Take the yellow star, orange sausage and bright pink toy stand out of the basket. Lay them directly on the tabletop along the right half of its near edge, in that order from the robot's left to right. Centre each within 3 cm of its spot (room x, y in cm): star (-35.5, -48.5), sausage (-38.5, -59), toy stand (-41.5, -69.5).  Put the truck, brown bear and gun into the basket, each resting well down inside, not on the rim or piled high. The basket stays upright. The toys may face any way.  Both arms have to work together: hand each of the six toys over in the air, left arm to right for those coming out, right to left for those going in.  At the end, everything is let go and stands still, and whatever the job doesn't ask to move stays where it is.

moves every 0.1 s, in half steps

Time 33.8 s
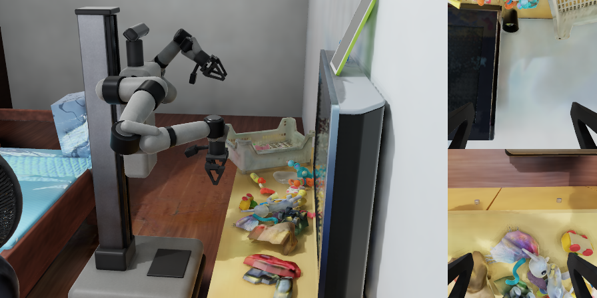C520 R494674647499600502511498599089e429617592 L502608754578562491509502600090e413623799

L500498500497500500500e500500500
R500504497 L504496501492498501500e498504499
R500504497 L510490500483496500500e498506499
L514482498471494498500e498510496
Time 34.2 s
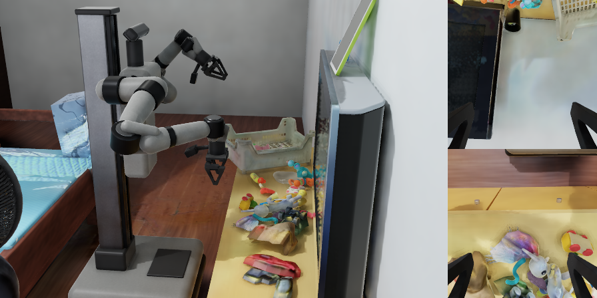C520 R494674647499600502511498599089e429617592 L503607753577562489508509599090e414623799

L519472502461492499500e498516496
L524464508452490497500e499518494
L527456510446488495500e498522493
L531448518440486493500e499526492
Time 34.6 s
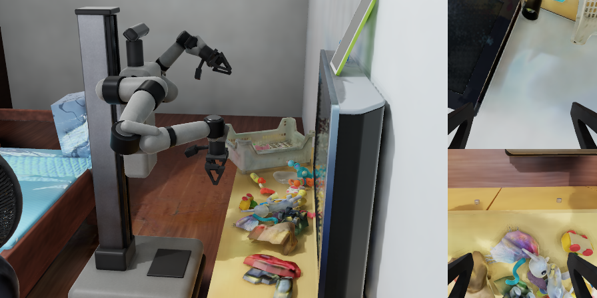C520 R494674647499600502511498599089e429617592 L509601754580555476500540592090e413627798

L537440528433486493500e502528491
L541434543426484489500e503530490
L543432559422480487500e502534487
L544432578419478485500e505536484
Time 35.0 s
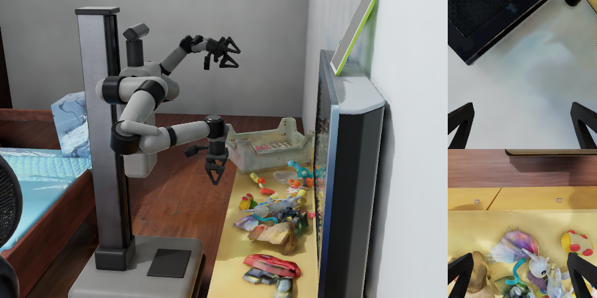C520 R494674647499600502511498599089e429617592 L518589763587534464494579561090e414633796

L545436596418476483500e509538484
L547446615415474484500e513538482
L545460631413470483500e516540479
L542478644413468483500e518542476
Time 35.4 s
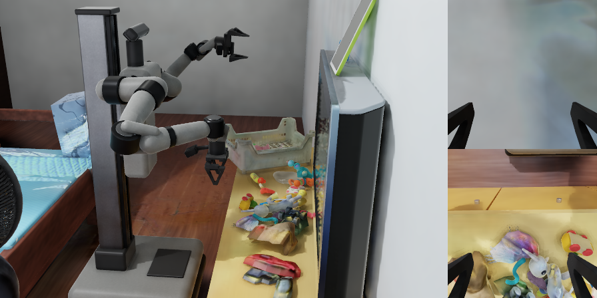C520 R494674647499600502511498599089e429617592 L528580786596504471497600505090e417640792

L540504654412466484500e522542474
L537532657412464487500e525540474
L535562654414462491500e527540470
L534590642417462498500e531538468
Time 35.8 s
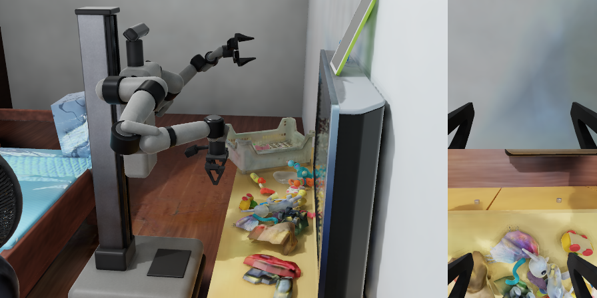C520 R494674647499600502511498599089e429617592 L536589816599490500509585449090e422648787

L534614625419462502500e534536468
L533634602424464505500e536534465
L532654574427466511500e538532463
L530664547432468517500e539530461
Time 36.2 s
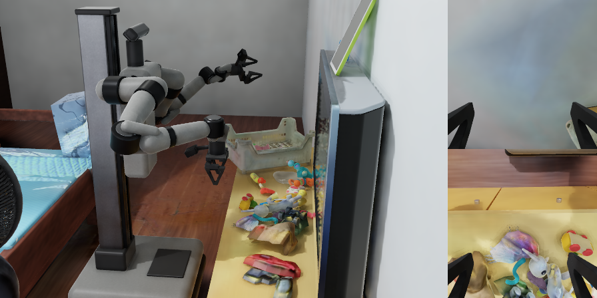C520 R494674647499600502511498599089e429617592 L543613833597501525521555419090e428654782

L530668517437472521500e540526463
L529664492442474524500e540522463
L525658466447478528500e540518463
L523644445454484528500e539516464
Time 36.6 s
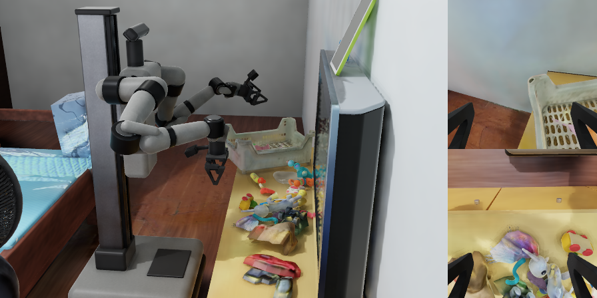C520 R494674647499600502511498599089e429617592 L549650831587534536530521407090e437659774

L519630432460490530500e536514465
L513618425464492531500e535510466
L509600422471494528500e533508470
L506584422475498526500e529506472
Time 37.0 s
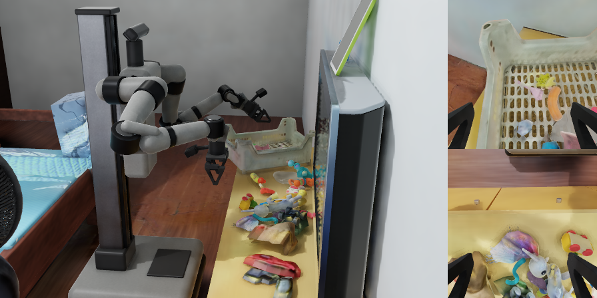C520 R494674647499600502511498599089e429617592 L551670818577556530532508405090e442661768

L502568427479500524500e526504475
L502554437484500521500e524502478
L501540446488502516500e518502483
L498532459490502513500e514500488
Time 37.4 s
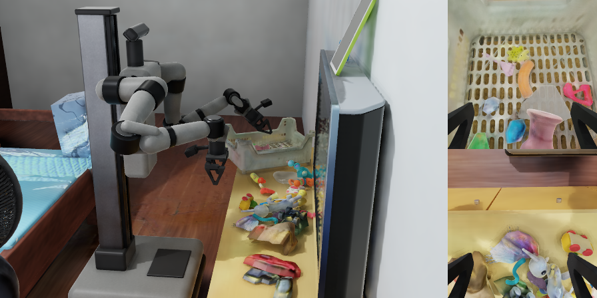C520 R494674647499600502511498599089e429617592 L552681804568570522530502405090e447662764

L497520478496500509500e508500493
L500512490e505500496
L500508497
L500508497
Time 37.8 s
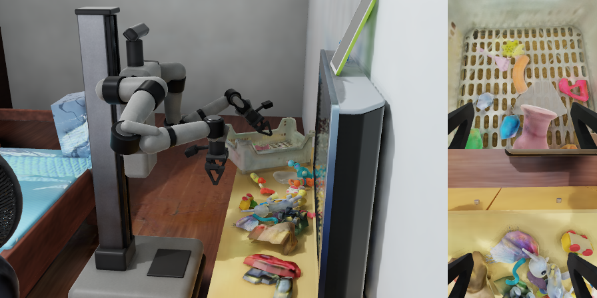C520 R494674647499600502511498599089e429617592 L551683802566572521529501404090e448662763

L500508497
L500508497
L498506499
hold
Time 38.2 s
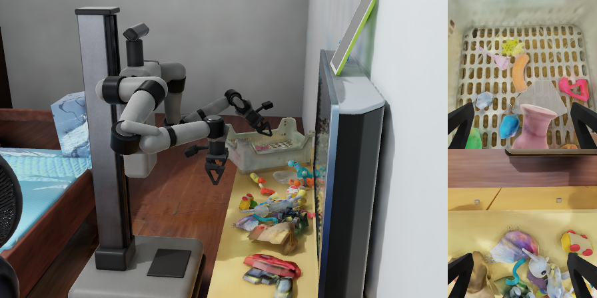C520 R494674647499600502511498599089e429617592 L551683802565572521530501405090e449661763

hold
L508512506492496504494
L516522512487492508494
L524526518481488508488
L528524523480486510488
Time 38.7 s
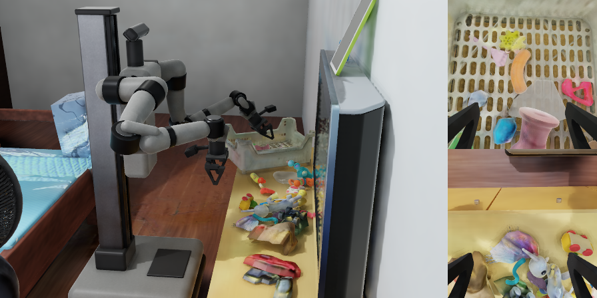C520 R494674647499600502511498599089e429617592 L554690804559579517535493407076e455658762

L528526523479486512488
L529526522477486510488
L526524522477486510488
L524522518480486510488
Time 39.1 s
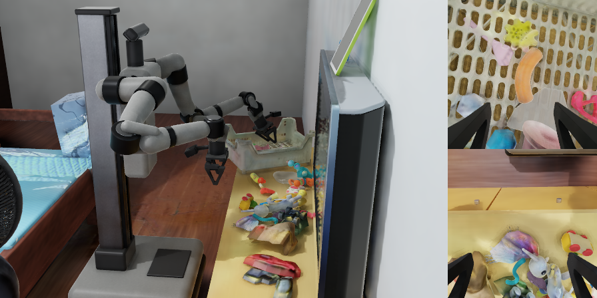C520 R494674647499600502511498599089e429617592 L558697807550586508545482413056e467650763

L522516511484486508488
L519514512485488506490
L514518505487490508500
L512520504488490506500
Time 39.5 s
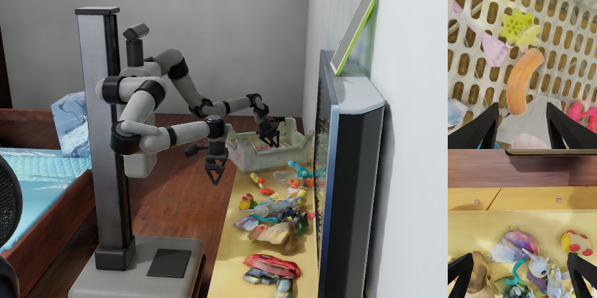C520 R494674647499600502511498599089e429617592 L561703805544590500553474419044e476640763

L511518506493492502500
L508520509
L503520510
L498518509
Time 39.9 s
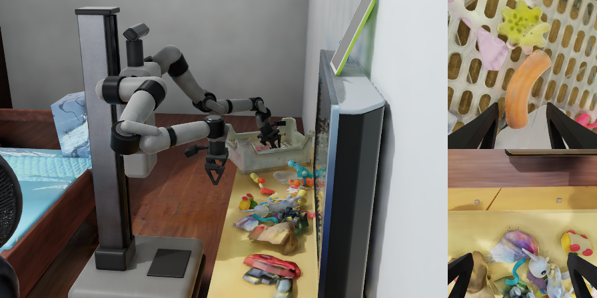C520 R494674647499600502511498599089e429617592 L563708805543590499555473421044e479635764

L501508508
L500506507e506488502
L500502507500500500494
L498502506500498500494
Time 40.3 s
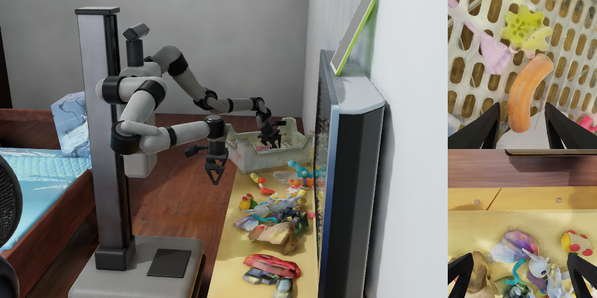C520 R494674647499600502511498599089e429617592 L563708806543590500556474421040e480633765

L499500504500500500488
L501500506501500498488
L501498506501500498488
L499500504500500500488
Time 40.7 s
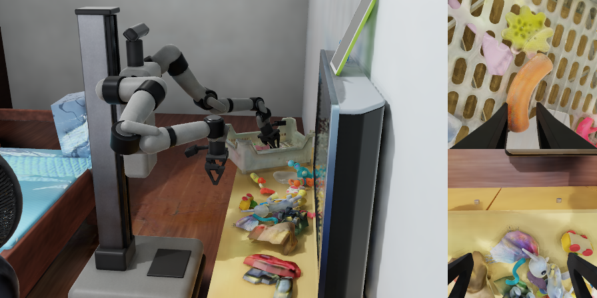C520 R494674647499600502511498599089e429617592 L563708807543590500555473421025e480632765

L498500503500500500488
L498502499500500500488
L500502500500500500494
L498500499500500500494
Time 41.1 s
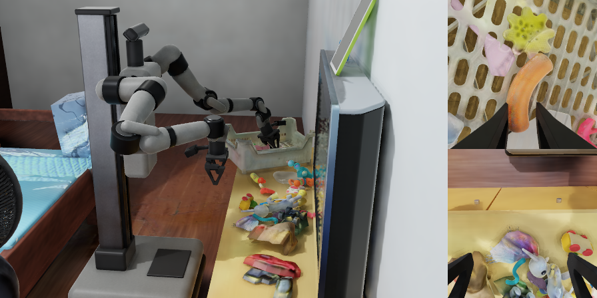C520 R494674647499600502511498599089e429617592 L563708807544590500555473421025e480633765

L498486499500500500494
L496472499500500500504
L493444500
L489420502
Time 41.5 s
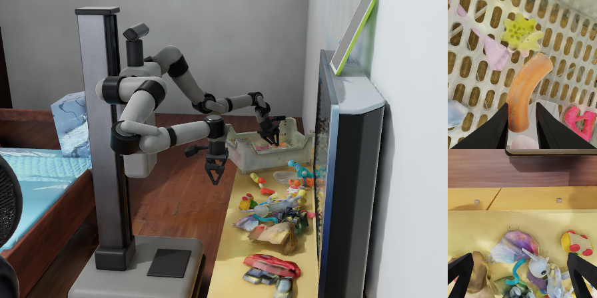C520 R494674647499600502511498599089e429617592 L562699807544590500555473421025e479636763

L493446502
L500482500
L498506496
L497506498
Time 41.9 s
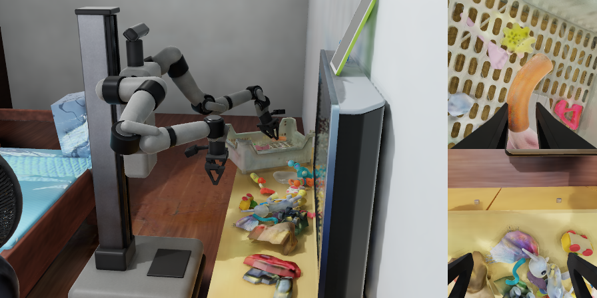C520 R494674647499600502511498599089e429617592 L562694807544590500555473421025e478637763

L498504499
hold
hold
hold
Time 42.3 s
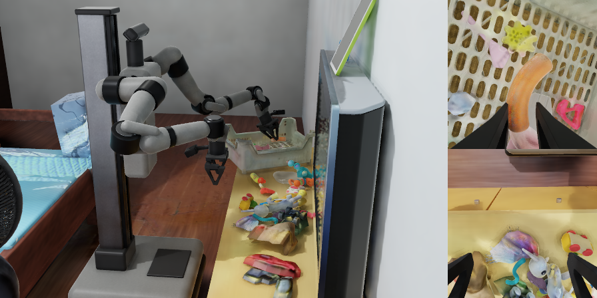C520 R494674647499600502511498599089e429617592 L561695807544590501555474421025e478638762

hold
hold
hold
R502498507508504503500 L509492494499504494500
R505498514514508505500 L519486492498508489500
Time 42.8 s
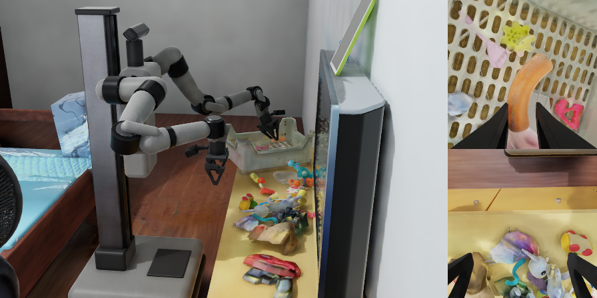C520 R494675647498600504513497599089e429617592 L562695806545589499554472421025e478638763

R506498512514508505500e508476496 L519484492498510489500
R508494516516508505460e511466496 L518486489500512487500
R513490510515510504460 L517484488499514484500
R518490509516512505469 L517488480496516482500
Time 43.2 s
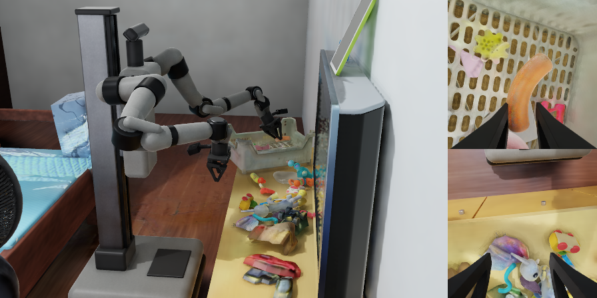C520 R495674650494599515518486597050e431614592 L566692802553585493544466417025e475641764

R511492516520510507489 L511490478496516485500
R512490517518510506500e509488502 L507486478495516486500
R510492520518510506500e510486500 L506484475495516486500
R512488517516510505500 L506486475495514486500
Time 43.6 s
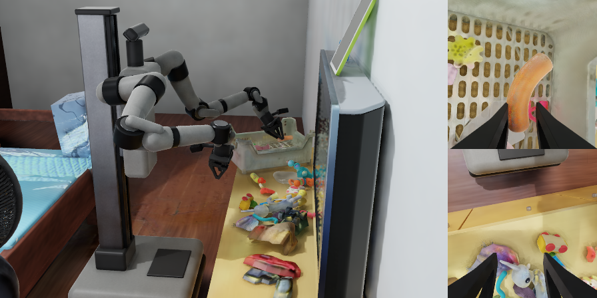C520 R496673654490596528525475594044e432613592 L568690797560579485532459414025e471645765

R515490514516510505500 L502488474497514488500
R514490518516510505500 L500486473497516488500
R514490518515510506500 L499484472496516489500
R513490520517508508500 L499484474496514489500
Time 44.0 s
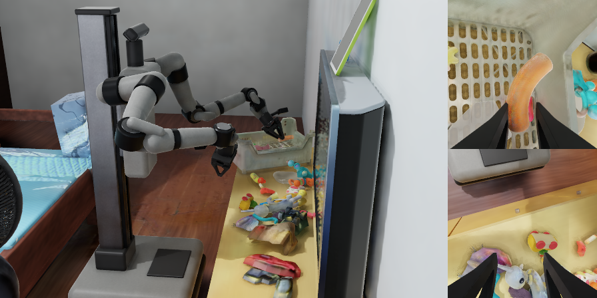C520 R499671657488592538532467589044e433615593 L568688792564574477520455413025e467648767

R512494514512506507500 L501488478497512490500
R510494513511506506500 L500488477497512490500e478508519
R511492516511506506500e508500503 L496486475497514490500e474508521
R511492516512508507500e509500504 L494486478500512490500
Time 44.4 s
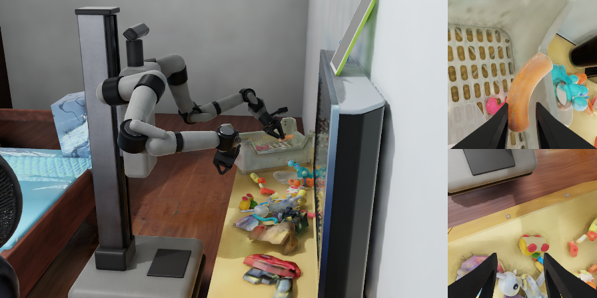C520 R500671660485588546537462585044e435616594 L568686787566569470510452413025e463650769

R515490516514508505500 L494486478497512490500
R515488516514508505500 L496486469494514491500
R515490516512508507500 L496486472497514490500
R514492518514508508500 L496484472498514489500
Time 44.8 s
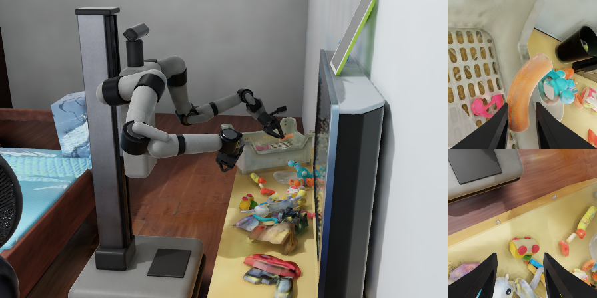C520 R502669663484583554543456579044e436618595 L567684782568564463500449414025e460651770

R514492515512508507500 L494486468496514489500
R514492515512508507500 L493486470496514489500
R514492515512506507500 L493486470497514490500
R509494512508504506500 L494488478498510493500
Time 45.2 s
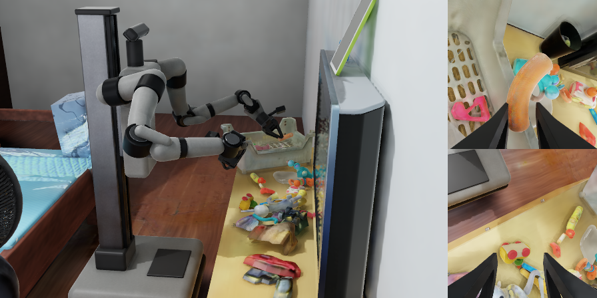C520 R504668666483577562548452573044e438621596 L566682776568558456490448415025e456653772

R509494512508504506500 L495488476498510493500
R512492511510506507500 L493486472496512492500e484500515
R513494512511508508500 L492484467497514490500e481500516
R512494514510506507500 L490488473499514492500
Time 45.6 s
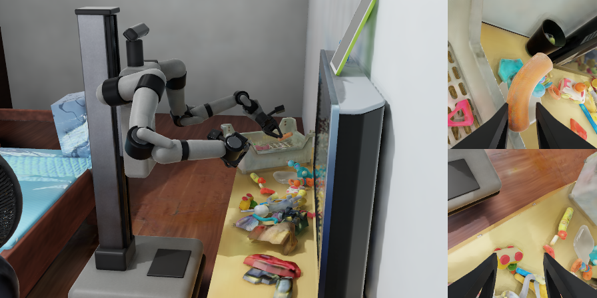C520 R506667669482571568553449568044e439623597 L565680771568554450482447417025e453654773

R514494515510506507500 L490488470499514492500
R512494511510504507500 L492490471498512493500
R512494511510504507500e514498505 L492488471496512492500
R512494511510504507500e514498505 L490488470496512492500
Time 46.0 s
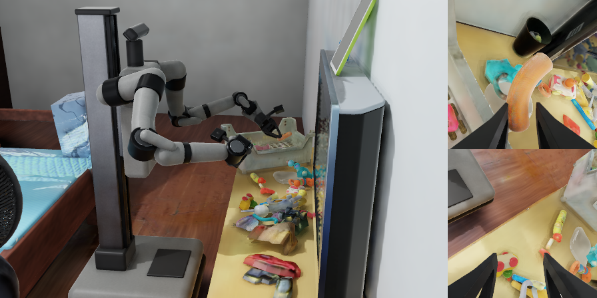C520 R508666672480566572558449563044e441624599 L563678767567549445474446420025e451654774

R515488514511506506500 L488488466496512492500
R516488515511506506500 L488488466496514492500
R518488516510506507500 L488488466497514490500
R516490515510506507500 L490488470497512490500
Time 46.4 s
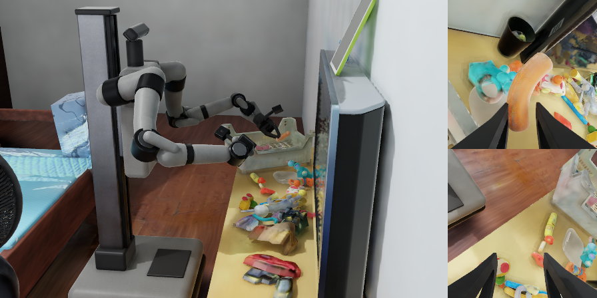C520 R511664675480560578562447557044e443626600 L562676761566544439465446423025e448655775

R514492515511506508500 L488488469496512492500
R513494512511506508500 L487488468496514492500
R513494512511504508500 L485486466496514492500
R512494514510504507500 L485486466496514492500
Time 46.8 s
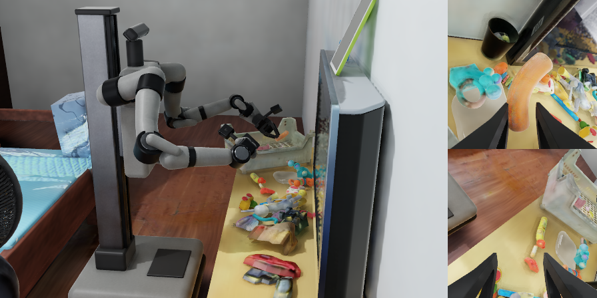C520 R513663677480553583567446551044e444628602 L560674756563539433457446427025e446656775

R512494514508504509500 L487488468498514493500
R512492514510504507500 L487488468499514492500
R510496507506504505500 L491490476498508493500
R510496507505502506500e509496504 L490492477496508495500
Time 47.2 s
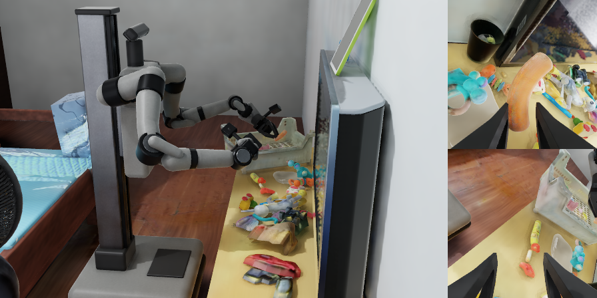C520 R515662680479547586570446547044e446630604 L558673752561536429450448431024e444657775

R513496510508504509500e512496507 L486492472498510493500
R516492512510504507500 L484486465496514492500
R518488513511506506500 L484488465496514492500
R515490514511506508500 L484488468496514492500
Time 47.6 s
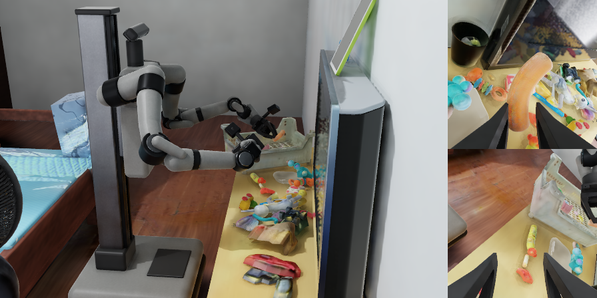C520 R517661682479541589574447542044e448630605 L556671746558531425443449436024e442657775

R515492514511506508500 L482488467497514490500
R511496508508504506500 L488492476499510494500
R512494511508502506500 L486494475498510496500
R513494510508504509500 L485490474498510493500
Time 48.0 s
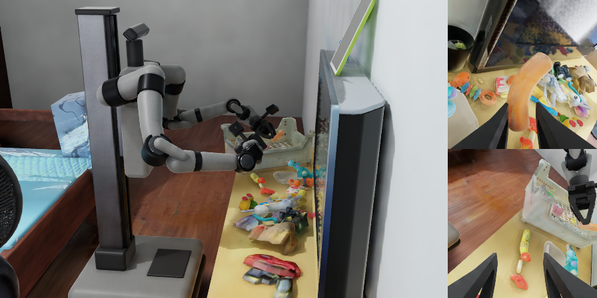C520 R519660684480535591576447537044e449632607 L554670743555528421439450439024e441658775

R513494512508504509500 L481488468497512490500
R513494512510504507500 L480490467498514493500
R513496512510502507500 L480492467498514493500
R513496512510502510500 L483490470499512492500
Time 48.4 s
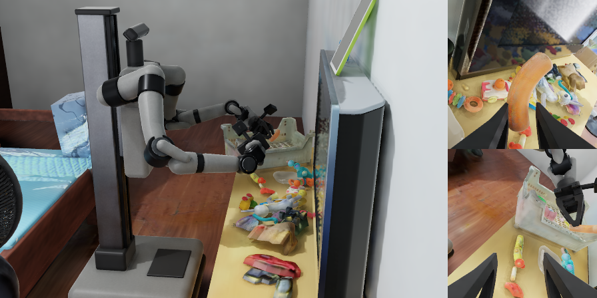C520 R522658687480527594580449531044e451634610 L551668737551522417431452445024e439658775

R510496510507502508500e511498506 L485494476499510494500
R510496510507502508500e511496506 L482494477499510494500
R514492508508504506500 L482492474499512492500
R519488512511504506500 L478494469499514492500
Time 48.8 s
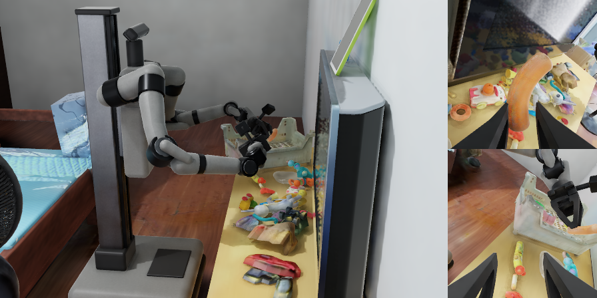C520 R523658689479522595583452529044e453635612 L548666732547518413426454451024e438659775

R519488512511504506500 L477496470499512494500
R517492510510504507500 L478494473499512492500
R517492510508504509500 L477494470499512492500
R512494507507504508500 L483498480501508496500
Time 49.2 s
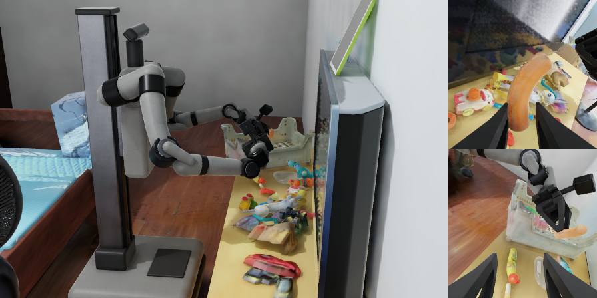C520 R526657692481515597586455524044e454637614 L545665728542514411421457456024e436659775

R511494506508502506500 L483496480501510496500
R514494508508502506500 L482494477500512493500
R516494512510502507500 L477494470499512492500
R514492511510502507500 L476496472498512493500
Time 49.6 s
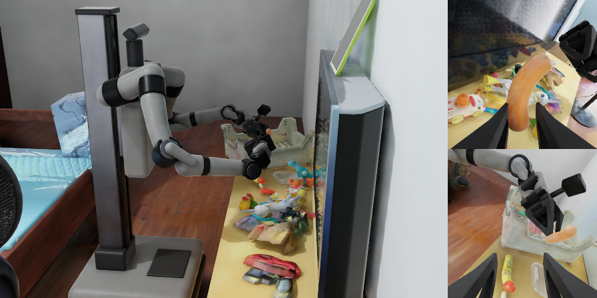C520 R529655694482508598588457520044e456638617 L542664723538511408417460461024e435660775

R514492508510502507500e511498508 L476498475499512494500
R511496506505502506500e509494504 L483498480499508494500
R510498507504502505500 L484496481500508493500
R511490508505502504500 L483498480501508496500
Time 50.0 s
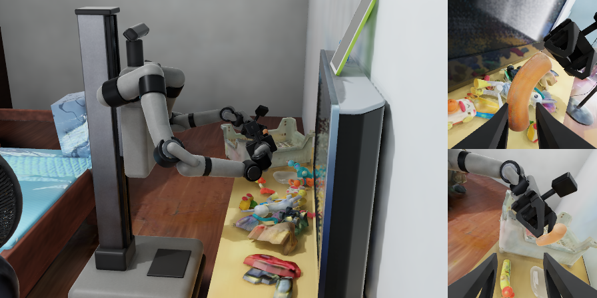C520 R530655695482504598590460518044e457638619 L540663720534508406414462465024e434660774

R513490510506502505500 L482496481501510496500
R512494507506502505500 L485496484499508494500
R511496506506502505500 L486498485501508496500
R511496506505502504500 L485500484501508496500
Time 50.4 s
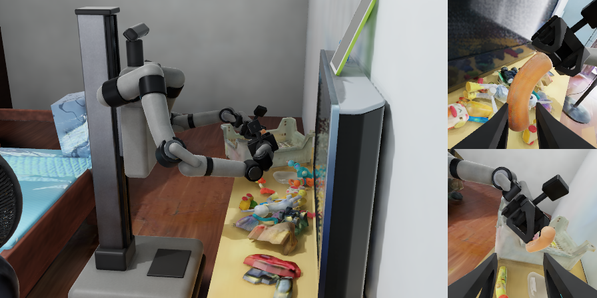C520 R532654697483499599591461516044e458639621 L538662718531506405412464469024e433660774

R509498504505502504500 L486498485501508496500
R508498503505502504500 L487498488501506496500
R504498501 L490500490
R504498501e507490500 L490500490
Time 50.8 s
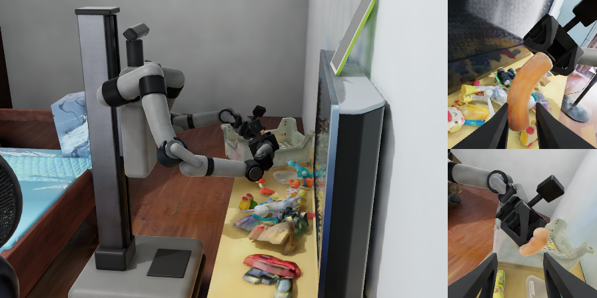C520 R533653698483497599591462514044e459640622 L536662716530505405411465471024e433661774

R506498502502500504500e509490502 L488498489501506498500
R506498505 L488498489501506496500
R509494504503502502500 L487498488501506496500
R508494506 L487500488502506497500
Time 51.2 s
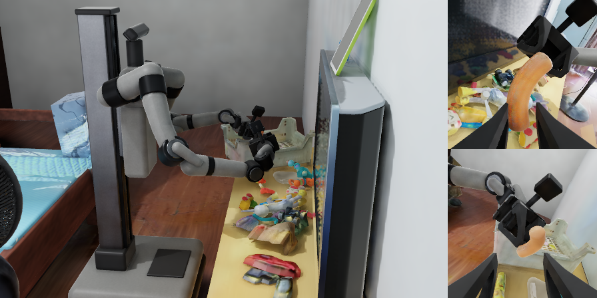C520 R533654700483496598592464514044e460639623 L535662715528504404410466472024e432661774

R508496506 L487498488501508498500
R508496506503502502500 L488498489500506497500
R509496504 L488498489501506496500
R508496506503502502500 L488498489501506496500
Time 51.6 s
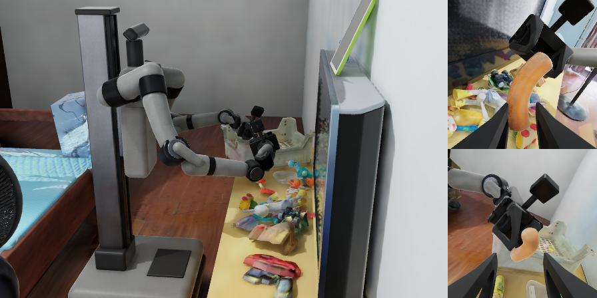C520 R533653701483494598592464514044e460639624 L534661713526503403409467475024e432661774

R508498503 L488500489502506497500
R507498500 L492500491
R506500499 L492500494
R504498498 L494500495
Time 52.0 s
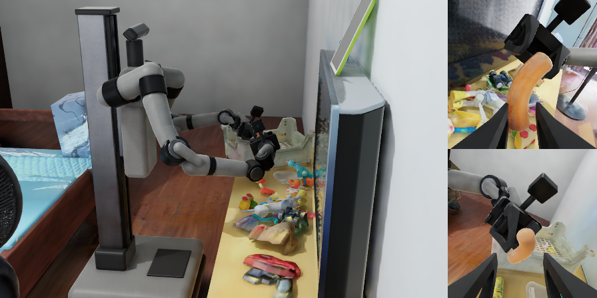C520 R534653702483493598592464514044e461640624 L534661713525503403408468475024e432661774

R504498498 L494500495
R504498498 L497500498
hold
hold
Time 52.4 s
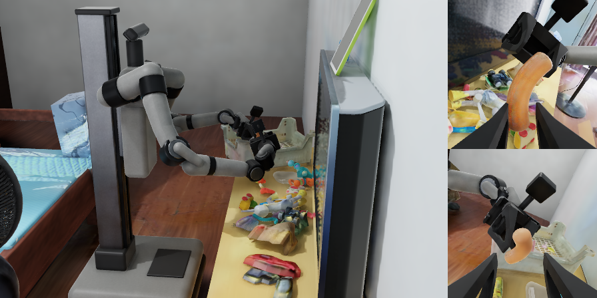C520 R534653702483493598593465513044e461640624 L533661712524503403408469476024e432661774

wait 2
R499498504504506501500
R496496512509510502500
R491496516507508500500
R487504518
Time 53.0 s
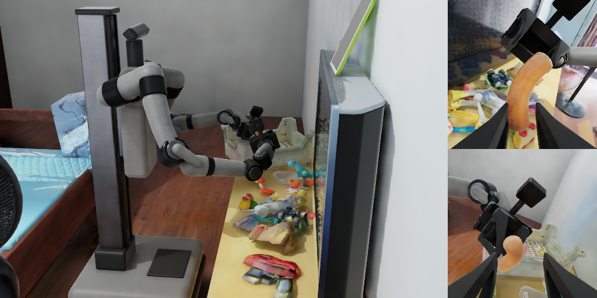C520 R535651703490488599594465506044e460640624 L533661712524503403408469476024e432661774

R492502514
R494500515
R492500517
R494500515
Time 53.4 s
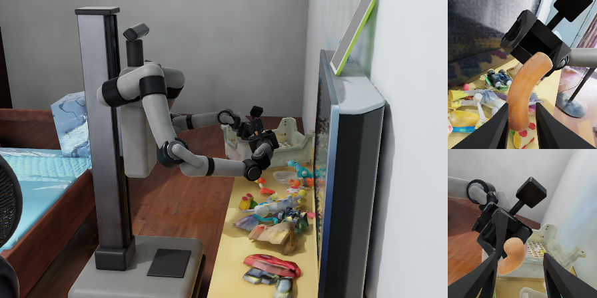C520 R535651705490488599594466505044e459641624 L533661712524503403408469476024e432661774

R494500515
R492500517
R492500517
R494500515
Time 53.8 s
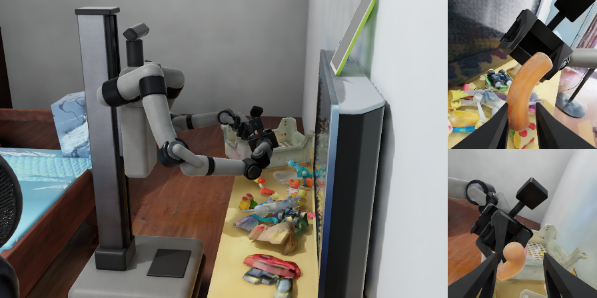C520 R534651707490488599594466505044e460641624 L533661712524503403408469476024e432661774

R494500515
R494500515
R493500512
R493500512
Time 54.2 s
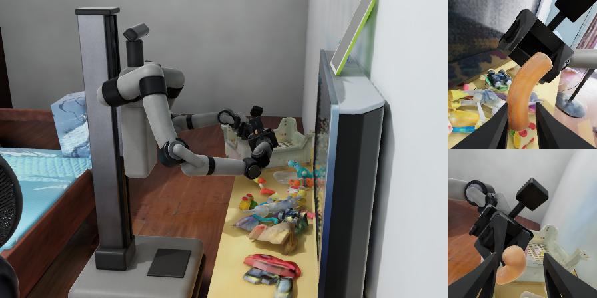C520 R534651708490488599594466505044e460641625 L533661712524503403408469476024e432661774

R493500512
R494500515
R494500515
R493500512500500500494
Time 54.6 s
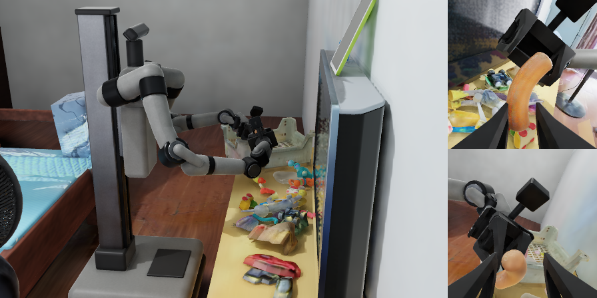C520 R534651710491488599594466505043e460641625 L533661712524503403408469476024e432661774

R494502508500500500494
R494502505500498497488
R496502502500500497488
R496500502498500499488
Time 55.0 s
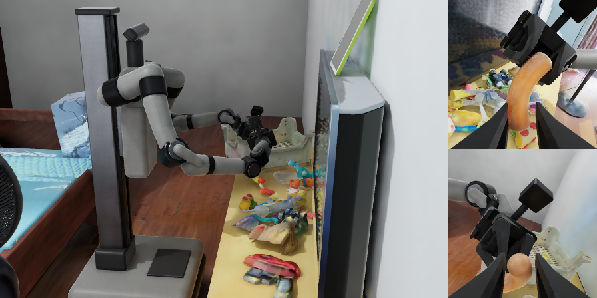C520 R533651711490488599594466506027e460641625 L533661713525504403408469475024e432661774

R498500503500500500488 L497500498
R502500501500500500488 L497500498
R502498501500500500488 L497500498
R500496503501500498494 L495500496
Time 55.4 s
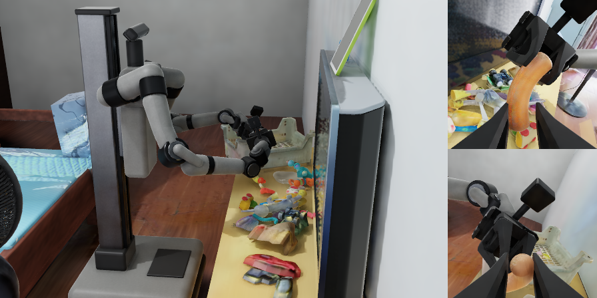C520 R533651711489489599594466506023e460641625 L533661713525504403408469475024e432661774

R500498503501500498494 L497500498
R500496503501500498494 L497500498
R500496503501500498504 L497500498
R500496503 L497500498
R500496503 L497500498
R500496503 L495500496
R500496503 L497500498
R500496503 L498500496
R500496503 L497500498
R500496503 L495500496
R500496503 L497500498
R500496503 L497500498
R500496503 L497500498
R502496501 L495500496
L495500496
L497500498499502502521
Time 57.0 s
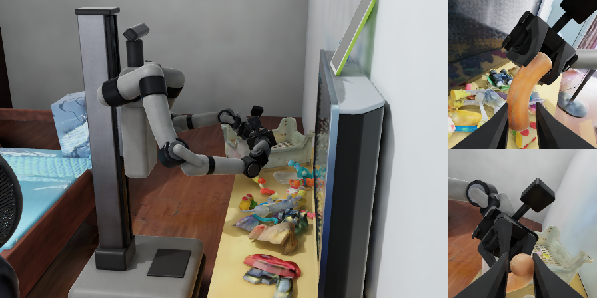C520 R533651711490489599594466506023e460641625 L533661713524504403408469476027e432661774

R500496503 L497500498497502500521
L498500499497500500514
L505500504
L505500504
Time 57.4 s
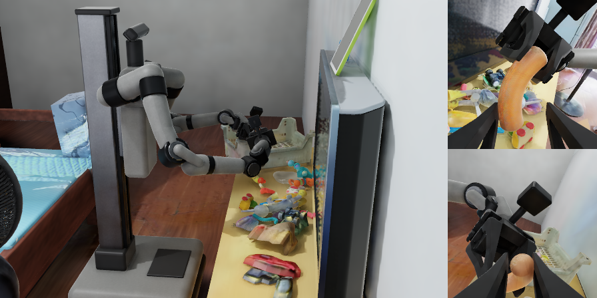C520 R533650712490488599594465506023e460642626 L532661712523503403408468478044e432661774

L503498502
R502502491 L500498510
R502502484 L500500517
R506502475 L496500525
R504504471 L492500527
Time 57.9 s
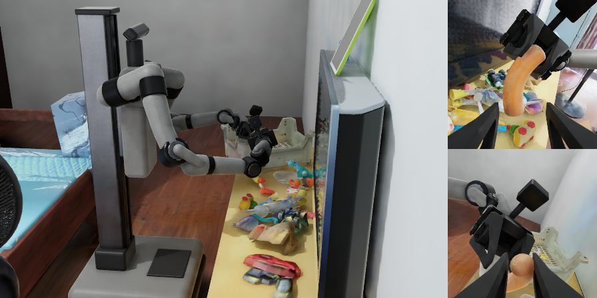C520 R534650709490488599593464505023e460641625 L532661715524503403408469476044e431661774

R505504466 L490500530
R504502475 L492502521
R501506476496498499500 L499504522502498501500
R496508472491498498500 L505502524503496502500
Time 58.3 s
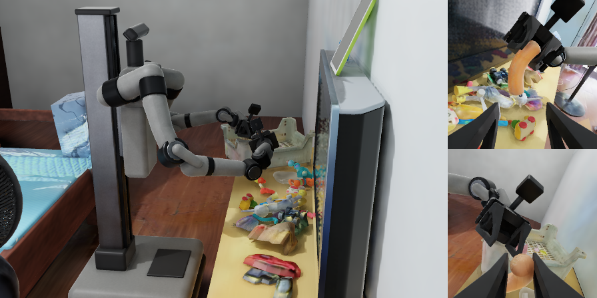C520 R534652704490490599593465506023e459641624 L532660720525503403408469475044e430660776

R495510466490500497500 L508504529503496502500
R495508466490500497500 L508506526503496502500
R497500478492498497500 L507504520
R496500479491498496500 L510502520503496502500
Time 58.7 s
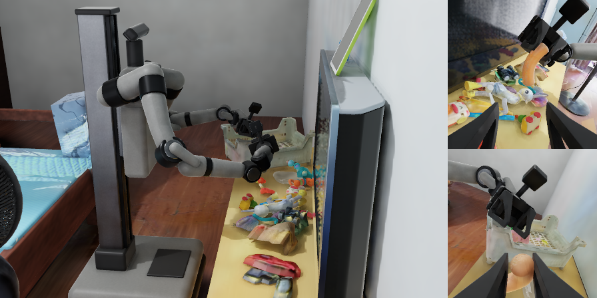C520 R534654699491496599593464507023e458639620 L533661724528505404409469472044e430659777

R491504478489498494500 L513504522505494504500
R491508476486498495500 L518504529505490504500
R492510474486500495500 L520504530505490504500
R492508474486498495500 L520504530505490504500
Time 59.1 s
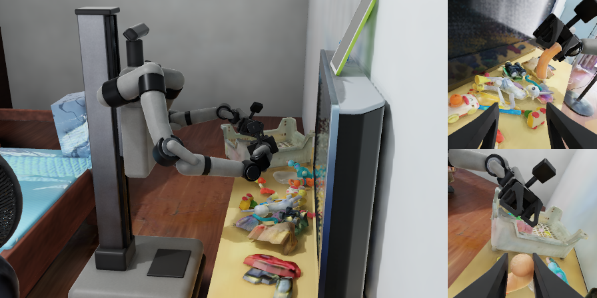C520 R533656694490504599592462511023e457636616 L536662729532508406411467467044e430659777

R494506481491498496500 L516502522504492501500
R495506484490498497500 L518504523504492501518
R490508483488498496500 L521508526505490504518
R491508478486500495500 L524508531506488502511
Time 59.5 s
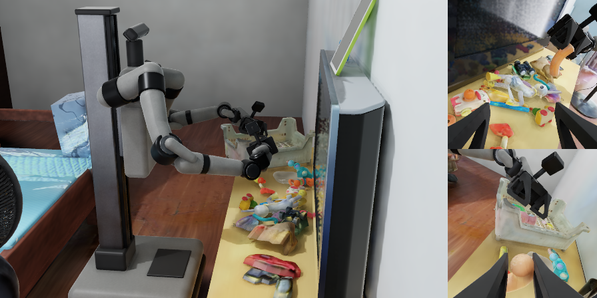C520 R532657690490512599591460514023e455633613 L539663733537511408414467462060e431658777

R492510477486500495500 L521508528506488502500
R493510480488500496500 L522508531506488502500
R493510480488498496500 L522510531508488503500
R492506487490498497500 L518508523506492502500
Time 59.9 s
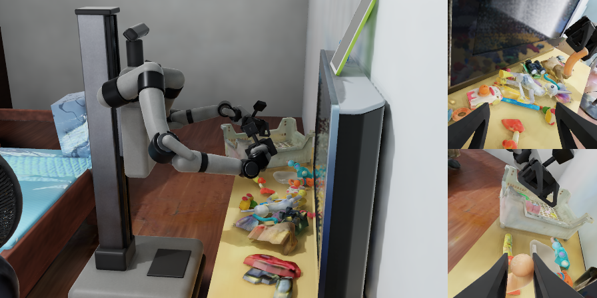C520 R531659686491520598589459517023e454631610 L542664737542513410417467456061e431658778

R492506487490498497500 L518508523506490502500
R492508484488498496500 L520512527508488503500
R491510478486500495500 L522514531508488503500
R491510478486500495500 L522512531508488503500
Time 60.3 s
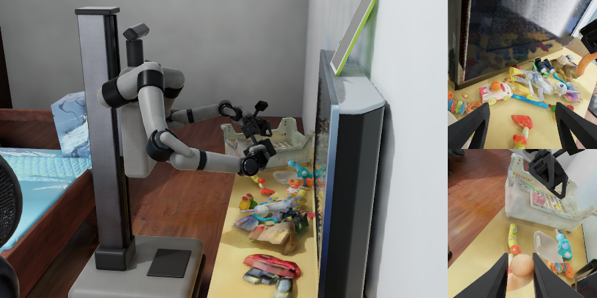C520 R530661682491528595588457521023e453628608 L545665741547517414420467450061e432658778

R491510478488498496500e490492487 L522512531508488503500
R493510480488498496500 L522510531508488503500
R494506488491500498500 L514508521506492502500
R491510486491498498500 L515508524506490502500
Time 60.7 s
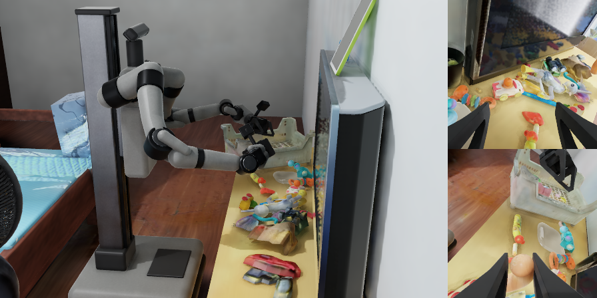C520 R528662679491535593587456524023e451626606 L547666745552520417423468445061e433658778

R492510481487498498500 L517512528506488502500
R490512477485498496500 L520514533508486503500
R490512477486500495500 L520512530506488505500
R494510478486500495500 L522512531506488505500
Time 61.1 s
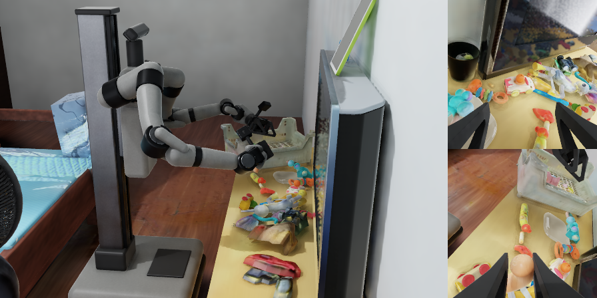C520 R527665675492544590585456529023e450624604 L550669750557524421428468438061e434657778

R493510480487500498500 L520510533506488502500
R491510478487500498500 L519512532506486502500
R491510478488500496500 L519512532508486503500
R491512476485498496500 L519512532508488503500
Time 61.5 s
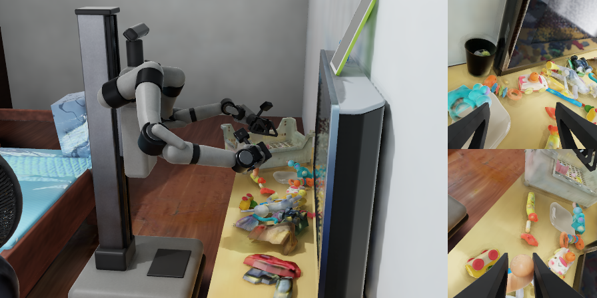C520 R525667670493552585584457533023e448621601 L553671755562527426433469432061e435657778

R492512477485498496500 L519512534508488503500
R491510478486498495500 L519512534508486503500
R492510481488500496500 L516510529506488502500
R491510478488500496500 L516510529506488502500
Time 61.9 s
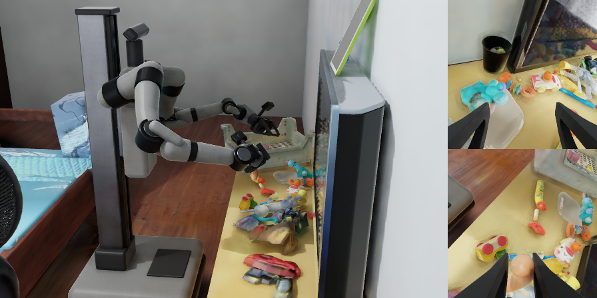C520 R524669666494559580582457537023e446618600 L556672760566530432439470427061e437657778

R492510477485498496500 L518512533508486503500
R492510474485498496500 L518512533506486505500
R491510476485500496500 L518512533506486505500
R491512476485500496500 L516512535508486503500
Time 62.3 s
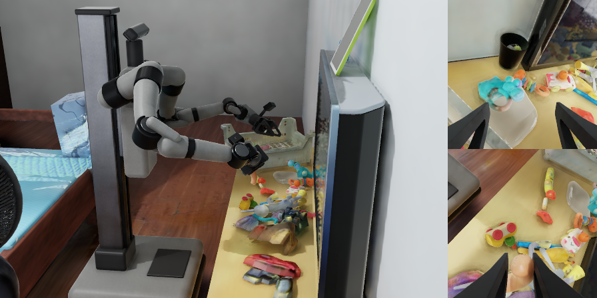C520 R522671661496567574580458542023e445615598 L559674765571534438446471421061e438657778

R491512478488500496500 L514510528506488502500
R493510480488500496500 L514510528506488502500
R490510477488500496500 L516512532505488504500
R489512474485498496500 L516512535506486505500
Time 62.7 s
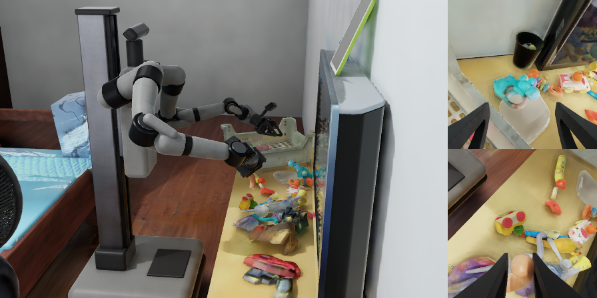C520 R521673657498573568579459547023e443612596 L562676770575537445452473417061e439657777

R490512473485498496500 L516512532508486503500
R492512474485500496500 L514512531508488503500
R494508481490500497500 L511512526505490504500
R494508478488500496500 L512510527505490504500
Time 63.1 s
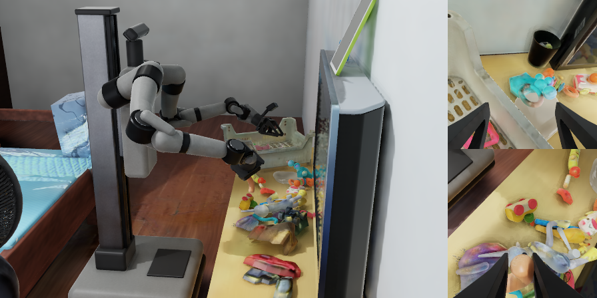C520 R519676652499579561577461551023e441609595 L564678775578540451458475413061e441656777

R492510477486500495500 L514510528508488503500
R490512473485500496500 L514514531508486503500
R490512470485500496500 L514514528506486505500
R492512471485498496500 L513514530506486505500
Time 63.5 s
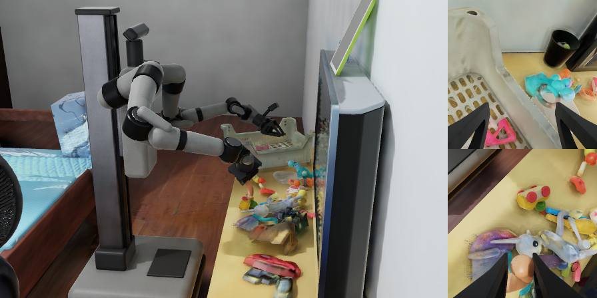C520 R518678647501585553575464555023e439607594 L566680781581543460466477409061e443656776

R494508481490500497500 L512510521505490504500
R492508481490500497500 L510510520505492504500
R491508478488498496500 L509512524505490504500
R492512471485498496500 L511512528506486505500
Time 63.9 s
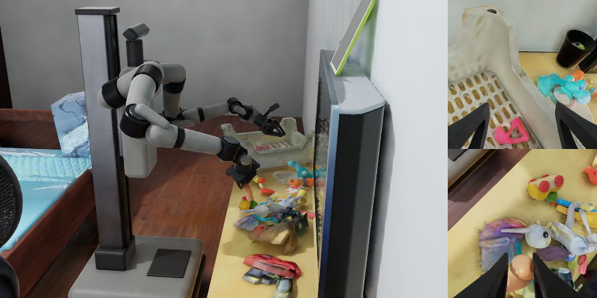C520 R517680643503589546574467559023e437604593 L568681785582545466473479406061e445656776

R492512471485500496500 L511512528506486505500
R490512473485500496500 L512512527506488505500
R491510478488500496500 L509512522505490504500
R491510478488500496500 L509510522505490504500
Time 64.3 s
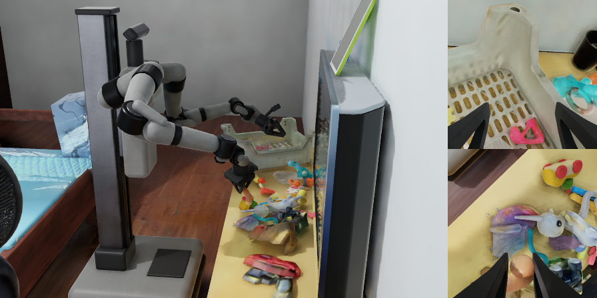C520 R516682638506593537572470563023e436602593 L570683790584548473480481404061e447655775

R490512477488500496500 L509512524505490504500
R489514472488500496500 L510512527508488503500
R490512470486500495500 L510512527508488503500
R489514472485498496500 L511512526506488505500
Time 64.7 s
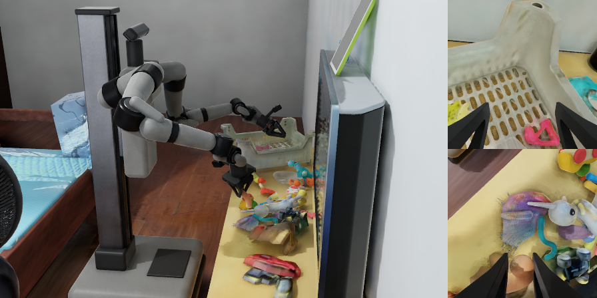C520 R515683632510595528570473566023e434599592 L572685795584551481488484402061e449655774

R489512482488498499500e490500497 L509508522505490504500
R490512480490500497500 L510506520506490502500
R489514474487500498500 L509510522506488502500
R487516468487500498500 L508512523506488505500
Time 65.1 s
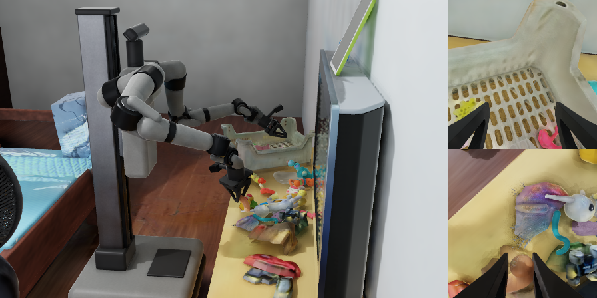C520 R513685628511597521569477569023e432599591 L573686798585552488494486401061e451655774

R489514472488500496500 L509510522506490505500
R490514473488500496500 L509508524508488503500
R490512477488500496500 L507508520506490502500
R488514479490498497500 L507510518505492504500
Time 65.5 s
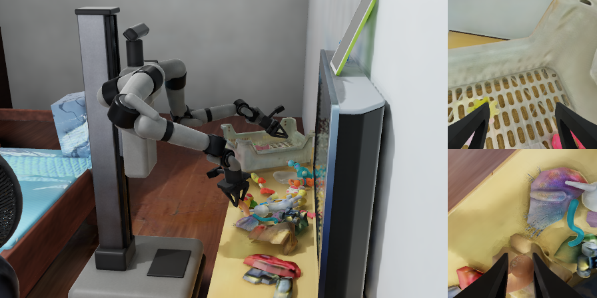C520 R512687622515598512567481572023e430597591 L574688803584554496502490401061e454654773

R487514478487498498500 L507508520505490504500
R488514473487500498500 L509506522506488502500
R486514475488500496500 L508508519506490502500
R489514472488498496500 L507510520505490504500
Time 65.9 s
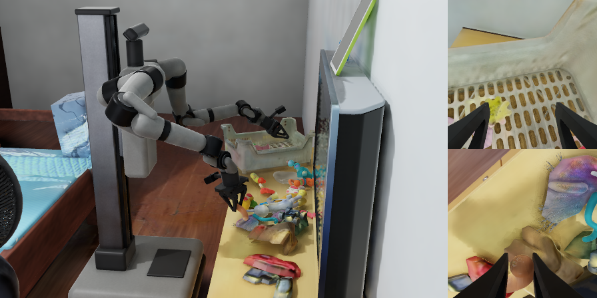C520 R511689617518598503566486574023e429595591 L575690807583556503509492401061e456653772

R488514479490498497500 L505508516505492504500
R490514480490500497500 L506506515506492502500
R488514479490500497500 L505510516506492502500
R486516475488500496500 L505514516505490504500
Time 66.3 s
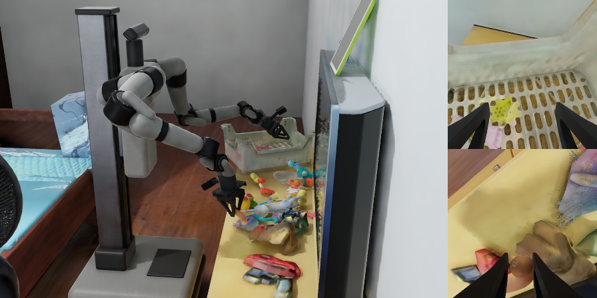C520 R509691612520598495565490576023e428594591 L576692810582557509515495401061e459652771

R488516476488498496500 L505512516506490505500
R487514480490498497500 L508508513506492502500
R489514482492500497500 L506510512506494502500
R489514484494500498500 L504514511503494502500
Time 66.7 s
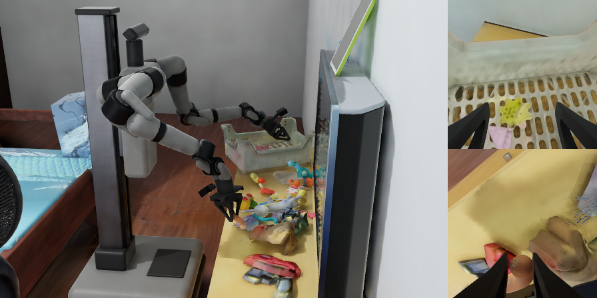C520 R508694607523597489564494577023e427594591 L577694813580558514520497402061e461651770

R491516486494500498500 L504516508503494502500
R492514487494500498500 L504512505504496501500
R491512488494500498500 L505510504503496502500
R492512491 L504510505
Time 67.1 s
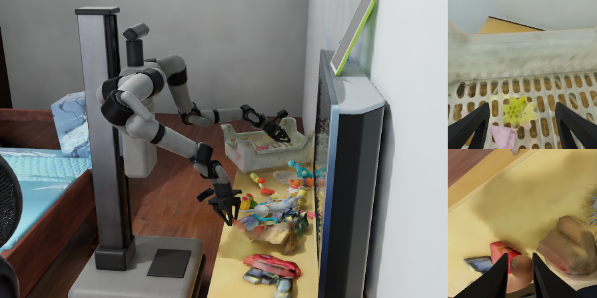C520 R507696605525596484563496578023e426594591 L577697814579559517523498403061e463650769

R493510492496500499500 L504508505504498501500
R493510492 L502506504
R495510494497500500500 L502510501
R494512495498500499500 L503510500
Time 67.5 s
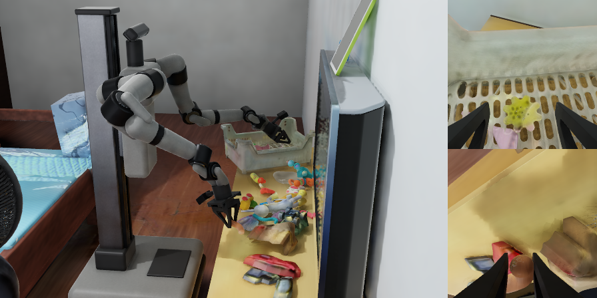C520 R507697603526595483562497578023e426595591 L577698815579558518523499403061e464649769

R494512495 L503508500
R494512495498502499500 L503506500
R495512494 L501508498
R496512495497500500500 L502510497
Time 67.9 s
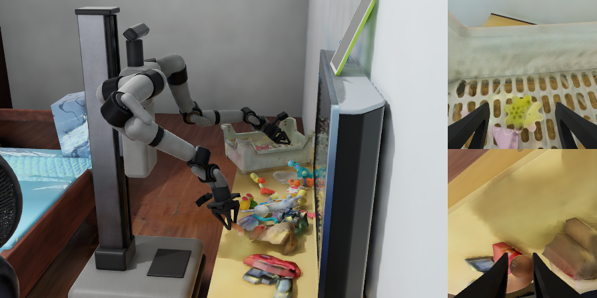C520 R506698603527595482562498578023e426595591 L577700815579558519524499403061e464649769

R495512494 L502510497
R495512494497500500500 L503508500
R495512494 L503508500
R495514494498502499500 L504508498
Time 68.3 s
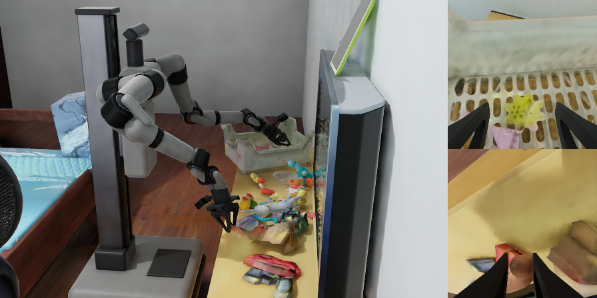C520 R506700601527594480562499579023e426596591 L577701816579558519524499403061e465649768

R496510495 L504506495
R496508499 L504502495
R497504500 L502500497
R497504500
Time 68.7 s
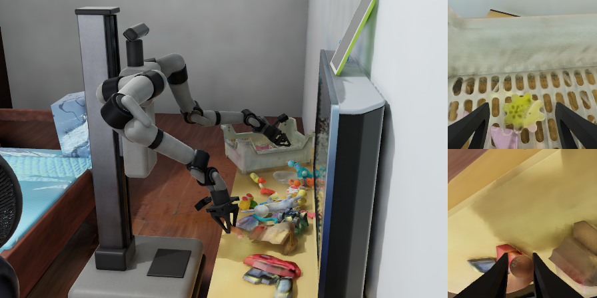C520 R506701601528594480562499579023e426597591 L577702816579558519524499403061e465648768

R497504500
R497504500
R497504500
hold
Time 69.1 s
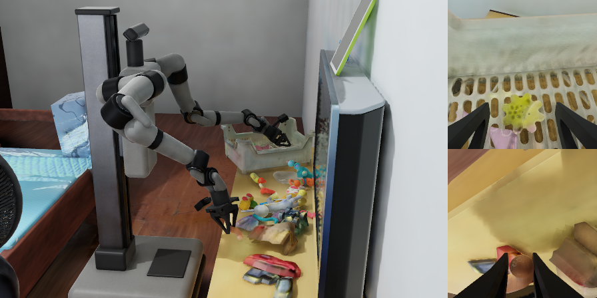C520 R506701601527594480562499578023e426597591 L578702815579558519524500403061e466648768

hold
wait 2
R502512494499494502500 L506504502500498500500
R504522491498488503500 L512508504500496500500
R504530491499486504500 L518508503500496500500
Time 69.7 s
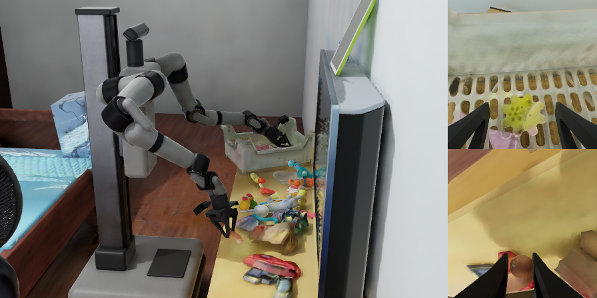C520 R505705600527594480559501581023e427599591 L579704816578559520525500403061e468647768

R508514499500492500500 L513500502
R508514496499492502500 L506502502
R508520493499488504500 L500510503
R507526490499486504500 L497518500
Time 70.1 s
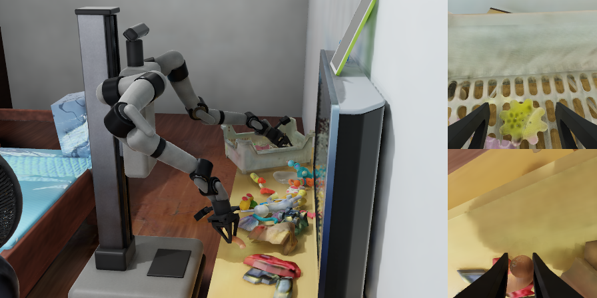C520 R507709598526595481553502585023e428604591 L580705816579558521525500403061e471644767

R504516498499492502500 L498512499
R503518502 L500508497500498500500
R504522501500496500500 L500506500
R504524498 L498510499
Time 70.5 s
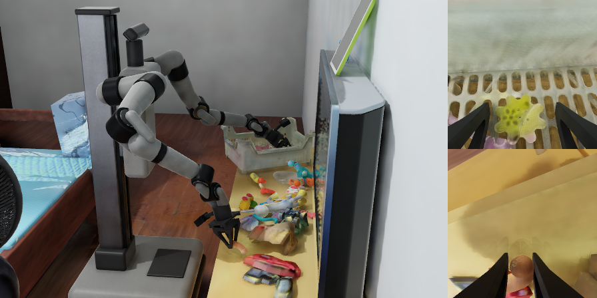C520 R507713598527595481550503587023e429608591 L580707815578558521526500403061e472643766

R502522501 L498512503
R504518501 L499510502
R502512501 L500506500
R500504500 L500504500
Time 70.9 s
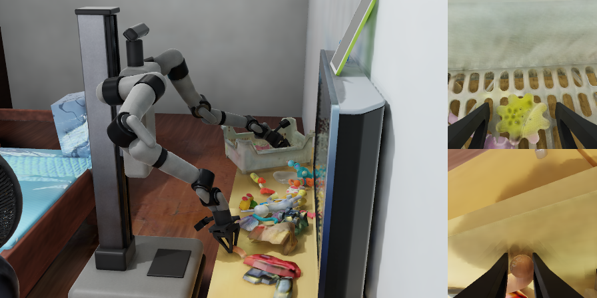C520 R507716598526595482550503587023e429611592 L580708816579558522527500404061e474641766

R503500500500500500521 L497506500499500502494
R503498500500500500521 L497506498499500502494
R502498501502500501515 L497504498499500502488
L498502499499500502488
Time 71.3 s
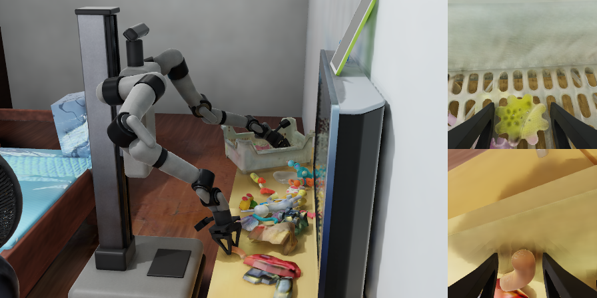C520 R507716597526595481550503587042e429611592 L580708816578558522527500404048e474641766

L500500500500500500488
L500502500500500500488
L500502500500500500494
L497504500499500502494
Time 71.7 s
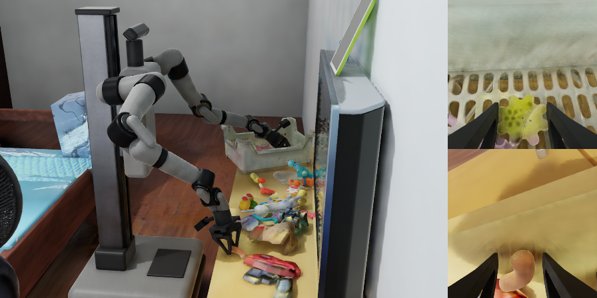C520 R507716598526595482549503587042e429611592 L580708816578558522527500404044e475640766

R500488500 L498492499500500500494
R499476502 L498478499500500500504
R496474502 L496478502
R498468499 L494480505
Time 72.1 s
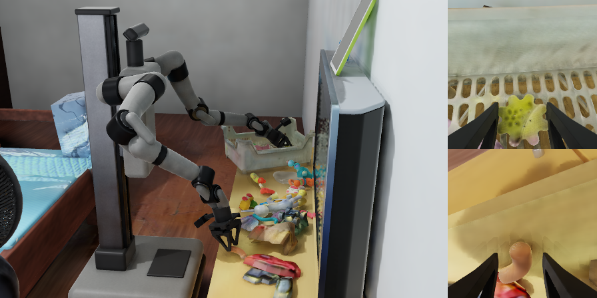C520 R507713598526595483549502587042e429608591 L581705813578559520525499403044e471645766

R496468499 L494474511
R496468499 L497468510
R498466496 L496466512
R496466495 L494466511
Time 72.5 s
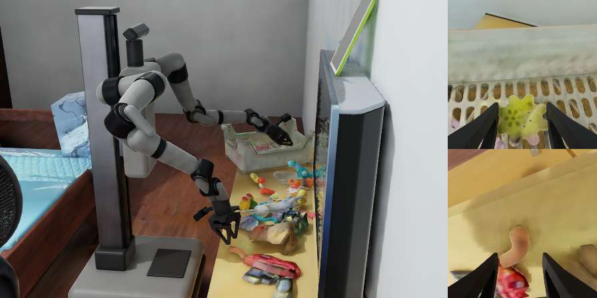C520 R506708599526595484549501587042e428604591 L580701813578559520525499403044e468647767

R496466495 L494468511
R496472495 L496474512
R499484494 L496484512
R496494495 L496494512
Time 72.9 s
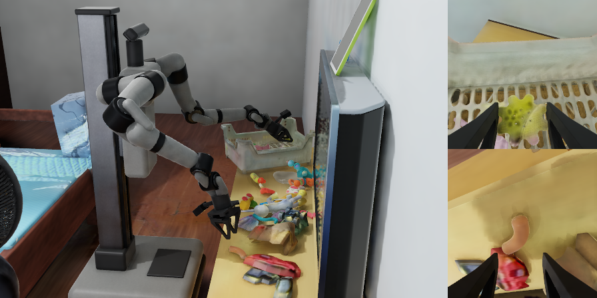C520 R506703599527595483549502587042e427599591 L580696813578559520525500403044e467648767

R495500496 L496498509
R497500498 L498496509
L498496509
L498494509
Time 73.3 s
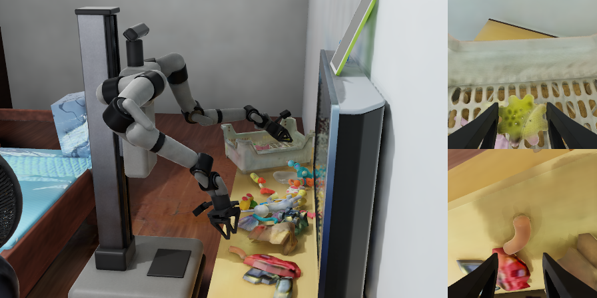C520 R506703599526595483549502587042e427599591 L580696814578559520525499403044e466648767

L500496507
L499496504
hold
hold
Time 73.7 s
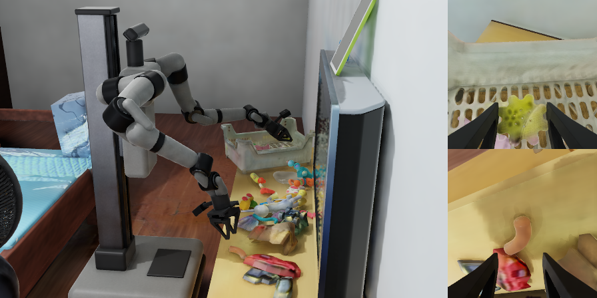C520 R506703599526595482549503587042e427599591 L580696814578558521526499403044e466648768

hold
hold
R502490507506502499500 L501490496499502502500
R503482512510504500500 L503480490496504502500
R506476515511506498500 L504472485494506501500
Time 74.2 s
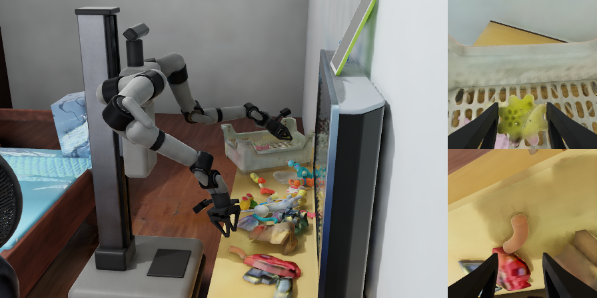C520 R506701600525596485552500585042e427598591 L580693813578560519525499403044e466648768

R506484512508502499500 L503480490496506499500
R505488516511504498525 L502488484494508501500
R505490524516506499525 L500490477493508502500
R508488526518508499515 L504484471492510501500
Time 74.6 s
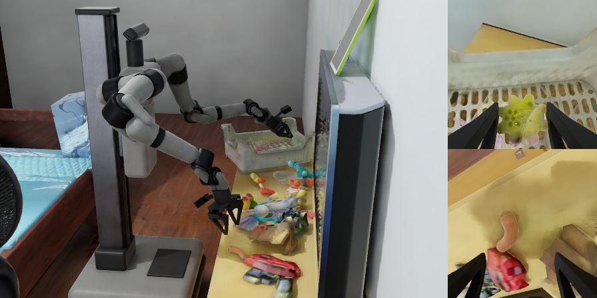C520 R507699603525596491556493583065e427596591 L580690810578561514521495402044e465648769

R508488523516506499500 L505484474492510501500
R508490523516506499500 L502488474490510503500
R510492527518506499500 L504486471490510503500
R510492530521508498500 L505484466492512501500
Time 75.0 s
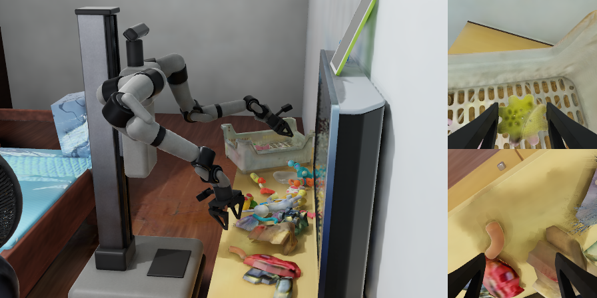C520 R507697608524597501560484578066e427596591 L580688806577563507517490402044e465648770

R508494526518508499500 L505486466492512501500
R511494526518508499500 L504486465489512502500
R511494526518508499500 L502490464488512503500
R510494527518508499500 L505488464490512503500
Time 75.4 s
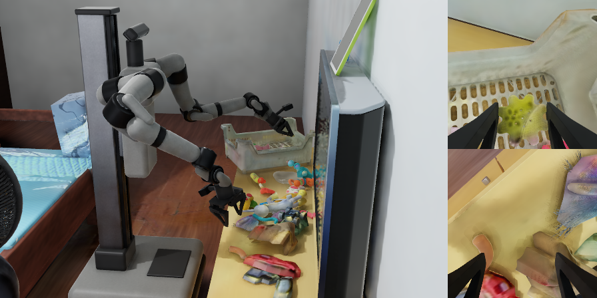C520 R508696613524597511565476572066e427596591 L579686801576565498511484402044e465647771

R510492527518508499500 L505488464492512501500
R508494519514506498500 L506488472493510500500
R508496519514506498500 L505488474492510501500
R510496523517508498500 L504490468490510503500
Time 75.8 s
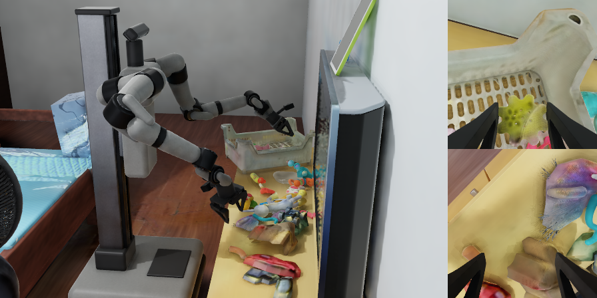C520 R509695617524595518568470567066e428597591 L579685797575565491506480402044e465646772

R510496527518508499500 L504488461490512503500
R510496527518508499500 L504486461490514503500
R507498518514506498500 L505488474494510501500
R508498519514506498500 L505488476493508500500
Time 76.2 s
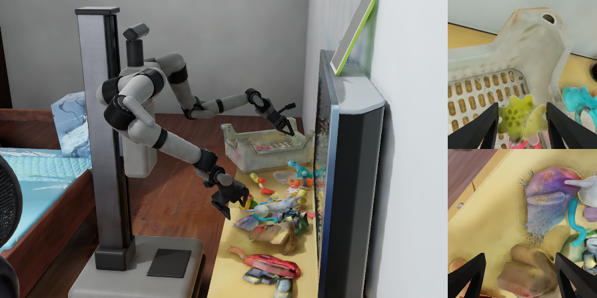C520 R511694622526593527572463558066e428598591 L580683791573566483500474403044e466645772

R508496523516508499500 L503490470490510503500
R510496530518508499500 L501490461488512503500
R510496530520510497500 L505486464489512502500
R507498518514506498500 L502494474494508501500
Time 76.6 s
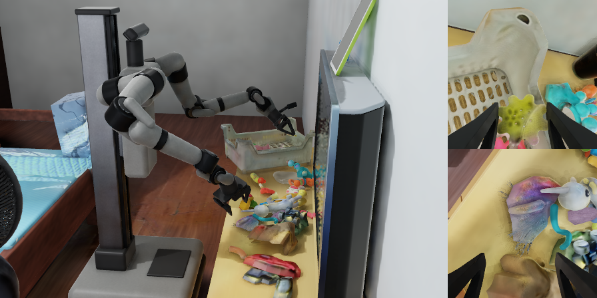C520 R512692627528589535575456550066e429599591 L580681786571566474495468405044e467644773

R505500516513506500500 L502496474493508502500
R506500522516508499500 L498496469490510503500
R507498530520510500500 L501490461488512503500
R506500529520510500500 L501490466489512504500
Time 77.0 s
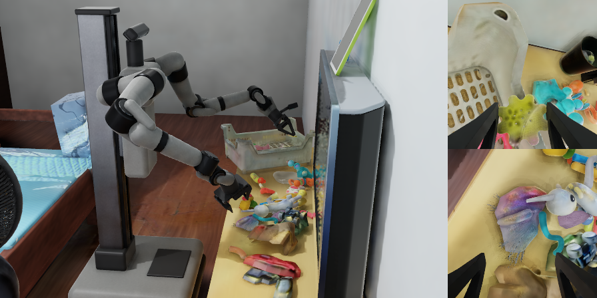C520 R513691631530585543577452541066e429600591 L580680780568566467491463408044e468643773

R505502516513506500500 L501494476493508502500
R505502516513506500500 L501494476493508502500
R506500522516508499500 L498496469490510503500
R507498530520510500500 L499494462488512503500
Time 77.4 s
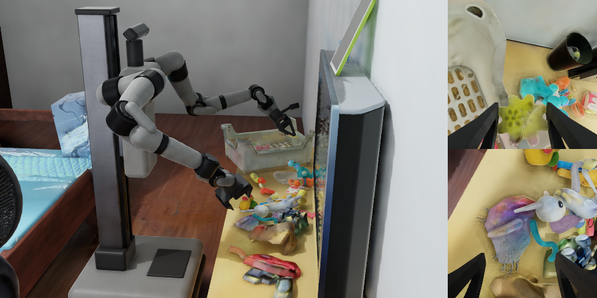C520 R515691635532581549579449533066e429602591 L580679776565565460486458410044e469641774

R506498529520510500500 L499494464489510504500
R504500518513506500500 L498498479493508502500
R504502515513508500500 L498496476492508501500
R507500520516510499500 L496498472490508503500
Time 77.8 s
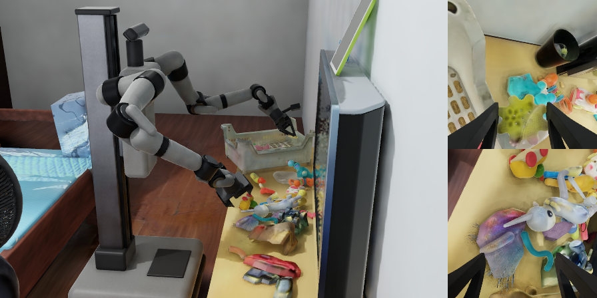C520 R515690639534576555581447524066e429604591 L579678771561564454483453413044e470640774

R507500528518510499500 L496498462489510504500
R507500528519510502500 L496496462488512506500
R505502516512508501500 L499498474490508503500
R506500515513508500500 L497496478492506501500
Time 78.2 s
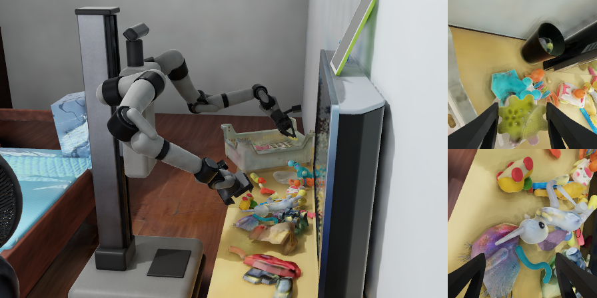C520 R516689643536571560583446514066e430606592 L578678766557563447480448417044e471638774

R508498519516510499500 L494498471490508503500
R508498526518510499500 L492500464489510504500
R508498526518510499500 L493500462488510506500
R504502518513508500500 L495498476490506503500
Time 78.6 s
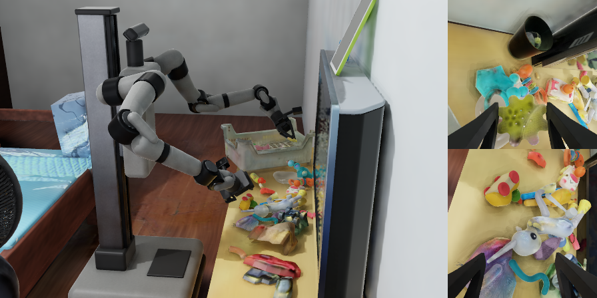C520 R518688648540564566583445504066e430609592 L577678761553561441477443421044e472638774

R505500516513508500500 L495498474490506503500
R507498518514508501500 L491500468490508503500
R509498524517510500500 L489502462488510503500
R508500523519510502500 L489502462486510505500
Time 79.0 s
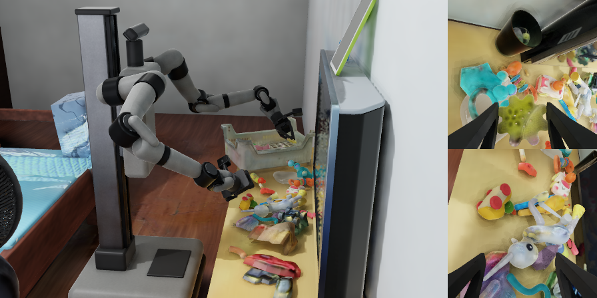C520 R519687652542558569584446494066e430611592 L575678756549558435475438426044e472638773

R505500516514508501500 L492502471489508504500
R506500515513508500500 L492500471492508504500
R508498519516510499500 L491498468490508503500
R506498525518510499500 L489498464488508503500
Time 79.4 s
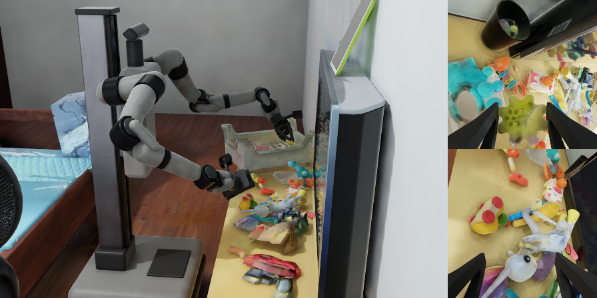C520 R520687655545553572584447486066e430614593 L574678752545556431474434430044e472637773

R506500522517510500500 L488500466486508505500
R504498518514508501500 L488504469489508504500
R507496518514510501500 L488504466491506506500
R507496520516510499500 L489498464489506504500
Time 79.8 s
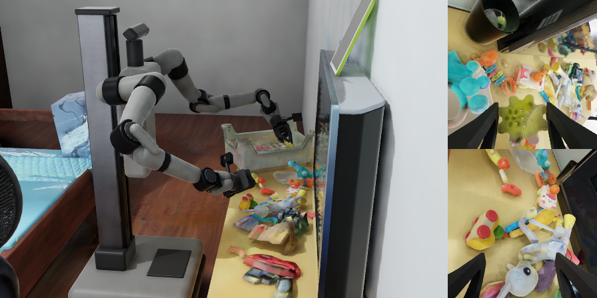C520 R521686659549545574583450476066e430617594 L571679747540553425473429435044e473638773

R508498523517510500500 L486500462486508505500
R506498522517510500500 L485500464486508505500
R506496519516508499500 L485500466489508504500
R506498519514508501500 L487500468489506504500
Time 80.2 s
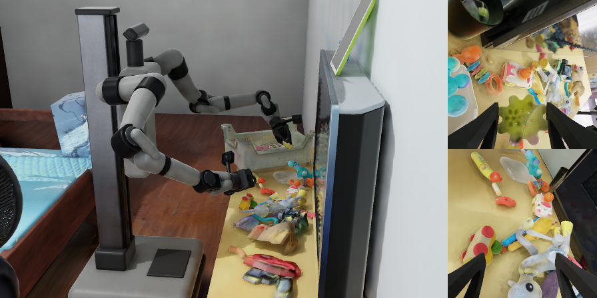C520 R522685664552538576582453467066e430621595 L569678742536549421472424441044e473638772

R507496520516510502500 L485500464489506504500
R507496520517510500500 L483500462488508506500e500498503
R507498520516510499500e491530508 L482502464488508506500e499496504
R507498520514510501500 L484504471489506504500
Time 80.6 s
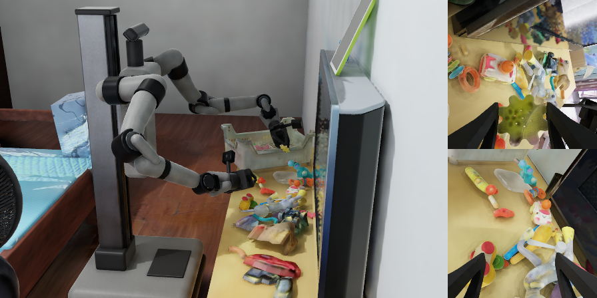C520 R523685668556531577581459458066e430625597 L566678734530543415473418449044e473638771

R508496516516510502500 L489502482492502504500
R508490519516510499500 L485500474491504506500
R510492517516510499500 L483502470491506506500
R508492519516510499500 L482500467489506504500
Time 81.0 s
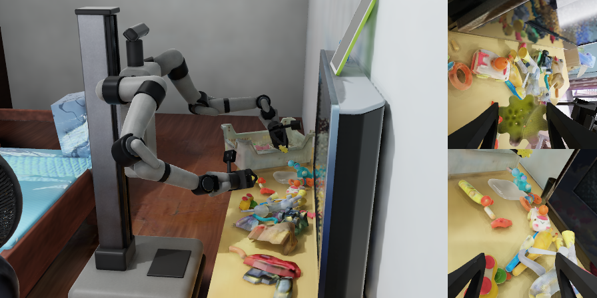C520 R524684671559526576579463451066e430629598 L564678732528541413474416452044e472639771

R508492519516510499500 L482498464489506504500
R506496512512508501500 L486498469490504503500e498500503
R506494512512508501500 L488498473492504504500e498496506
R508492513513508500500 L487502478494504505500
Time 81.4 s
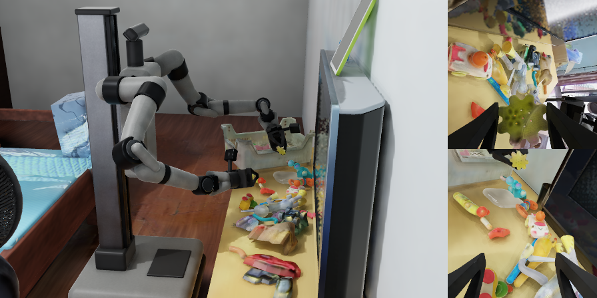C520 R525683674563520575577468444066e429632600 L560677725523535409475412460044e472640771

R508492519516510499500 L486504482494504505500
R508494519516510499500 L483500472491504506500
R510492517516510499500 L481500468490504507500
R507494510513508500500 L485502474492504504500
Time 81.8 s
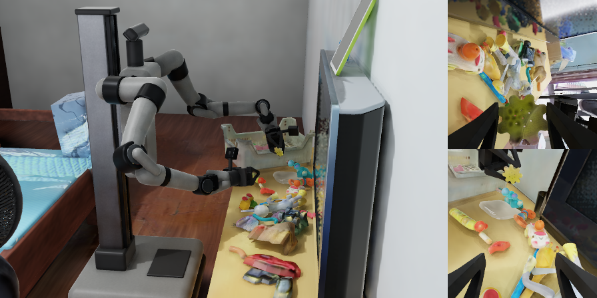C520 R527681678566513574574474438066e429636602 L558678721520532407478409464044e471641770

R507494510512508501500 L488498476492504504500e498498503
R508494513514510501500 L485494474492504504500e498498506
R510494517516512502500 L483500472492504507500
R508496519516512502500 L486500479494502505500
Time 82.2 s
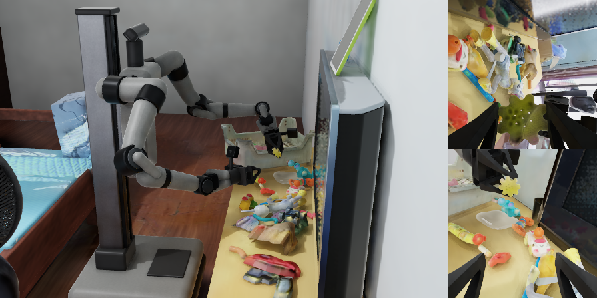C520 R528679681569508572572480433066e429639604 L555677717517527405479407470044e471641770

R508496516514510501500 L485500476494502505500
R508496516516510502500 L483500472492504507500
R508496516518512503500 L481496468491504506500e499500502
R508496519518512503500 L483494470491504506500e498498506
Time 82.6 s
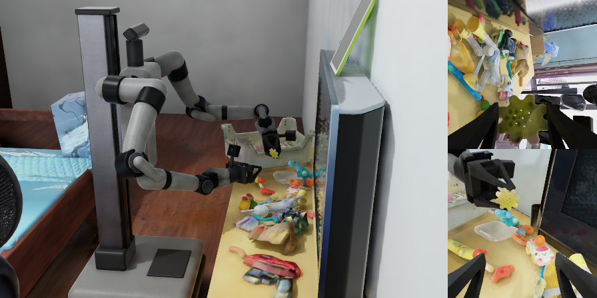C520 R530678685573501568568489427066e429644608 L551676711514522403483404476044e470643769

R508496519518512503500 L483500472492504507500
R506498512512508501500 L491500488
R507498510512508501500 L489500482496502505500
R508498509512510501500 L486500479494502505500e499498504
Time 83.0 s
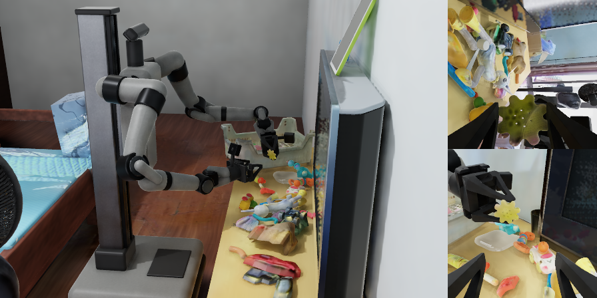C520 R531676688576496565565496424066e429648612 L549676708512520403486403479044e470644769

R509496512513510502500e487530528 L485494474491502506500e500494507
R508498513513510502500e487530528 L488498479495502506500
R506500509510508503500 L496500492
R507496510510506500500 L494500488498502503500
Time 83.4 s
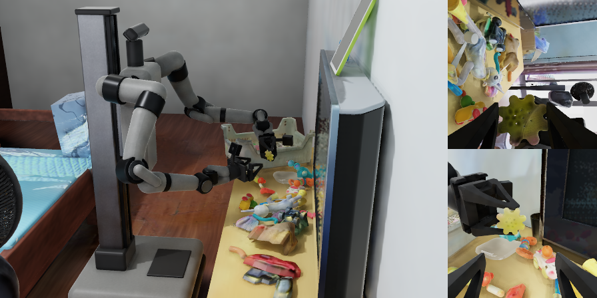C520 R532676691578492562562502421066e427652616 L547675705510517402489402482044e469643770

R511496506509508502500 L491496486495502504500e502490507
R510498507509508502500 L492494484495502504500e503488510
R509500504507508500500 L494500488498502503500
R506502505506506502500 L501500498499500502500
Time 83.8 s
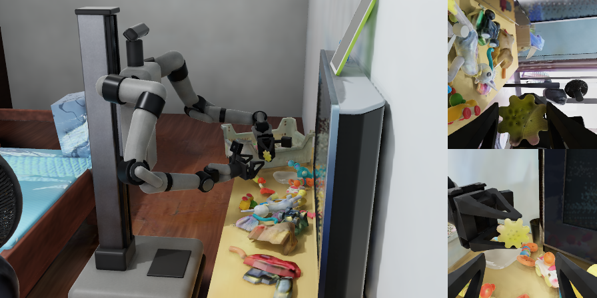C520 R533674693580489559560507420066e428655619 L544675702508514401491402485044e469643770

R506502505506506502500e489520522 L498498493
R508502503506506502500e486520522 L496498489496500502500
R503506500503506502500 L496500492e503488510
R502498504 L496500492e504484511
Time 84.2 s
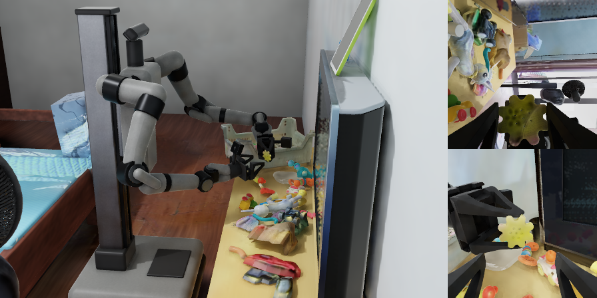C520 R534675694582489556557511419066e426657621 L544674700508512401492401487044e469642771

R506498502503504500500 L496500495499502502500
R509498504 L503494500
R509498504 L500494493496500502500
R508502503503504500500 L496496489
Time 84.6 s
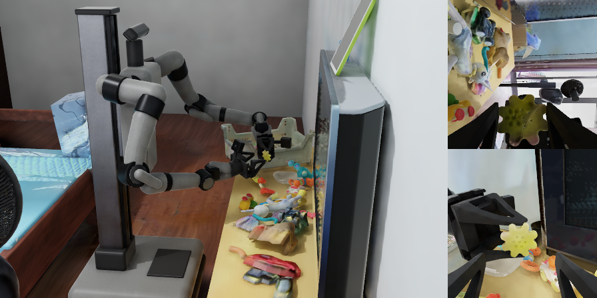C520 R535673696582487556557512419066e427658623 L544674700508512401493401488044e470641772

R508504503e492516521 L494498491498502503500
R508502503503504500500e490516523 L494500491e504488505
R506504505 L493498490e505488506
R504500505 L499496494
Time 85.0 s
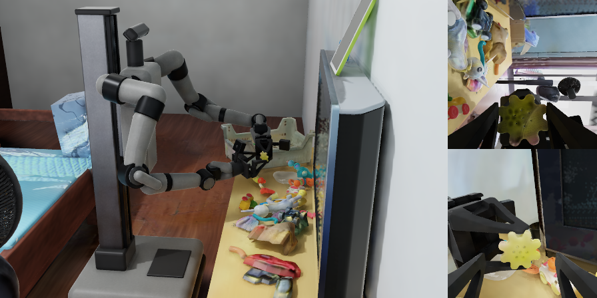C520 R537673696583486554555514418066e426660626 L541674697505511401495401489044e470641772

L505496504
hold
R500504497
R500504497
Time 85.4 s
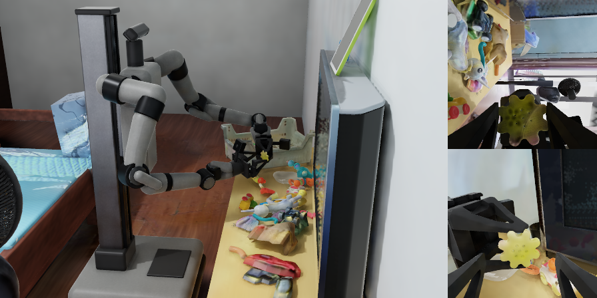C520 R537673697583486554555514418066e426660626 L542674698506511401495401489044e470640772

hold
hold
hold
R503500500498496503500
R503500500494492508500
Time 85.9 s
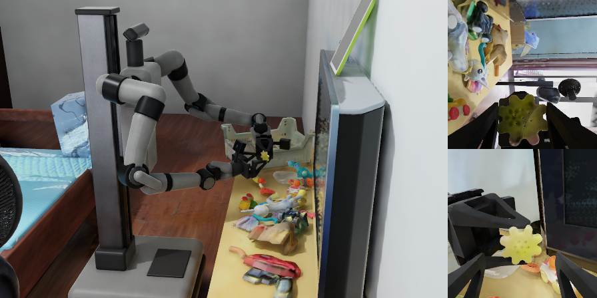C520 R536675697583489555556514418066e426660626 L542674698506511401494401489044e470640772

R504498501490488510500
R507488500490486507500
R509490502490486507500
R508494503490488507500
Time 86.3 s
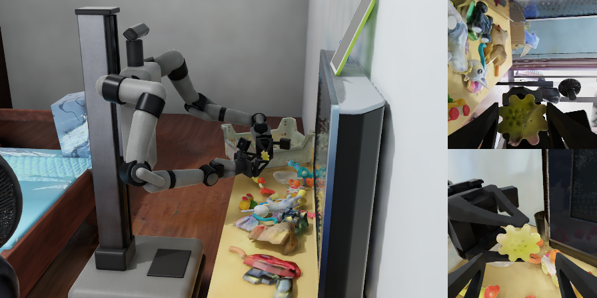C520 R538675697579498561561512422066e429657621 L542674698506511401494401489044e470640772

R508494506495492504500
R507492508
R506498509
R507498510
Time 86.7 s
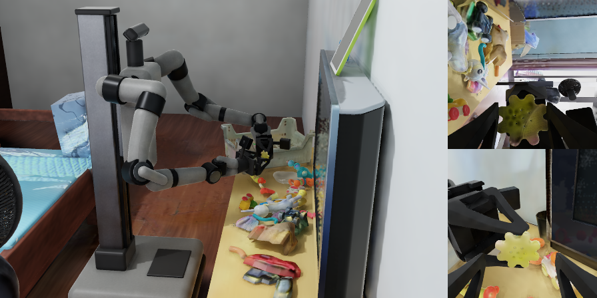C520 R539673697577500564563510423066e431655620 L542674698506511401494401489044e470640772

R507500510
R507500510
R506498509
R506498509
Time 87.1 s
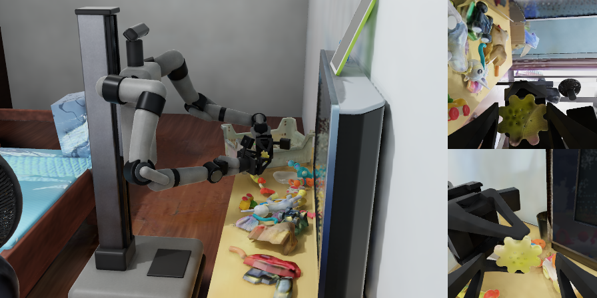C520 R540673699577500564563511423066e432656622 L542674698506511401494401489044e470640772

R508500509
R508500509
R507498510
R504498508
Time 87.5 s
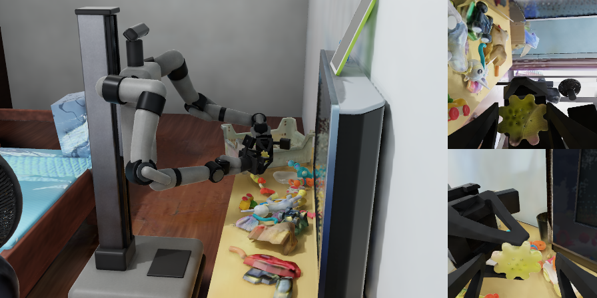C520 R542673700577500564563511423066e433656623 L542674698506511401494401489044e470640772

R502500507500498500494
R500502503500498500494
R500500503500498500488
R500498503500498500488
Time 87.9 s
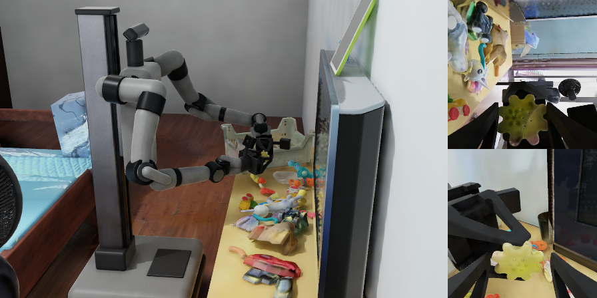C520 R542674700577500564564512424053e433657623 L542674698506511401494401489044e470640772

R500498503500500500488
R499500502500500500488
R499500502500500500488
R501500498500500500488
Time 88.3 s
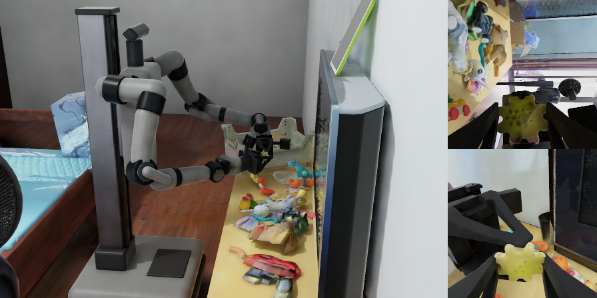C520 R542673701576500565564511424040e433657623 L542674698506511401494401489044e470640772

R501500498500500500488
R501500498500500500494
R501500498500500500494
R501500498500500500494
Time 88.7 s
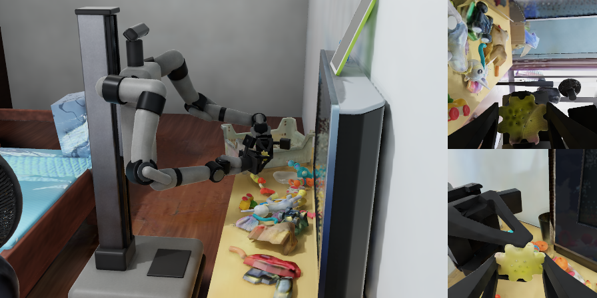C520 R542673701576500565564511424040e433657623 L542674698506511401494401489044e470640772

R500500500500500500504
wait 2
L500500500499500502518
L500500500499500502518
L500500500499500502514
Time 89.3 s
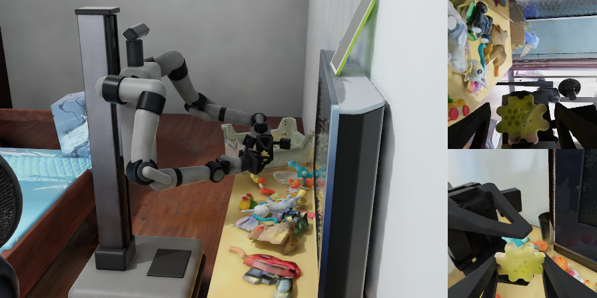C520 R542674701576500565564511424040e433656623 L542673698506511401494401489060e470640772

hold
hold
hold
hold
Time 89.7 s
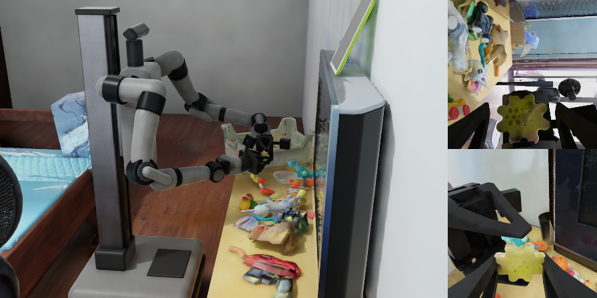C520 R542674701576500565564511424040e433656623 L542674698506511401495401489061e470640772

R502500491 L500500507
R502502484 L501498516
R500502477 L499496524
R501502468 L500498533
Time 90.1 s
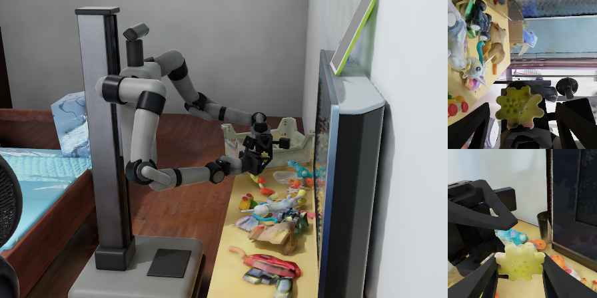C520 R542674698576500565564511424040e433656622 L542673700506509401496401490061e470639773

R501504468 L500500537
R500502480 L500500527
R498504479498498503500 L502500527505500496500e502478517
R496506475494498505500 L506500529506502495500e504474518
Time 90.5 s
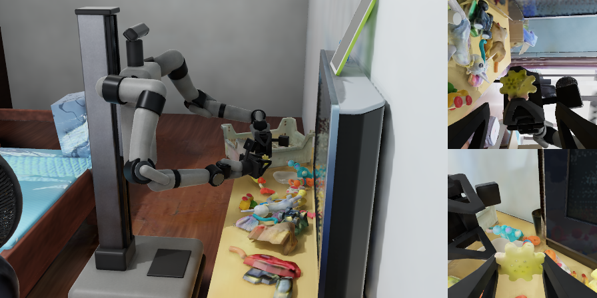C520 R542676693576502565564511424040e432654619 L541672705505510401495401489061e469637776

R498508469491498506500 L511500536510500493500
R499506472491496506500 L511500536510500493500
R500504480494498505500 L506500525506500495500
R499504482494498505500 L506498525508502493500
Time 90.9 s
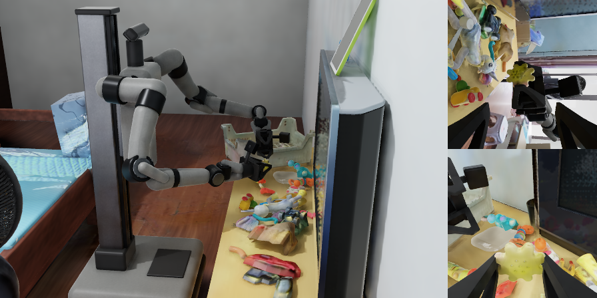C520 R542677688575509566565509425040e432651615 L543673710505515401491402484061e470633779

R497506480491496508500 L507500528510502493500
R498508473488496509500 L509500534513502492500
R498508473487496508500 L509500534513500492500e504470518
R497508478490496507500 L508498529510500493500e502470517
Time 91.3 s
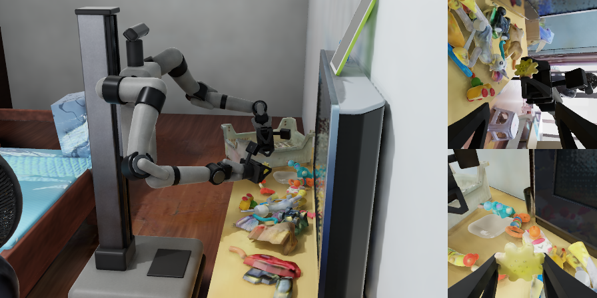C520 R541680684573518566566507425040e433647611 L544673716505523403487404477061e470630781

R496508479491496508500 L510500530510500493500
R496506479488496509500 L509500532513500492500
R494506478488494509500 L508506533516502492500
R495506476488494509500 L508506533514502491500
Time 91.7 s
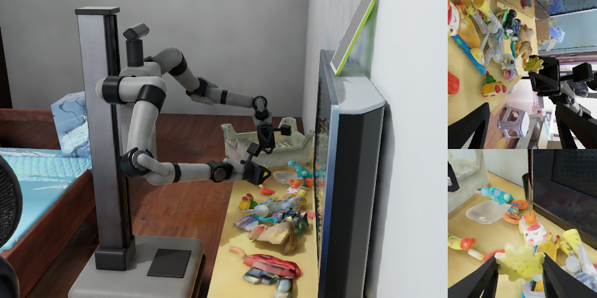C520 R540682679569528566568506427040e433642607 L545673722506530405483406469061e471626783

R495510476488496509500 L510502530513502490500
R496504485491498506500 L506502522509500494500
R495502486492496507500 L504502521509502494500
R495506484491496508500 L505502524513502492500
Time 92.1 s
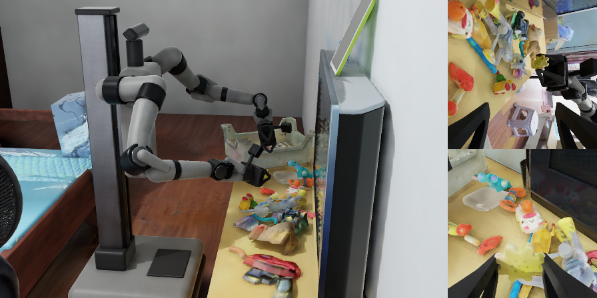C520 R540684675567536565569504428040e434638604 L546674726506536407480409464061e471624784

R494510478488496509500 L509502532514502491500
R491508478488496509500 L510502533516502489500
R491508478487494510500 L509504532514502491500
R494504488492496507500 L504504521509502494500
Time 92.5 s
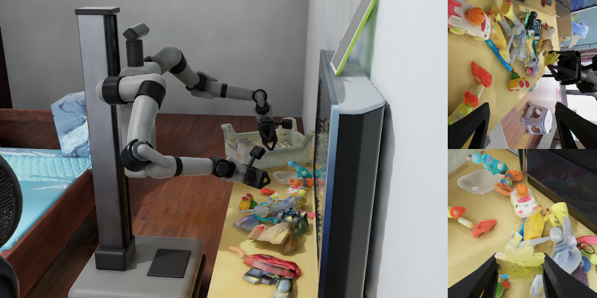C520 R539686670563545563570501429040e435634602 L548674732508544410475414456061e470621786

R494502488492496507500 L506502519509502494500
R489508484491496508500 L508502523512502491500
R488508479489496512500 L509502532514502491500
R488508479489496512500 L508502533514502491500
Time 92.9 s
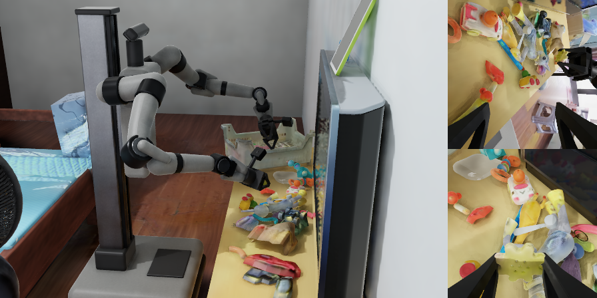C520 R538687666559553560571501430040e436631600 L549675737509550414471418450061e470619787

R489508482490494510500 L509502532514502491500
R493504490494496505500 L504502518509502494500
R490506487492498507500 L504500518509502494500
R486510482490496510500 L506502522512504494500
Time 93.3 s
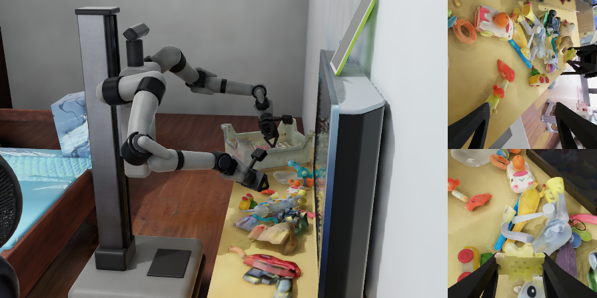C520 R536689663555560558573500431040e436628599 L550675741510555417469423445061e470617788

R487508478487496510500 L509502532516502492500
R490506477487496510500 L512500531514502491500
R487508478487496510500 L511504536514502491500
R484508478487496510500 L510504533514502491500
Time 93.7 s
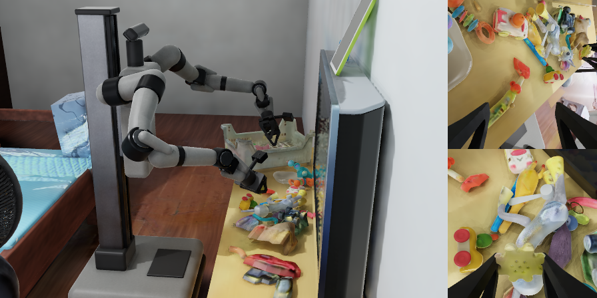C520 R535690659550567555574500433040e437624598 L552676747512561422465429439061e469615789

R485508476487496510500 L509502532514502491500
R485508476487494510500 L509504534516502492500
R488506476487496510500 L509504532516502492500
R486508475487496510500 L510502530516502492500
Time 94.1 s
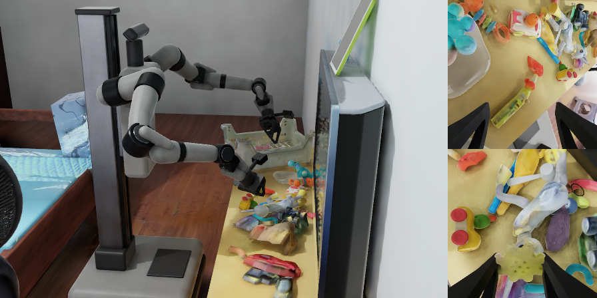C520 R532692654543576549576500435040e438620597 L553676753515568428461437433061e469613790

R491504486491498506500 L506504522511502496500
R489504484491498506500 L509504522512502494500
R487508478488498509500 L511502526513502492500
R484508471487496510500 L509506532516502492500
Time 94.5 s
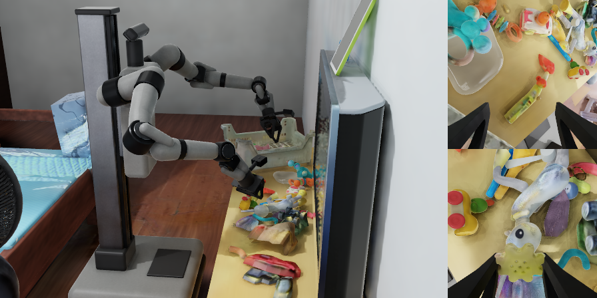C520 R530693650538581544577499436040e439618596 L555677757516572432458443429061e469612790

R486506472487496510500 L510506537516502492500
R484508471486496512500 L511506536516502492500
R489506482490498507500 L507502520509502494500
R492504481491500506500 L508504523511502496500
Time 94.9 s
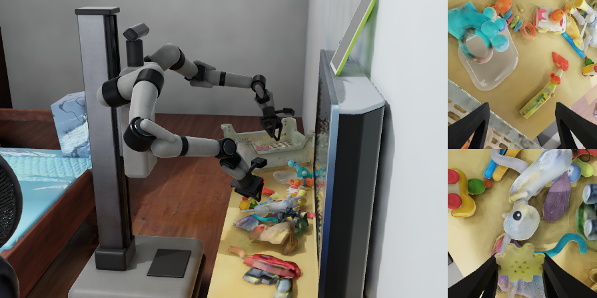C520 R527694646532586539578499437040e440615596 L556678762518576438456450426061e468611791

R485508476488498509500 L508506529515502494500
R484508471487498510500 L512506534516502492500
R484506471487498510500 L512508534516502492500
R483506470486498509500 L512508534516502492500
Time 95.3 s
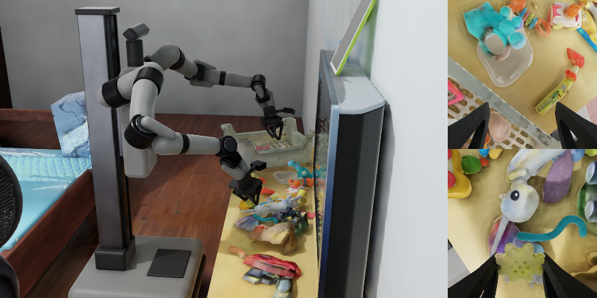C520 R525695641526591532579499438040e440613596 L558679767521580444453458422061e468610791

R482508471486498512500 L511508536516500492500
R483506470486498512500 L510510537518500493500
R484506471487498510500 L509510534518502493500
R485506474487498510500 L509512532515502494500
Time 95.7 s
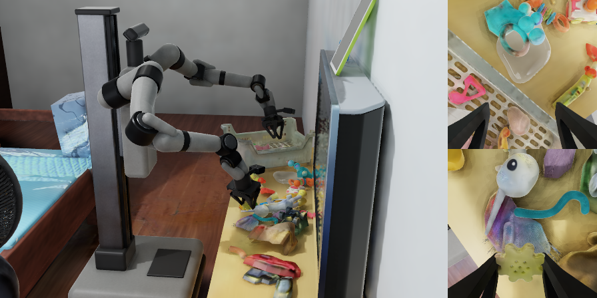C520 R521696635519595524580499440040e441611596 L560681772524584452451468419061e468609791

R485506474487498510500 L510508530515502494500
R486506475488498509500 L510510533515500494500
R484506478488498509500 L510512530515502494500
R482508477488500509500 L511512528515502494500
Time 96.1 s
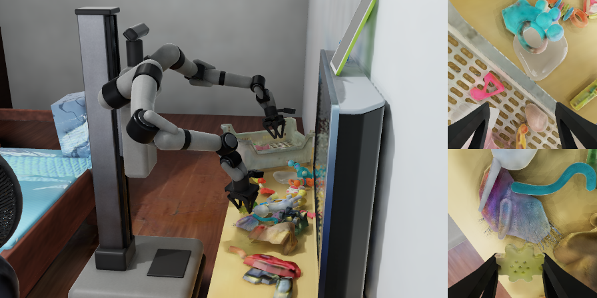C520 R518698630513598516580499440040e442609596 L561682777527587459449476417061e468610791

R484506481488500509500 L509514524514502495500
R490504483492498507500 L507510520511500496500e498512499
R492504487492498507500 L508512516509500494500e498514499
R491506486492500507500 L509512512509502494500
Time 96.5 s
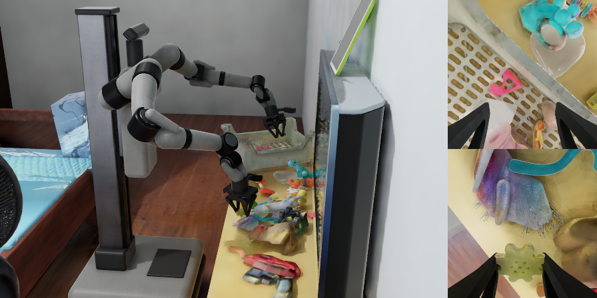C520 R516699627508599510581499441040e443608597 L563683782530589465449484416061e468610791

R490506490494500505500 L504520508510502497500
R491506488494498505500 L505518506507502498500
R491508488494498505500 L506516509507502498500
R494506491495500504500 L504516511507502498500
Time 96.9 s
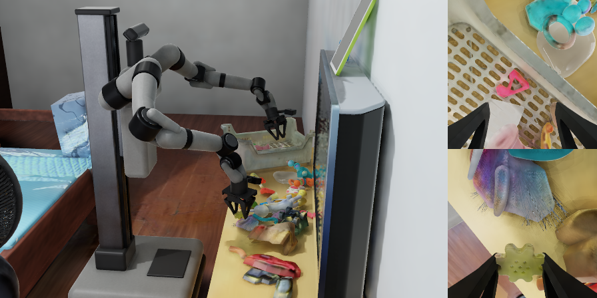C520 R514700625505600506581499442040e444608597 L565685783531589468448488416061e469611790

R495504494496500505500 L504514505507502498500
R495506494 L502514504
R496506495496500502500 L502516504
R495508496 L502518504
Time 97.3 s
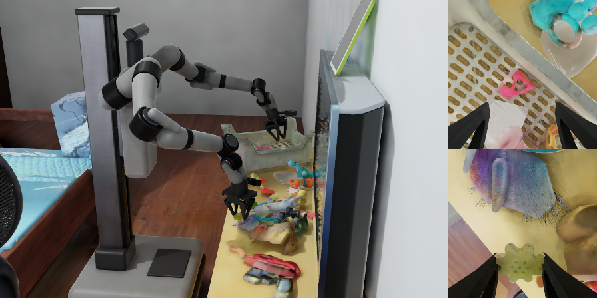C520 R514701624503600504581500442040e444608598 L565686784532590469447490416061e469612790

R495510496498500503500 L502516501504502498500
R496510495 L501514498
R495510496498500503500 L502516501
R496508499 L504514501504500498500
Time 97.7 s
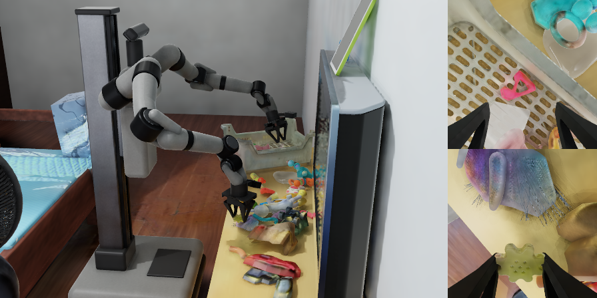C520 R513702623502600502581500441040e445609598 L566688784532590470447491416061e469613789

R494510498498498503500 L503516502
R495510496 L502514504506500499500
R495508496 L502514504
R497504500 L502510501
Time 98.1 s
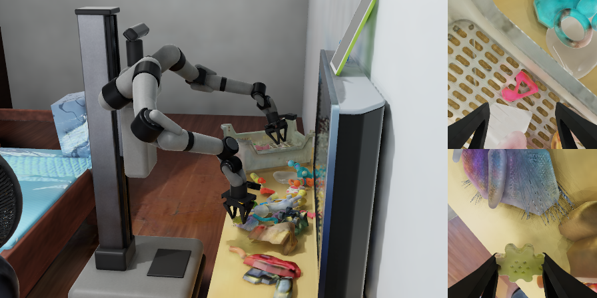C520 R513703622501600501581500442040e445609598 L566690784533590471447492415061e470614789

R497504500 L500506503
R497504500 L500504503
L500504503
L500504503
L499504502
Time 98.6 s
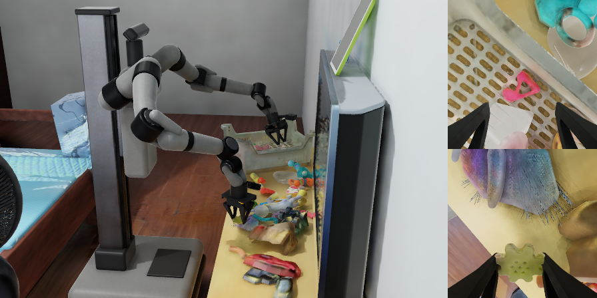C520 R513703622501600501581500442040e445609598 L566691784533590472447493415061e470614789

hold
hold
hold
hold
R500508500 L503512500501502498500
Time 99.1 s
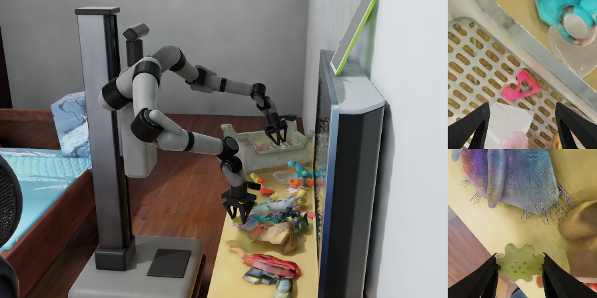C520 R513703622501600501581499442040e445610598 L566691785533590473447494415061e470615788

R498518499500502503500 L504524498500504500500
R496522499 L502532497499504502500
R493524502503502502500 L499534494496504502500
R498518503 L500522493
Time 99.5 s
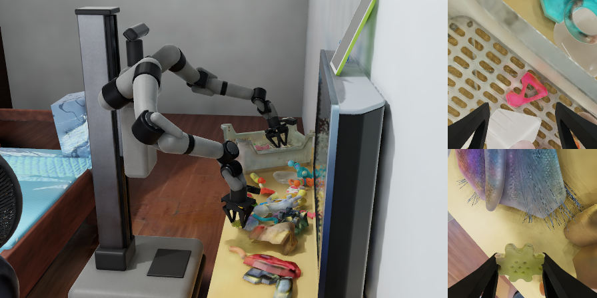C520 R512707622499600502581502441040e446612599 L567696785533590473445495417061e471617786

R498518499502502501500 L499524492497502500500
R500518500 L503524492497504500500
R500520500503502500500 L504530491
R500518500 L503528490499504502500
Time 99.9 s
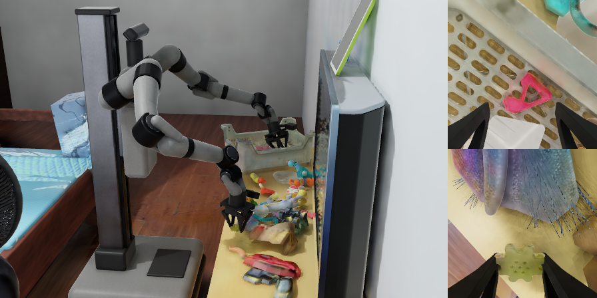C520 R511711622498600504581504441040e446614599 L567702785532591472443495418061e473620784

R503518500 L505524484
R504522501 L505524484
R506518499 L505522486
R504516501 L502520491
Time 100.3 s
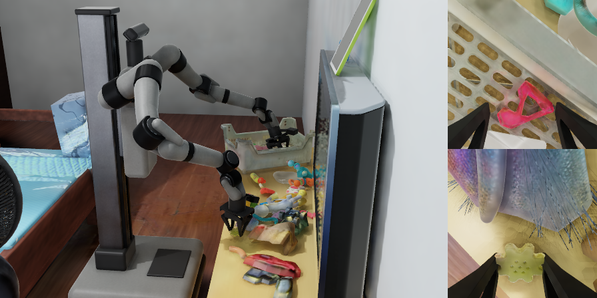C520 R510715622497600504580505441040e446616600 L568707783532591472442496419061e475622780

R506514499 L500518493
R507508498 L498512496
R507504498 L498508496
R508500496500500497521 L500502497496500502494
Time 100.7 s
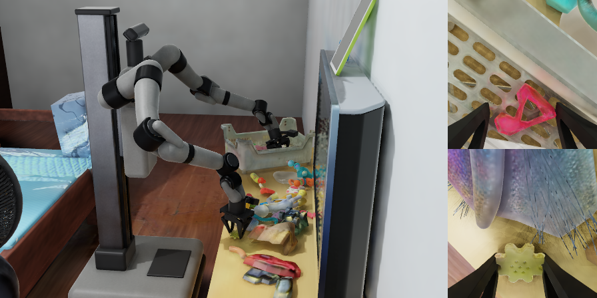C520 R510717622497600504580505441042e446617601 L569709783532590472442496419060e475623779

R507498498500500497521 L498502496496500502494
R504498498500500497515 L496502495497500500488
R500500500500500500500 L500500500500500500488
R500500500 L500500500500500500488
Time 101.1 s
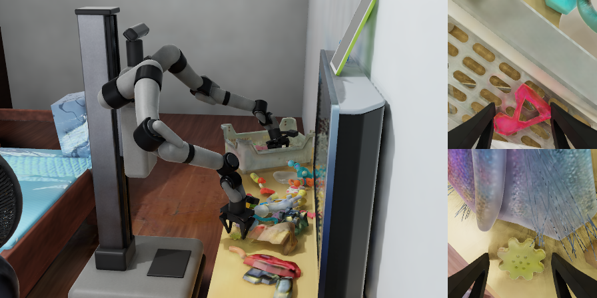C520 R511717623498600505581505441059e446617601 L569709782532590472442495419050e476624779

R504498498 L502498501500500500488
L500498503500500500494
L500498503500500500494
L500498503500500500494
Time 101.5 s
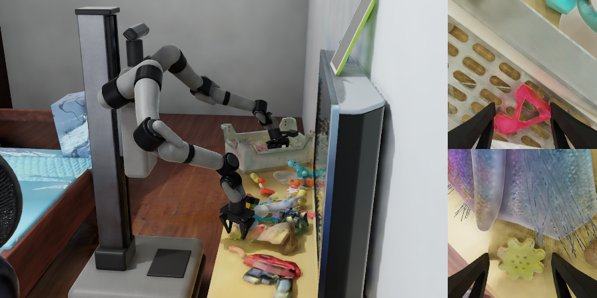C520 R511717622498600505581505441059e446617600 L569709782532590472442495419050e475623779

L500498503500500500504
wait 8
R501488498498502499500 L497492500
R504476495 L494482501
R504472498498500496500 L495476496499498502500
R506466502 L496474502
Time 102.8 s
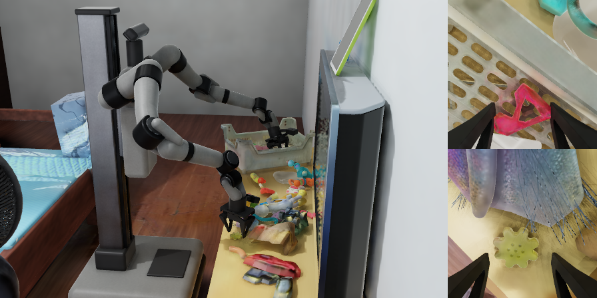C520 R511714621498600504580503441059e446615600 L567706782531591471442494419050e474622781

R502466507 L499472502
R502464504 L503466500
R501464506 L500468503
R500464507 L502466501
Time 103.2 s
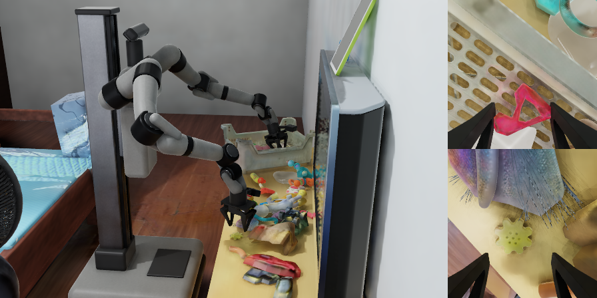C520 R512707620500600503580501441059e445611598 L566702782530591471442493419050e472620784

R498466506 L502464501
R497472508 L501470498
R496484509 L503482500
R493494510 L504492498
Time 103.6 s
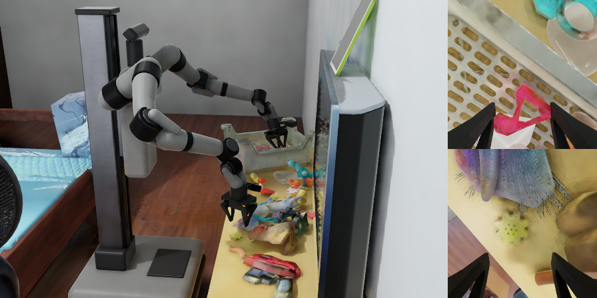C520 R513703620501600502580501441059e444609598 L566697783530591471442494419050e471618786

R492498511 L502496494
R494498511 L502496494
R494498511 L502498494
R494498511 L504496495
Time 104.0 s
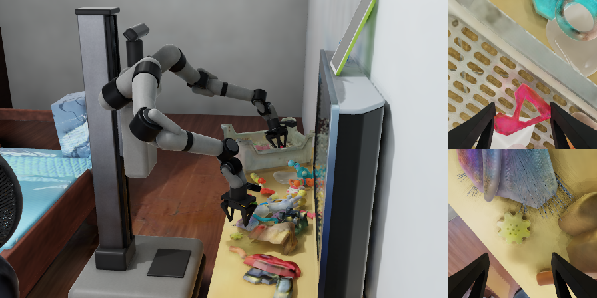C520 R512703620500600503580501441059e444609598 L566697783531591471442494419050e471618786

R497498508 L504498495
L504498495
L501498498
hold
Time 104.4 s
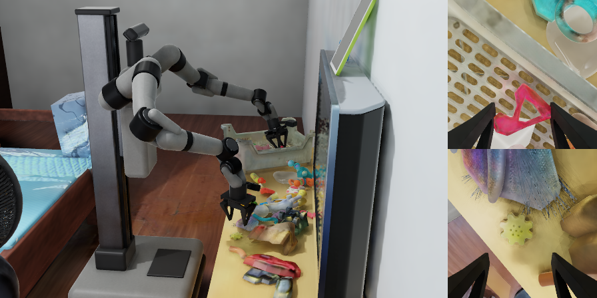C520 R512703621500600503581502441059e444609598 L566697783531591471442494419050e471617786

hold
hold
hold
R500496503503500500500 L496490502497500500500
R501492506506500499500 L493478502
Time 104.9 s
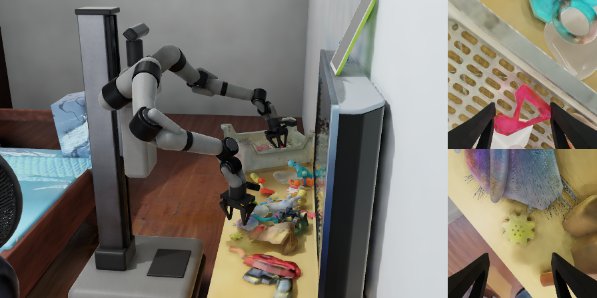C520 R511703621499600504580503441059e444608598 L566696782531590470442493419050e471617786

R504488505506500495500 L494470505496500502500
R505488506506498495500 L492470507495500504500
R509488502505498494500 L493470502494500505500
R509492504506498492510 L492470494494502505500
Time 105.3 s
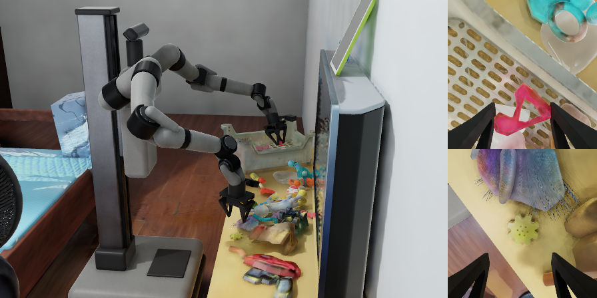C520 R511700623501600509581504442061e442606596 L565691783529590468443489418050e470614788

R511492506509498492510 L491470486491502506500
R508496506508498493506 L488472483488502506500
R506496505508500493500 L488472486488500506500
R510494510509498492500 L488472486490500507500
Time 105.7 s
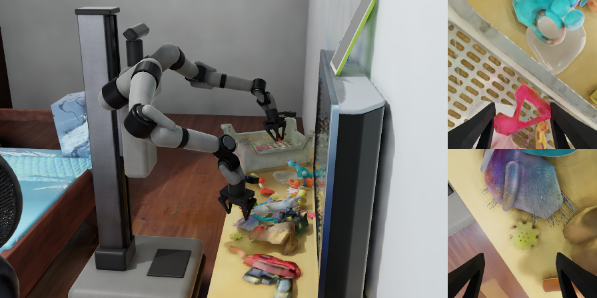C520 R512699625504599515582505443068e441605595 L563686781525589462444482419050e469611790

R510496507506498492500 L490474487491502506500
R508498506506500492500 L490480480488502506500
R508496509509500492500 L488486476487500508500
R508496509509498492500 L487488470487500508500
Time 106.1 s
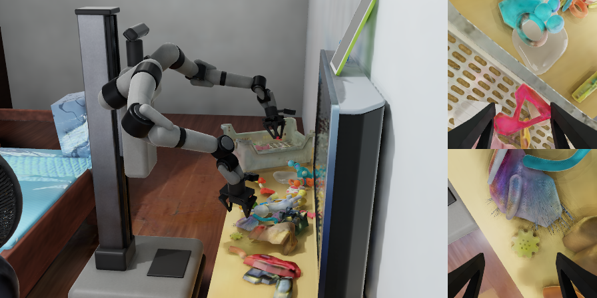C520 R513698626508597521583505444068e439605595 L560683777521587456445474421050e469609790

R510496507509498492500 L490488467487502508500
R510496510509498492500 L490486467487502508500
R510494507509500492500 L488486469488502506500
R508496509509500492500 L488490469488502506500
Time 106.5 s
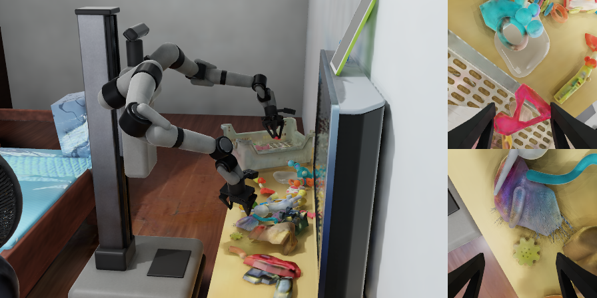C520 R514697629511595528583506445068e437604594 L558680772517585450446465423050e470609790

R508496509507500490500 L488496466487502508500
R508496509507498490500 L488498469488500509500
R510496510509498492500 L488496466487500508500
R510496507509500492500 L490494463485502506500
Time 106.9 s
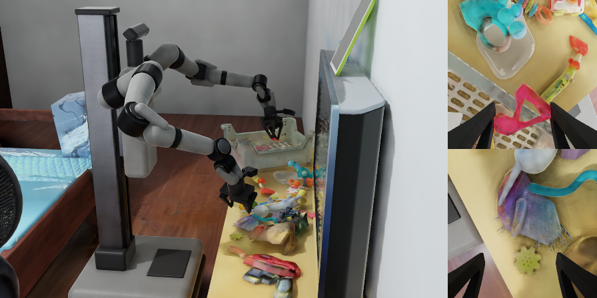C520 R515696631515593534584505447068e436603593 L556680767514582444449458425050e470609790

R508496509509500492500 L489496464487502508500
R506498505506500492500 L492496471491502506500
R508496506506500492500 L492498471489502504500
R507496508508500493500 L491496468488502506500
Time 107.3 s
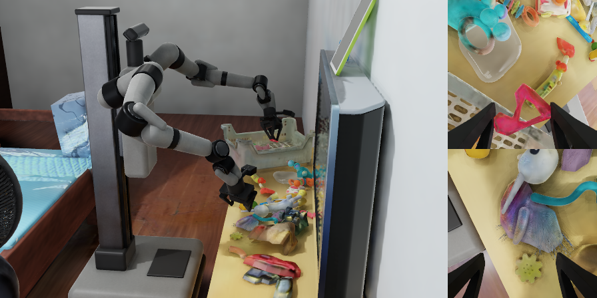C520 R515695633518590539585506448068e435603593 L554680762510579439450451428050e470610789

R508494509509500492500 L489498462487502508500
R508494509507500490500 L489498462487500508500
R508496509507500490500 L489500464487500508500
R508496509509500492500 L491498466488502506500
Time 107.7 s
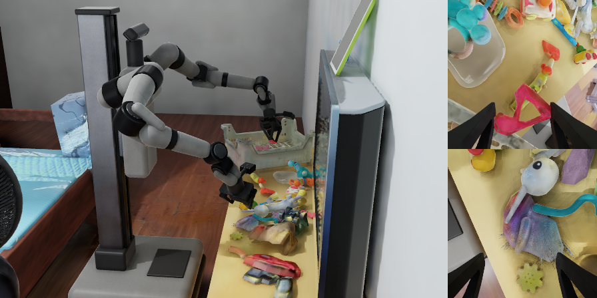C520 R516694636521587545586505449068e434603593 L553679756507575434452445432050e471611788

R508496506508500493500 L492498467488502506500
R508496503506502492500 L490500470488500506500e501518496
R506496505506502492500 L490500467488500506500e501520496
R506496505508502493500 L486502465487502508500
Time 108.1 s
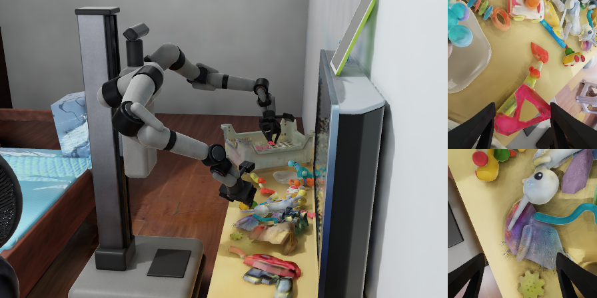C520 R516693637524584548586505449068e433603592 L551679752505572431454440435050e471613788

R508494509509500492500 L487500460487502508500
R508494509507500490500 L490498463487500508500
R506496505507500490500 L490502467487500508500
R506496505508500493500 L490502470488500506500
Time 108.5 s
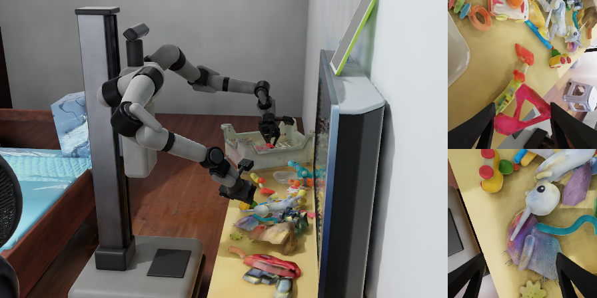C520 R517692640527579554587504450068e432603592 L549679744500566425457432440050e472615786

R508496506508502493500 L490500470488500506500
R507494508508502493500 L490500470488500506500
R505496506509502492500 L492500467488500506500
R506496505507502490500 L492500467488500506500
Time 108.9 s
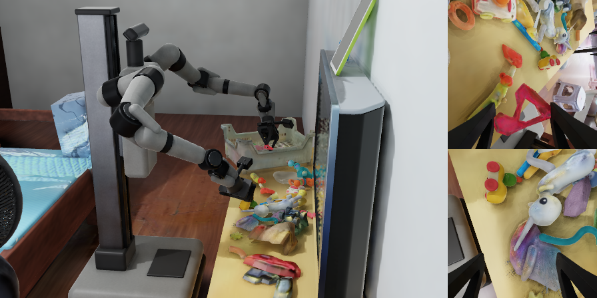C520 R517690642530575559587504451068e431603592 L547680739498561421460427445050e472617785

R506496505506502492500 L491500466487500508500
R506496505508500493500 L490500467487500508500
R508494506509500492500 L490500470487500508500
R506494505508502493500 L490500470488500509500
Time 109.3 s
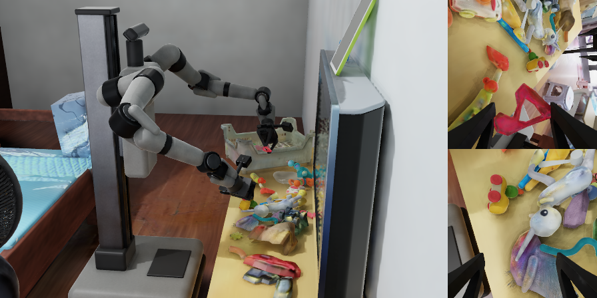C520 R518689645532570564588503452068e431604592 L545680733494555417463421450050e473619784

R505498504508502493500 L490498470490498507500
R505496504508502493500 L490498467488498506500
R505496504508502493500 L490502470490500507500
R506496502506502492500 L491502468490500507500
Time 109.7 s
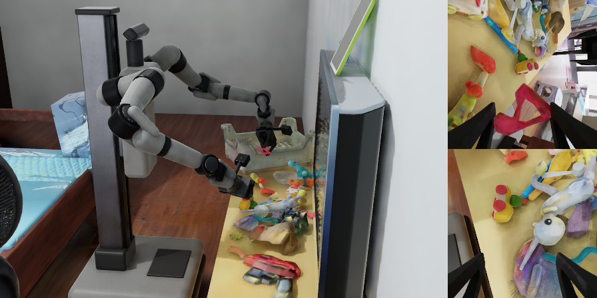C520 R517687647534565568588503453068e430605592 L543680727492550413468417455050e473622782

R509496502506502492500 L492500467488500506500
R507496500506504492500 L488500469488500506500
R506498499505504494500 L493502480492498507500
R504498501505502494500 L494502481494498505500
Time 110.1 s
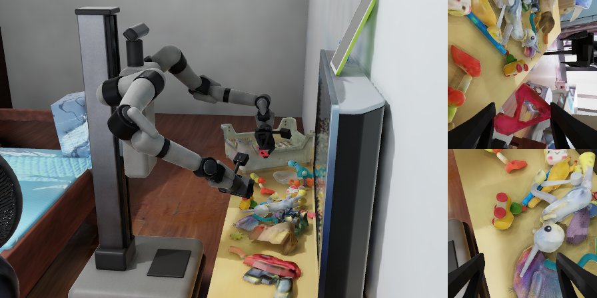C520 R518686648536561570588502453068e430605592 L541680722490544411471413460050e474624781

R505496504508502493500 L496498475492498504500
R506496502508502493500 L492500471490498507500
R506498502508502493500 L488502469490500507500
R505496504508502493500 L491500468490500507500e504504491
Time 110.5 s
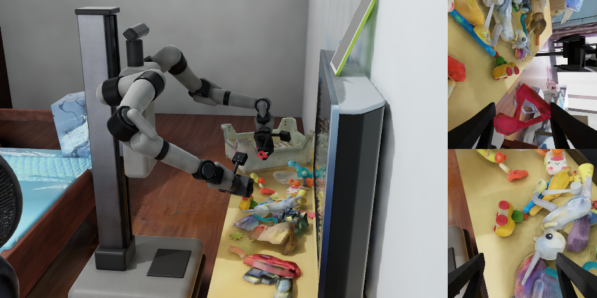C520 R518685650538556574588501453068e430606592 L539679717489538408475409466050e474626779

R505496504508502493500 L492500471490498507500e503502492
R506494505508502493500 L492504471492498507500
R506496502505502494500 L497500478493498502500
R505496504505502494500 L495500476492498504500
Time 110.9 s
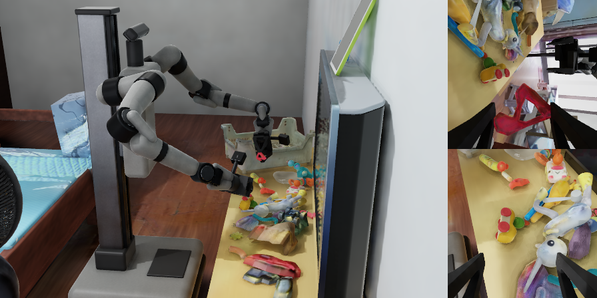C520 R517684651539551576589501454068e429607592 L537680712488533406479407470050e474627777

R505496504508502493500 L494500475492498507500
R506496505508504493500 L490500470491498508500
R506496505508504493500 L491498468490498507500
R505494506508502493500 L492500471491498506500e503502492
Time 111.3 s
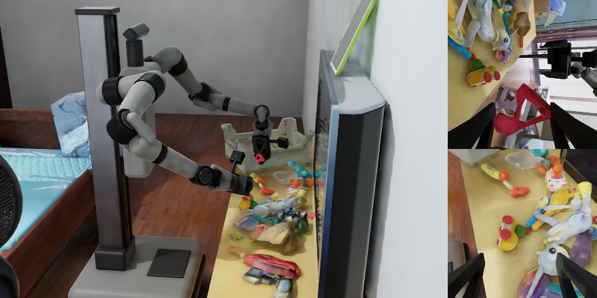C520 R517683653541547578589500454068e429608592 L536679707487528405483405474050e474630776

R506494505508502493500 L492500471491498506500e503500492
R505496504508502493500 L492502474492498507500
R505496504508502493500 L500496480494498505500
R504496505506502495500 L496496475494498505500
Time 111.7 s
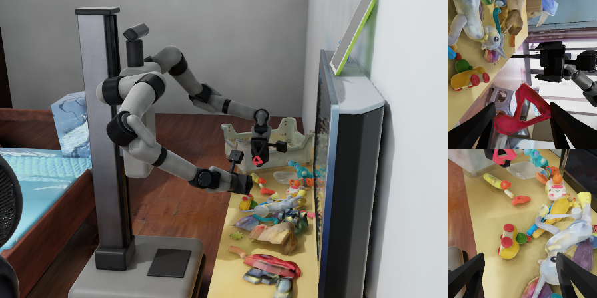C520 R517682655542540581589499454068e429610592 L533679701486522403488403479050e475631774

R505496504506502495500 L493498472492498507500
R504494505508502493500 L492500471491498508500
R504496505508502493500 L488500469491498508500
R504496505506502495500 L492500471492496507500
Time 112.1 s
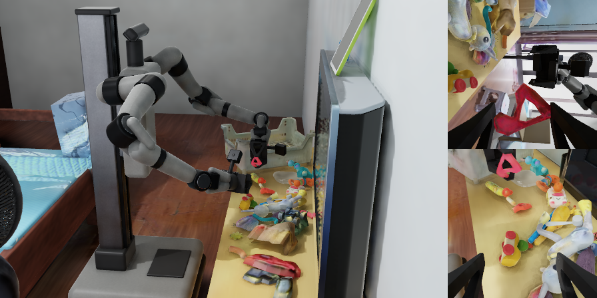C520 R517680656543535583589499454068e428612592 L532679695486517402493402484050e474633772

R505494504508502493500 L490500473492496507500e499504494
R505494504508502493500 L490498470491498506500e502502494
R504498501505504496500 L493500480494498505500
R503498502505504496500 L502498484495496504500
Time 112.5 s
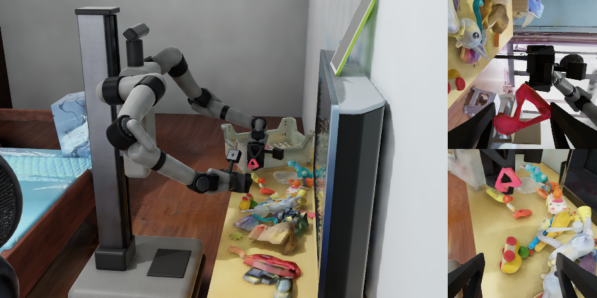C520 R517680658544531584589498454068e428613592 L529679690486512402498401488050e474635771

R504494505508502493500 L498498476495496506500
R505494506508502493500 L496496469492496507500
R505496504508502493500 L490502470491496508500
R504494505508502493500 L489504472494496508500
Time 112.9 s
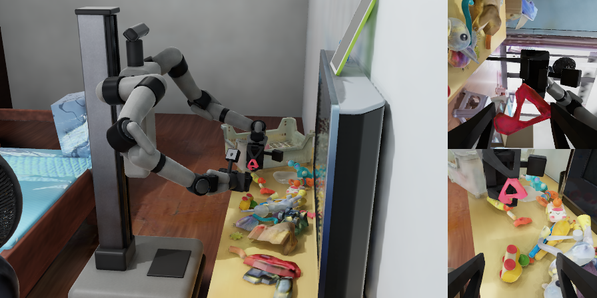C520 R517678659545525585589497454068e428615593 L528678685488507401503400493050e474637770

R502496504506502495500 L490502473494498508500
R502498501504502495500 L494500481495498504500
R504498501504502495500 L494498481495498504500
R504498501505502496500 L494500481496496505500
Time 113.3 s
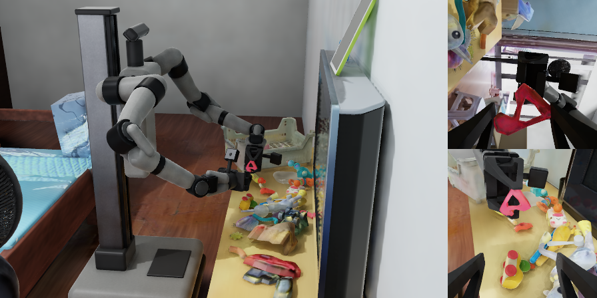C520 R517677661546521586589496454068e428617593 L526678681489504401507400495050e473638768

R502498504505502496500 L493500480495496506500
R503498502505502496500 L493496480494498505500
R503498502504502495500 L494498481496498505500
R504498501504502495500 L496498482
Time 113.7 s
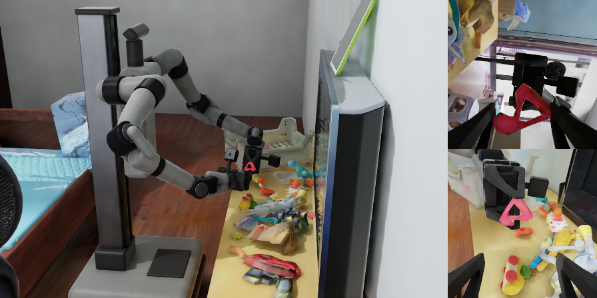C520 R517676662546518587588496453068e428618594 L525677678490501401510401498050e472640768

R503500502504502495500 L496498485496498502500
R503500500 L497498488495498504500
R503500500502502497500 L498500489495498504500
R503500500 L498500489
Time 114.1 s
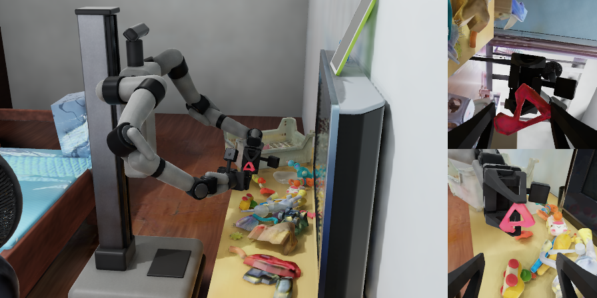C520 R517676662547516587588496453068e428619594 L524676676490499401512401500050e472641767

R504500501502502497500 L498500489498496503500
R504500501 L497502490
R504500501 L496502489
R504502501502502497500 L499500492498498503500
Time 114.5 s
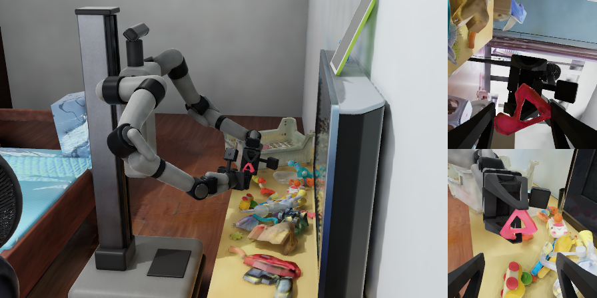C520 R518675663547514587588496453068e428620594 L524677674491498400514401501050e472641766

R503502502 L497498490
R503502502 L496500489498498503500
R503500502502502497500 L497502488498498503500
R502500504 L498498489
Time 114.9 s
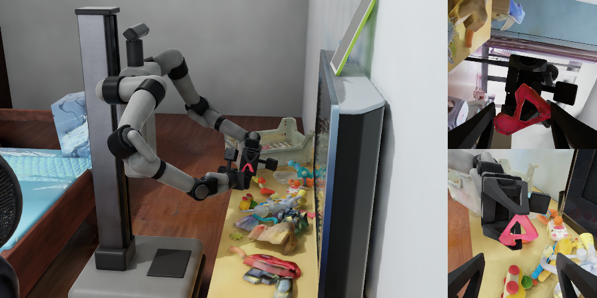C520 R518675664547512587588496453068e428621595 L523676673492497400516401502050e471642766

R503502502 L498498489498498503500
R503502500 L500500493
R504502498 L499500494
R504504498
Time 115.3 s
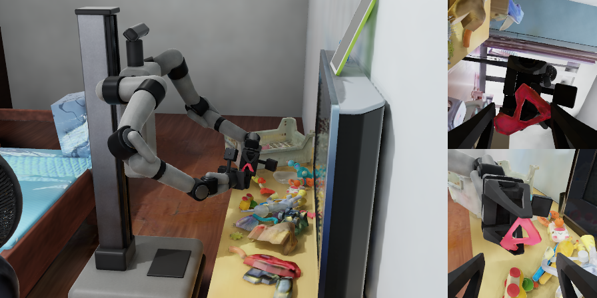C520 R518675665547511587588496453068e428622595 L523676672492496400517401503050e471642766

R502502497
R504502495
R504504495
R502502497
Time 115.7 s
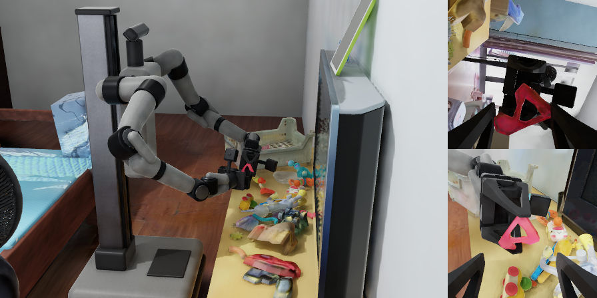C520 R518676664548512587588496452068e428622595 L523676672493496400517401503050e471642766

hold
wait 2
R503502510502500497500
R507506518505500496500
R507510520507500498500
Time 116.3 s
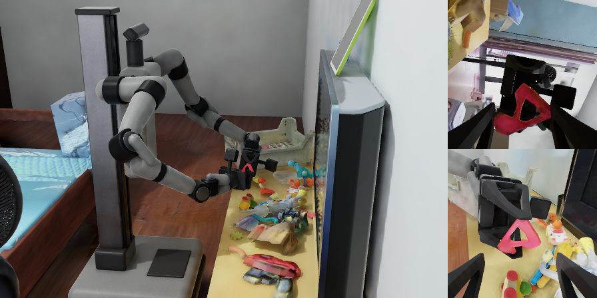C520 R519676666548509587588495452068e428625596 L523676671493496400517401503050e471642766

R507508518
R505504516
R506504515503498500500
R508504513
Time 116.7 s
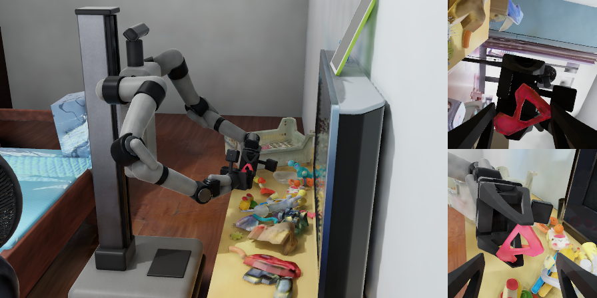C520 R521676669549506587587495452068e429629598 L523676671493496400517401503050e471642766

R506504512
R503504512
R504504511
R504504511
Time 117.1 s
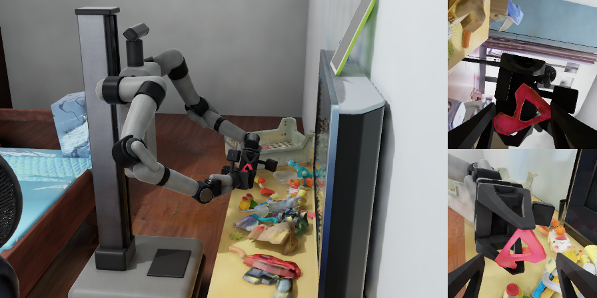C520 R522677672548506587588495452068e430630599 L523676671493496400517401503050e471642766

R503504510
R503504510
R504504508
R506504509
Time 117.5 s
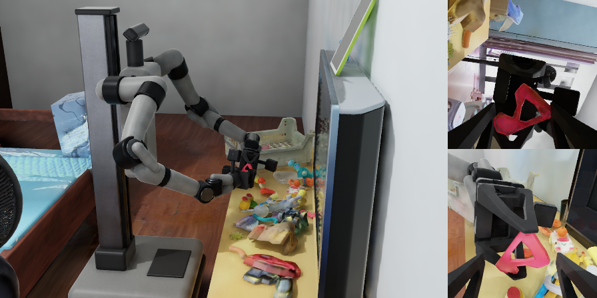C520 R522677673548506588588496452068e430632599 L523676671493496400517401503050e471642766

R507506508
R505504504
R504502505
R505502506
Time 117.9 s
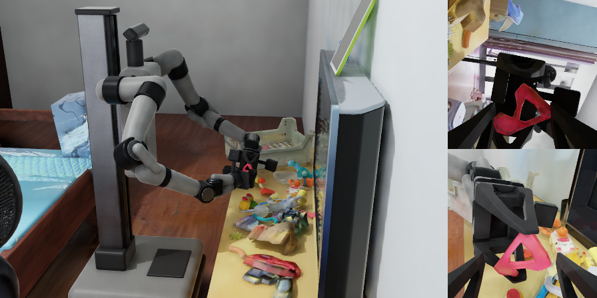C520 R523678674548506587588496452068e430633600 L523676671493496400517401503050e471642766

R507502508
R507502508
R505502504497500500494
R502502501499500502494
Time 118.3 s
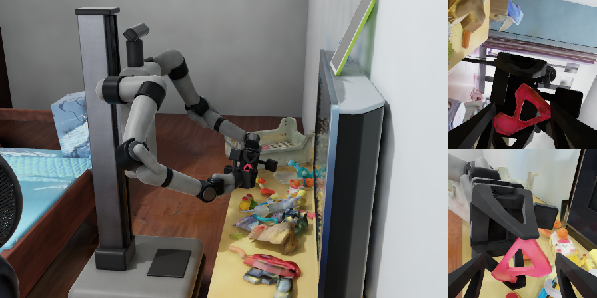C520 R524678675548506587588495452064e431633601 L523676671493496400517401503050e471642766

R500500500499500502488
R500500500499500502488
R501500498499500502488
R503502500500500500488
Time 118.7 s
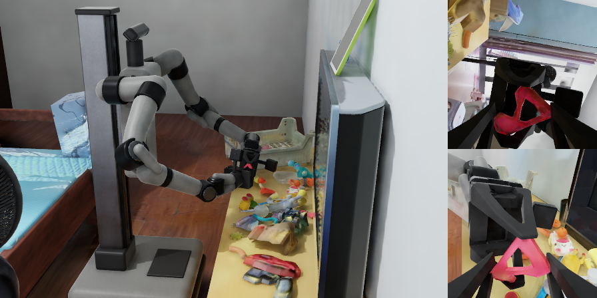C520 R524678675548506587587495452047e431633601 L523676671493496400517401503050e471642766

R502500501500500500488
R499498502500500500488
R500498500500500500494
R500502500500500500494
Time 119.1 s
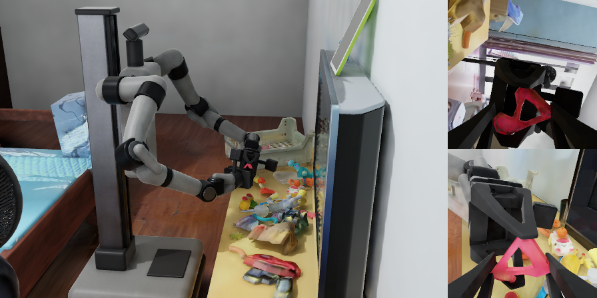C520 R524678675548506587587495452046e431633601 L523676671493496400517401503050e471642766

R500500500500500500494
R500500500500500500504
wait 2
L500502500500500500515
L500502500500500500515
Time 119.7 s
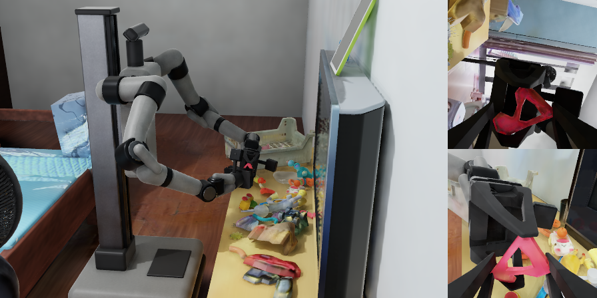C520 R524678675548506587587495452046e431633601 L523676671493496400517401503053e471642766

L500502500500500500511
hold
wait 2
R499500492 L501500508
R496500485 L501502516
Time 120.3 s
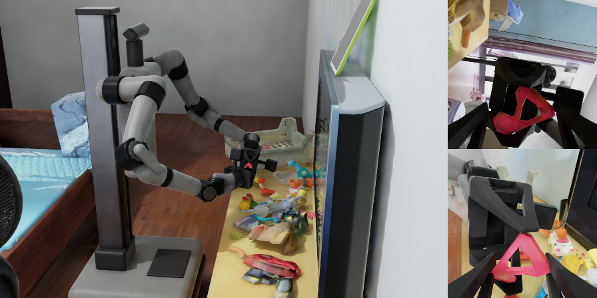C520 R524678675549506587587495452046e431633600 L522676671492495400517402503063e471642766

R495498476 L502502527
R497498470 L505502534
R497500468 L504504538
R498500473 L504502528
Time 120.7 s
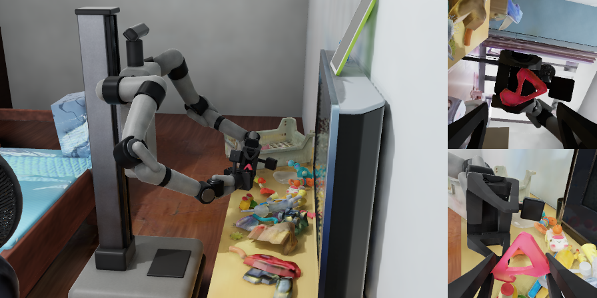C520 R524677670549507587587495451046e430631599 L523676676492495400517402503063e471642768

R498500473498500503500 L502500517
R499502472496500505500 L502498507
R498504469494500505500 L502498507
R498504469494500505500 L502496507
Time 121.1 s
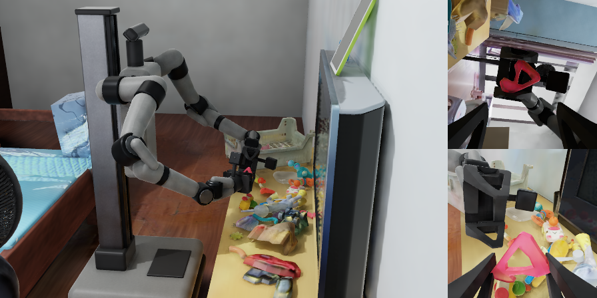C520 R523679665549510586587497451046e430628597 L523677677492496400517402503063e470641768

R500502467494500505500 L502496507
R501500478 L504496505
R500500480496500505500 L505494504
R501504476494500508500 L505492504
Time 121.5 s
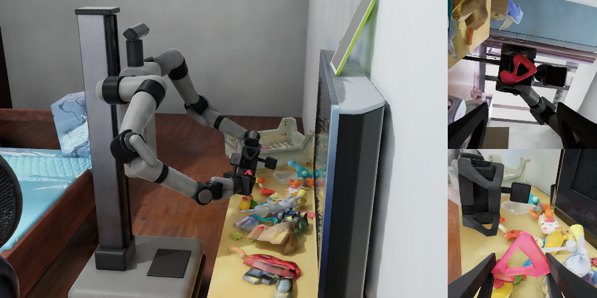C520 R523680660550515585586498450046e429625596 L523677678492495400517402503063e470641769

R501506468491502508500 L503494502
R500504470491502508500 L502494501
R498506469491502508500 L503492500
R500504470492502507500 L503492500
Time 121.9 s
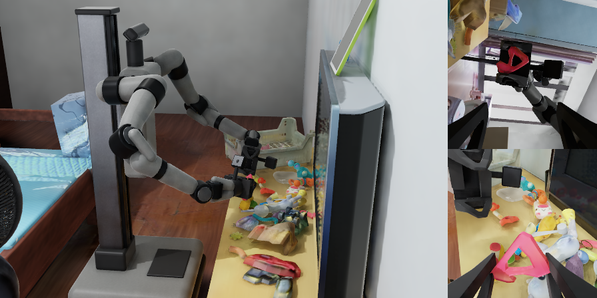C520 R524681654551523583585500448046e429620594 L523676678493495400517402504063e470641769

R500502480496500505500 L503496500
R500502480495500506500 L503496500501502498500
R498504476493502510500 L503496500
R500504467491502508500 L503496500
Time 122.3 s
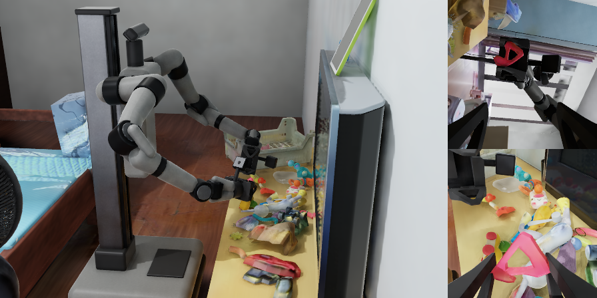C520 R524682649551529581584502446046e429617593 L523675678492495400517402504063e471641769

R500504470491502508500 L503498502
R499506472493502510500 L503496500
R498506469493502510500 L503496500
R500504477494500508500 L503494500
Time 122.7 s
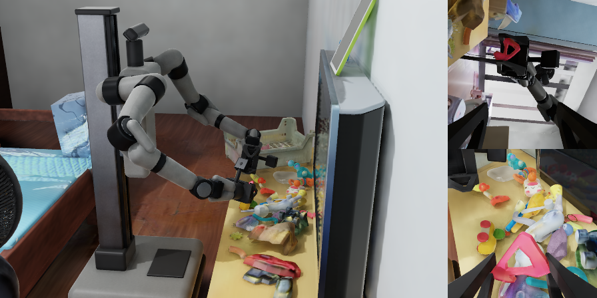C520 R524684643551536578583503445046e429613592 L523675678492495400517401504063e471640769

R497504478494502508500 L503494500503500500500
R496504475493502510500 L501494498
R496508469490502510500 L503492500
R498506469491502508500 L503494500
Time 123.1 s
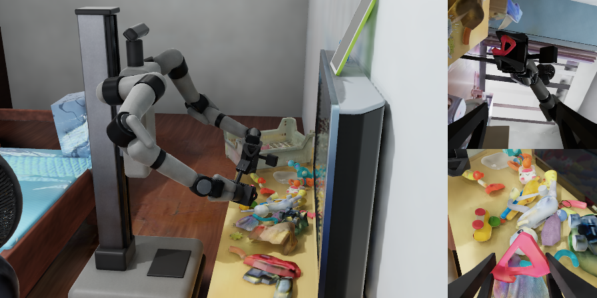C520 R524685638550544575582505443046e429610592 L523674678492496400517401503063e471640769

R497506470493502510500 L503496500
R496506469492502511500 L501494498
R497504478494502508500 L501494498
R497502478494502508500 L501494498
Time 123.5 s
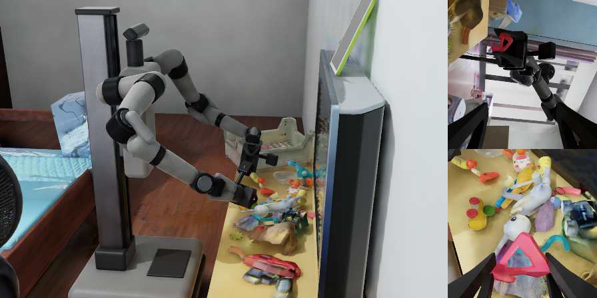C520 R523686633549550571580506441046e429607591 L524673678492496400517401503063e471639770

R495506474493504510500 L503496500
R494506468493504510500 L502496501
R496506469493502510500 L502494501
R496506469492502511500 L502494501501502498500
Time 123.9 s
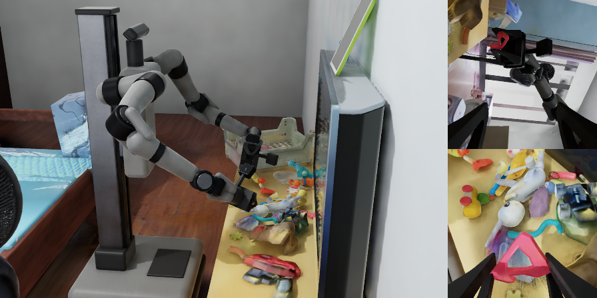C520 R522688628547557567578508438046e429605591 L524672678492496400517401503063e471639770

R496506469490504510500 L501494498
R497502478494502505500 L501494498
R497502478495502506500
R495504474493502510500 L500496500
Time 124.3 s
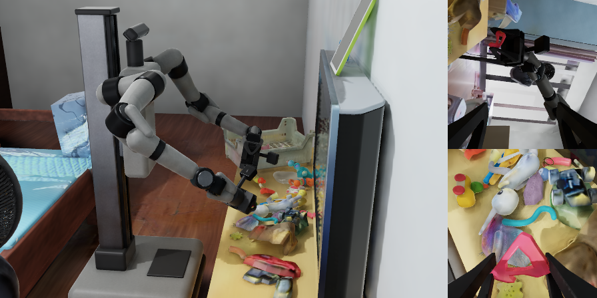C520 R522689624546562564577509436046e429603591 L524672678491496400516401502063e471639770

R495504466490504510500 L500494500
R495502466491504508500 L499494502
R495504466491504508500 L499494502
R494506465490504510500 L497494500
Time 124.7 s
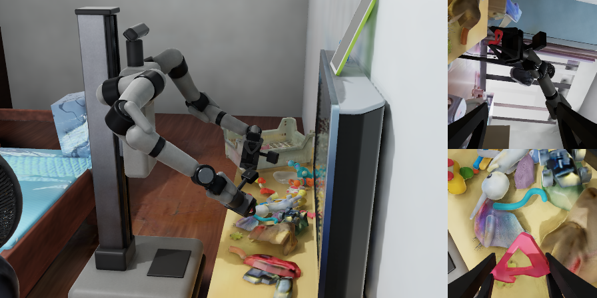C520 R521690618543569558573510433046e429601591 L524671679491496400516401502063e471638770

R497502478494502508500 L498496499
R497502478494500508500 L500496500
R492504474493502510500 L502496501
R494502468491504508500 L502494501
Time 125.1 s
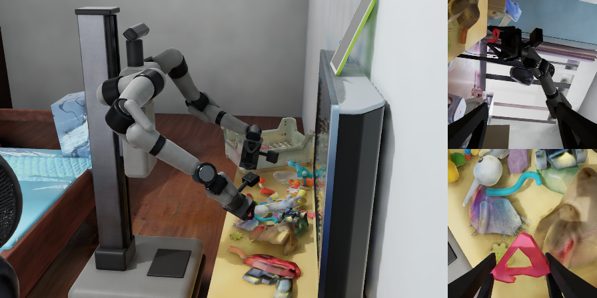C520 R519692613540574554571512431046e429600591 L524671679491496400516401502063e471638771

R496500469491502508500 L500494500
R496502465490504510500 L500494500
R495502464490504510500 L500496500
R498500479494502505500
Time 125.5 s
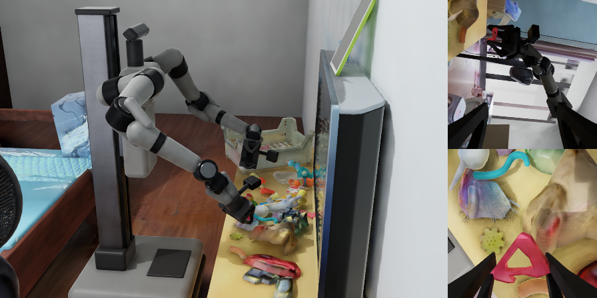C520 R518693607537580548568512428046e429599591 L524670679491496401516401502063e471638771

R497500480494500505500 L500496500
R495500474492502507500 L500494500500498500500
R494500468491504508500 L502494501
R494500468491504508500 L500496503
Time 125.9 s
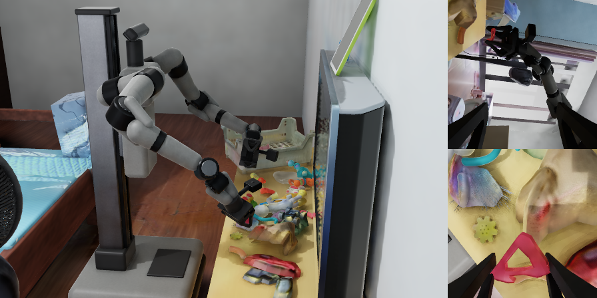C520 R517693602534584542566511426046e429598591 L524669679492496400516401502063e471637772

R494502468491504508500
R494502468492504511500 L499496502
R497500480495502506500
R498498483496500505500
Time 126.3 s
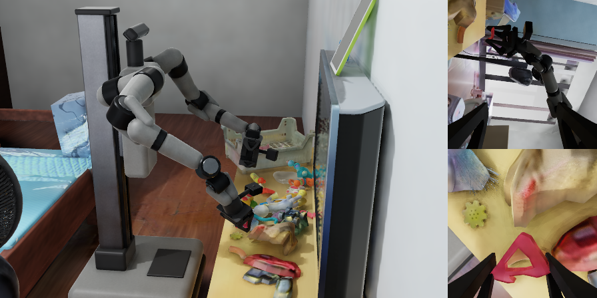C520 R515694597530588537563511423046e430598591 L524668680491496400516401502063e471637773

R494500478492502507500 L499498502
R493500470490504510500 L499496502
R496500469491504508500 L500496503
R497500470491504508500 L500496503499500502500
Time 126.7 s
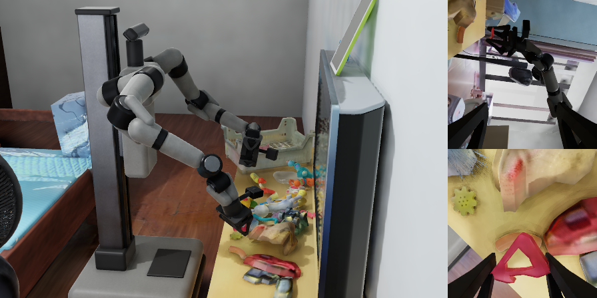C520 R514695591526592530560509421046e430598591 L523668680492496400516401502063e471637773

R494502471491504508500
R495500474493504510500 L499498502
R493500472493506510500 L499498502
R494500471491506508500 L499496502
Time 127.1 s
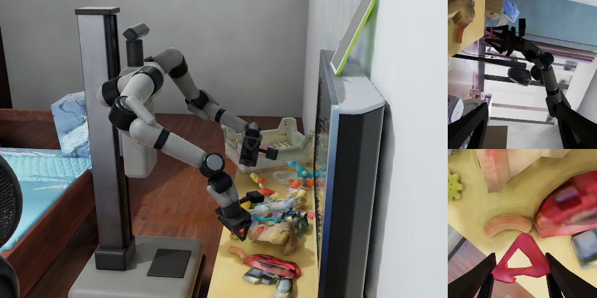C520 R512696585520595523557508418046e431598591 L524668680492496400517401503063e471636773

R494502471491504508500 L499494502
R493502470491504508500 L499494502
R494500478494504508500
R494500478494504508500 L497498500
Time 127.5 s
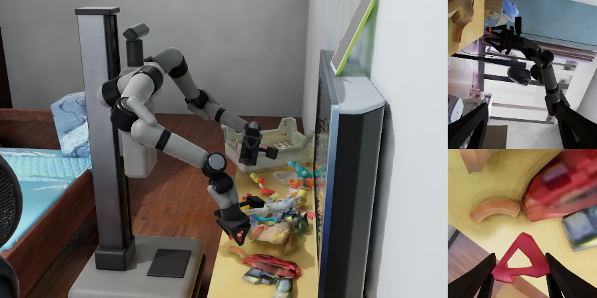C520 R510697580515597517554506416046e432599591 L523667680492496400517401503063e471636774

R495502476492504507500 L497496500
R492504474491506508500 L499496502499498502500
R492502477493506510500 L500496503
R496502479494504508500
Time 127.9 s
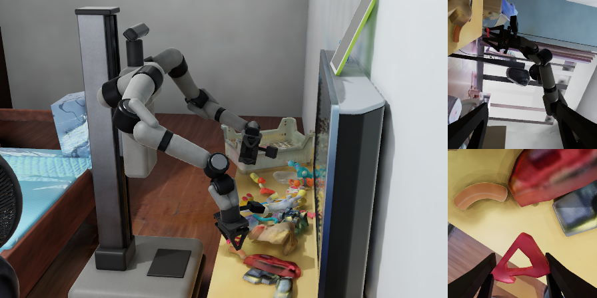C520 R508698575510599510550504414046e433601592 L523666681492495400517402503063e471635774

R500500487
R500502490498502503500 L500498500
R497504488496504505500
R495504486496504505500 L499498502
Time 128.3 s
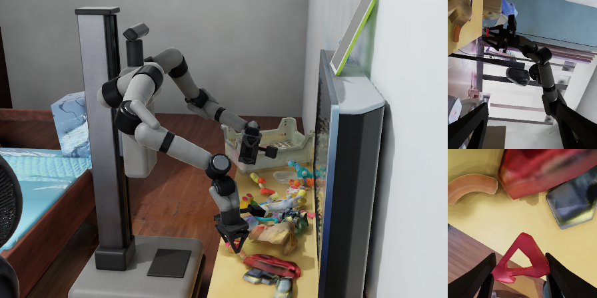C520 R507699572507599507548502413046e435602592 L523666681492495400518402503063e470635775

R496504489496502505500
R498502489496502505500 L499498502
R499504492498502503500 L500498500
R498504493498502503500 L500498500
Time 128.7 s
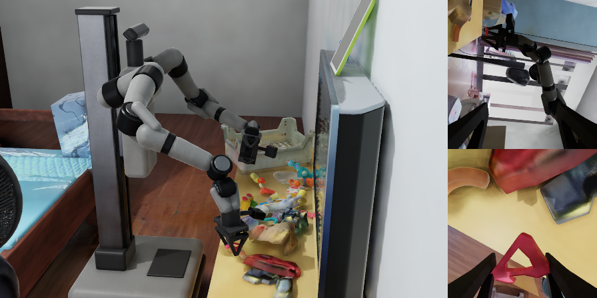C520 R506700570505600504547501412046e435603592 L523666681492495400518402503063e470635775

R496502492 L500498500
R498504493498502503500 L502496501
R499506494 L500496503
R500508497
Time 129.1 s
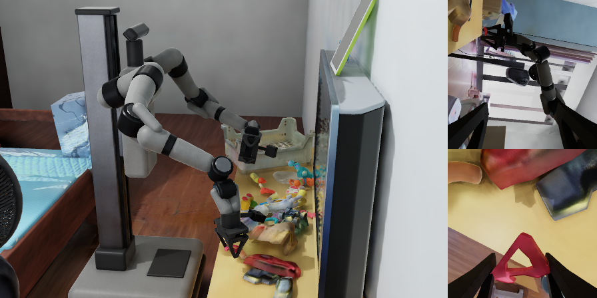C520 R506701569504600502546500411046e436604593 L523665681492495400518402503063e470635775

R498508499500502503500
R498508496 L500498500
R498508499500502503500 Le504488505
R498508496 L500498500e504486505
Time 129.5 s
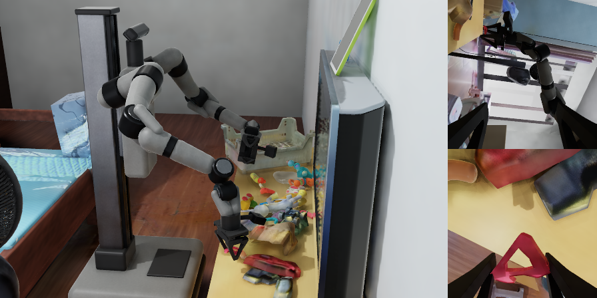C520 R506702568503600501546500411046e437605593 L522665681492496400518402503063e471634776

R498508496499502504500 L503494502
R498508496 L504496505
R500506500
hold
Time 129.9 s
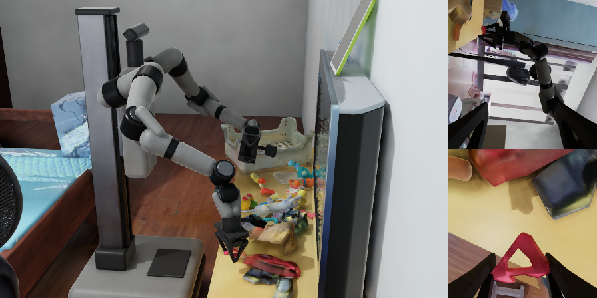C520 R505704567501600500545500411046e438607594 L523665682492496400518402503063e471633776

hold
hold
hold
hold
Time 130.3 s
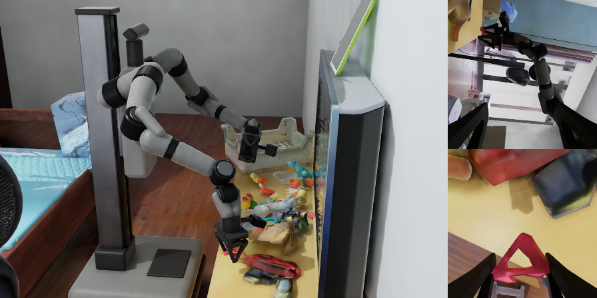C520 R505703567501600500545500411046e438607594 L523664682492495400517402503063e471633776

hold
hold
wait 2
R500512500500500500490
R499526502
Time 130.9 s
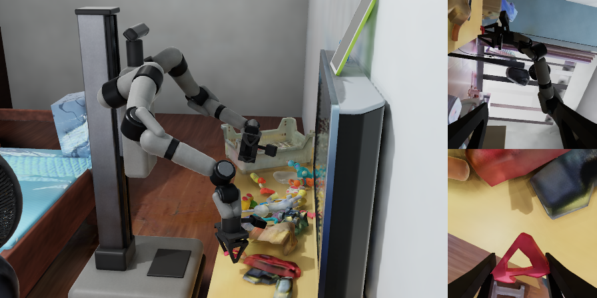C520 R506704567501600500544500410046e438607594 L523664682492495400517402503063e471633776

R502532504502498501490
R499526504
R499526504
R503526502
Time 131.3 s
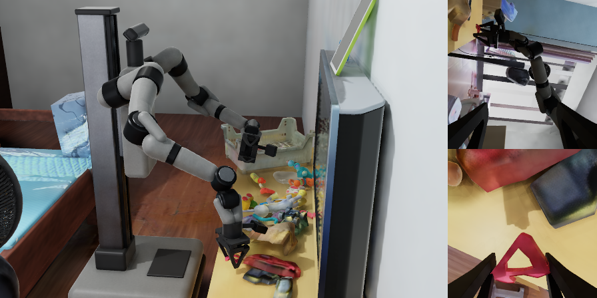C520 R507709567501600500545500411046e440611595 L523664682492495400517402503063e471633776

R499530504503498500490
R498534506
R498532503
R498522503
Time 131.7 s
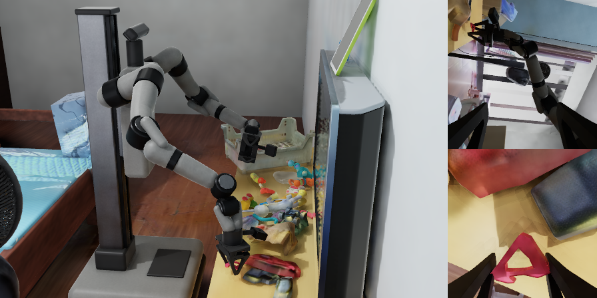C520 R507714567501600501546501411046e441614596 L523664682492495400517402503063e471633776

R499518504
R500516500
R499512502500500500521
R499508504500500500521
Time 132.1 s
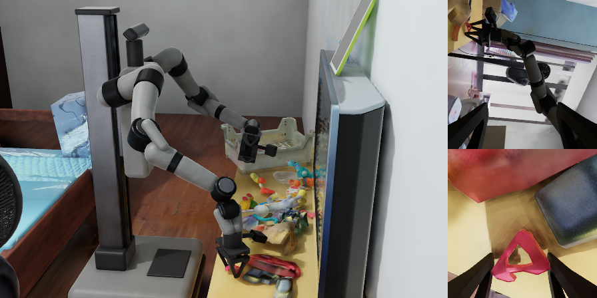C520 R507716567501600502546501411057e442616597 L523664682492495400517402503063e471633776

R499504502500500500516
hold
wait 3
R500488500
R500476500
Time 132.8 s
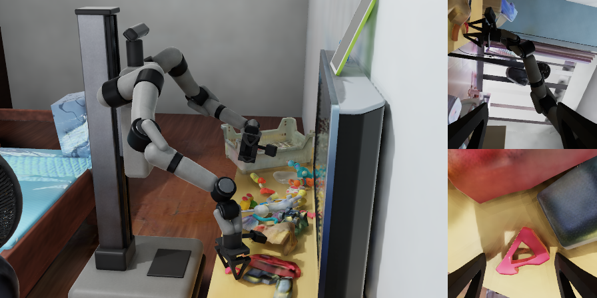C520 R506716567501600502546501411065e441616597 L523664682492495400517402503063e471633776

R501472498
R498470499
R500468503
R502464501
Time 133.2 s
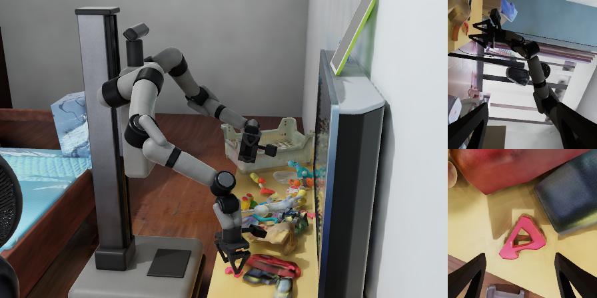C520 R506712567501600502546501411065e440613595 L523664682492495400517402503063e471633776

R501464498
R500466500
R499466504
R499472504
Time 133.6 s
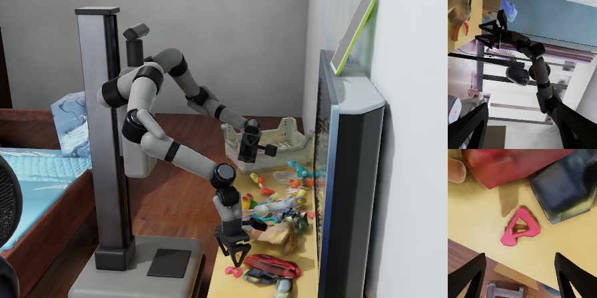C520 R506705567501600501546500411065e439608594 L523664681492495400517402503063e471633776

R504474511506504499500
R506476519508508499500
R509474524510510497500
R514478525510512497516
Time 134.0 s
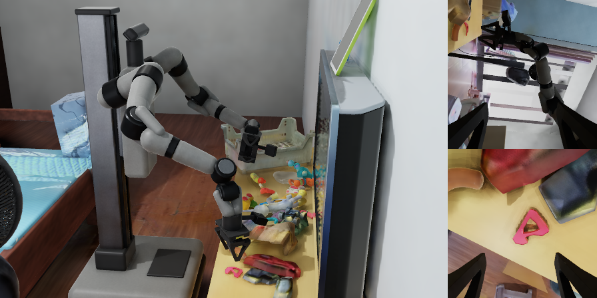C520 R506702570501600506542505409065e438606594 L523664681492495400517402503063e471633776

R518480523511514496516
R521482526512514494510
R517488520509512494500
R516490522508512496500
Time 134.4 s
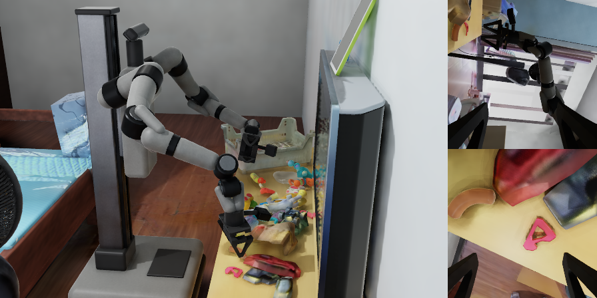C520 R509699574505599513533511406080e438606593 L523664681492495400517402503063e471633776

R518490526511514496500
R520490530514514495500
R518490529512514497500
R517490528512514497500
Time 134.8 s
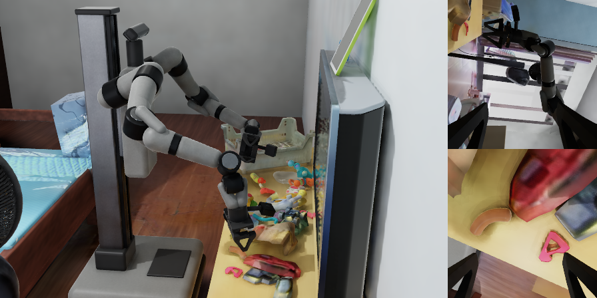C520 R513696579510597521525518405080e439607594 L523664681492495400517402503063e471633776

R518490526512516497500
R518490523512516497500
R515494524514516498500
R508498516508510499500
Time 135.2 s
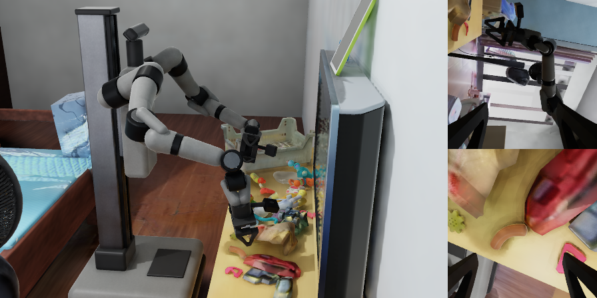C520 R517694584515595528516526405080e440608594 L523664681492495400517402503063e471633776

R506498515507510500500
R512494521510512500500
R518492526512514497500
R515494524512512497500
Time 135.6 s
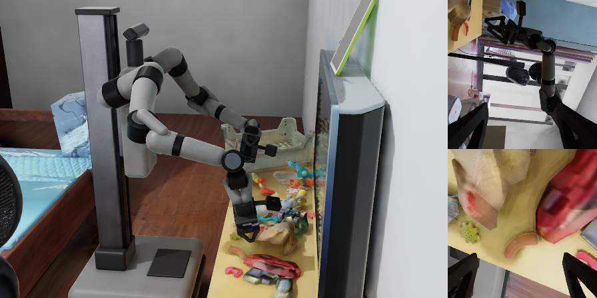C520 R520692587519592534509533406080e441609595 L523664681492495400517402503063e471633776

R510496520511512498500
R511498518510512500500
R511496518510510500500e502520504
R510496517510510500500e500520503
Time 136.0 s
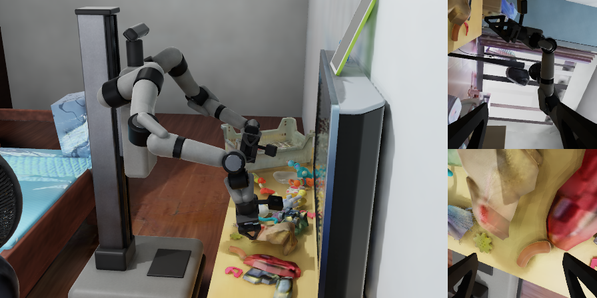C520 R522691590523590538503538408080e442612595 L523664681492495400517402503063e471633776

R505500516507506500500
R506502519507504500500
R505500516507506500500
R508496513506506499500
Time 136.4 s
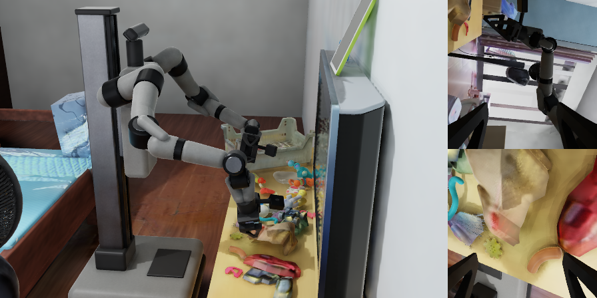C520 R524691593525587542499543410080e442614595 L523664681492495400517402503063e471633776

R506498509504506501500
R504500511504506501500
R504500511504506501500
R503500510
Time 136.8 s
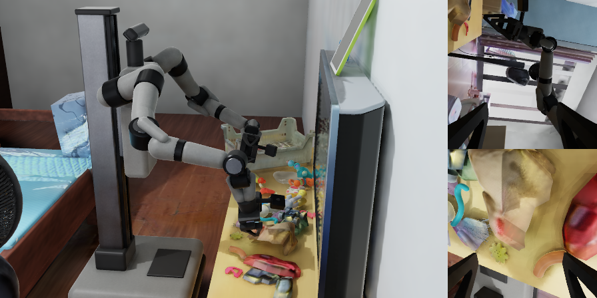C520 R526690595527586543496545411080e442615596 L523664681492495400518402503063e471633776

R503502510504502501500
R503504510
R503504510504504501500
R504504511
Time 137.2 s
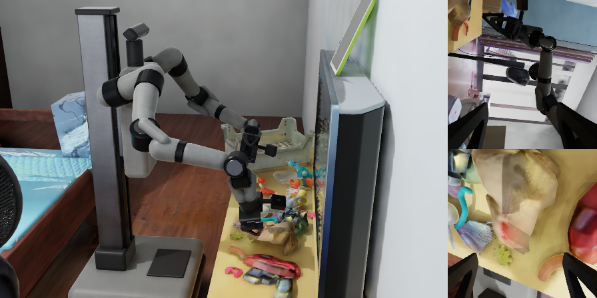C520 R526691596528585544495547412080e443616596 L523664681492495400518402503063e471633776

R501506508
R501506508502502501500
R503504510503504500500
R503504510
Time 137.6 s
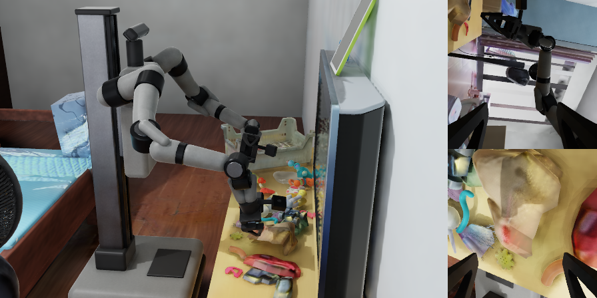C520 R527692597529585544493548413080e443617597 L523664681492495400518402503063e471633776

R500504507
R501502506
R502498504
R502498504
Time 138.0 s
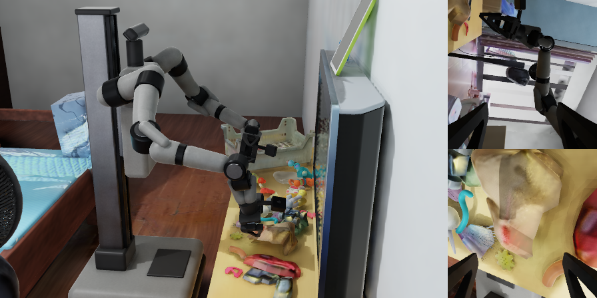C520 R527693598529585545493548413080e443618597 L523664681492495400518402503063e471633776

R502498501
R502498501
hold
R503508510502498501500
R505518516502496501500
R504524521500494500500
R504522521501494498500
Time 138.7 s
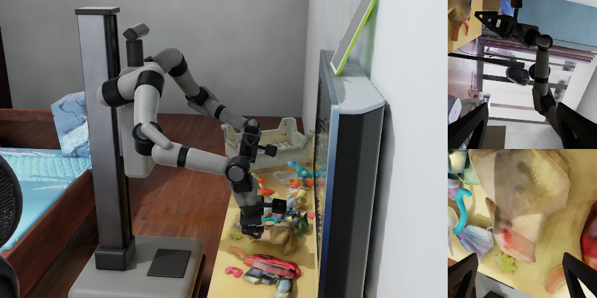C520 R528696600527585545494549413080e444620598 L523664681492495400518402503063e471633776

R503514512
R503516512
R504522511
R506528515
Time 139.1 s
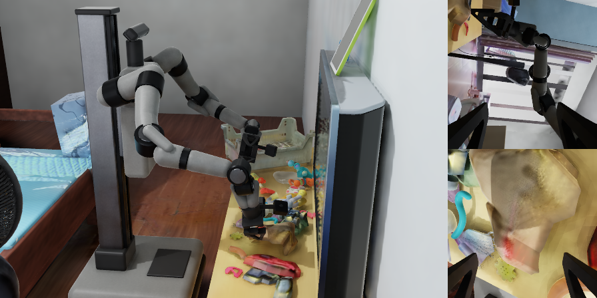C520 R529699603528584546496549413080e445622599 L523664681492495400518402503063e471633776

R506526515
R506526512
R506526512
R506524512
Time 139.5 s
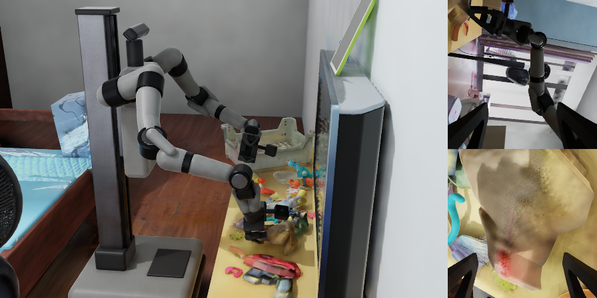C520 R530704605528584546495549413080e447624601 L523664681492495400518402503063e471633776

R506520512
R504522511
R502512507500498500460
R500506503500498500460
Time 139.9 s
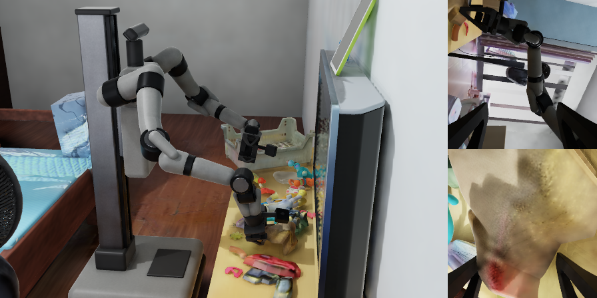C520 R531707607527584546495549413062e449626603 L523664681492495400518402503063e471633776

R503498500500498500460
R504498498500498500460
R502498501501498498460
R502498501501500498460
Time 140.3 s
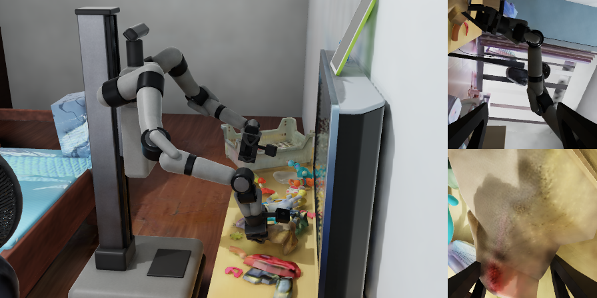C520 R531707607527584546496549413056e449626603 L523664681492495400518402503063e471633776

R498488499
R500474497
R497482498
R496482492
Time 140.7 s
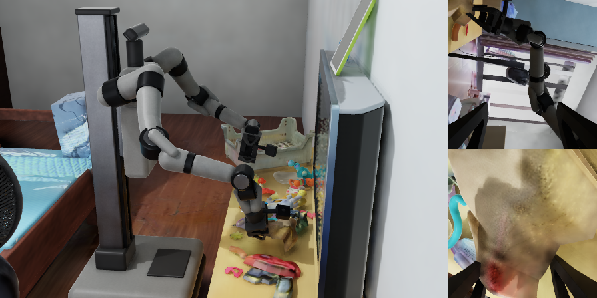C520 R531704607527584547497550413056e448625602 L523664681492495400518402503063e471633776

R495476494
R498468493
R496470489
R496470492
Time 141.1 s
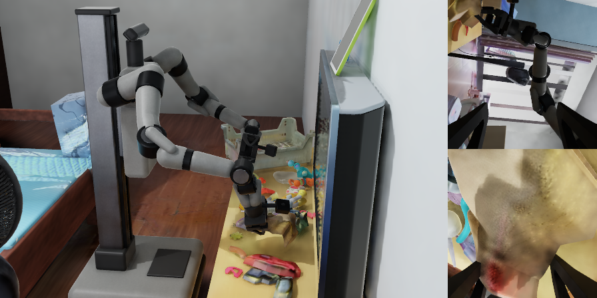C520 R531698607527584547496550413056e447623600 L523664681492495400518402503063e471633776

R498468493
R496468492
R496470492
R496470492
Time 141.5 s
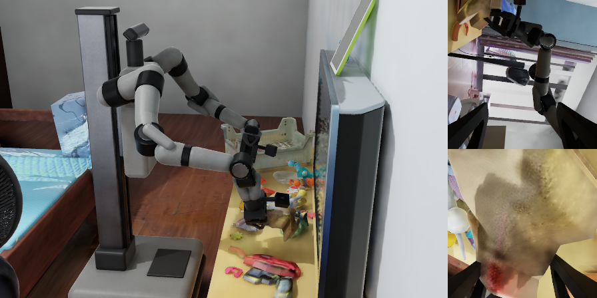C520 R530693606527584547496550413056e445621599 L523664681492495400518402503063e471633776

R495470494
R496468492
R496468492e499472492
R498480493e502474494
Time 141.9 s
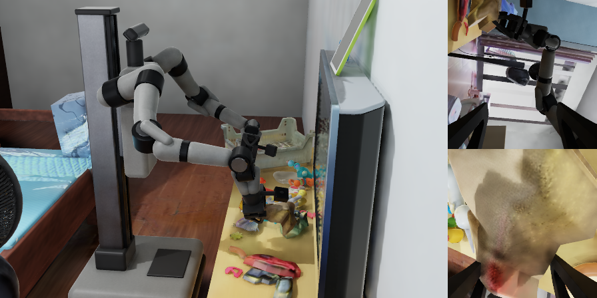C520 R529687605527584547496550414056e444617597 L523664681492495400518402503063e471633776

R503486492
R504494495
hold
hold
R501492506502498501490 L501504498500494497500
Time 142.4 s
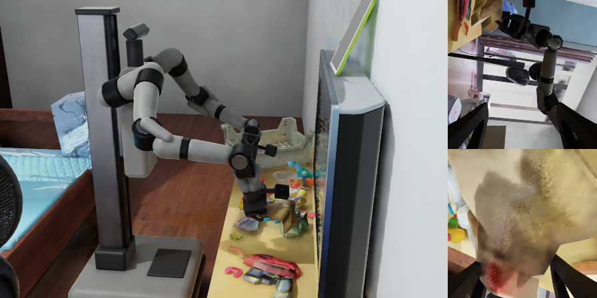C520 R530686605527584547497550413056e444615597 L523664681493496400517401503063e471633776

R504482515504496501490 L501506498500488493500
R506474519506494499490 L500506500502488491500
R504480515506496499490 L493510502501494496500
R502490521506496499490 L494510501502494494518
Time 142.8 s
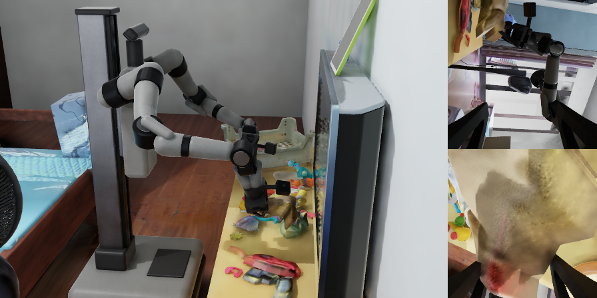C520 R530683607527583549498551414056e445614597 L524664681500496400512401504067e468633779

R502492531508494499490 L497508500503490492518
R502490537510492500490e509486502 L496510502504488491511
R502492537510492500490e510484503 L493514502504488491500
R509486524507496498490 L493514502504492495500
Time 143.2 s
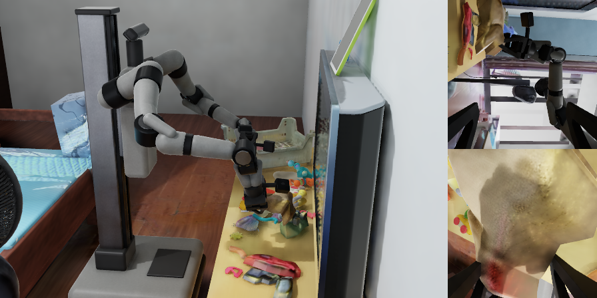C520 R529683613523581554502555416056e446613597 L525664681507497400505400504081e465633782

R512486521508496496490 L492514501504494495500
R507490528510494497490 L496512502503490492500
R506492535510494497490 L494512501503488492500
R506494532507494498490 L493514502503488492500
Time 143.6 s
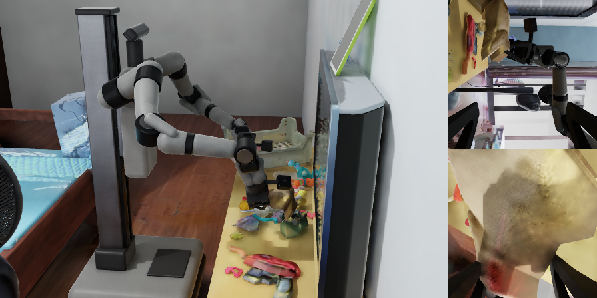C520 R531681617523578558504559419056e447613598 L525666682515497401500400503081e462634785

R506494535508492499490 L493514502503490492500
R504494531508492499490 L494512501504494495500
R504494528507494498490 L494512501504494495500e479516504
R503496530507494498490 L494510501503490492500e476516505
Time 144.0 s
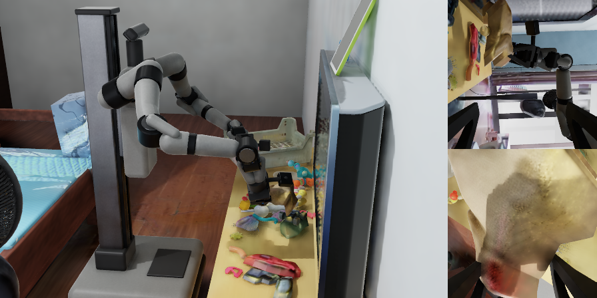C520 R532680622522575563508563422056e448614598 L524666682521497402495400502081e458635786

R501498536508494499490e508492503 L495516504503488492500
R502498537511492498490e509492504 L494518505504490495500
R505490536511494498490 L492514504502490494500
R510488523505496496490 L493512502502490494500
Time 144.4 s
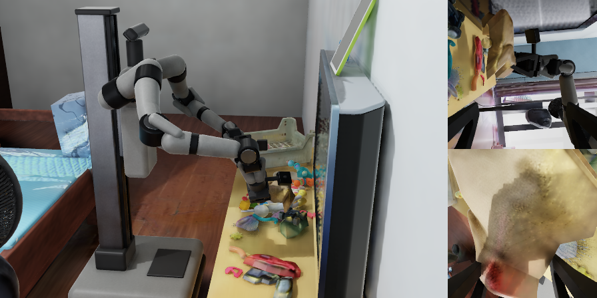C520 R531681629518571568512567427056e449613599 L524668683529498404491400500081e455637788

R507492528505494496490 L493514502502490494500
R506494532508494496490 L493512502503490492500
R507492538510492497490 L490510503503490492500
R504494538510492497490 L492512504502490494500
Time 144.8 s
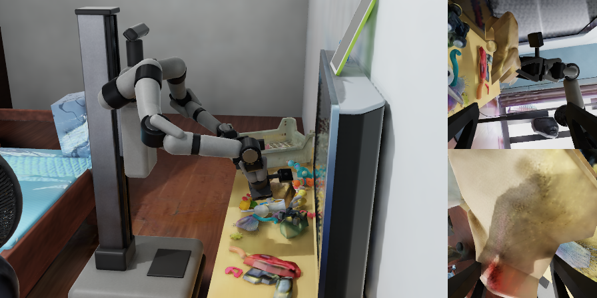C520 R533680634518568571515570430056e450614600 L524670684536497407486401497081e452638789

R502494537510492497490 L492514504502490494500
R500496530508494499490 L492512504502492494500
R500498533508494499490 L490508503500492493500
R499498534508494499490 L492508504500490493500
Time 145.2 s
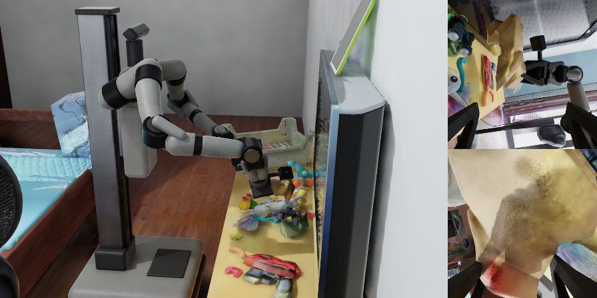C520 R533679639516564575518573434056e451615601 L524671685543496410482402495081e449639789

R500496537508492499490 L489510504500488493500
R499496539510492497490 L489510504500488493500
R499498539510492497490 L489510504502490494500
R500496533507494498490 L490508503501492496500
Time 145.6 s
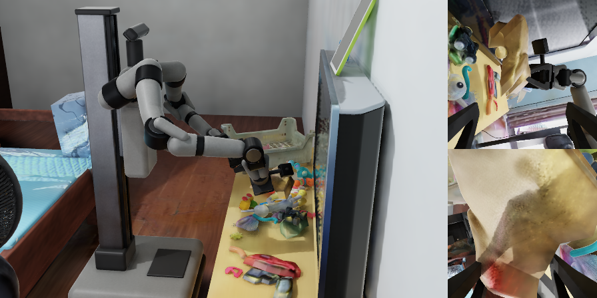C520 R533678645514560579522576438056e452617602 L523673686550495413478403493081e445641790

R499498532507494498490 L492508504502492494500
R499498534508492499490 L491508506502490494500
R497500538510492500490 L488508506500488493500
R497500540508492499490 L488508506500488493500e472518497
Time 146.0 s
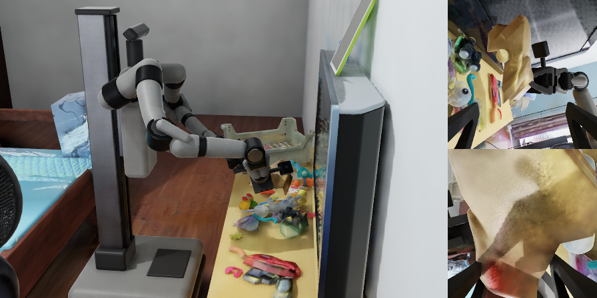C520 R533678652511556582525578443056e453618603 L522674688556493418474404491081e442642790

R499498534508494499490 L489510504502490494500
R498498529508494499490 L492506504502490494500
R497498530508494499490 L495504506502490494500
R497498530508494499490 L492506507502488494500
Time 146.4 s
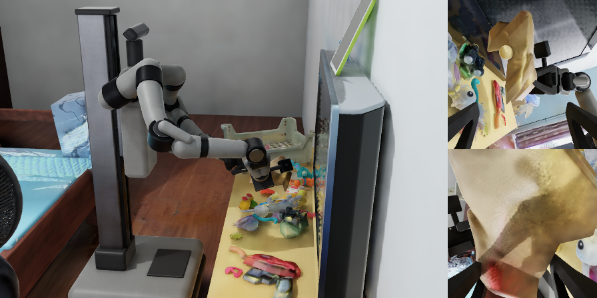C520 R533677657509552585528580447056e454620605 L521675690561491422470405488081e438644789

R496500535508494499490 L491508508503486492500
R495500536510494497490 L488508509502486494500
R495502536510494497490 L490508507502486494500
R495500526506494499490 L492506501501492496500
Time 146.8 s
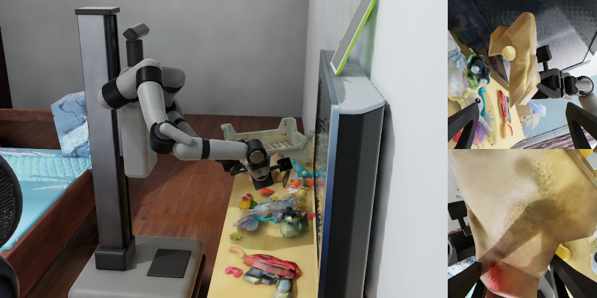C520 R533677662507548587530582452056e455621606 L520676692568489427467407484081e434646788

R495498526506494499490 L492504501501492496500
R496496529508494499490 L492502507502488494500
R496496535508492499490 L488506509502486494500
R496498539508492499490 L487506508500486493500
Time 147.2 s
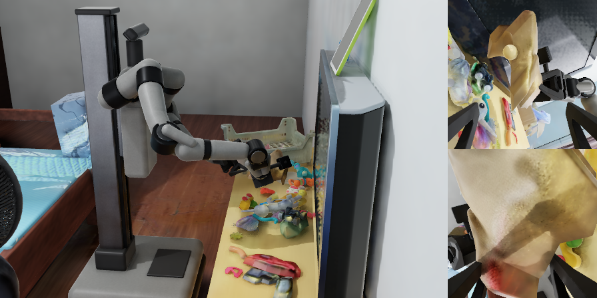C520 R532677667504545589533584457055e456623607 L519677694573486433464409480081e431648787

R496498529508494499490 L491504506501490496500
R496496525508496499490 L489504504501490496500
R496500525507494498490 L491504508502488494500
R496500529507494498490 L490506507501488496500
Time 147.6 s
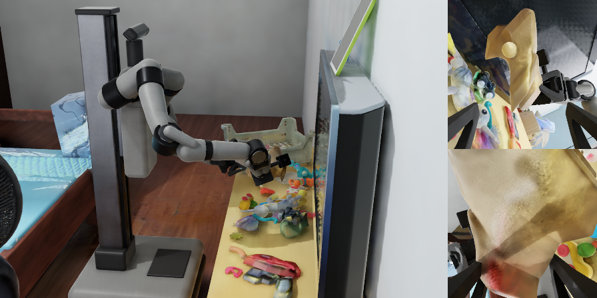C520 R532676672502541591535585461055e457624609 L518677695577482438461411477081e428650786

R496498529507494500490 L491506506501490498500
R495498524507496500490 L492506504502490497500
R496500515 L494504501501494498500
R498500513 L494506501501494498500
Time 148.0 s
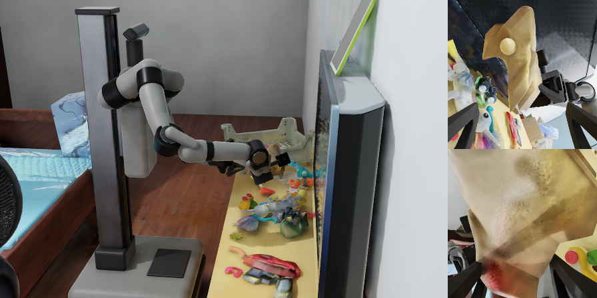C520 R532676675500538592536586464055e458625610 L517676696579480442460412475081e426652784

R497498518504496498490 L495506504501494498500
R496500519506496499490 L494508505501494498500
R495500516506496499490 L492508504503494500500
R496500515 L493506502501494498500
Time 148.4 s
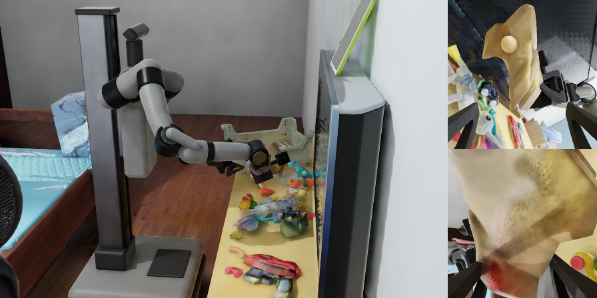C520 R531676678499536593537587467055e458626611 L516677697581479445460412473081e424652783

R496500515 L496506502501494498500
R496500515503496500490 L496506502
R496500512 L494504501501496498500
R498500513504498501490 L497504500
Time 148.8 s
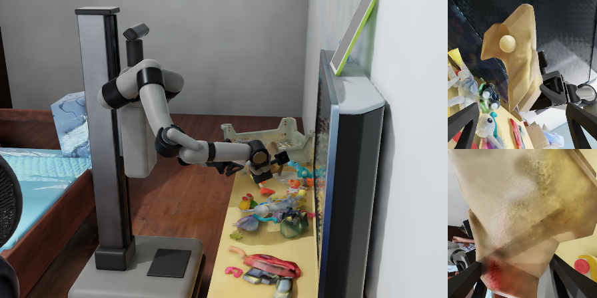C520 R531676680497536593538587468055e459626611 L516677698582478447459413472081e423653782

R499498512506498499490 L496504499501496498500
R499498512 L498504499
R496500512 L498504499503496500500
R495500514503496500490 L500504500503494500500
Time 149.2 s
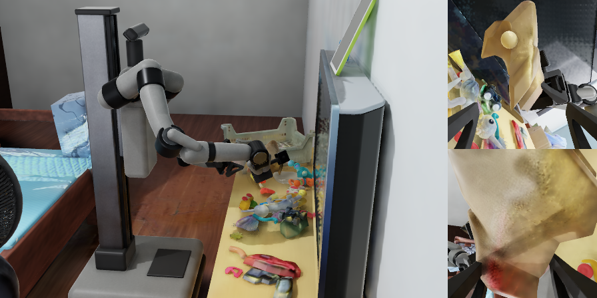C520 R531676681497534594538587470055e459627612 L516677698583478449459414470081e423654782

R496500515
R498498516506496499490 L500502500501496498500
R499498512
R498500506
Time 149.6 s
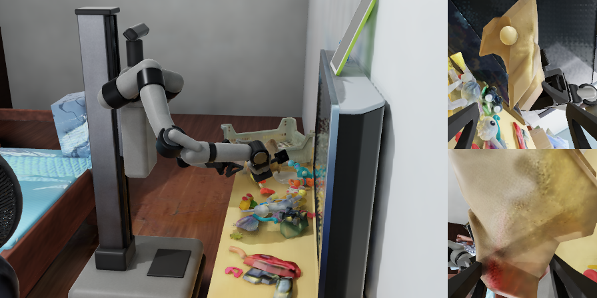C520 R531676683496532595539588472055e460628613 L516677698584478450459414469081e422655781

R499500502
hold
hold
hold
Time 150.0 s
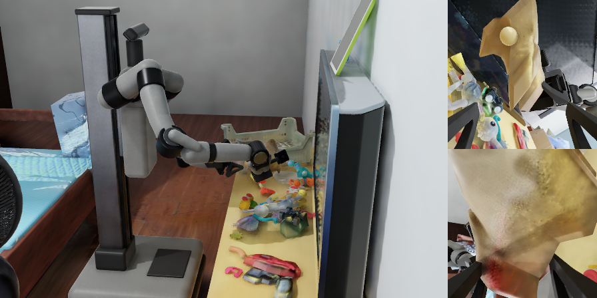C520 R530676683495532595539588473055e460628613 L516677698584478451459414469081e422655780

hold
hold
hold
L508496499503504502500
L514492498505510506500
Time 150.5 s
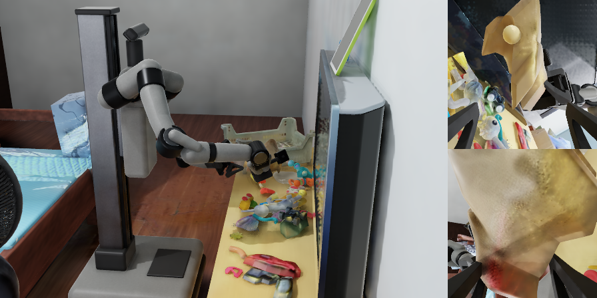C520 R530676683495531595539588473055e460628613 L516678698584480450461414468081e423655781

L530484490505514506500
L546476485506514505500
L547478480503508502500
L542480481
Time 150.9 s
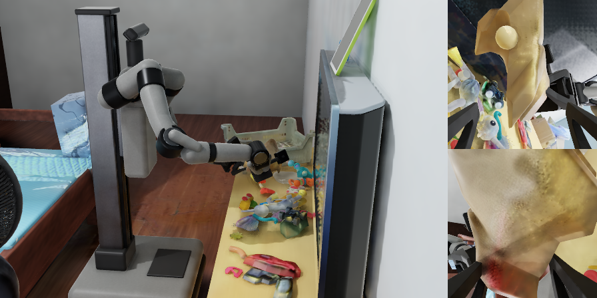C520 R530676683495531595539588473055e460628613 L522675694580485443461414468081e429653782

L533488482
L525496486
L523492490
L520494490
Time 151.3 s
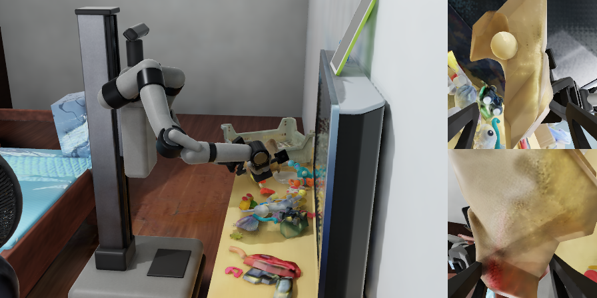C520 R530676683495531595539588473055e460628613 L526675692581485443461414468081e432655780

L517494490
L510496493
L510494493
L512496491
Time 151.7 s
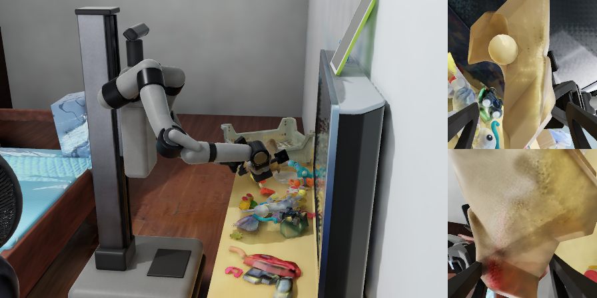C520 R530676683495531595539588473055e460628613 L529674690581485443461414468081e433656778

L514494491
L509496494500502500460
L505496496500502500460
L503498500500500500460
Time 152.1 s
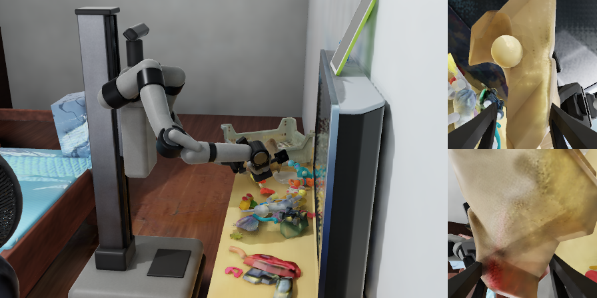C520 R530675684495531595539588473055e460628613 L530675690581485443462414467046e434656777

L502494497498502499460
L502492497498502499460
L502492497498502499460
L501494498498502499460
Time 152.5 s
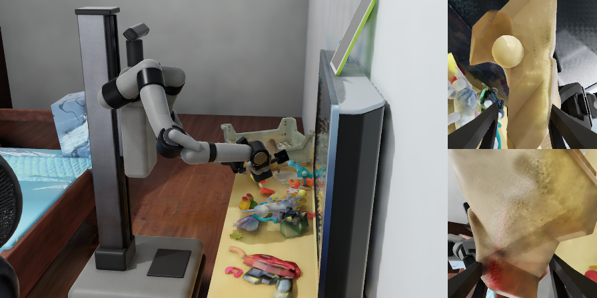C520 R530676684495531595539588473055e460628613 L530675690581486443462414467045e434656777

L501494498
L501494498
L501494498
L501494498
L498496499
L500496500
L500496500
L498496499
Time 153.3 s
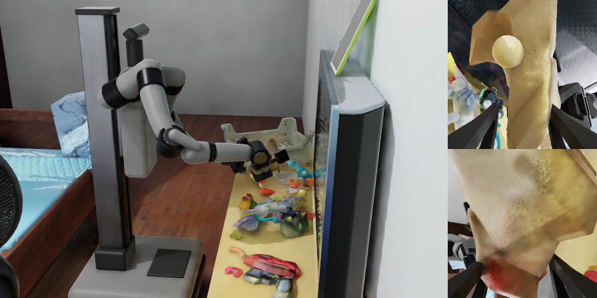C520 R530675683495531595539588473055e460628613 L530675690581486443462413468045e434656777

L498496499
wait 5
R499502502500500500528
R499502502500500500528
R499502502500500500525
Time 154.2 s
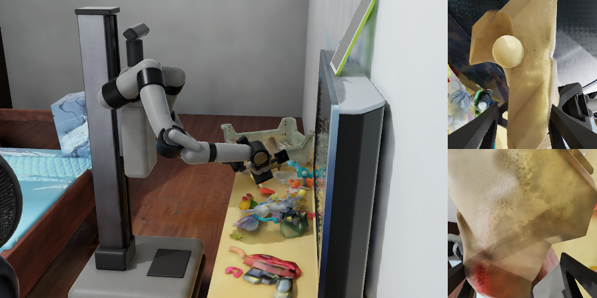C520 R530676684495531595539588473078e460628613 L530673689580483442460414470045e434656777

R501500498500500500506 L500512503
L502514504
L502514504
L502510504
R502498491 L502510511
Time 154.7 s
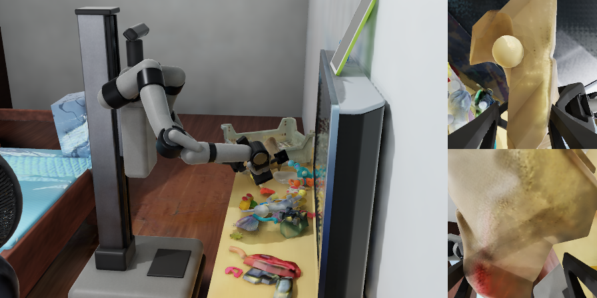C520 R530676684495531595539588473081e460628613 L530673689580484442460414469044e434656777

R502496484 L500510517
R501492476 L499512524
R502490467 L500512533
R505488464 L498512533
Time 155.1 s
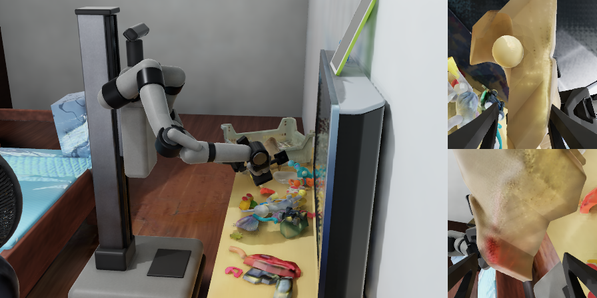C520 R530675680494530595539588474081e459626612 L530675693580484442460414468044e434654780

R503490472 L496508525
R503494480497498498500 L504502525502500501490
R503496482494496495500 L511496528506502502490
R506494485495496494500 L514496531509504502490
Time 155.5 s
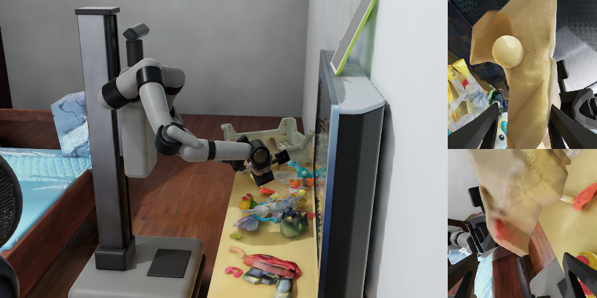C520 R530674677494533594541587472081e459624611 L531676698580487441461414466044e434652783

R504496485495494494500 L513496530508504503490
R501500488496494495500 L514494525506502502490
R502498487495494494500 L513494522508502503490
R502498487493494492500 L516494525511504506490
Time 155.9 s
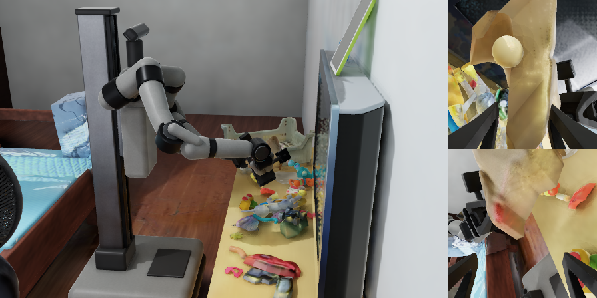C520 R531675675491537593546584471081e460622610 L533676702578492438462416462044e436647787

R502498487493492492500 L521492528512504504490
R503498490493492492500 L523490530513504502490e513472522
R502498491493492492500 L518492526512504504490
R503498492496494495500 L511494518508502503490
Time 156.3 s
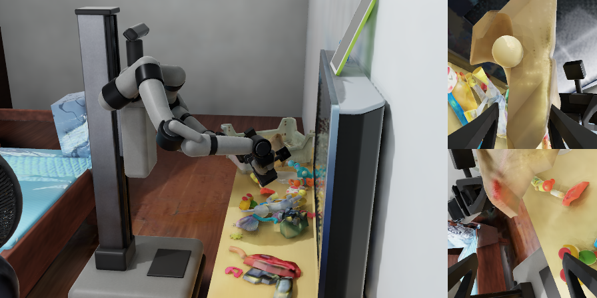C520 R531675674489542590552580470081e460620610 L536675707577498436462419456044e439642791

R502498491495494494510 L511494518509502504490
R503500490493492492510 L514492521511504506490
R502500491492490491506 L522486527515504504490
R504496491493490490500 L522486527513504502490
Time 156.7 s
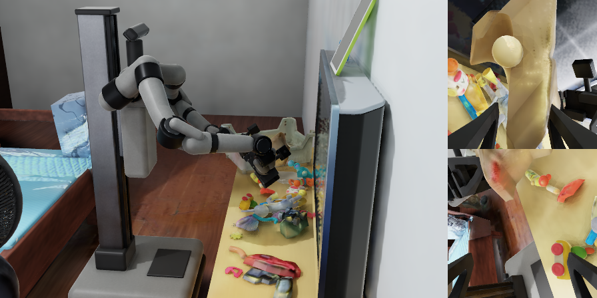C520 R531676672486547587558575469089e461619610 L539674711575506434463422451044e441637794

R504496491493490490500 L521488526513504502490
R500498493495494494500 L516492519510504503490
R502498491495494494500 L516492522510502503490
R503500490493492492500 L516494525512502504490
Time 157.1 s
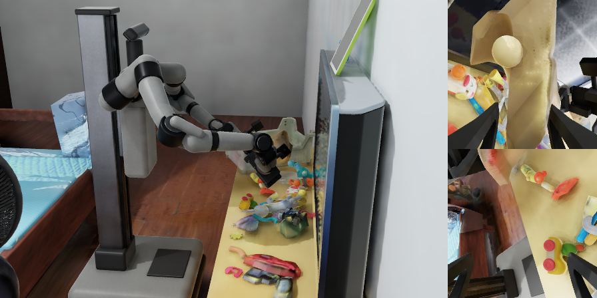C520 R532676671485551585563571468089e461617610 L541673713573511432462425447044e444632796

R502498491492488491500 L520492530516504505490
R503498492492490491500 L521488528516504505490
R504498491492490491500 L522490531515502504490
R502498494495492494500 L515494524510500503490
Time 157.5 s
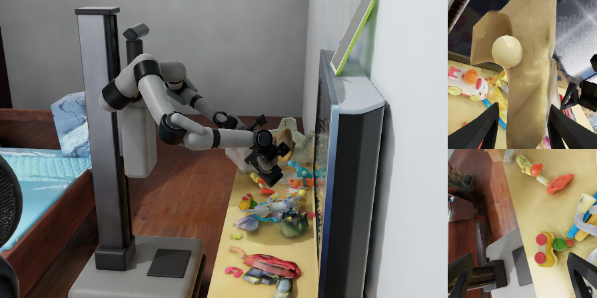C520 R532677669483557580569565469089e462616610 L544671718570520431462430440043e446626799

R502496494495492494500 L514498525510502503490
R503498492493492492500 L515496526512504504490
R503498492493490492500 L520492533515502504490
R503498492493490492500 L520488533515502504490
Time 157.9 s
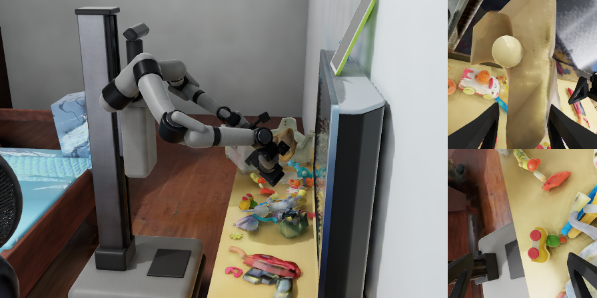C520 R533677668482562576575559470089e463614610 L547670722567528432461435435043e448621800

R503498492492490491500 L518492533514502505490
R502498494495492494500 L515494526510502503490
R502496494495492494500 L514494525510502503490
R503498492493490492500 L513496530512502504490
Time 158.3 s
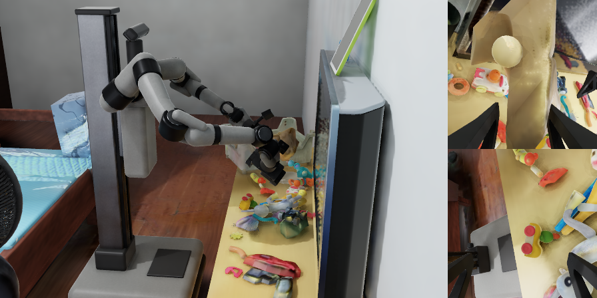C520 R534678667481566572579554471089e463613610 L549670727565535432461439431043e450617801

R503498492493490492500 L516492535515502504490
R503498492493490492500 L518490536513502502490
R503498492492490491500 L516490535513502502490
R502498494495492494500 L513494530510500503490
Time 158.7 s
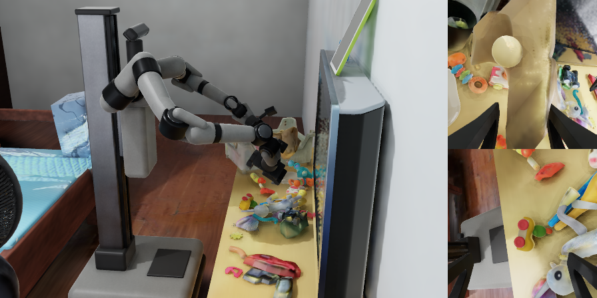C520 R534679665480571568584548474089e463612611 L551670732563543435461445426043e451613801

R502496494495492494500 L511492526510502503490
R503498490493490492500 L511492528513502502490
R503498490492490491500 L514490535515502504490
R503498492493490492500 L515488536516502502490
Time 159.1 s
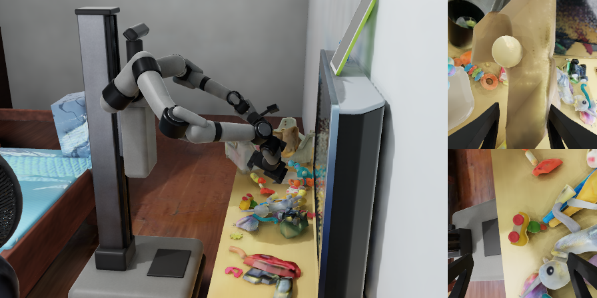C520 R535679664480574564587543477089e463611610 L552669736560549437461449423043e452610801

R504498491493490492500 L515492536516502502490
R503500492492490494500 L513492532512502501490
R503498492492492494500 L512490531512502501490
R503498492492490494500 L510490530513502502490
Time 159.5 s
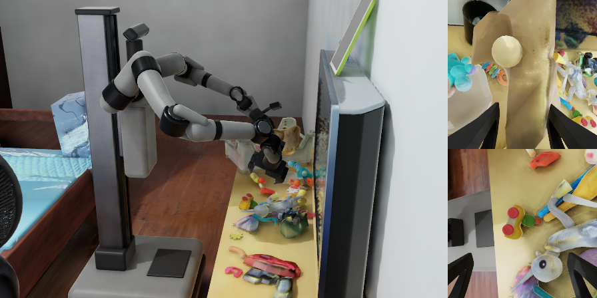C520 R536680662481579558591537480089e464609611 L554669743558557441460457419043e453607801

R504498491493490492500 L510490533513504502490
R504498491493490492500 L512488534513502502490
R504500491493490492500 L510488533513502502490
R505500494492492494500 L511488528512502501490
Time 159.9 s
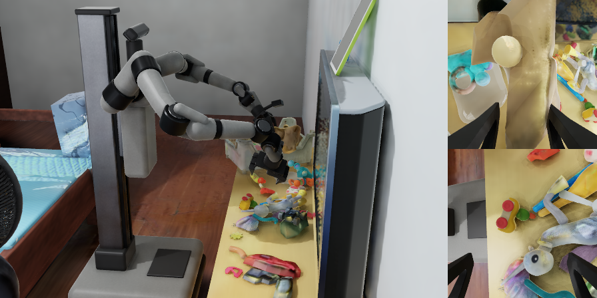C520 R537680661481583553594531485089e464609611 L555668749555564446460464416042e454605801

R505498494492492494500 L512488531512502501490
R506498492493490492500 L508490529512502504490
R506498492493490492500 L507488530513502502490
R504500491493490492500 L510486530512502501490
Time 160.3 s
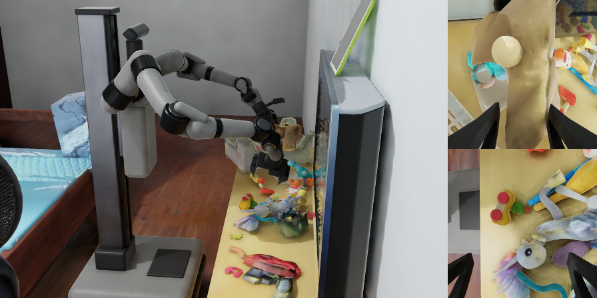C520 R537681659482586548596526488089e464608611 L556667755553569451460470413042e455603801

R504498491493490492500 L509488532512502504490e506500499
R506498492493492492500 L508488529512502504490
R506498492493492492500 L508490523510502503490
R506498492492490491500 L504496525512502504490
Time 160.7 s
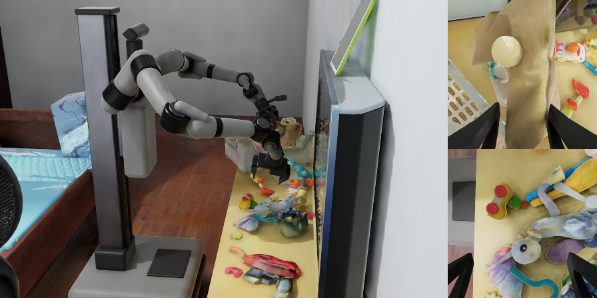C520 R538681658483589543598521494089e464607611 L558666761551576459460478411042e456603800

R507498490492490491500 L506492529512502504490
R510498490492490491500 L507488528512502504490
R510498490492490491500 L506490529512500504490
R507498490493492492500 L504492521510500503490
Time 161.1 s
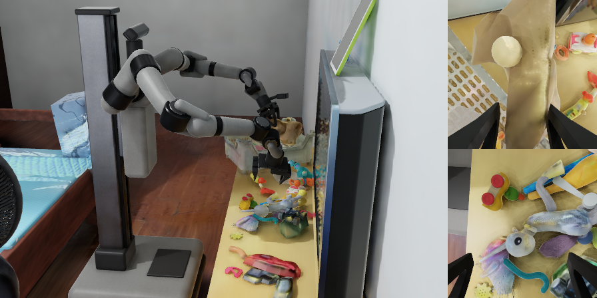C520 R539681657485591538599516500089e464606611 L559664767549580465460485410042e457602800

R507500490492492491500 L503494522509500504490
R510500490492492491500 L502494527511500506490
R510498490492490491500 L503492530514500505490
R511498488491490488500 L505490526512500504490
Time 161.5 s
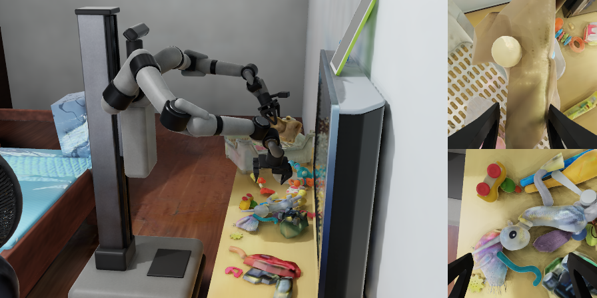C520 R540682656488594531599511506089e464605611 L559663773546585474460493408042e459601799

R511498488490490490500 L504492525512500504490
R507498490493494492500 L503494520509500504490
R509496492493492492500 L503494520509500504490
R510500490492490491500 L503496522512498504490
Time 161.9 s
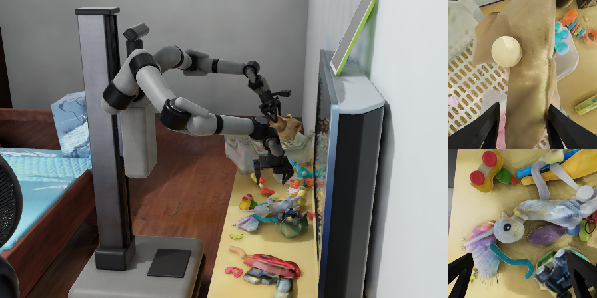C520 R541683654491596526599506512089e464605611 L560662778544588481461500408042e460600798

R511500488490488490500 L504496528514498505490
R511498488491488488500 L504494528515498504490
R510498490493490490500 L504492525512498504490
R511498488492490491500 L504494525514496505490
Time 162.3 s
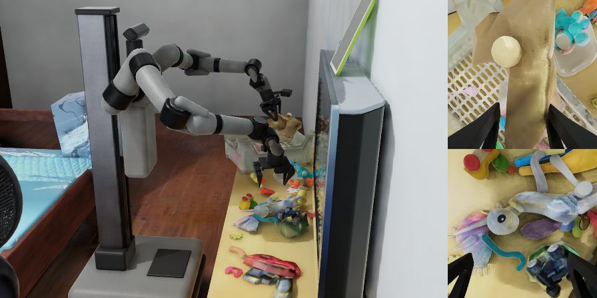C520 R543683652495598520598501520089e464604611 L561662784541591492462509408042e462600797

R512498487490488490500 L504496528516496505490
R514498485490488487500 L505496526518496506490
R512500487490486487500 L506496529518496506490
R508498489493492492500 L505496516510498503490
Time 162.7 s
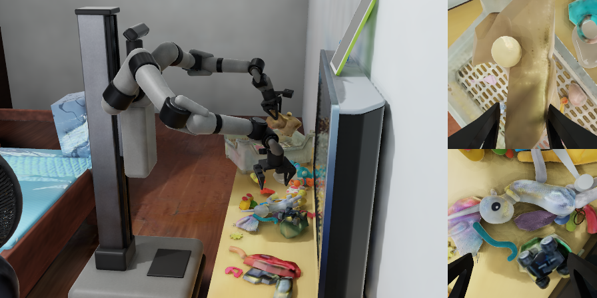C520 R544684650500599513596497528089e464603611 L561661790538592505464519409041e465600794

R510496490492492491500 L504496515510496503490
R515498486490488487500 L502500524516494505490
R514500485488484486500 L504500531522492504490
R511498488490486490500 L505498524516494502490
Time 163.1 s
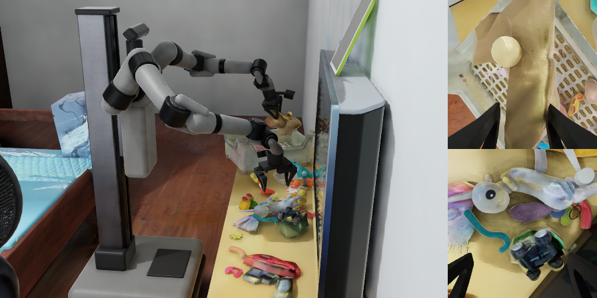C520 R546685648506600506593492537089e464602611 L562662795535592516467528410041e468600792

R512498487488486489500 L505498524518494503490
R516498485488484486500 L502500531522492504490
R516500482488482486500e494504495 L504502531525490504490
R511498486492490491500 L502502517515494504490
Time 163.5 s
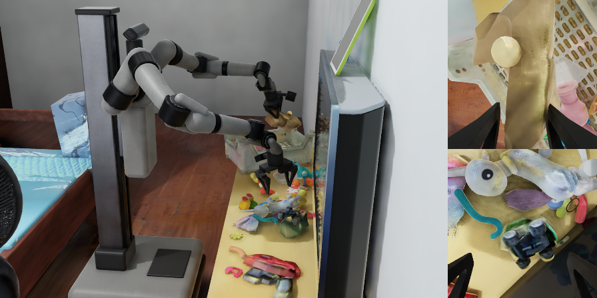C520 R548684646513599499587489548089e464602611 L562662800532590531471540413041e471601789

R511498488492490491500 L501502516515494504490e515494484
R511504488488486489500 L502500521519490502490e516496482
R515502486490484487500 L502500524520488500490
R507502490493490492500 L500504507510494503490
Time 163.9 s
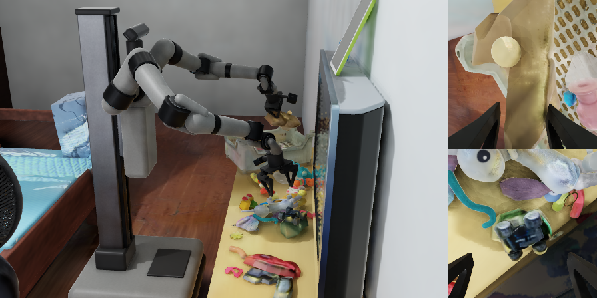C520 R551685644520598494581486557089e463602611 L563663804528585544475551417041e474602786

R510498487493490492500 L497508508510494503490
R508502486492488491500 L498504516514492501490
R510502487492488491500 L498508516516492502490
R510500487493492492500 L496510512512494501490
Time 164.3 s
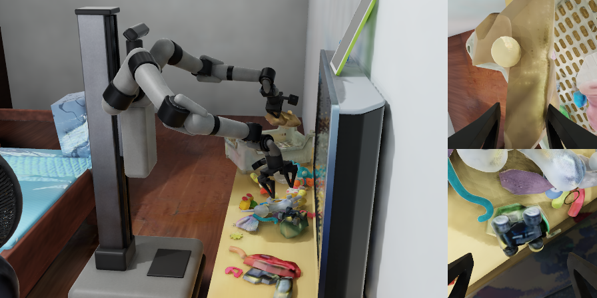C520 R551686643526596492576485564089e463602610 L563663807526581553478558422041e477604783

R510498487493494492500 L494514511509494502490
R510500487493494492500 L494512511509494502490
R508500489495494494500 L496512509509494502490
R508500489496494495500 L495512506507496500490
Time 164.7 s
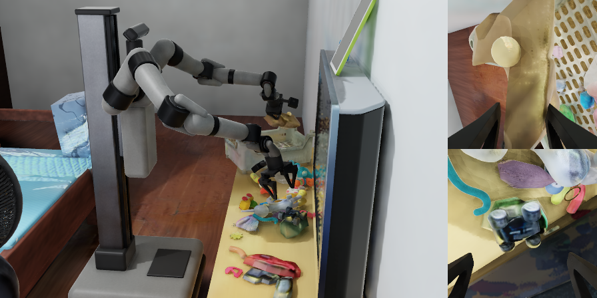C520 R553686642530595490572485568089e463602610 L563665808524578558480563425041e478607781

R507500488496494495500 L494510508507496500490
R507500488495496496500 L494510508506496502490
R504502491 L498510506504496501490
R506502492497498498500 L498510506
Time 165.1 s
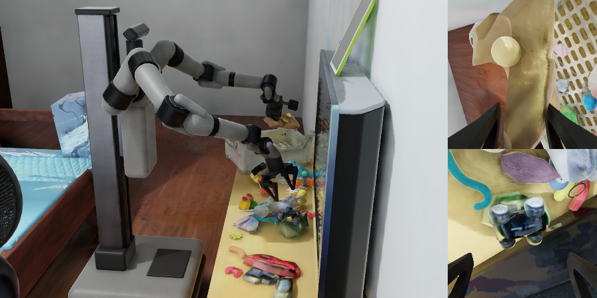C520 R553687640531594488570485570089e463602610 L562666809523576561481565426041e478609780

R506504492 L498508506503496500490
R506506495498498496500 L495510506504496501490
R505504496 L496512505
R505504496500498497500 L496514505503498502490
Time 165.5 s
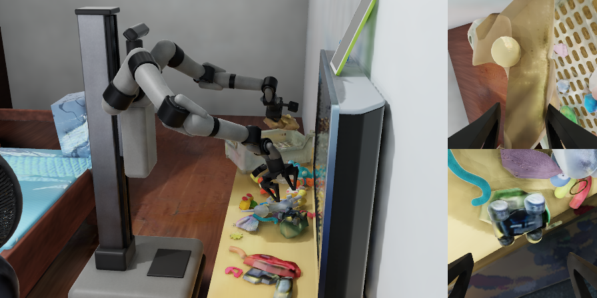C520 R554687639534593487569485571089e463602610 L562668809522574563482567428040e479611779

R508504496498498496500 L496510509e498526496
R506504495 L498508503503498500490e496530499
R501504498 L495512496
L495514494
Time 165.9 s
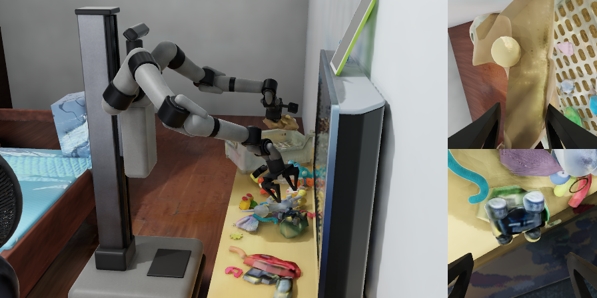C520 R555688639535593487568485572089e463603611 L562669811521573565483569429040e479614779

L497504498
hold
hold
hold
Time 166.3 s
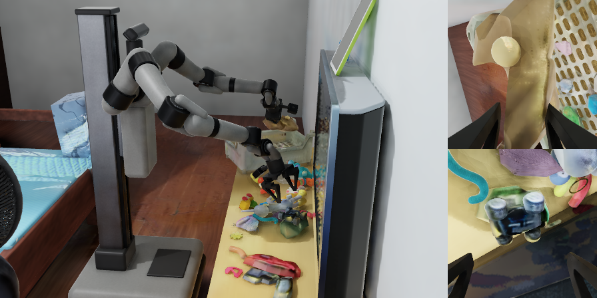C520 R555688639535593487568484572089e463603611 L561670811521573565483568429040e479614779

hold
hold
hold
hold
R504508495 L512506501
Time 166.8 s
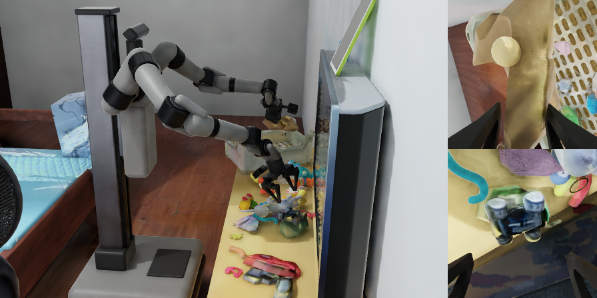C520 R555688639535593487568484572089e463603611 L561670811520573565483568429040e479614778

R505518494 L522512501501500498490
R506522495 L530514500502502497490
R506520502 L532512494
R506520502502500501500 L521514496503500500490
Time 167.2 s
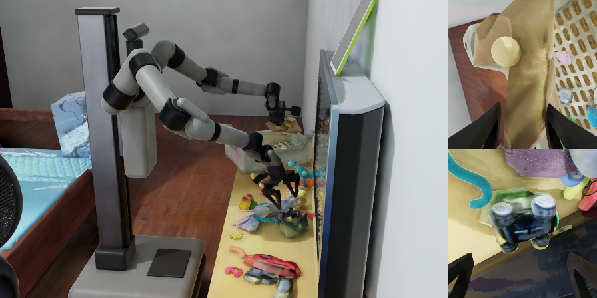C520 R556693637535593486568485571089e464606612 L565673811521572566484569430040e483614773

R508522499 L511518496506496502490e521508461
R510526497502502501500 L508524493508496503490
R507522500 L507522490505498504490
R506516505 L498524493505498504490
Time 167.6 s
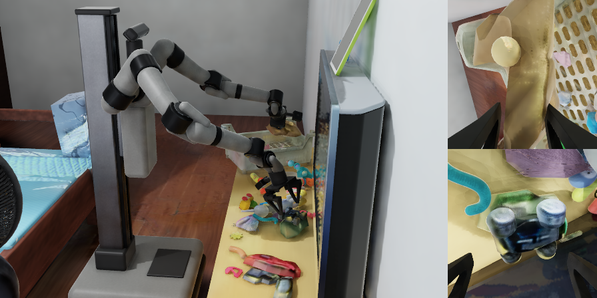C520 R557698635534593485570486570089e465608614 L566677811517569570484572432040e487615766

R508514506 L496518499
R509516502 L489522504507498500490
R509518502 L484530505506496502490
R505512504 L488524503
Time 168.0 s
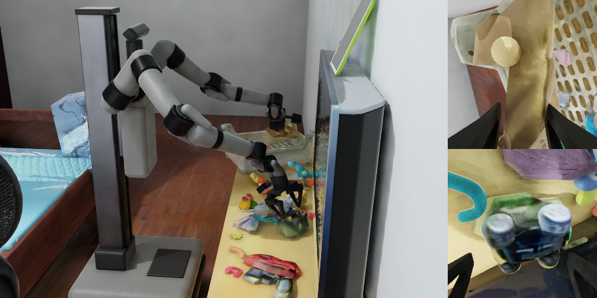C520 R558701634534593485570486570089e467611616 L564680811515567572486574434040e487618764

R506512505 L493522502505500496490e484538508
R510518503 L493522510507500490490e476554515
R509518502 L489526512506500495490
R506518505 L484536515
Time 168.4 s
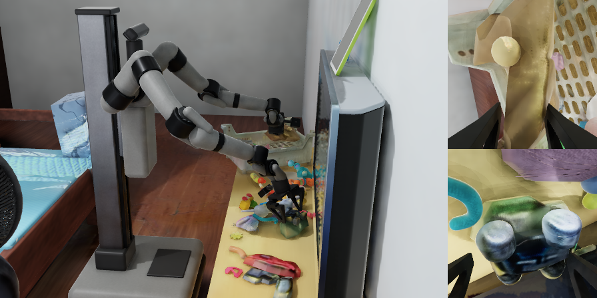C520 R560705634534593485570486570089e468613618 L563685811518565574489576436039e484624765

R510518507 L493530510503500500490e496526485
R509510504 L502514504e494526488
R505510506 L506520489
R506510505 L499528492
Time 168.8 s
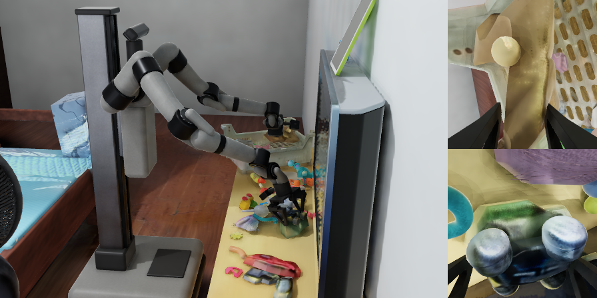C520 R561707634535593486569485570089e469615620 L563687813519563575490577437039e484627763

R502508504500500500460 L498520499499500502535
R496506505500500503460 L499508502500500500535
R494504501500500503460 L501504498500502500531e497508498
R496504499500500503460 L503500500500502500511
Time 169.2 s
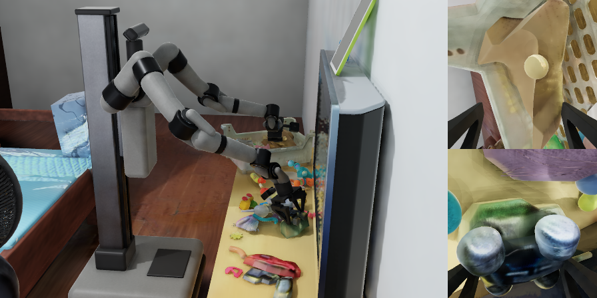C520 R563707634536592486569484570074e470616621 L564689812519563575490577437072e484628762

R496504499500500503460
R496506499500500503460 L494506501
R496504499 L497502500
R494494501 L496494495
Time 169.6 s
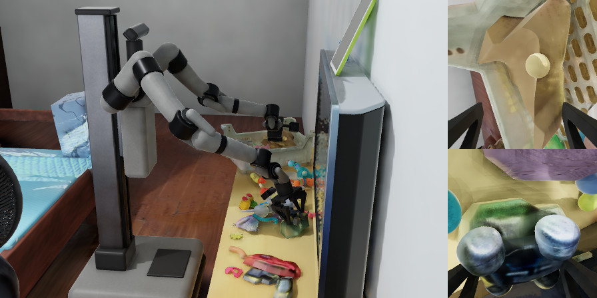C520 R563707634535593486569484570074e470615621 L563689812518564575490577437073e484628762

R494484501 L498480489
R496482499 L500478490
R501474498 L496478495
R500468500 L494480491e488520506
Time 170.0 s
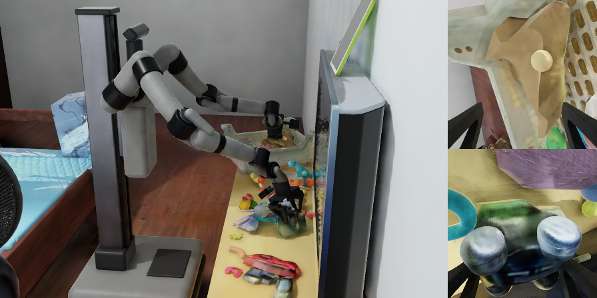C520 R560706635533594487569486571072e469614619 L563685810519564575490577437073e482630764

R504458501500500497460 L497476488e488520503
R512452501499500494460 L496474489
R511454498498502496460e492486484 L497474488
R507466500e492492487 L498478493
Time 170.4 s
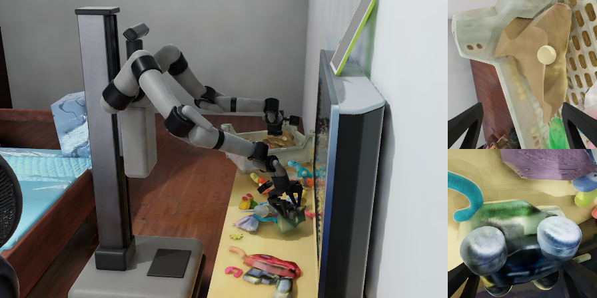C520 R559701635533593486569486571072e467612616 L562679808519563575490577437073e480632766

R507464500 L498480499500502497500
R504462501 L500480497498506496500
R506456499 L498478499498506496500
R512452501 L497476500498506496500
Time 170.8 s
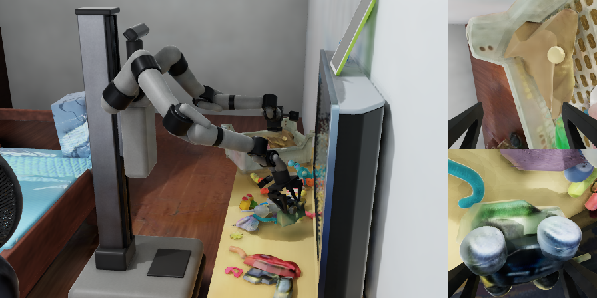C520 R559696635533593486569486571072e466609614 L563675807523563574490577437073e478632770

R509454502 L498478499498506496500
R506456502 L498478499498508496500
R505454504 L497478500498506496500
R506464502 L496480505
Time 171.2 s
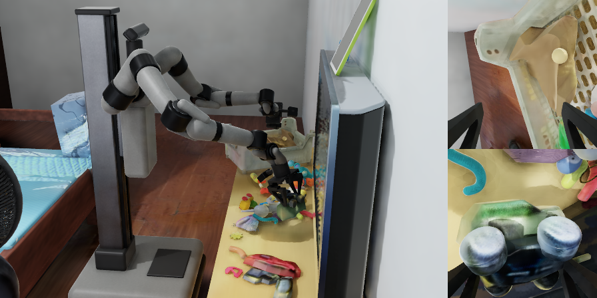C520 R559690635533593486569486571072e465606613 L563671807528564572490576436073e475631774

R507476500 L499488504
R506486499 L500494500
R506488502
R505488504
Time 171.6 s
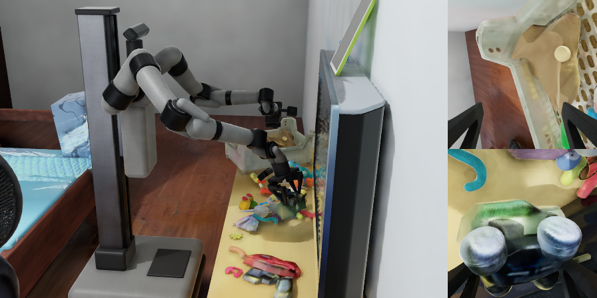C520 R559689635533593486569486571072e465606612 L562671808528564572490576436073e475630775

R506488502
R506490502
R504492501
R502496501
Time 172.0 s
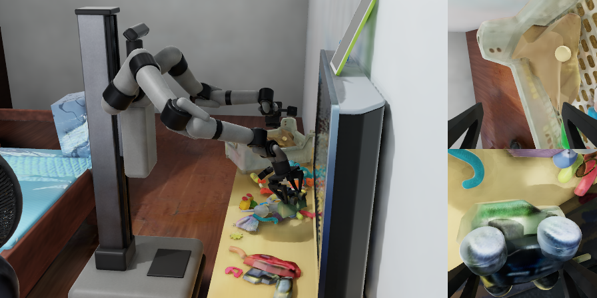C520 R559688635534593486569485571072e465605612 L562670807528564572490576436073e475630776

hold
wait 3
R497492510502496497490 L505504494496504502500
R494484518502494494490 L511506486490508503500
R492480521500492493490 L515508484486508505500
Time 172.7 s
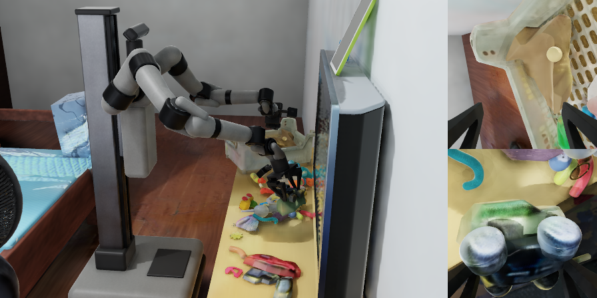C520 R559686636535593486568485572072e464604611 L562672806528566570487575435073e475629776

R496486515500494493490 L513500492490506503500
R498490516502494491490 L512502491490506503517
R499494522502492491490 L511508486486508505517
R497494530501488488490 L512510481482510507510
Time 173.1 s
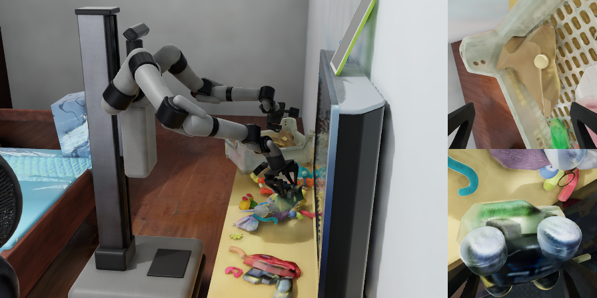C520 R557684641541591489564480575072e462603610 L565673802530573562480568430089e476625777

R500492527501490488490 L512504487486508505500
R499492524501490488490 L511502488486506505500
R501494526501490488490 L510506480484508505500
R500496530501488488490 L510506477482508507500
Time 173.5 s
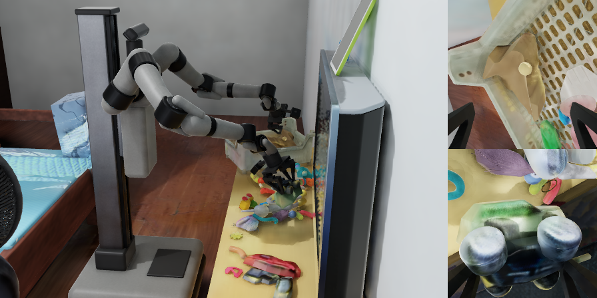C520 R557683646547588492557476578072e461603609 L567674798530579553473560425089e477620778

R499496532501488488490 L510502480484508505500
R498500523502492491490 L510500487488506503500
R498500523502490491490 L506500485489506504500e506470502
R498500526501490488490 L503504480487506508500e507466500
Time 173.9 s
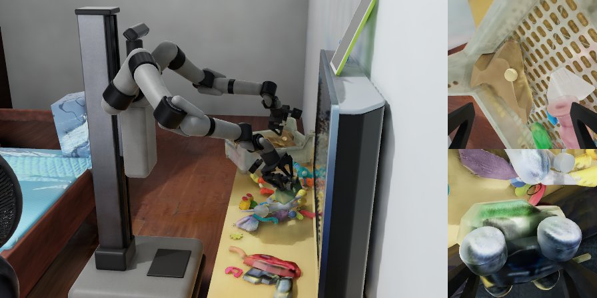C520 R557681651552585495552472581072e461603608 L567675794530584545467553422089e478616778

R496500532501488488490 L507498478485508506500
R496498535501488488490 L511492478485508504500
R496500525502490491490 L506496485488506503500
R495502526502490491490 L502502481486506505500
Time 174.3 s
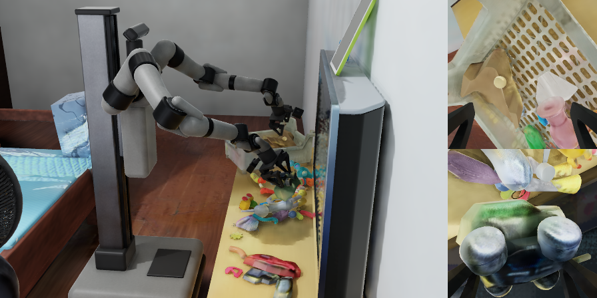C520 R556680656559581499544469584072e460603608 L568675789528589535461544419089e479611778

R497502528501490488490e494518495 L501502476485506506500
R495502534502488487490e492520497 L502498471484506508500e506468495
R491506536504488491490 L503496470484508508500e508466493
R496500522502492491490 L506494479488506503500
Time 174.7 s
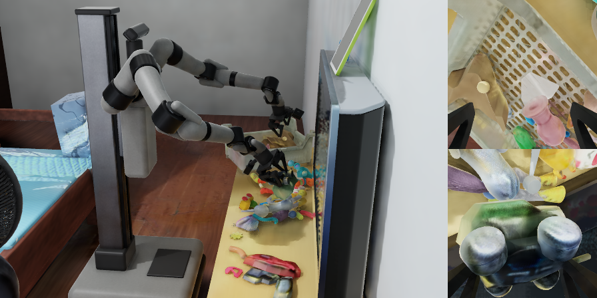C520 R555681662564577504536465586072e459606608 L568675784525593526455534418089e480606778

R498496523502492491490 L504492478488504503500
R496498529503488490490 L497498470485506506500
R494498531503488490490 L497496468485506506500
R494498531503488490490 L498492469485506506500
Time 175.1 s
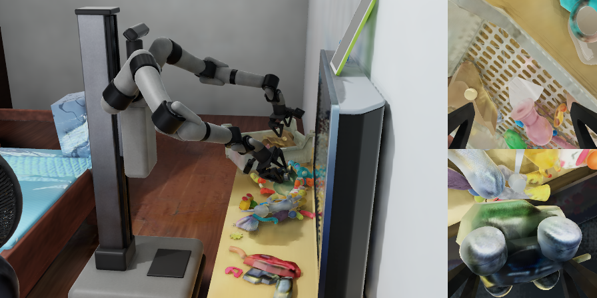C520 R555679666569572508529463588072e459606608 L567675779522596517450525417089e481604777

R493502532503490490490 L498494469485506506500e506474492
R492502531503490490490 L498494469485506506500
R492500531503490490490 L499490472488506506500
R493498532503488490490 L498488469488506506500
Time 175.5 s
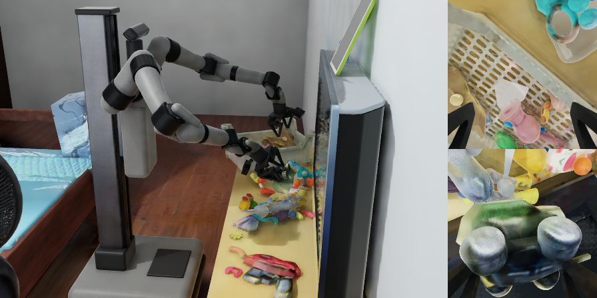C520 R554679670573568512522461589072e459608608 L566674774517598508446516417089e481600777

R493498532503488490490 L497492468488506506500
R493500532502488491490 L497496468485506506500
R493500530503490492490 L499496472488504506500
R494498528503492492490 L498494473489504504500
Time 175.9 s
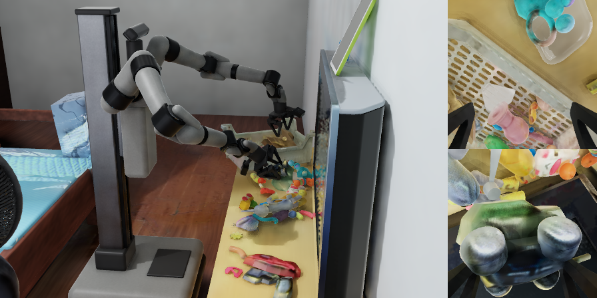C520 R553679674575564516515459590072e459609609 L565673769513599500444508418089e482598776

R491500528503490492490 L495494466488506506500
R490500533503488492490 L494494465487506508500
R490500533503490490490 L495490464488506506500
R492498531503490490490 L496490465488506506500
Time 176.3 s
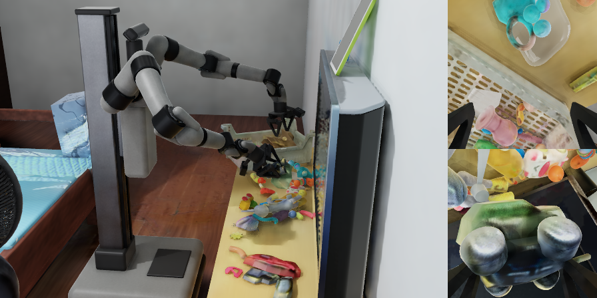C520 R552678678578559520508458590072e459610609 L563672763508599493441499419089e482597775

R490500533503490492490 L495492466488506506500
R490498530503490492490 L495492466488506506500
R492496531503490490490 L494492468488506506500
R489500532503488490490 L494492465487506508500
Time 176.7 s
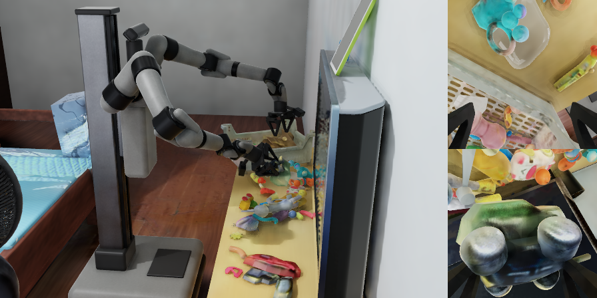C520 R551678682580555525501457590072e459612610 L561671758504599486438491422089e483595774

R489500532503488492490 L494492465487506508500
R490500527503490492490 L494492465488506506500
R492498527502490491490e496520502 L494492468488504506500
R490502527502490491490e496522502 L494492465488506506500
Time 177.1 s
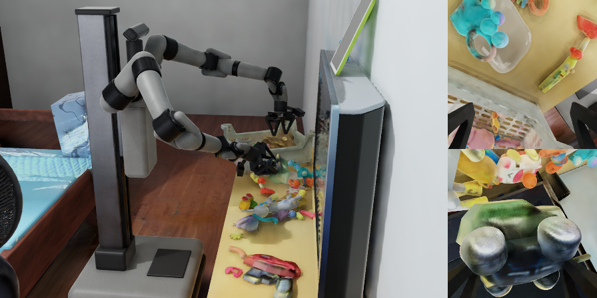C520 R549678686581551529494457590072e459614610 L560670752499598479436483425089e483595773

R486504529503490492490 L492492464487506508500
R488498529503490492490 L492490464487506508500
R491496528504490491490 L492490467488506506500
R488500529503490492490 L492492467488506506500
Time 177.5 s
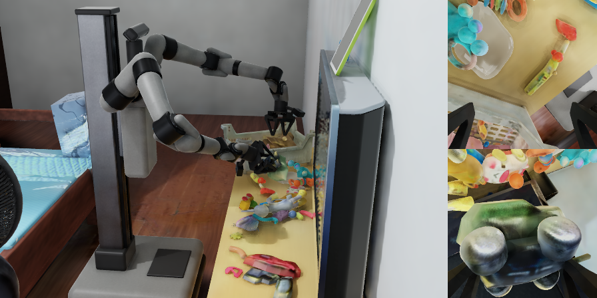C520 R548676690582546534488456589072e459616611 L558668746493596472435474429089e484594772

R488502529502490491490 L492492464487506508500
R493502520502492494490 L496494475492504504500
R492502517502494494490 L495494476492504504500
R491502518502492494490 L493492472491504506500
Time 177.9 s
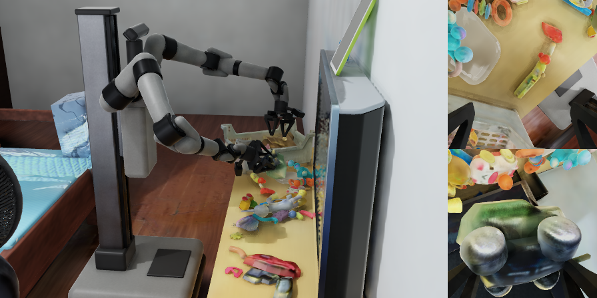C520 R547676694583542538483456588072e459617611 L556668742489594467434468432089e484594771

R489504524500490493490 L491490466487506508500
R489502524500490493490 L492490464487506508500
R489502524503492492490 L491492466488506506500
R489502522503492492490 L493492470489506504500
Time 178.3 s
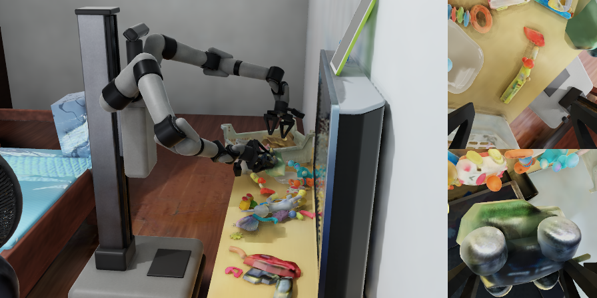C520 R545676697583538541477456587072e459619612 L555666737484591461434461436089e485593769

R489504522502492494490 L491492468488506506500
R488504523500492493490 L488492466488506509500
R489500524502490491490 L489492464488506509500
R488502523502490494490 L491492468488506506500
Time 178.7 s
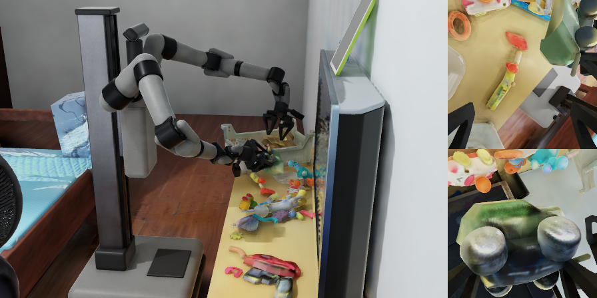C520 R544676700583534545471457585072e460620613 L552665731478587455434453441089e486594768

R488502519502492494490 L494492471489506504500
R491502516501494496490 L496494479492504504500
R491504516501494496490 L496496479494504505500
R491504516501494496490 L494498481494504505500
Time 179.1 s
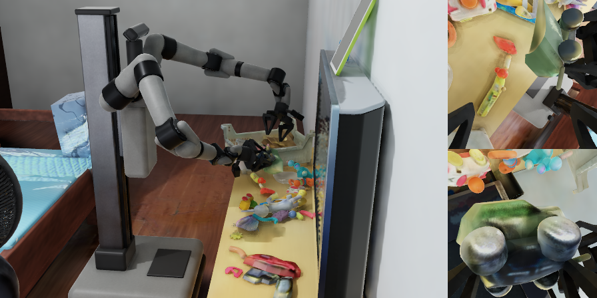C520 R543676702582532547468458585072e460621614 L551665727474584451434448445089e487594766

R490504517502492494490 L494498481495504504500
R490502517501492496490 L496498482495504504500
R491502516501494496490 L495498484495504504500
R492502514501494496490 L495500484495504504500
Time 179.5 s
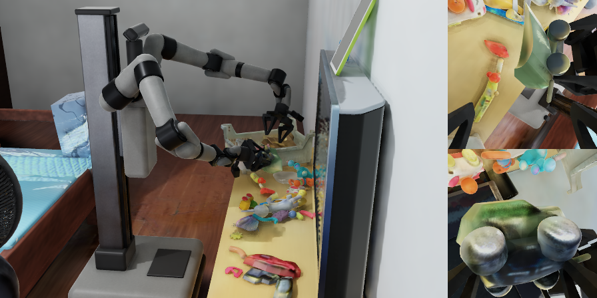C520 R542676704582530549465458584072e460622615 L550664724472582450435445448089e487594765

R492502514501494496490 L495500486496502502500
R492504511 L497500488496502502500
R492504511 L498500489e503492490
R493502512502496497490 L497500488496502502500e503492490
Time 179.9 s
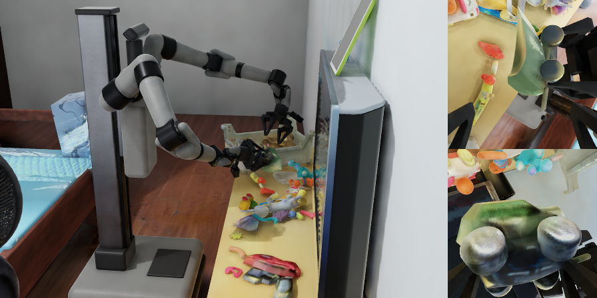C520 R542676705582528550463458583072e460623615 L548665722469580448435443450089e487594765

R493502512502496497490 L500500487
R492504511501494498490 L503496490497502500500
R492502511500494497490 L501500488
R492502511500494497490 L500500487496502502500
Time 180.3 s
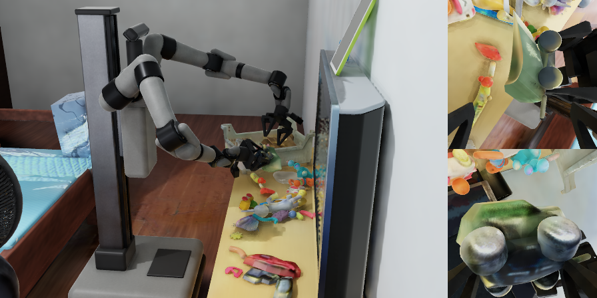C520 R541676706581527552461458582072e460623615 L548665720469579448435442451089e488594763

R492502511501494496490 L498500489
R494502511501496496490 L497500488496502502500
R493504510 L498502489
R492504511501496498490 L498502486494502501500
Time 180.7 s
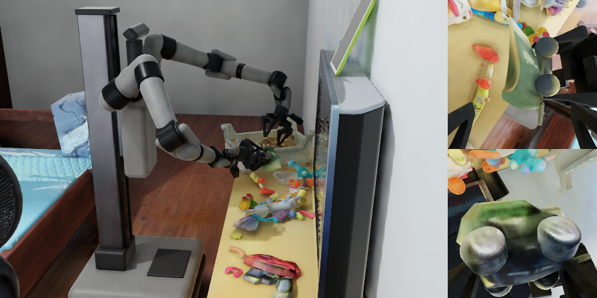C520 R541675707581525553460459582072e460624616 L548665719468579447435441452089e488594763

R493502510 L500500487
R495502506 L499500492e502494491
R495502506 L501498496e502492491
R495502506
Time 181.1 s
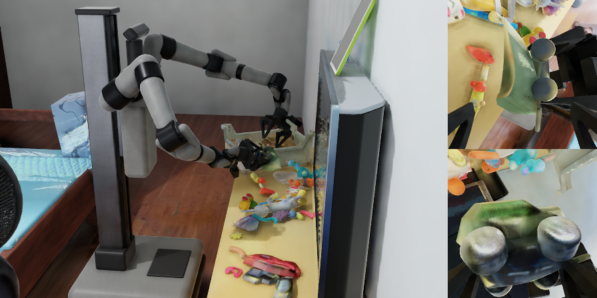C520 R540676708581525553459459582072e460624616 L547667718466577446436439453089e488594762

R495502506 L507494498
R496502505 L505496496
L503498500
hold
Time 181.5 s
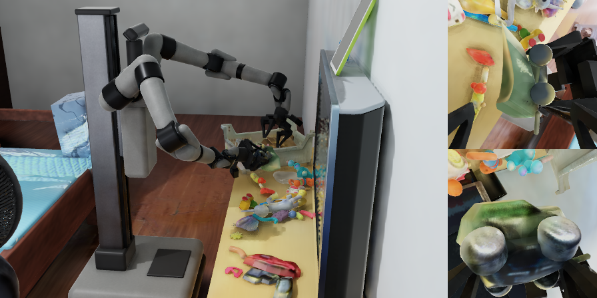C520 R540676708581525554459459581072e460624616 L547666718467577446436439454089e488594762

hold
hold
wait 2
L494508488501508498500
L488516476502514497500
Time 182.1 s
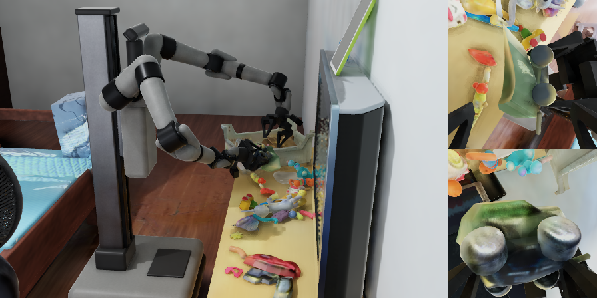C520 R540676708581525554458459581072e460624616 L547666717467578447434440455089e488594762

L479532464501512498500
L476540462500508500500
L481532476
L480530480
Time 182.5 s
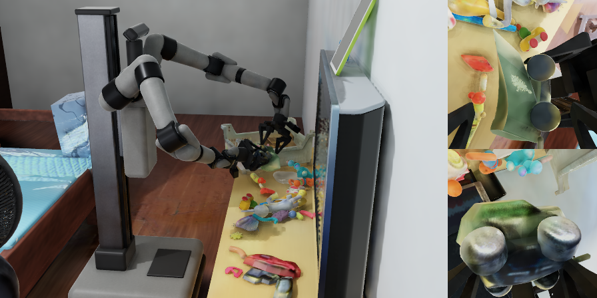C520 R540676708581525554458459581072e460624616 L545672712465579449431442457089e489597761

L483526480
L482524477
L483524482
L486520485
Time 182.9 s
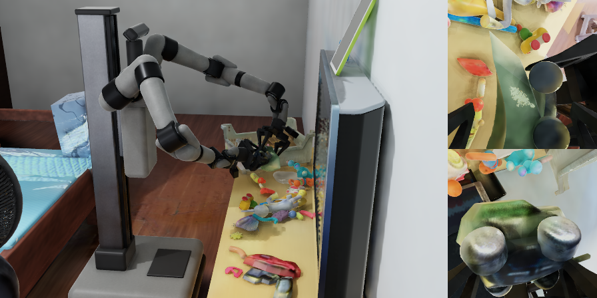C520 R540676708581525554458459581072e460624616 L543676710465579450430442457089e489599761

L488514486
L488512483
L489512484
L488512486
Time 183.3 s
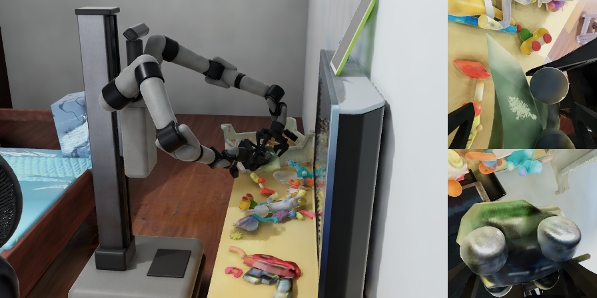C520 R540676708581525554458459581072e460624616 L542678708465579450430442457089e489601760

L490512487
L493506490499500502460
L493502492499498502460
L495500494499498502460
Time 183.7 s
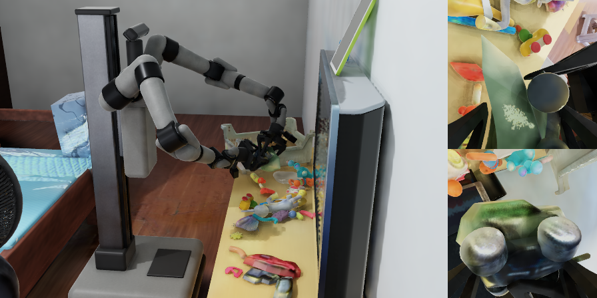C520 R540676708581525554458459581072e460624616 L541680707465579450431442457064e489602760

L496500495497500500460
L495500494496500502460
L495500494496500502460
L495500494
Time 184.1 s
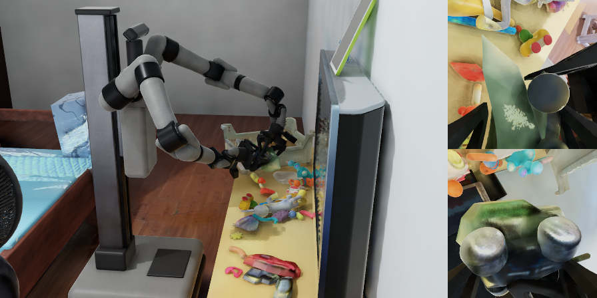C520 R540676708581525554458459581072e460624616 L541680707465579450431442457064e489602760

L496498492
L498498493
L500498497
hold
R500500500500500500519
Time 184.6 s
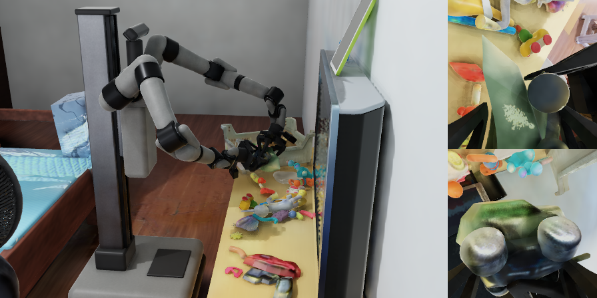C520 R540676708580525554458459581072e460624616 L541680707465579449431442457064e489602761

R500500500500500500519
R500500500500500500518
R501504498
R501504496
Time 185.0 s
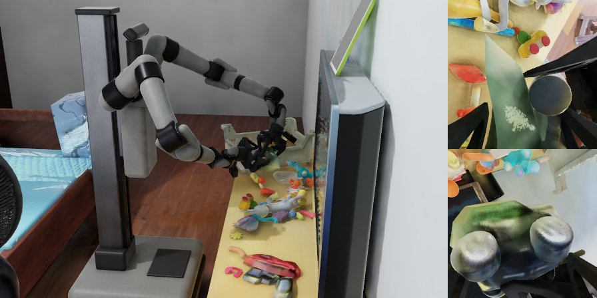C520 R539675709580524555458459581089e460624616 L541680707465578449431441458063e489602761

R501504496
R501502498
R494500495 L505504506
R488498489 L511504508
R481492486 L519508514
R475488486 L530510520
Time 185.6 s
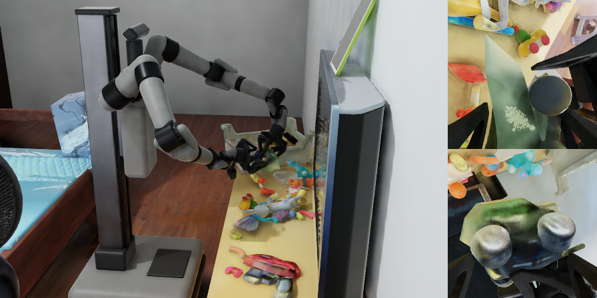C520 R537676707580525554458458581089e459623614 L542681708463577448432439458063e489603759

R474486488 L533510522
R484488488 L525506516
R488490483500502500500 L519500514505500494490
R490492477499502502500 L520496520503498492490
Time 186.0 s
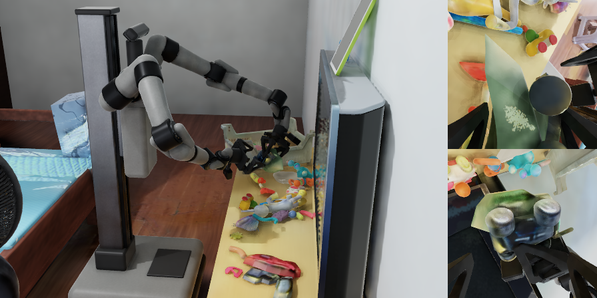C520 R533676704580526554459458581089e456621612 L545682710463577448432439458063e490603756

R488494473498502503500 L524496528504496491490
R489494472496504505500 L524498531504494491490
R486494475498504506500 L524500535506494492490
R492498474500504507500 L522500534506494492490
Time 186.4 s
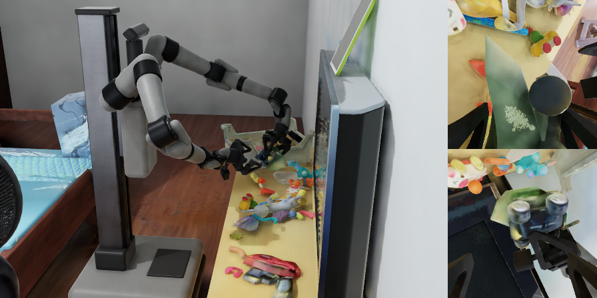C520 R531675698581529552462459583089e454618608 L547681712466578447432441456063e490602757

R494502471500504507500 L520500530504494491490
R494502471497504508500 L520498533506494489490
R493500472497504508500 L519496532504494491490
R494500475498504506500 L517498528503494492490
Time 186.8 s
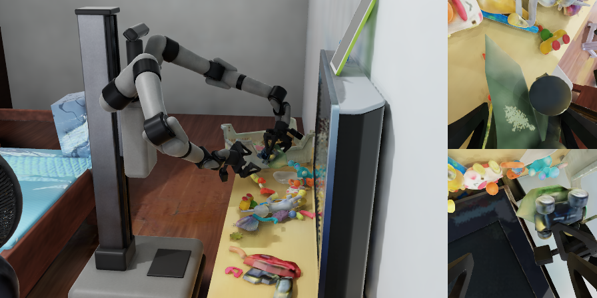C520 R531676692581533548466459585089e452614606 L550681717471580447432444453063e489602760

R493502472498504506500 L518498526504494491490
R494502475498504509500 L518498526504494491490
R494500475498504509494 L517496528503494492490
R496500475498504506494 L517496530503492492490
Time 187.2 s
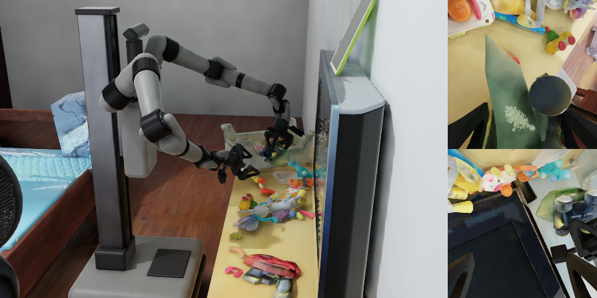C520 R530677687581538545471459586088e450612604 L551680720475581447432446450063e488601762

R495502474497504508500 L517498530504492491490
R495504474498504509500 L517498530506492492490
R496500475498504509500 L516498529506494492490
R498502473497504508500 L517498530506494492490
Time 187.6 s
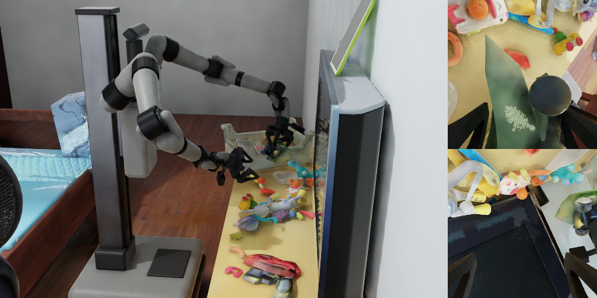C520 R530679680580544541477459588083e448609602 L554679725480583447432450447063e487600765

R496498475498504506500 L517496530503492492490
R496498475498504506500 L517496530503492492490
R496500475500504507500 L516498532504492491490
R498500476500504507500 L514498531506492492490
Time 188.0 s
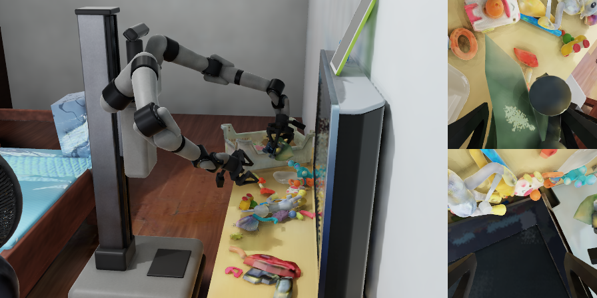C520 R529681674579549537483460590083e446606601 L556678729486584447433452443063e486600767

R498500476500504507500 L514498531506492492490
R498498476498504506500 L516496532506492492490
R498498476498504506500 L513496532503492492490
R498498476500504507500 L513498532505492494490e490506520
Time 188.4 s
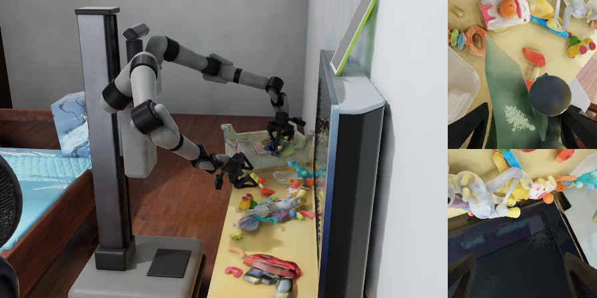C520 R529682669578553533487461591083e445604600 L558677733490584447434455440063e485599769

R498498476500504507500 L514500535506492492490
R500496477498504506500 L514502535509494492490
R500496477498504506500 L512502537508492493490
R501496476498506506500 L515496534506492492490
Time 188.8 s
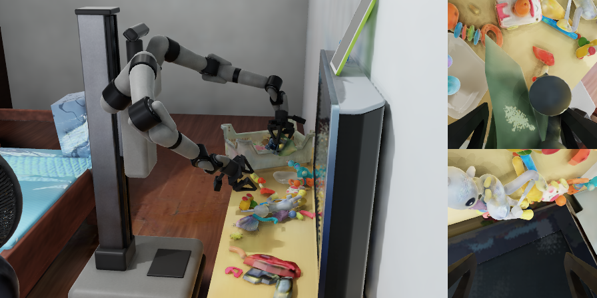C520 R528683663576557530492462592083e443601599 L559676737495586449435458437063e484600772

R500498473498506506500 L514494531504492491490
R499498474500504507500 L513496532503492492490
R499498474500504507500 L512498534505492494490
R500498473498506506500 L514498535506492492490
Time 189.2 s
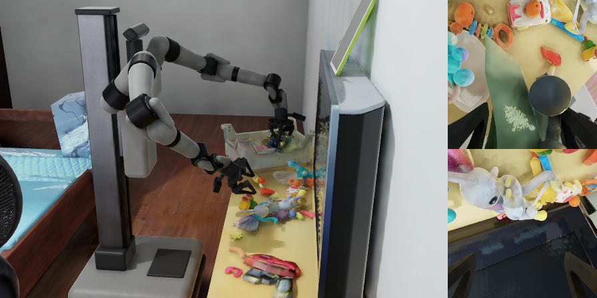C520 R528684657574562525499464593083e442599598 L561675742500586449437461433063e482600775

R499498474498506506500 L515496534506492492490
R499500474497506508500 L514496531506492492490
R500498473497504508500 L514496531504492491490
R502498471498506506500 L512496531504492491490
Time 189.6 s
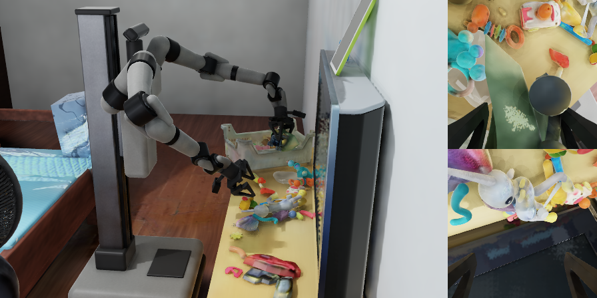C520 R527685652572566522503465593083e440597597 L563674746506587451439464430063e481599777

R501500468496506505500e488496493 L514496535506492492490
R500502467497506508500 L514496535506492492490
R497504468497508508500 L515494534506492492490
R489508474498506509500 L512494537506492492490
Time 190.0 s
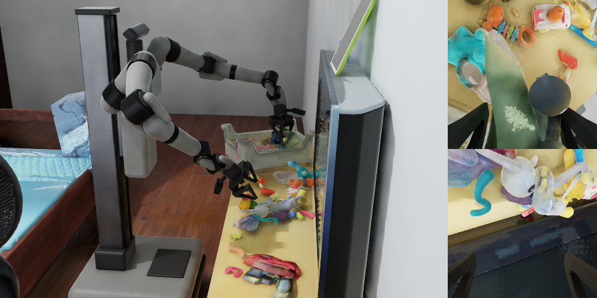C520 R529685645571569518508467594083e439595597 L564674751511587452441467426063e480599779

R493506472497506508500 L512494534506492492490
R495504474497506508500 L512494531506492492490
R496504469497506508500 L512496531506492492490
R497502468497506508500 L512496531504492491490
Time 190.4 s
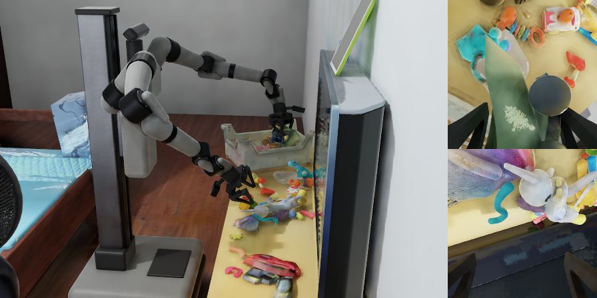C520 R526687640567573514514469594083e438594596 L565673755516587454443470423063e478599781

R501500466497506508500 L512496534504492491490
R500500470497506508500 L512494534506492492490
R498500469497508508500 L512494534506492492490
R498500469497508508500 L512494531506492492490
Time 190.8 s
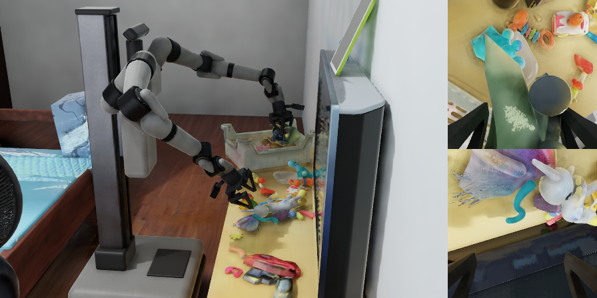C520 R526688635564576511518471594083e437593596 L566672759520587456445472421063e477599782

R500500467495506506500 L512494534506492492490
R500500467495506506500 L510494533506492492490
R498500469498506506500 L512494531506492492490
R498498469498508506500 L512496531506492492490
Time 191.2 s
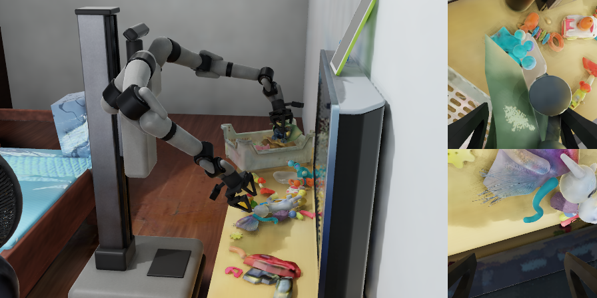C520 R525689628560580506524475594083e436591596 L568671764526587458449476418063e476598784

R496500469497506508500 L510496533506492492490
R497500470497506508500 L509496534505492494490
R500498467495506506500 L509494534505492494490
R500498467495508506500 L510494533506492492490
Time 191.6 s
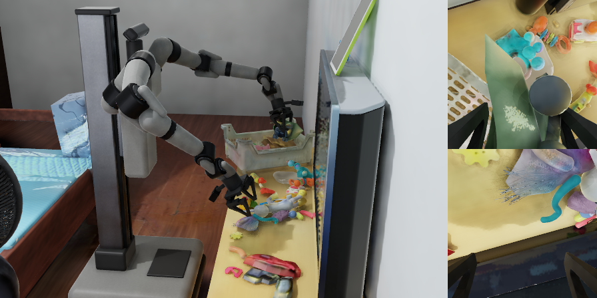C520 R524690622556583502529478593083e436590596 L569670768530587460451478416063e475598785

R497500470497508508500 L511496536508492493490
R497500470498506506500 L509496534508492493490e492510511
R497500470498506506500 L512496531506492492490e492510511
R498498469498506506500 L504504535508492493490
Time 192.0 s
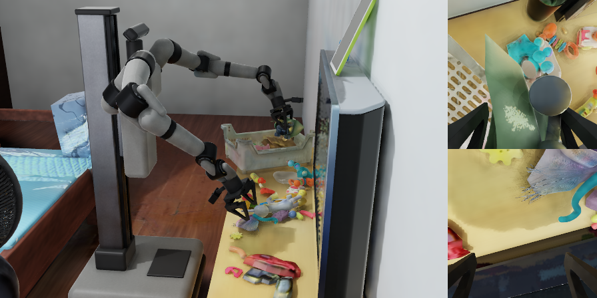C520 R523691616552585499534481592083e436590596 L571669772535586462454481413063e473599787

R497498470497506508500 L502508537508492496490
R497498468495506506500 L506502532506492495490
R497500470495506506500 L510498530506492492490
R497500470497508508500 L510496533506492492490
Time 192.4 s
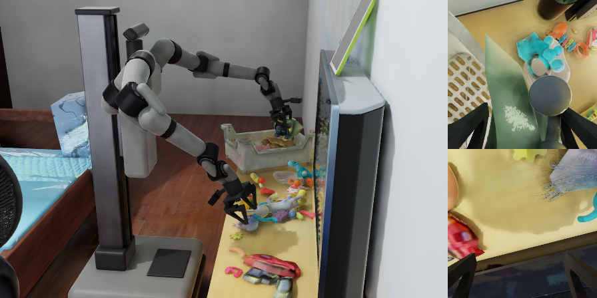C520 R522692611548587495538485591083e436589596 L571670775537586465456483412063e472600788

R497500470498508506500 L506498535508492493490
R500498477499504504500 L507498528506494495490
R498500479498504506500 L507498528505494494490
R498502476498506506500 L508498529506492492490
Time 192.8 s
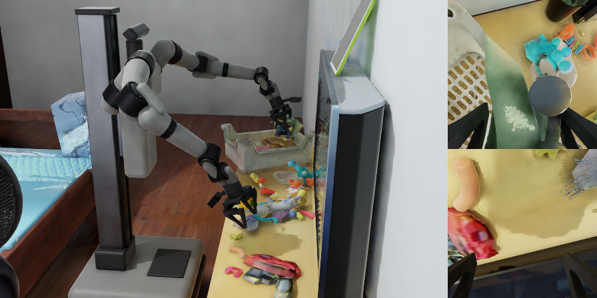C520 R521693605544589492542488590083e436589596 L572670778541585467458485410063e472600789

R498502473498506506500 L506502535508490493490
R496502475498506506500 L506502532506492495490
R496504475497506508500 L508500529505492494490
R497504478497506508500 L509498532506492492490
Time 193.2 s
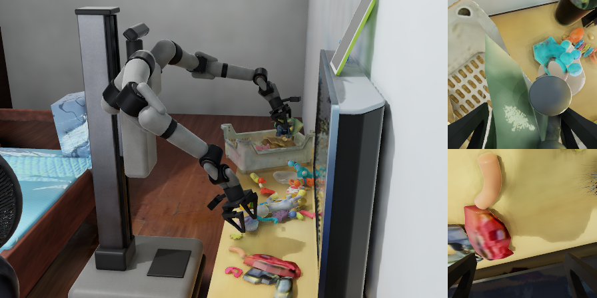C520 R520694599540591488547492588083e436589596 L572671781544584469462487409063e471601789

R500502487499504504500e498510496 L503500530506492495490
R498504489499504504500e498510496 L502504527505494496490
R494510485500504507500 L505504524506494495490
R486516485498502509500 L508504523506494495490
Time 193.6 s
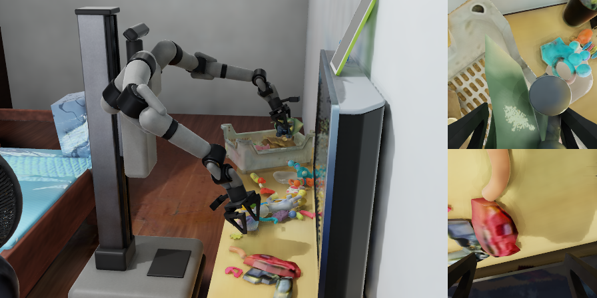C520 R521693594537592485550494586083e437591595 L573672785547584472464489407063e470602790

R492512484498504506500 L504506525506492495490
R500506493 L506504522505494494490
R500506493500502503500 L505504524504494495490
R499506492499502504500 L504502521505494496490
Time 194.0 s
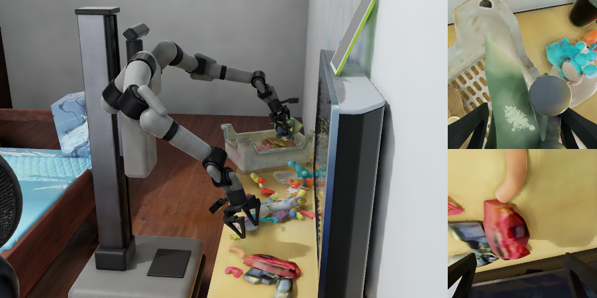C520 R521695591535592483552496586083e437591595 L573674786549583473466490406063e470603790

R498506496501502506500 L506500519505494496490
R500504497 L506500519505496496490
R500506497 L504502518505496496490
R498508499500502503500 L504504518505496496490
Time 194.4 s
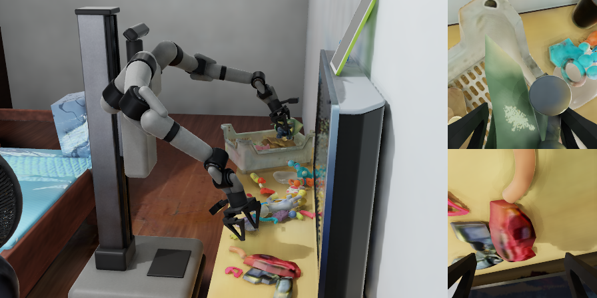C520 R520696589532593482553498585083e438592596 L573674787550583475467491406063e469603791

R502508501 L505506516505496496490
R503508502 L505504516505496496490
R501508498 L506504519505494496490
R500508500500500503500 L504504518505496496490
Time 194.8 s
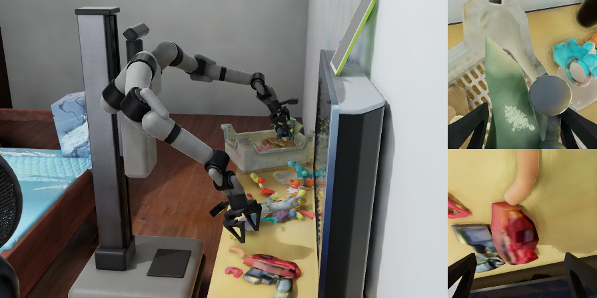C520 R520697588531593482554499584083e439593596 L573676788551582476468492405063e469604791

R500508500 L504506518505496496490
R504506501 L504506515504496498490
R501508498502502501500 L504506518504496498490
R501508498 L504506515505496496490
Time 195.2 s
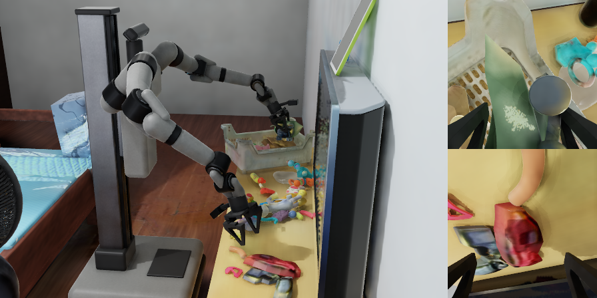C520 R521699586530594481555499583083e440594596 L573677789552582476469492405063e469605790

R503506502 L505504514505496496490
R501504506 L502502514504496498490
R500502507 L503496512
R501500506 L504494511
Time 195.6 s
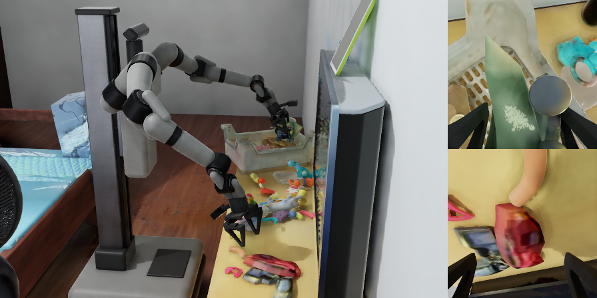C520 R521699586530594481555499583083e440595596 L573678789552582477470492405063e469605791

R500500507 L504494511
R501500506 L504496511
R501500506 L504498508
R502500504 L504498505
R500500503 L501498506
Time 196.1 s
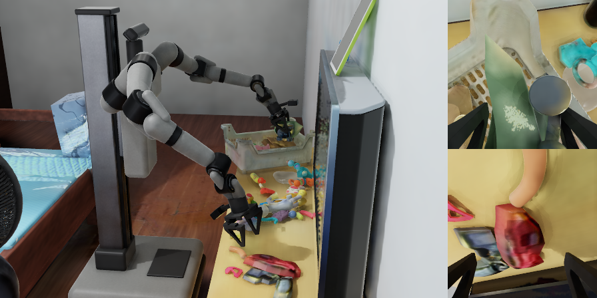C520 R521699586529594481555499583083e440595596 L574677790553582478471493405063e469605791

L499500504
hold
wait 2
R501510498 L503512500503498500490
R504522495 L504524501503494500490
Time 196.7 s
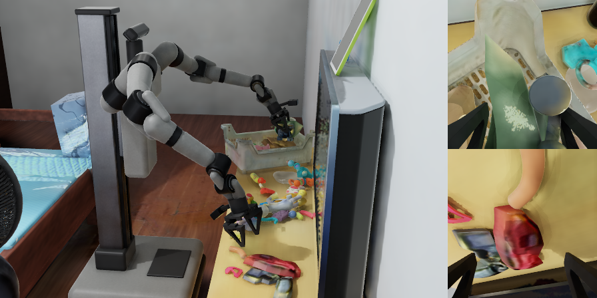C520 R521700586529594482555499583083e441596596 L574678791554582480472495404063e469606790

R504528495499500502500 L506534499502494501490
R502524491 L502534497500494503490
R505522494 L504530498502494501490
R506524492 L506528499500494500490
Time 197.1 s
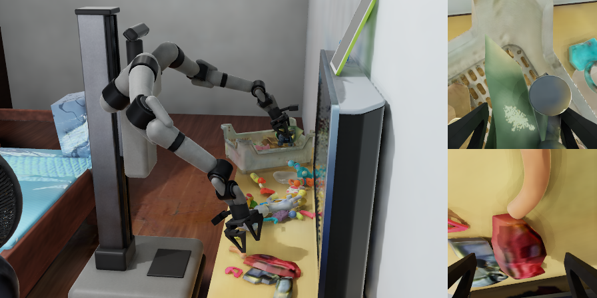C520 R521705585529594482555499583083e443600597 L575684791554582483476495403063e471609788

R506526492 L504532501501494498490
R506524492 L502534501502494501490
R508524493 L501534498502494501490
R508524496 L502532497502494501490
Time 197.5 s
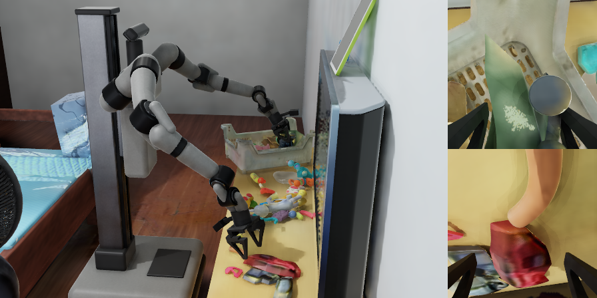C520 R523710584529594481556499583083e445604598 L576689791555582486481496402063e473613786

R507526498 L504532498502494501490
R504518498 L501522498
R505518496 L500522497
R508520493 L500526500
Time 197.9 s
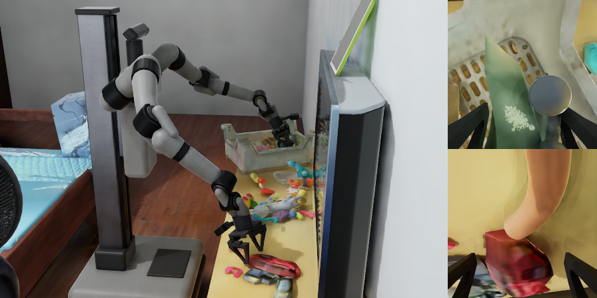C520 R524714583529594481555499583083e447607599 L577694791555582488483497401063e474615783

R505516496 L499522502
R501516498 L496522495
R505516496 L499520494
R504510495500500500460 L501512496498502499515
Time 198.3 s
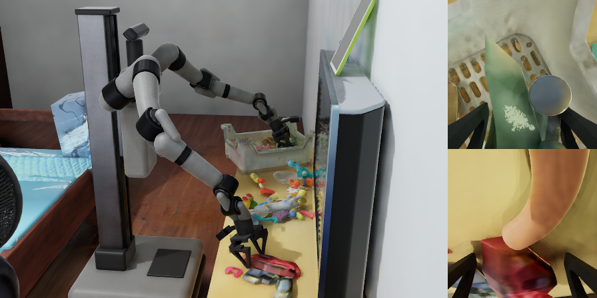C520 R525716582529594481556500583077e449610600 L577697791556582489484497401063e475617782

R500506500500500500460 L498508496500502500515
R499498502500500500460 L498504496499502502514
R497498500500500500460 L498502496
R498498499500500500460 L498502496
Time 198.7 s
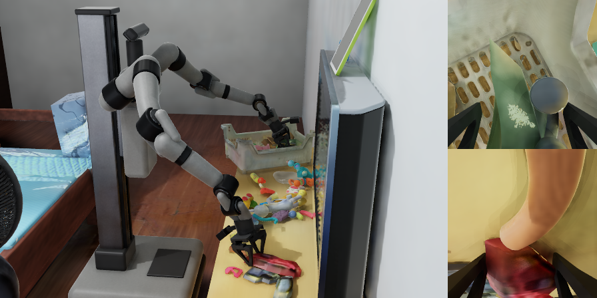C520 R525716583529594481555499583061e449610600 L577698791556582488483497401076e475618782

R500498497498500499460 L498502496
L497502498
R500488497 L497490498
R500478497 L496478499
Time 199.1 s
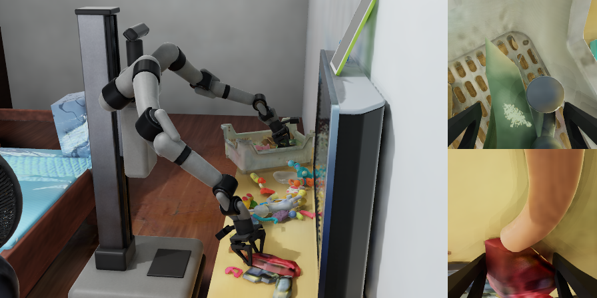C520 R525716583530594482555499584061e448609600 L576698791555583487483497402076e475617782

R498478496 L497478498e487496518
R502472494 L494476508e486496519
R503468492 L494472508
R502466494 L490476507
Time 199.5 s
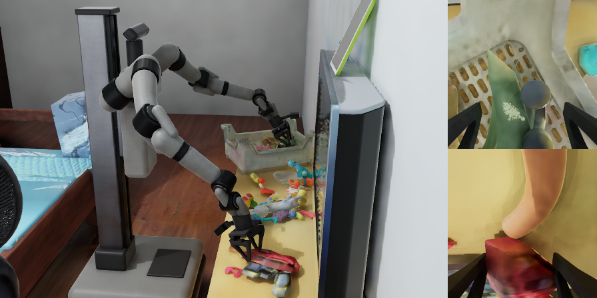C520 R524712584530594482555498584061e446606599 L576691790555582486482496402076e473616785

R500464493 L492472507
R499464494 L492472504
R499472494 L495478504
R499472494 L496478505
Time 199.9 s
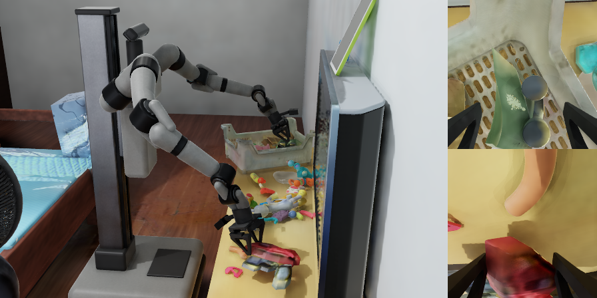C520 R524707584530594482555498584061e444602598 L575688790555583486482496402076e471613788

R498470496 L496474502
R500464497 L498466499
R501462496 L499464502
R498464496 L496468505
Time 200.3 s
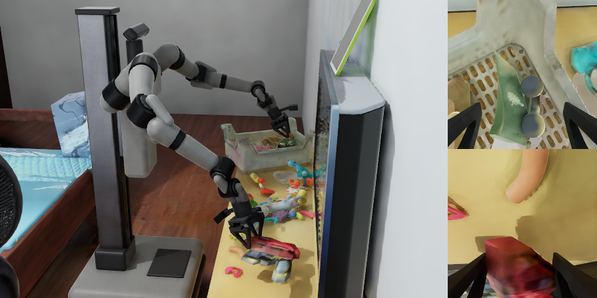C520 R523702584530594482555498584061e443598597 L574683790555583486482496402076e470611789

R498464496 L498468503
R498464496 L498468503
R499474494 L499476502
R499486494 L499488502
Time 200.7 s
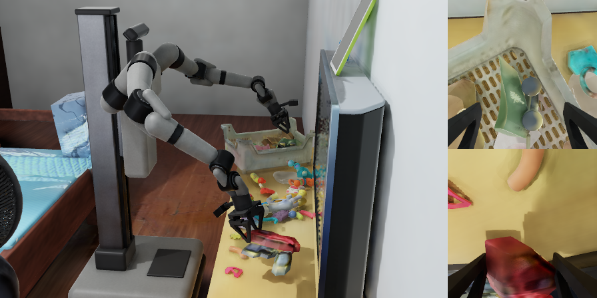C520 R523696584530594482555498584061e441595596 L574677791555582487482496402076e469608790

R498496496
R498496499
R498496499
R500496497
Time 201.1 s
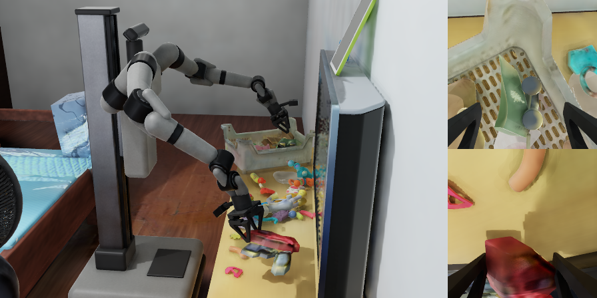C520 R523696584530594482555499584061e441594596 L574677791555583487482496402076e469608790

R500496497
R500498497
R501498498
hold
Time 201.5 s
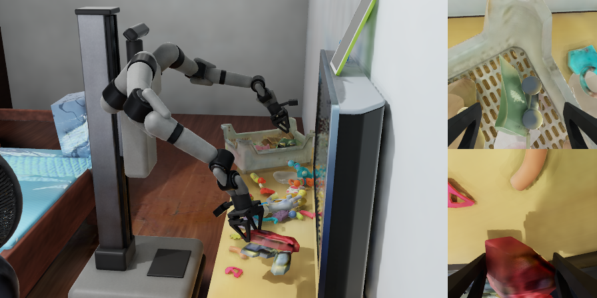C520 R523696584530594481555499583061e441594596 L574677791555583487483496402076e469608791

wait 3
R501490506503500502490 L498500496500500497500
R500480513505500504490 L496500492500502497500
R504474515506502502490 L498500493497504498500
R504472515504502501490 L492508497
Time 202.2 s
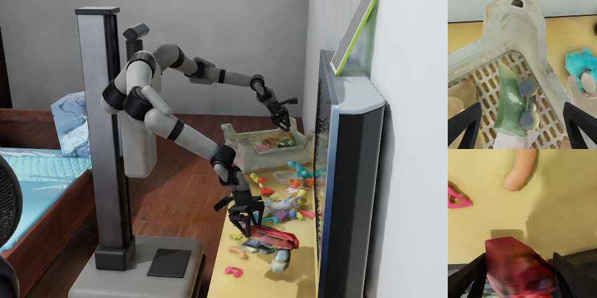C520 R523692587528595484556498583061e441592596 L574675790556582486482496402076e468607791

R500476513504500501490 L493508492497504498500
R501476516506500502490 L496504489497506498500
R500478520508502503490 L493504492
R500480523508500503490 L493504492498504499500
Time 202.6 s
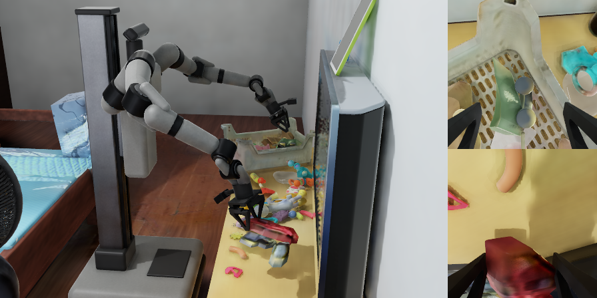C520 R523688590525596488556495582061e440590596 L573675788557581484479496402076e467607792

R502478524509500502490 L494504491497504498500
R500478523509500502490 L496506492496504499500
R503478522509500502490 L496506492496504499500
R503478520506500502490 L494504491497504498500
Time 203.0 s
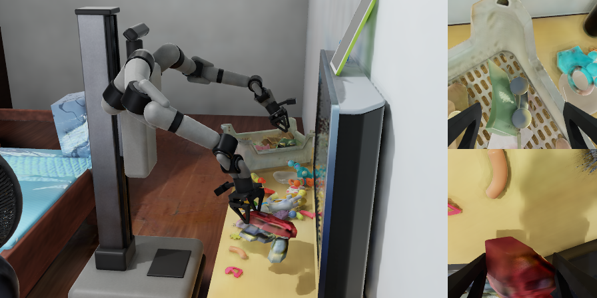C520 R522685595523597494557491582061e440588596 L573675787557580482477494403076e466606793

R504480521509502502490 L494504491497504498500
R504480525509500502490 L493504492497504500500
R502480524509500502490 L493504492497504500500
R504480525509500502490 L494502488497506498500
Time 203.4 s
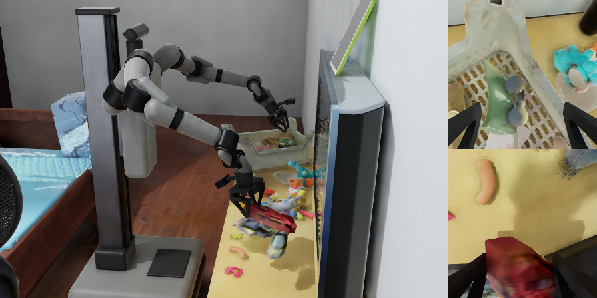C520 R523682600522598500558487581061e440587597 L572675786558579480475494403076e465606794

R504480525509500502490 L494502488495506496500
R505478524509500502490 L493506490496504499500
R505478526512500501490 L494506491496504499500
R506480525509500502490 L496504489496506499500
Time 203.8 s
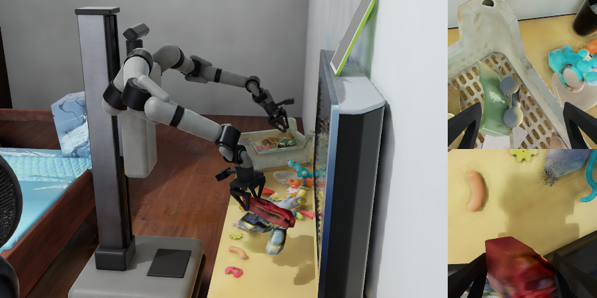C520 R523678604520598507558483579061e440586597 L571675784558578477472493404076e464605795

R504482525509500502490 L493504490497506498500
R504482525509500502490 L493504490
R504480528512500501490 L491504488497504498500
R504480528512500501490 L493502490497504498500
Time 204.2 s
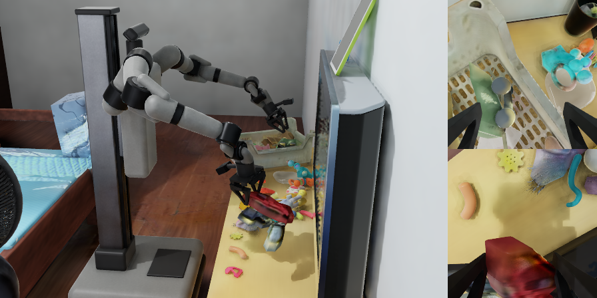C520 R522675608518598512559479578061e440585597 L570675782559577474469492405076e463605796

R504480528512500501490 L492502494497504498500
R504482528509498502490 L492504491496506499500
R506480529509498502490 L491504488496506499500
R505484526509498502490 L493504490
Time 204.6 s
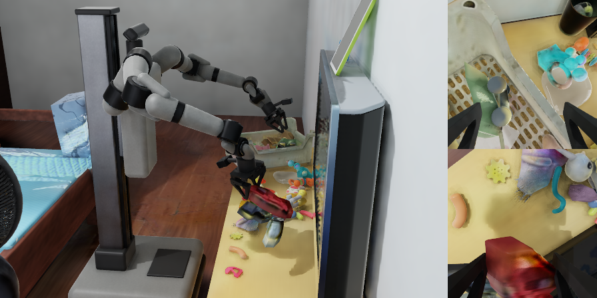C520 R523672614516597519560475576061e440584597 L569674781559576472466491406076e461604797

R505484526510498500490 L494502488497504498500
R504484525512500501490 L494502488497506498500
R502482527512500501490 L491504488497506498500
R504480528512498501490 L490504487497506498500
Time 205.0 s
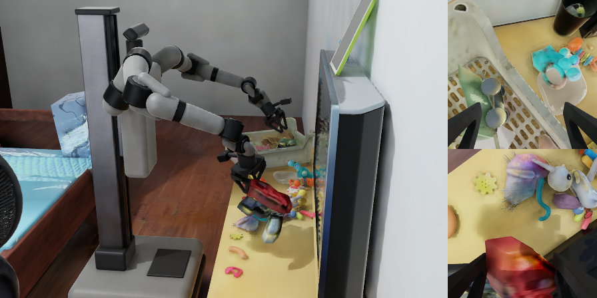C520 R522669619515595527560470574061e440584597 L568674779560574469464491407076e460603797

R504480528512498501490 L490504487496506499500
R506482529512500501490 L490502487494506498500
R505482526512500501490e500508497 L491500486495506496500
R504488515507500500490e498508496 L493504490
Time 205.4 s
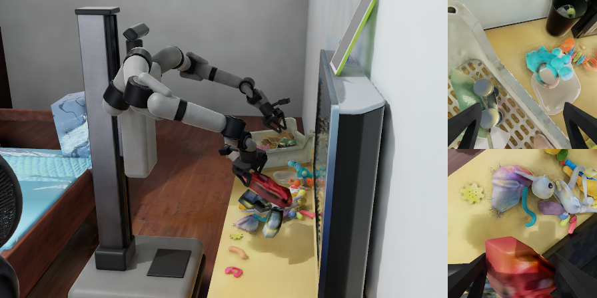C520 R524664624515593534560465572061e441584597 L566673777560573466461490409076e459602798

R501490518507498500490 L493504490497504500500
R494494521509498504490 L491502488496506499500
R497490528512498504490 L489500484494508498500
R498490529513500502490 L488502486495506496500
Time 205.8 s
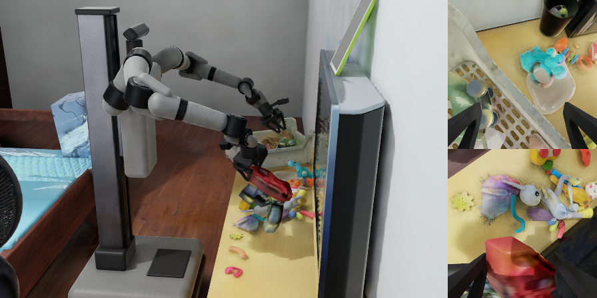C520 R524662629513591540559461570061e441585597 L565673775560571463457489410076e458602799

R500490527513500502490 L488504486497506498500
R500488527512498504490 L488504486496506499500
R500490523510498503490 L493502490496506499500
R500490523510498503490 L491500488495506496500
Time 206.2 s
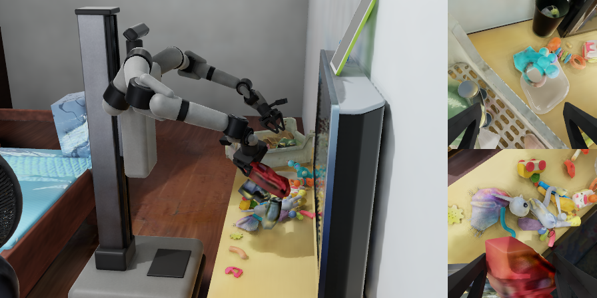C520 R524659634510588547560457568061e442585598 L564673773560570460455488412076e456601800

R501490526513500502490 L489500484495506496500
R501488528513498502490 L485502484496506499500
R501488528513498502490 L486502485496506499500
R502486527513498502490 L489500484495506496500
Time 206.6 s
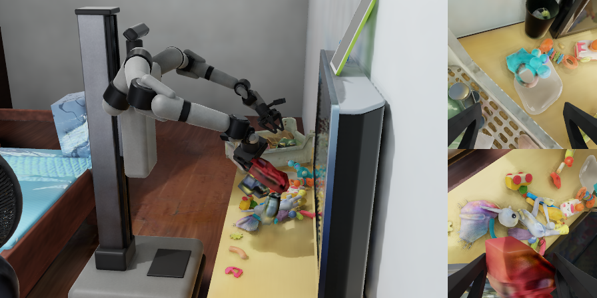C520 R524657639508584554560452564061e443586598 L562672770560568457452488413076e455600800

R502486527513500502490 L488502483495508496500
R502492517509500502490 L488504489496506499500
R502492517510498500490 L490502490497506500500
R500490523513498502490 L490500487497506498500
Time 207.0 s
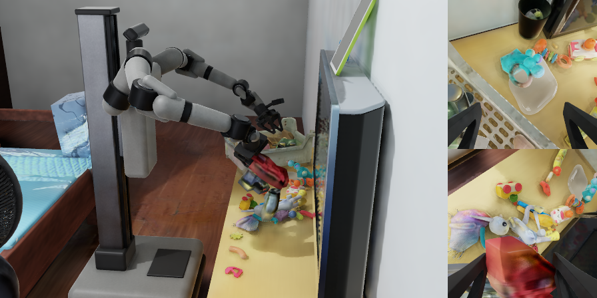C520 R524654643507580560560448561061e444587598 L560672769559566454449487415076e454599801

R504486528516498502490 L487498480495508496500
R501488528516498502490 L485502484495508496500
R502488527513498502490 L485500484495506496500
R502490524512498501490 L488500486496506499500
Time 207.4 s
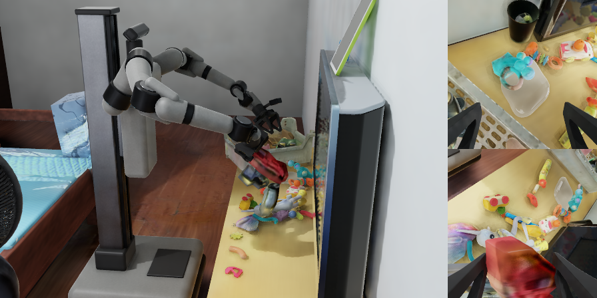C520 R524651648505574567560444557061e446588599 L558671765559563450445487418076e453598801

R504490525513498502490 L486500485496506499500
R504488525516500502490 L486498485495508496500
R504488528516498502490 L483500482495508496500
R503486530516498502490 L482502484495508496500
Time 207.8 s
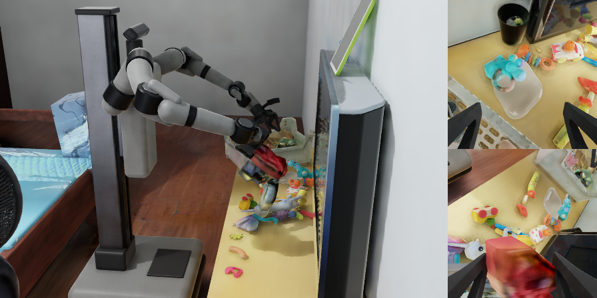C520 R524649653503568573560440553061e447590599 L556670763559561447442486420076e452596802

R503486530518498503490 L483500482495508496500
R501492518512498501490e504520498 L490500487496506499500
R501494518512498501490e504522498 L488500486496506499500
R501494526516498502490 L485498484495508496500
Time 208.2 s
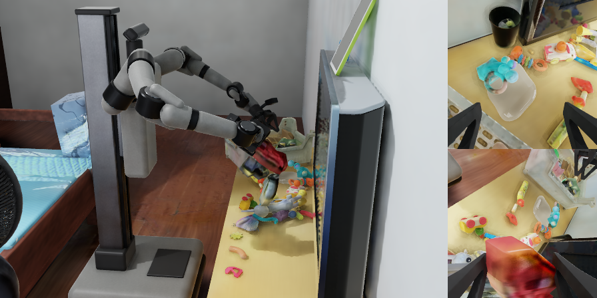C520 R525646657501560580560436547061e449593599 L554669760558558443438486423076e451595802

R499492532518498503490 L480498480495508496500
R502488534519496502490 L482500481495508496500
R502488527517498500490 L483500482495508496500
R504492525518498503490 L483500482495508496500
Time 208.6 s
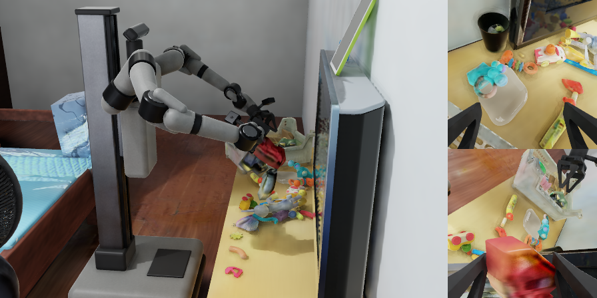C520 R525644663499551586560431541061e451596600 L551668757557555439435485425076e450594802

R502492527519498502490 L479500482495510496500
R503490530519496502490 L478498479495510496500
R502490531520496503490 L480498480497510498500
R503492522516498502490 L484500485497508498500
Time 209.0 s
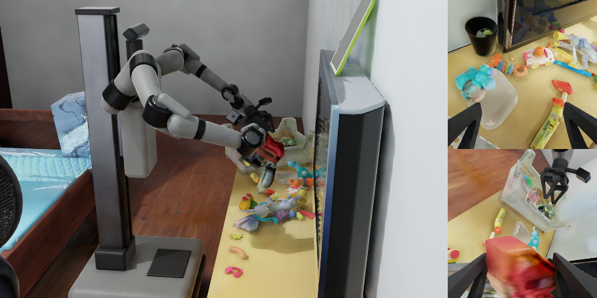C520 R525642669496540591560428535061e453600602 L548667754556552435431484429076e449593803

R502496524516498502490 L484498485498508496500
R502494527519498502490 L479500482498510496500
R502492531522498501490 L478498479496510495500
R500492533522498501490 L479498482496510495500
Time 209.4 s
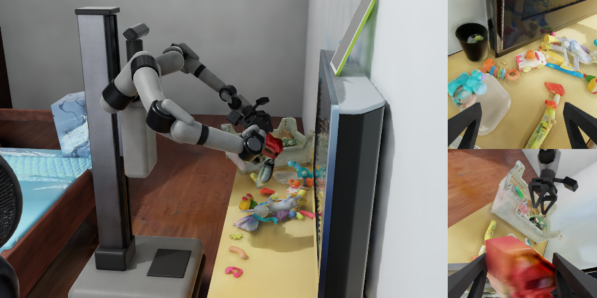C520 R525640674493530595560425528061e455605603 L545666751554548431428485432076e448592803

R502494517514500501490 L484502488497508498500
R504494518516500502490 L485500486497508498500
R505490524520500503490 L482500484498508496500
R502492531523498502490 L478498479496510495500
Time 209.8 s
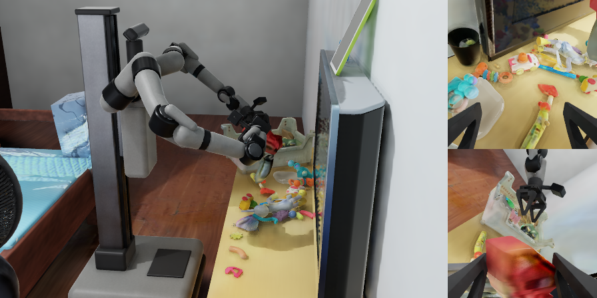C520 R525639678491519598561423520061e457609605 L543665748553545428425485435076e447591803

R499494532522496501490 L479498482495510496500
R502494527522498501490 L479500482497510498500
R500494530523498502490e505548516 L479500482498510496500
R499494532524498501490e504552518 L478498479496510495500
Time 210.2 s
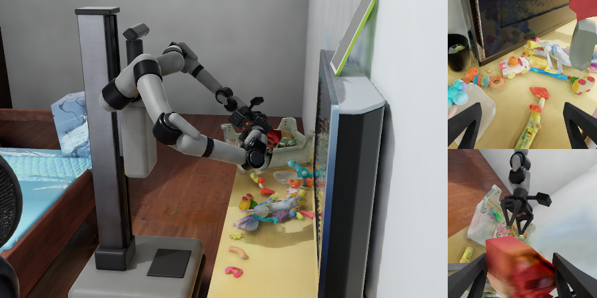C520 R526637683490505599561421510061e459616609 L540664745551542425422486439076e447591803

R497498528522498504490 L480498483498508496500
R494496531523496502490 L480500483497508498500
R497494528522498501490 L482498484496508495500
R498496526522498501490 L480500483498510496500
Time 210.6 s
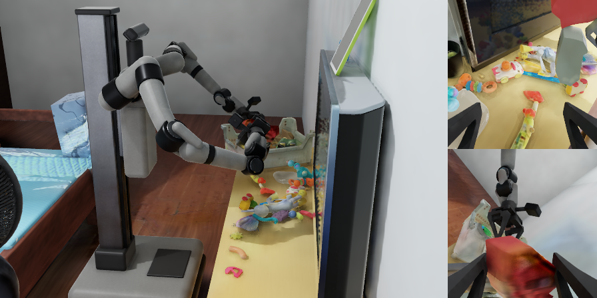C520 R524636689487491599562421501061e461623613 L537663742550539422420486442076e446590803

R498498523519500502490e499546522 L480502483497508498500
R500496520519500502490e494546521 L485500484497508498500
R497498520516498502490 L484502485497508498500
R496500522515498504490 L485500486498508496500
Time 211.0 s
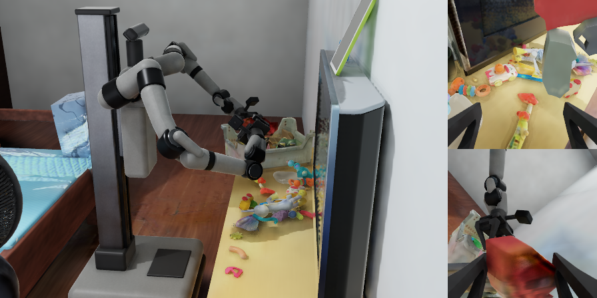C520 R524635693486480597562422493061e461630617 L535663740548537420418486445076e446590803

R498498516513500502490 L485500486500506497500
R498498513512500501490 L487500488498506499500
R500500507509502502490e490532513 L490502490
R500498507510502500490e488534513 L492502491500506497500
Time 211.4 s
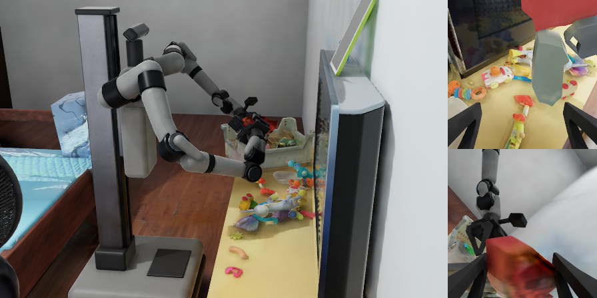C520 R525634695487474596562423487061e461634619 L534662738547536419417487446076e446590803

R496502512509500502490 L488502489500506497500
R495502514509498502490 L490502487498506499500
R496500512509498502490 L490502487
R497498510509500502490 L490502487498506499500
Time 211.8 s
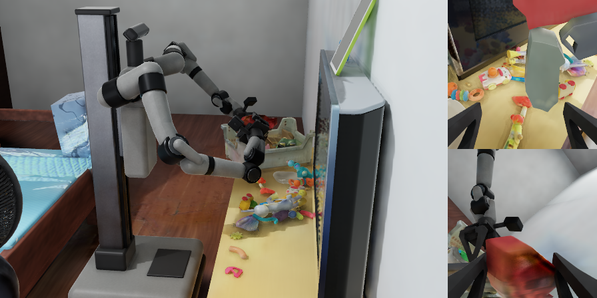C520 R524634697486469594562423484061e460637622 L533662737546535418416487447076e446590803

R497502510509500502490e488532516 L488502486498506496500
R496502509509500502490e487534518 L490504490498506496500
R496502512509500502490 L491504488
R497498510509500502490 L494504488
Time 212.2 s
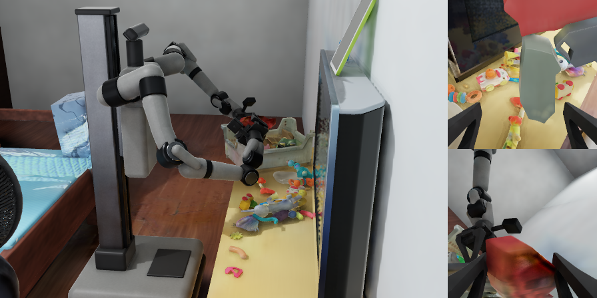C520 R523635699486465592563425481061e459642624 L532662736545534418415488448076e446591803

R500496510509500502490 L494504485
R500498507509500502490 L495504484
R498500509509500502490e488528519 L495506486498504499500
R498502506e486524515 L496504492
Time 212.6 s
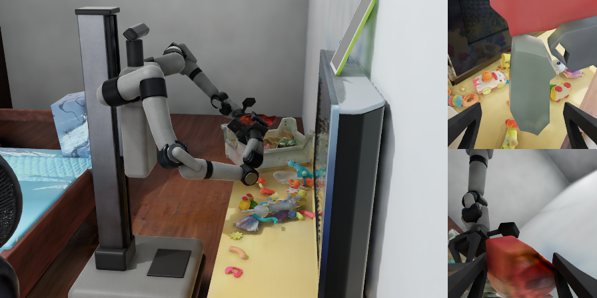C520 R523634700486461591563426478061e458644627 L532662734545533417415488449076e446592803

L496504495
L497504498
L497504498
L498502496
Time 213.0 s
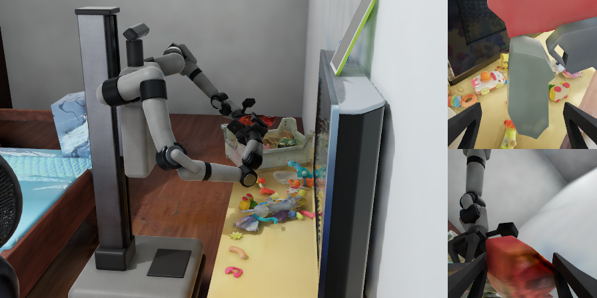C520 R523634700486460590564427477061e457646628 L531662733544533416414487450076e446592803

L497502498
hold
hold
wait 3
L506502482502496501500
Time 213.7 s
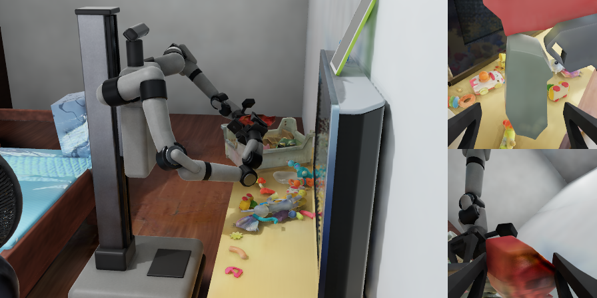C520 R523634700486459590564427477061e458646628 L531663733544533416414488450076e447593803

L511504468502494501500
L512502467
L512500471
L513502480
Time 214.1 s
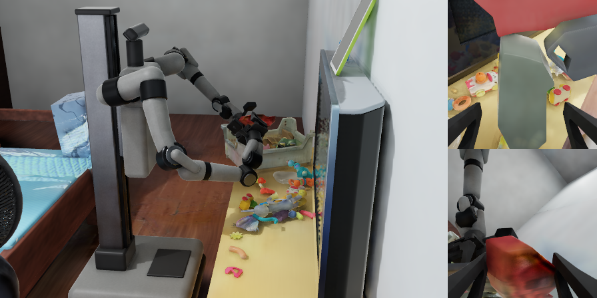C520 R523634700486459590564427477061e458646628 L532665728545533417415487449076e448597803

L513502482
L512502484
L512502491
L510502493
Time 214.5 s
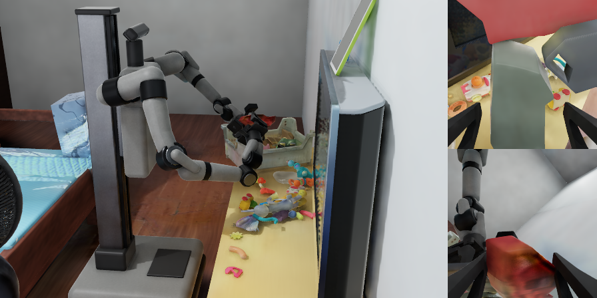C520 R523634700486459590564427477061e458646628 L533665724544533417415486449076e449600802

L512502494
L512504491
L512502494
L508500499502496501460
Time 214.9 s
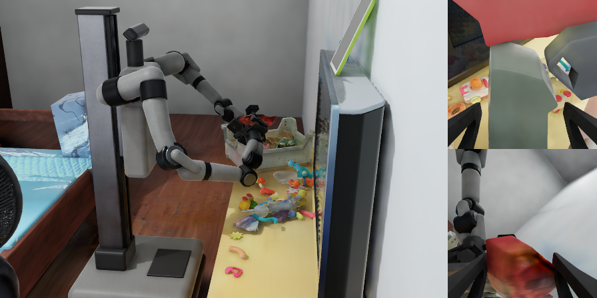C520 R523634700486459590564427477061e458646628 L534666723544533417415486449069e450602802

L508498503503496500460
L506496502501498498460
L504496501500498500460
L503494500500500500460
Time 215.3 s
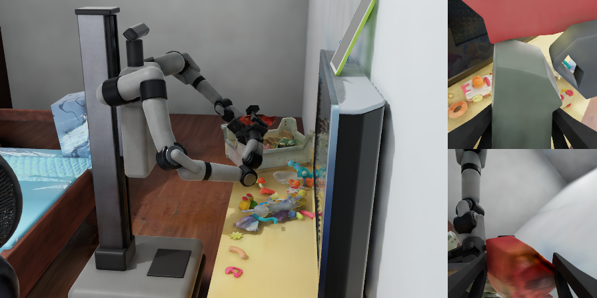C520 R523634700486459590564427477061e458646628 L535667723545534417415486448048e450602802

L503494500500498500460
L504496501
L503496500
hold
hold
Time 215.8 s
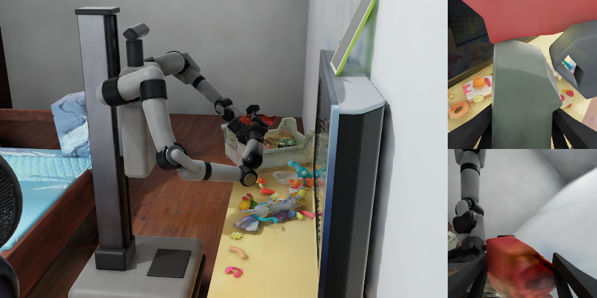C520 R523634700486459590564427476061e458646628 L535666723545534418416487448048e450602802

hold
hold
R500502500500500500523
R500500500500500500523
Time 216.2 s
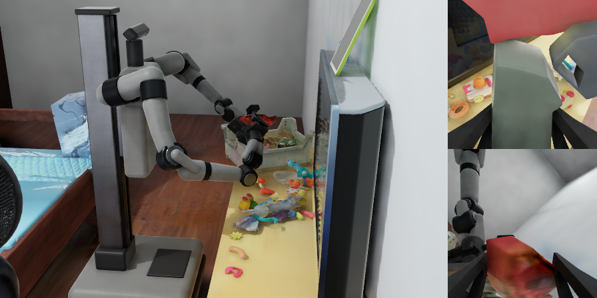C520 R523634700487459590564427476070e458646628 L536666723546534418416486447048e450602802

R500502500500500500522
R501502498498500499505 L497502498
R501502498 L497502498
R498500499 L497502498
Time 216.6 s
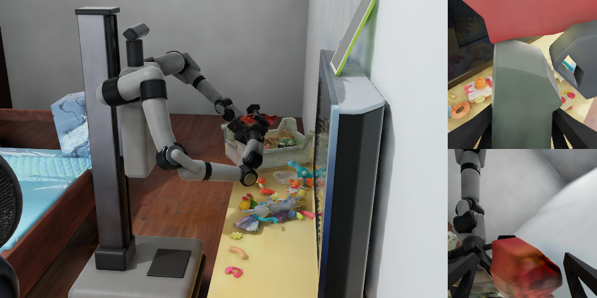C520 R523634700486459590564427476082e458646628 L536666723547534418416486447048e450602802

hold
R502504491 L497500508
R502508484 L496496515
R504510478 L494492521
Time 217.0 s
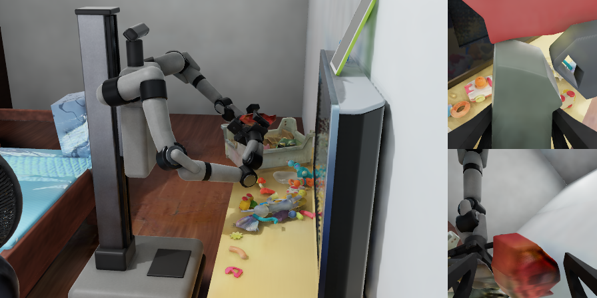C520 R523634699486459590563426477082e457646628 L535666725546534418416487447048e449600802

R505512474 L495488526
R507514470e490514503 L496484529
R505510476e489516504 L497488520
R505504486 L500488520503502500490
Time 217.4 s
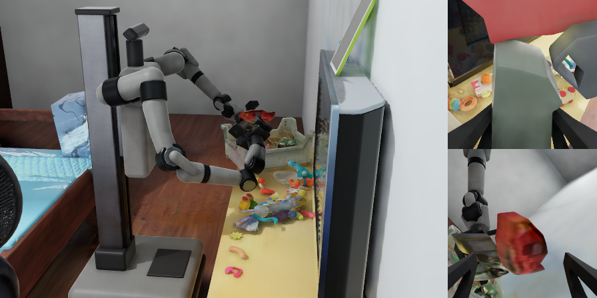C520 R524637693486460591562425477082e457647628 L535664729546534418416487447048e448596803

R497504500 L503486522506504499490
L507482530508504499490
R501502498 L509484532507502500490
R500500497 L508486529506500499490
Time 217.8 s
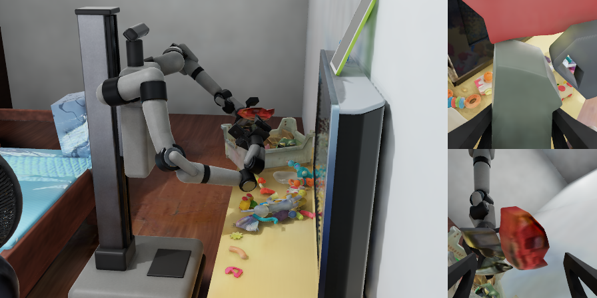C520 R524637693486460591562425477082e457647628 L535661733543538418414490450048e447592803

R501500496 L510490530508502499490
R502500497 L510490533511502498490
R502500497 L512488537514502498490
R501498496 L511490536514504498490
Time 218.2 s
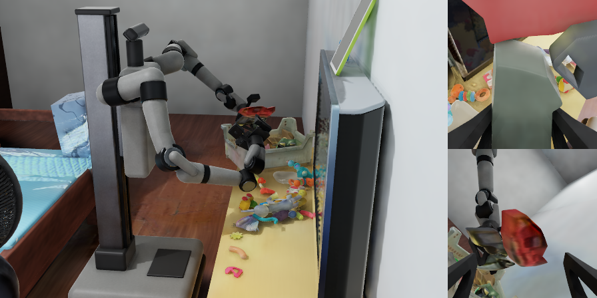C520 R524636693486460590563425477082e457647628 L536659738542543420413493451048e447588803

R501498496 L511492536514506498490
R502500497 L508494526510504500490
R502498497 L507496528510502500490
R502498497 L507498530511504498490
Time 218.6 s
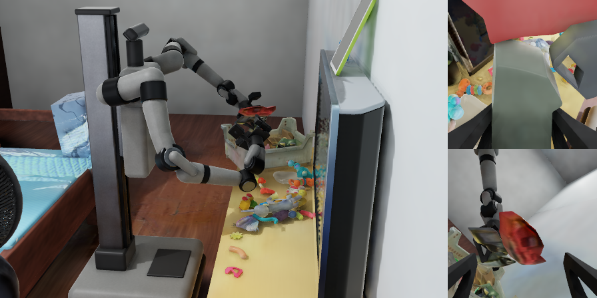C520 R524636693486460590563426477082e457647628 L537658742540548422412496453048e446586802

R502498497 L510498537514504498490
R501498496 L510496537516504499490
R500498497 L508496536516504499490
R500498497 L511496536514504498490
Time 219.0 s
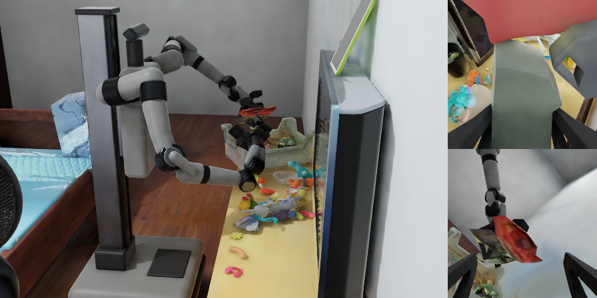C520 R524636692486460590563426477082e456647628 L538658748538554425411501455048e446584802

R501496496 L508498536514504498490
R501498496 L508500536514504498490
R500498497e494506501 L509498539514502498490
R501498498 L509498539514502498490
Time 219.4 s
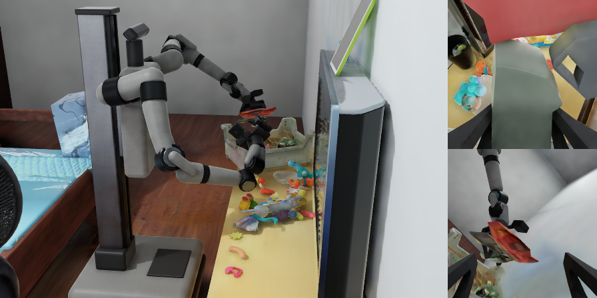C520 R524636692486460590563426477082e456647627 L540658754537560429409506458048e446583802

R501498498 L509498539516504499490
R498502499 L508498536514504501490
R500500497 L509498534513504500490
L508498536514504498490
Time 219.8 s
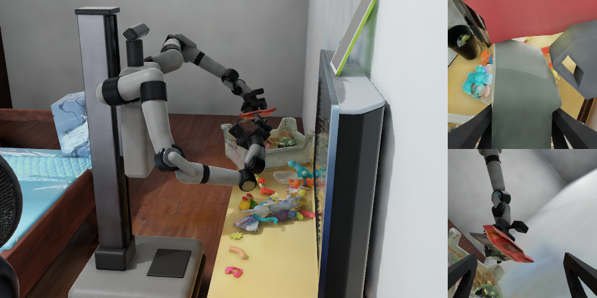C520 R524635692486460590563426477082e456647627 L541658760535566434408510462048e445582802

R501498498 L509500539514502498490
R500498497 L507498538514502501490
R500498497 L507498538514504501490
R501496496 L508496536514504498490
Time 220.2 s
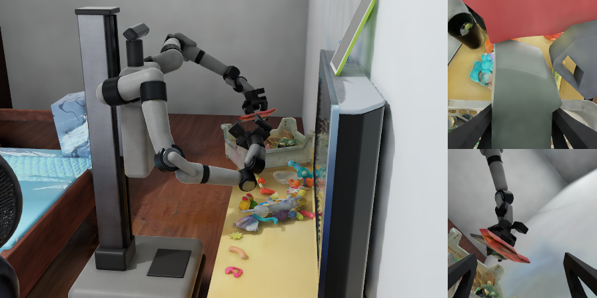C520 R524635691486460590563426477082e456647627 L542658766533572439407513465048e446581802

R501496496 L508498536514502498490
R501496496 L508500536513502500490
R502496497 L509498539514504501490
R502494497 L507498538516504499490
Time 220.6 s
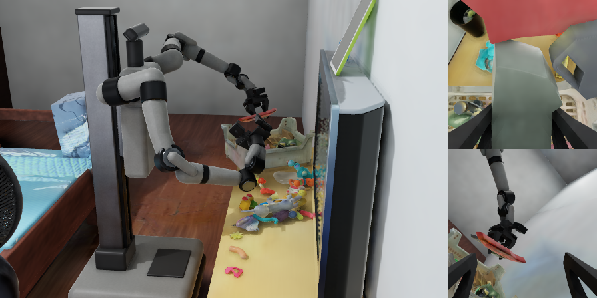C520 R524635691486460590564426477082e456647627 L543658772532577445406517469048e446581802

R501496496 L505500536514502498490
R501496496 L505500534513502500490
R501498496 L508500536513502500490
L506500535513504500490
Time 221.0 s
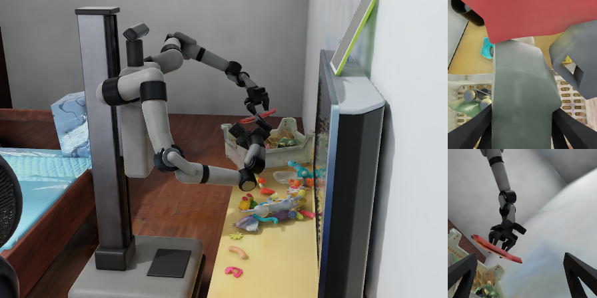C520 R524635691486460590564426477082e456647627 L544658778532581451406520473048e446581802

R501498498 L505502536514502501490
R502496497 L505502536514502501490
R501496496 L507502538514502501490
L505502534512502501490
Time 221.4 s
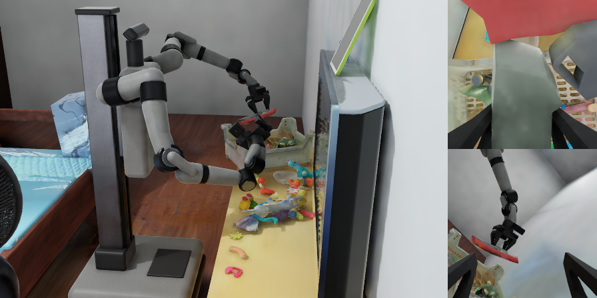C520 R524635690486459590564426477082e455647626 L545658784531585458406523477048e446581802

L504502531512502501490
R501498498 L506504532512504501490
R502496497 L506504535514504501490
R501498496 L504506535514502501490
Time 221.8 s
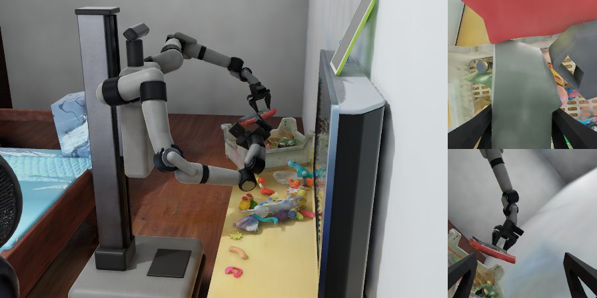C520 R524635690486459590564427477082e455647626 L546658790530589465405525482048e447582802

R500498497 L505504534514502501490
L504504531512502501490
R501498498 L503504530512502501490
L502508531512502501490
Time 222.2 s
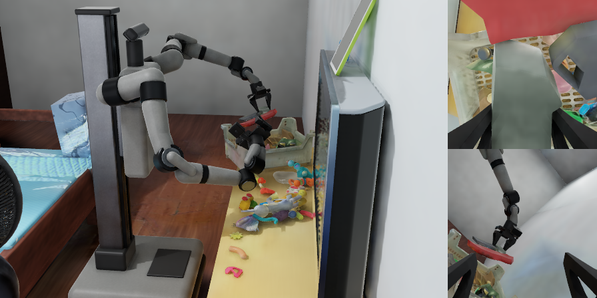C520 R524634689486459590564427477082e455647626 L547658795530591472405526485048e447582802

R501496498 L504506535514502501490
R501496498 L505506536514504501490
R501496496 L506506529512504501490
R502496497 L504510528514502501490
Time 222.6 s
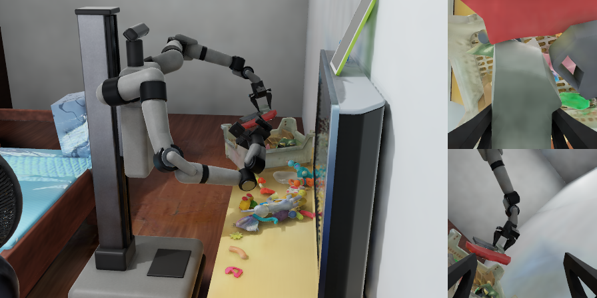C520 R524634689486459590564427477082e455647626 L548659801529594481404528491048e448584802

R502496497 L502512527514502501490
R501496498 L504512528514502501490
R500498497 L505510524512502501490
L501508518509500502490
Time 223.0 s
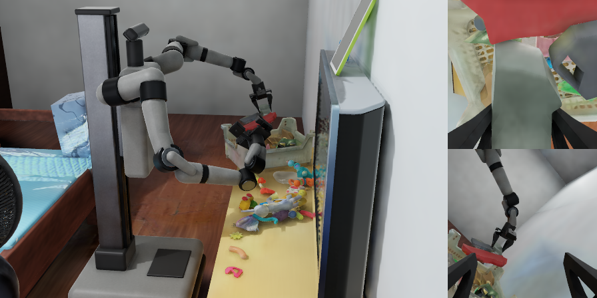C520 R525634689486459590564427477082e455646625 L549661805528595488404528496048e448586803

R500498497 L501512516507500500490
L502516511507502500490
R501496498 L501520508507502500490
L501518508507500500490
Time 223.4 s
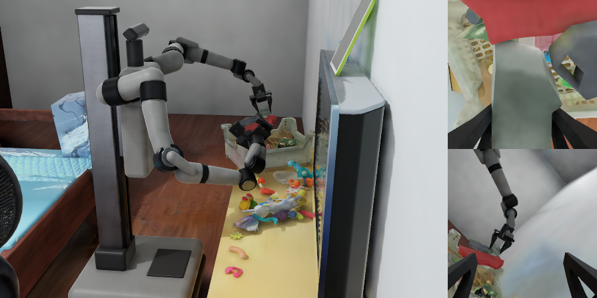C520 R525634688486459590564427477082e455646625 L549663807528596492404528498048e449587803

L503514510507498500490
R500498497 L504512508506500499490
L503510502
L503508502503500500490
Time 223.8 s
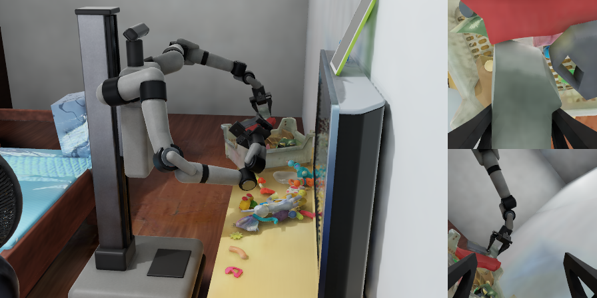C520 R525633688486459590564427477082e455646625 L549666808527596496404527499048e449589803

L503508502
L504510501
R500498500 L503510500503500500490
R501498498 L503510500
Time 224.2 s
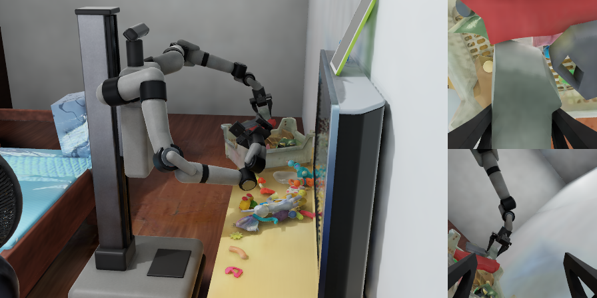C520 R525633688486459590564427477082e455646625 L549667808527596497404527499048e450590803

L503510500
L503512500
R500500497 L503512500501500498490
L502510501
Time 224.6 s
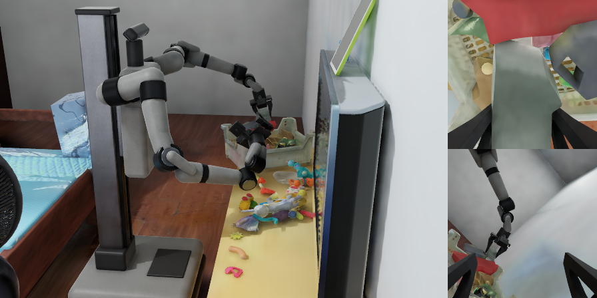C520 R525633688486459590564427477082e455646625 L549669808527596497404527500048e450591803

L502510501504500498490e496516505
L500510500e496516505
L492518501
L491514508
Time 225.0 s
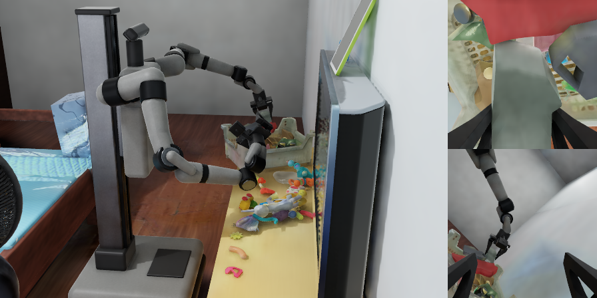C520 R525633688486459590564427477082e455646625 L550671806528596498404528501048e450593803

L498504506
L500502507
L500500507
L500500507
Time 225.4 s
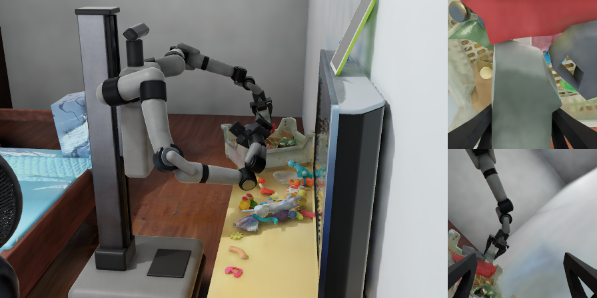C520 R525633688486459590564427477082e455646625 L549671806527596498404527501048e450594804

L499500504
hold
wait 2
L503522502497502500490
L506544502496504502490
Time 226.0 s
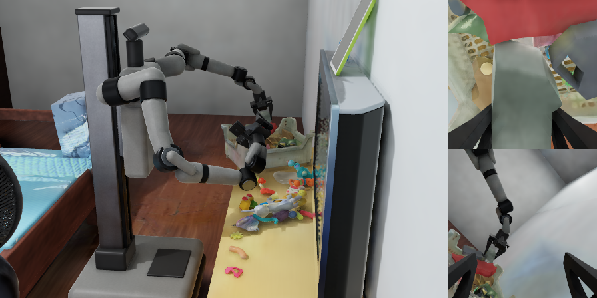C520 R525633688486459590564427477082e455646625 L550672809528596499404528501048e450596803

L506560495493506502490
L501572486490508503490
L500562490492506501490
L500550493494504501490
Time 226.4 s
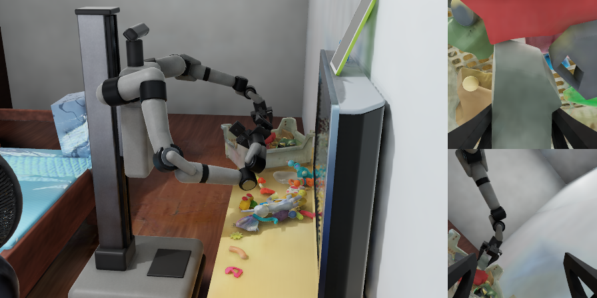C520 R525633688486459590564427477082e455646625 L550685809526596494404526503048e452606802

L500540490
L502536491
L502526494
L502522494
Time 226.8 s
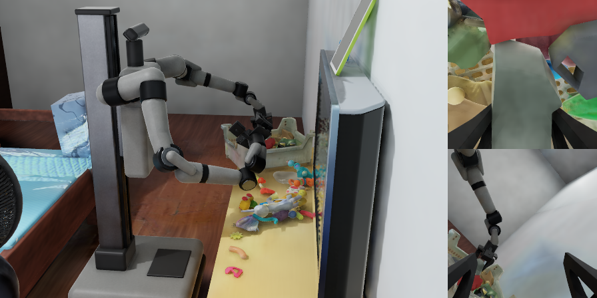C520 R525633688486459590564427477082e455646625 L550691808525597494403525503048e453611801

L502510494498502499514
L505504494498502499514
L504500495498502499513
L502500494
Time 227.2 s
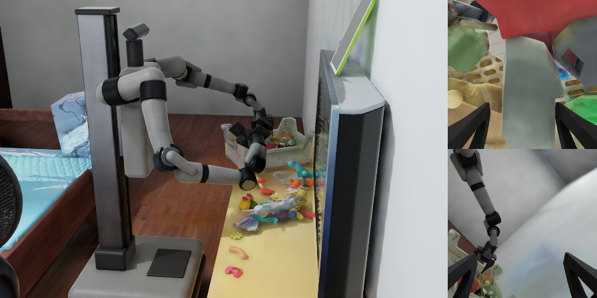C520 R525633688486459590564427477082e455646625 L550692808525597493403525504060e453613801

L501500496
L501500496
L501500496
L500486497
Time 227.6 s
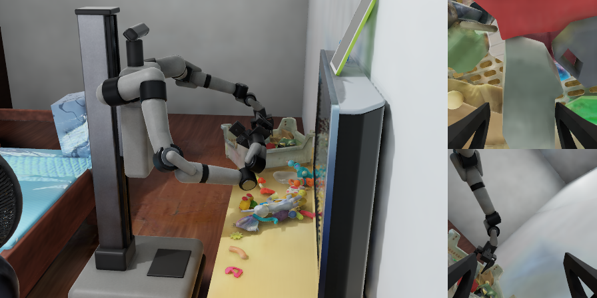C520 R525633688486459590564427477082e455646625 L550692808525597493403526504060e453612801

L498472499
L494444501
L489426504
L491406506
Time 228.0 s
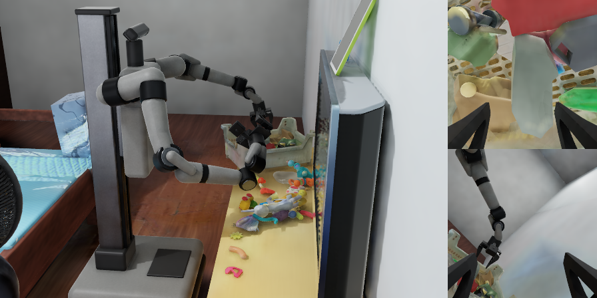C520 R525633688486459590564427477082e455646625 L549681807525596491403525504060e451603803

L492396507
L496390505
L498392506
L498438503
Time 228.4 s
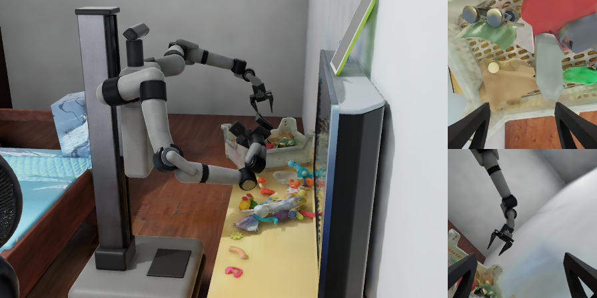C520 R525633688486459590564427477082e455646625 L549661809527596493404527504060e449589803

L497480498
L494504495
L493512492
L495508494
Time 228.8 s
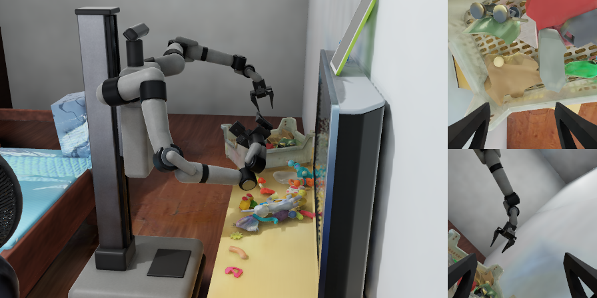C520 R525633688486459590564427477082e455646625 L549658809527596494404527504060e448587803

L495506494
L496504495
L497504498
L498502499
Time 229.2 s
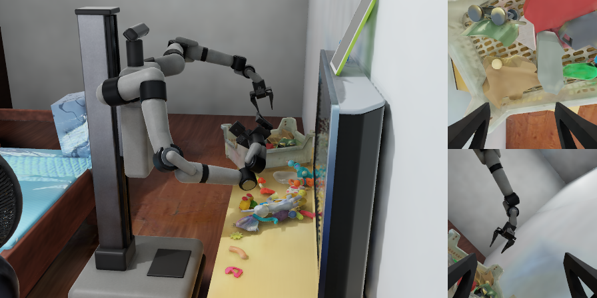C520 R525633688486459590564427477082e455646625 L549659809526596493404526504060e448587803

hold
hold
hold
hold
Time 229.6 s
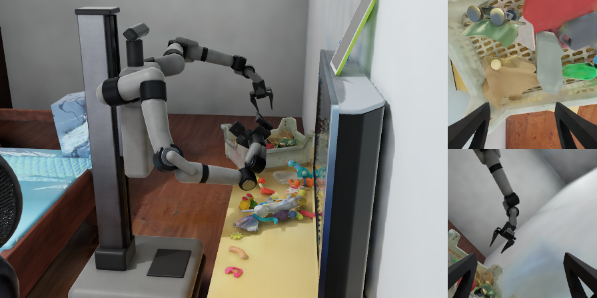C520 R525633688486459590564427477082e455646625 L549659808526596493404526504060e448587803

hold
hold
hold
hold
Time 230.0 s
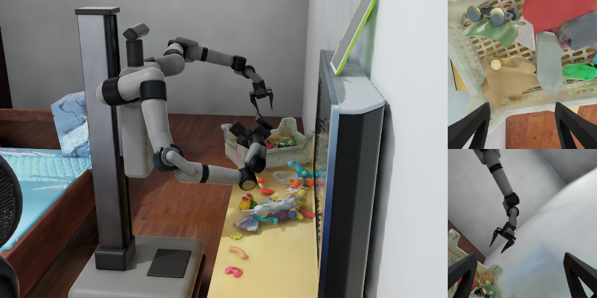C520 R525633688486459590564427477082e455646625 L549659808526596493404526504060e448587803

hold
hold
hold
hold
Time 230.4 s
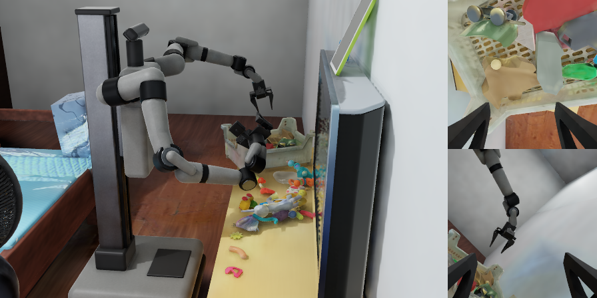C520 R525633688486459590564427477082e455646625 L549659808526596493404526504060e448587803

done
